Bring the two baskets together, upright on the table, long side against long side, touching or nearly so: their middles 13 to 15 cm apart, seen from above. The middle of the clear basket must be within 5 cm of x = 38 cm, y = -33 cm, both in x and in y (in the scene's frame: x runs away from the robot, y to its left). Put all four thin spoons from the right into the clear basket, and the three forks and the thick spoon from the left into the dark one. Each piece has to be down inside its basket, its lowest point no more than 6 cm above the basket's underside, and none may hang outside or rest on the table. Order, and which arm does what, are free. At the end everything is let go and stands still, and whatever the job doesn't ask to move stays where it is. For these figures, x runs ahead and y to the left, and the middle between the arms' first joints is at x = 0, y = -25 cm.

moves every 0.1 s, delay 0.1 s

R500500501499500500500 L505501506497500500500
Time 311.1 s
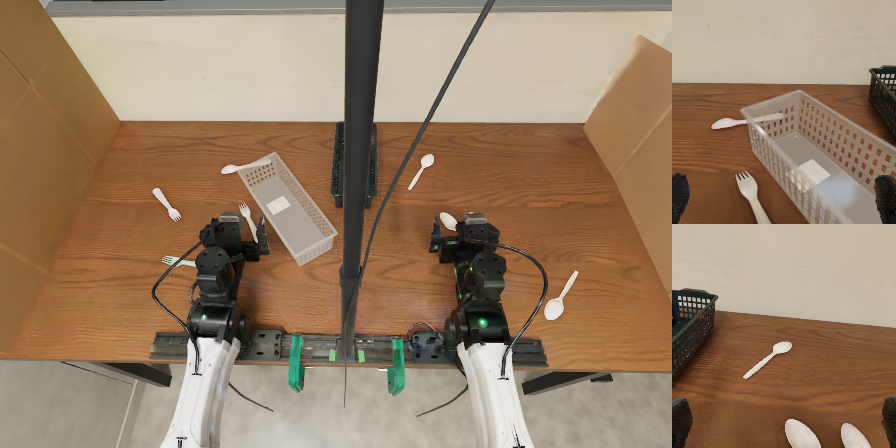C558 R568672362501508600599489500092 L445674363501512599600499499092

R501501502497500500500 L509503513494500500500
R502502504494500501500 L514506521489500499494
R503498505493500501500 L515502527488498499494
R503492507492500502491 L517492531489497498493
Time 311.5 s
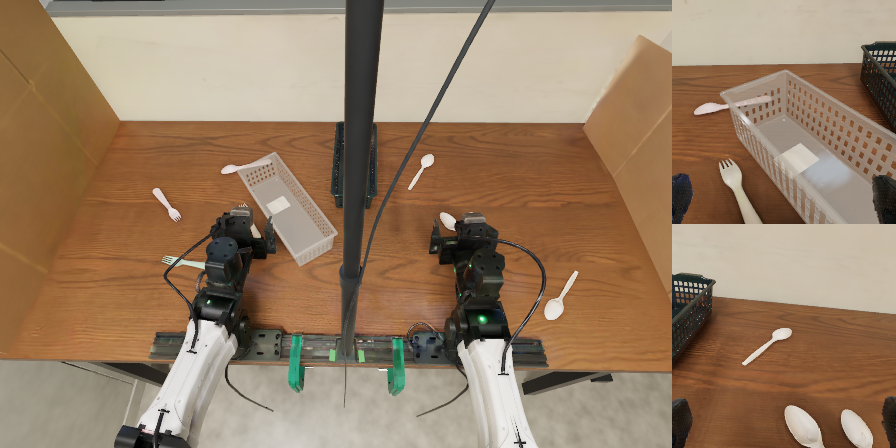C558 R569676362502515599599489500092 L450680368505524597600500495088

R503489509491499502491 L518486534490496497500
R503491510490499502491 L518484536491496496494
R503492510489499503495 L519483537492497496495
R502493511488499503493 L521483538493497496494
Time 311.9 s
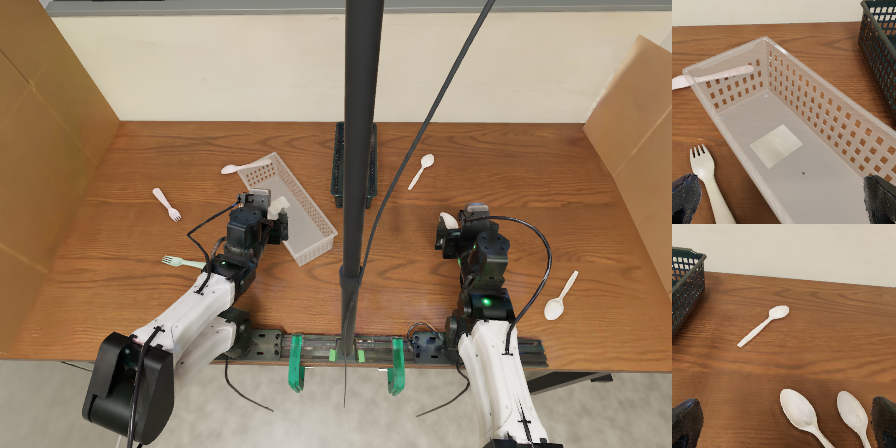C558 R571677365503529596600490500080 L458683377505542590600500494080

R503493511489499502495 L522487538491498496500
R503493512489500502493 L523487538491498496494
R504493512489500502495 L524487539491498495495
R504492512489500502493 L526488539492499495494
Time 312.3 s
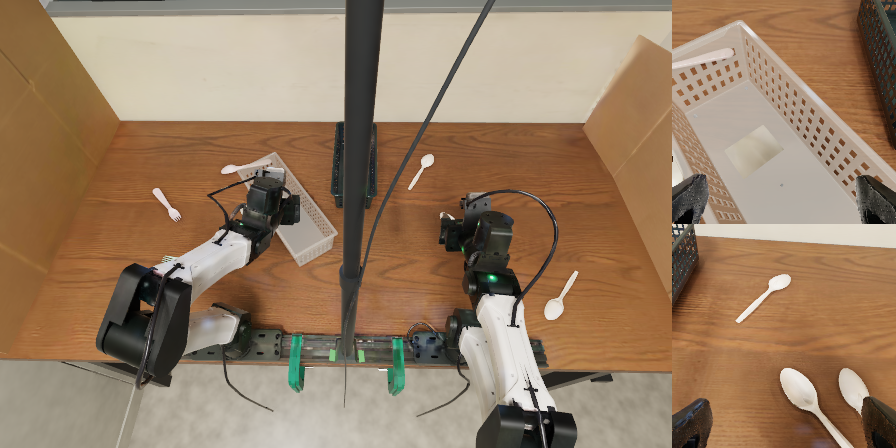C558 R572678368502546589600493501071 L465685387505557582600500495073

R504492513489500502495 L527488540491499495500
R504492513489500502493 L528490539490500495494
R505492514489500501495 L530490540491500494495
R505492514490501501493 L531490540491501494494
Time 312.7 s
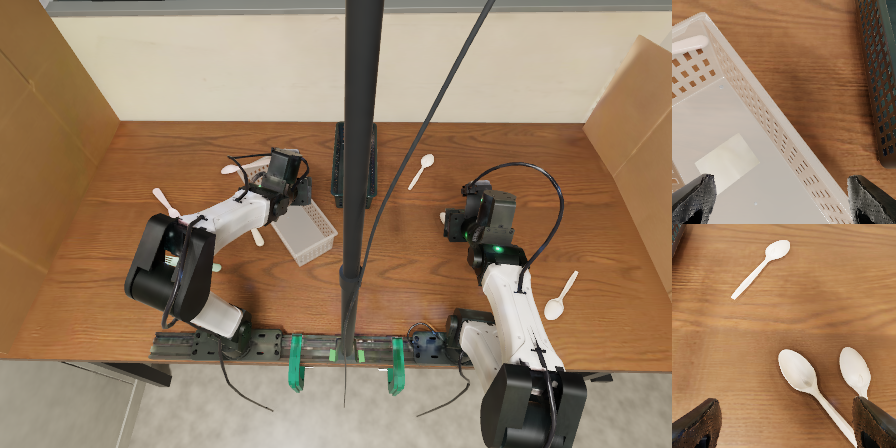C558 R574680370502561579600496501062 L472686397504570571600499496065

R505492514490501501495 L531491540490501494495
R506493514489501501493 L531492540490501494494
R508492514490501501495 L532492540490501494495
R508492515491501500494 L532494540490501494494
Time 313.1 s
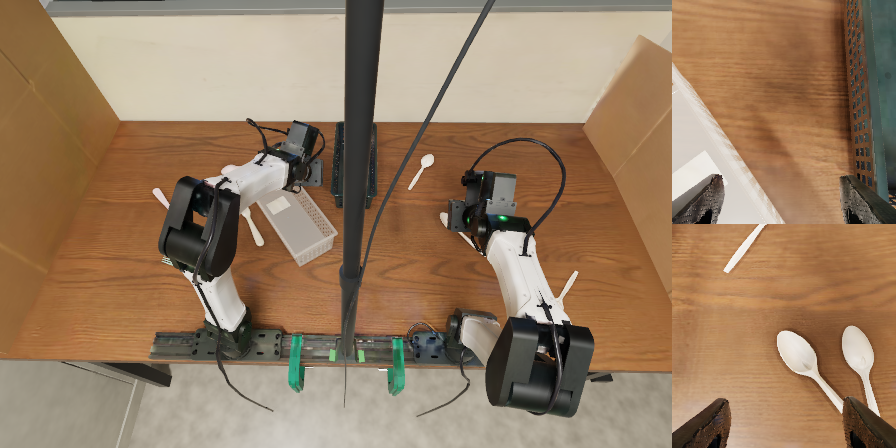C558 R575681373501575566600499500054 L480687408505581558600497495057

R506493513492501500500 L531494538491501494500
R504493511495501500500 L525493530495501494500
R505493509498501500500 L522493525496501495495
R505493508499501499500 L520493523496500496495
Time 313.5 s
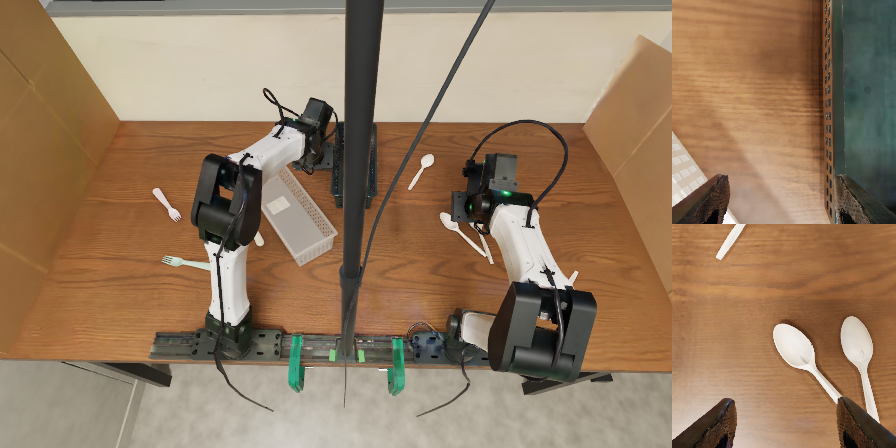C558 R576681375500582557600500500049 L487689417508588547600494495052

R504494507498501499500 L519494524497500496500
R504494507 L518496520497500496500
R504493507 L514496516498500496500
R503493505 L513496515499500496500
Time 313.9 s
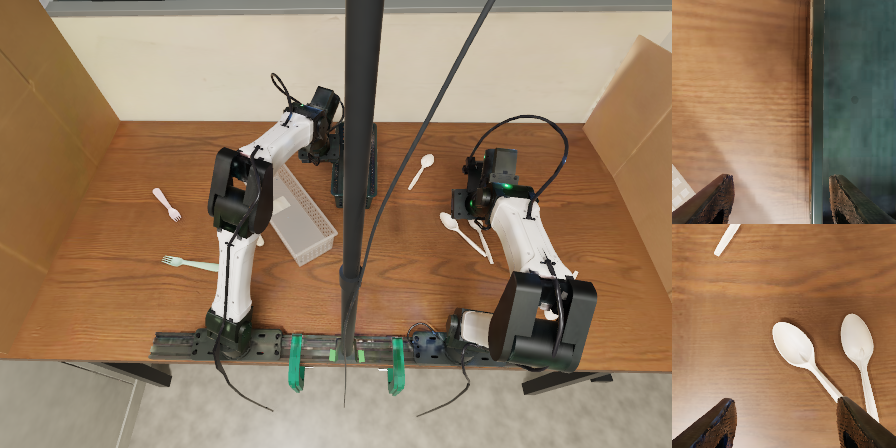C558 R576682376500584554600500500049 L491689422508591541600493495048

R503493505 L512496513499500497500
R503494505 L511496513499500497500
R503494505 L511497513499500497500
R503495504 L512497514499500497500
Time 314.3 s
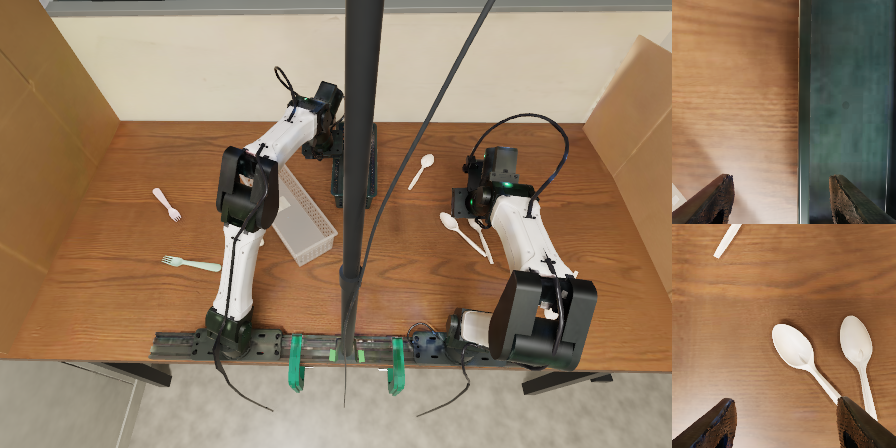C558 R577681377500584555600500500049 L493689424509592537600492495048

R502497502 L510497512
R502499501 L508497509
L506497506
L505496506
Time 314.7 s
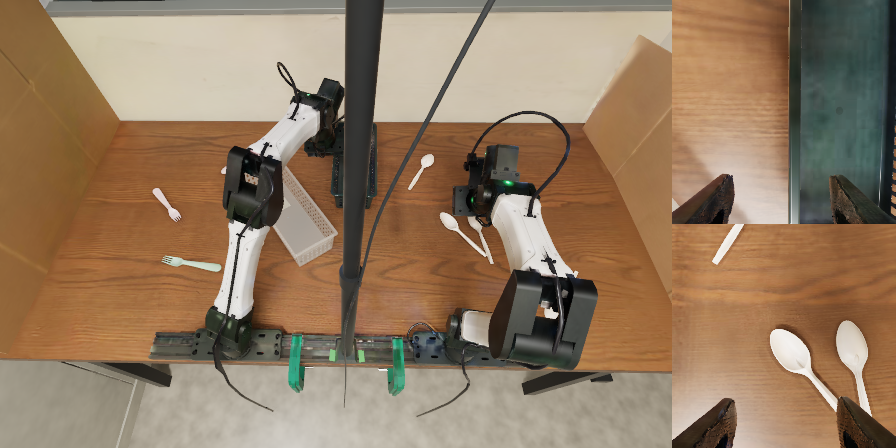C558 R577680378501583555600500499049 L494689426510593536599491495048

L505496506
L505496506
L504498504
L503500502
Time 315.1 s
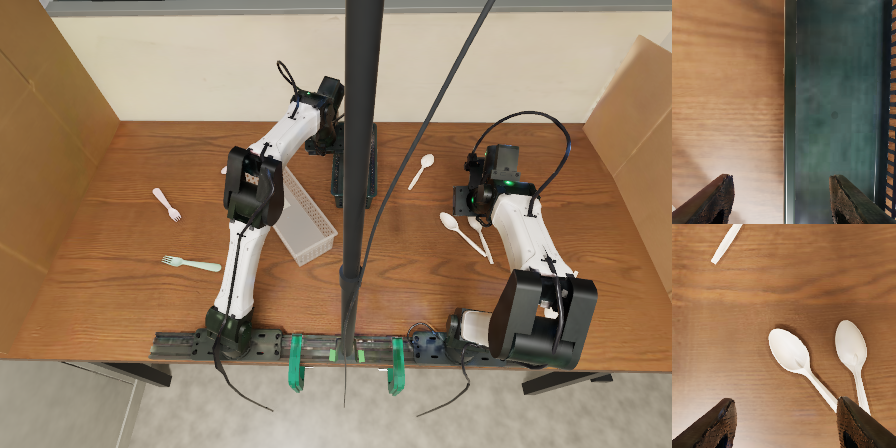C558 R577680378501583555600499499049 L495688427511592537599490495048

L502501501
hold
hold
hold
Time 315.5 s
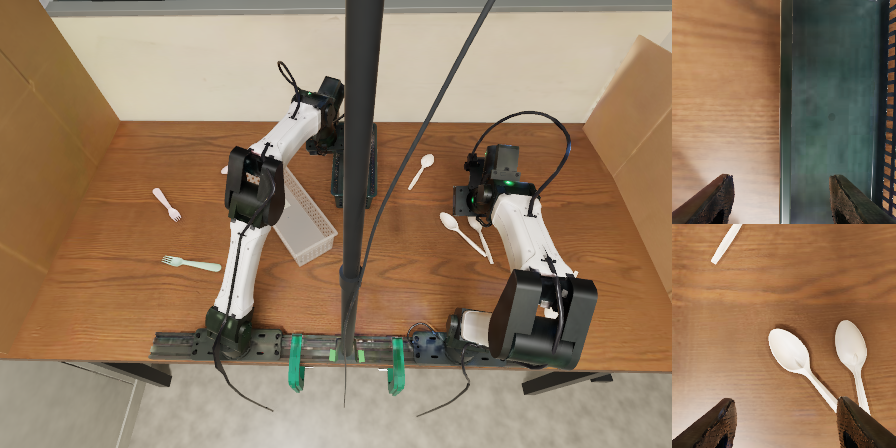C558 R577680378501583555600499499049 L495688427512592537599489496048

hold
L500507503
L500514506501500501500
L500526511502500501500
L499535513502500501500
L497544509
L496549506496500504500
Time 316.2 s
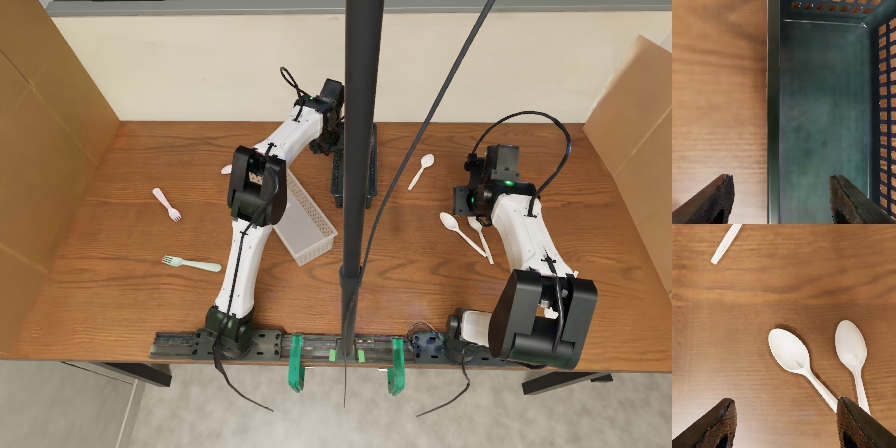C558 R577680378501583555600499499049 L498692433514589542599487495048

L495542503496501504500
L495532503497501503500
L495516502499501502470
L496508501500501502470
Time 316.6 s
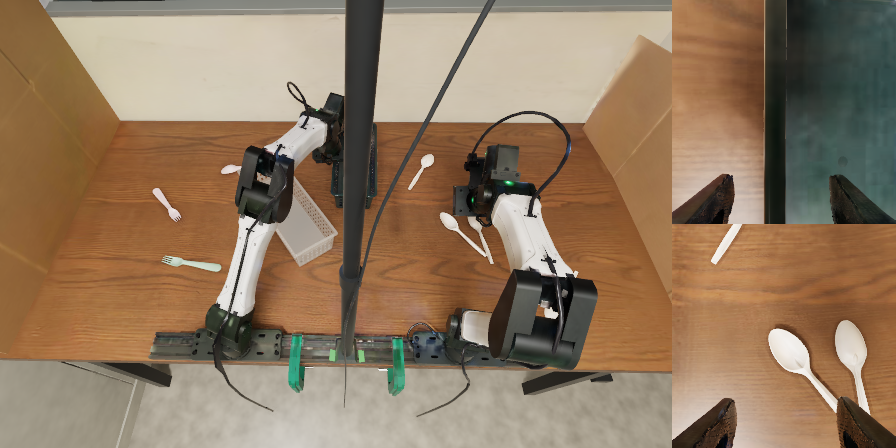C558 R577680378501583555600499499049 L498704434513591539599488495040

L496504501501501502486
L496504500
L495504500
L494505499
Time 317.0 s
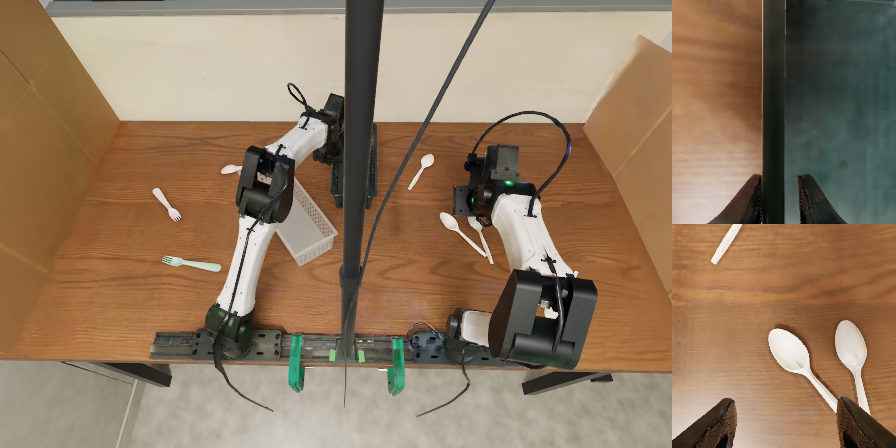C558 R577680378501583555600499499049 L499704435513591540599488495019

L495505498499500502481
L495505497499500502481
L496504498499500501494
L496504498499500501494
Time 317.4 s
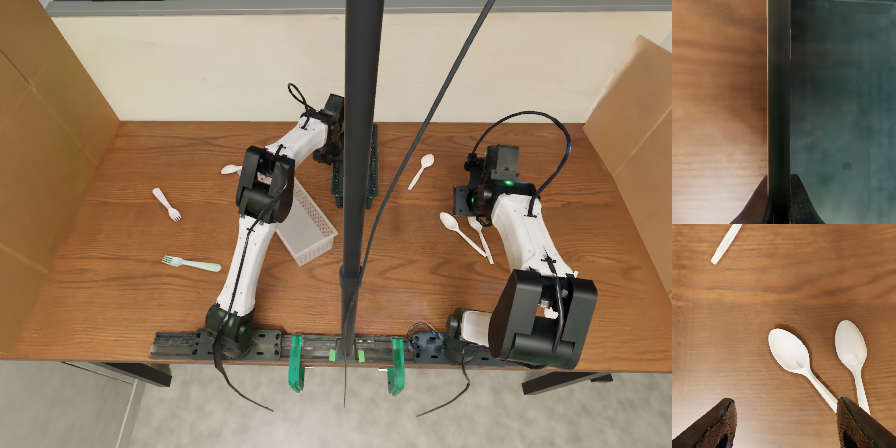C558 R577680378501583555600499499049 L499705435513591540599489494007

L496504498499500502494
L497496497
L498487498499500501494
L500474498
L502462500
L504465505503500499494
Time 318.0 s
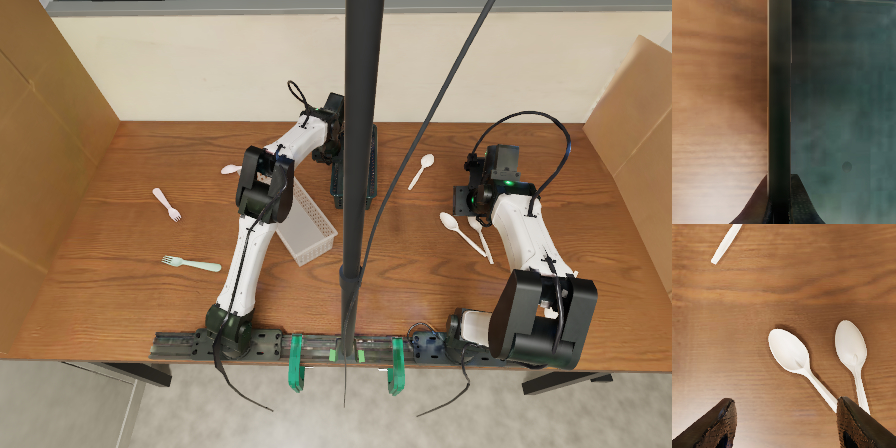C558 R577680378501583555600499499049 L497703433511593536599491494007

L507471511506500497494
L508478510506500496494
L508480509505500496494
L508480509505500496494
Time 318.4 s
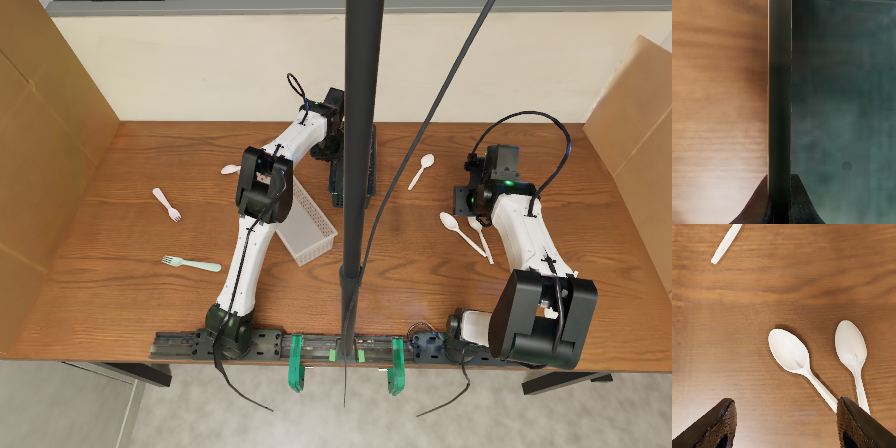C558 R577680378501583555600499499049 L497700432509593535600492494007

L508480509505500496494
L507482508504500496494
L506487505503500497494
L504493501
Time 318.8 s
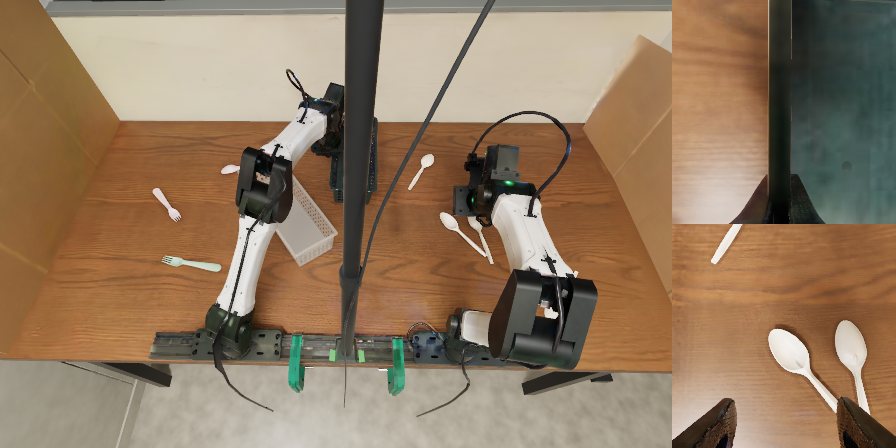C558 R577680378501583555600499499049 L498696435511591539599491494007

L503498499
L502498499
L501498500
L501498500
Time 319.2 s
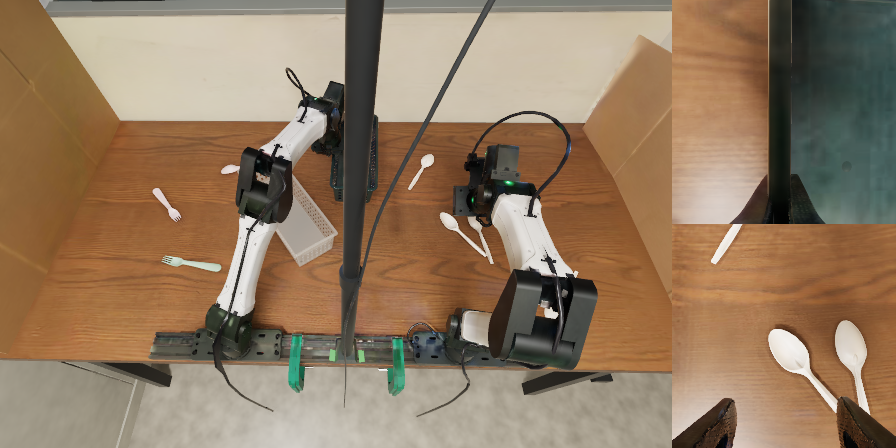C558 R577680378501583555600499499049 L498696435512591540599490494007

hold
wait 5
R495500501499500500500 L500489498
R489501502498499500500 L500480495502500499494
R483501503497498500500 L497467492503500499494
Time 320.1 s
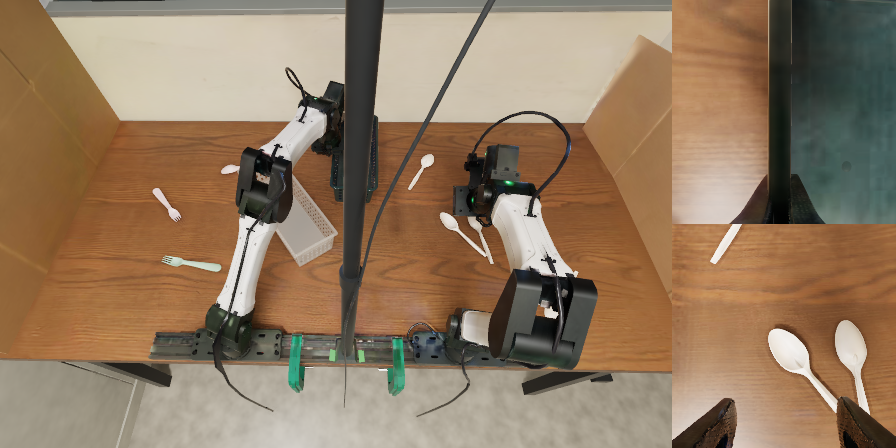C558 R577680378501584555600499499049 L498696434512591539599490494007

R478499504498497500500 L494455488504499498494
R479498505498498500500 L492449486505499498494
R477498505498498500500 L484451484505499498494
R475499505497498500500 L476462479
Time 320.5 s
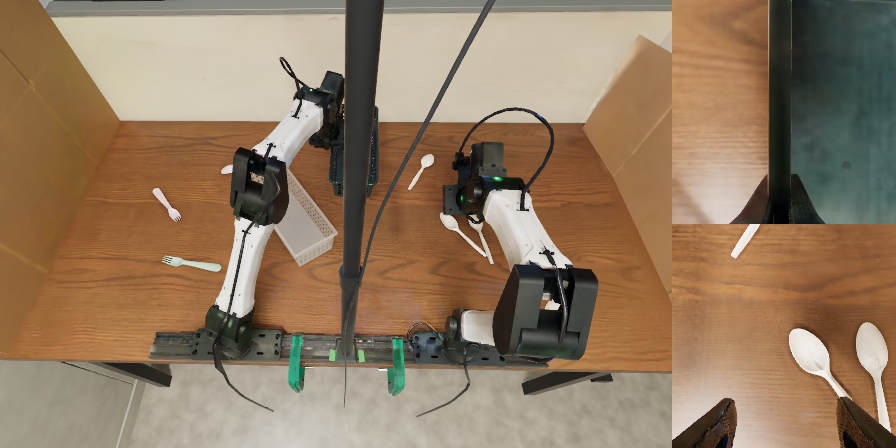C558 R571681379499585553600499504049 L497684432513590543599488494007

R480498503 L476480481
R479498504498498500500 L468488482499499501494
R475499505497498500500 L464491480
R469500506497496500500 L459490479
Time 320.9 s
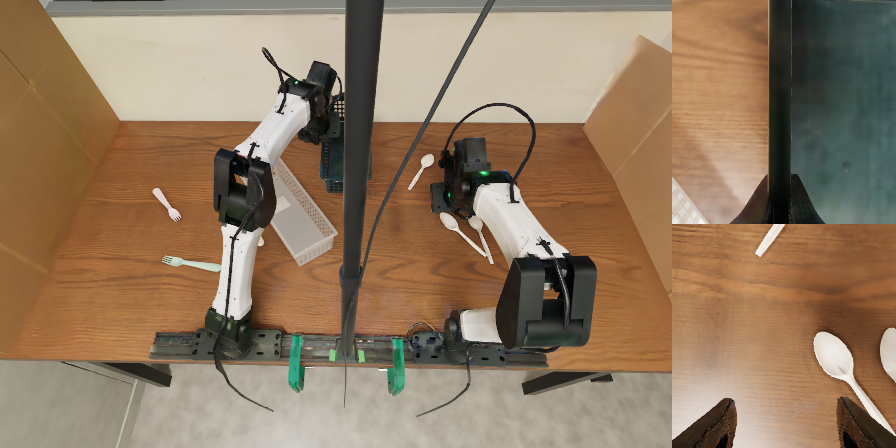C558 R564682380497587550600499509049 L490676427513589543599487496007

R468500506497497500500 L456486481
R469500505497497500500 L456488481502501501494
R469499505497497500500 L457493480
R470499505497497499500 L458498480500501501494
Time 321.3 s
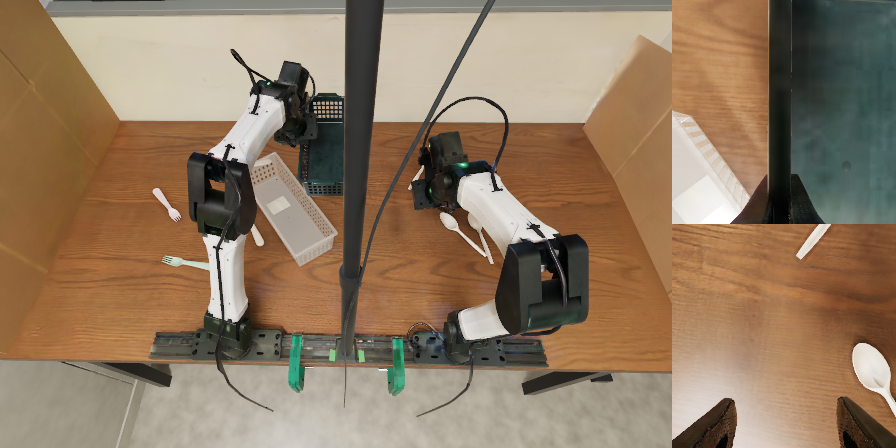C558 R553683383494588546599499515049 L476673422512589544599487498007

R469500506497497499500 L458501480
R469500506497497500500 L458502480499502501494
R469500505497497500500 L458501479
R468500505497497500500 L459501479499502501494
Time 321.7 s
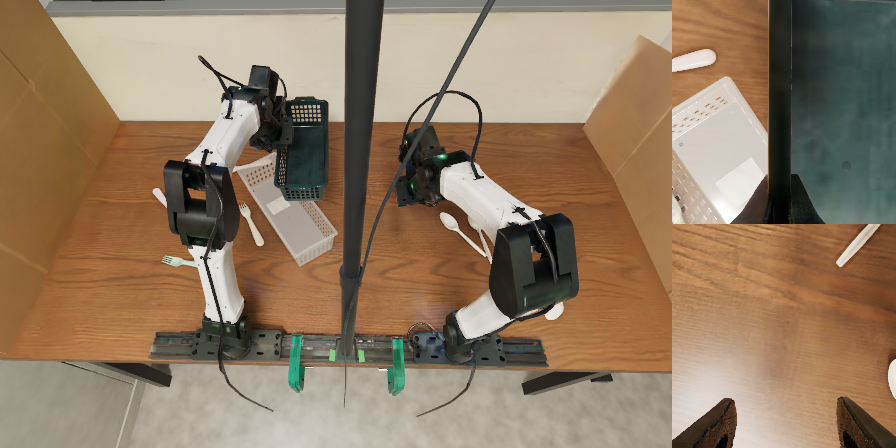C558 R543683385492590543598499521049 L462672418511589544599487501007

R468500505497496500500 L459500480
R468501505497496500500 L460501480
R468501504497496500500 L460502479499503500494
R467501504497496500500 L461503478499503500494
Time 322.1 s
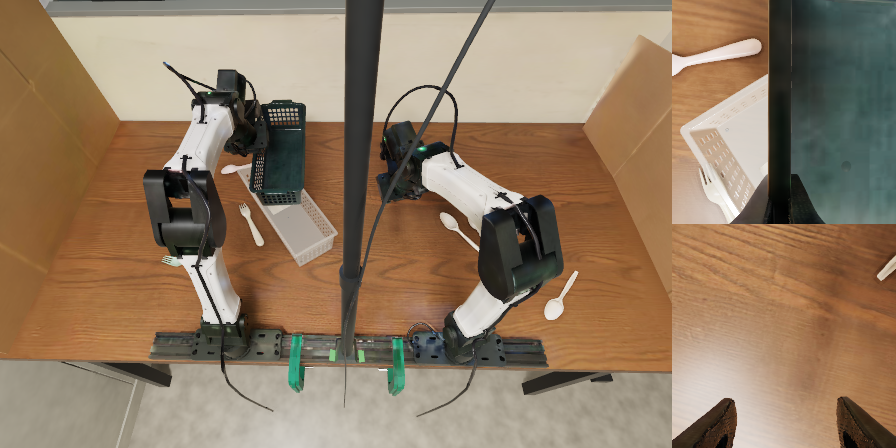C558 R533684387489591539596500527049 L447671413510589544599487503007

R467501504497496500500 L462503477499503500494
R467501504497496501500 L463504476498503501494
R467501504497496501500 L463504476498503501494
R466501503496495501500 L463504476498503500494
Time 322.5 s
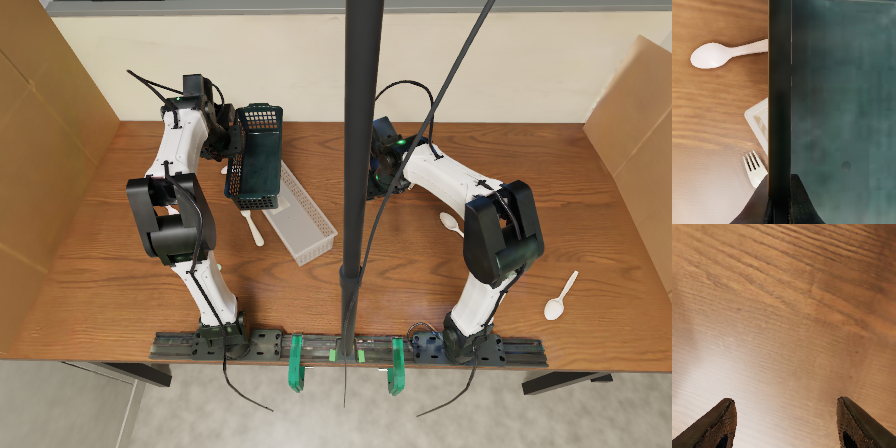C558 R523685390487592536595501532049 L433671409509589544599488505007

R465501502496495501500 L463505476498503500494
R464502502496495501500 L464505476498503500494
R464502502496494502500 L465504476498504500494
R464503502496494502500 L465504477499504499494
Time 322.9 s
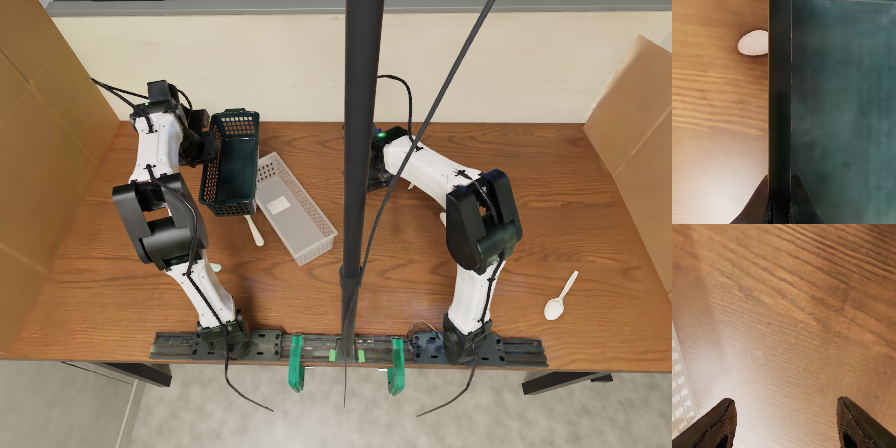C558 R514685392486594532593501537049 L418671404508590543599488507007

R464503501496494502500 L465503479500504500494
R463503500496494502500 L465504482500504500494
R463503499496494502500 L465505483500504500494
R463503500496494502500 L464510485500504500494
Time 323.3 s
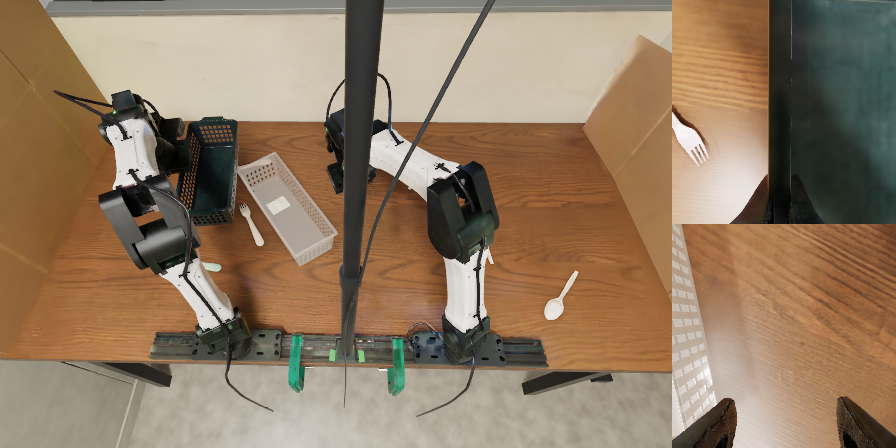C558 R503686395483594529590503543049 L405672397507591542599489508007

R463504500496494503500 L463516487500504499494
R463504500496493503500 L469529489498504498494
R464504498495493502500 L475534492499504498494
R472503497496494502500 L486528496499504499494
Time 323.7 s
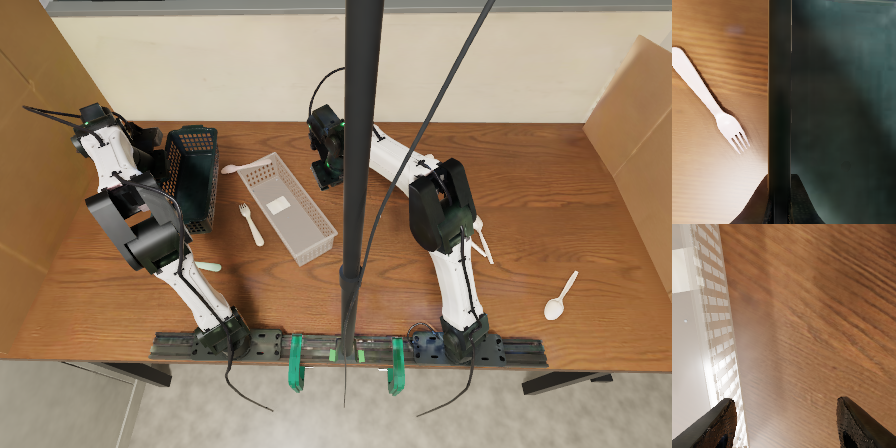C558 R493687397480595526588506548049 L392675393505590542599490509007

R475503496497495502500 L497533494498504497494
R479503496497495501500 L503538494497503496494
R478503496497495501500 L504541493496502495494
R480505495497495501500 L504539492496502495494
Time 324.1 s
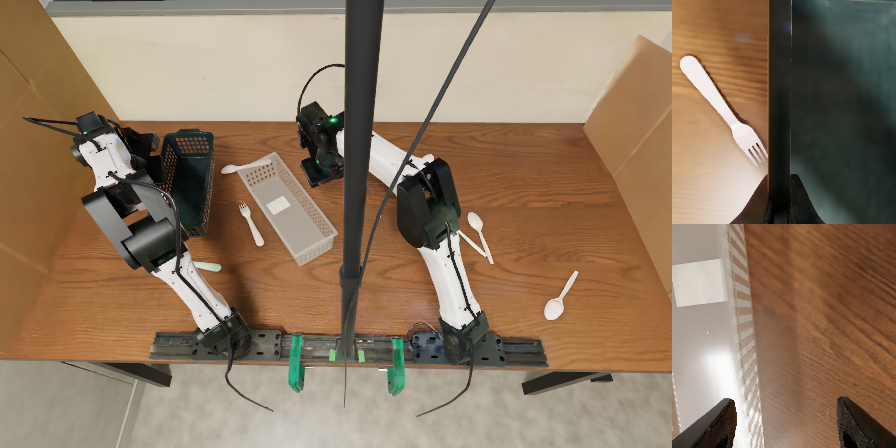C558 R487687399478595523586508550049 L389680394504590544599492507007

R484505494497496501500 L504532492496502496494
R487504493498496501500 L504528492497502496494
R488503493498496500500 L504527493497501496494
R487503494498496500500 L504528493497501496494
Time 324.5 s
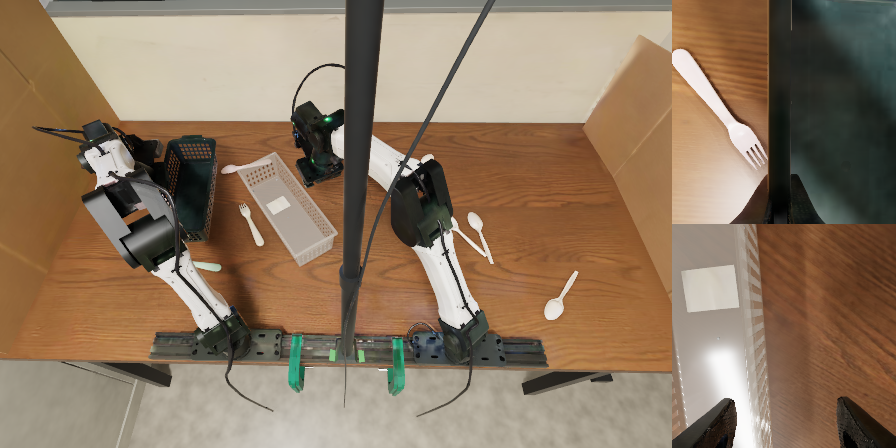C558 R484687399477595522585509552049 L389685394504590544599492507007

R487504494498496500500 L505528492496501495494
R488505493497497500500 L505529492496501495494
R488505493497497500500 L505529492496501495494
R489504493498497501500 L505526492496501495494
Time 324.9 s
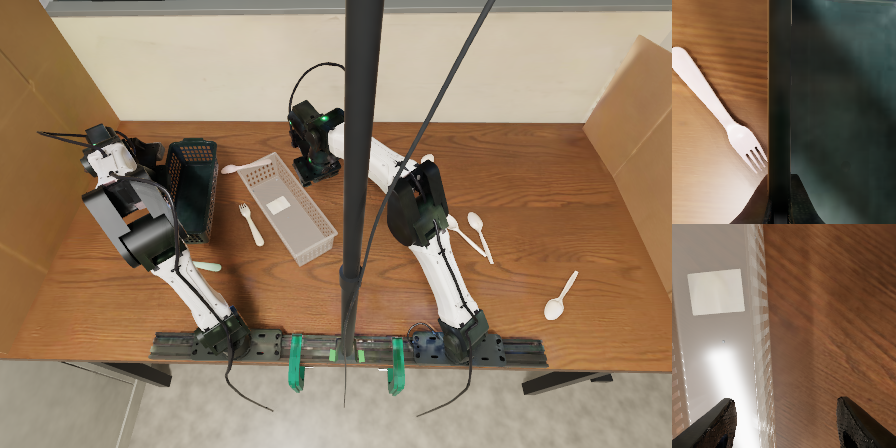C558 R483687400477595522585509553049 L389687394505590544599492507007

R491504493498497501500 L505523492497501495494
R492504492498497500500 L505520492497501496494
R492504493498497500500 L505519492497501496494
R493504493498497500500 L505518492497501496494
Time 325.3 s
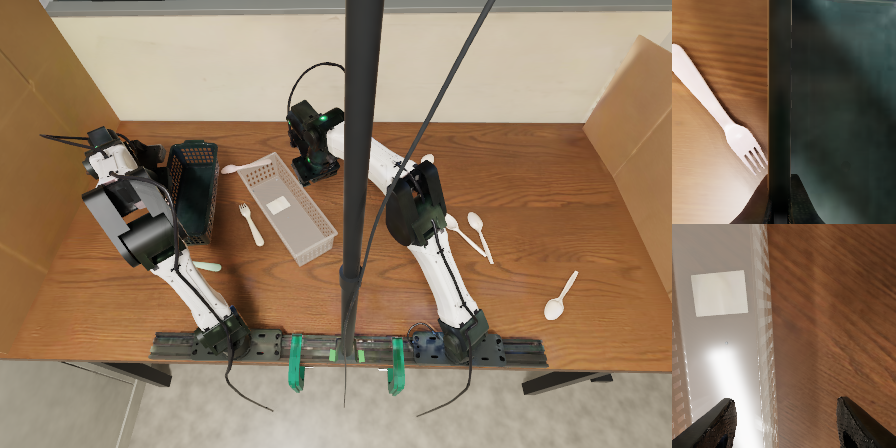C558 R482687400476595521584509553049 L389689394505590544599491507007

R493504493498497500500 L505518492497501496494
R494504493 L504515494497501497494
R496502496 L502510497498501498494
R498500498 L501504499
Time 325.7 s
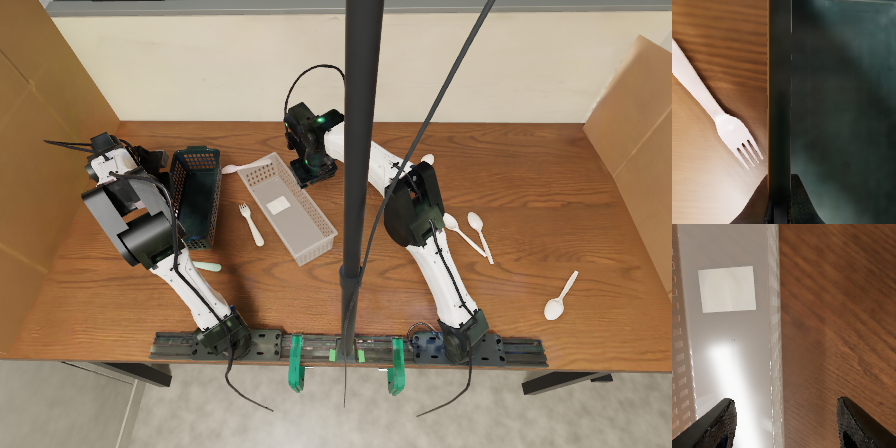C558 R480688398476595519583510555049 L390693392508591541599489506007

hold
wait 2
R498508501
R496516501
R493528502
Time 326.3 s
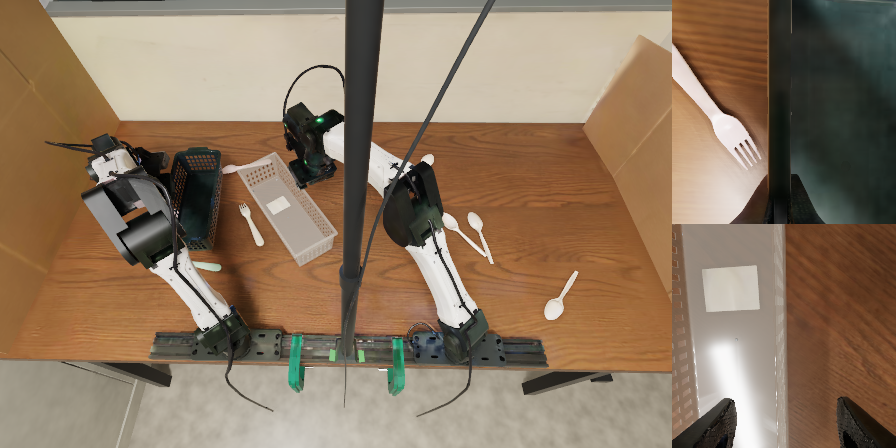C558 R479688399475595520583510555049 L390693392508591541599488506007

R494542499497500497500
R495549498495500496500
R496550499496501496500
R497539499497501497500
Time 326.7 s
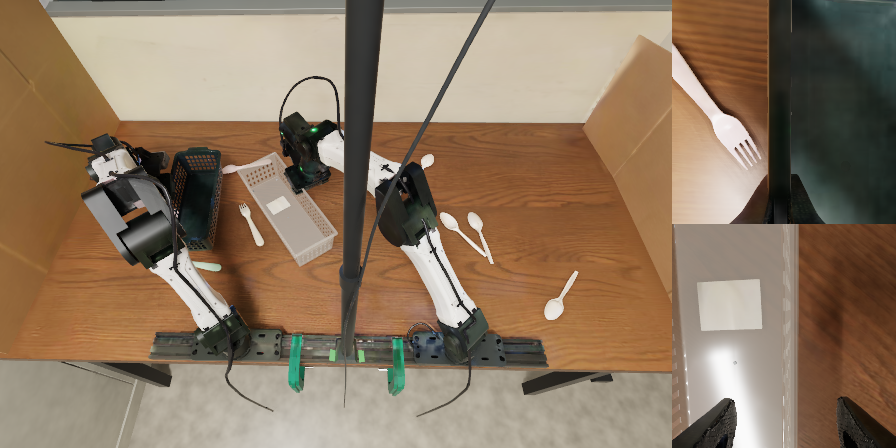C558 R475698401474594520582511556049 L390693392508591541599488506007

R499530498497501497500
R501519498498501498469
R502512499499502499469
R502506499500502499485
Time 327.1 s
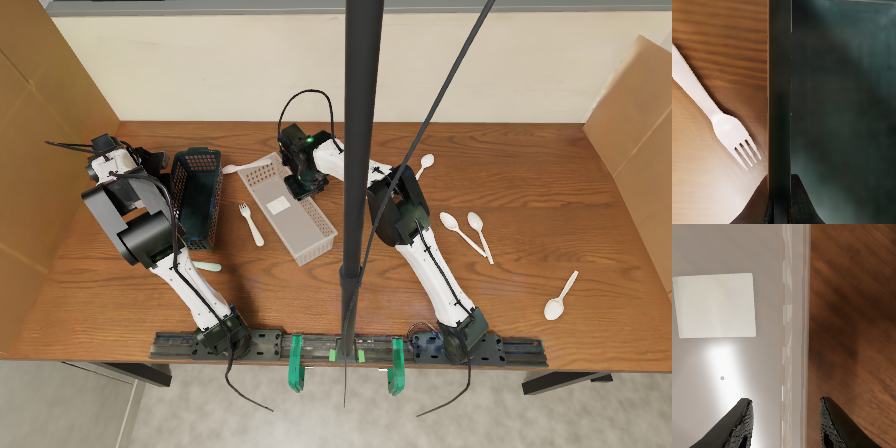C558 R474705401476595518582510557026 L390693392508591541599488506007

R503506498
R504506498
R504506498
R504506498499501499482
R503503498499501499482
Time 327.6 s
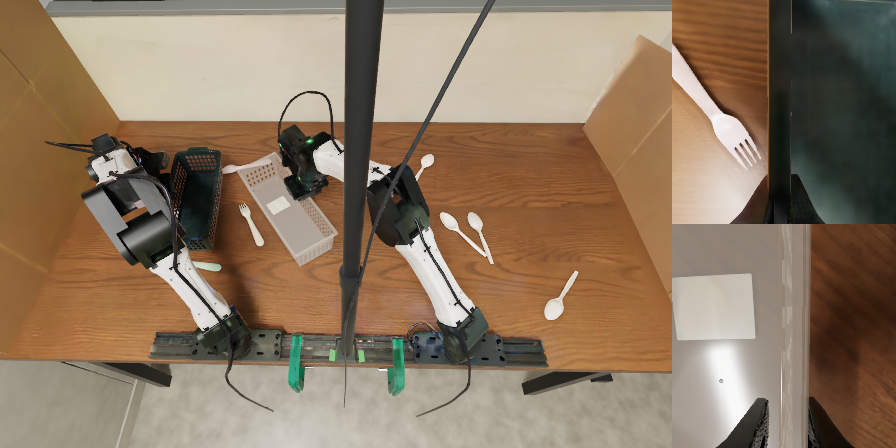C558 R474707400476595518582510556012 L390693392508591541599488506007

R502500499500501500495
R502500499500501500495
R502500499500500500495
R501491500
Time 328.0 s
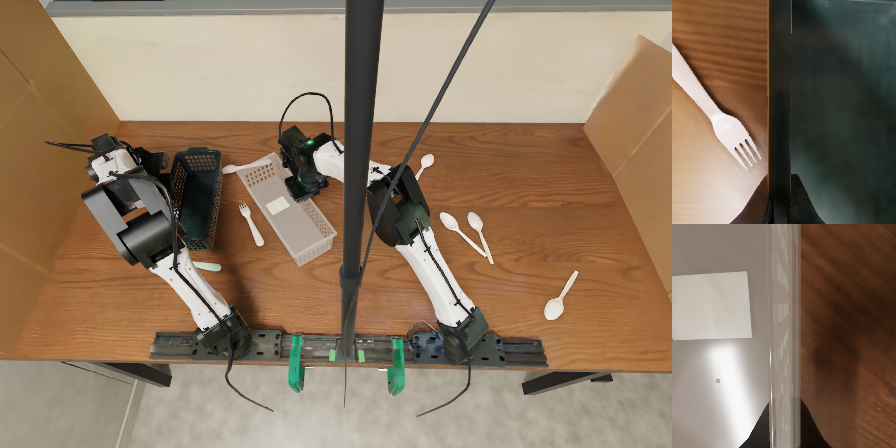C558 R474707400475595518582511556006 L390693392508591541599488506007

R500482500
R499468502
R495458506503499502495
R490464511505499505495
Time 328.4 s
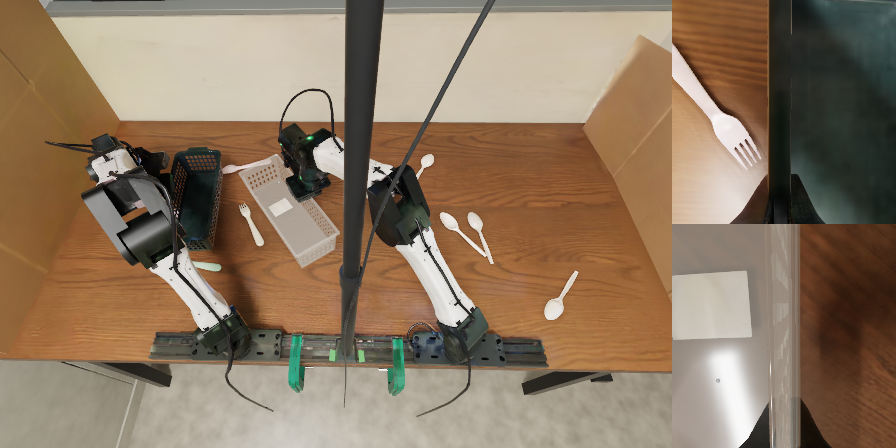C558 R477703398479597514583510555006 L390693392508591541599488506007

R490477510505499505495
R493488506503499503495
R494490506503499502495
R494490506503499503495
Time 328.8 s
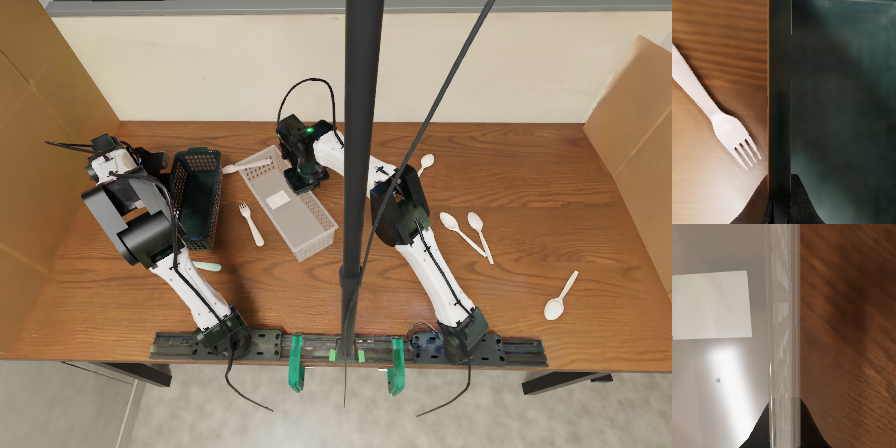C558 R476698399478596516583510555006 L390693392508591541599488506007

R493490506503499503495
R494491505502499503495
R496493504502499502495
R498498501
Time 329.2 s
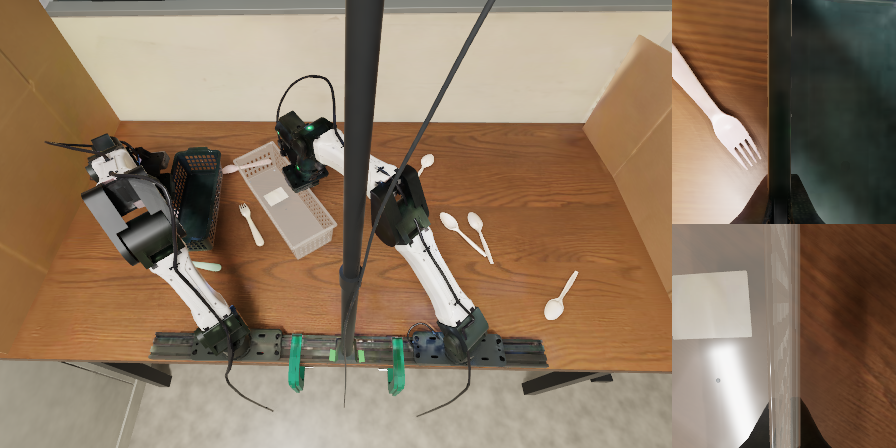C558 R474696401476595518583510555006 L390693392508591541599488506007

hold
hold
R507501499500501500495 L509500500
R513501499500503500495 L519501500
R527501496499505499495 L531499501
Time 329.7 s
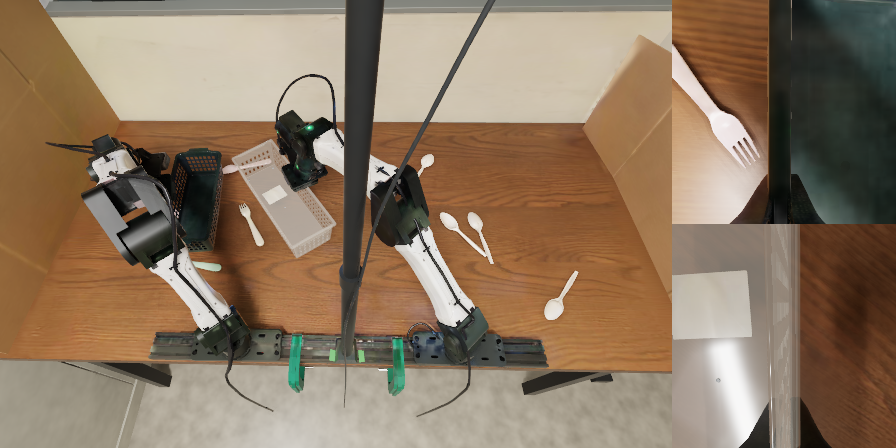C558 R474697401475595519583510556006 L391695391509591540599487506007

R536489495500508500495 L539491504
R541474499503510502495 L543483506504500503494
R543467503504512503495 L542482505504499503494
R543471502503512503495 L541486503504498503494
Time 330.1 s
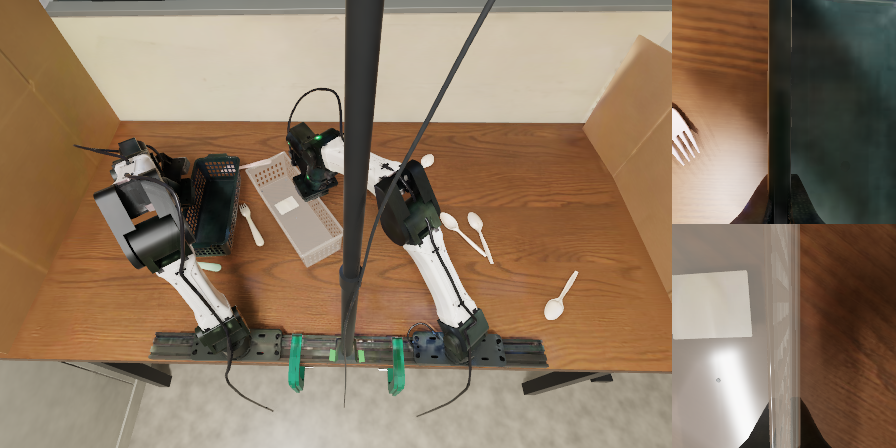C558 R483702398479596517585510552006 L404697390511592538599486504007

R543479500502512502495 L541489503503497502494
R543484498501512501495 L541489502502496502494
R544485497501512501495 L541489503503496502494
R543483497502512501495 L540488503503496502494
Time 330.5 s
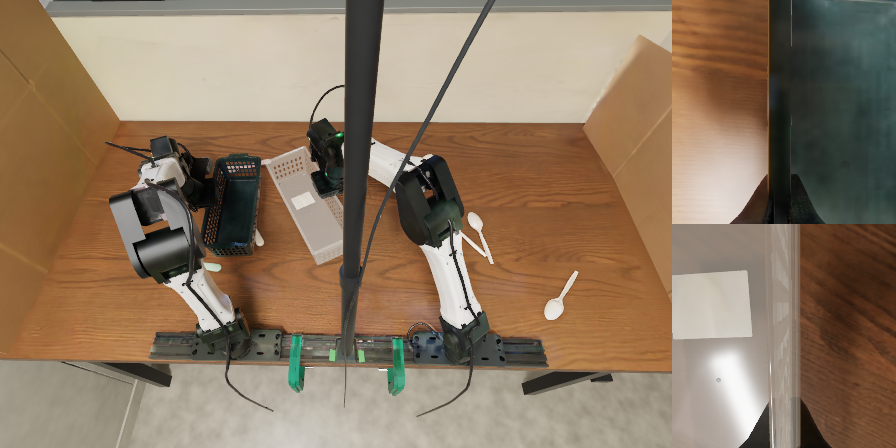C558 R494700398480596519590510543006 L419697390511592538599487503007

R543482497503511502495 L540489503503496502494
R543483498503511502495 L539489503503496502494
R543484497503512501495 L539490503503496502494
R543486496502512501495 L539490503504495502494
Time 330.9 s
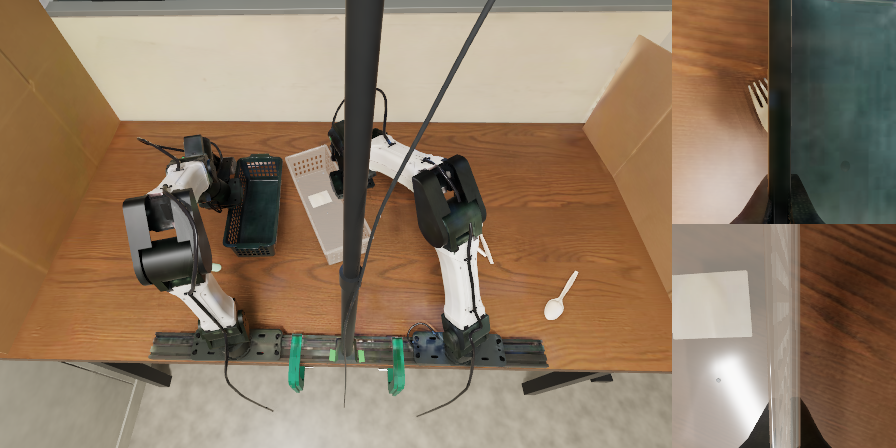C558 R506699397482596521593510535006 L433697390511592538599487503007

R543487495502512501495 L539490503504495502494
R543487496502511501495 L539489503504495502494
R543487496503511501495 L538489504504495502494
R543488495503511502495 L538489504504495502494
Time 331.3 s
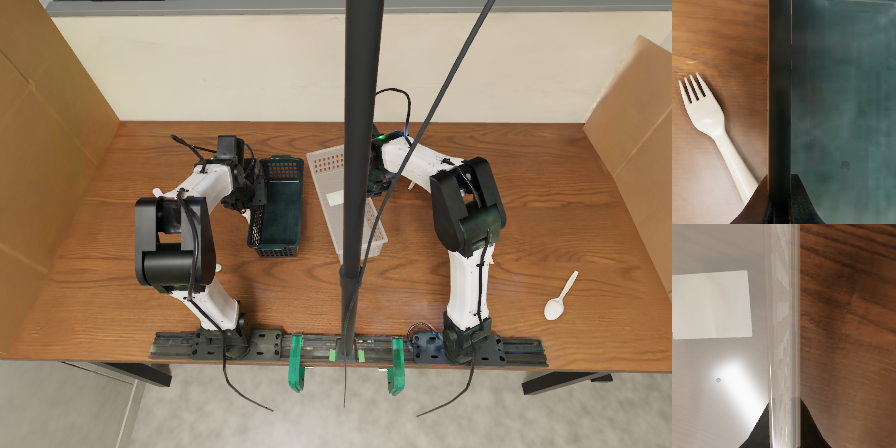C558 R519698396484596523596510525006 L448697390511592537599488502007

R543489494503511501495 L538490504504495502494
R542490494502511501495 L539489505505495501494
R541491494502511501495 L539489506505494501494
R538496493503510501495 L538492508505494501494
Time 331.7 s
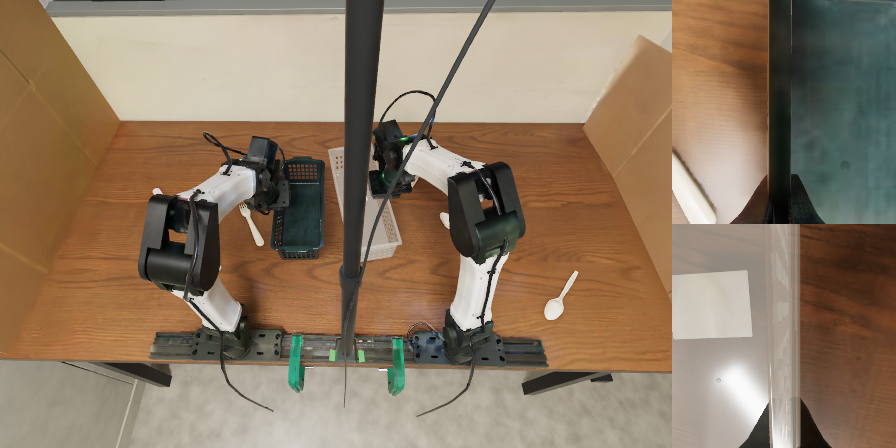C558 R531698395487596525598510516006 L463697388511592537599488502007

R534499493503509501495 L536494510505495501494
R525499493502506501495 L525494513505495501494
R517504493501504501495 L518496515506495501494
R510506494502503501495 L514499516507495500494
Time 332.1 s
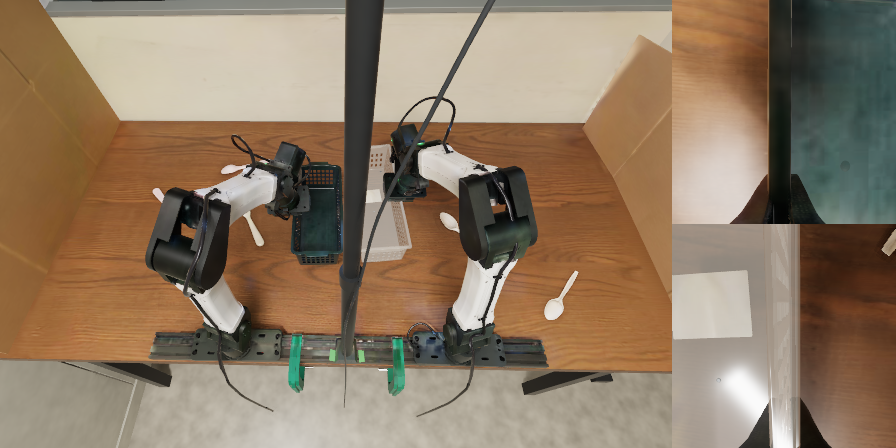C558 R539700395488596527599510508006 L473700386509593536599489503007

R508508493 L513501514506497501494
R508507493 L510504510504497501494
R507503494 L506502507503498501494
R507503494 L504502506503498501494
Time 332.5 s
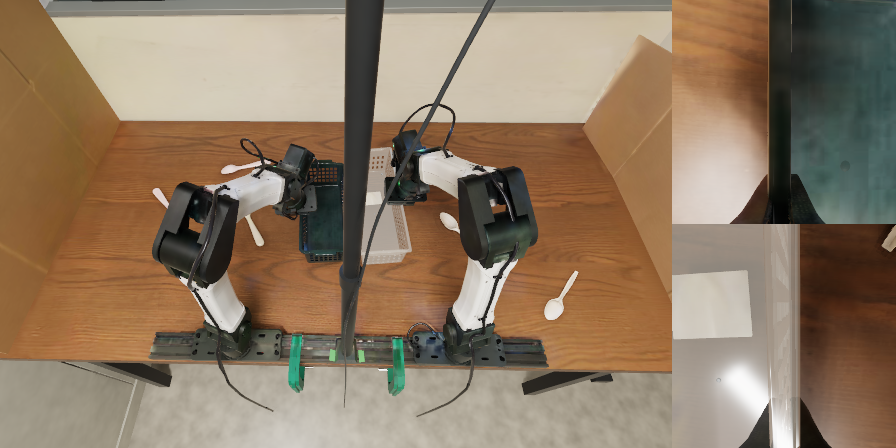C558 R540703394488595528599510508006 L477702389509592538599488505007

R507504494 L503503505503499502494
R507506493 L503506504503499502494
R507507493 L502509501502499502494
R506508493 L501509501
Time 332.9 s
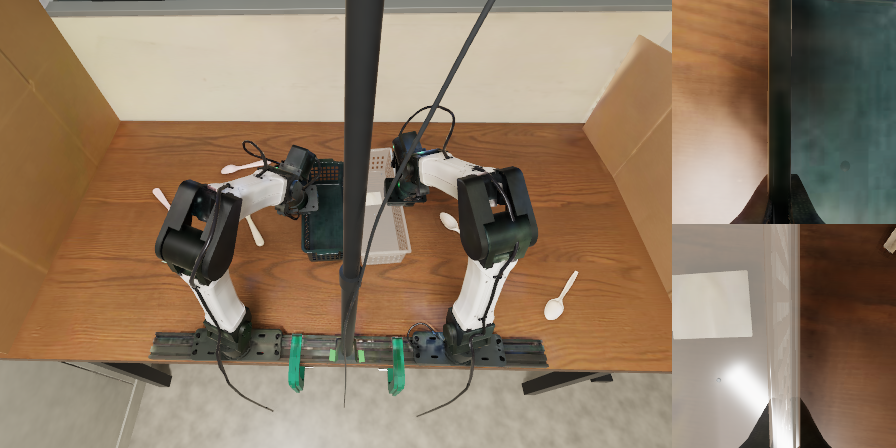C558 R540704395488595530599510508006 L478703390510591540599487505007

R506508493 L501508501
R506508492 L501504501
R507507492498502499495 L501503500
R507507492498502499495 L501503500
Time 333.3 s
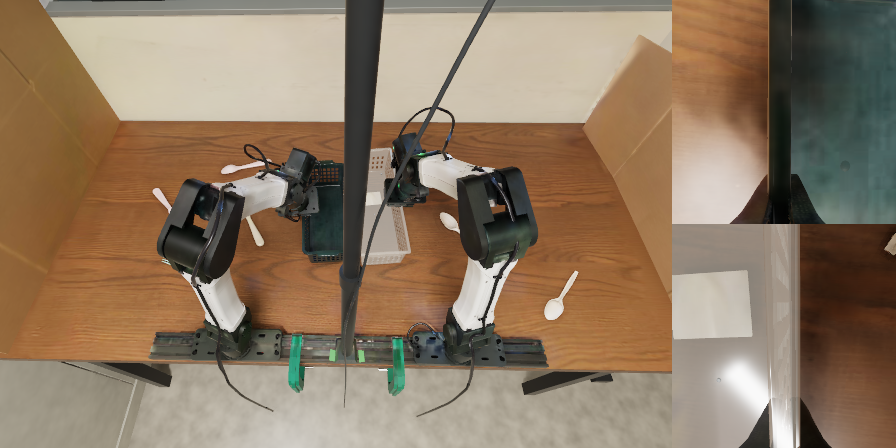C558 R540705395488594530599510508006 L478705390510591540599487505007

R506506492498502499495 L501503500
R506506492498502500495 L501502500
R505504494 L501503500
R504501497 L500503500
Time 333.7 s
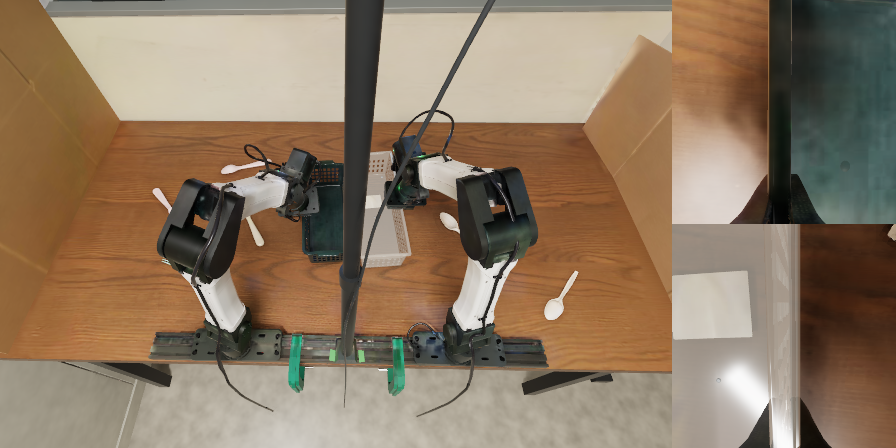C558 R540706393488595529599511507006 L478705390510591541599487505007

R503499498 L499503500
R502498499 L498503500
R501497500 L498502500
R501496501 L498502499
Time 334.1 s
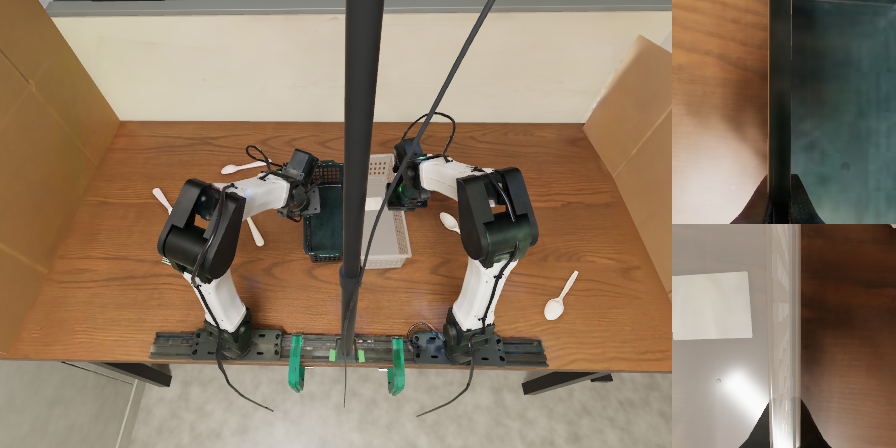C558 R541707393488595528599511506006 L478705390509590542599487506007

R501496501 L498502499
R501497501 L498502499
R501497501 L498502499
R500497502 L498502499
R500497502 L498502500
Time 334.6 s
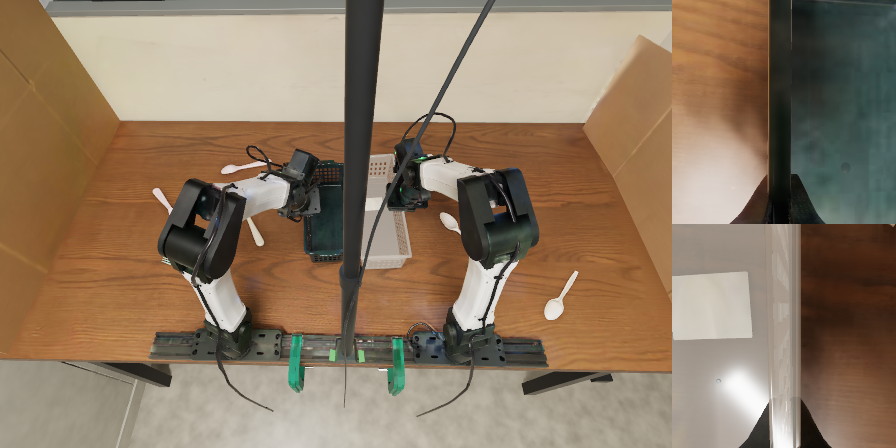C558 R541707392488595528599511506006 L478705390509590542599488506007

R500497502 L498502499
R499497502 L498502499
R499498502 L498502500
R499498501 L498502499
R499498501 L498502499
R498499501500500500540 L498502499499500501540
R499500501500500500540 L499503499499500501540
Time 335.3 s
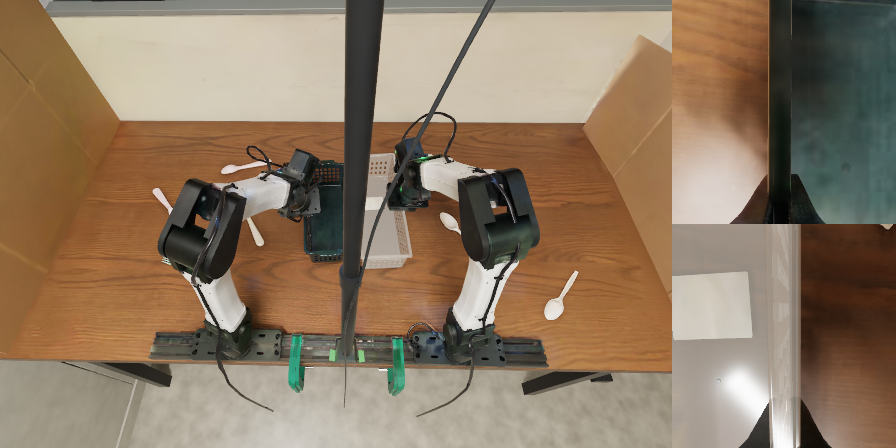C558 R541706393488595529599511506013 L478705390508590542599488506014

R499492498500500500526 L502494496499501499524
R499484496 L506477497502501497500
R500467491 L507458494504501496500
R499454490 L510441492506501495500
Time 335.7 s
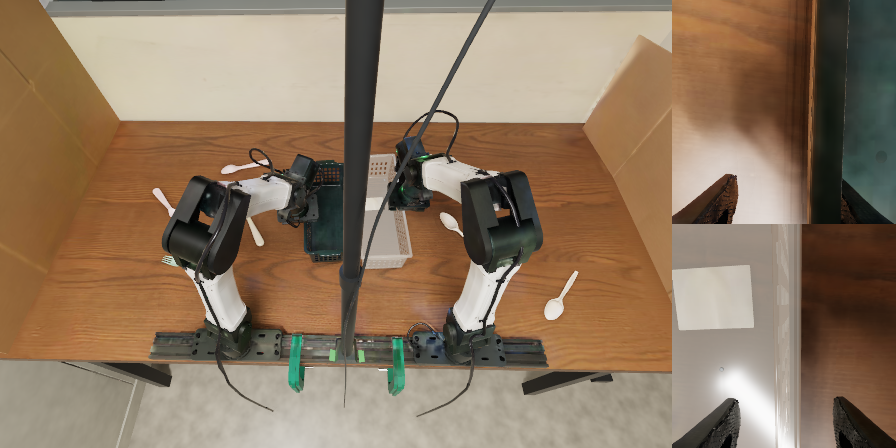C558 R542703390489596527599510505046 L475709386502594535600495507045

R499453495 L512432495509501493500
R500459500503502501500 L514431501511500492500
R505476512500506501500 L505441507508497491500
R510488522498510500500 L495451509504495491500
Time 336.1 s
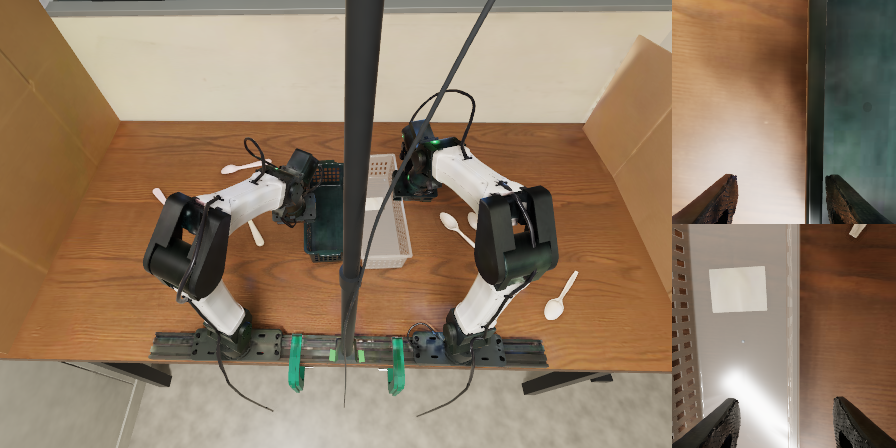C558 R543688388488595530599511505046 L475698379501594533600496506045

R515498533498514500500 L485461513500493491500
R517510536495515500500 L479466516498491490500
R519517535493516500500 L478471519498491490500
R519517537494516500500 L478478518496492490500
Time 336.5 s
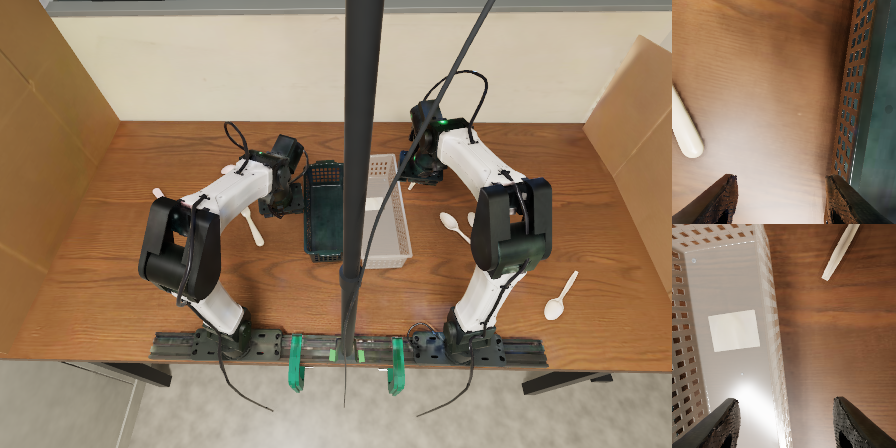C558 R547683398490594532599512494046 L466691380499596527598497517045

R518516538495516500500 L477483517495492491500
R518516537495517500500 L477483518496493492500
R518518537495517500500 L477484520497493493500
R519520537495517500500 L476485520497493493500
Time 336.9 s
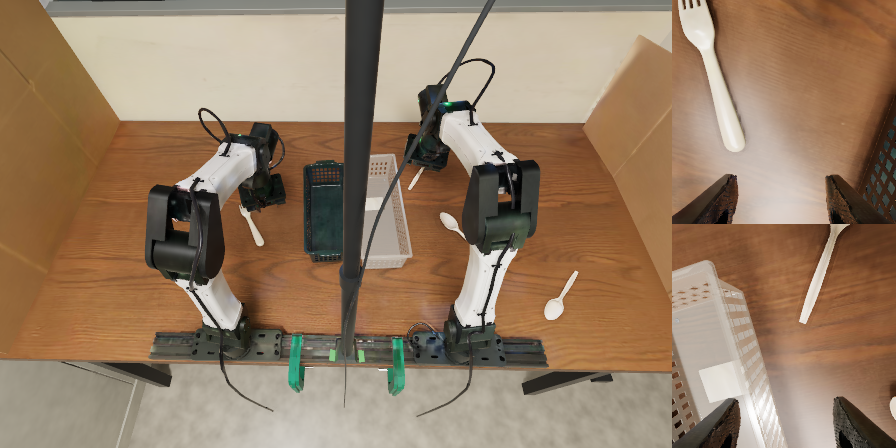C558 R553683411494594532597514479046 L454692382497599513595498530045

R519523537495517499500 L475489520496492494500
R519526536495516499500 L475491520497492494500
R518530535495516499500 L476496520498492495500
R516533532494514500500 L479498519499493495500
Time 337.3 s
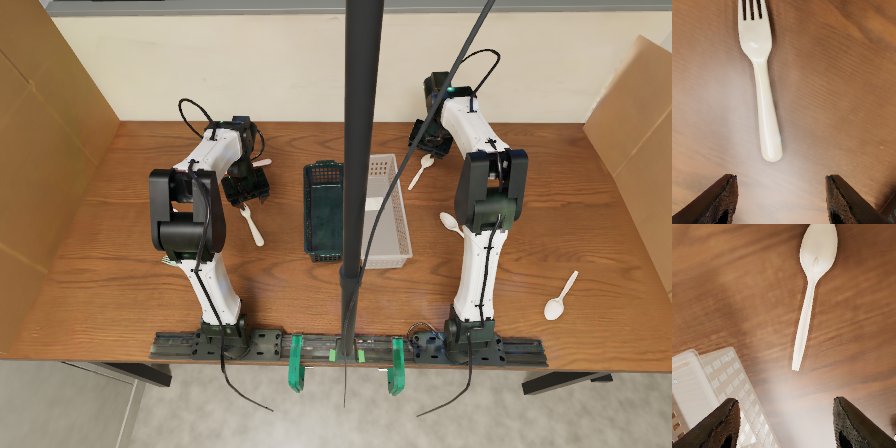C558 R559685424498595532592514464046 L443694385496600501592503540045

R512531522494511500500 L488495517501495496500
R509534516495509499500 L493497515503497496500
R507534513495507499500 L497497515505498496500
R506534512495506499500 L496499514505497496500
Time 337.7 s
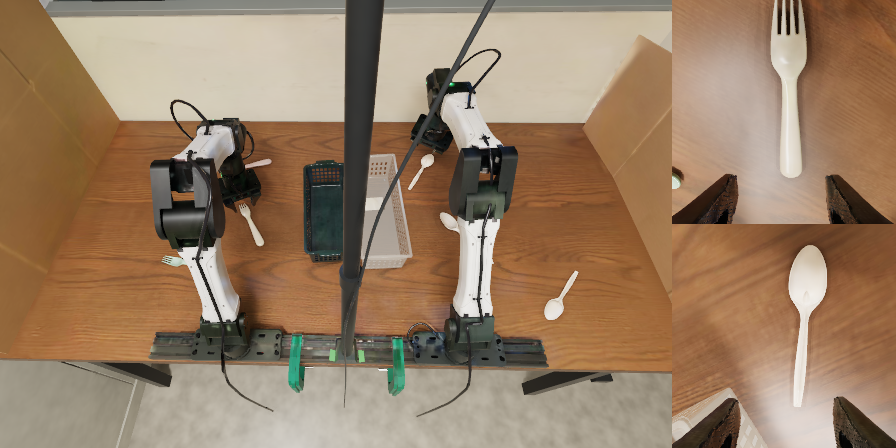C558 R562689431501595531588514456046 L437698386497600494589506545045

R507535510494505499500 L497500515505498496500
R506532505494505499500 L499498512504498496500
R505530503494504499500 L501497511505499496500
R503529502494503499500 L502496511506499496500
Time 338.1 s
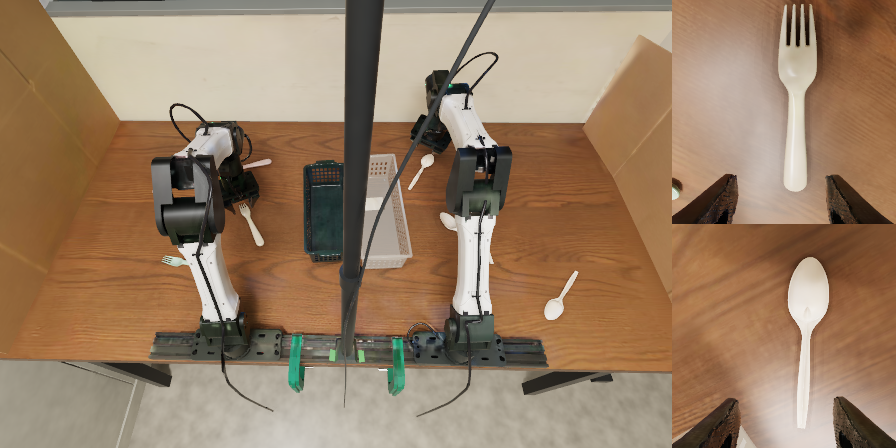C558 R563693435501595530587514453046 L436702387497600493588506546045

R503530502494502498500 L502497510505499496500
R503533501494502498500 L503499506504499496500
R503533501494502498500 L503501506503499496500
R503532501494502499500 L503500505503499496500
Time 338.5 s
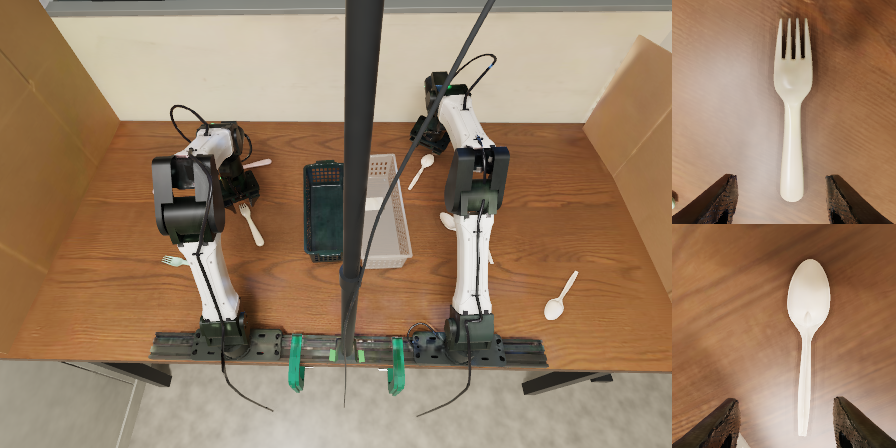C558 R563695435502596529587513452046 L436703388497600495588505546045

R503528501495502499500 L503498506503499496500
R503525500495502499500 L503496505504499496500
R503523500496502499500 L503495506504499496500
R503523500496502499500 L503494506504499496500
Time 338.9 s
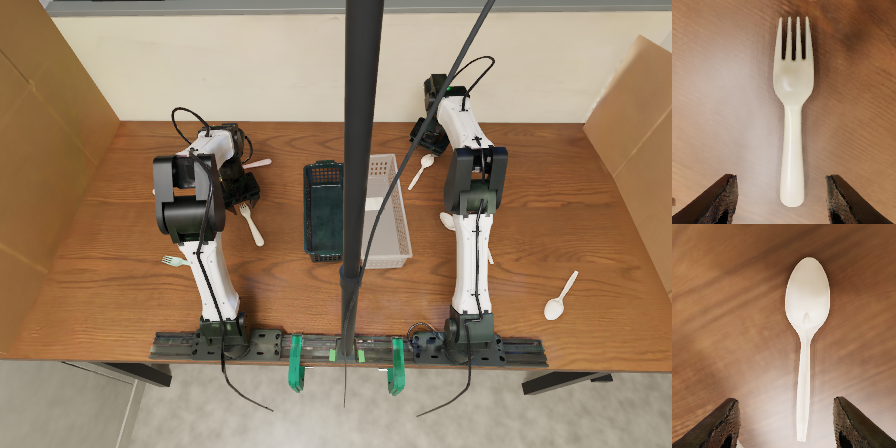C558 R563697436502596529587513452046 L436704388497600495588505546045

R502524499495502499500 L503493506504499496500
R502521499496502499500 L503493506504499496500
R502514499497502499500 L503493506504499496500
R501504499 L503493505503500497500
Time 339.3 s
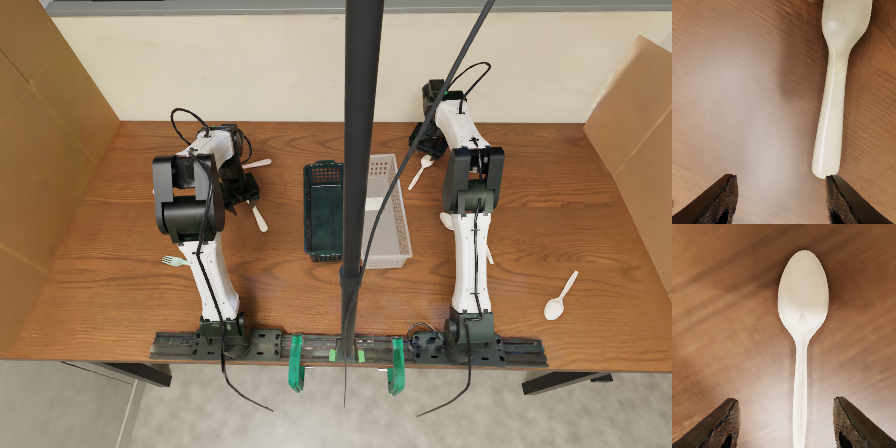C558 R564702436502597525586511451046 L435704388498600495588504547045

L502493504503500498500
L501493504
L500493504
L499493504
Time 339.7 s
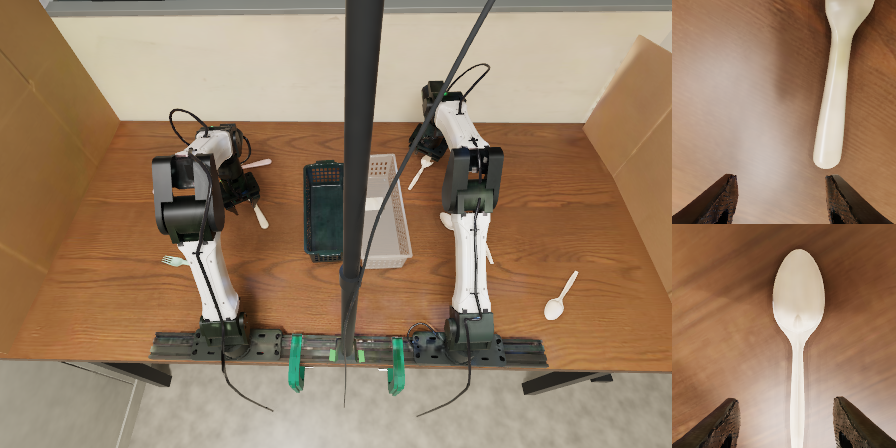C558 R564703436503597525586510449046 L436704388501600495588502547045

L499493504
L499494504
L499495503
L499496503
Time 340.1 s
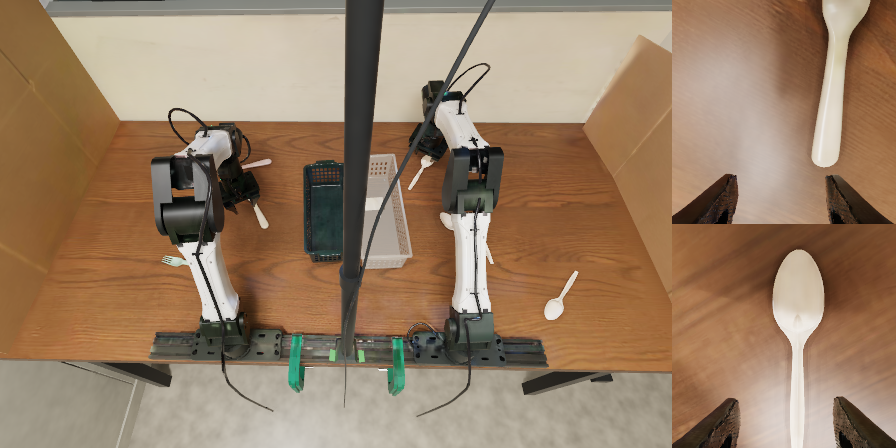C558 R564703436503597525586510449046 L436704389501600496588501547045

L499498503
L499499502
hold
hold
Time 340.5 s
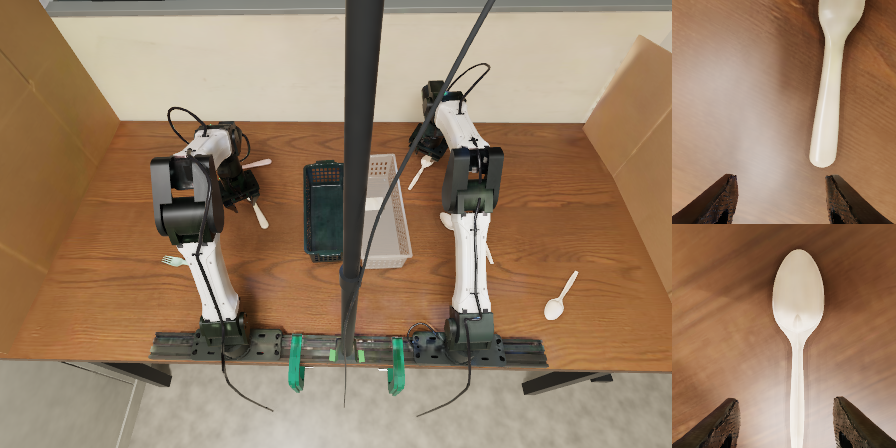C558 R564703436503597525586510449046 L436703389501600497588501547045

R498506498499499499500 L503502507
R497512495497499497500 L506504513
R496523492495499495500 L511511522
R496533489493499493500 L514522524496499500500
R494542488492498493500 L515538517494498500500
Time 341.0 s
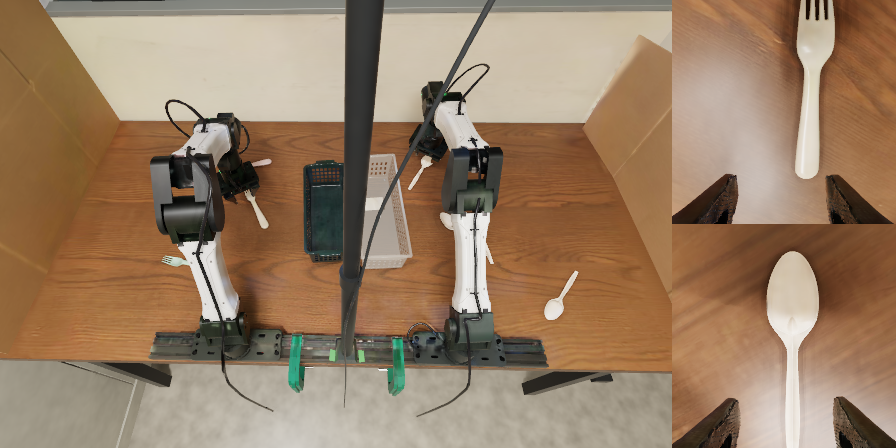C558 R565704435506597524586507449046 L437700396500600503588498547045

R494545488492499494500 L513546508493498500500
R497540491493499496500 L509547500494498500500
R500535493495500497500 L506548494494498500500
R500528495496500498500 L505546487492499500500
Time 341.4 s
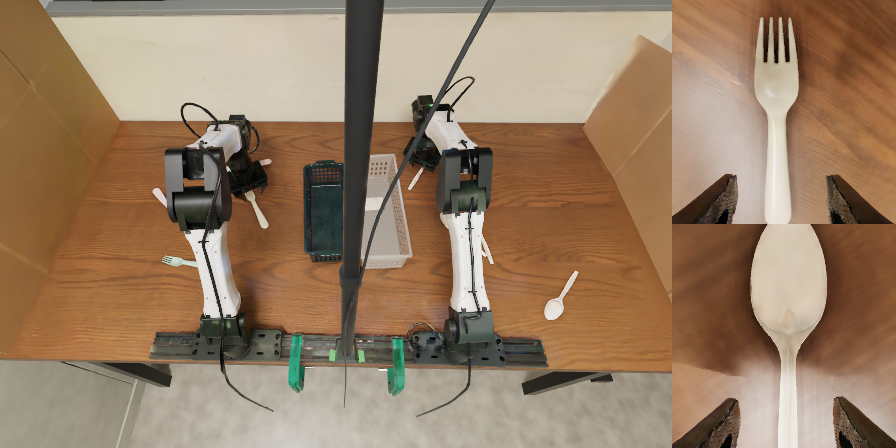C558 R564715434510598518587500450046 L439708403500600506588497548045

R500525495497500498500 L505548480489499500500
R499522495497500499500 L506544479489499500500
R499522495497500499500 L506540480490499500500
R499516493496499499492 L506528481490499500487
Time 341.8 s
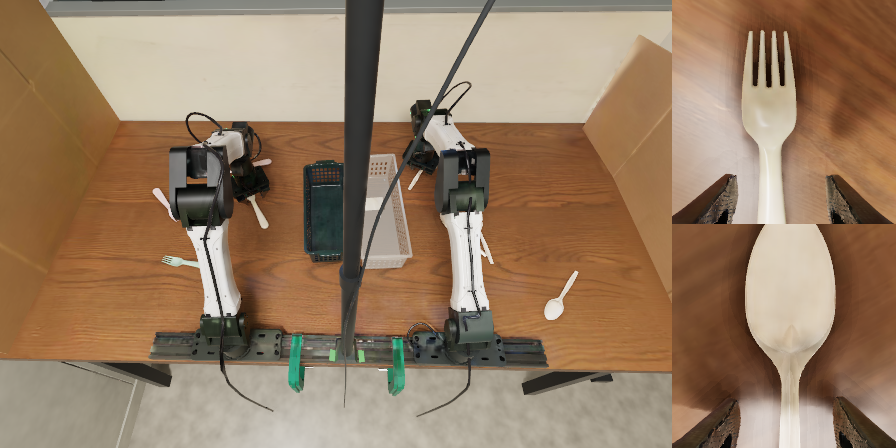C558 R564719435511598519586500450046 L439715404500600506588497548045

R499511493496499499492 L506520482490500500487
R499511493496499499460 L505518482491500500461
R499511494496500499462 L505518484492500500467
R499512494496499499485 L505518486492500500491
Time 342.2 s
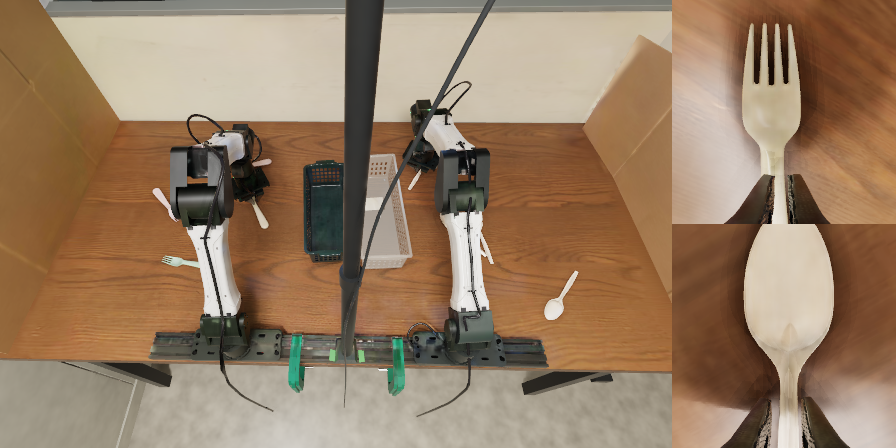C558 R564718435512598518586499450013 L439716403500600505588497548005

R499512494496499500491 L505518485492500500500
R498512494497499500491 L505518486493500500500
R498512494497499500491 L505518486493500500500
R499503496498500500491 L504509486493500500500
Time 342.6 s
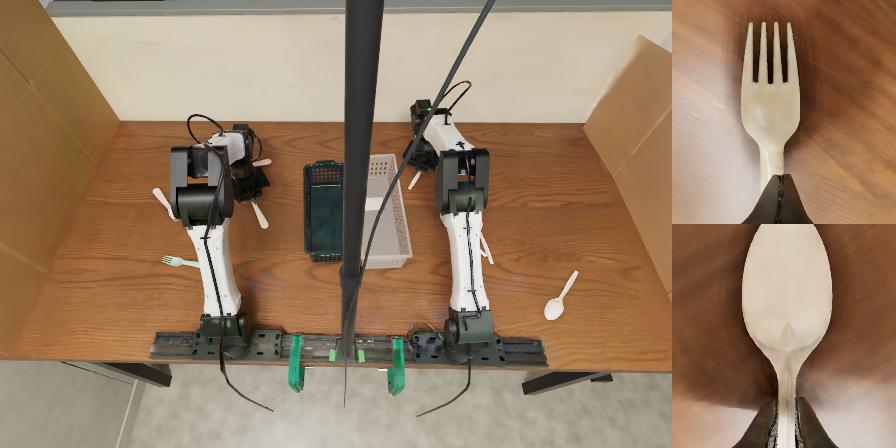C558 R564718435512598518586499450009 L439716403500600504588498548000

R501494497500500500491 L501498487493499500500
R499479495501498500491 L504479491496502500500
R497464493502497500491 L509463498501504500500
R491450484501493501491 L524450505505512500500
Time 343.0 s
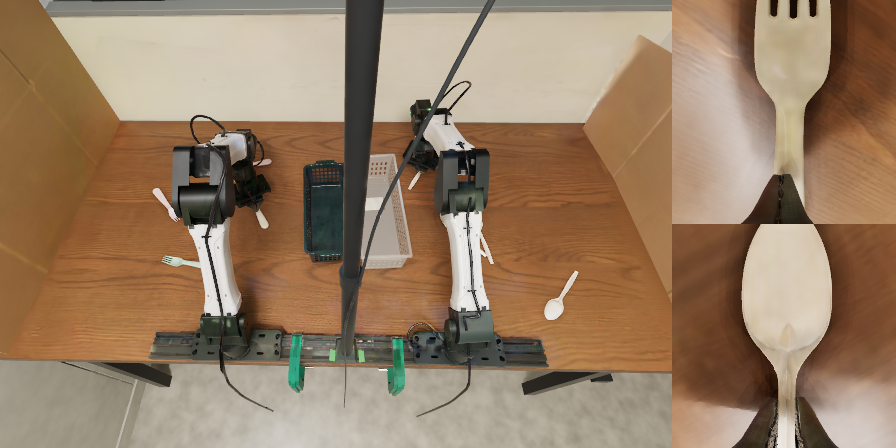C558 R564718434512598517586498450009 L441717396501600492588503547000

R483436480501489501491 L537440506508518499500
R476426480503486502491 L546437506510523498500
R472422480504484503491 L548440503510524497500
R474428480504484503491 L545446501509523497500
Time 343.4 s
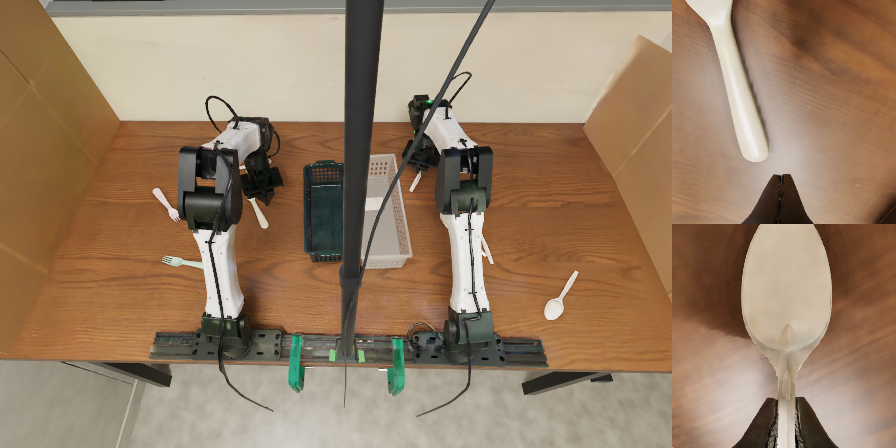C558 R561708425512599510590493458009 L453703393499600491595503531000

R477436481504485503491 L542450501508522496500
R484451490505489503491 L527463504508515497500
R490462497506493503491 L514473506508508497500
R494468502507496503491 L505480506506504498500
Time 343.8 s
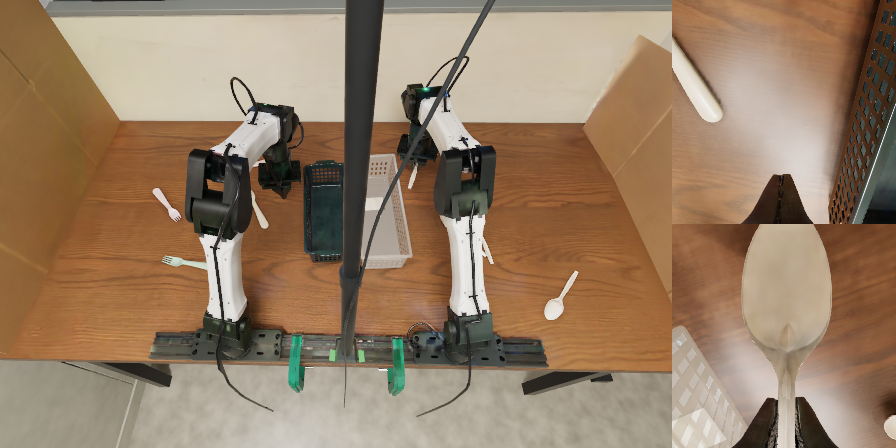C558 R555697419510599507595493470009 L465694392499600493599501511000

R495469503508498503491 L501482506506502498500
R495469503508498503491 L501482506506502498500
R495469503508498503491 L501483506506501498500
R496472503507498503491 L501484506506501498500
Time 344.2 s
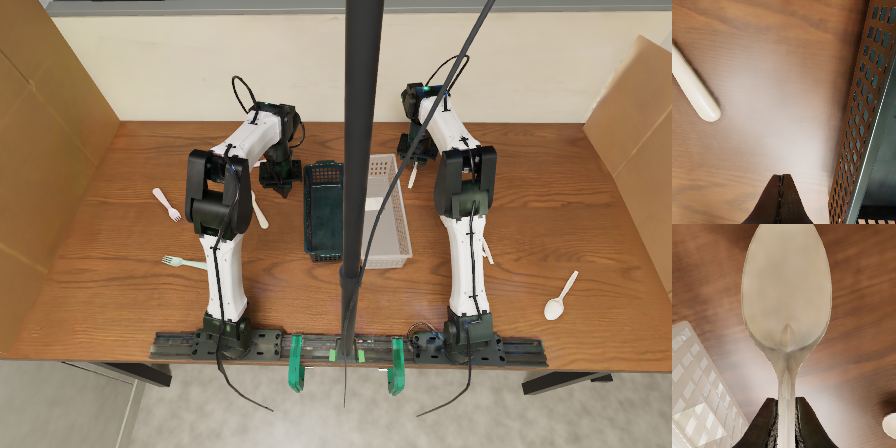C558 R555695419509599509595494471009 L465693392500600494600501509000

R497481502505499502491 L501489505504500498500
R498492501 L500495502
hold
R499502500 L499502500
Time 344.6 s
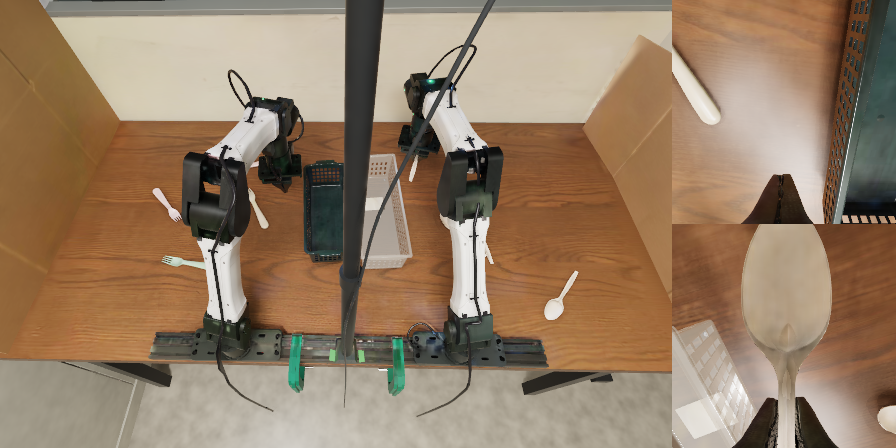C558 R554689420507599514596497472009 L466689393502600499600499508000

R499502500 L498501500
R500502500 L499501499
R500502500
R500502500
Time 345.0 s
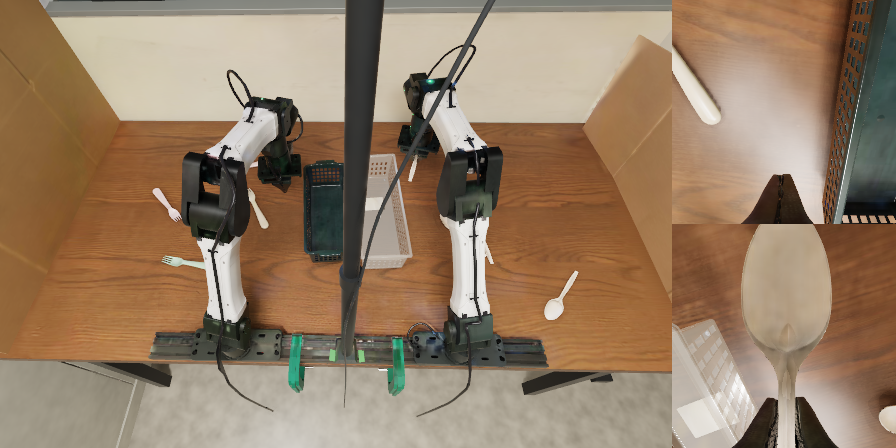C558 R554689420507599514596497472009 L466689393502600499600498509000

hold
R501502500
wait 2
R496502492499498500491 L496501501500499500514
R491502484498496501491 L492501502500497500506
R484499471497493501491 L484501505499494501505
R479491466499491502491 L479501507499491501500
R477488464500490503491 L476502510499490501510
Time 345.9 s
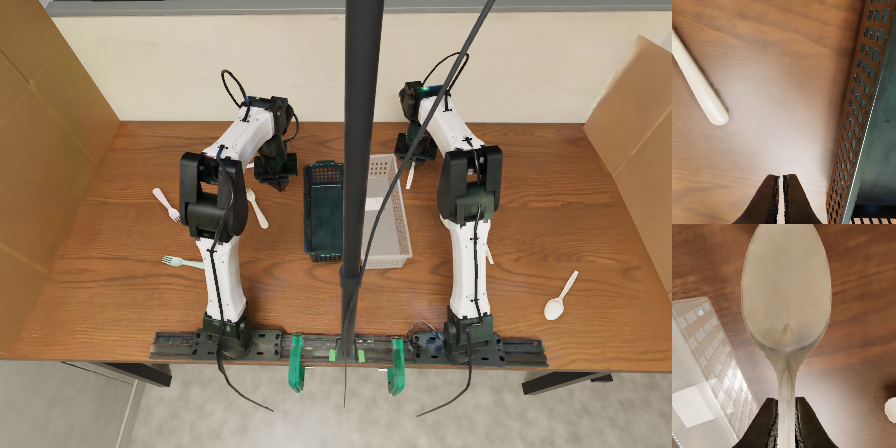C558 R551692414507599511597496476009 L463688394502600499599498512006

R477489463500489503491 L474505510499489501508
R478494462498489503491 L474510510498488501510
R478497462497489503491 L474513510497488502507
R477499462498489503491 L474516510496488502510
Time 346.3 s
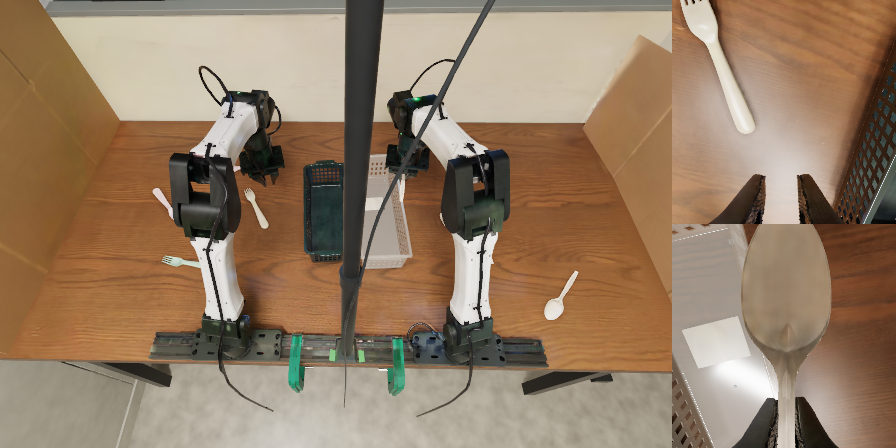C558 R543689402503599511599499487009 L454686397502600501597497524019

R477500463498490503491 L474517510496488502507
R477504463498490503491 L474519509496488502509
R478509465499490503491 L474521509496488502507
R482521472498492502491 L475524508496489502509
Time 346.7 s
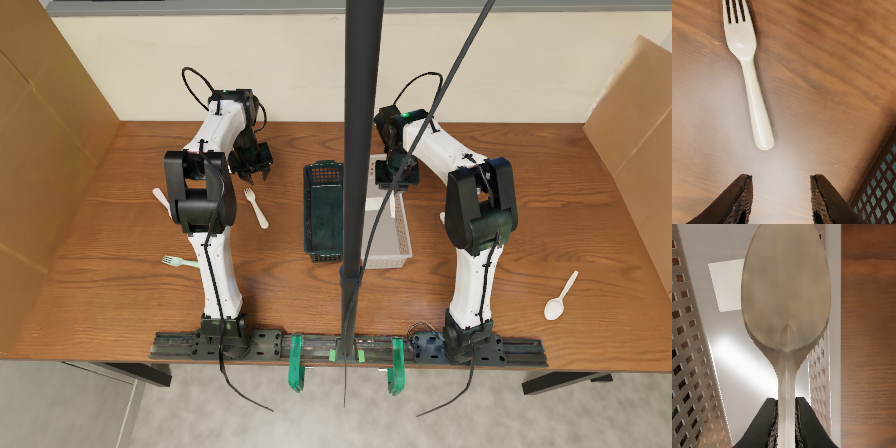C558 R535691390499600510600501499009 L446689401502600501594498535032

R487529479498494502491 L476527508497489502506
R494538487497497501491 L481530508498491502505
R499541490496498499491 L485533505497493502500
R501533493496499499491 L490532499495495502500
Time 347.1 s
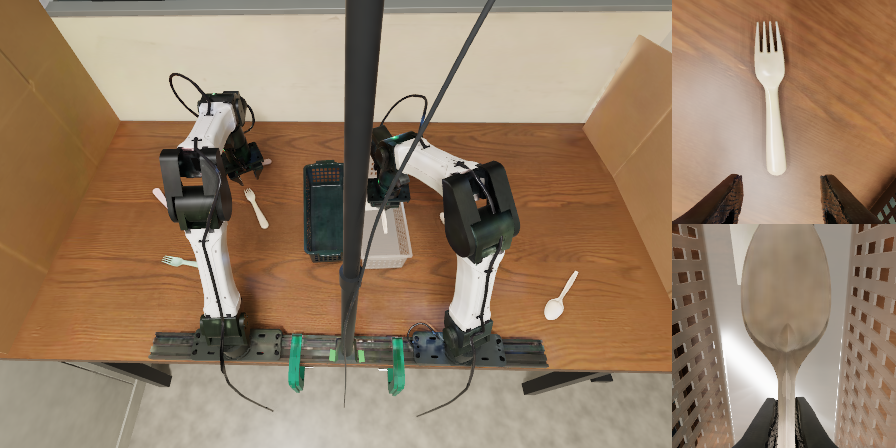C558 R530700385496599511600504505009 L439692404502600503590497544040

R502538492494499498491 L493534494493497502500
R502544491493499497491 L495534492493498502500
R503543490493499497491 L496530492493498502500
R503538490493499497491 L496526491493498502500
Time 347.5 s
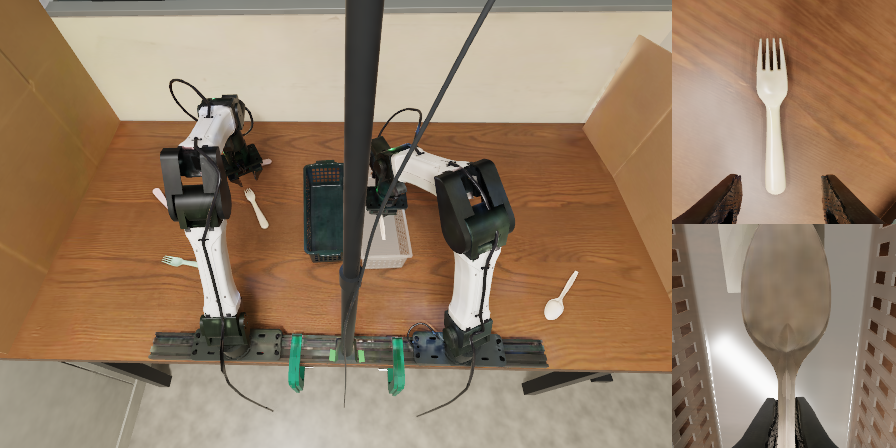C558 R529709385496599510600504505009 L438696406502600504589497546041

R503525492494500498521 L496523492493498502500
R503518493495500498521 L496522492493498502500
R502502494497500499516 L496522492493499501500
R502489495 L496522492494499501500
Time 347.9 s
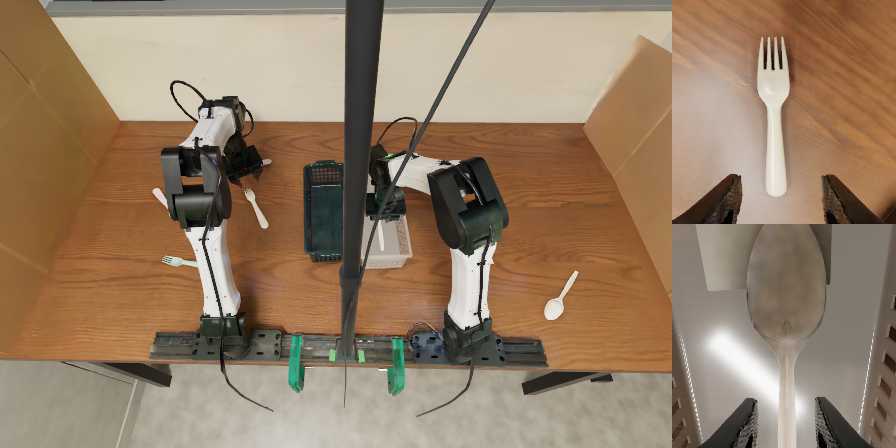C558 R530713385497600508600503505029 L438697405502600503588497547041

R502474496499499500500 L497518493495499501500
R498459502 L498510496497499501500
R495446509506500503500 L499504499
R495457510506500503500
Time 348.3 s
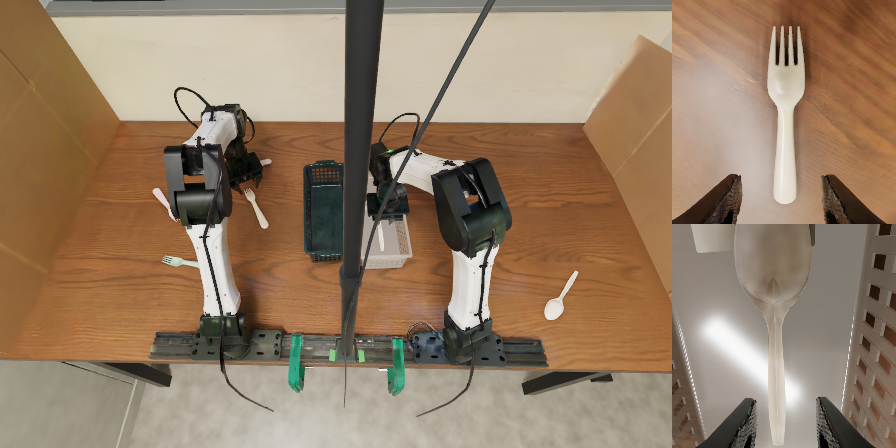C558 R531707381499600503600501505029 L437702404501600498588500548041

R503462507505498502500
R512464501502496501500
R511469502502496501500
R519471507503494501500
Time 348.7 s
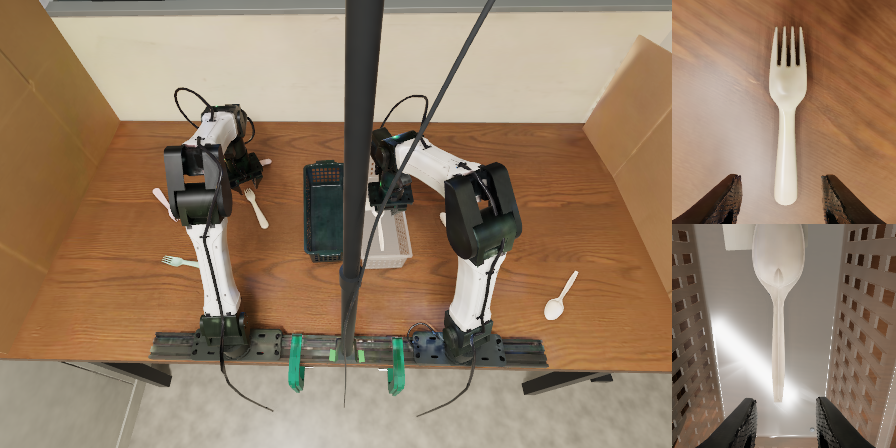C558 R532696381498600505600502508029 L437702404500600498588501548041

R529476506502491500500
R538481504500489499500
R541483504501486499500
R541486504501484500506
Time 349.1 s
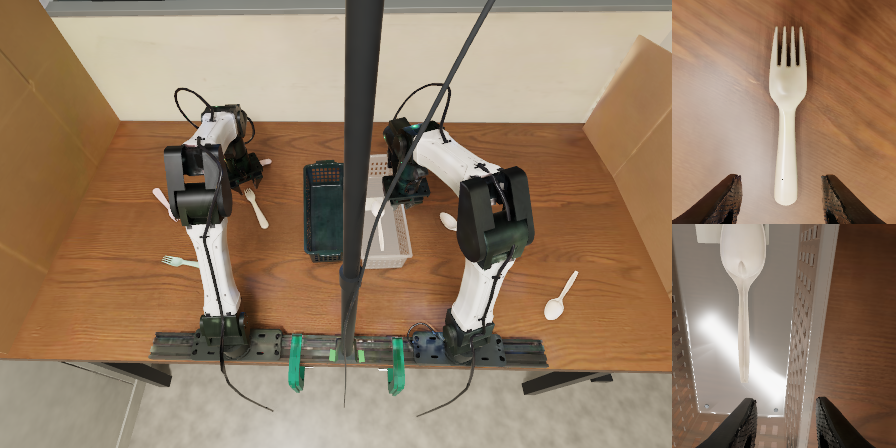C558 R542691381499600504599501514029 L437702404500600498588501548041

R541490503501483500506
R542493500500483499500
R542496497498482499500
R543498496497482498500
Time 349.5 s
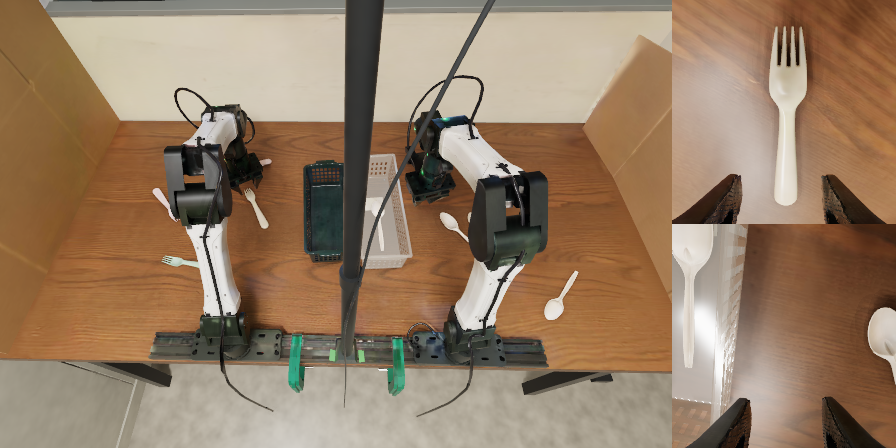C558 R555688383499600505596500527035 L437702404500600498588501548041

R543500496497482499500
R542501497498482499505
R542503497498482499505
R541508496497482499500
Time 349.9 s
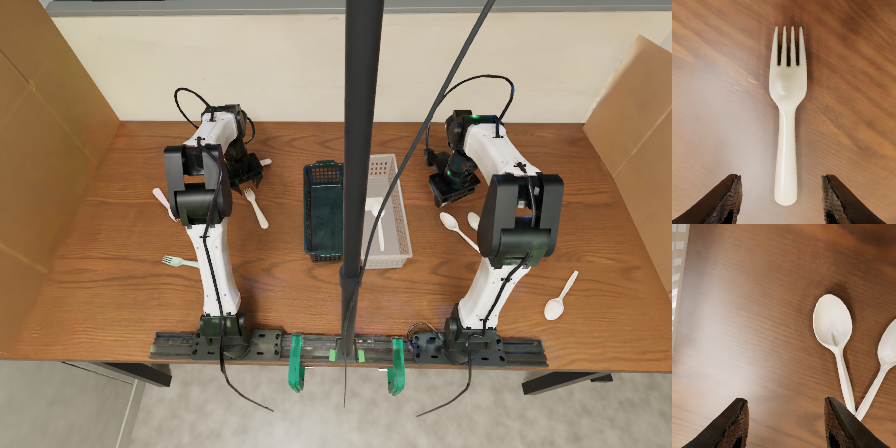C558 R570688382500600503591499541038 L437702404500600498588501548041

R539513495496483499500
R527514495496487499500
R519521495495490499500
R514527495494492499500
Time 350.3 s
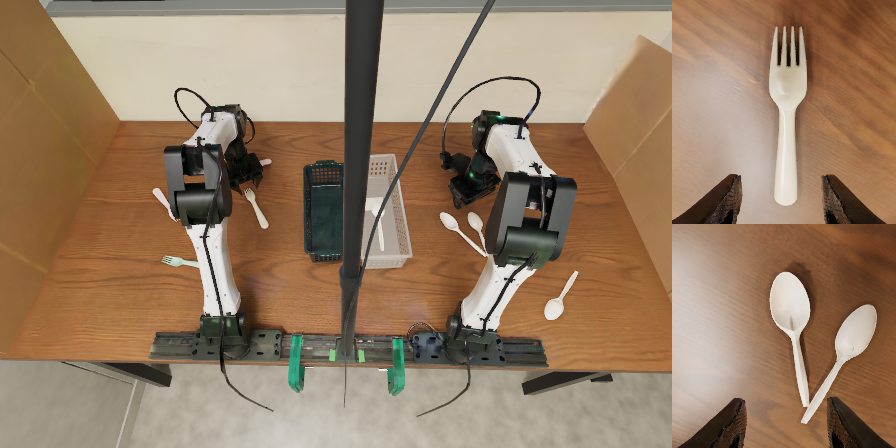C558 R580688382500600504585498553040 L437702404500600498588501548041

R514530493494495499500
R513528493494496499500
R510521493494497500500
R508520493495499500500
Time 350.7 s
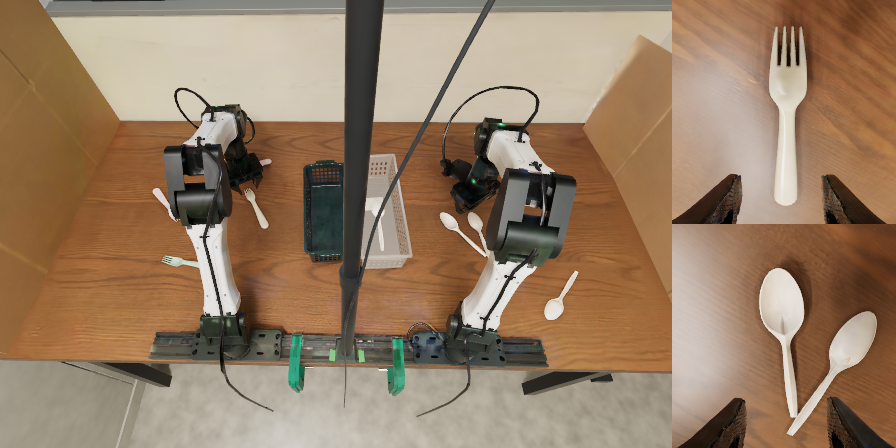C558 R583694382500600503582498558040 L437702404500600498588501548041

R506520494495500500500
R506520493495500500500
R505520493495500500500
R505521493495501500500
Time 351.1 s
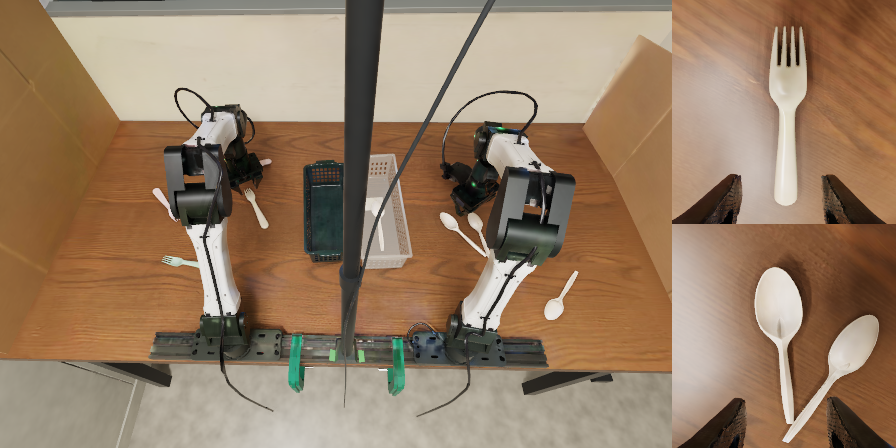C558 R583696382500600503581498559040 L437702404500600498588501548041

R505520493494501500500
R505517492494501500500
R505514493495501500500
R505512493495501500500
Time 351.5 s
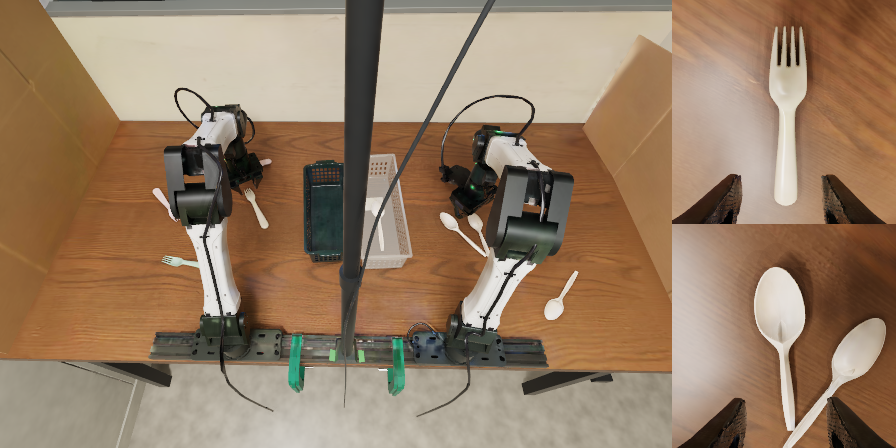C558 R583699382500600502581499559040 L437702404500600498588501548041

R505512494495501500500
R505512494495501500500
R504510494496501500500
R503505496
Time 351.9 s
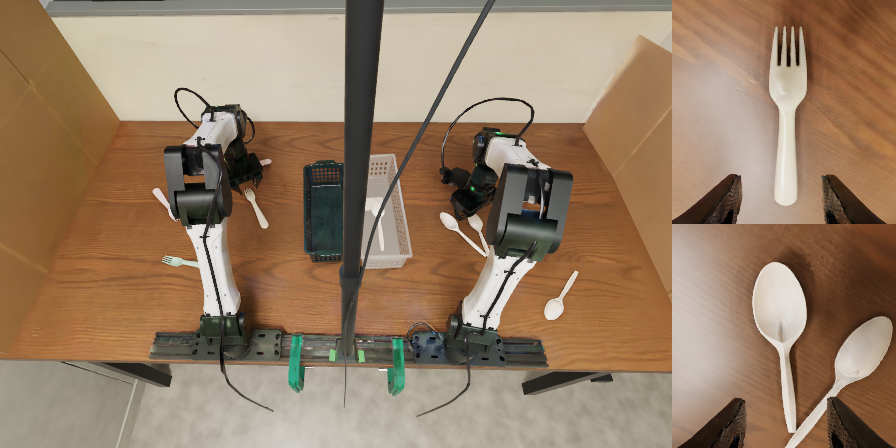C558 R584701381500600500581500559040 L437702404500600498588501548041

R502502498
hold
hold
hold
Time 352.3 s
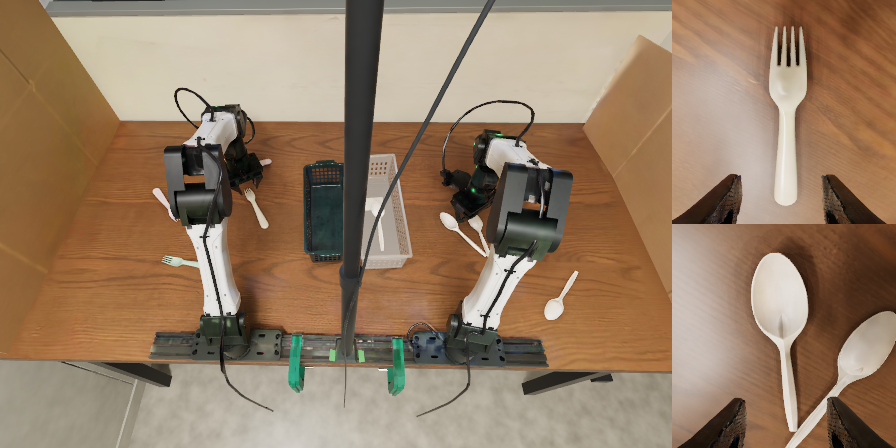C558 R584702380500600499581501558040 L437702404500600498588501548041

hold
R502506497500498500500 L504506496
R504513494500497500500 L507512493
R507522491500495500500 L511520486499501500500
R508526490500494500500 L514521485
R506519492500494500500 L513510489
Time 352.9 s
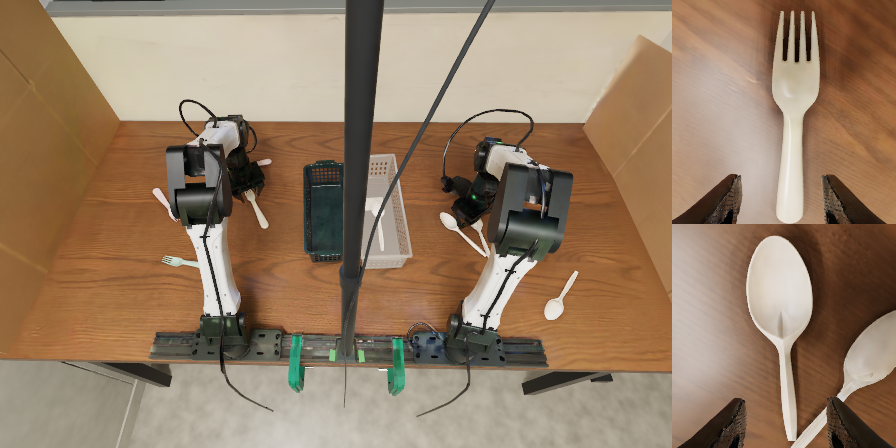C558 R586707378500600499580501560040 L438711400501600496588502548041

R503519494500495500500 L510505494503501500500
R502518498501496500500 L507503501505501500500
R501518497 L507504499504501500500
R501513497 L506499500503501500500
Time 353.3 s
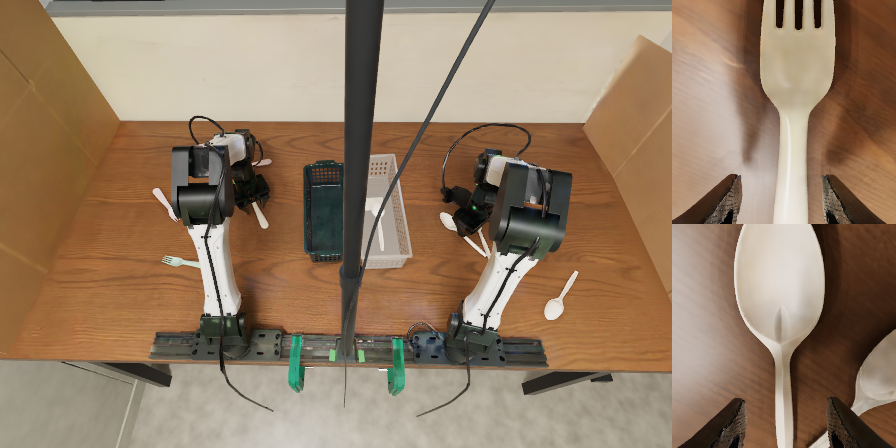C558 R588714376500600499577501564040 L440718397500600495588502548041

R500510499 L506499501
R500509501 L505500503503501501500
R500509500 L504503502
R499509500 L504505501
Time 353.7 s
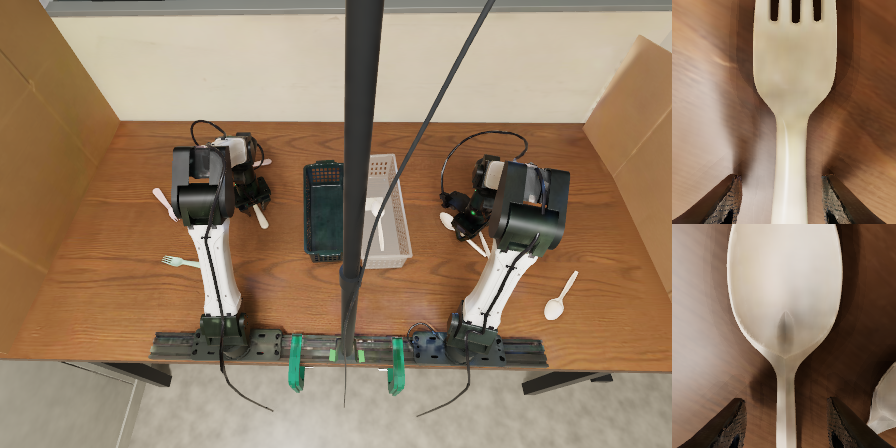C558 R588718375500600498576501564040 L440719397500600497588501548041

R500506501 L504506499
R500506501 L504508499
R499509501 L505511498
R500511501 L504514498
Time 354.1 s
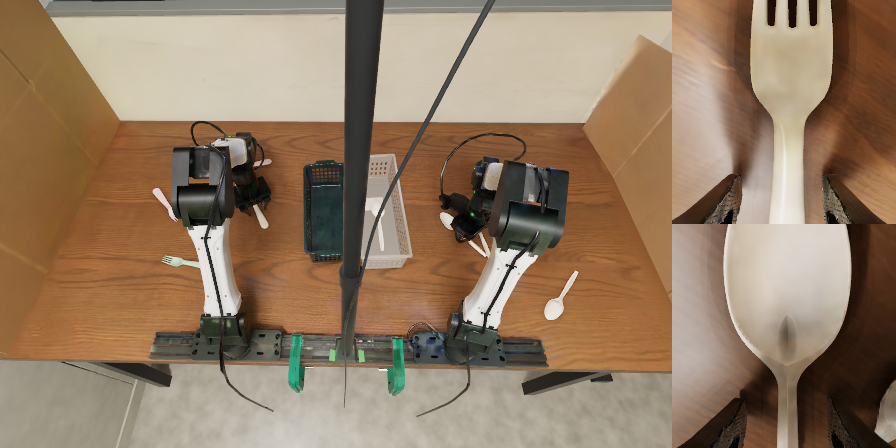C558 R588719375500600498576501564040 L440719397500600498588501548041

R499511500 L504513498
R499510499 L504513498
R499510498 L504513498
R499511498 L504513498
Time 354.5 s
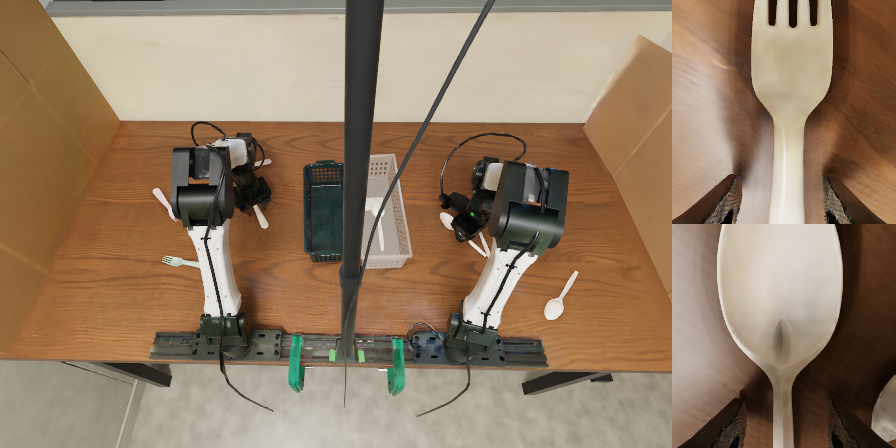C558 R588719376500600499576500565040 L440719397500600499588501548041

R499510498 L504513498
R499510498 L504513498
R499510498 L504513498
R499510498 L504513498
R499510498 L504513498
R499510498 L505513498
R499510498 L504513498
R499510498 L504513498
R499510497 L504513498
R499507498499500500492 L504508499498502499491
R499504499499500500492 L505504499498502499491
R499504498499500500463 L504504499498502500463
R499504498499500500467 L505504499499501499467
R498504497498500501490 L505504500499501499485
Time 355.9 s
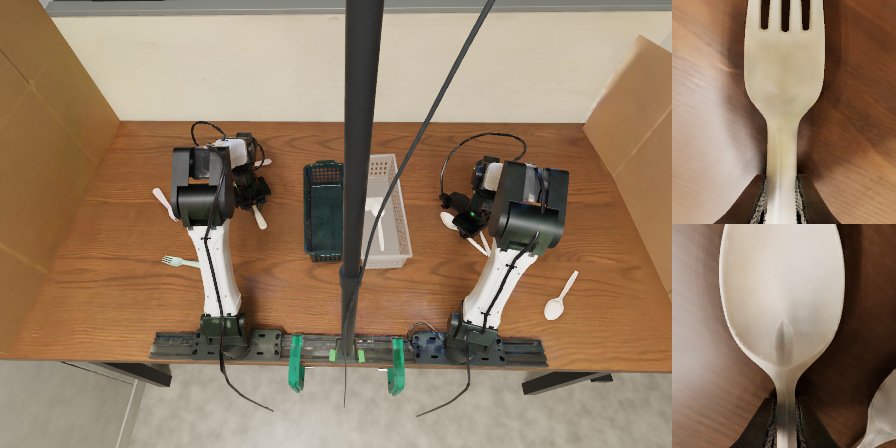C558 R588719376501600500576499565010 L440719397499600499588502548015

R497504497498500501491 L505504499499502499485
R498504498498500501491 L505504499499502499485
R498504498499500501491 L505504499
R498493499 L503494499499501499490
R498483497 L501484499
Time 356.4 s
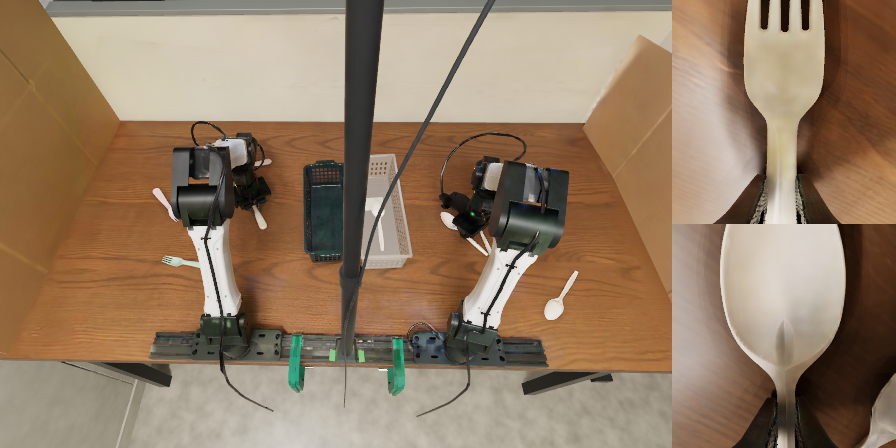C558 R588719376501600500576499565009 L440719397499600499588502548015

R492468501499503501491 L507468500500503499490
R487453512504506500491 L513454501501506499490
R474442526509513499491 L526443505505513499490
R459437532511519498491 L536434509510519499490
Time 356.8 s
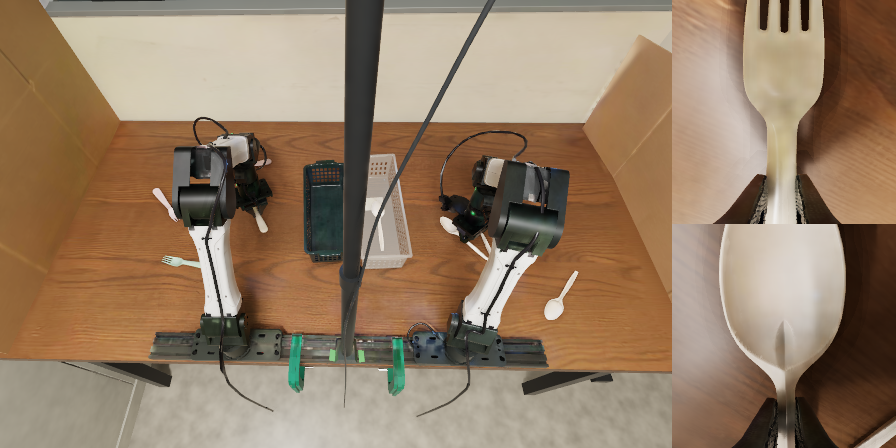C558 R585714371499599489578508562009 L443716392500599489589505545015

R450438532511524499491 L543430508512522498490
R447441529510529500491 L545432505511524497490
R449444526510530500491 L542439503510523497490
R450446525510529501491 L539444502509521498490
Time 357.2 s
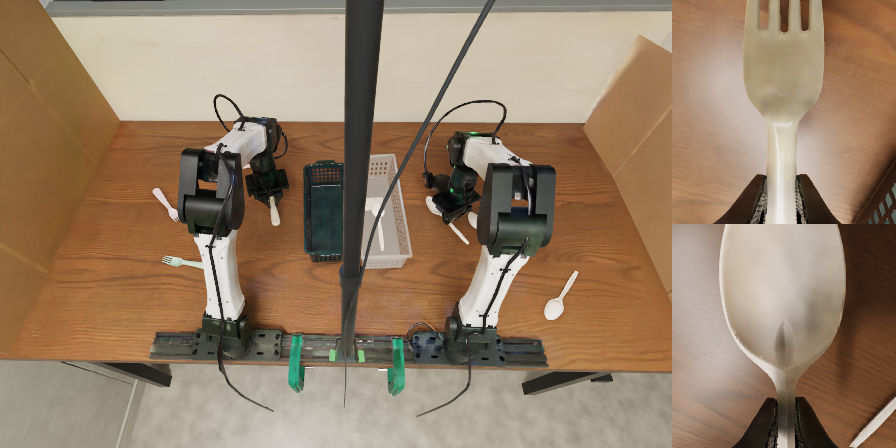C558 R570700377501599490588504548009 L457701390500600491597502523015

R466459520509522502491 L525456505509514498490
R482473515508515502491 L511466508509508498490
R492483509506509502491 L501473508508503499490
R495485507505506502491 L498475507508501499490
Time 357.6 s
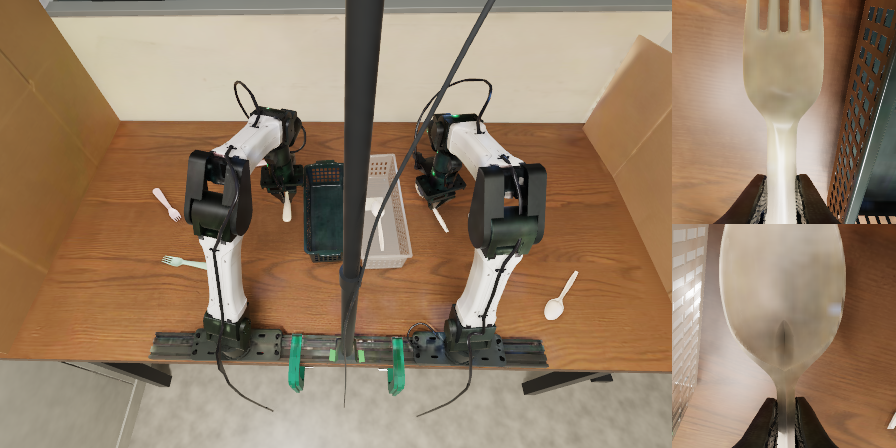C558 R561692382500600494595502532009 L466695389501600492600500508015

R495485507505503502491 L498475508508501499490
R495485507506502502491 L498475508508501499490
R496487507505501501491 L498477507507500499490
R497489504504501501491 L497486504504500500490
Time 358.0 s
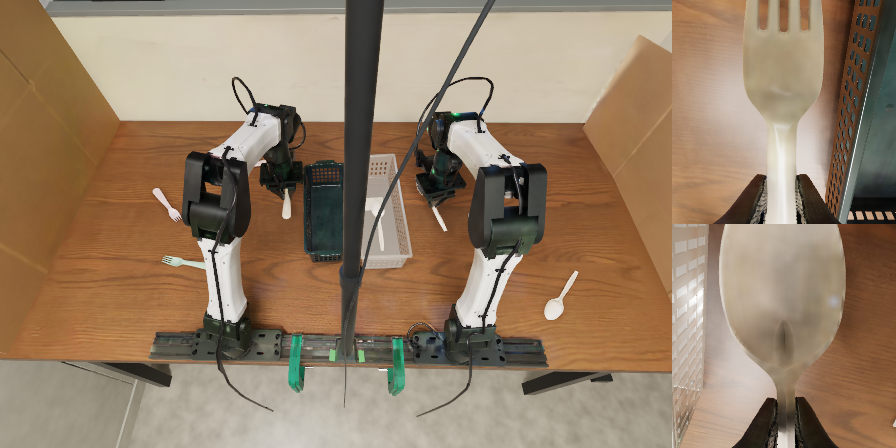C558 R561691382500600495596502528009 L467691390502600496600498507015

R498490503504500501491 L497495501
R498493501 L497501500
R499495500 L499502500
L499502500
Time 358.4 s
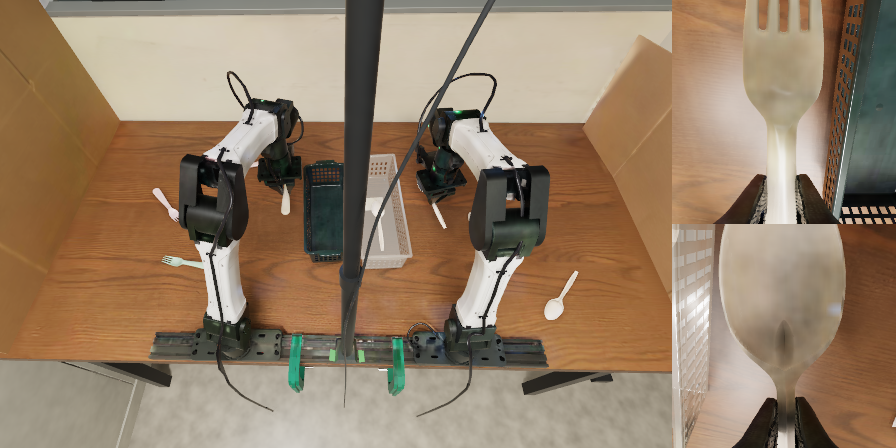C558 R560688383499600498596502527009 L466688391502600498600498507015

hold
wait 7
R492501501499501500491 L508502498
R483501503499503500491 L516501496
R472501508500506500491 L528503493500500500490
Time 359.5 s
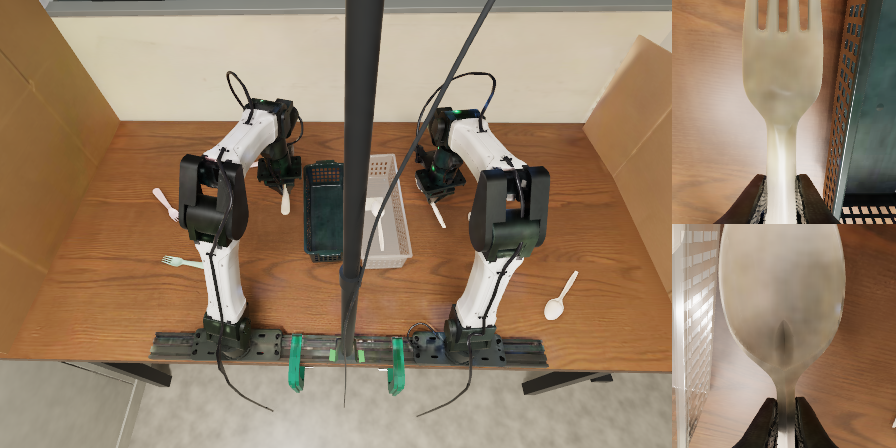C558 R559688383499600499596502528009 L467688391502600498600498507015

R466503511500509501491 L538504490500500499490
R463509512498512501491 L543507488
R462515511496513501491 L542510487500499498490
R463520510495514500491 L540518488
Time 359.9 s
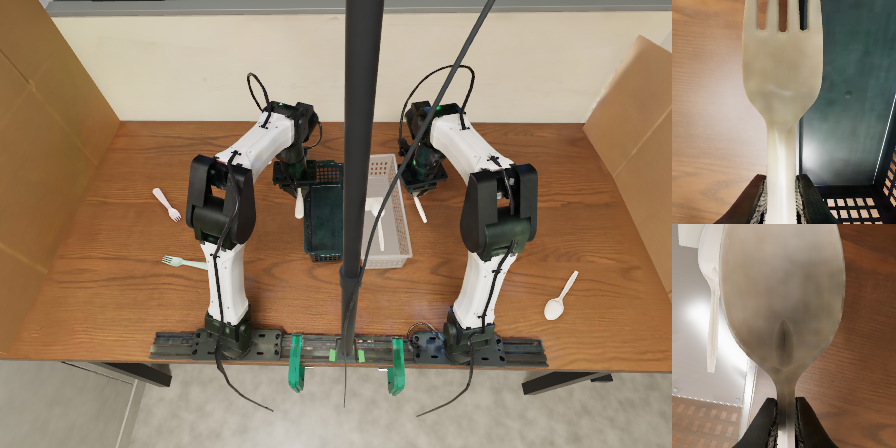C558 R547686387497600502597502524009 L477688388503600499600498504015

R463521510495514500491 L537525485498498499490
R465525510496514500491 L529536483495497500490
R467530510496513500491 L523545484494497500490
R474536508496511500491 L513554484493497501490
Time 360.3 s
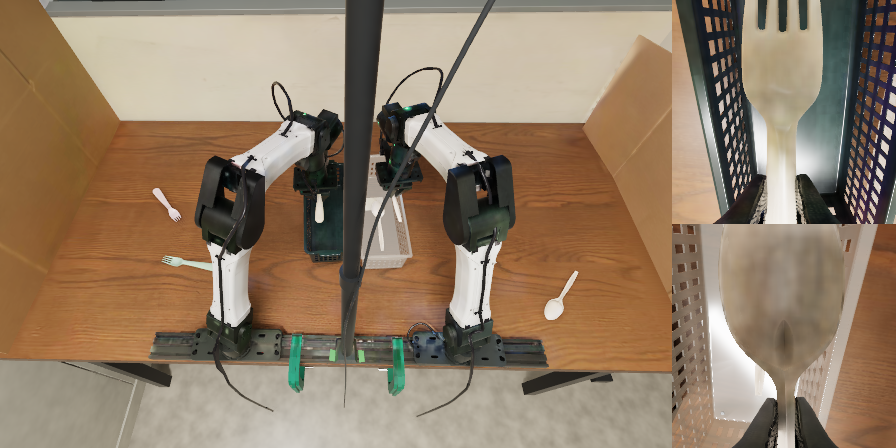C558 R535689389497600500599503516009 L489692387505600504600495503015

R479541508497510500491 L506558482492498502490
R489535504497508499491 L502546482492498502490
R496542498495506498491 L501543482492499502490
R501553493493504497491 L501542484493499502490
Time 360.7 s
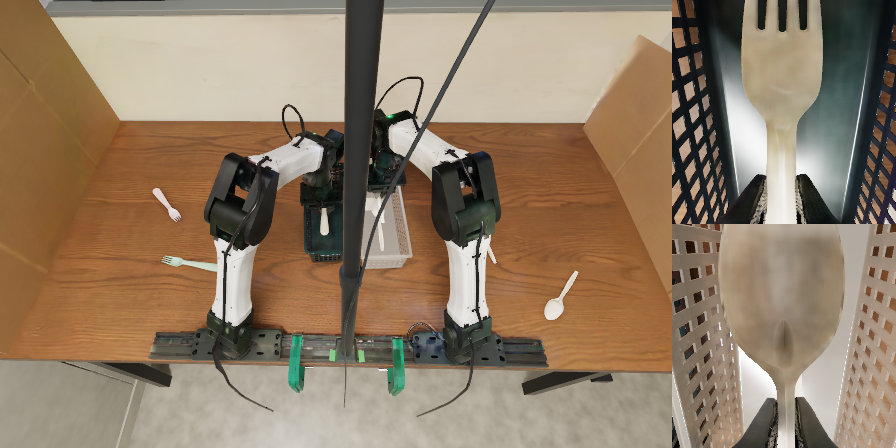C558 R527696393494600504599505509009 L491705386504600501600496505015

R503558491492503496491 L501541483493499502490
R504557487491502496491 L500538481492499502490
R504546489493502497491 L500528483494500502515
R504539490494502497491 L501520485495500501515
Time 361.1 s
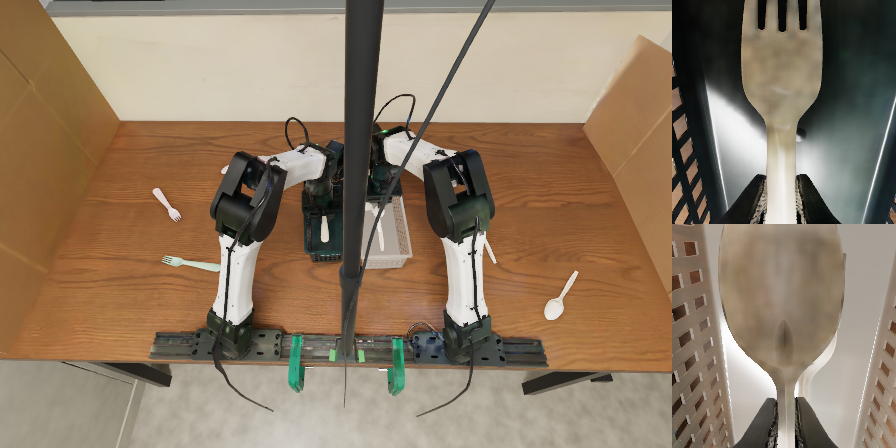C558 R527707393495600502600505507009 L490713385503600499600497506016

R504531491494502497521 L502504487496500500512
R505527491494502497521 L504491489497500500500
R505517492495502497516 L505477492498500499500
R504509493495502497500 L508462499502500498500
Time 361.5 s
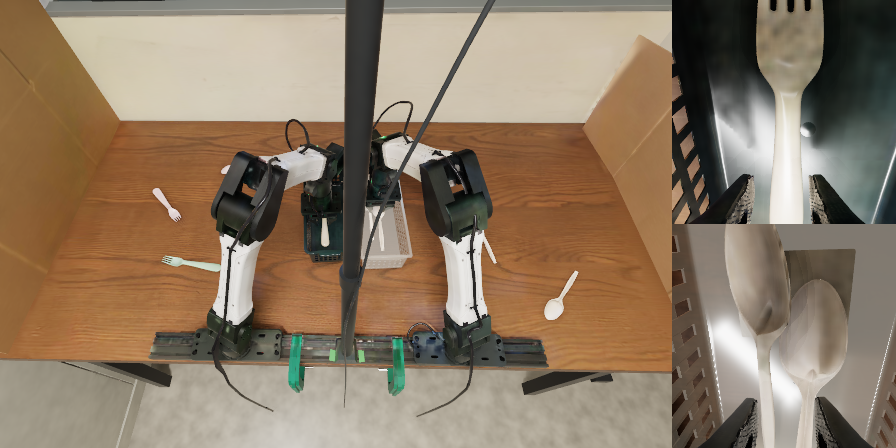C558 R527711392495600501600505507029 L489713383501600496600499506029

R504502494495502498500 L511452505505501496500
R503480499497501498500 L504447510507504495500
R501460506 L497448513507508496500
R504452509503501501500 L489459516507513497500
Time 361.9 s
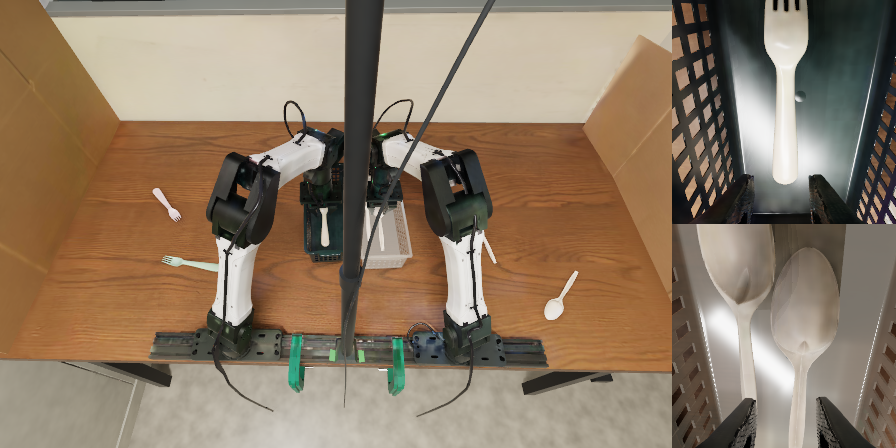C558 R528707389498600495600503507030 L490701384501600497600499504029

R507453509504501501500 L482469520508516497500
R508465507504501501500 L485479515506514498500
R518474507504500501500 L482482516506516499505
R531480503 L479482519507519500505
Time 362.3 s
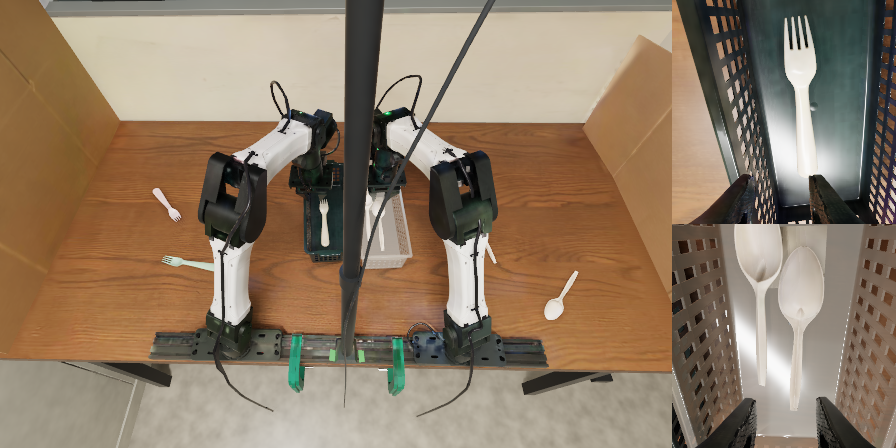C558 R528693390497600497600503507030 L484693390503600501600497493030

R541484500501500499500 L473484524509521500500
R544488498 L471486525509523501500
R545496494499497498500 L471490524509524502500
R546502492498496497500 L472490527510525502500
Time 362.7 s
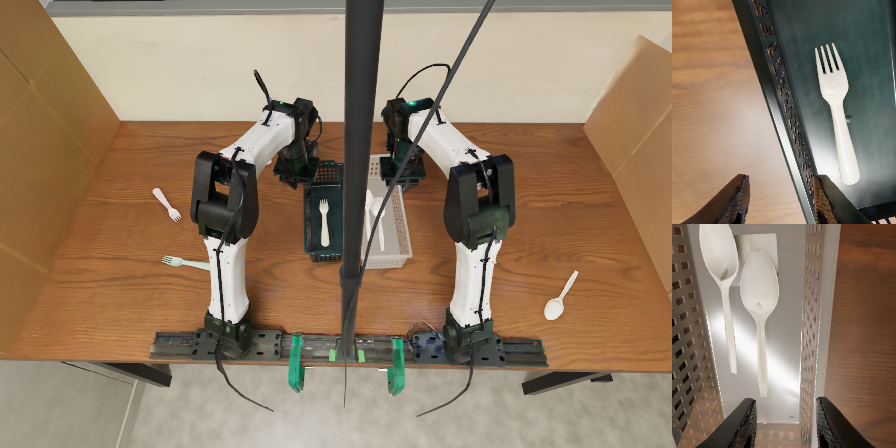C558 R539687390496600500600504506030 L475690397504600507597498476033

R547505491498496497505 L472494527509525503505
R547505490498496497505 L472496528509525504505
R547505490499496498500 L472500529508525504500
R546505492499496498500 L472505528507525505500
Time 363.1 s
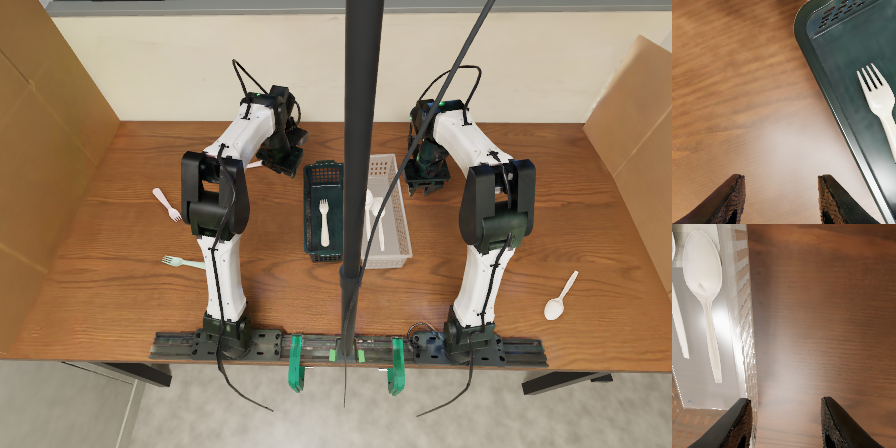C558 R553686387496600498600504508034 L465686407505598517590503456038

R546505492499496498500 L472508527506525505500
R546505493499496497500 L473508526505525506500
R546506492499496497500 L473507527506525506505
R546505492499495497500 L474507528506525505505
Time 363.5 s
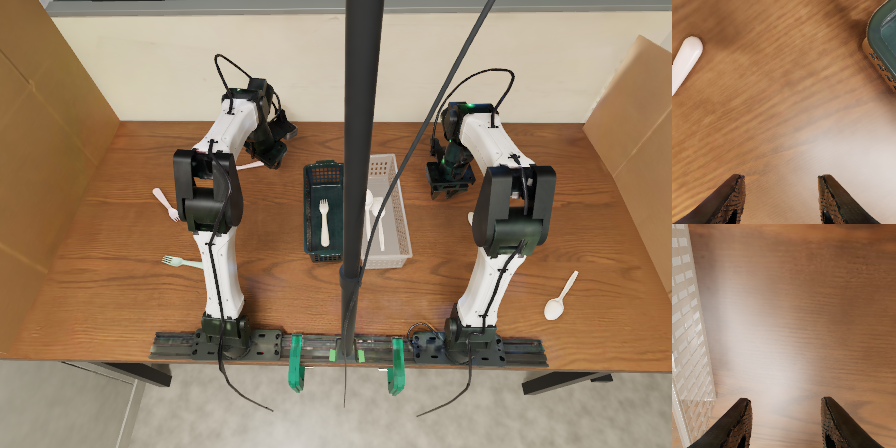C558 R566686385497600498599504510034 L454686416503597523578512439039

R547506491499495497505 L474509528505525505500
R547506491499495497505 L475511528505525505500
R547508491499495497500 L477513528505525505500
R546509491499495497500 L477514527505525505500
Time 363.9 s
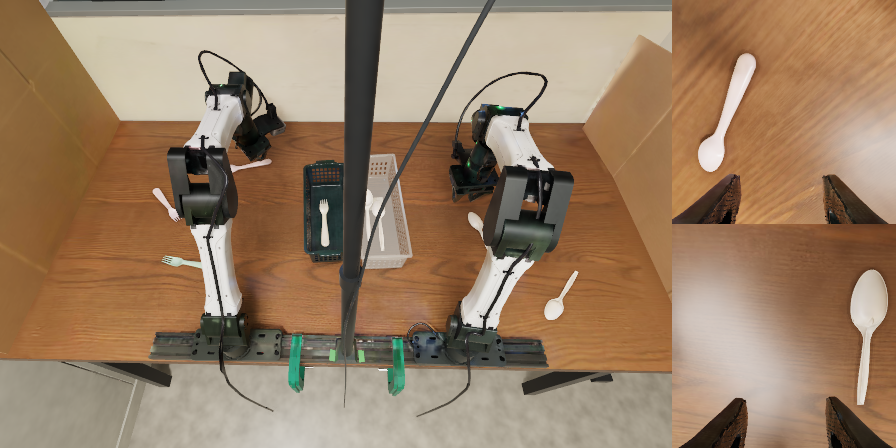C558 R580686383497600499599503512039 L443687425502596529562522425042

R544514490499496497500 L478518527504524504505
R541518490498496497500 L480520525503523503505
R529517490497496498500 L490518518502518502500
R521521492497497498500 L495520514500515501500
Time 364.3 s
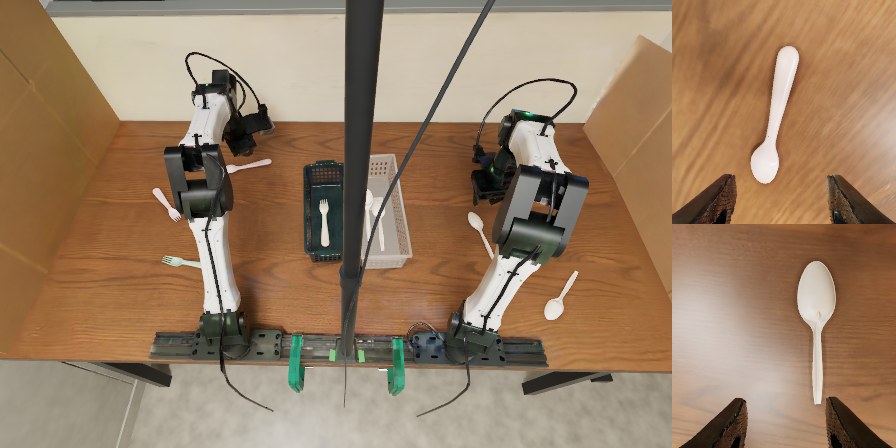C558 R593688382499600501599501514039 L433690433502594533545528415046

R516526493496498499500 L498519513500513500500
R515528491495499499500 L498521512499511499500
R514528491495499499500 L497522507498509499500
R511526491494500500500 L500519504498507498500
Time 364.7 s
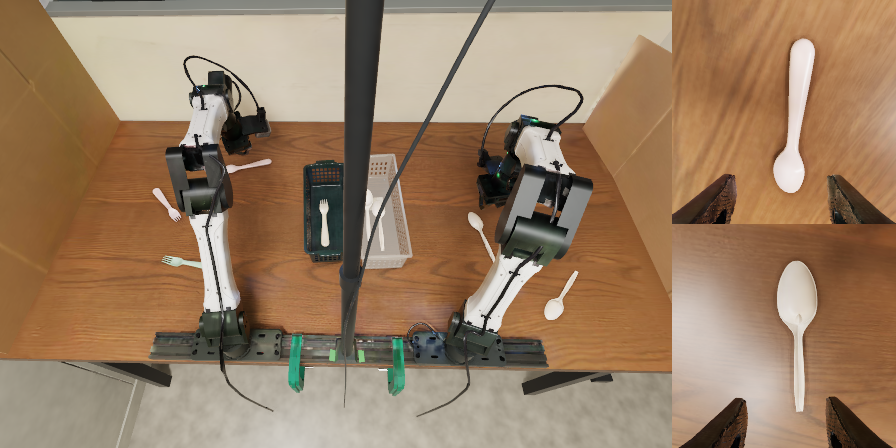C558 R597691381500600503599500517039 L430694437503594534534531411046

R508525491494500500500 L503517503498505497500
R507525492494501500500 L505516503498504497500
R506527492494501500500 L505517502498503497500
R506528492494501500500 L505519501497503497500
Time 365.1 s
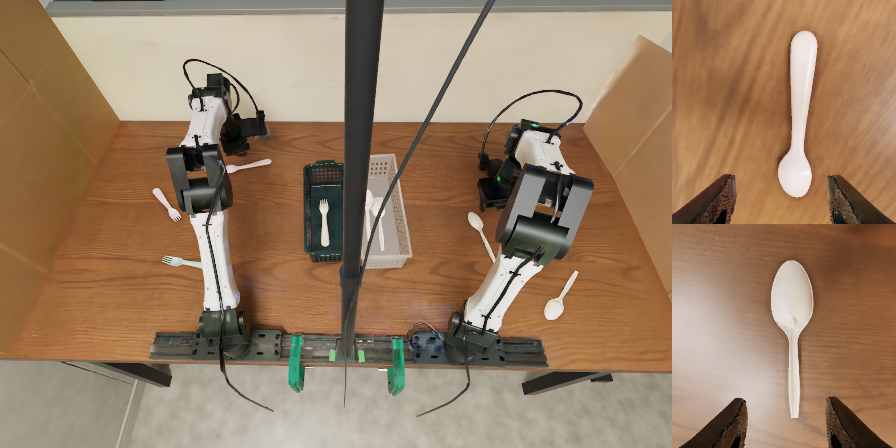C558 R598694381500600504598499518039 L429696438503594533530530410046

R506528491493501500500 L505520501497502496500
R506526490493501501500 L504519501497502496500
R506523491493501500500 L505515500497502496500
R506520492494501500500 L505512501498502497500
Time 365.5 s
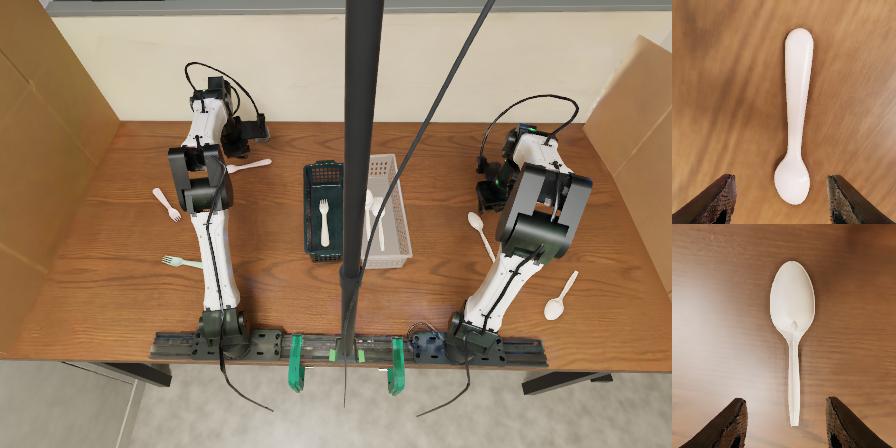C558 R598696381500600503598499518039 L429699438503595531530529409046

R506520492494501500500 L506510501499501497500
R505519492494501500500 L506510501499501497500
R505519491494502500500 L506511500499501497500
R504515492495501500500 L506511500499501497500
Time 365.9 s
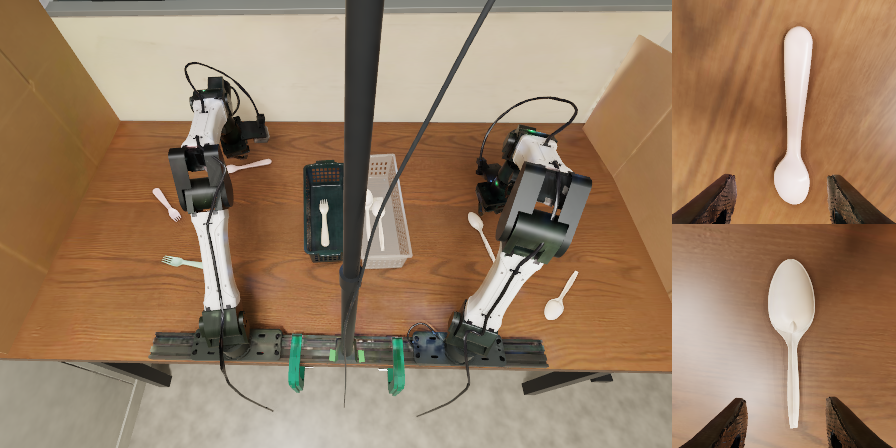C558 R598698381500600502598500518039 L429699438504595531529528409046

R504508496 L506511500498501497500
R502503499 L505511498498501497500
L504508499
L503501499
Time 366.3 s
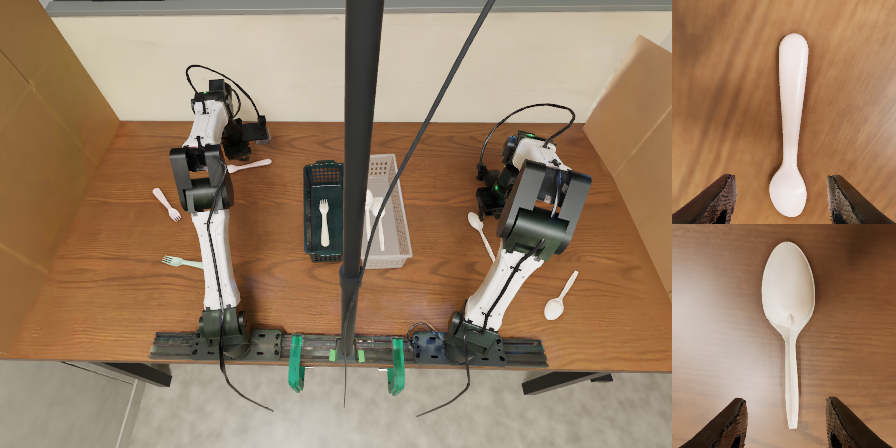C558 R599701379500600498599500517039 L430701438506595530529527408046

hold
hold
hold
R501507497 L498507500
R502514495500499501500 L495513501499500501500
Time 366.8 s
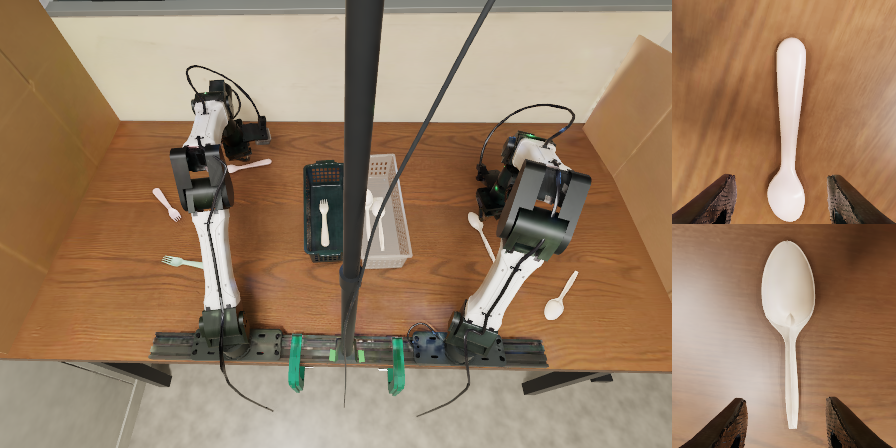C558 R599702379500600499599500517039 L430702438507595530529527408046

R503523490499498501500 L492524502
R504529488499497501500 L488534502497500500500
R502532489499497501500 L489542500494500500500
R501532492 L492544500494500500500
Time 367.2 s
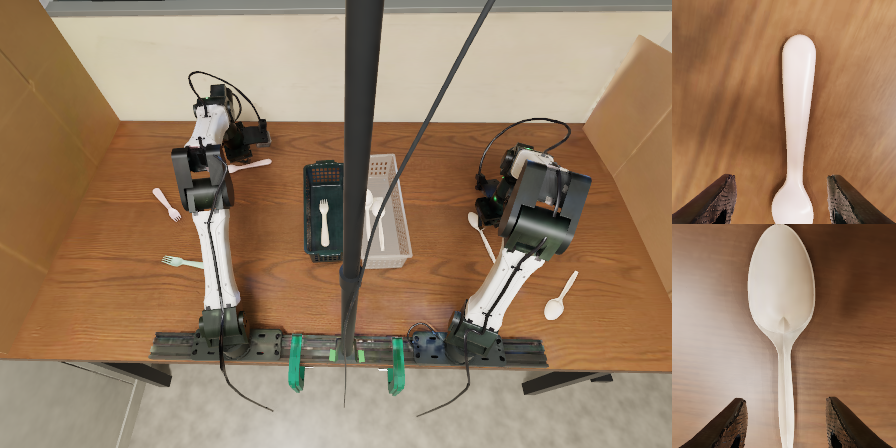C558 R601710377500600499598500518039 L429708440507595530529527408046

R499526495 L495533504497500500500
R499522496 L497520508500500501500
R499516498 L497514508
R499513499 L498518506499500501500
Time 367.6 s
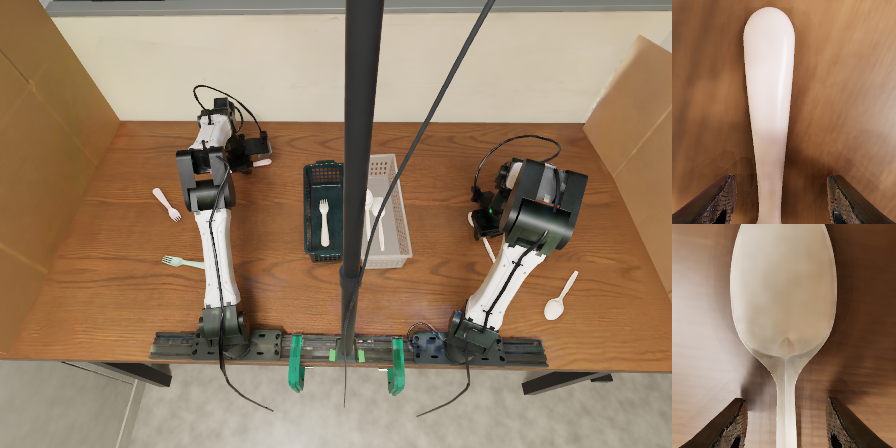C558 R601719375500600499598500520039 L428718440508596526529522407046

R499511498499500500478 L498518503498500501473
R499511498499500501478 L499518501497500500473
R498511495498500501489 L498516499497500501488
R497511493497500501500 L498515499
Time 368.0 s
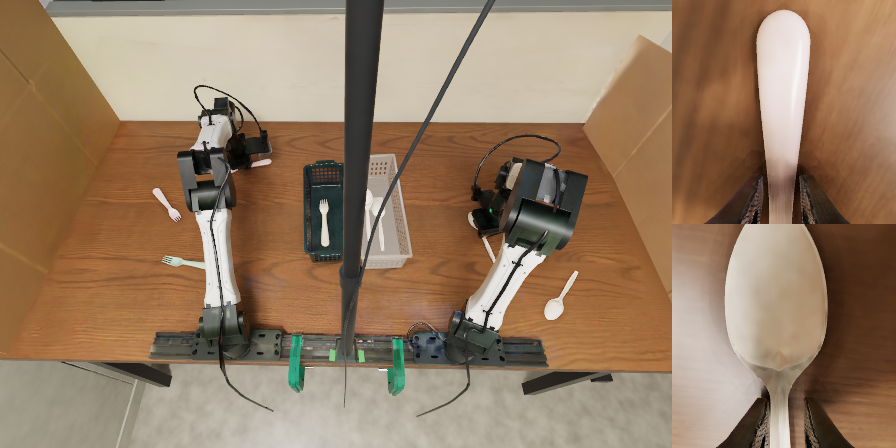C558 R601719377501600501598499520018 L428719441508596526529523407020

R497511493497500501500 L499515498
R497511493497500502500 L498515498
R497507493497500502494 L499510499497500501492
R498502494497500502494 L499505498497500501492
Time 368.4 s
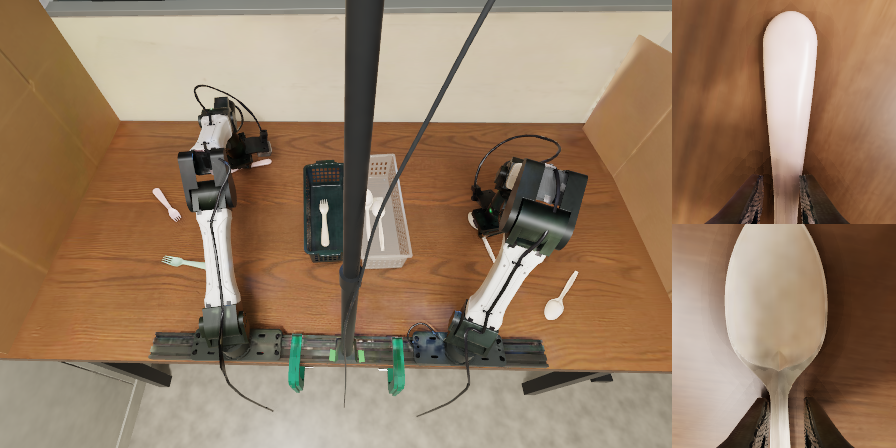C558 R601719377501600501598499521017 L428719442508596527529524407019

R498502494497500501485 L499504497497500501483
R498502495497500501487 L499504497498500501486
R497503495497500501492 L499504497498500501488
R497503496497500501492 L499504497498500501488
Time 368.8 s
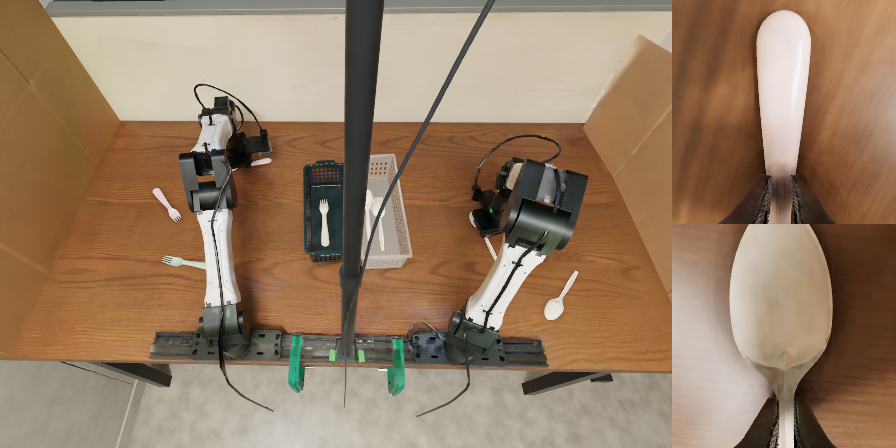C558 R602719376502600501598498521008 L428719442508596526529523407013

R497503496497500502492 L499504497498500501488
R496494496497501502492 L498497496500499501490
R495485497 L497489496502499501490
R485469504500502500493 L504475490502495500490
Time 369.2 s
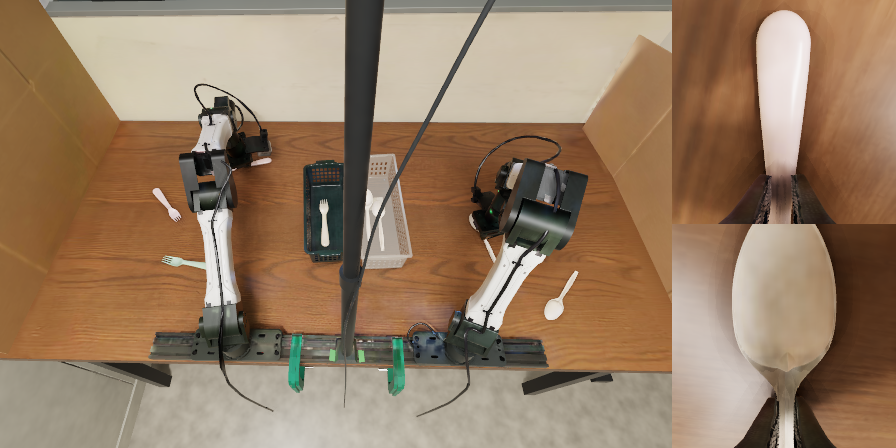C558 R601719374500600497598501521008 L428719442508596526529523407013

R476455513504504499493 L511460484501492499490
R463444523508506498493 L525446475498486497490
R455438529511508497493 L537432473499481497490
R468452526511508497493 L531433487504484498490
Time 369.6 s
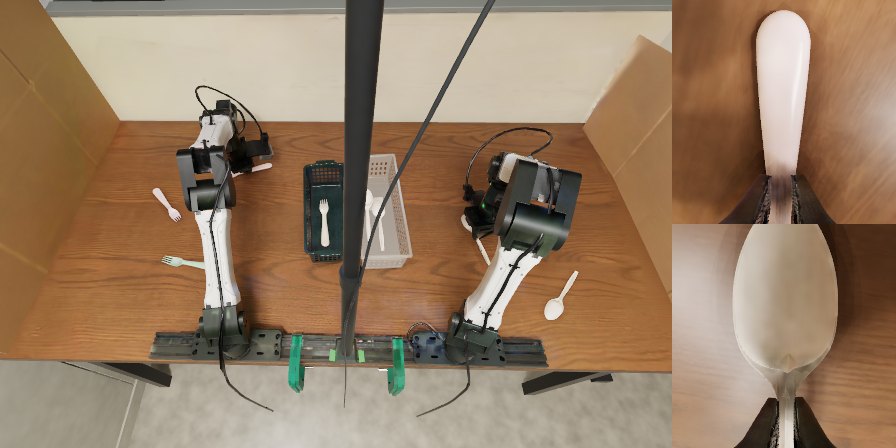C558 R591710372498599489598505520008 L431718434507598519536515408013

R465455523510510499493 L534426490507481497490
R458453520509511500493 L536426482505478496490
R450447522510511500493 L537427474502475496490
R464456521511509500493 L527437486505481497490
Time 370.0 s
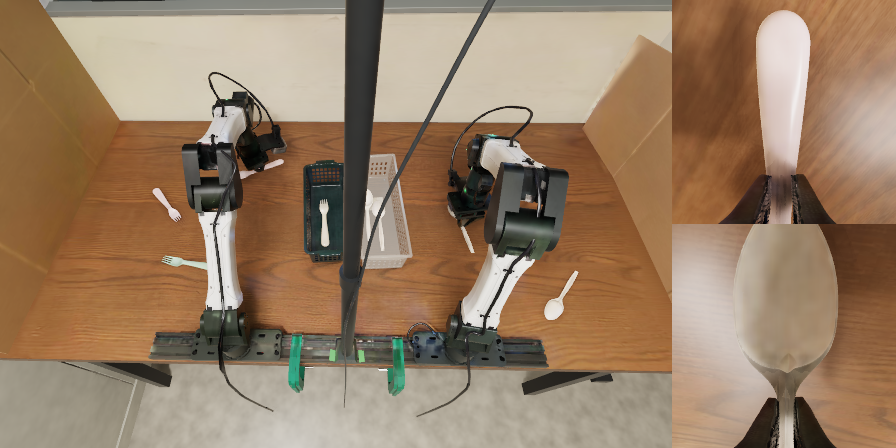C558 R579701375499599488599502515008 L443706427506599514550509414013

R467457519511510501493 L528438487506481497490
R478467514509508501493 L517451490506486498490
R484473514509506501493 L507456495507489499490
R492479511509505502493 L502460500508494499490
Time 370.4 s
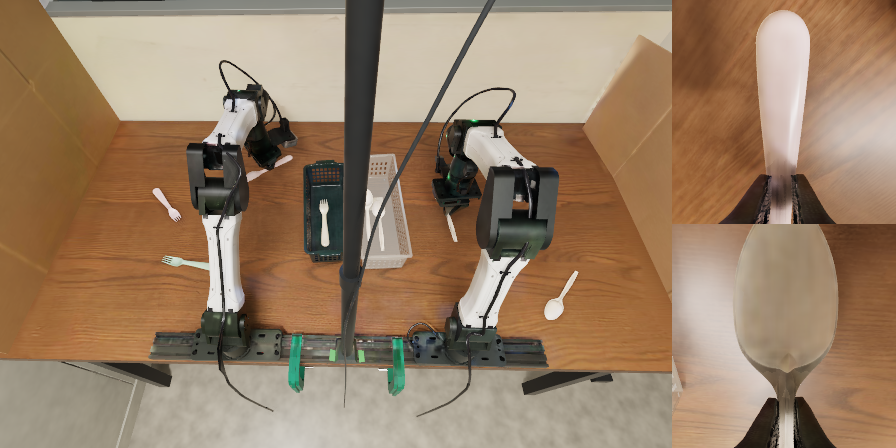C558 R570693378500600491600501509008 L451699422505599512562506422013

R495480510508503502493 L501463500508496499490
R495480510508502502493 L501463501509497500490
R495480510508502502493 L501463500508498500490
R495483508507501501493 L501465501508498500490
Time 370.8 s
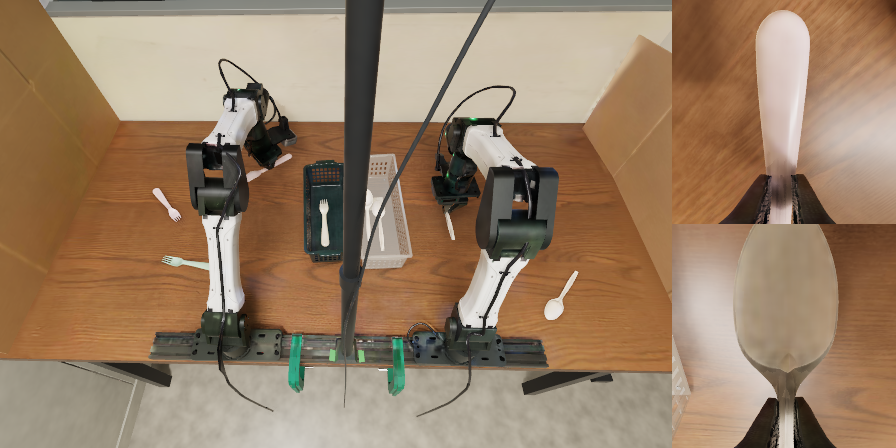C558 R569692379500600493600501506008 L451697422505599513565507424013

R496488505505500501493 L502472501507499500490
R497495502 L502482500504500500490
L501492500
hold
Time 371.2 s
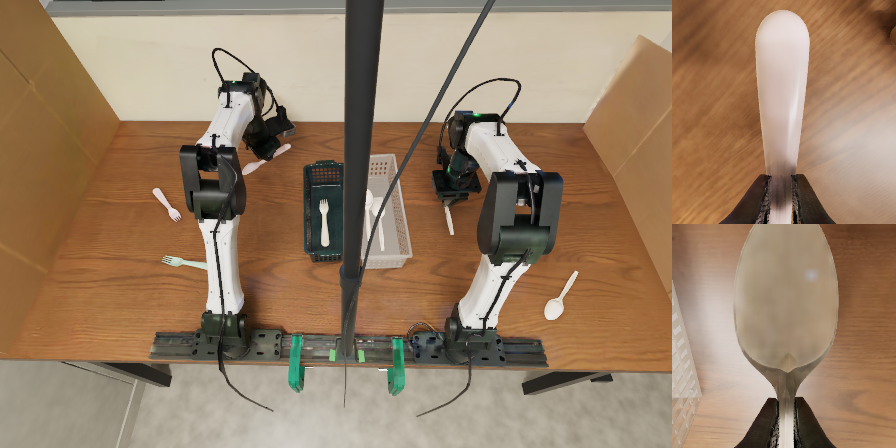C558 R568688381499600498600501505008 L451689422505598520566511426012

hold
hold
hold
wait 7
L500502501
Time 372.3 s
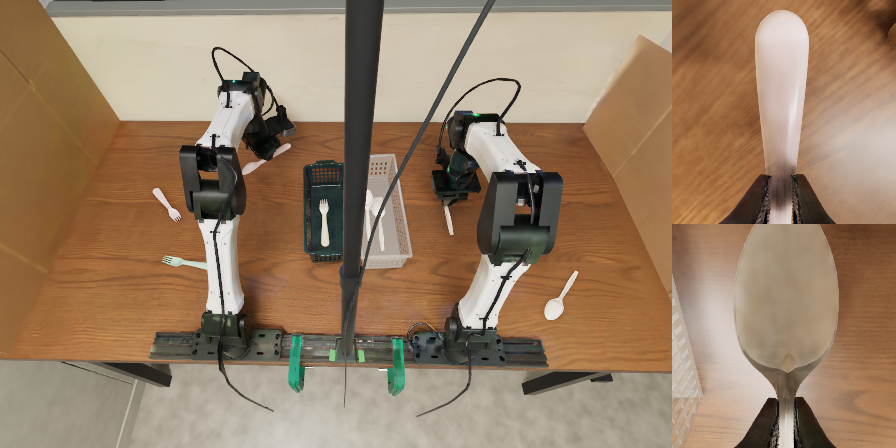C558 R568688381499600498600502506008 L451688422505598519566511426012

L500503500
L500503500
R492500501 L505503496499497499490
R484500502 L510503492499494498490
R472500505 L520502483498488497490
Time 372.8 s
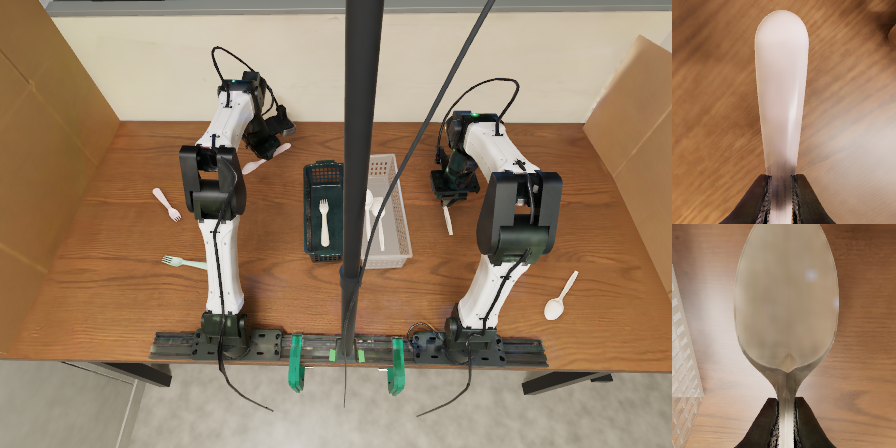C558 R567688381499600498600502507008 L452688422505598520566511426012

R466499507 L528501474497483496490
R463502508499503501493 L532493470499478496490
R463506508498505501493 L533485471501475496490
R463512507497505501493 L532485470501473496490
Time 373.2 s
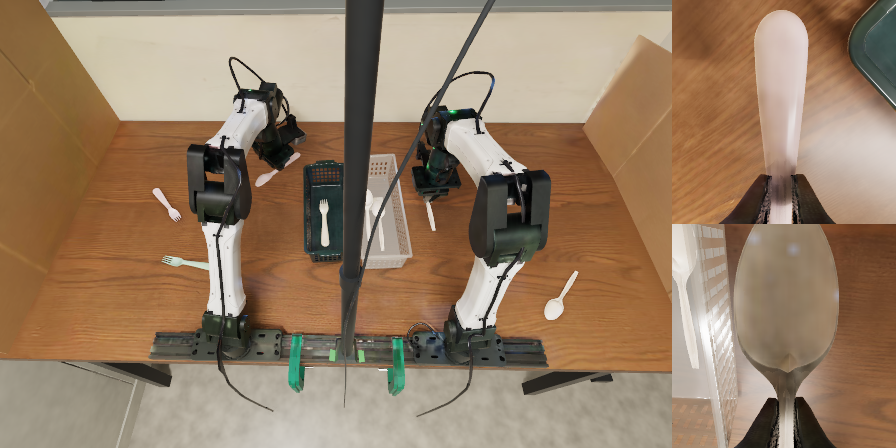C558 R555686383498600501599502510008 L461692415505599515576506435012

R462513506497505501493 L530489470500472496490
R461515506497505501493 L529493469499472496490
R462517507497505501493 L529494469499471496490
R463522508497505500493 L529493469499471496490
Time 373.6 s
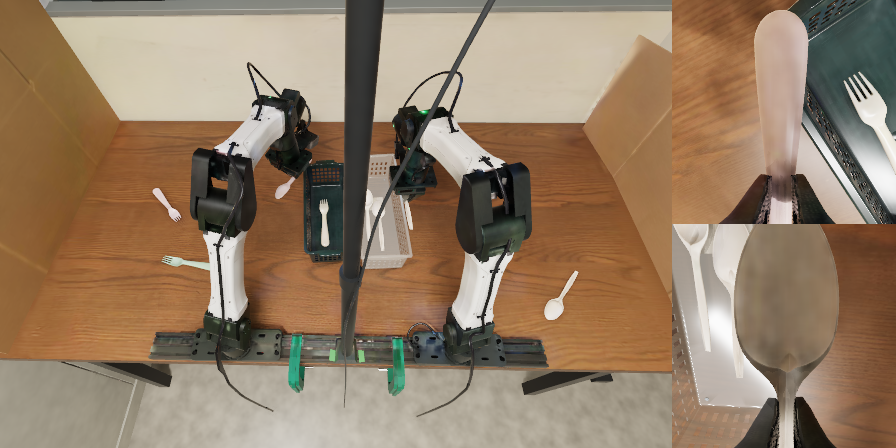C558 R542687384497600500599503510008 L472690406505599514588503453012

R465526509498505500493 L529493470500471496490
R471534507498504500493 L529495470500471496490
R477539506497504500493 L528498470500471496490
R488547501496504499493 L526504473499472496490
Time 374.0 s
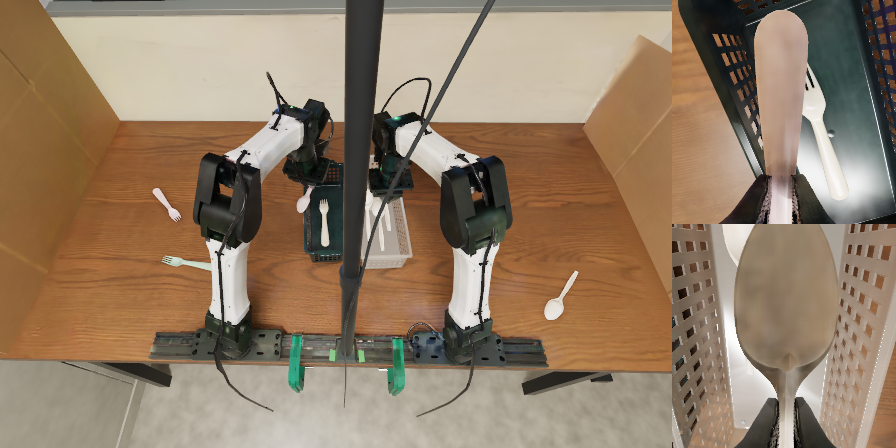C558 R530693387496600501600504509008 L484690397504599513597499475012

R496555494494504498493 L523509476499473497490
R503547489492503497493 L514507482500479498490
R505546487492502497493 L508516487500483499490
R504545490493502497493 L505525492501486499490
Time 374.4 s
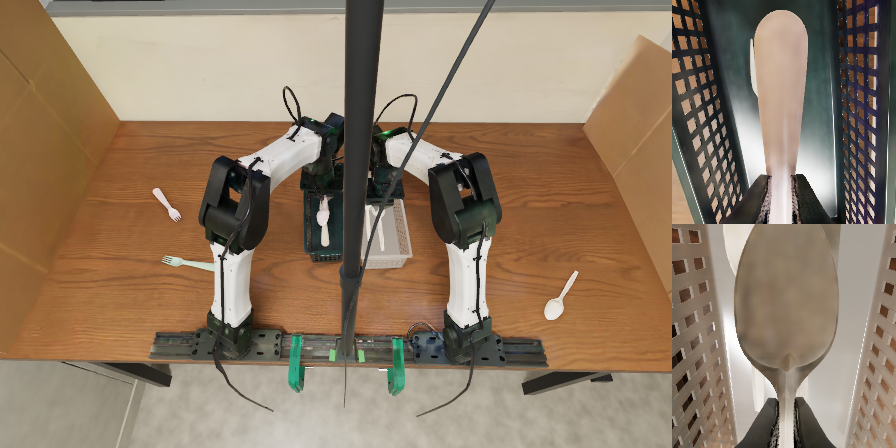C558 R527704388496600501600504507008 L493693390504599512600496495012

R504544488493502497493 L500535495500490500490
R505541487492502497493 L497542495498493502490
R504530488493501497493 L494536494497496503490
R504523491495501498523 L492540493495497504490
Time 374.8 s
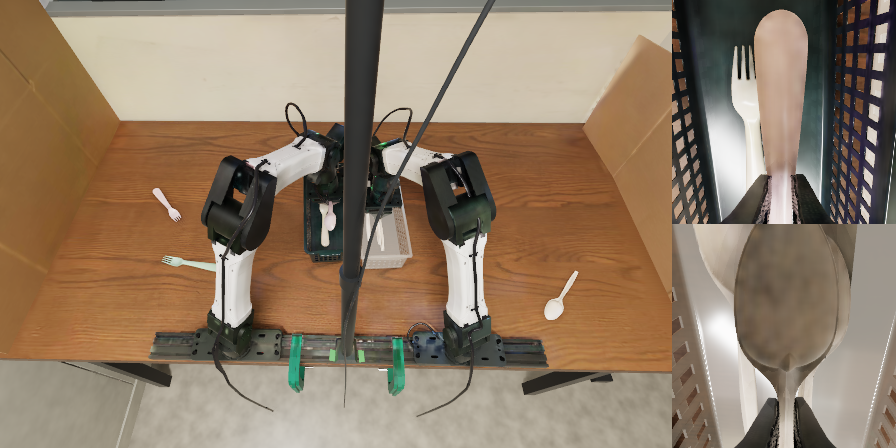C558 R527712387497600499600503507008 L495701392506599516600493503012

R504520492495501498523 L492540495496497503490
R504506493496501498516 L492538496496498503490
R503492495497501499500 L491534492495498503490
R502477498 L491524492496498503519
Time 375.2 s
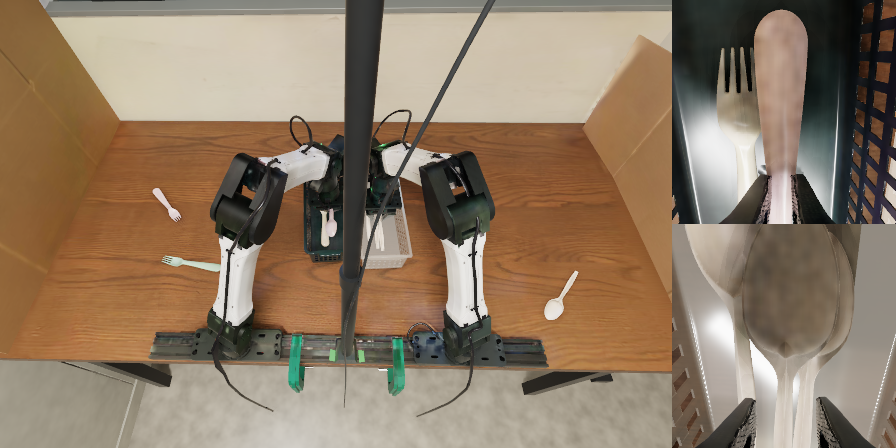C558 R528713386497600497600503507030 L495711393505599514600494504012

R499463506502501501500 L492517492497498502519
R498454511505501502500 L492513492498498502514
R498460511505501503500 L492513492497498502500
R505461507505502502500 L492502490497498502500
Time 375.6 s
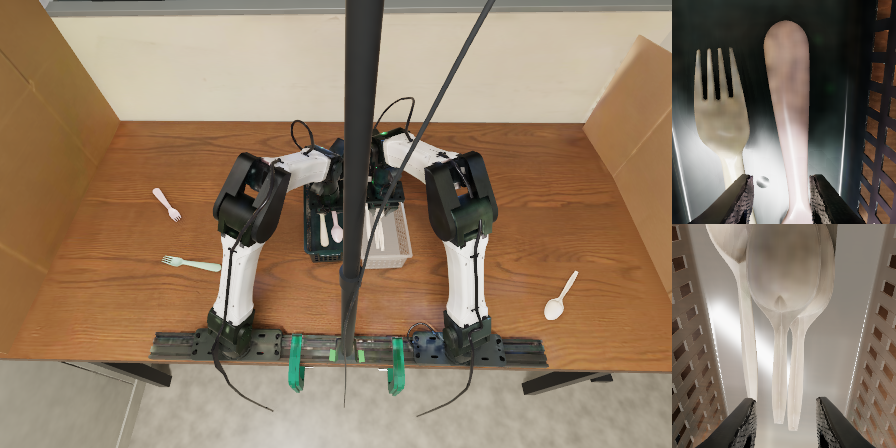C558 R528703386498600495600502507030 L495713393505599514600494504029

R513461501502503501500 L493491489498498502500
R520466498502505501500 L494475488
R525472501504506502500 L497460491501499500500
R527481498503506501500 L501449498505499498500
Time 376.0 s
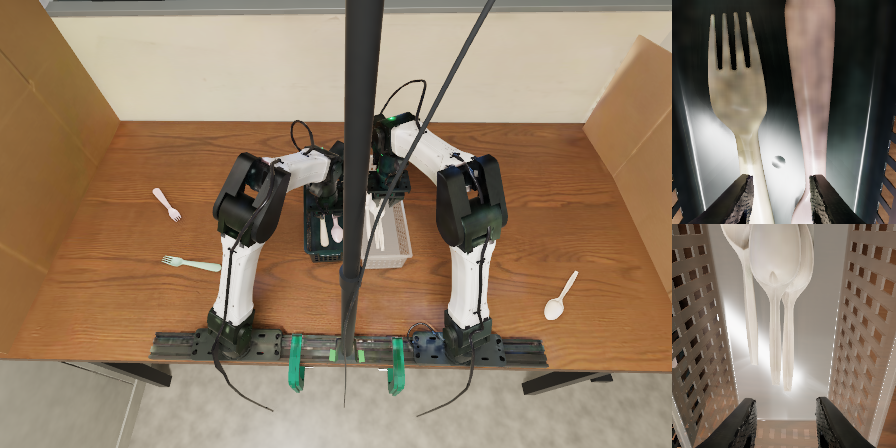C558 R531692385497600497600503504030 L493713388501600507600499504029

R532490491500506500500 L502440504509498496500
R537498485498506499500 L498439503508496496500
R531502487497505499500 L497453502506496497500
R532502486498506499500 L490461499506493497500
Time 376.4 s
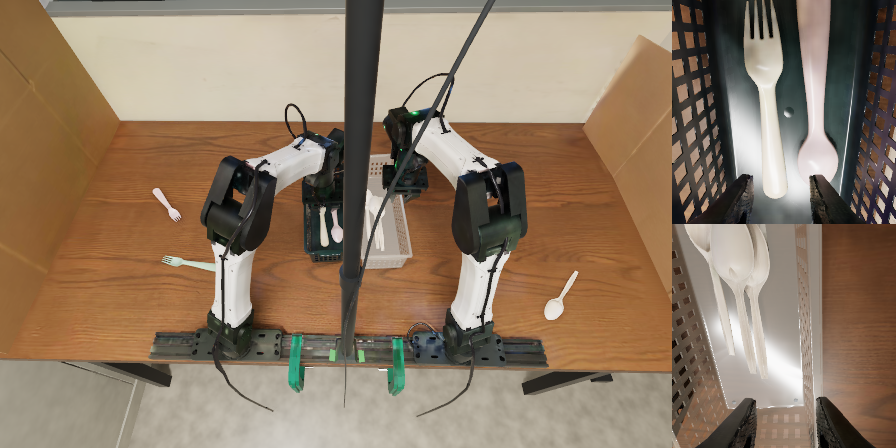C558 R540687383497600500600503497030 L492699386502600508600498505029

R536503484498506499500 L480466495504490497500
R543503482498507499500 L469469491503486497500
R544502483499508499500 L463475488502484497500
R543503483500507499500 L461485483499483498500
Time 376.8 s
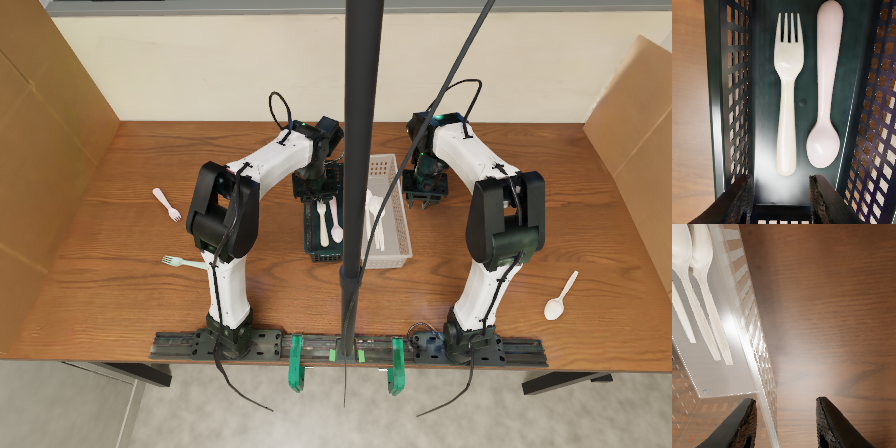C558 R551686377497600498599503489030 L486690385503599512599495514029

R543504483500507499500 L462492481498483498500
R544505483499507499500 L463495481498482497500
R544505482499506499500 L463495480498482497500
R543505482499506499505 L463495480498483497500
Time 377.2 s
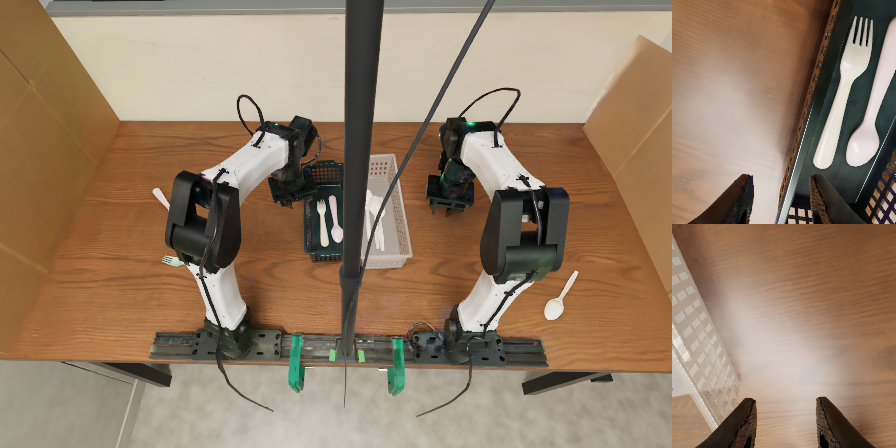C558 R565686372497600499598503480030 L473689382502600510595495531029

R543505482499506499505 L463495480499483497500
R543505482499506499500 L464496480499483497505
R542506481498506499500 L464496480498483497505
R542506481498505499500 L465497480498483497500
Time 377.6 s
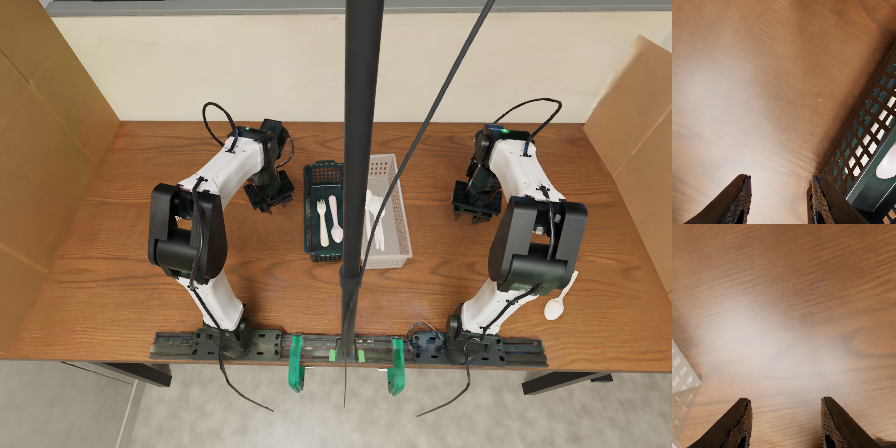C558 R578686367497600499595503470034 L460688378501600508587495548033

R542506480498505499500 L465498480498483497500
R542505479498505499500 L465497480499484497500
R541505479498505499500 L466497480499484498500
R541505479498505499500 L466498480499484498500
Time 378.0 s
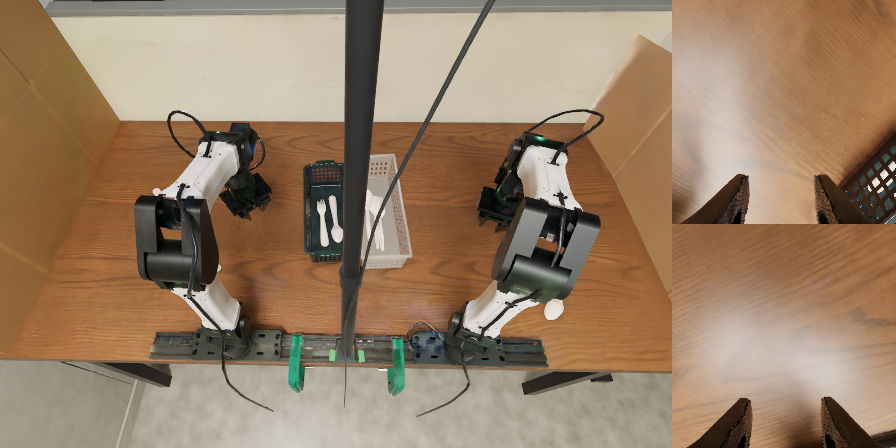C558 R592686362497600500592503462034 L447688374501600506577495563034

R541506478498505499500 L467498479498484498500
R541506478497505499500 L466499479498484498500
R541506479497505499500 L467499480499484498500
R542506480497505499505 L467499480499484498505
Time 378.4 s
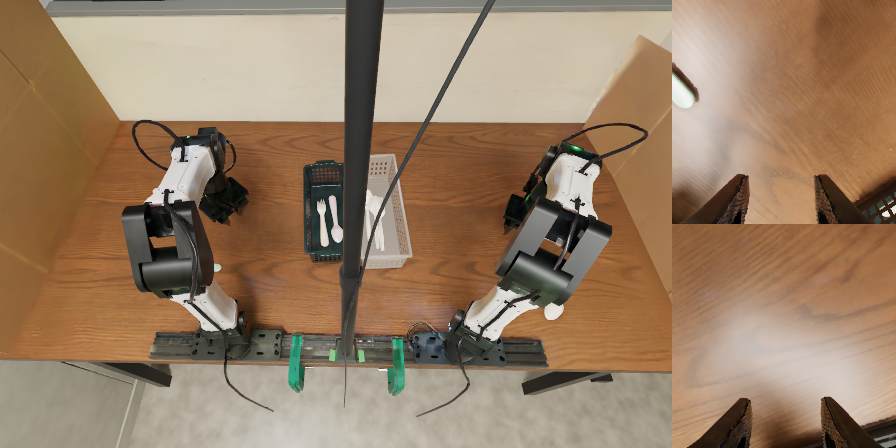C558 R605685356497600500589503454034 L434688369501600504564496577034

R544506482497505499505 L468498479499485498505
R545506483497505499500 L468498480499485499500
R545506483498505499500 L469498480499486499500
R545506483498506500500 L469498481499486499500
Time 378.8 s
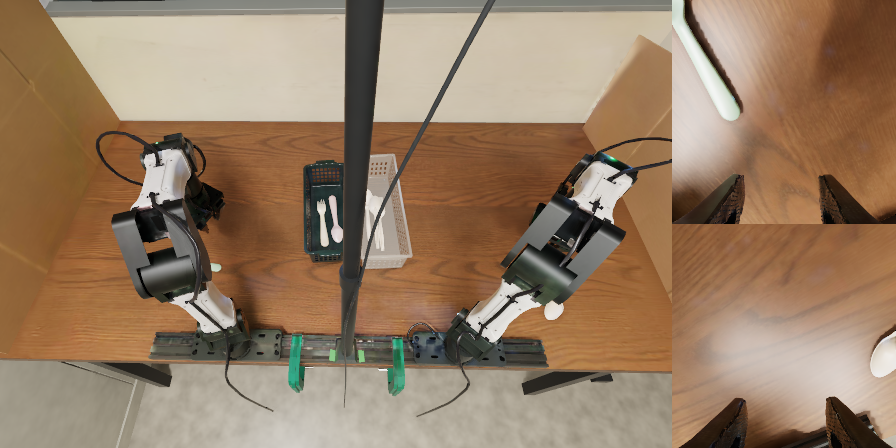C558 R617686350498600500585502447039 L421688365501600502548498588038

R545506483498506500500 L468499482499486499500
R545508483497506500500 L468501484499487499500
R544510482497506500500 L467503486499487499500
R543515481497506501500 L467508488499487500500
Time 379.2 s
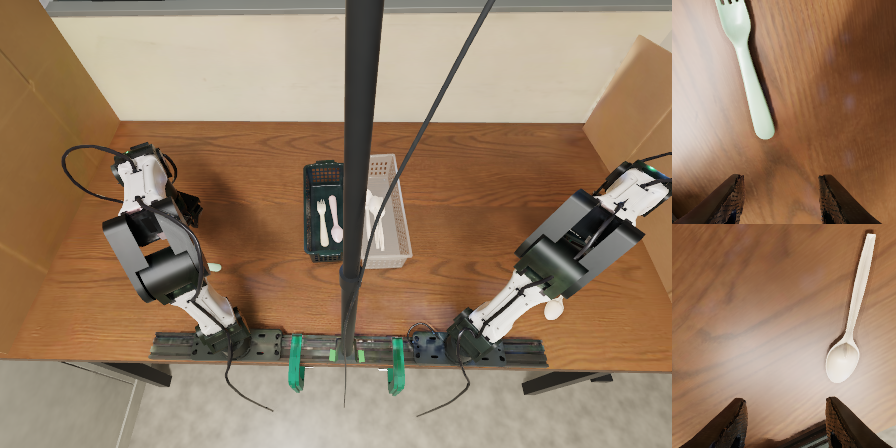C558 R631686345499600501580501439039 L410688359502600501532499595038

R539518482497505501500 L469510491499488501500
R529517487497503501500 L478507495500492501500
R522520490498502500500 L484511497500495501500
R518523492 L487513498501496502500
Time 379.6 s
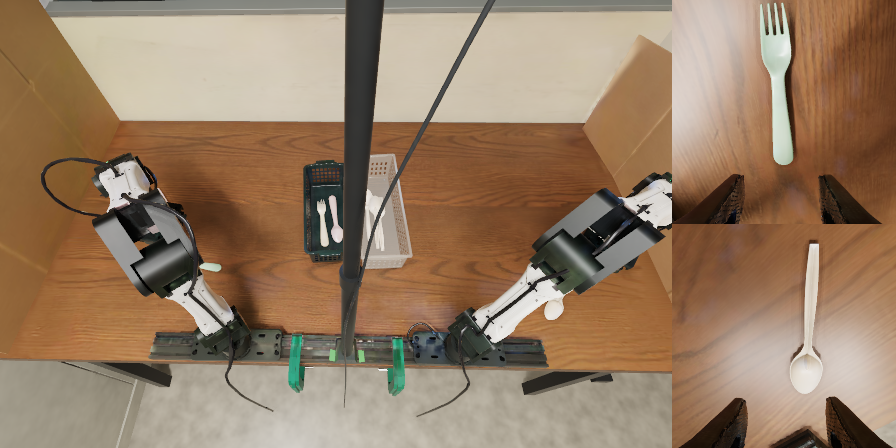C558 R641689341499600500576501435039 L402692356503600499520501598038

R515525491498502501500 L490516497500496501500
R510527489496502503500 L495518492498497500500
R505525489496502504500 L498515491497498499500
R502524490496502504500 L500514491497498499500
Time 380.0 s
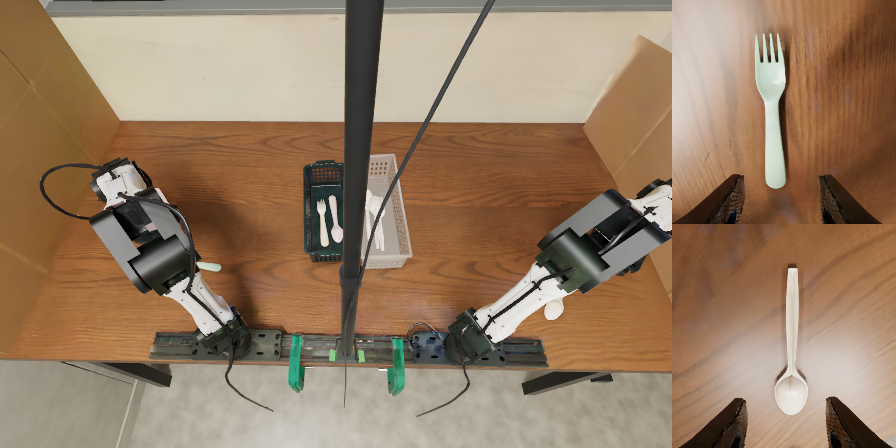C558 R646692341502600502575500434039 L398695357501600501518499598038

R500524490496501504500 L500513493
R498526490496501504500 L501514493
R498527490496501504500 L501514492
R498526490496501504500 L502513492
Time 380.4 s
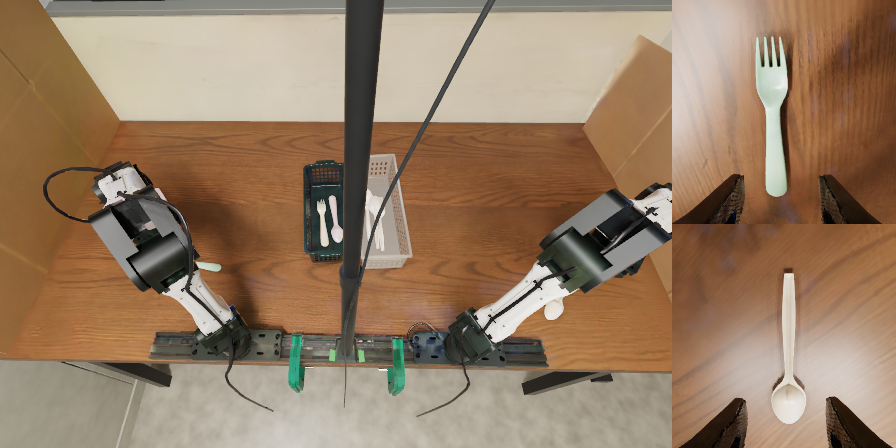C558 R647695341502600502575500434039 L398698357501600501517499599038

R498525490496501504500 L502513492
R497522489496501504500 L501510492
R497520489496501504500 L501508493
R498518490496501504500 L501507493
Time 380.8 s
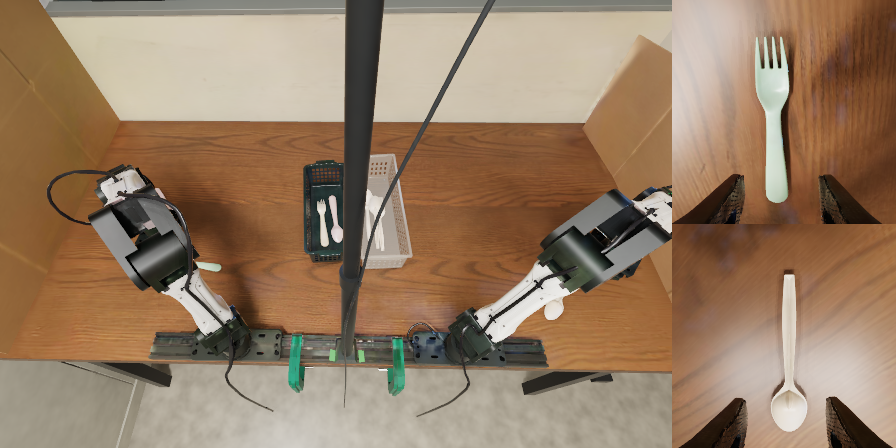C558 R647697340502600502575500434039 L398700357501600501517499599038

R498517490496501504500 L501507493
R498517490496501504500 L501506493
R499517490496501504500 L501506493
R499514492497501503500 L501504494
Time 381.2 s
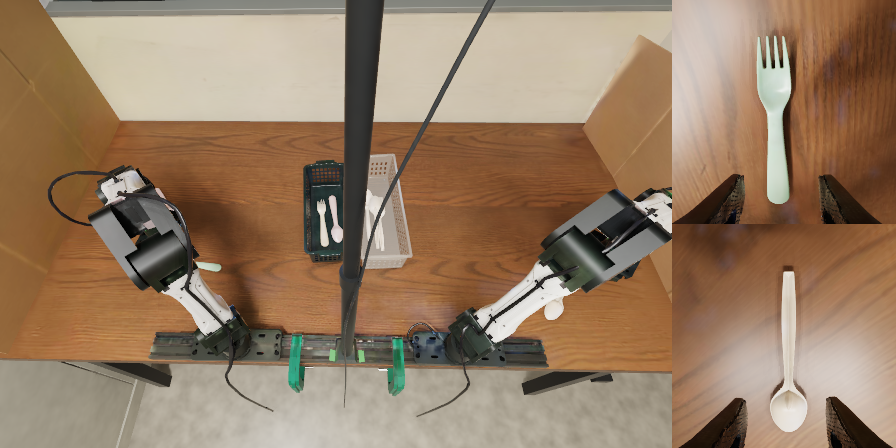C558 R647699340501600501575500434039 L398700356501600500517500599038

R499507495 L500503496
R500502498 L500502498
hold
hold
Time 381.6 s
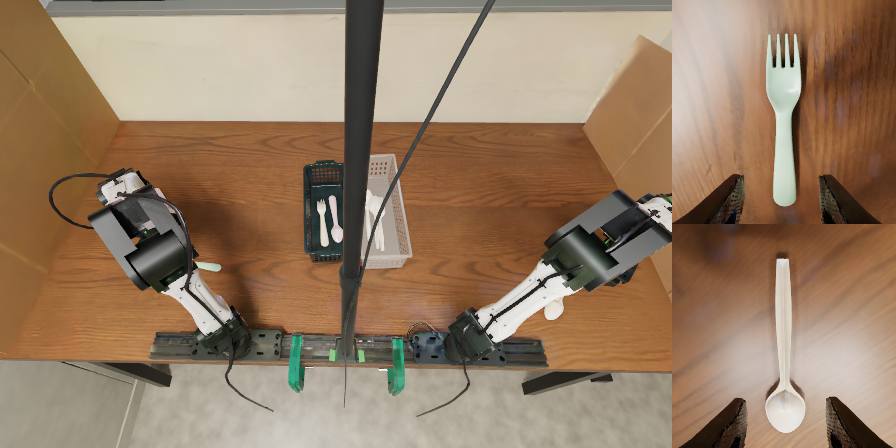C558 R647701338499600499575500433039 L398701355502600499516501599038

hold
R497507497 L504506500
R494513495 L509513500
R489522491 L515522499
R489525489 L519527499
R490527491 L518530500
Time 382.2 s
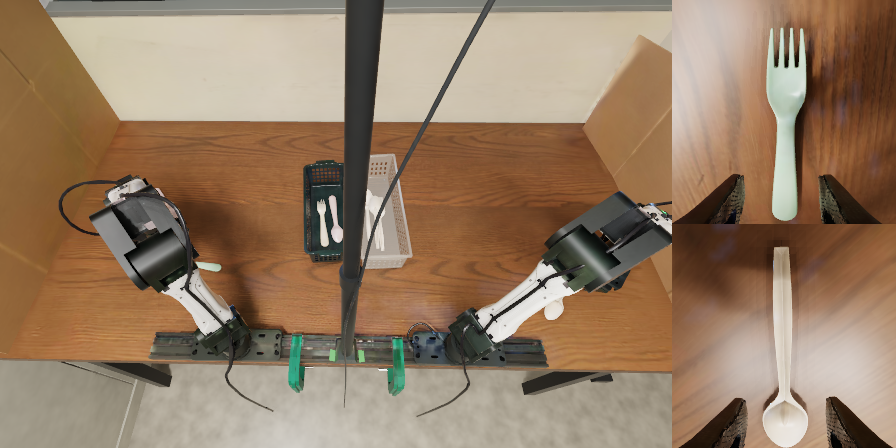C558 R645708336499600499574500433039 L400707354501600499515501599038

R493526493 L515531499
R496522497 L510528499
R496521498 L507523499
R497518499 L505517500
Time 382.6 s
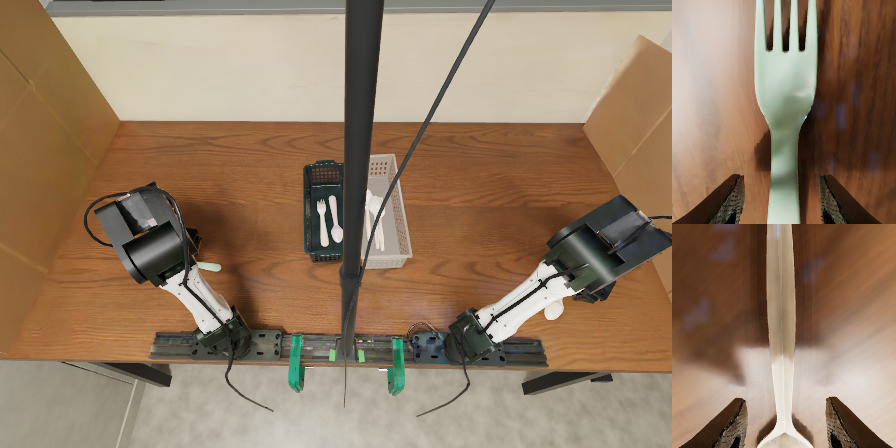C558 R643717334500600499574500433039 L403718353501600499514501599038

R497514499 L504513501
R498506500500499501493 L504505501500502499494
R498502500499500502493 L504501501500502499494
R498502499499500502464 L504501502500502499464
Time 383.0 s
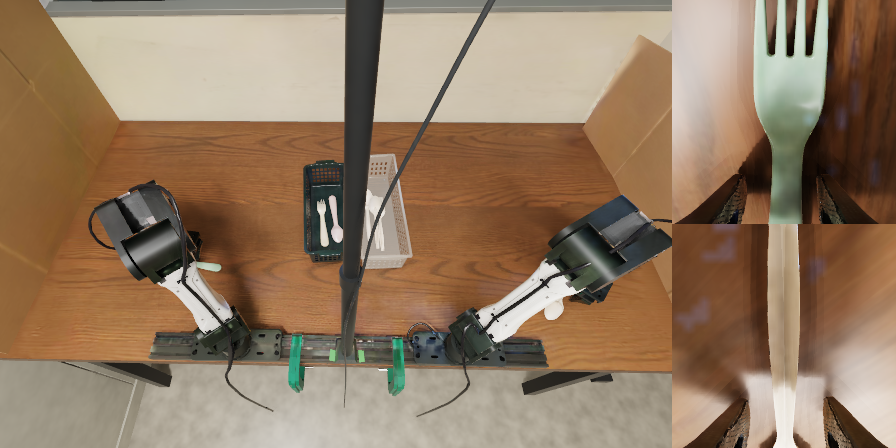C558 R643719334500600500575500434035 L403720353500600499514501599035

R498502499499500502467 L504502502500502498466
R498501500500500502489 L504502503501502498487
R499499501500500501492 L505502503501502498487
R499499501500500501492 L505502503501502498487
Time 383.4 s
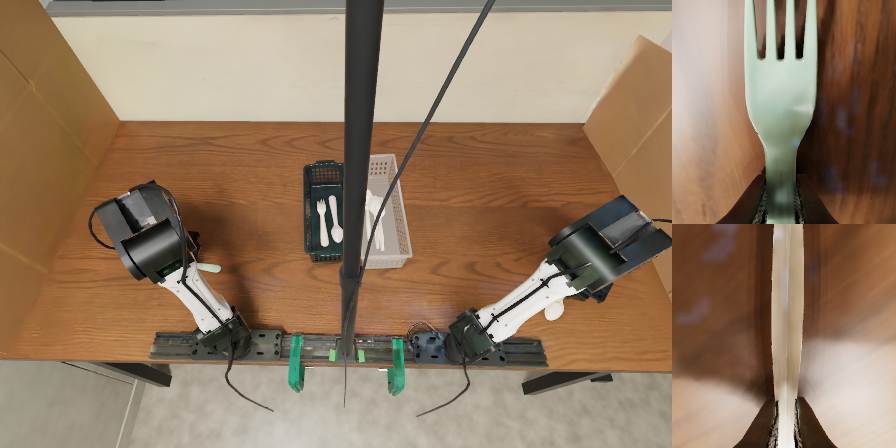C558 R643719334500600499575499434009 L403720353500600498514502599014

R499499501500500501492 L505502503501502498490
R498490501 L505492503
R497481502 L505483502
R488466508501495500492 L515468508501506499490
R483451517502490497492 L523452517503510500490
R475442528504485495492 L530442531507515503490
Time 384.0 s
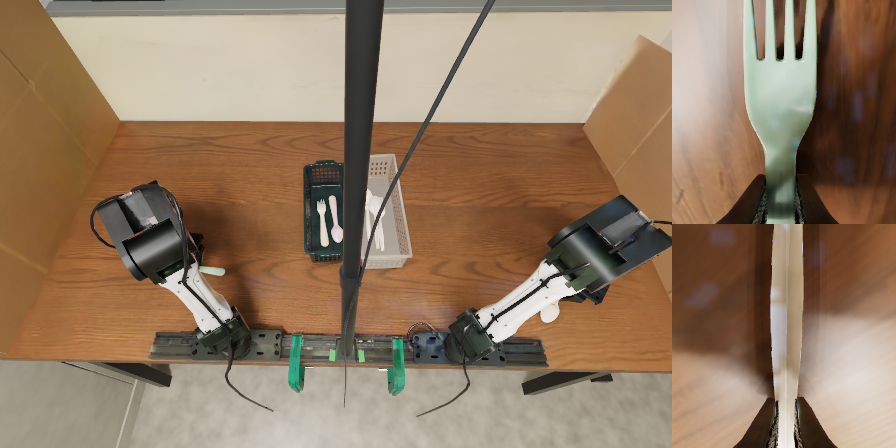C558 R637716332493600495576502435009 L409717350505600492518507598014

R468441535506481494492 L534441538510517504490
R463444536506479494492 L541444536509518503490
R460446535506479495492 L544446533508517502490
R461449533505480496492 L543447532508516502490
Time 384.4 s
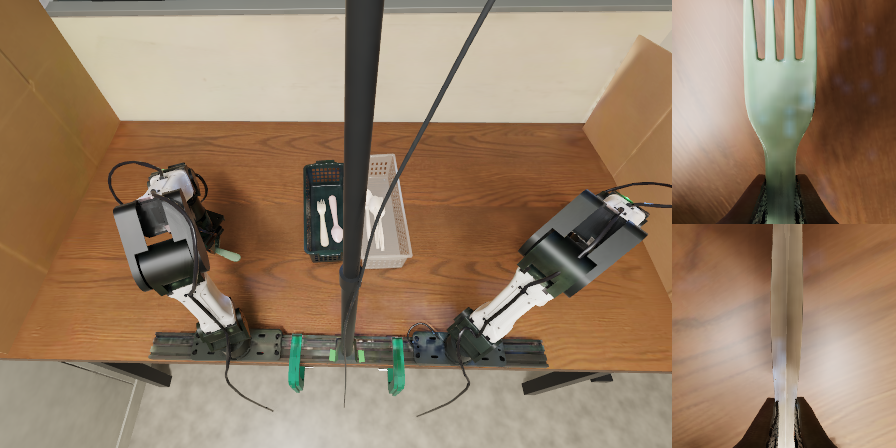C558 R624701340494600494588502452009 L423703358504600492540506591014

R464452532506482496492 L540449530508514501490
R479465524506489496492 L524462522508508501490
R492476516506495496492 L510474515508502501490
R499484510506499497492 L502482508506499501490
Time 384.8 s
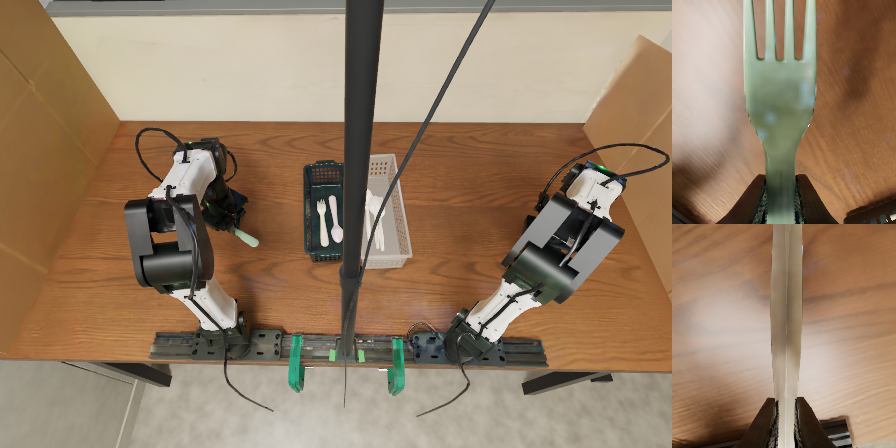C558 R613691347496600494595502469009 L436693364503600494555503583014

R500485508505499498492 L499483507505498501490
R500485508505499498492 L499483507506498501490
R500485508505499498492 L499483507506499501490
R499488507505500498492 L499486506505499501490
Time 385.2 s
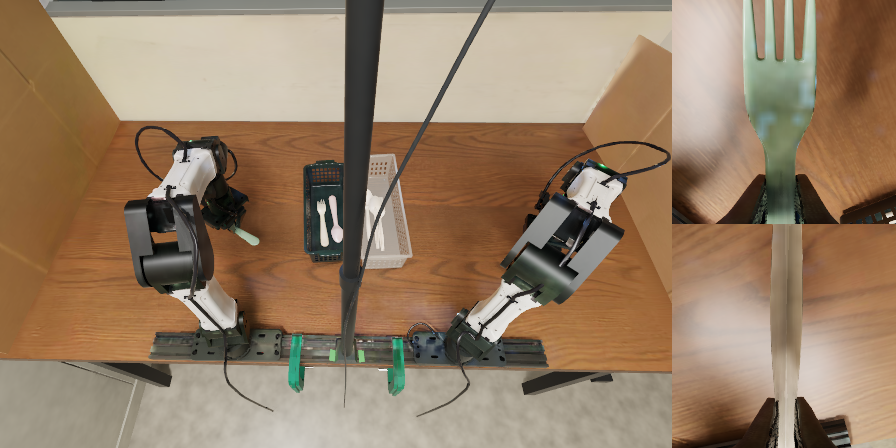C558 R613690347497600495595501469009 L436691365503600495554502584014

R498492505503500499492 L499490503503499501490
R498497503 L499495501
L500499500
hold
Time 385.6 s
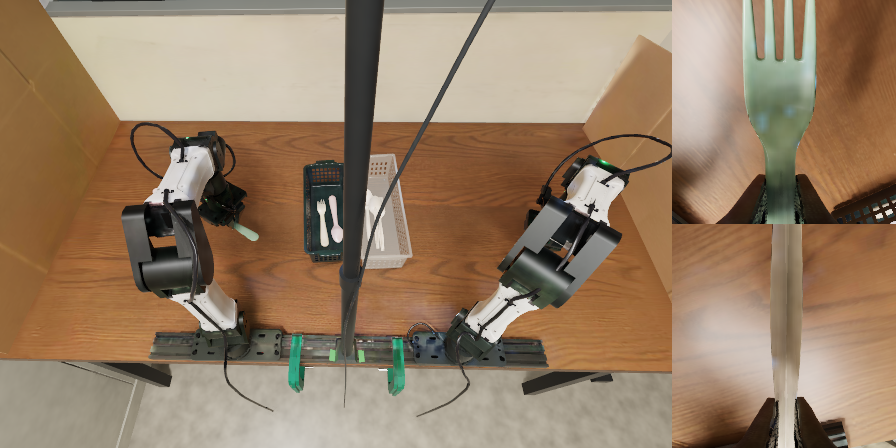C558 R613687349499600498595501470009 L436688366503600498553500585014

hold
R492500504500499500492 L505499503501504500490
R484500508 L512499505501507500490
R473500513500497500492 L523499510501512500490
R467500514500497500492 L531500513500516500490
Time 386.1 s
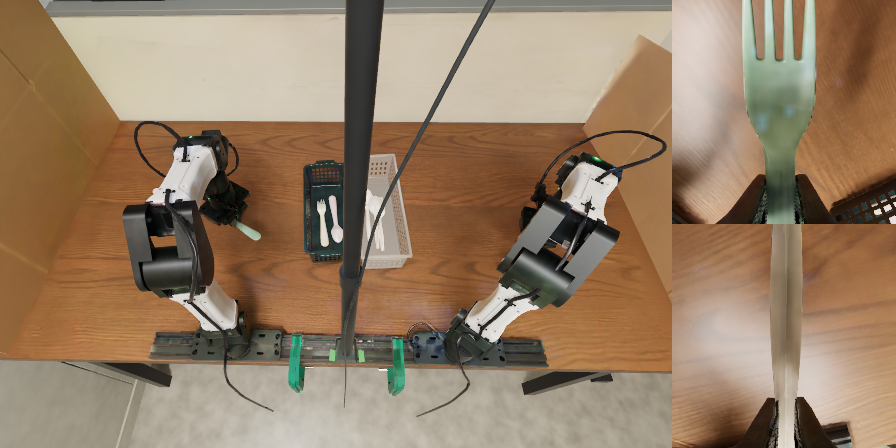C558 R610687351499600499596501473009 L439688367503600499556499583014

R463502514499498501492 L535502515500518499490
R462504512498499502492 L536506515498519499490
R461505511498499502492 L536508514497520499490
R462505511498499501492 L537508514497521499490
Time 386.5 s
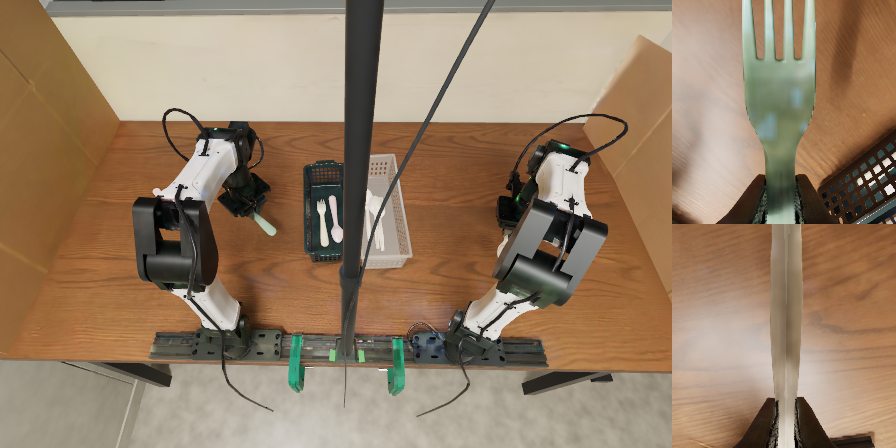C558 R598686359499600500598501479009 L450686372503600502571497571014

R462505511498499501492 L538508514497521499490
R463505512498500501492 L538508514497521499490
R464504513498500501492 L538510514497521500490
R465504516498500501492 L538511513497521500490
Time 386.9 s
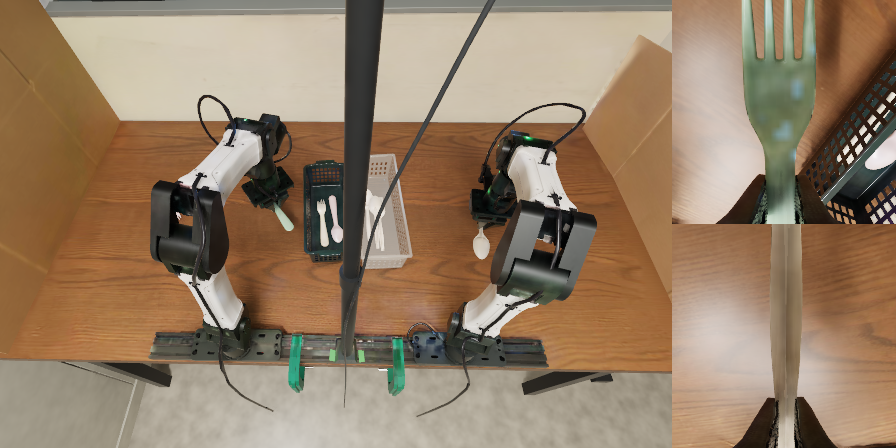C558 R584686364498600500599502485009 L463685377503600503584496554014

R465505518498499501492 L537513513497521500490
R465507517497499501492 L537514513497521500490
R465507517497499501492 L537517513497521500490
R465507517497499500492 L537520512496521500490
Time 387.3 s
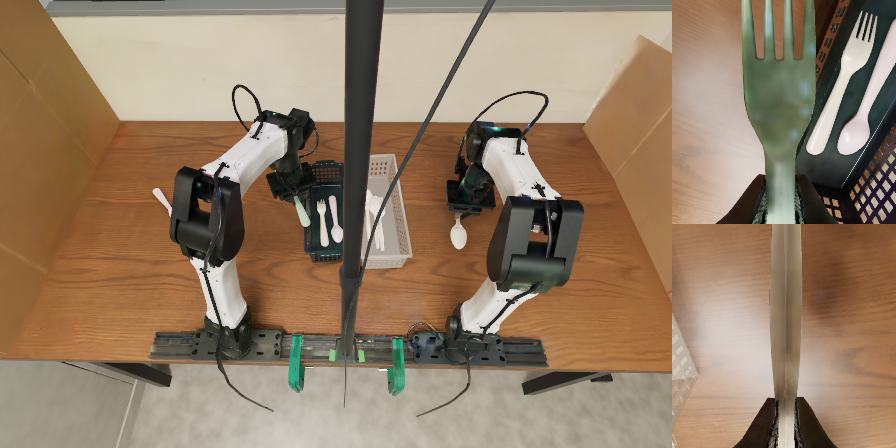C558 R572685370498600501600503490009 L476686382504600503593495535014

R465507517497499500492 L535525511496520500490
R465507517497499500492 L533529511497520500490
R466508518497499500492 L528536508497517501490
R466509518497499500492 L525541508498515500490
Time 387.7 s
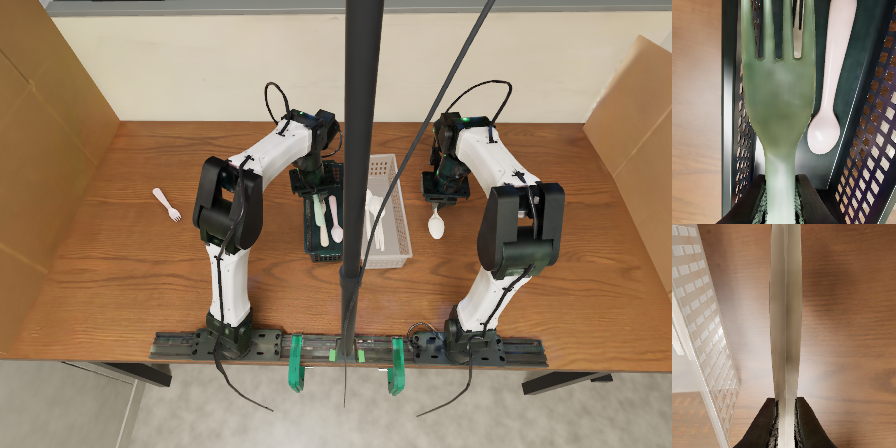C558 R559685377497600501600503495009 L487691386504600501598496517014

R467511517497498499492 L515548503496510501490
R468512516497498499492 L507553498495507502490
R478511511 L500548491493504503490
R478514511497499499492 L496551484491503504490
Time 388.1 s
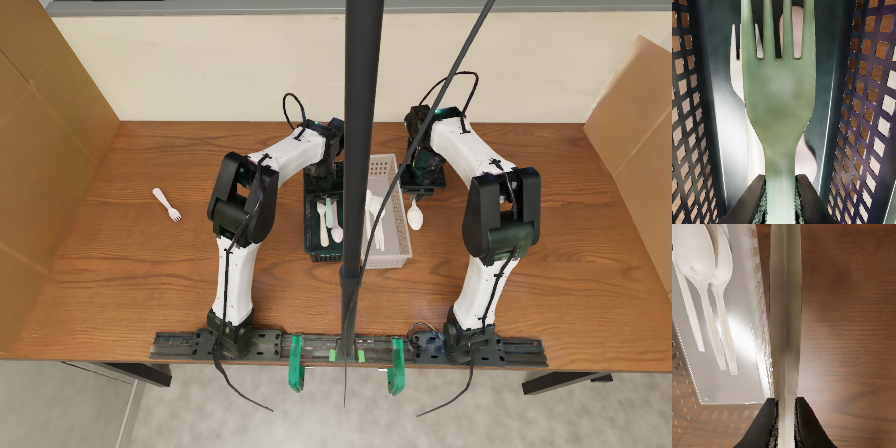C558 R547686383496600501600504500009 L494700390506600504599494508014

R474516514497499499492 L496552484491503503490
R468522516497498499492 L495550485491503503490
R468526515497497499492 L494546483491503504490
R473533513498498499492 L495536485492502503517
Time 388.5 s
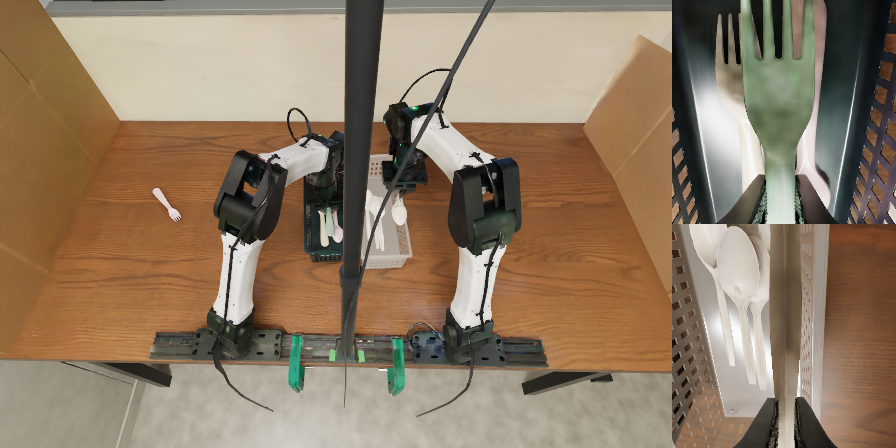C558 R537688388496600500600504503009 L494710389505600501600495507014

R477538514498498499492 L496528486493502503517
R486546506497500498492 L496512488495502502513
R494551501496500498492 L497500490496502501500
R501545494495501497492 L497497491496502501500
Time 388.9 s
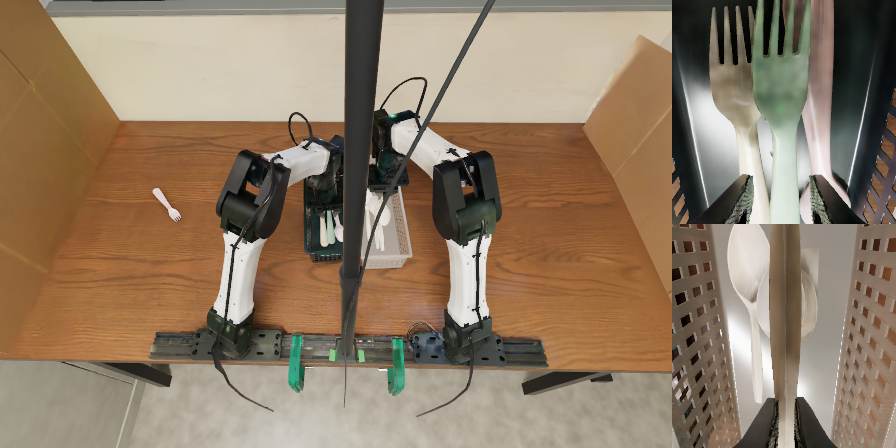C558 R529697393494600502600505506009 L493712389504600500600496507029

R506543489492501496492 L499483495
R506541489493501496492 L501468501501502499500
R505541489493500496492 L503457506504502497500
R506537488493500496492 L503462506504502497500
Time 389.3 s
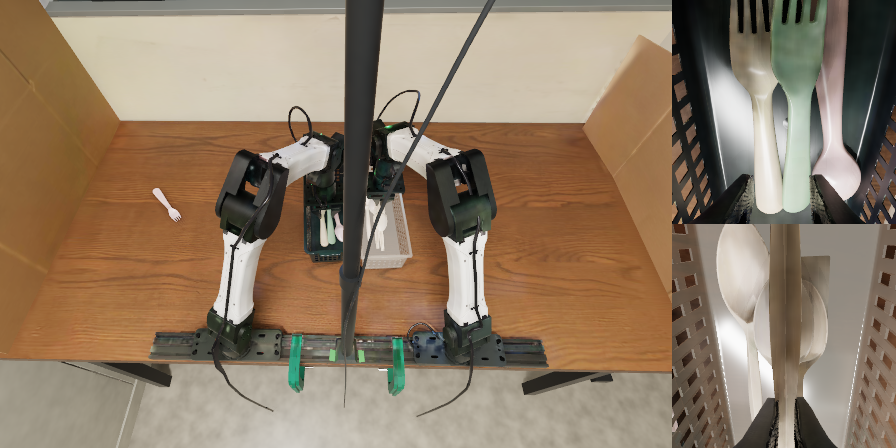C558 R528705393495600501600505505009 L492707386502600496600499508029

R506535488493500496492 L497463505503501497500
R506534488494500496492 L489465503502500499500
R506531488494500497492 L489474503
R507527488494500496522 L479477507503498499500
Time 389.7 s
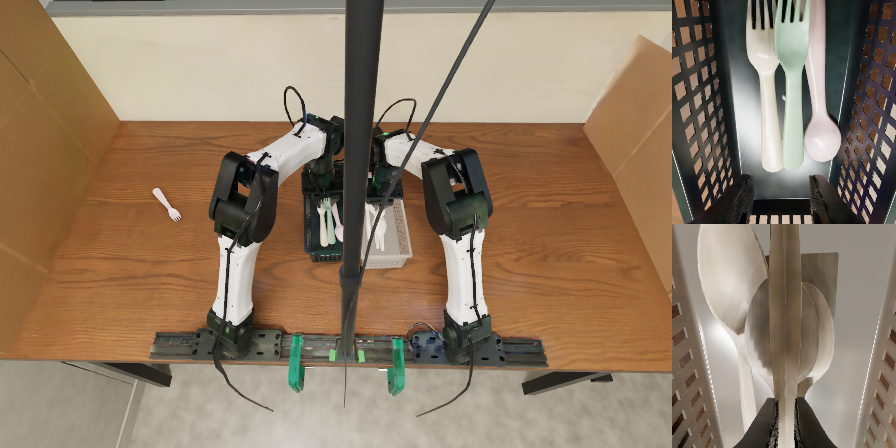C558 R528711393495600499600505505009 L491695387503600498600498508029

R507523489495500497522 L470481506502497500500
R506512492496500497516 L460486506502496501500
R505503494497500498500 L457489507503495501500
R504489497 L454494505502496502500
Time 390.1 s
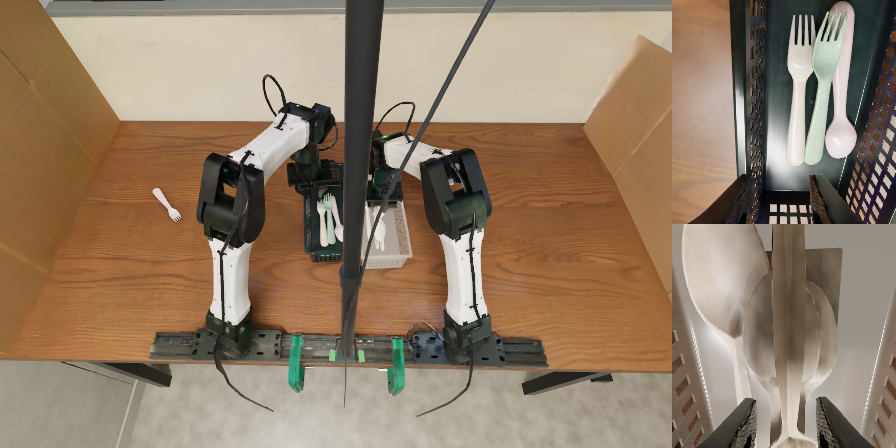C558 R528712392496600498600504505030 L483688390504600500599496514029

R503475502501500499500 L452502500500496503500
R502463506503500500500 L451508498498496504505
R504456505504500500500 L452509498499496504505
R503466506504500501500 L467508498499498503500
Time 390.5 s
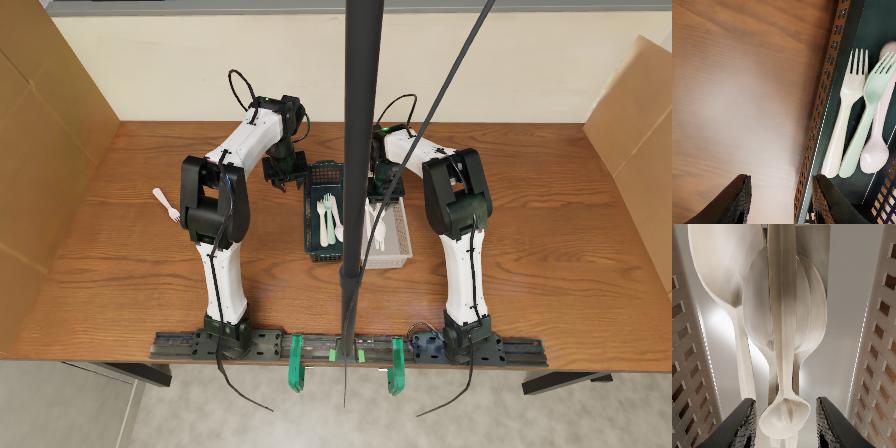C558 R529705390497600494600503505030 L468686392503600503598497522033

R509466504504501500505 L467506497500498503500
R516466499502501499505 L464507498500498503500
R514473500 L469507497499498503500
R520470503505501500508 L466507497499497503500
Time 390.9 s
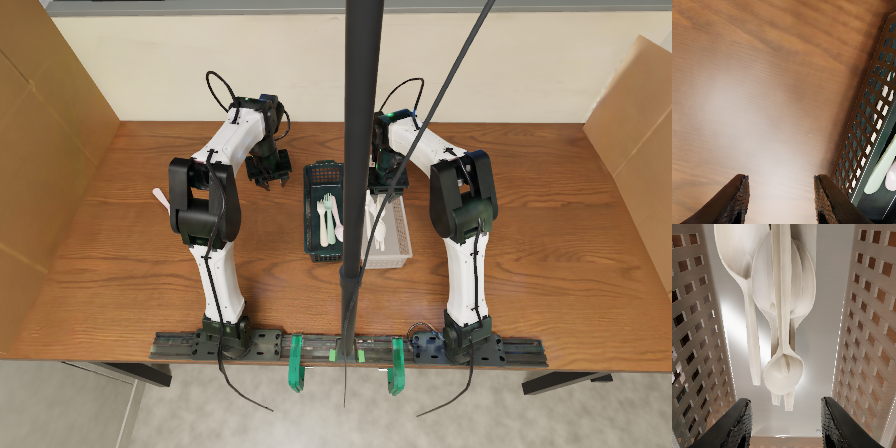C558 R530695389497600495600503505034 L458686394501600505596498527034

R527469498503501499508 L464507498499497502500
R524475498502501498500 L470507497499498502500
R526474499504501498510 L466507497499498502500
R529474496503501498510 L464507498500498503500
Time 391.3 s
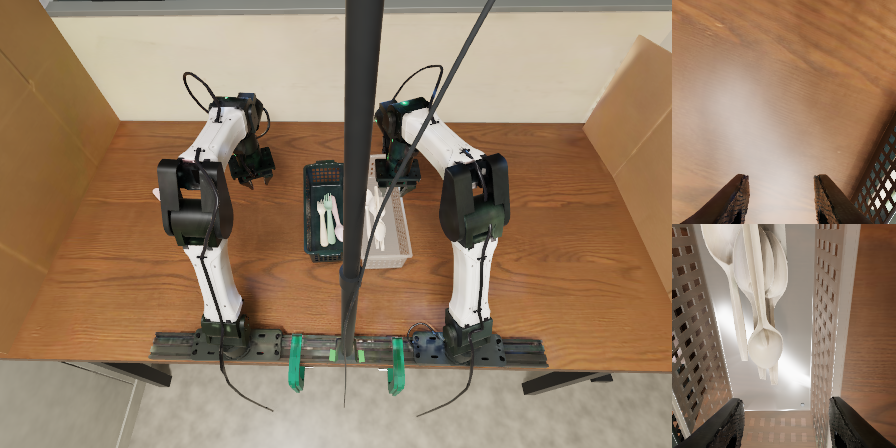C558 R535686388497600496600503503044 L448686395500600506595499532034

R526480497503501498505 L470507497
R527481498503500498507 L467507497499497502505
R527482496502500497507 L465508498499497502505
R531482494502500496510 L456508499500495502500
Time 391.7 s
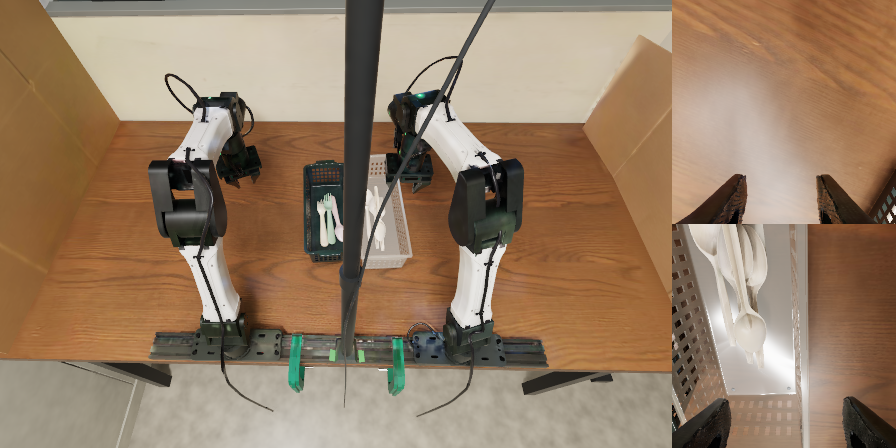C558 R541680385497600496600503501056 L439686396498600507593499537037

R531480496503501496507 L454508501501495502500
R530482495503500496509 L454508503500496502500
R528485496503500496506 L454508504500496502500
R522491498503499496500 L454509507500496502500
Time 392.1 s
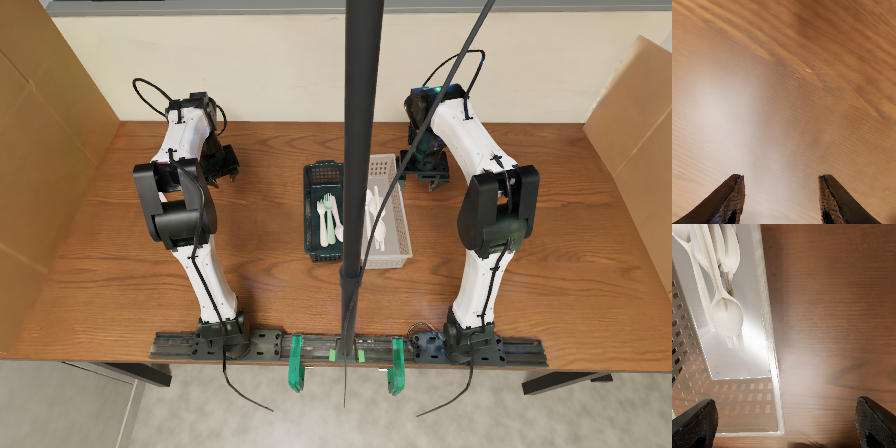C558 R548674383498600497600502498068 L424685397496599510589499545038

R515495499502499497500 L454513506499496502500
R511499500500499497500 L454514506499496502505
R510501500500499497500 L454514506499496502505
R510501501 L453513506499496502500
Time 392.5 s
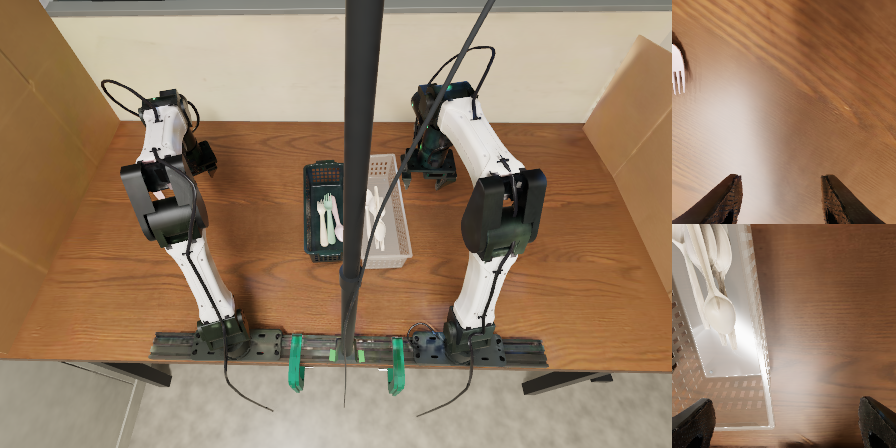C558 R550672382498600498600502499070 L410684399494599512586499552041

R510501501 L453514506499496501500
R509501500 L453515505499495501500
R505501499 L454516503499495500500
R503501499 L455518503498495500500
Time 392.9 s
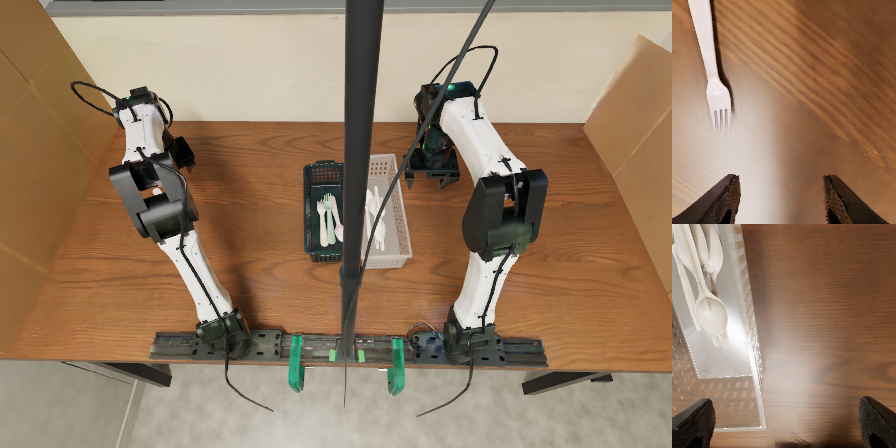C558 R552672383500600498600500499070 L395684402491598516581499558042

R501501498 L456519503498496499500
R501501498 L457525503497496498505
R500501498 L461528503497496498505
L473527502497498497500
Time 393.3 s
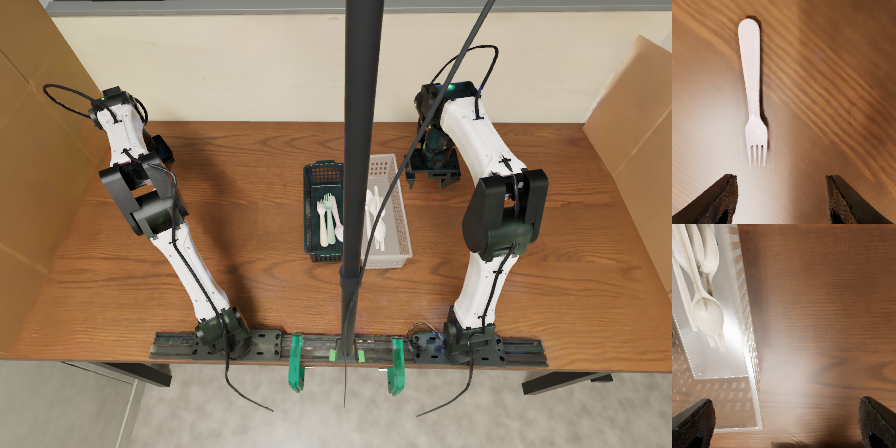C558 R553672383501600499600499500070 L380685404488598516577499564046

L481530501496499497500
L486532501495500496500
L487534501495500496500
L488534499495500496500
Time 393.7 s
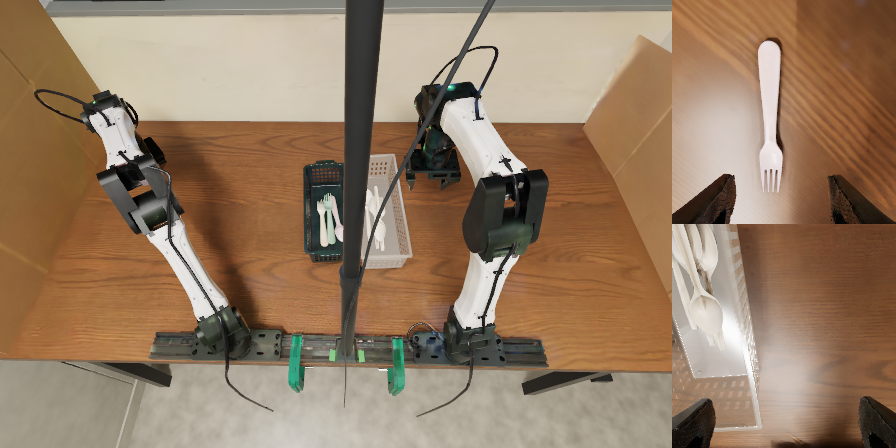C558 R553673382501600498600499500070 L374689405488598515574499567047

L491528498496500497500
L493525498496501497500
L495525499496501497500
L496527498496501496500
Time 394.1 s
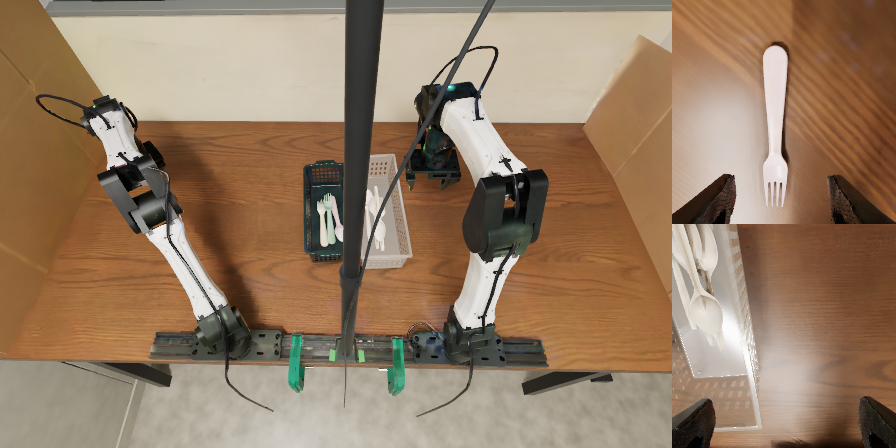C558 R553673382501600498600499500070 L372693406489598513574499567047

L497529497495501496500
L497529497495501496500
L496528497496501496500
L497525496496501497500
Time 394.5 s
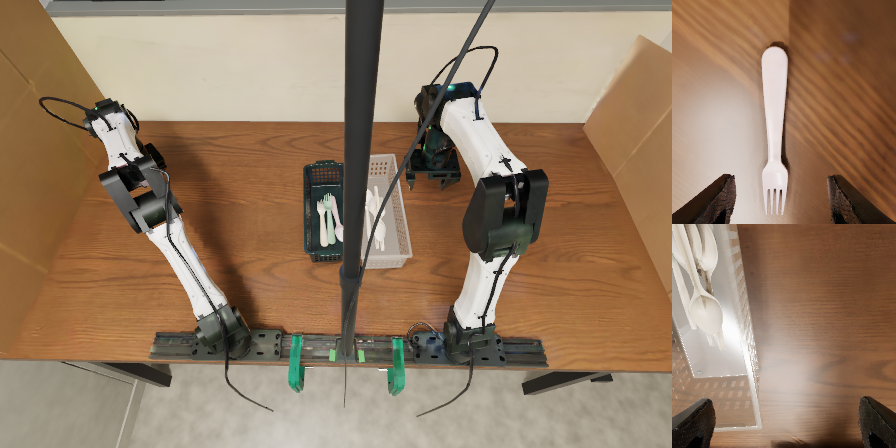C558 R553673382501600498600499500070 L372696406490599512574499567047

L497522496497501497500
L497520496497501497500
L498520496497501497500
L498520497497501497500
L498520497497501497500
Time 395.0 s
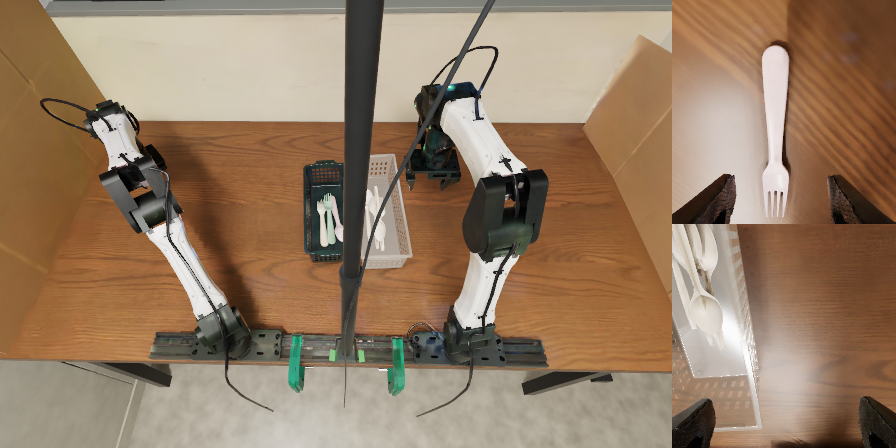C558 R553673382501600498600499500070 L372697406490599511574500567047

L498518497497501497500
L499511499
L499503500
L500498502
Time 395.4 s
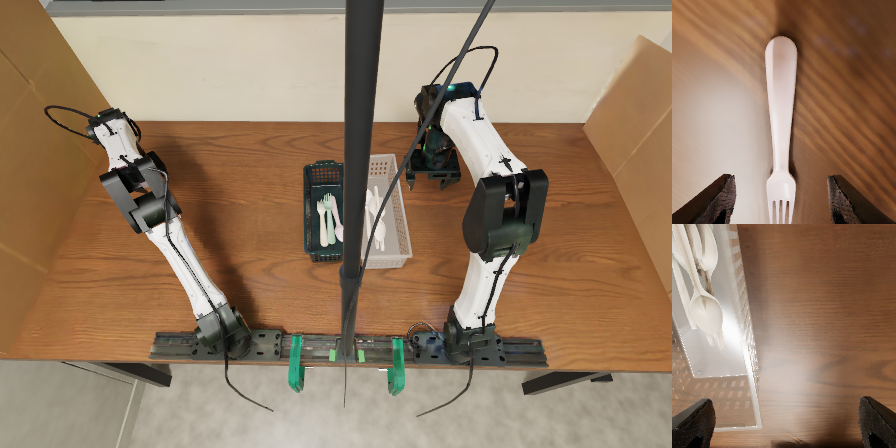C558 R553673382501600498600499500070 L371702405493599508574500567047

L500497501
hold
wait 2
L503507497499500500500
L505515494497500499500
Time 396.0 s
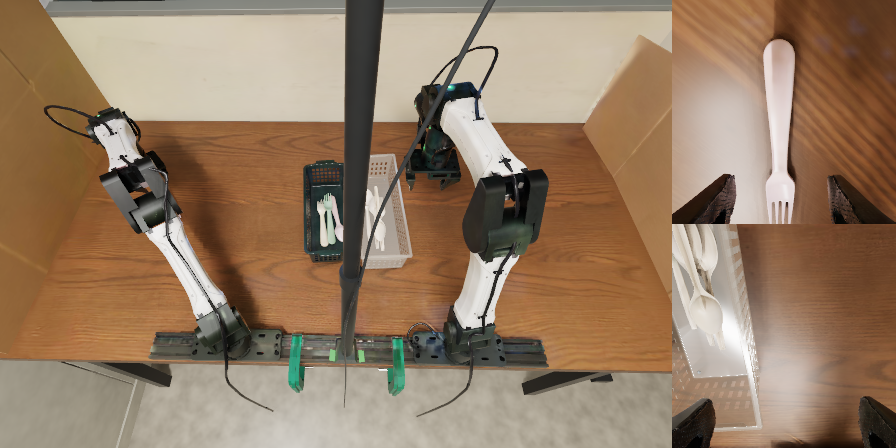C558 R553673382501600498600499500070 L371702406493599509575499567047

L509528488495499497500
L512536484494499496500
L511538485494499496500
L509535488495499497500
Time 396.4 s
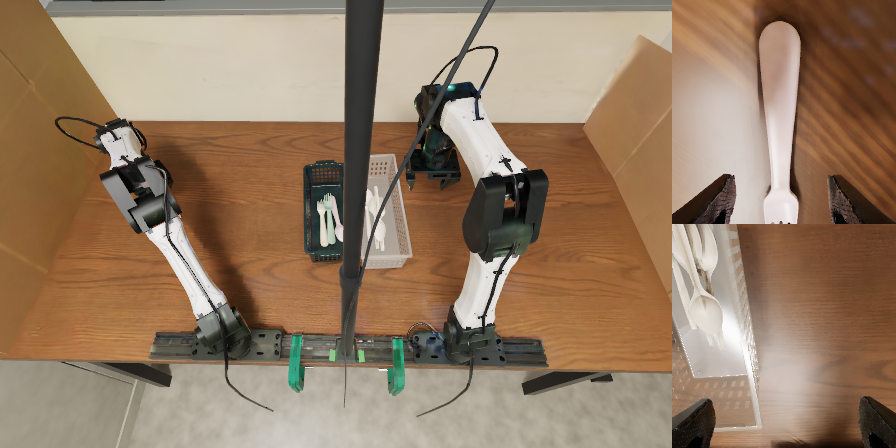C558 R553673382501600498600499500070 L372711403496600505575500567047

L506530493
L506531492497499498500
L507529492496499498500
L507528491496499498500
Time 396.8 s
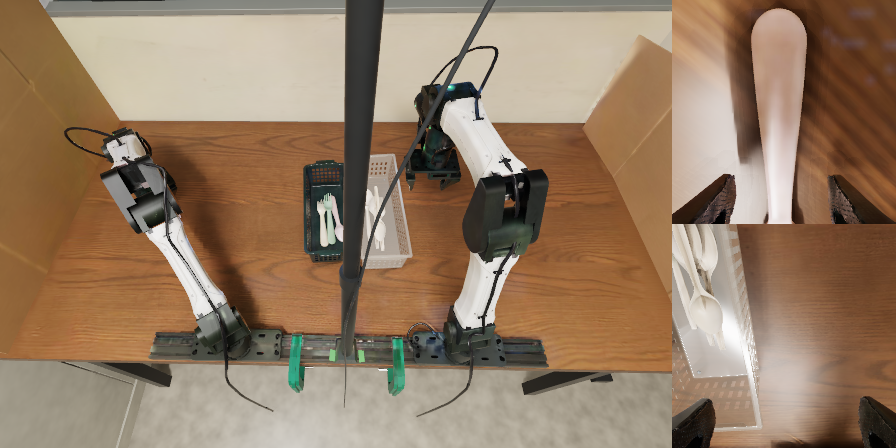C558 R553673382501600498600499500070 L372717403495600506575500567047

L507518491496499498491
L506508492496499498491
L507508493496499497460
L507508493497499497461
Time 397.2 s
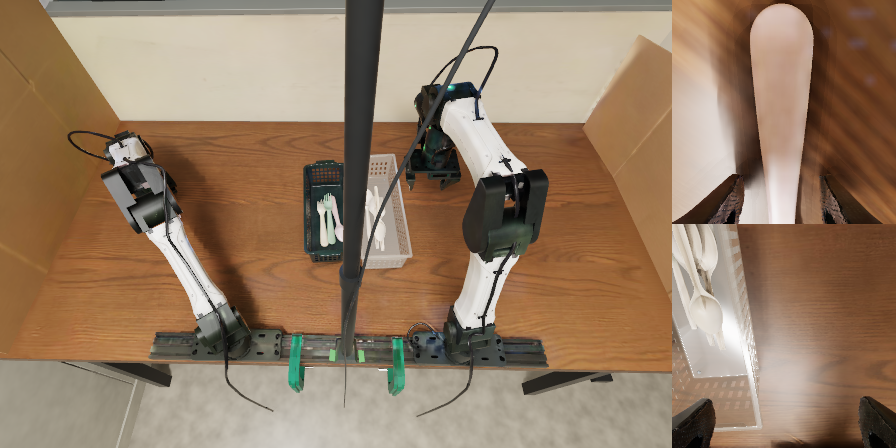C558 R553673382501600498600499500070 L372719403495600505575501567027

L506508496498499498485
L506508496498499498487
L506508495497499498487
L506508495497499498487
L505497497498500498490
L504485498
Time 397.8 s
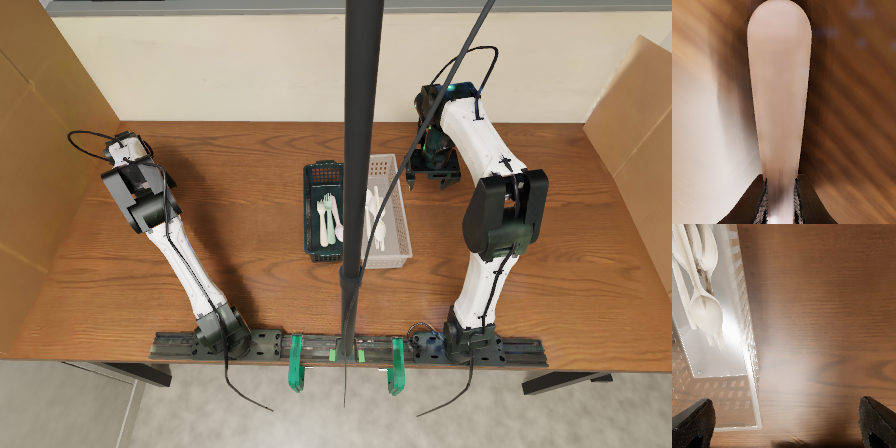C558 R553673382501600498600499500070 L372719402495600504574501567014

L515469499500505500490
L521455506503510502490
L535444505504515503490
L548434505506521504490
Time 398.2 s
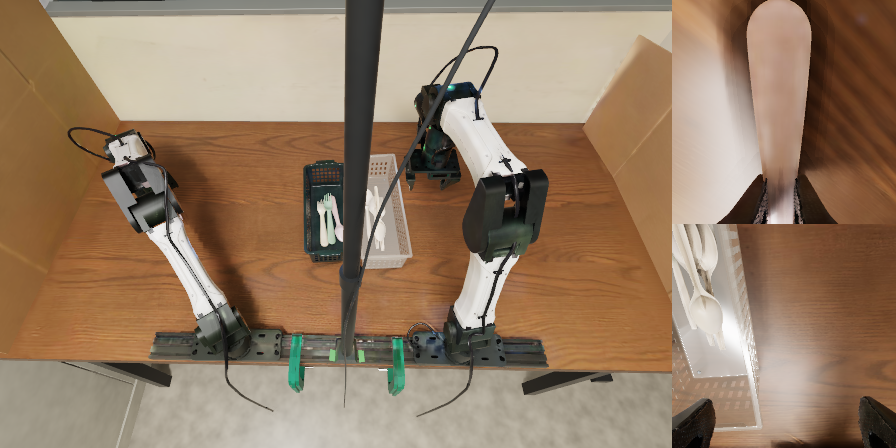C558 R553673382501600498600499500070 L377716399499600499577501564014

L554433504506523504490
L556438500505524503490
L552447498504522502490
L548452496503521501490
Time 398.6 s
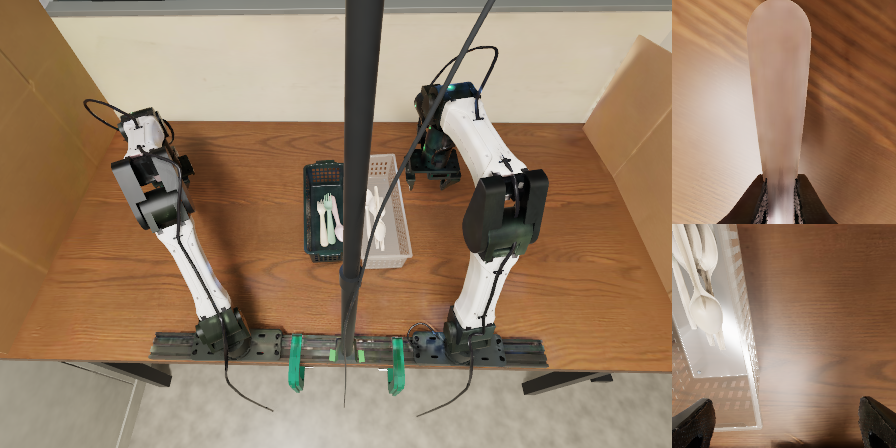C558 R553673382501600498600499500070 L395699400498600502589501546014

L530465497504515502490
L515476499504509502490
L506484498503505502490
L501486497503502501490
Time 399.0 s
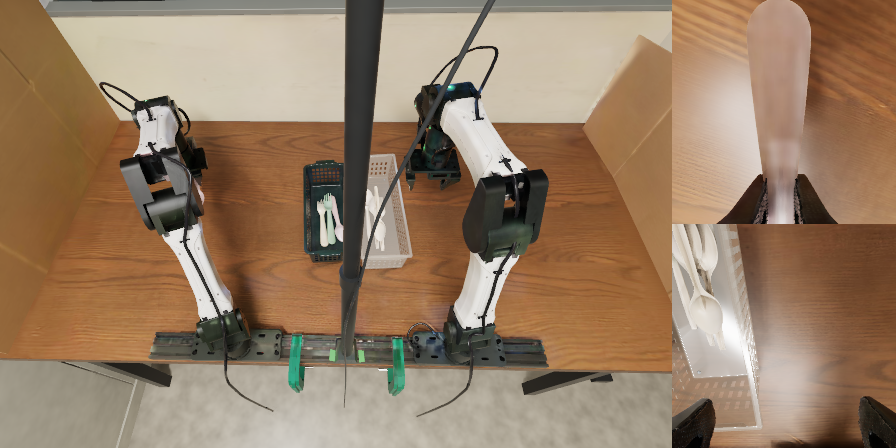C558 R553673382501600498600499500070 L405692400499600503594500533014

L501486497503502501490
L502487497503502501490
L501487498503502502490
L500490499
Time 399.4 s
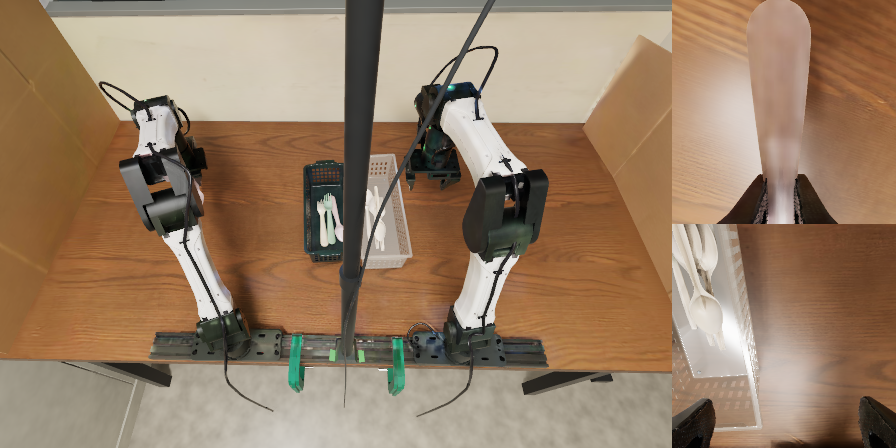C558 R553673382501600498600499500070 L405691399499600503595500532014

L500495500
hold
hold
hold
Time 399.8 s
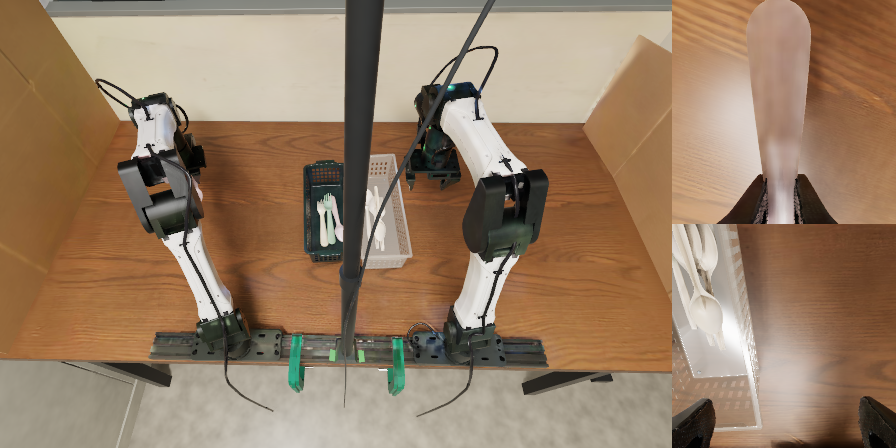C558 R553673382501600498600499500070 L406688399498600505595500531014

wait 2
L508501500
L517500499500501500490
L529499497500502499490
L537496498501502499490
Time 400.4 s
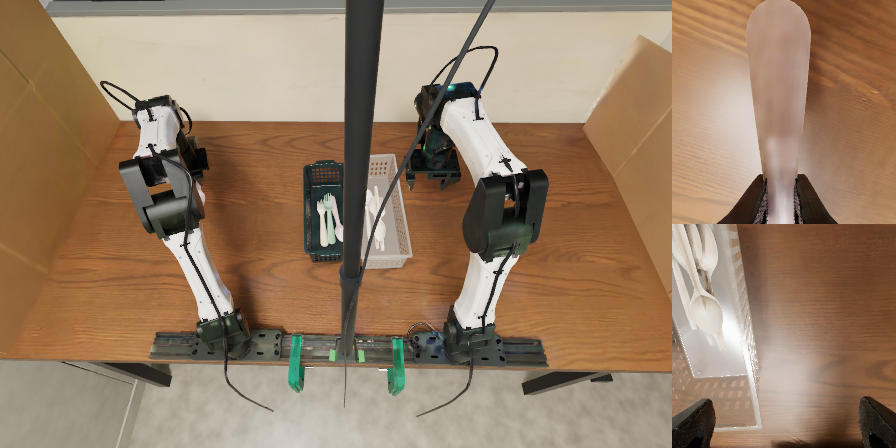C558 R553673382501600498600499500070 L409690398499600504596500529014

L541495498502502500490
L541496498502501500490
L541497497502500499490
L540498496501500499490
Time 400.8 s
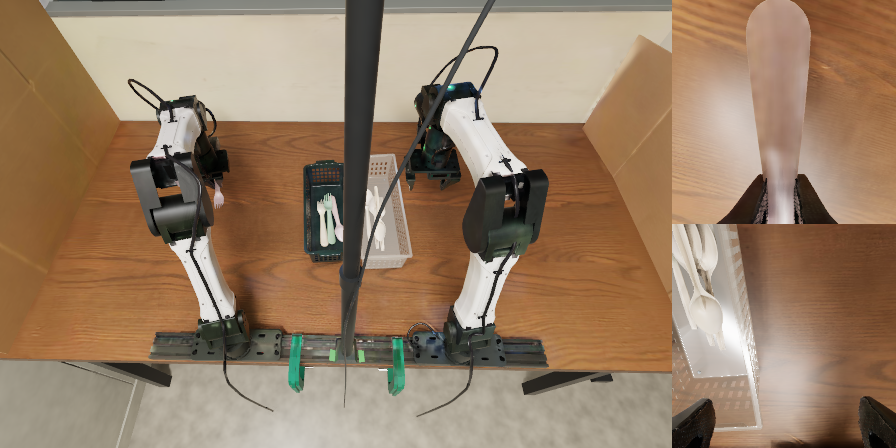C558 R553673382501600498600499500070 L422689396499600505597500523014

L540498496501500499490
L541498497
L541498497502500499490
L541498497
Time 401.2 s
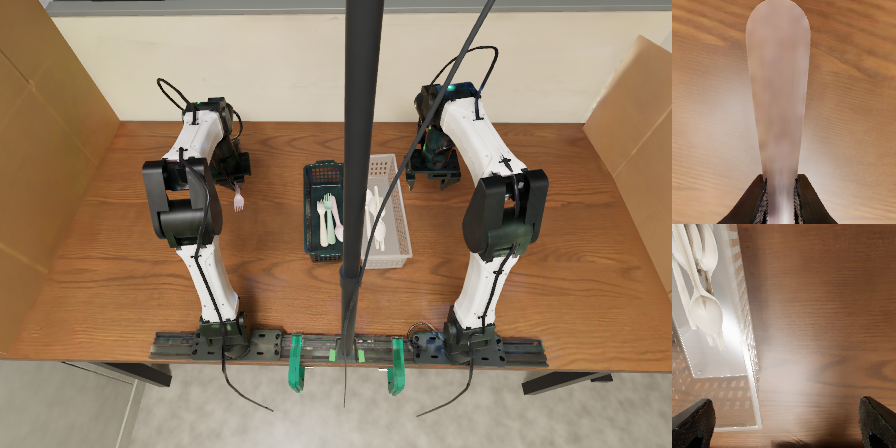C558 R553673382501600498600499500070 L436688394500600505598499519014

L540498496501499499490
L540498497501499499490
L541499497501500499490
L541499497501500499490
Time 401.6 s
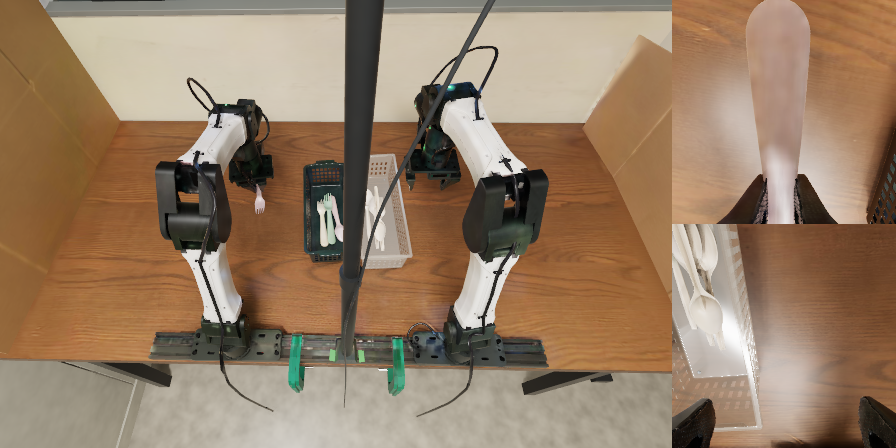C558 R553673382501600498600499500070 L450688393501600506599499514014

L541499496501499498490
L540499496501499498490
L540501496501499499490
L541502497501499499490
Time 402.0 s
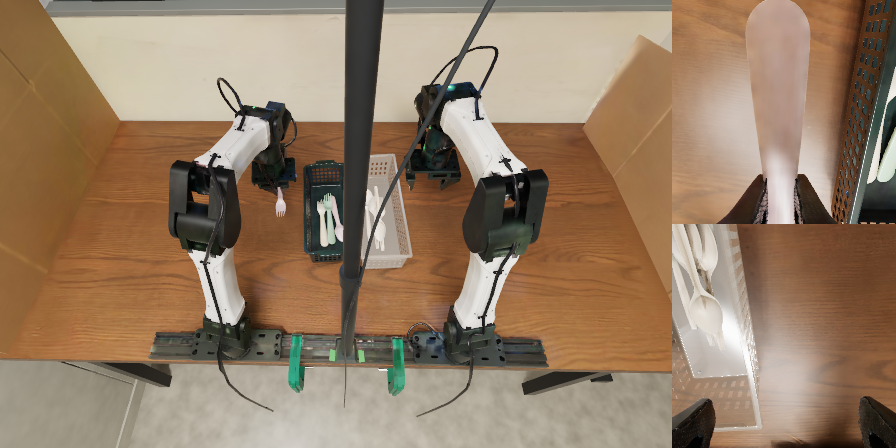C558 R553673382501600498600499500070 L464688391502600506599498510014

L541505498501499499490
L540509499501499499490
L539515500500499499490
L538521500499499500490
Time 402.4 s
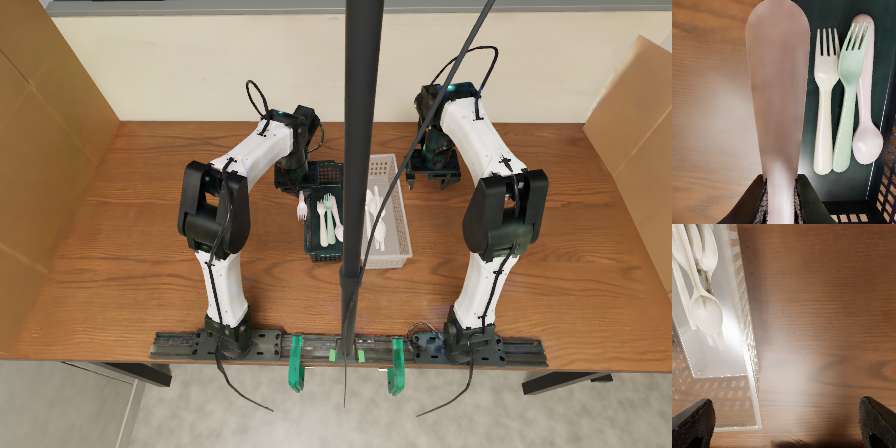C558 R553673382501600498600499500070 L479688389504599509600495506014

L532532501
L528540502497498501490
L516548502496498502490
L507555500495497503490
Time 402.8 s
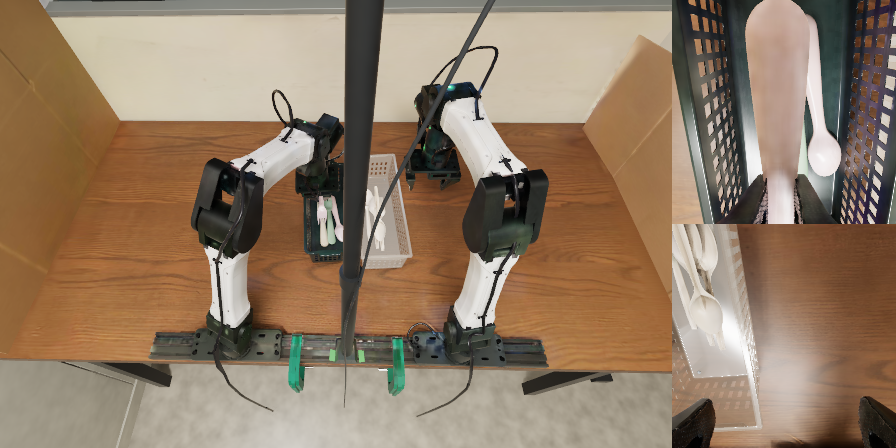C558 R553673382501600498600499500070 L490694389507599512600493503014

L500545498495497504490
L498541497494497504490
L499540500496498503490
L499540500496498503490
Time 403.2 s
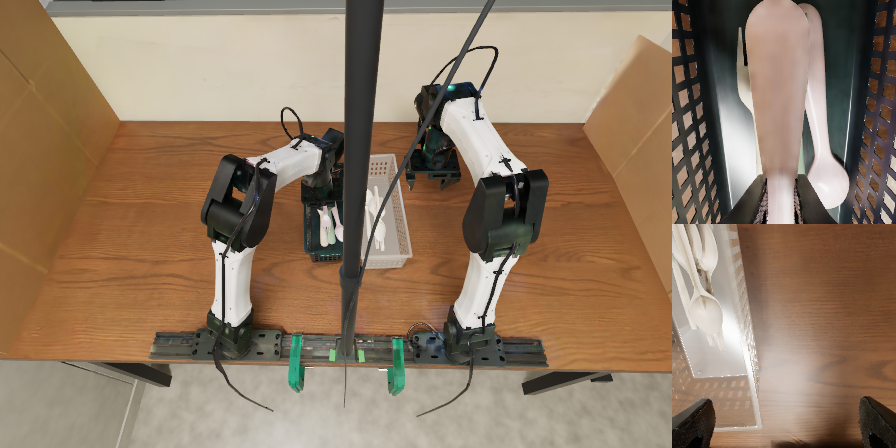C558 R553673382501600498600499500070 L492705390506599511600493504014

L497538496495498504490
L497528496495498504517
L497521498496498503517
L498506497497498503513
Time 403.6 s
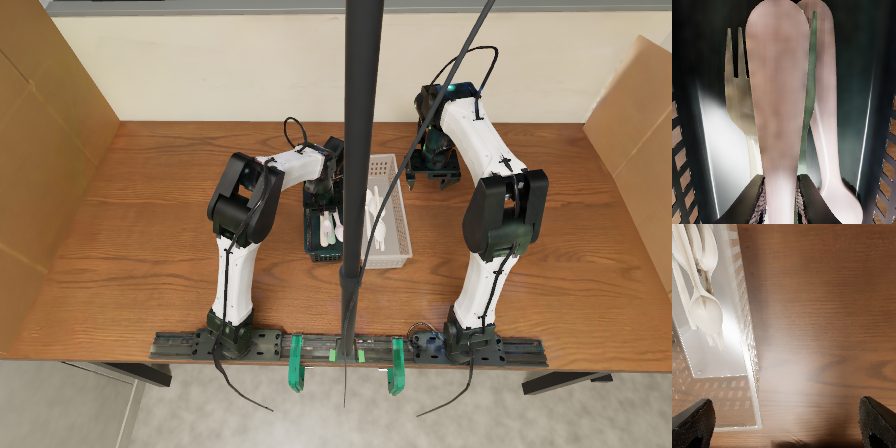C558 R553673382501600498600499500070 L492711390505599509600494505022

L498493497498499502500
L497472496
L499449499
L494431505505500499509
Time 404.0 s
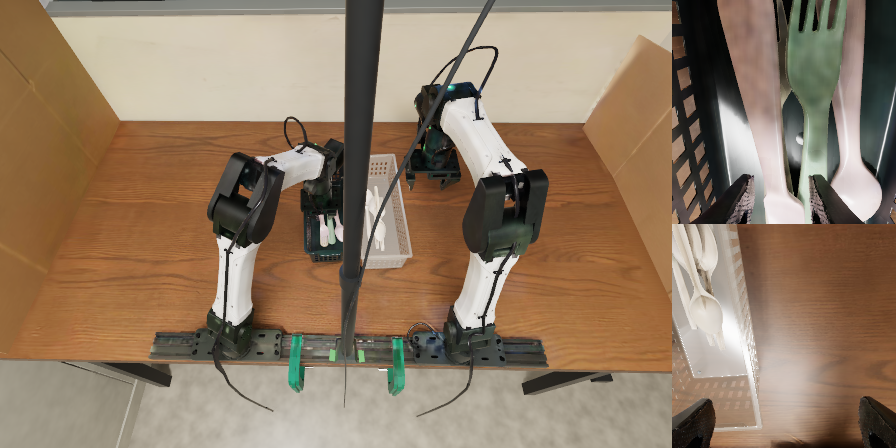C558 R553673382501600498600499500070 L489710386501600502600499505029

L488425508507501497509
L475434503504502499517
L463444501501503500513
L460454500499504501518
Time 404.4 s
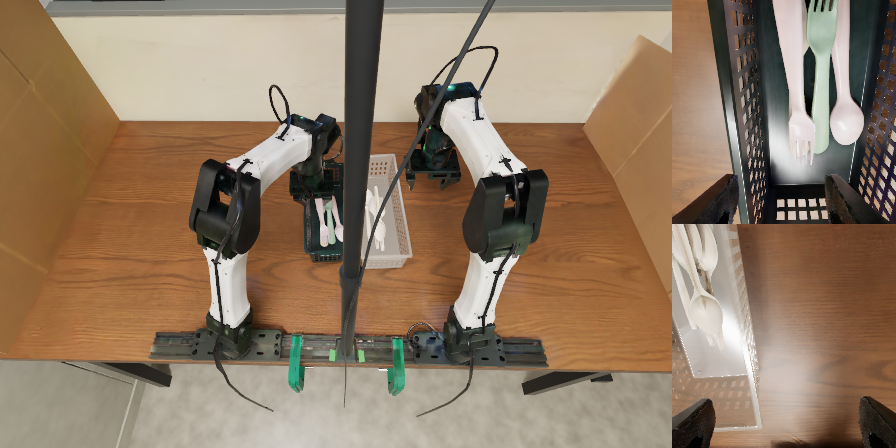C558 R553673382501600498600499500070 L483688383501600502600499504047

L462459501499505500512
L468466502500505500514
L471471502501505500509
L483480504502505499500
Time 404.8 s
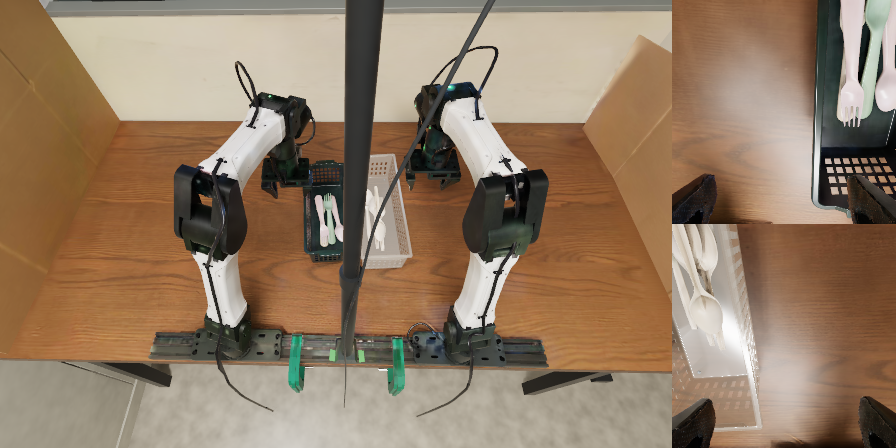C558 R553673382501600498600499500070 L470677381499600496600501502067

L492486506503503499500
L498490506503502499500
L499492505
L499492506
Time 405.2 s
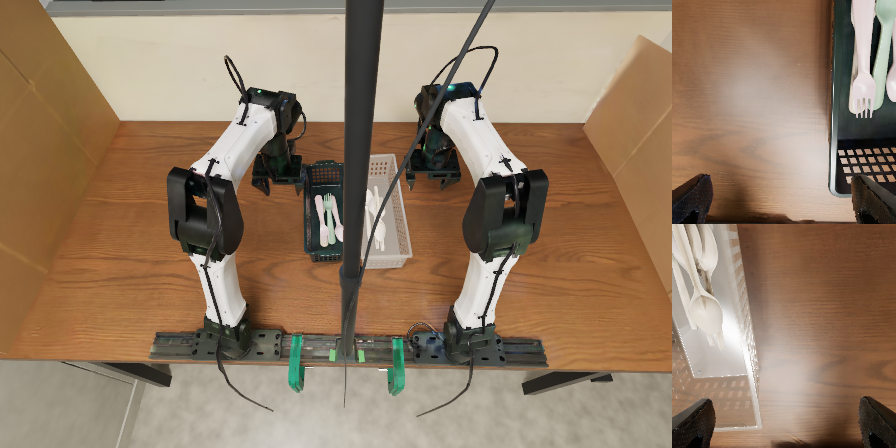C558 R553673382501600498600499500070 L467675381499600496600501499069

L499492506
L499493505
L499496503
L500499501
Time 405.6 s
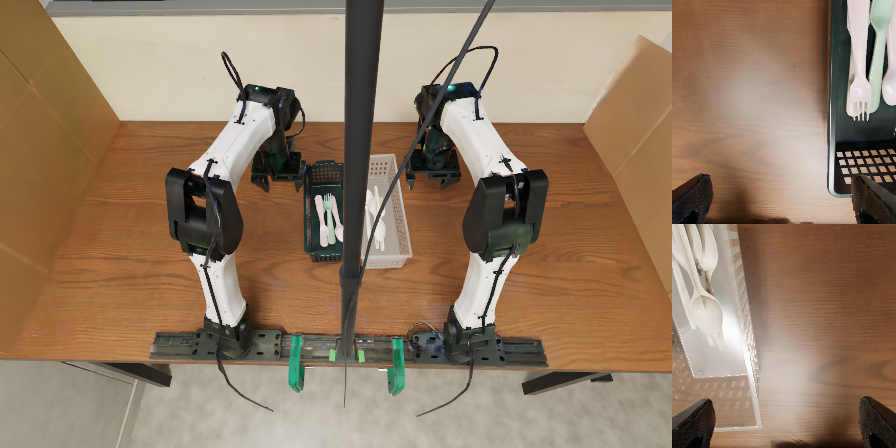C558 R553673382501600498600499500070 L467673382500600498600500498069

hold
hold
hold
hold
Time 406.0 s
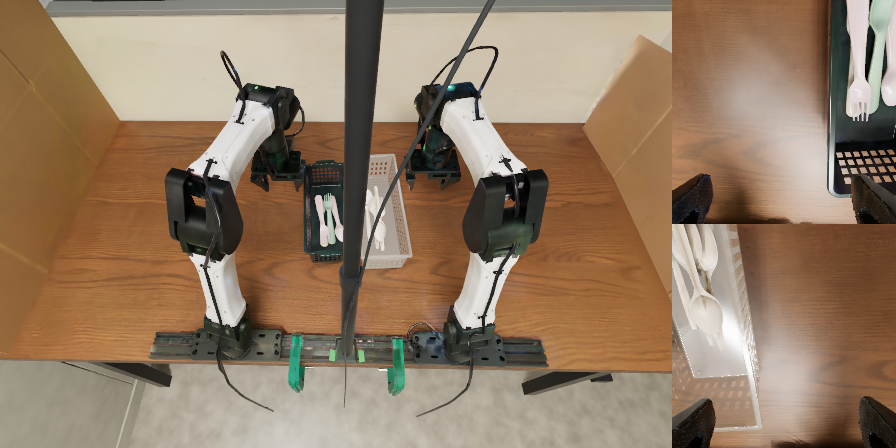C558 R553673382501600498600499500070 L467673382500600499600500499069

hold
hold
hold
hold
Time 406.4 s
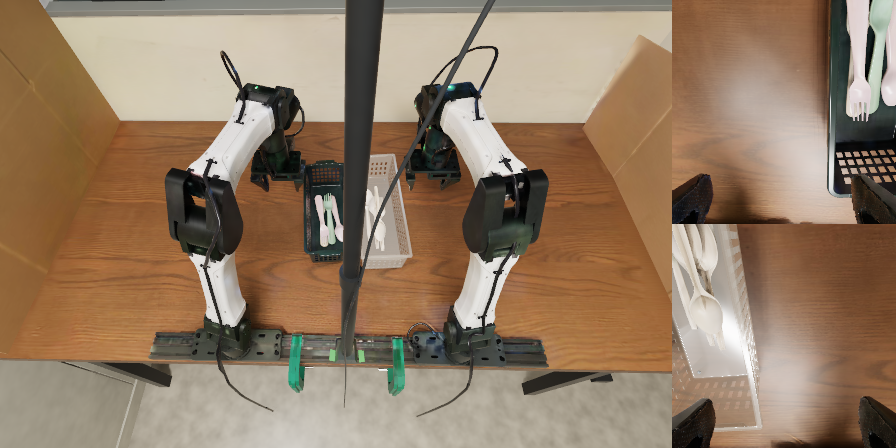C558 R553673382501600498600499500070 L467673382500600499600500499069

hold
hold
hold
hold
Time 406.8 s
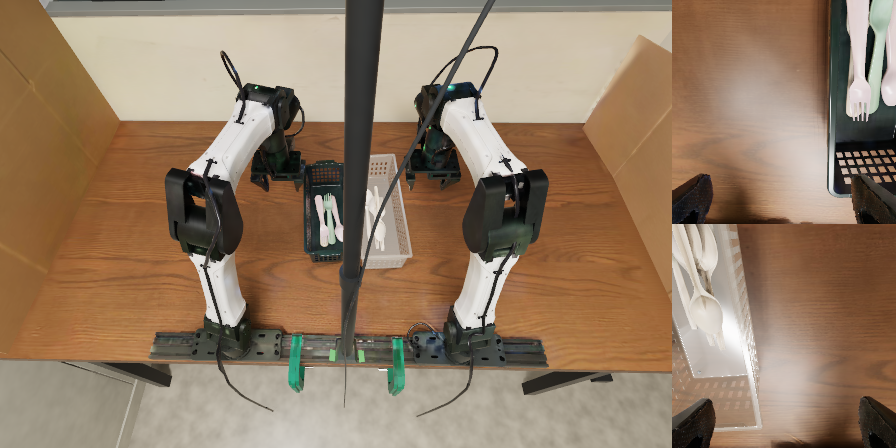C558 R553673382501600498600499500070 L467673382500600499600500499069

done
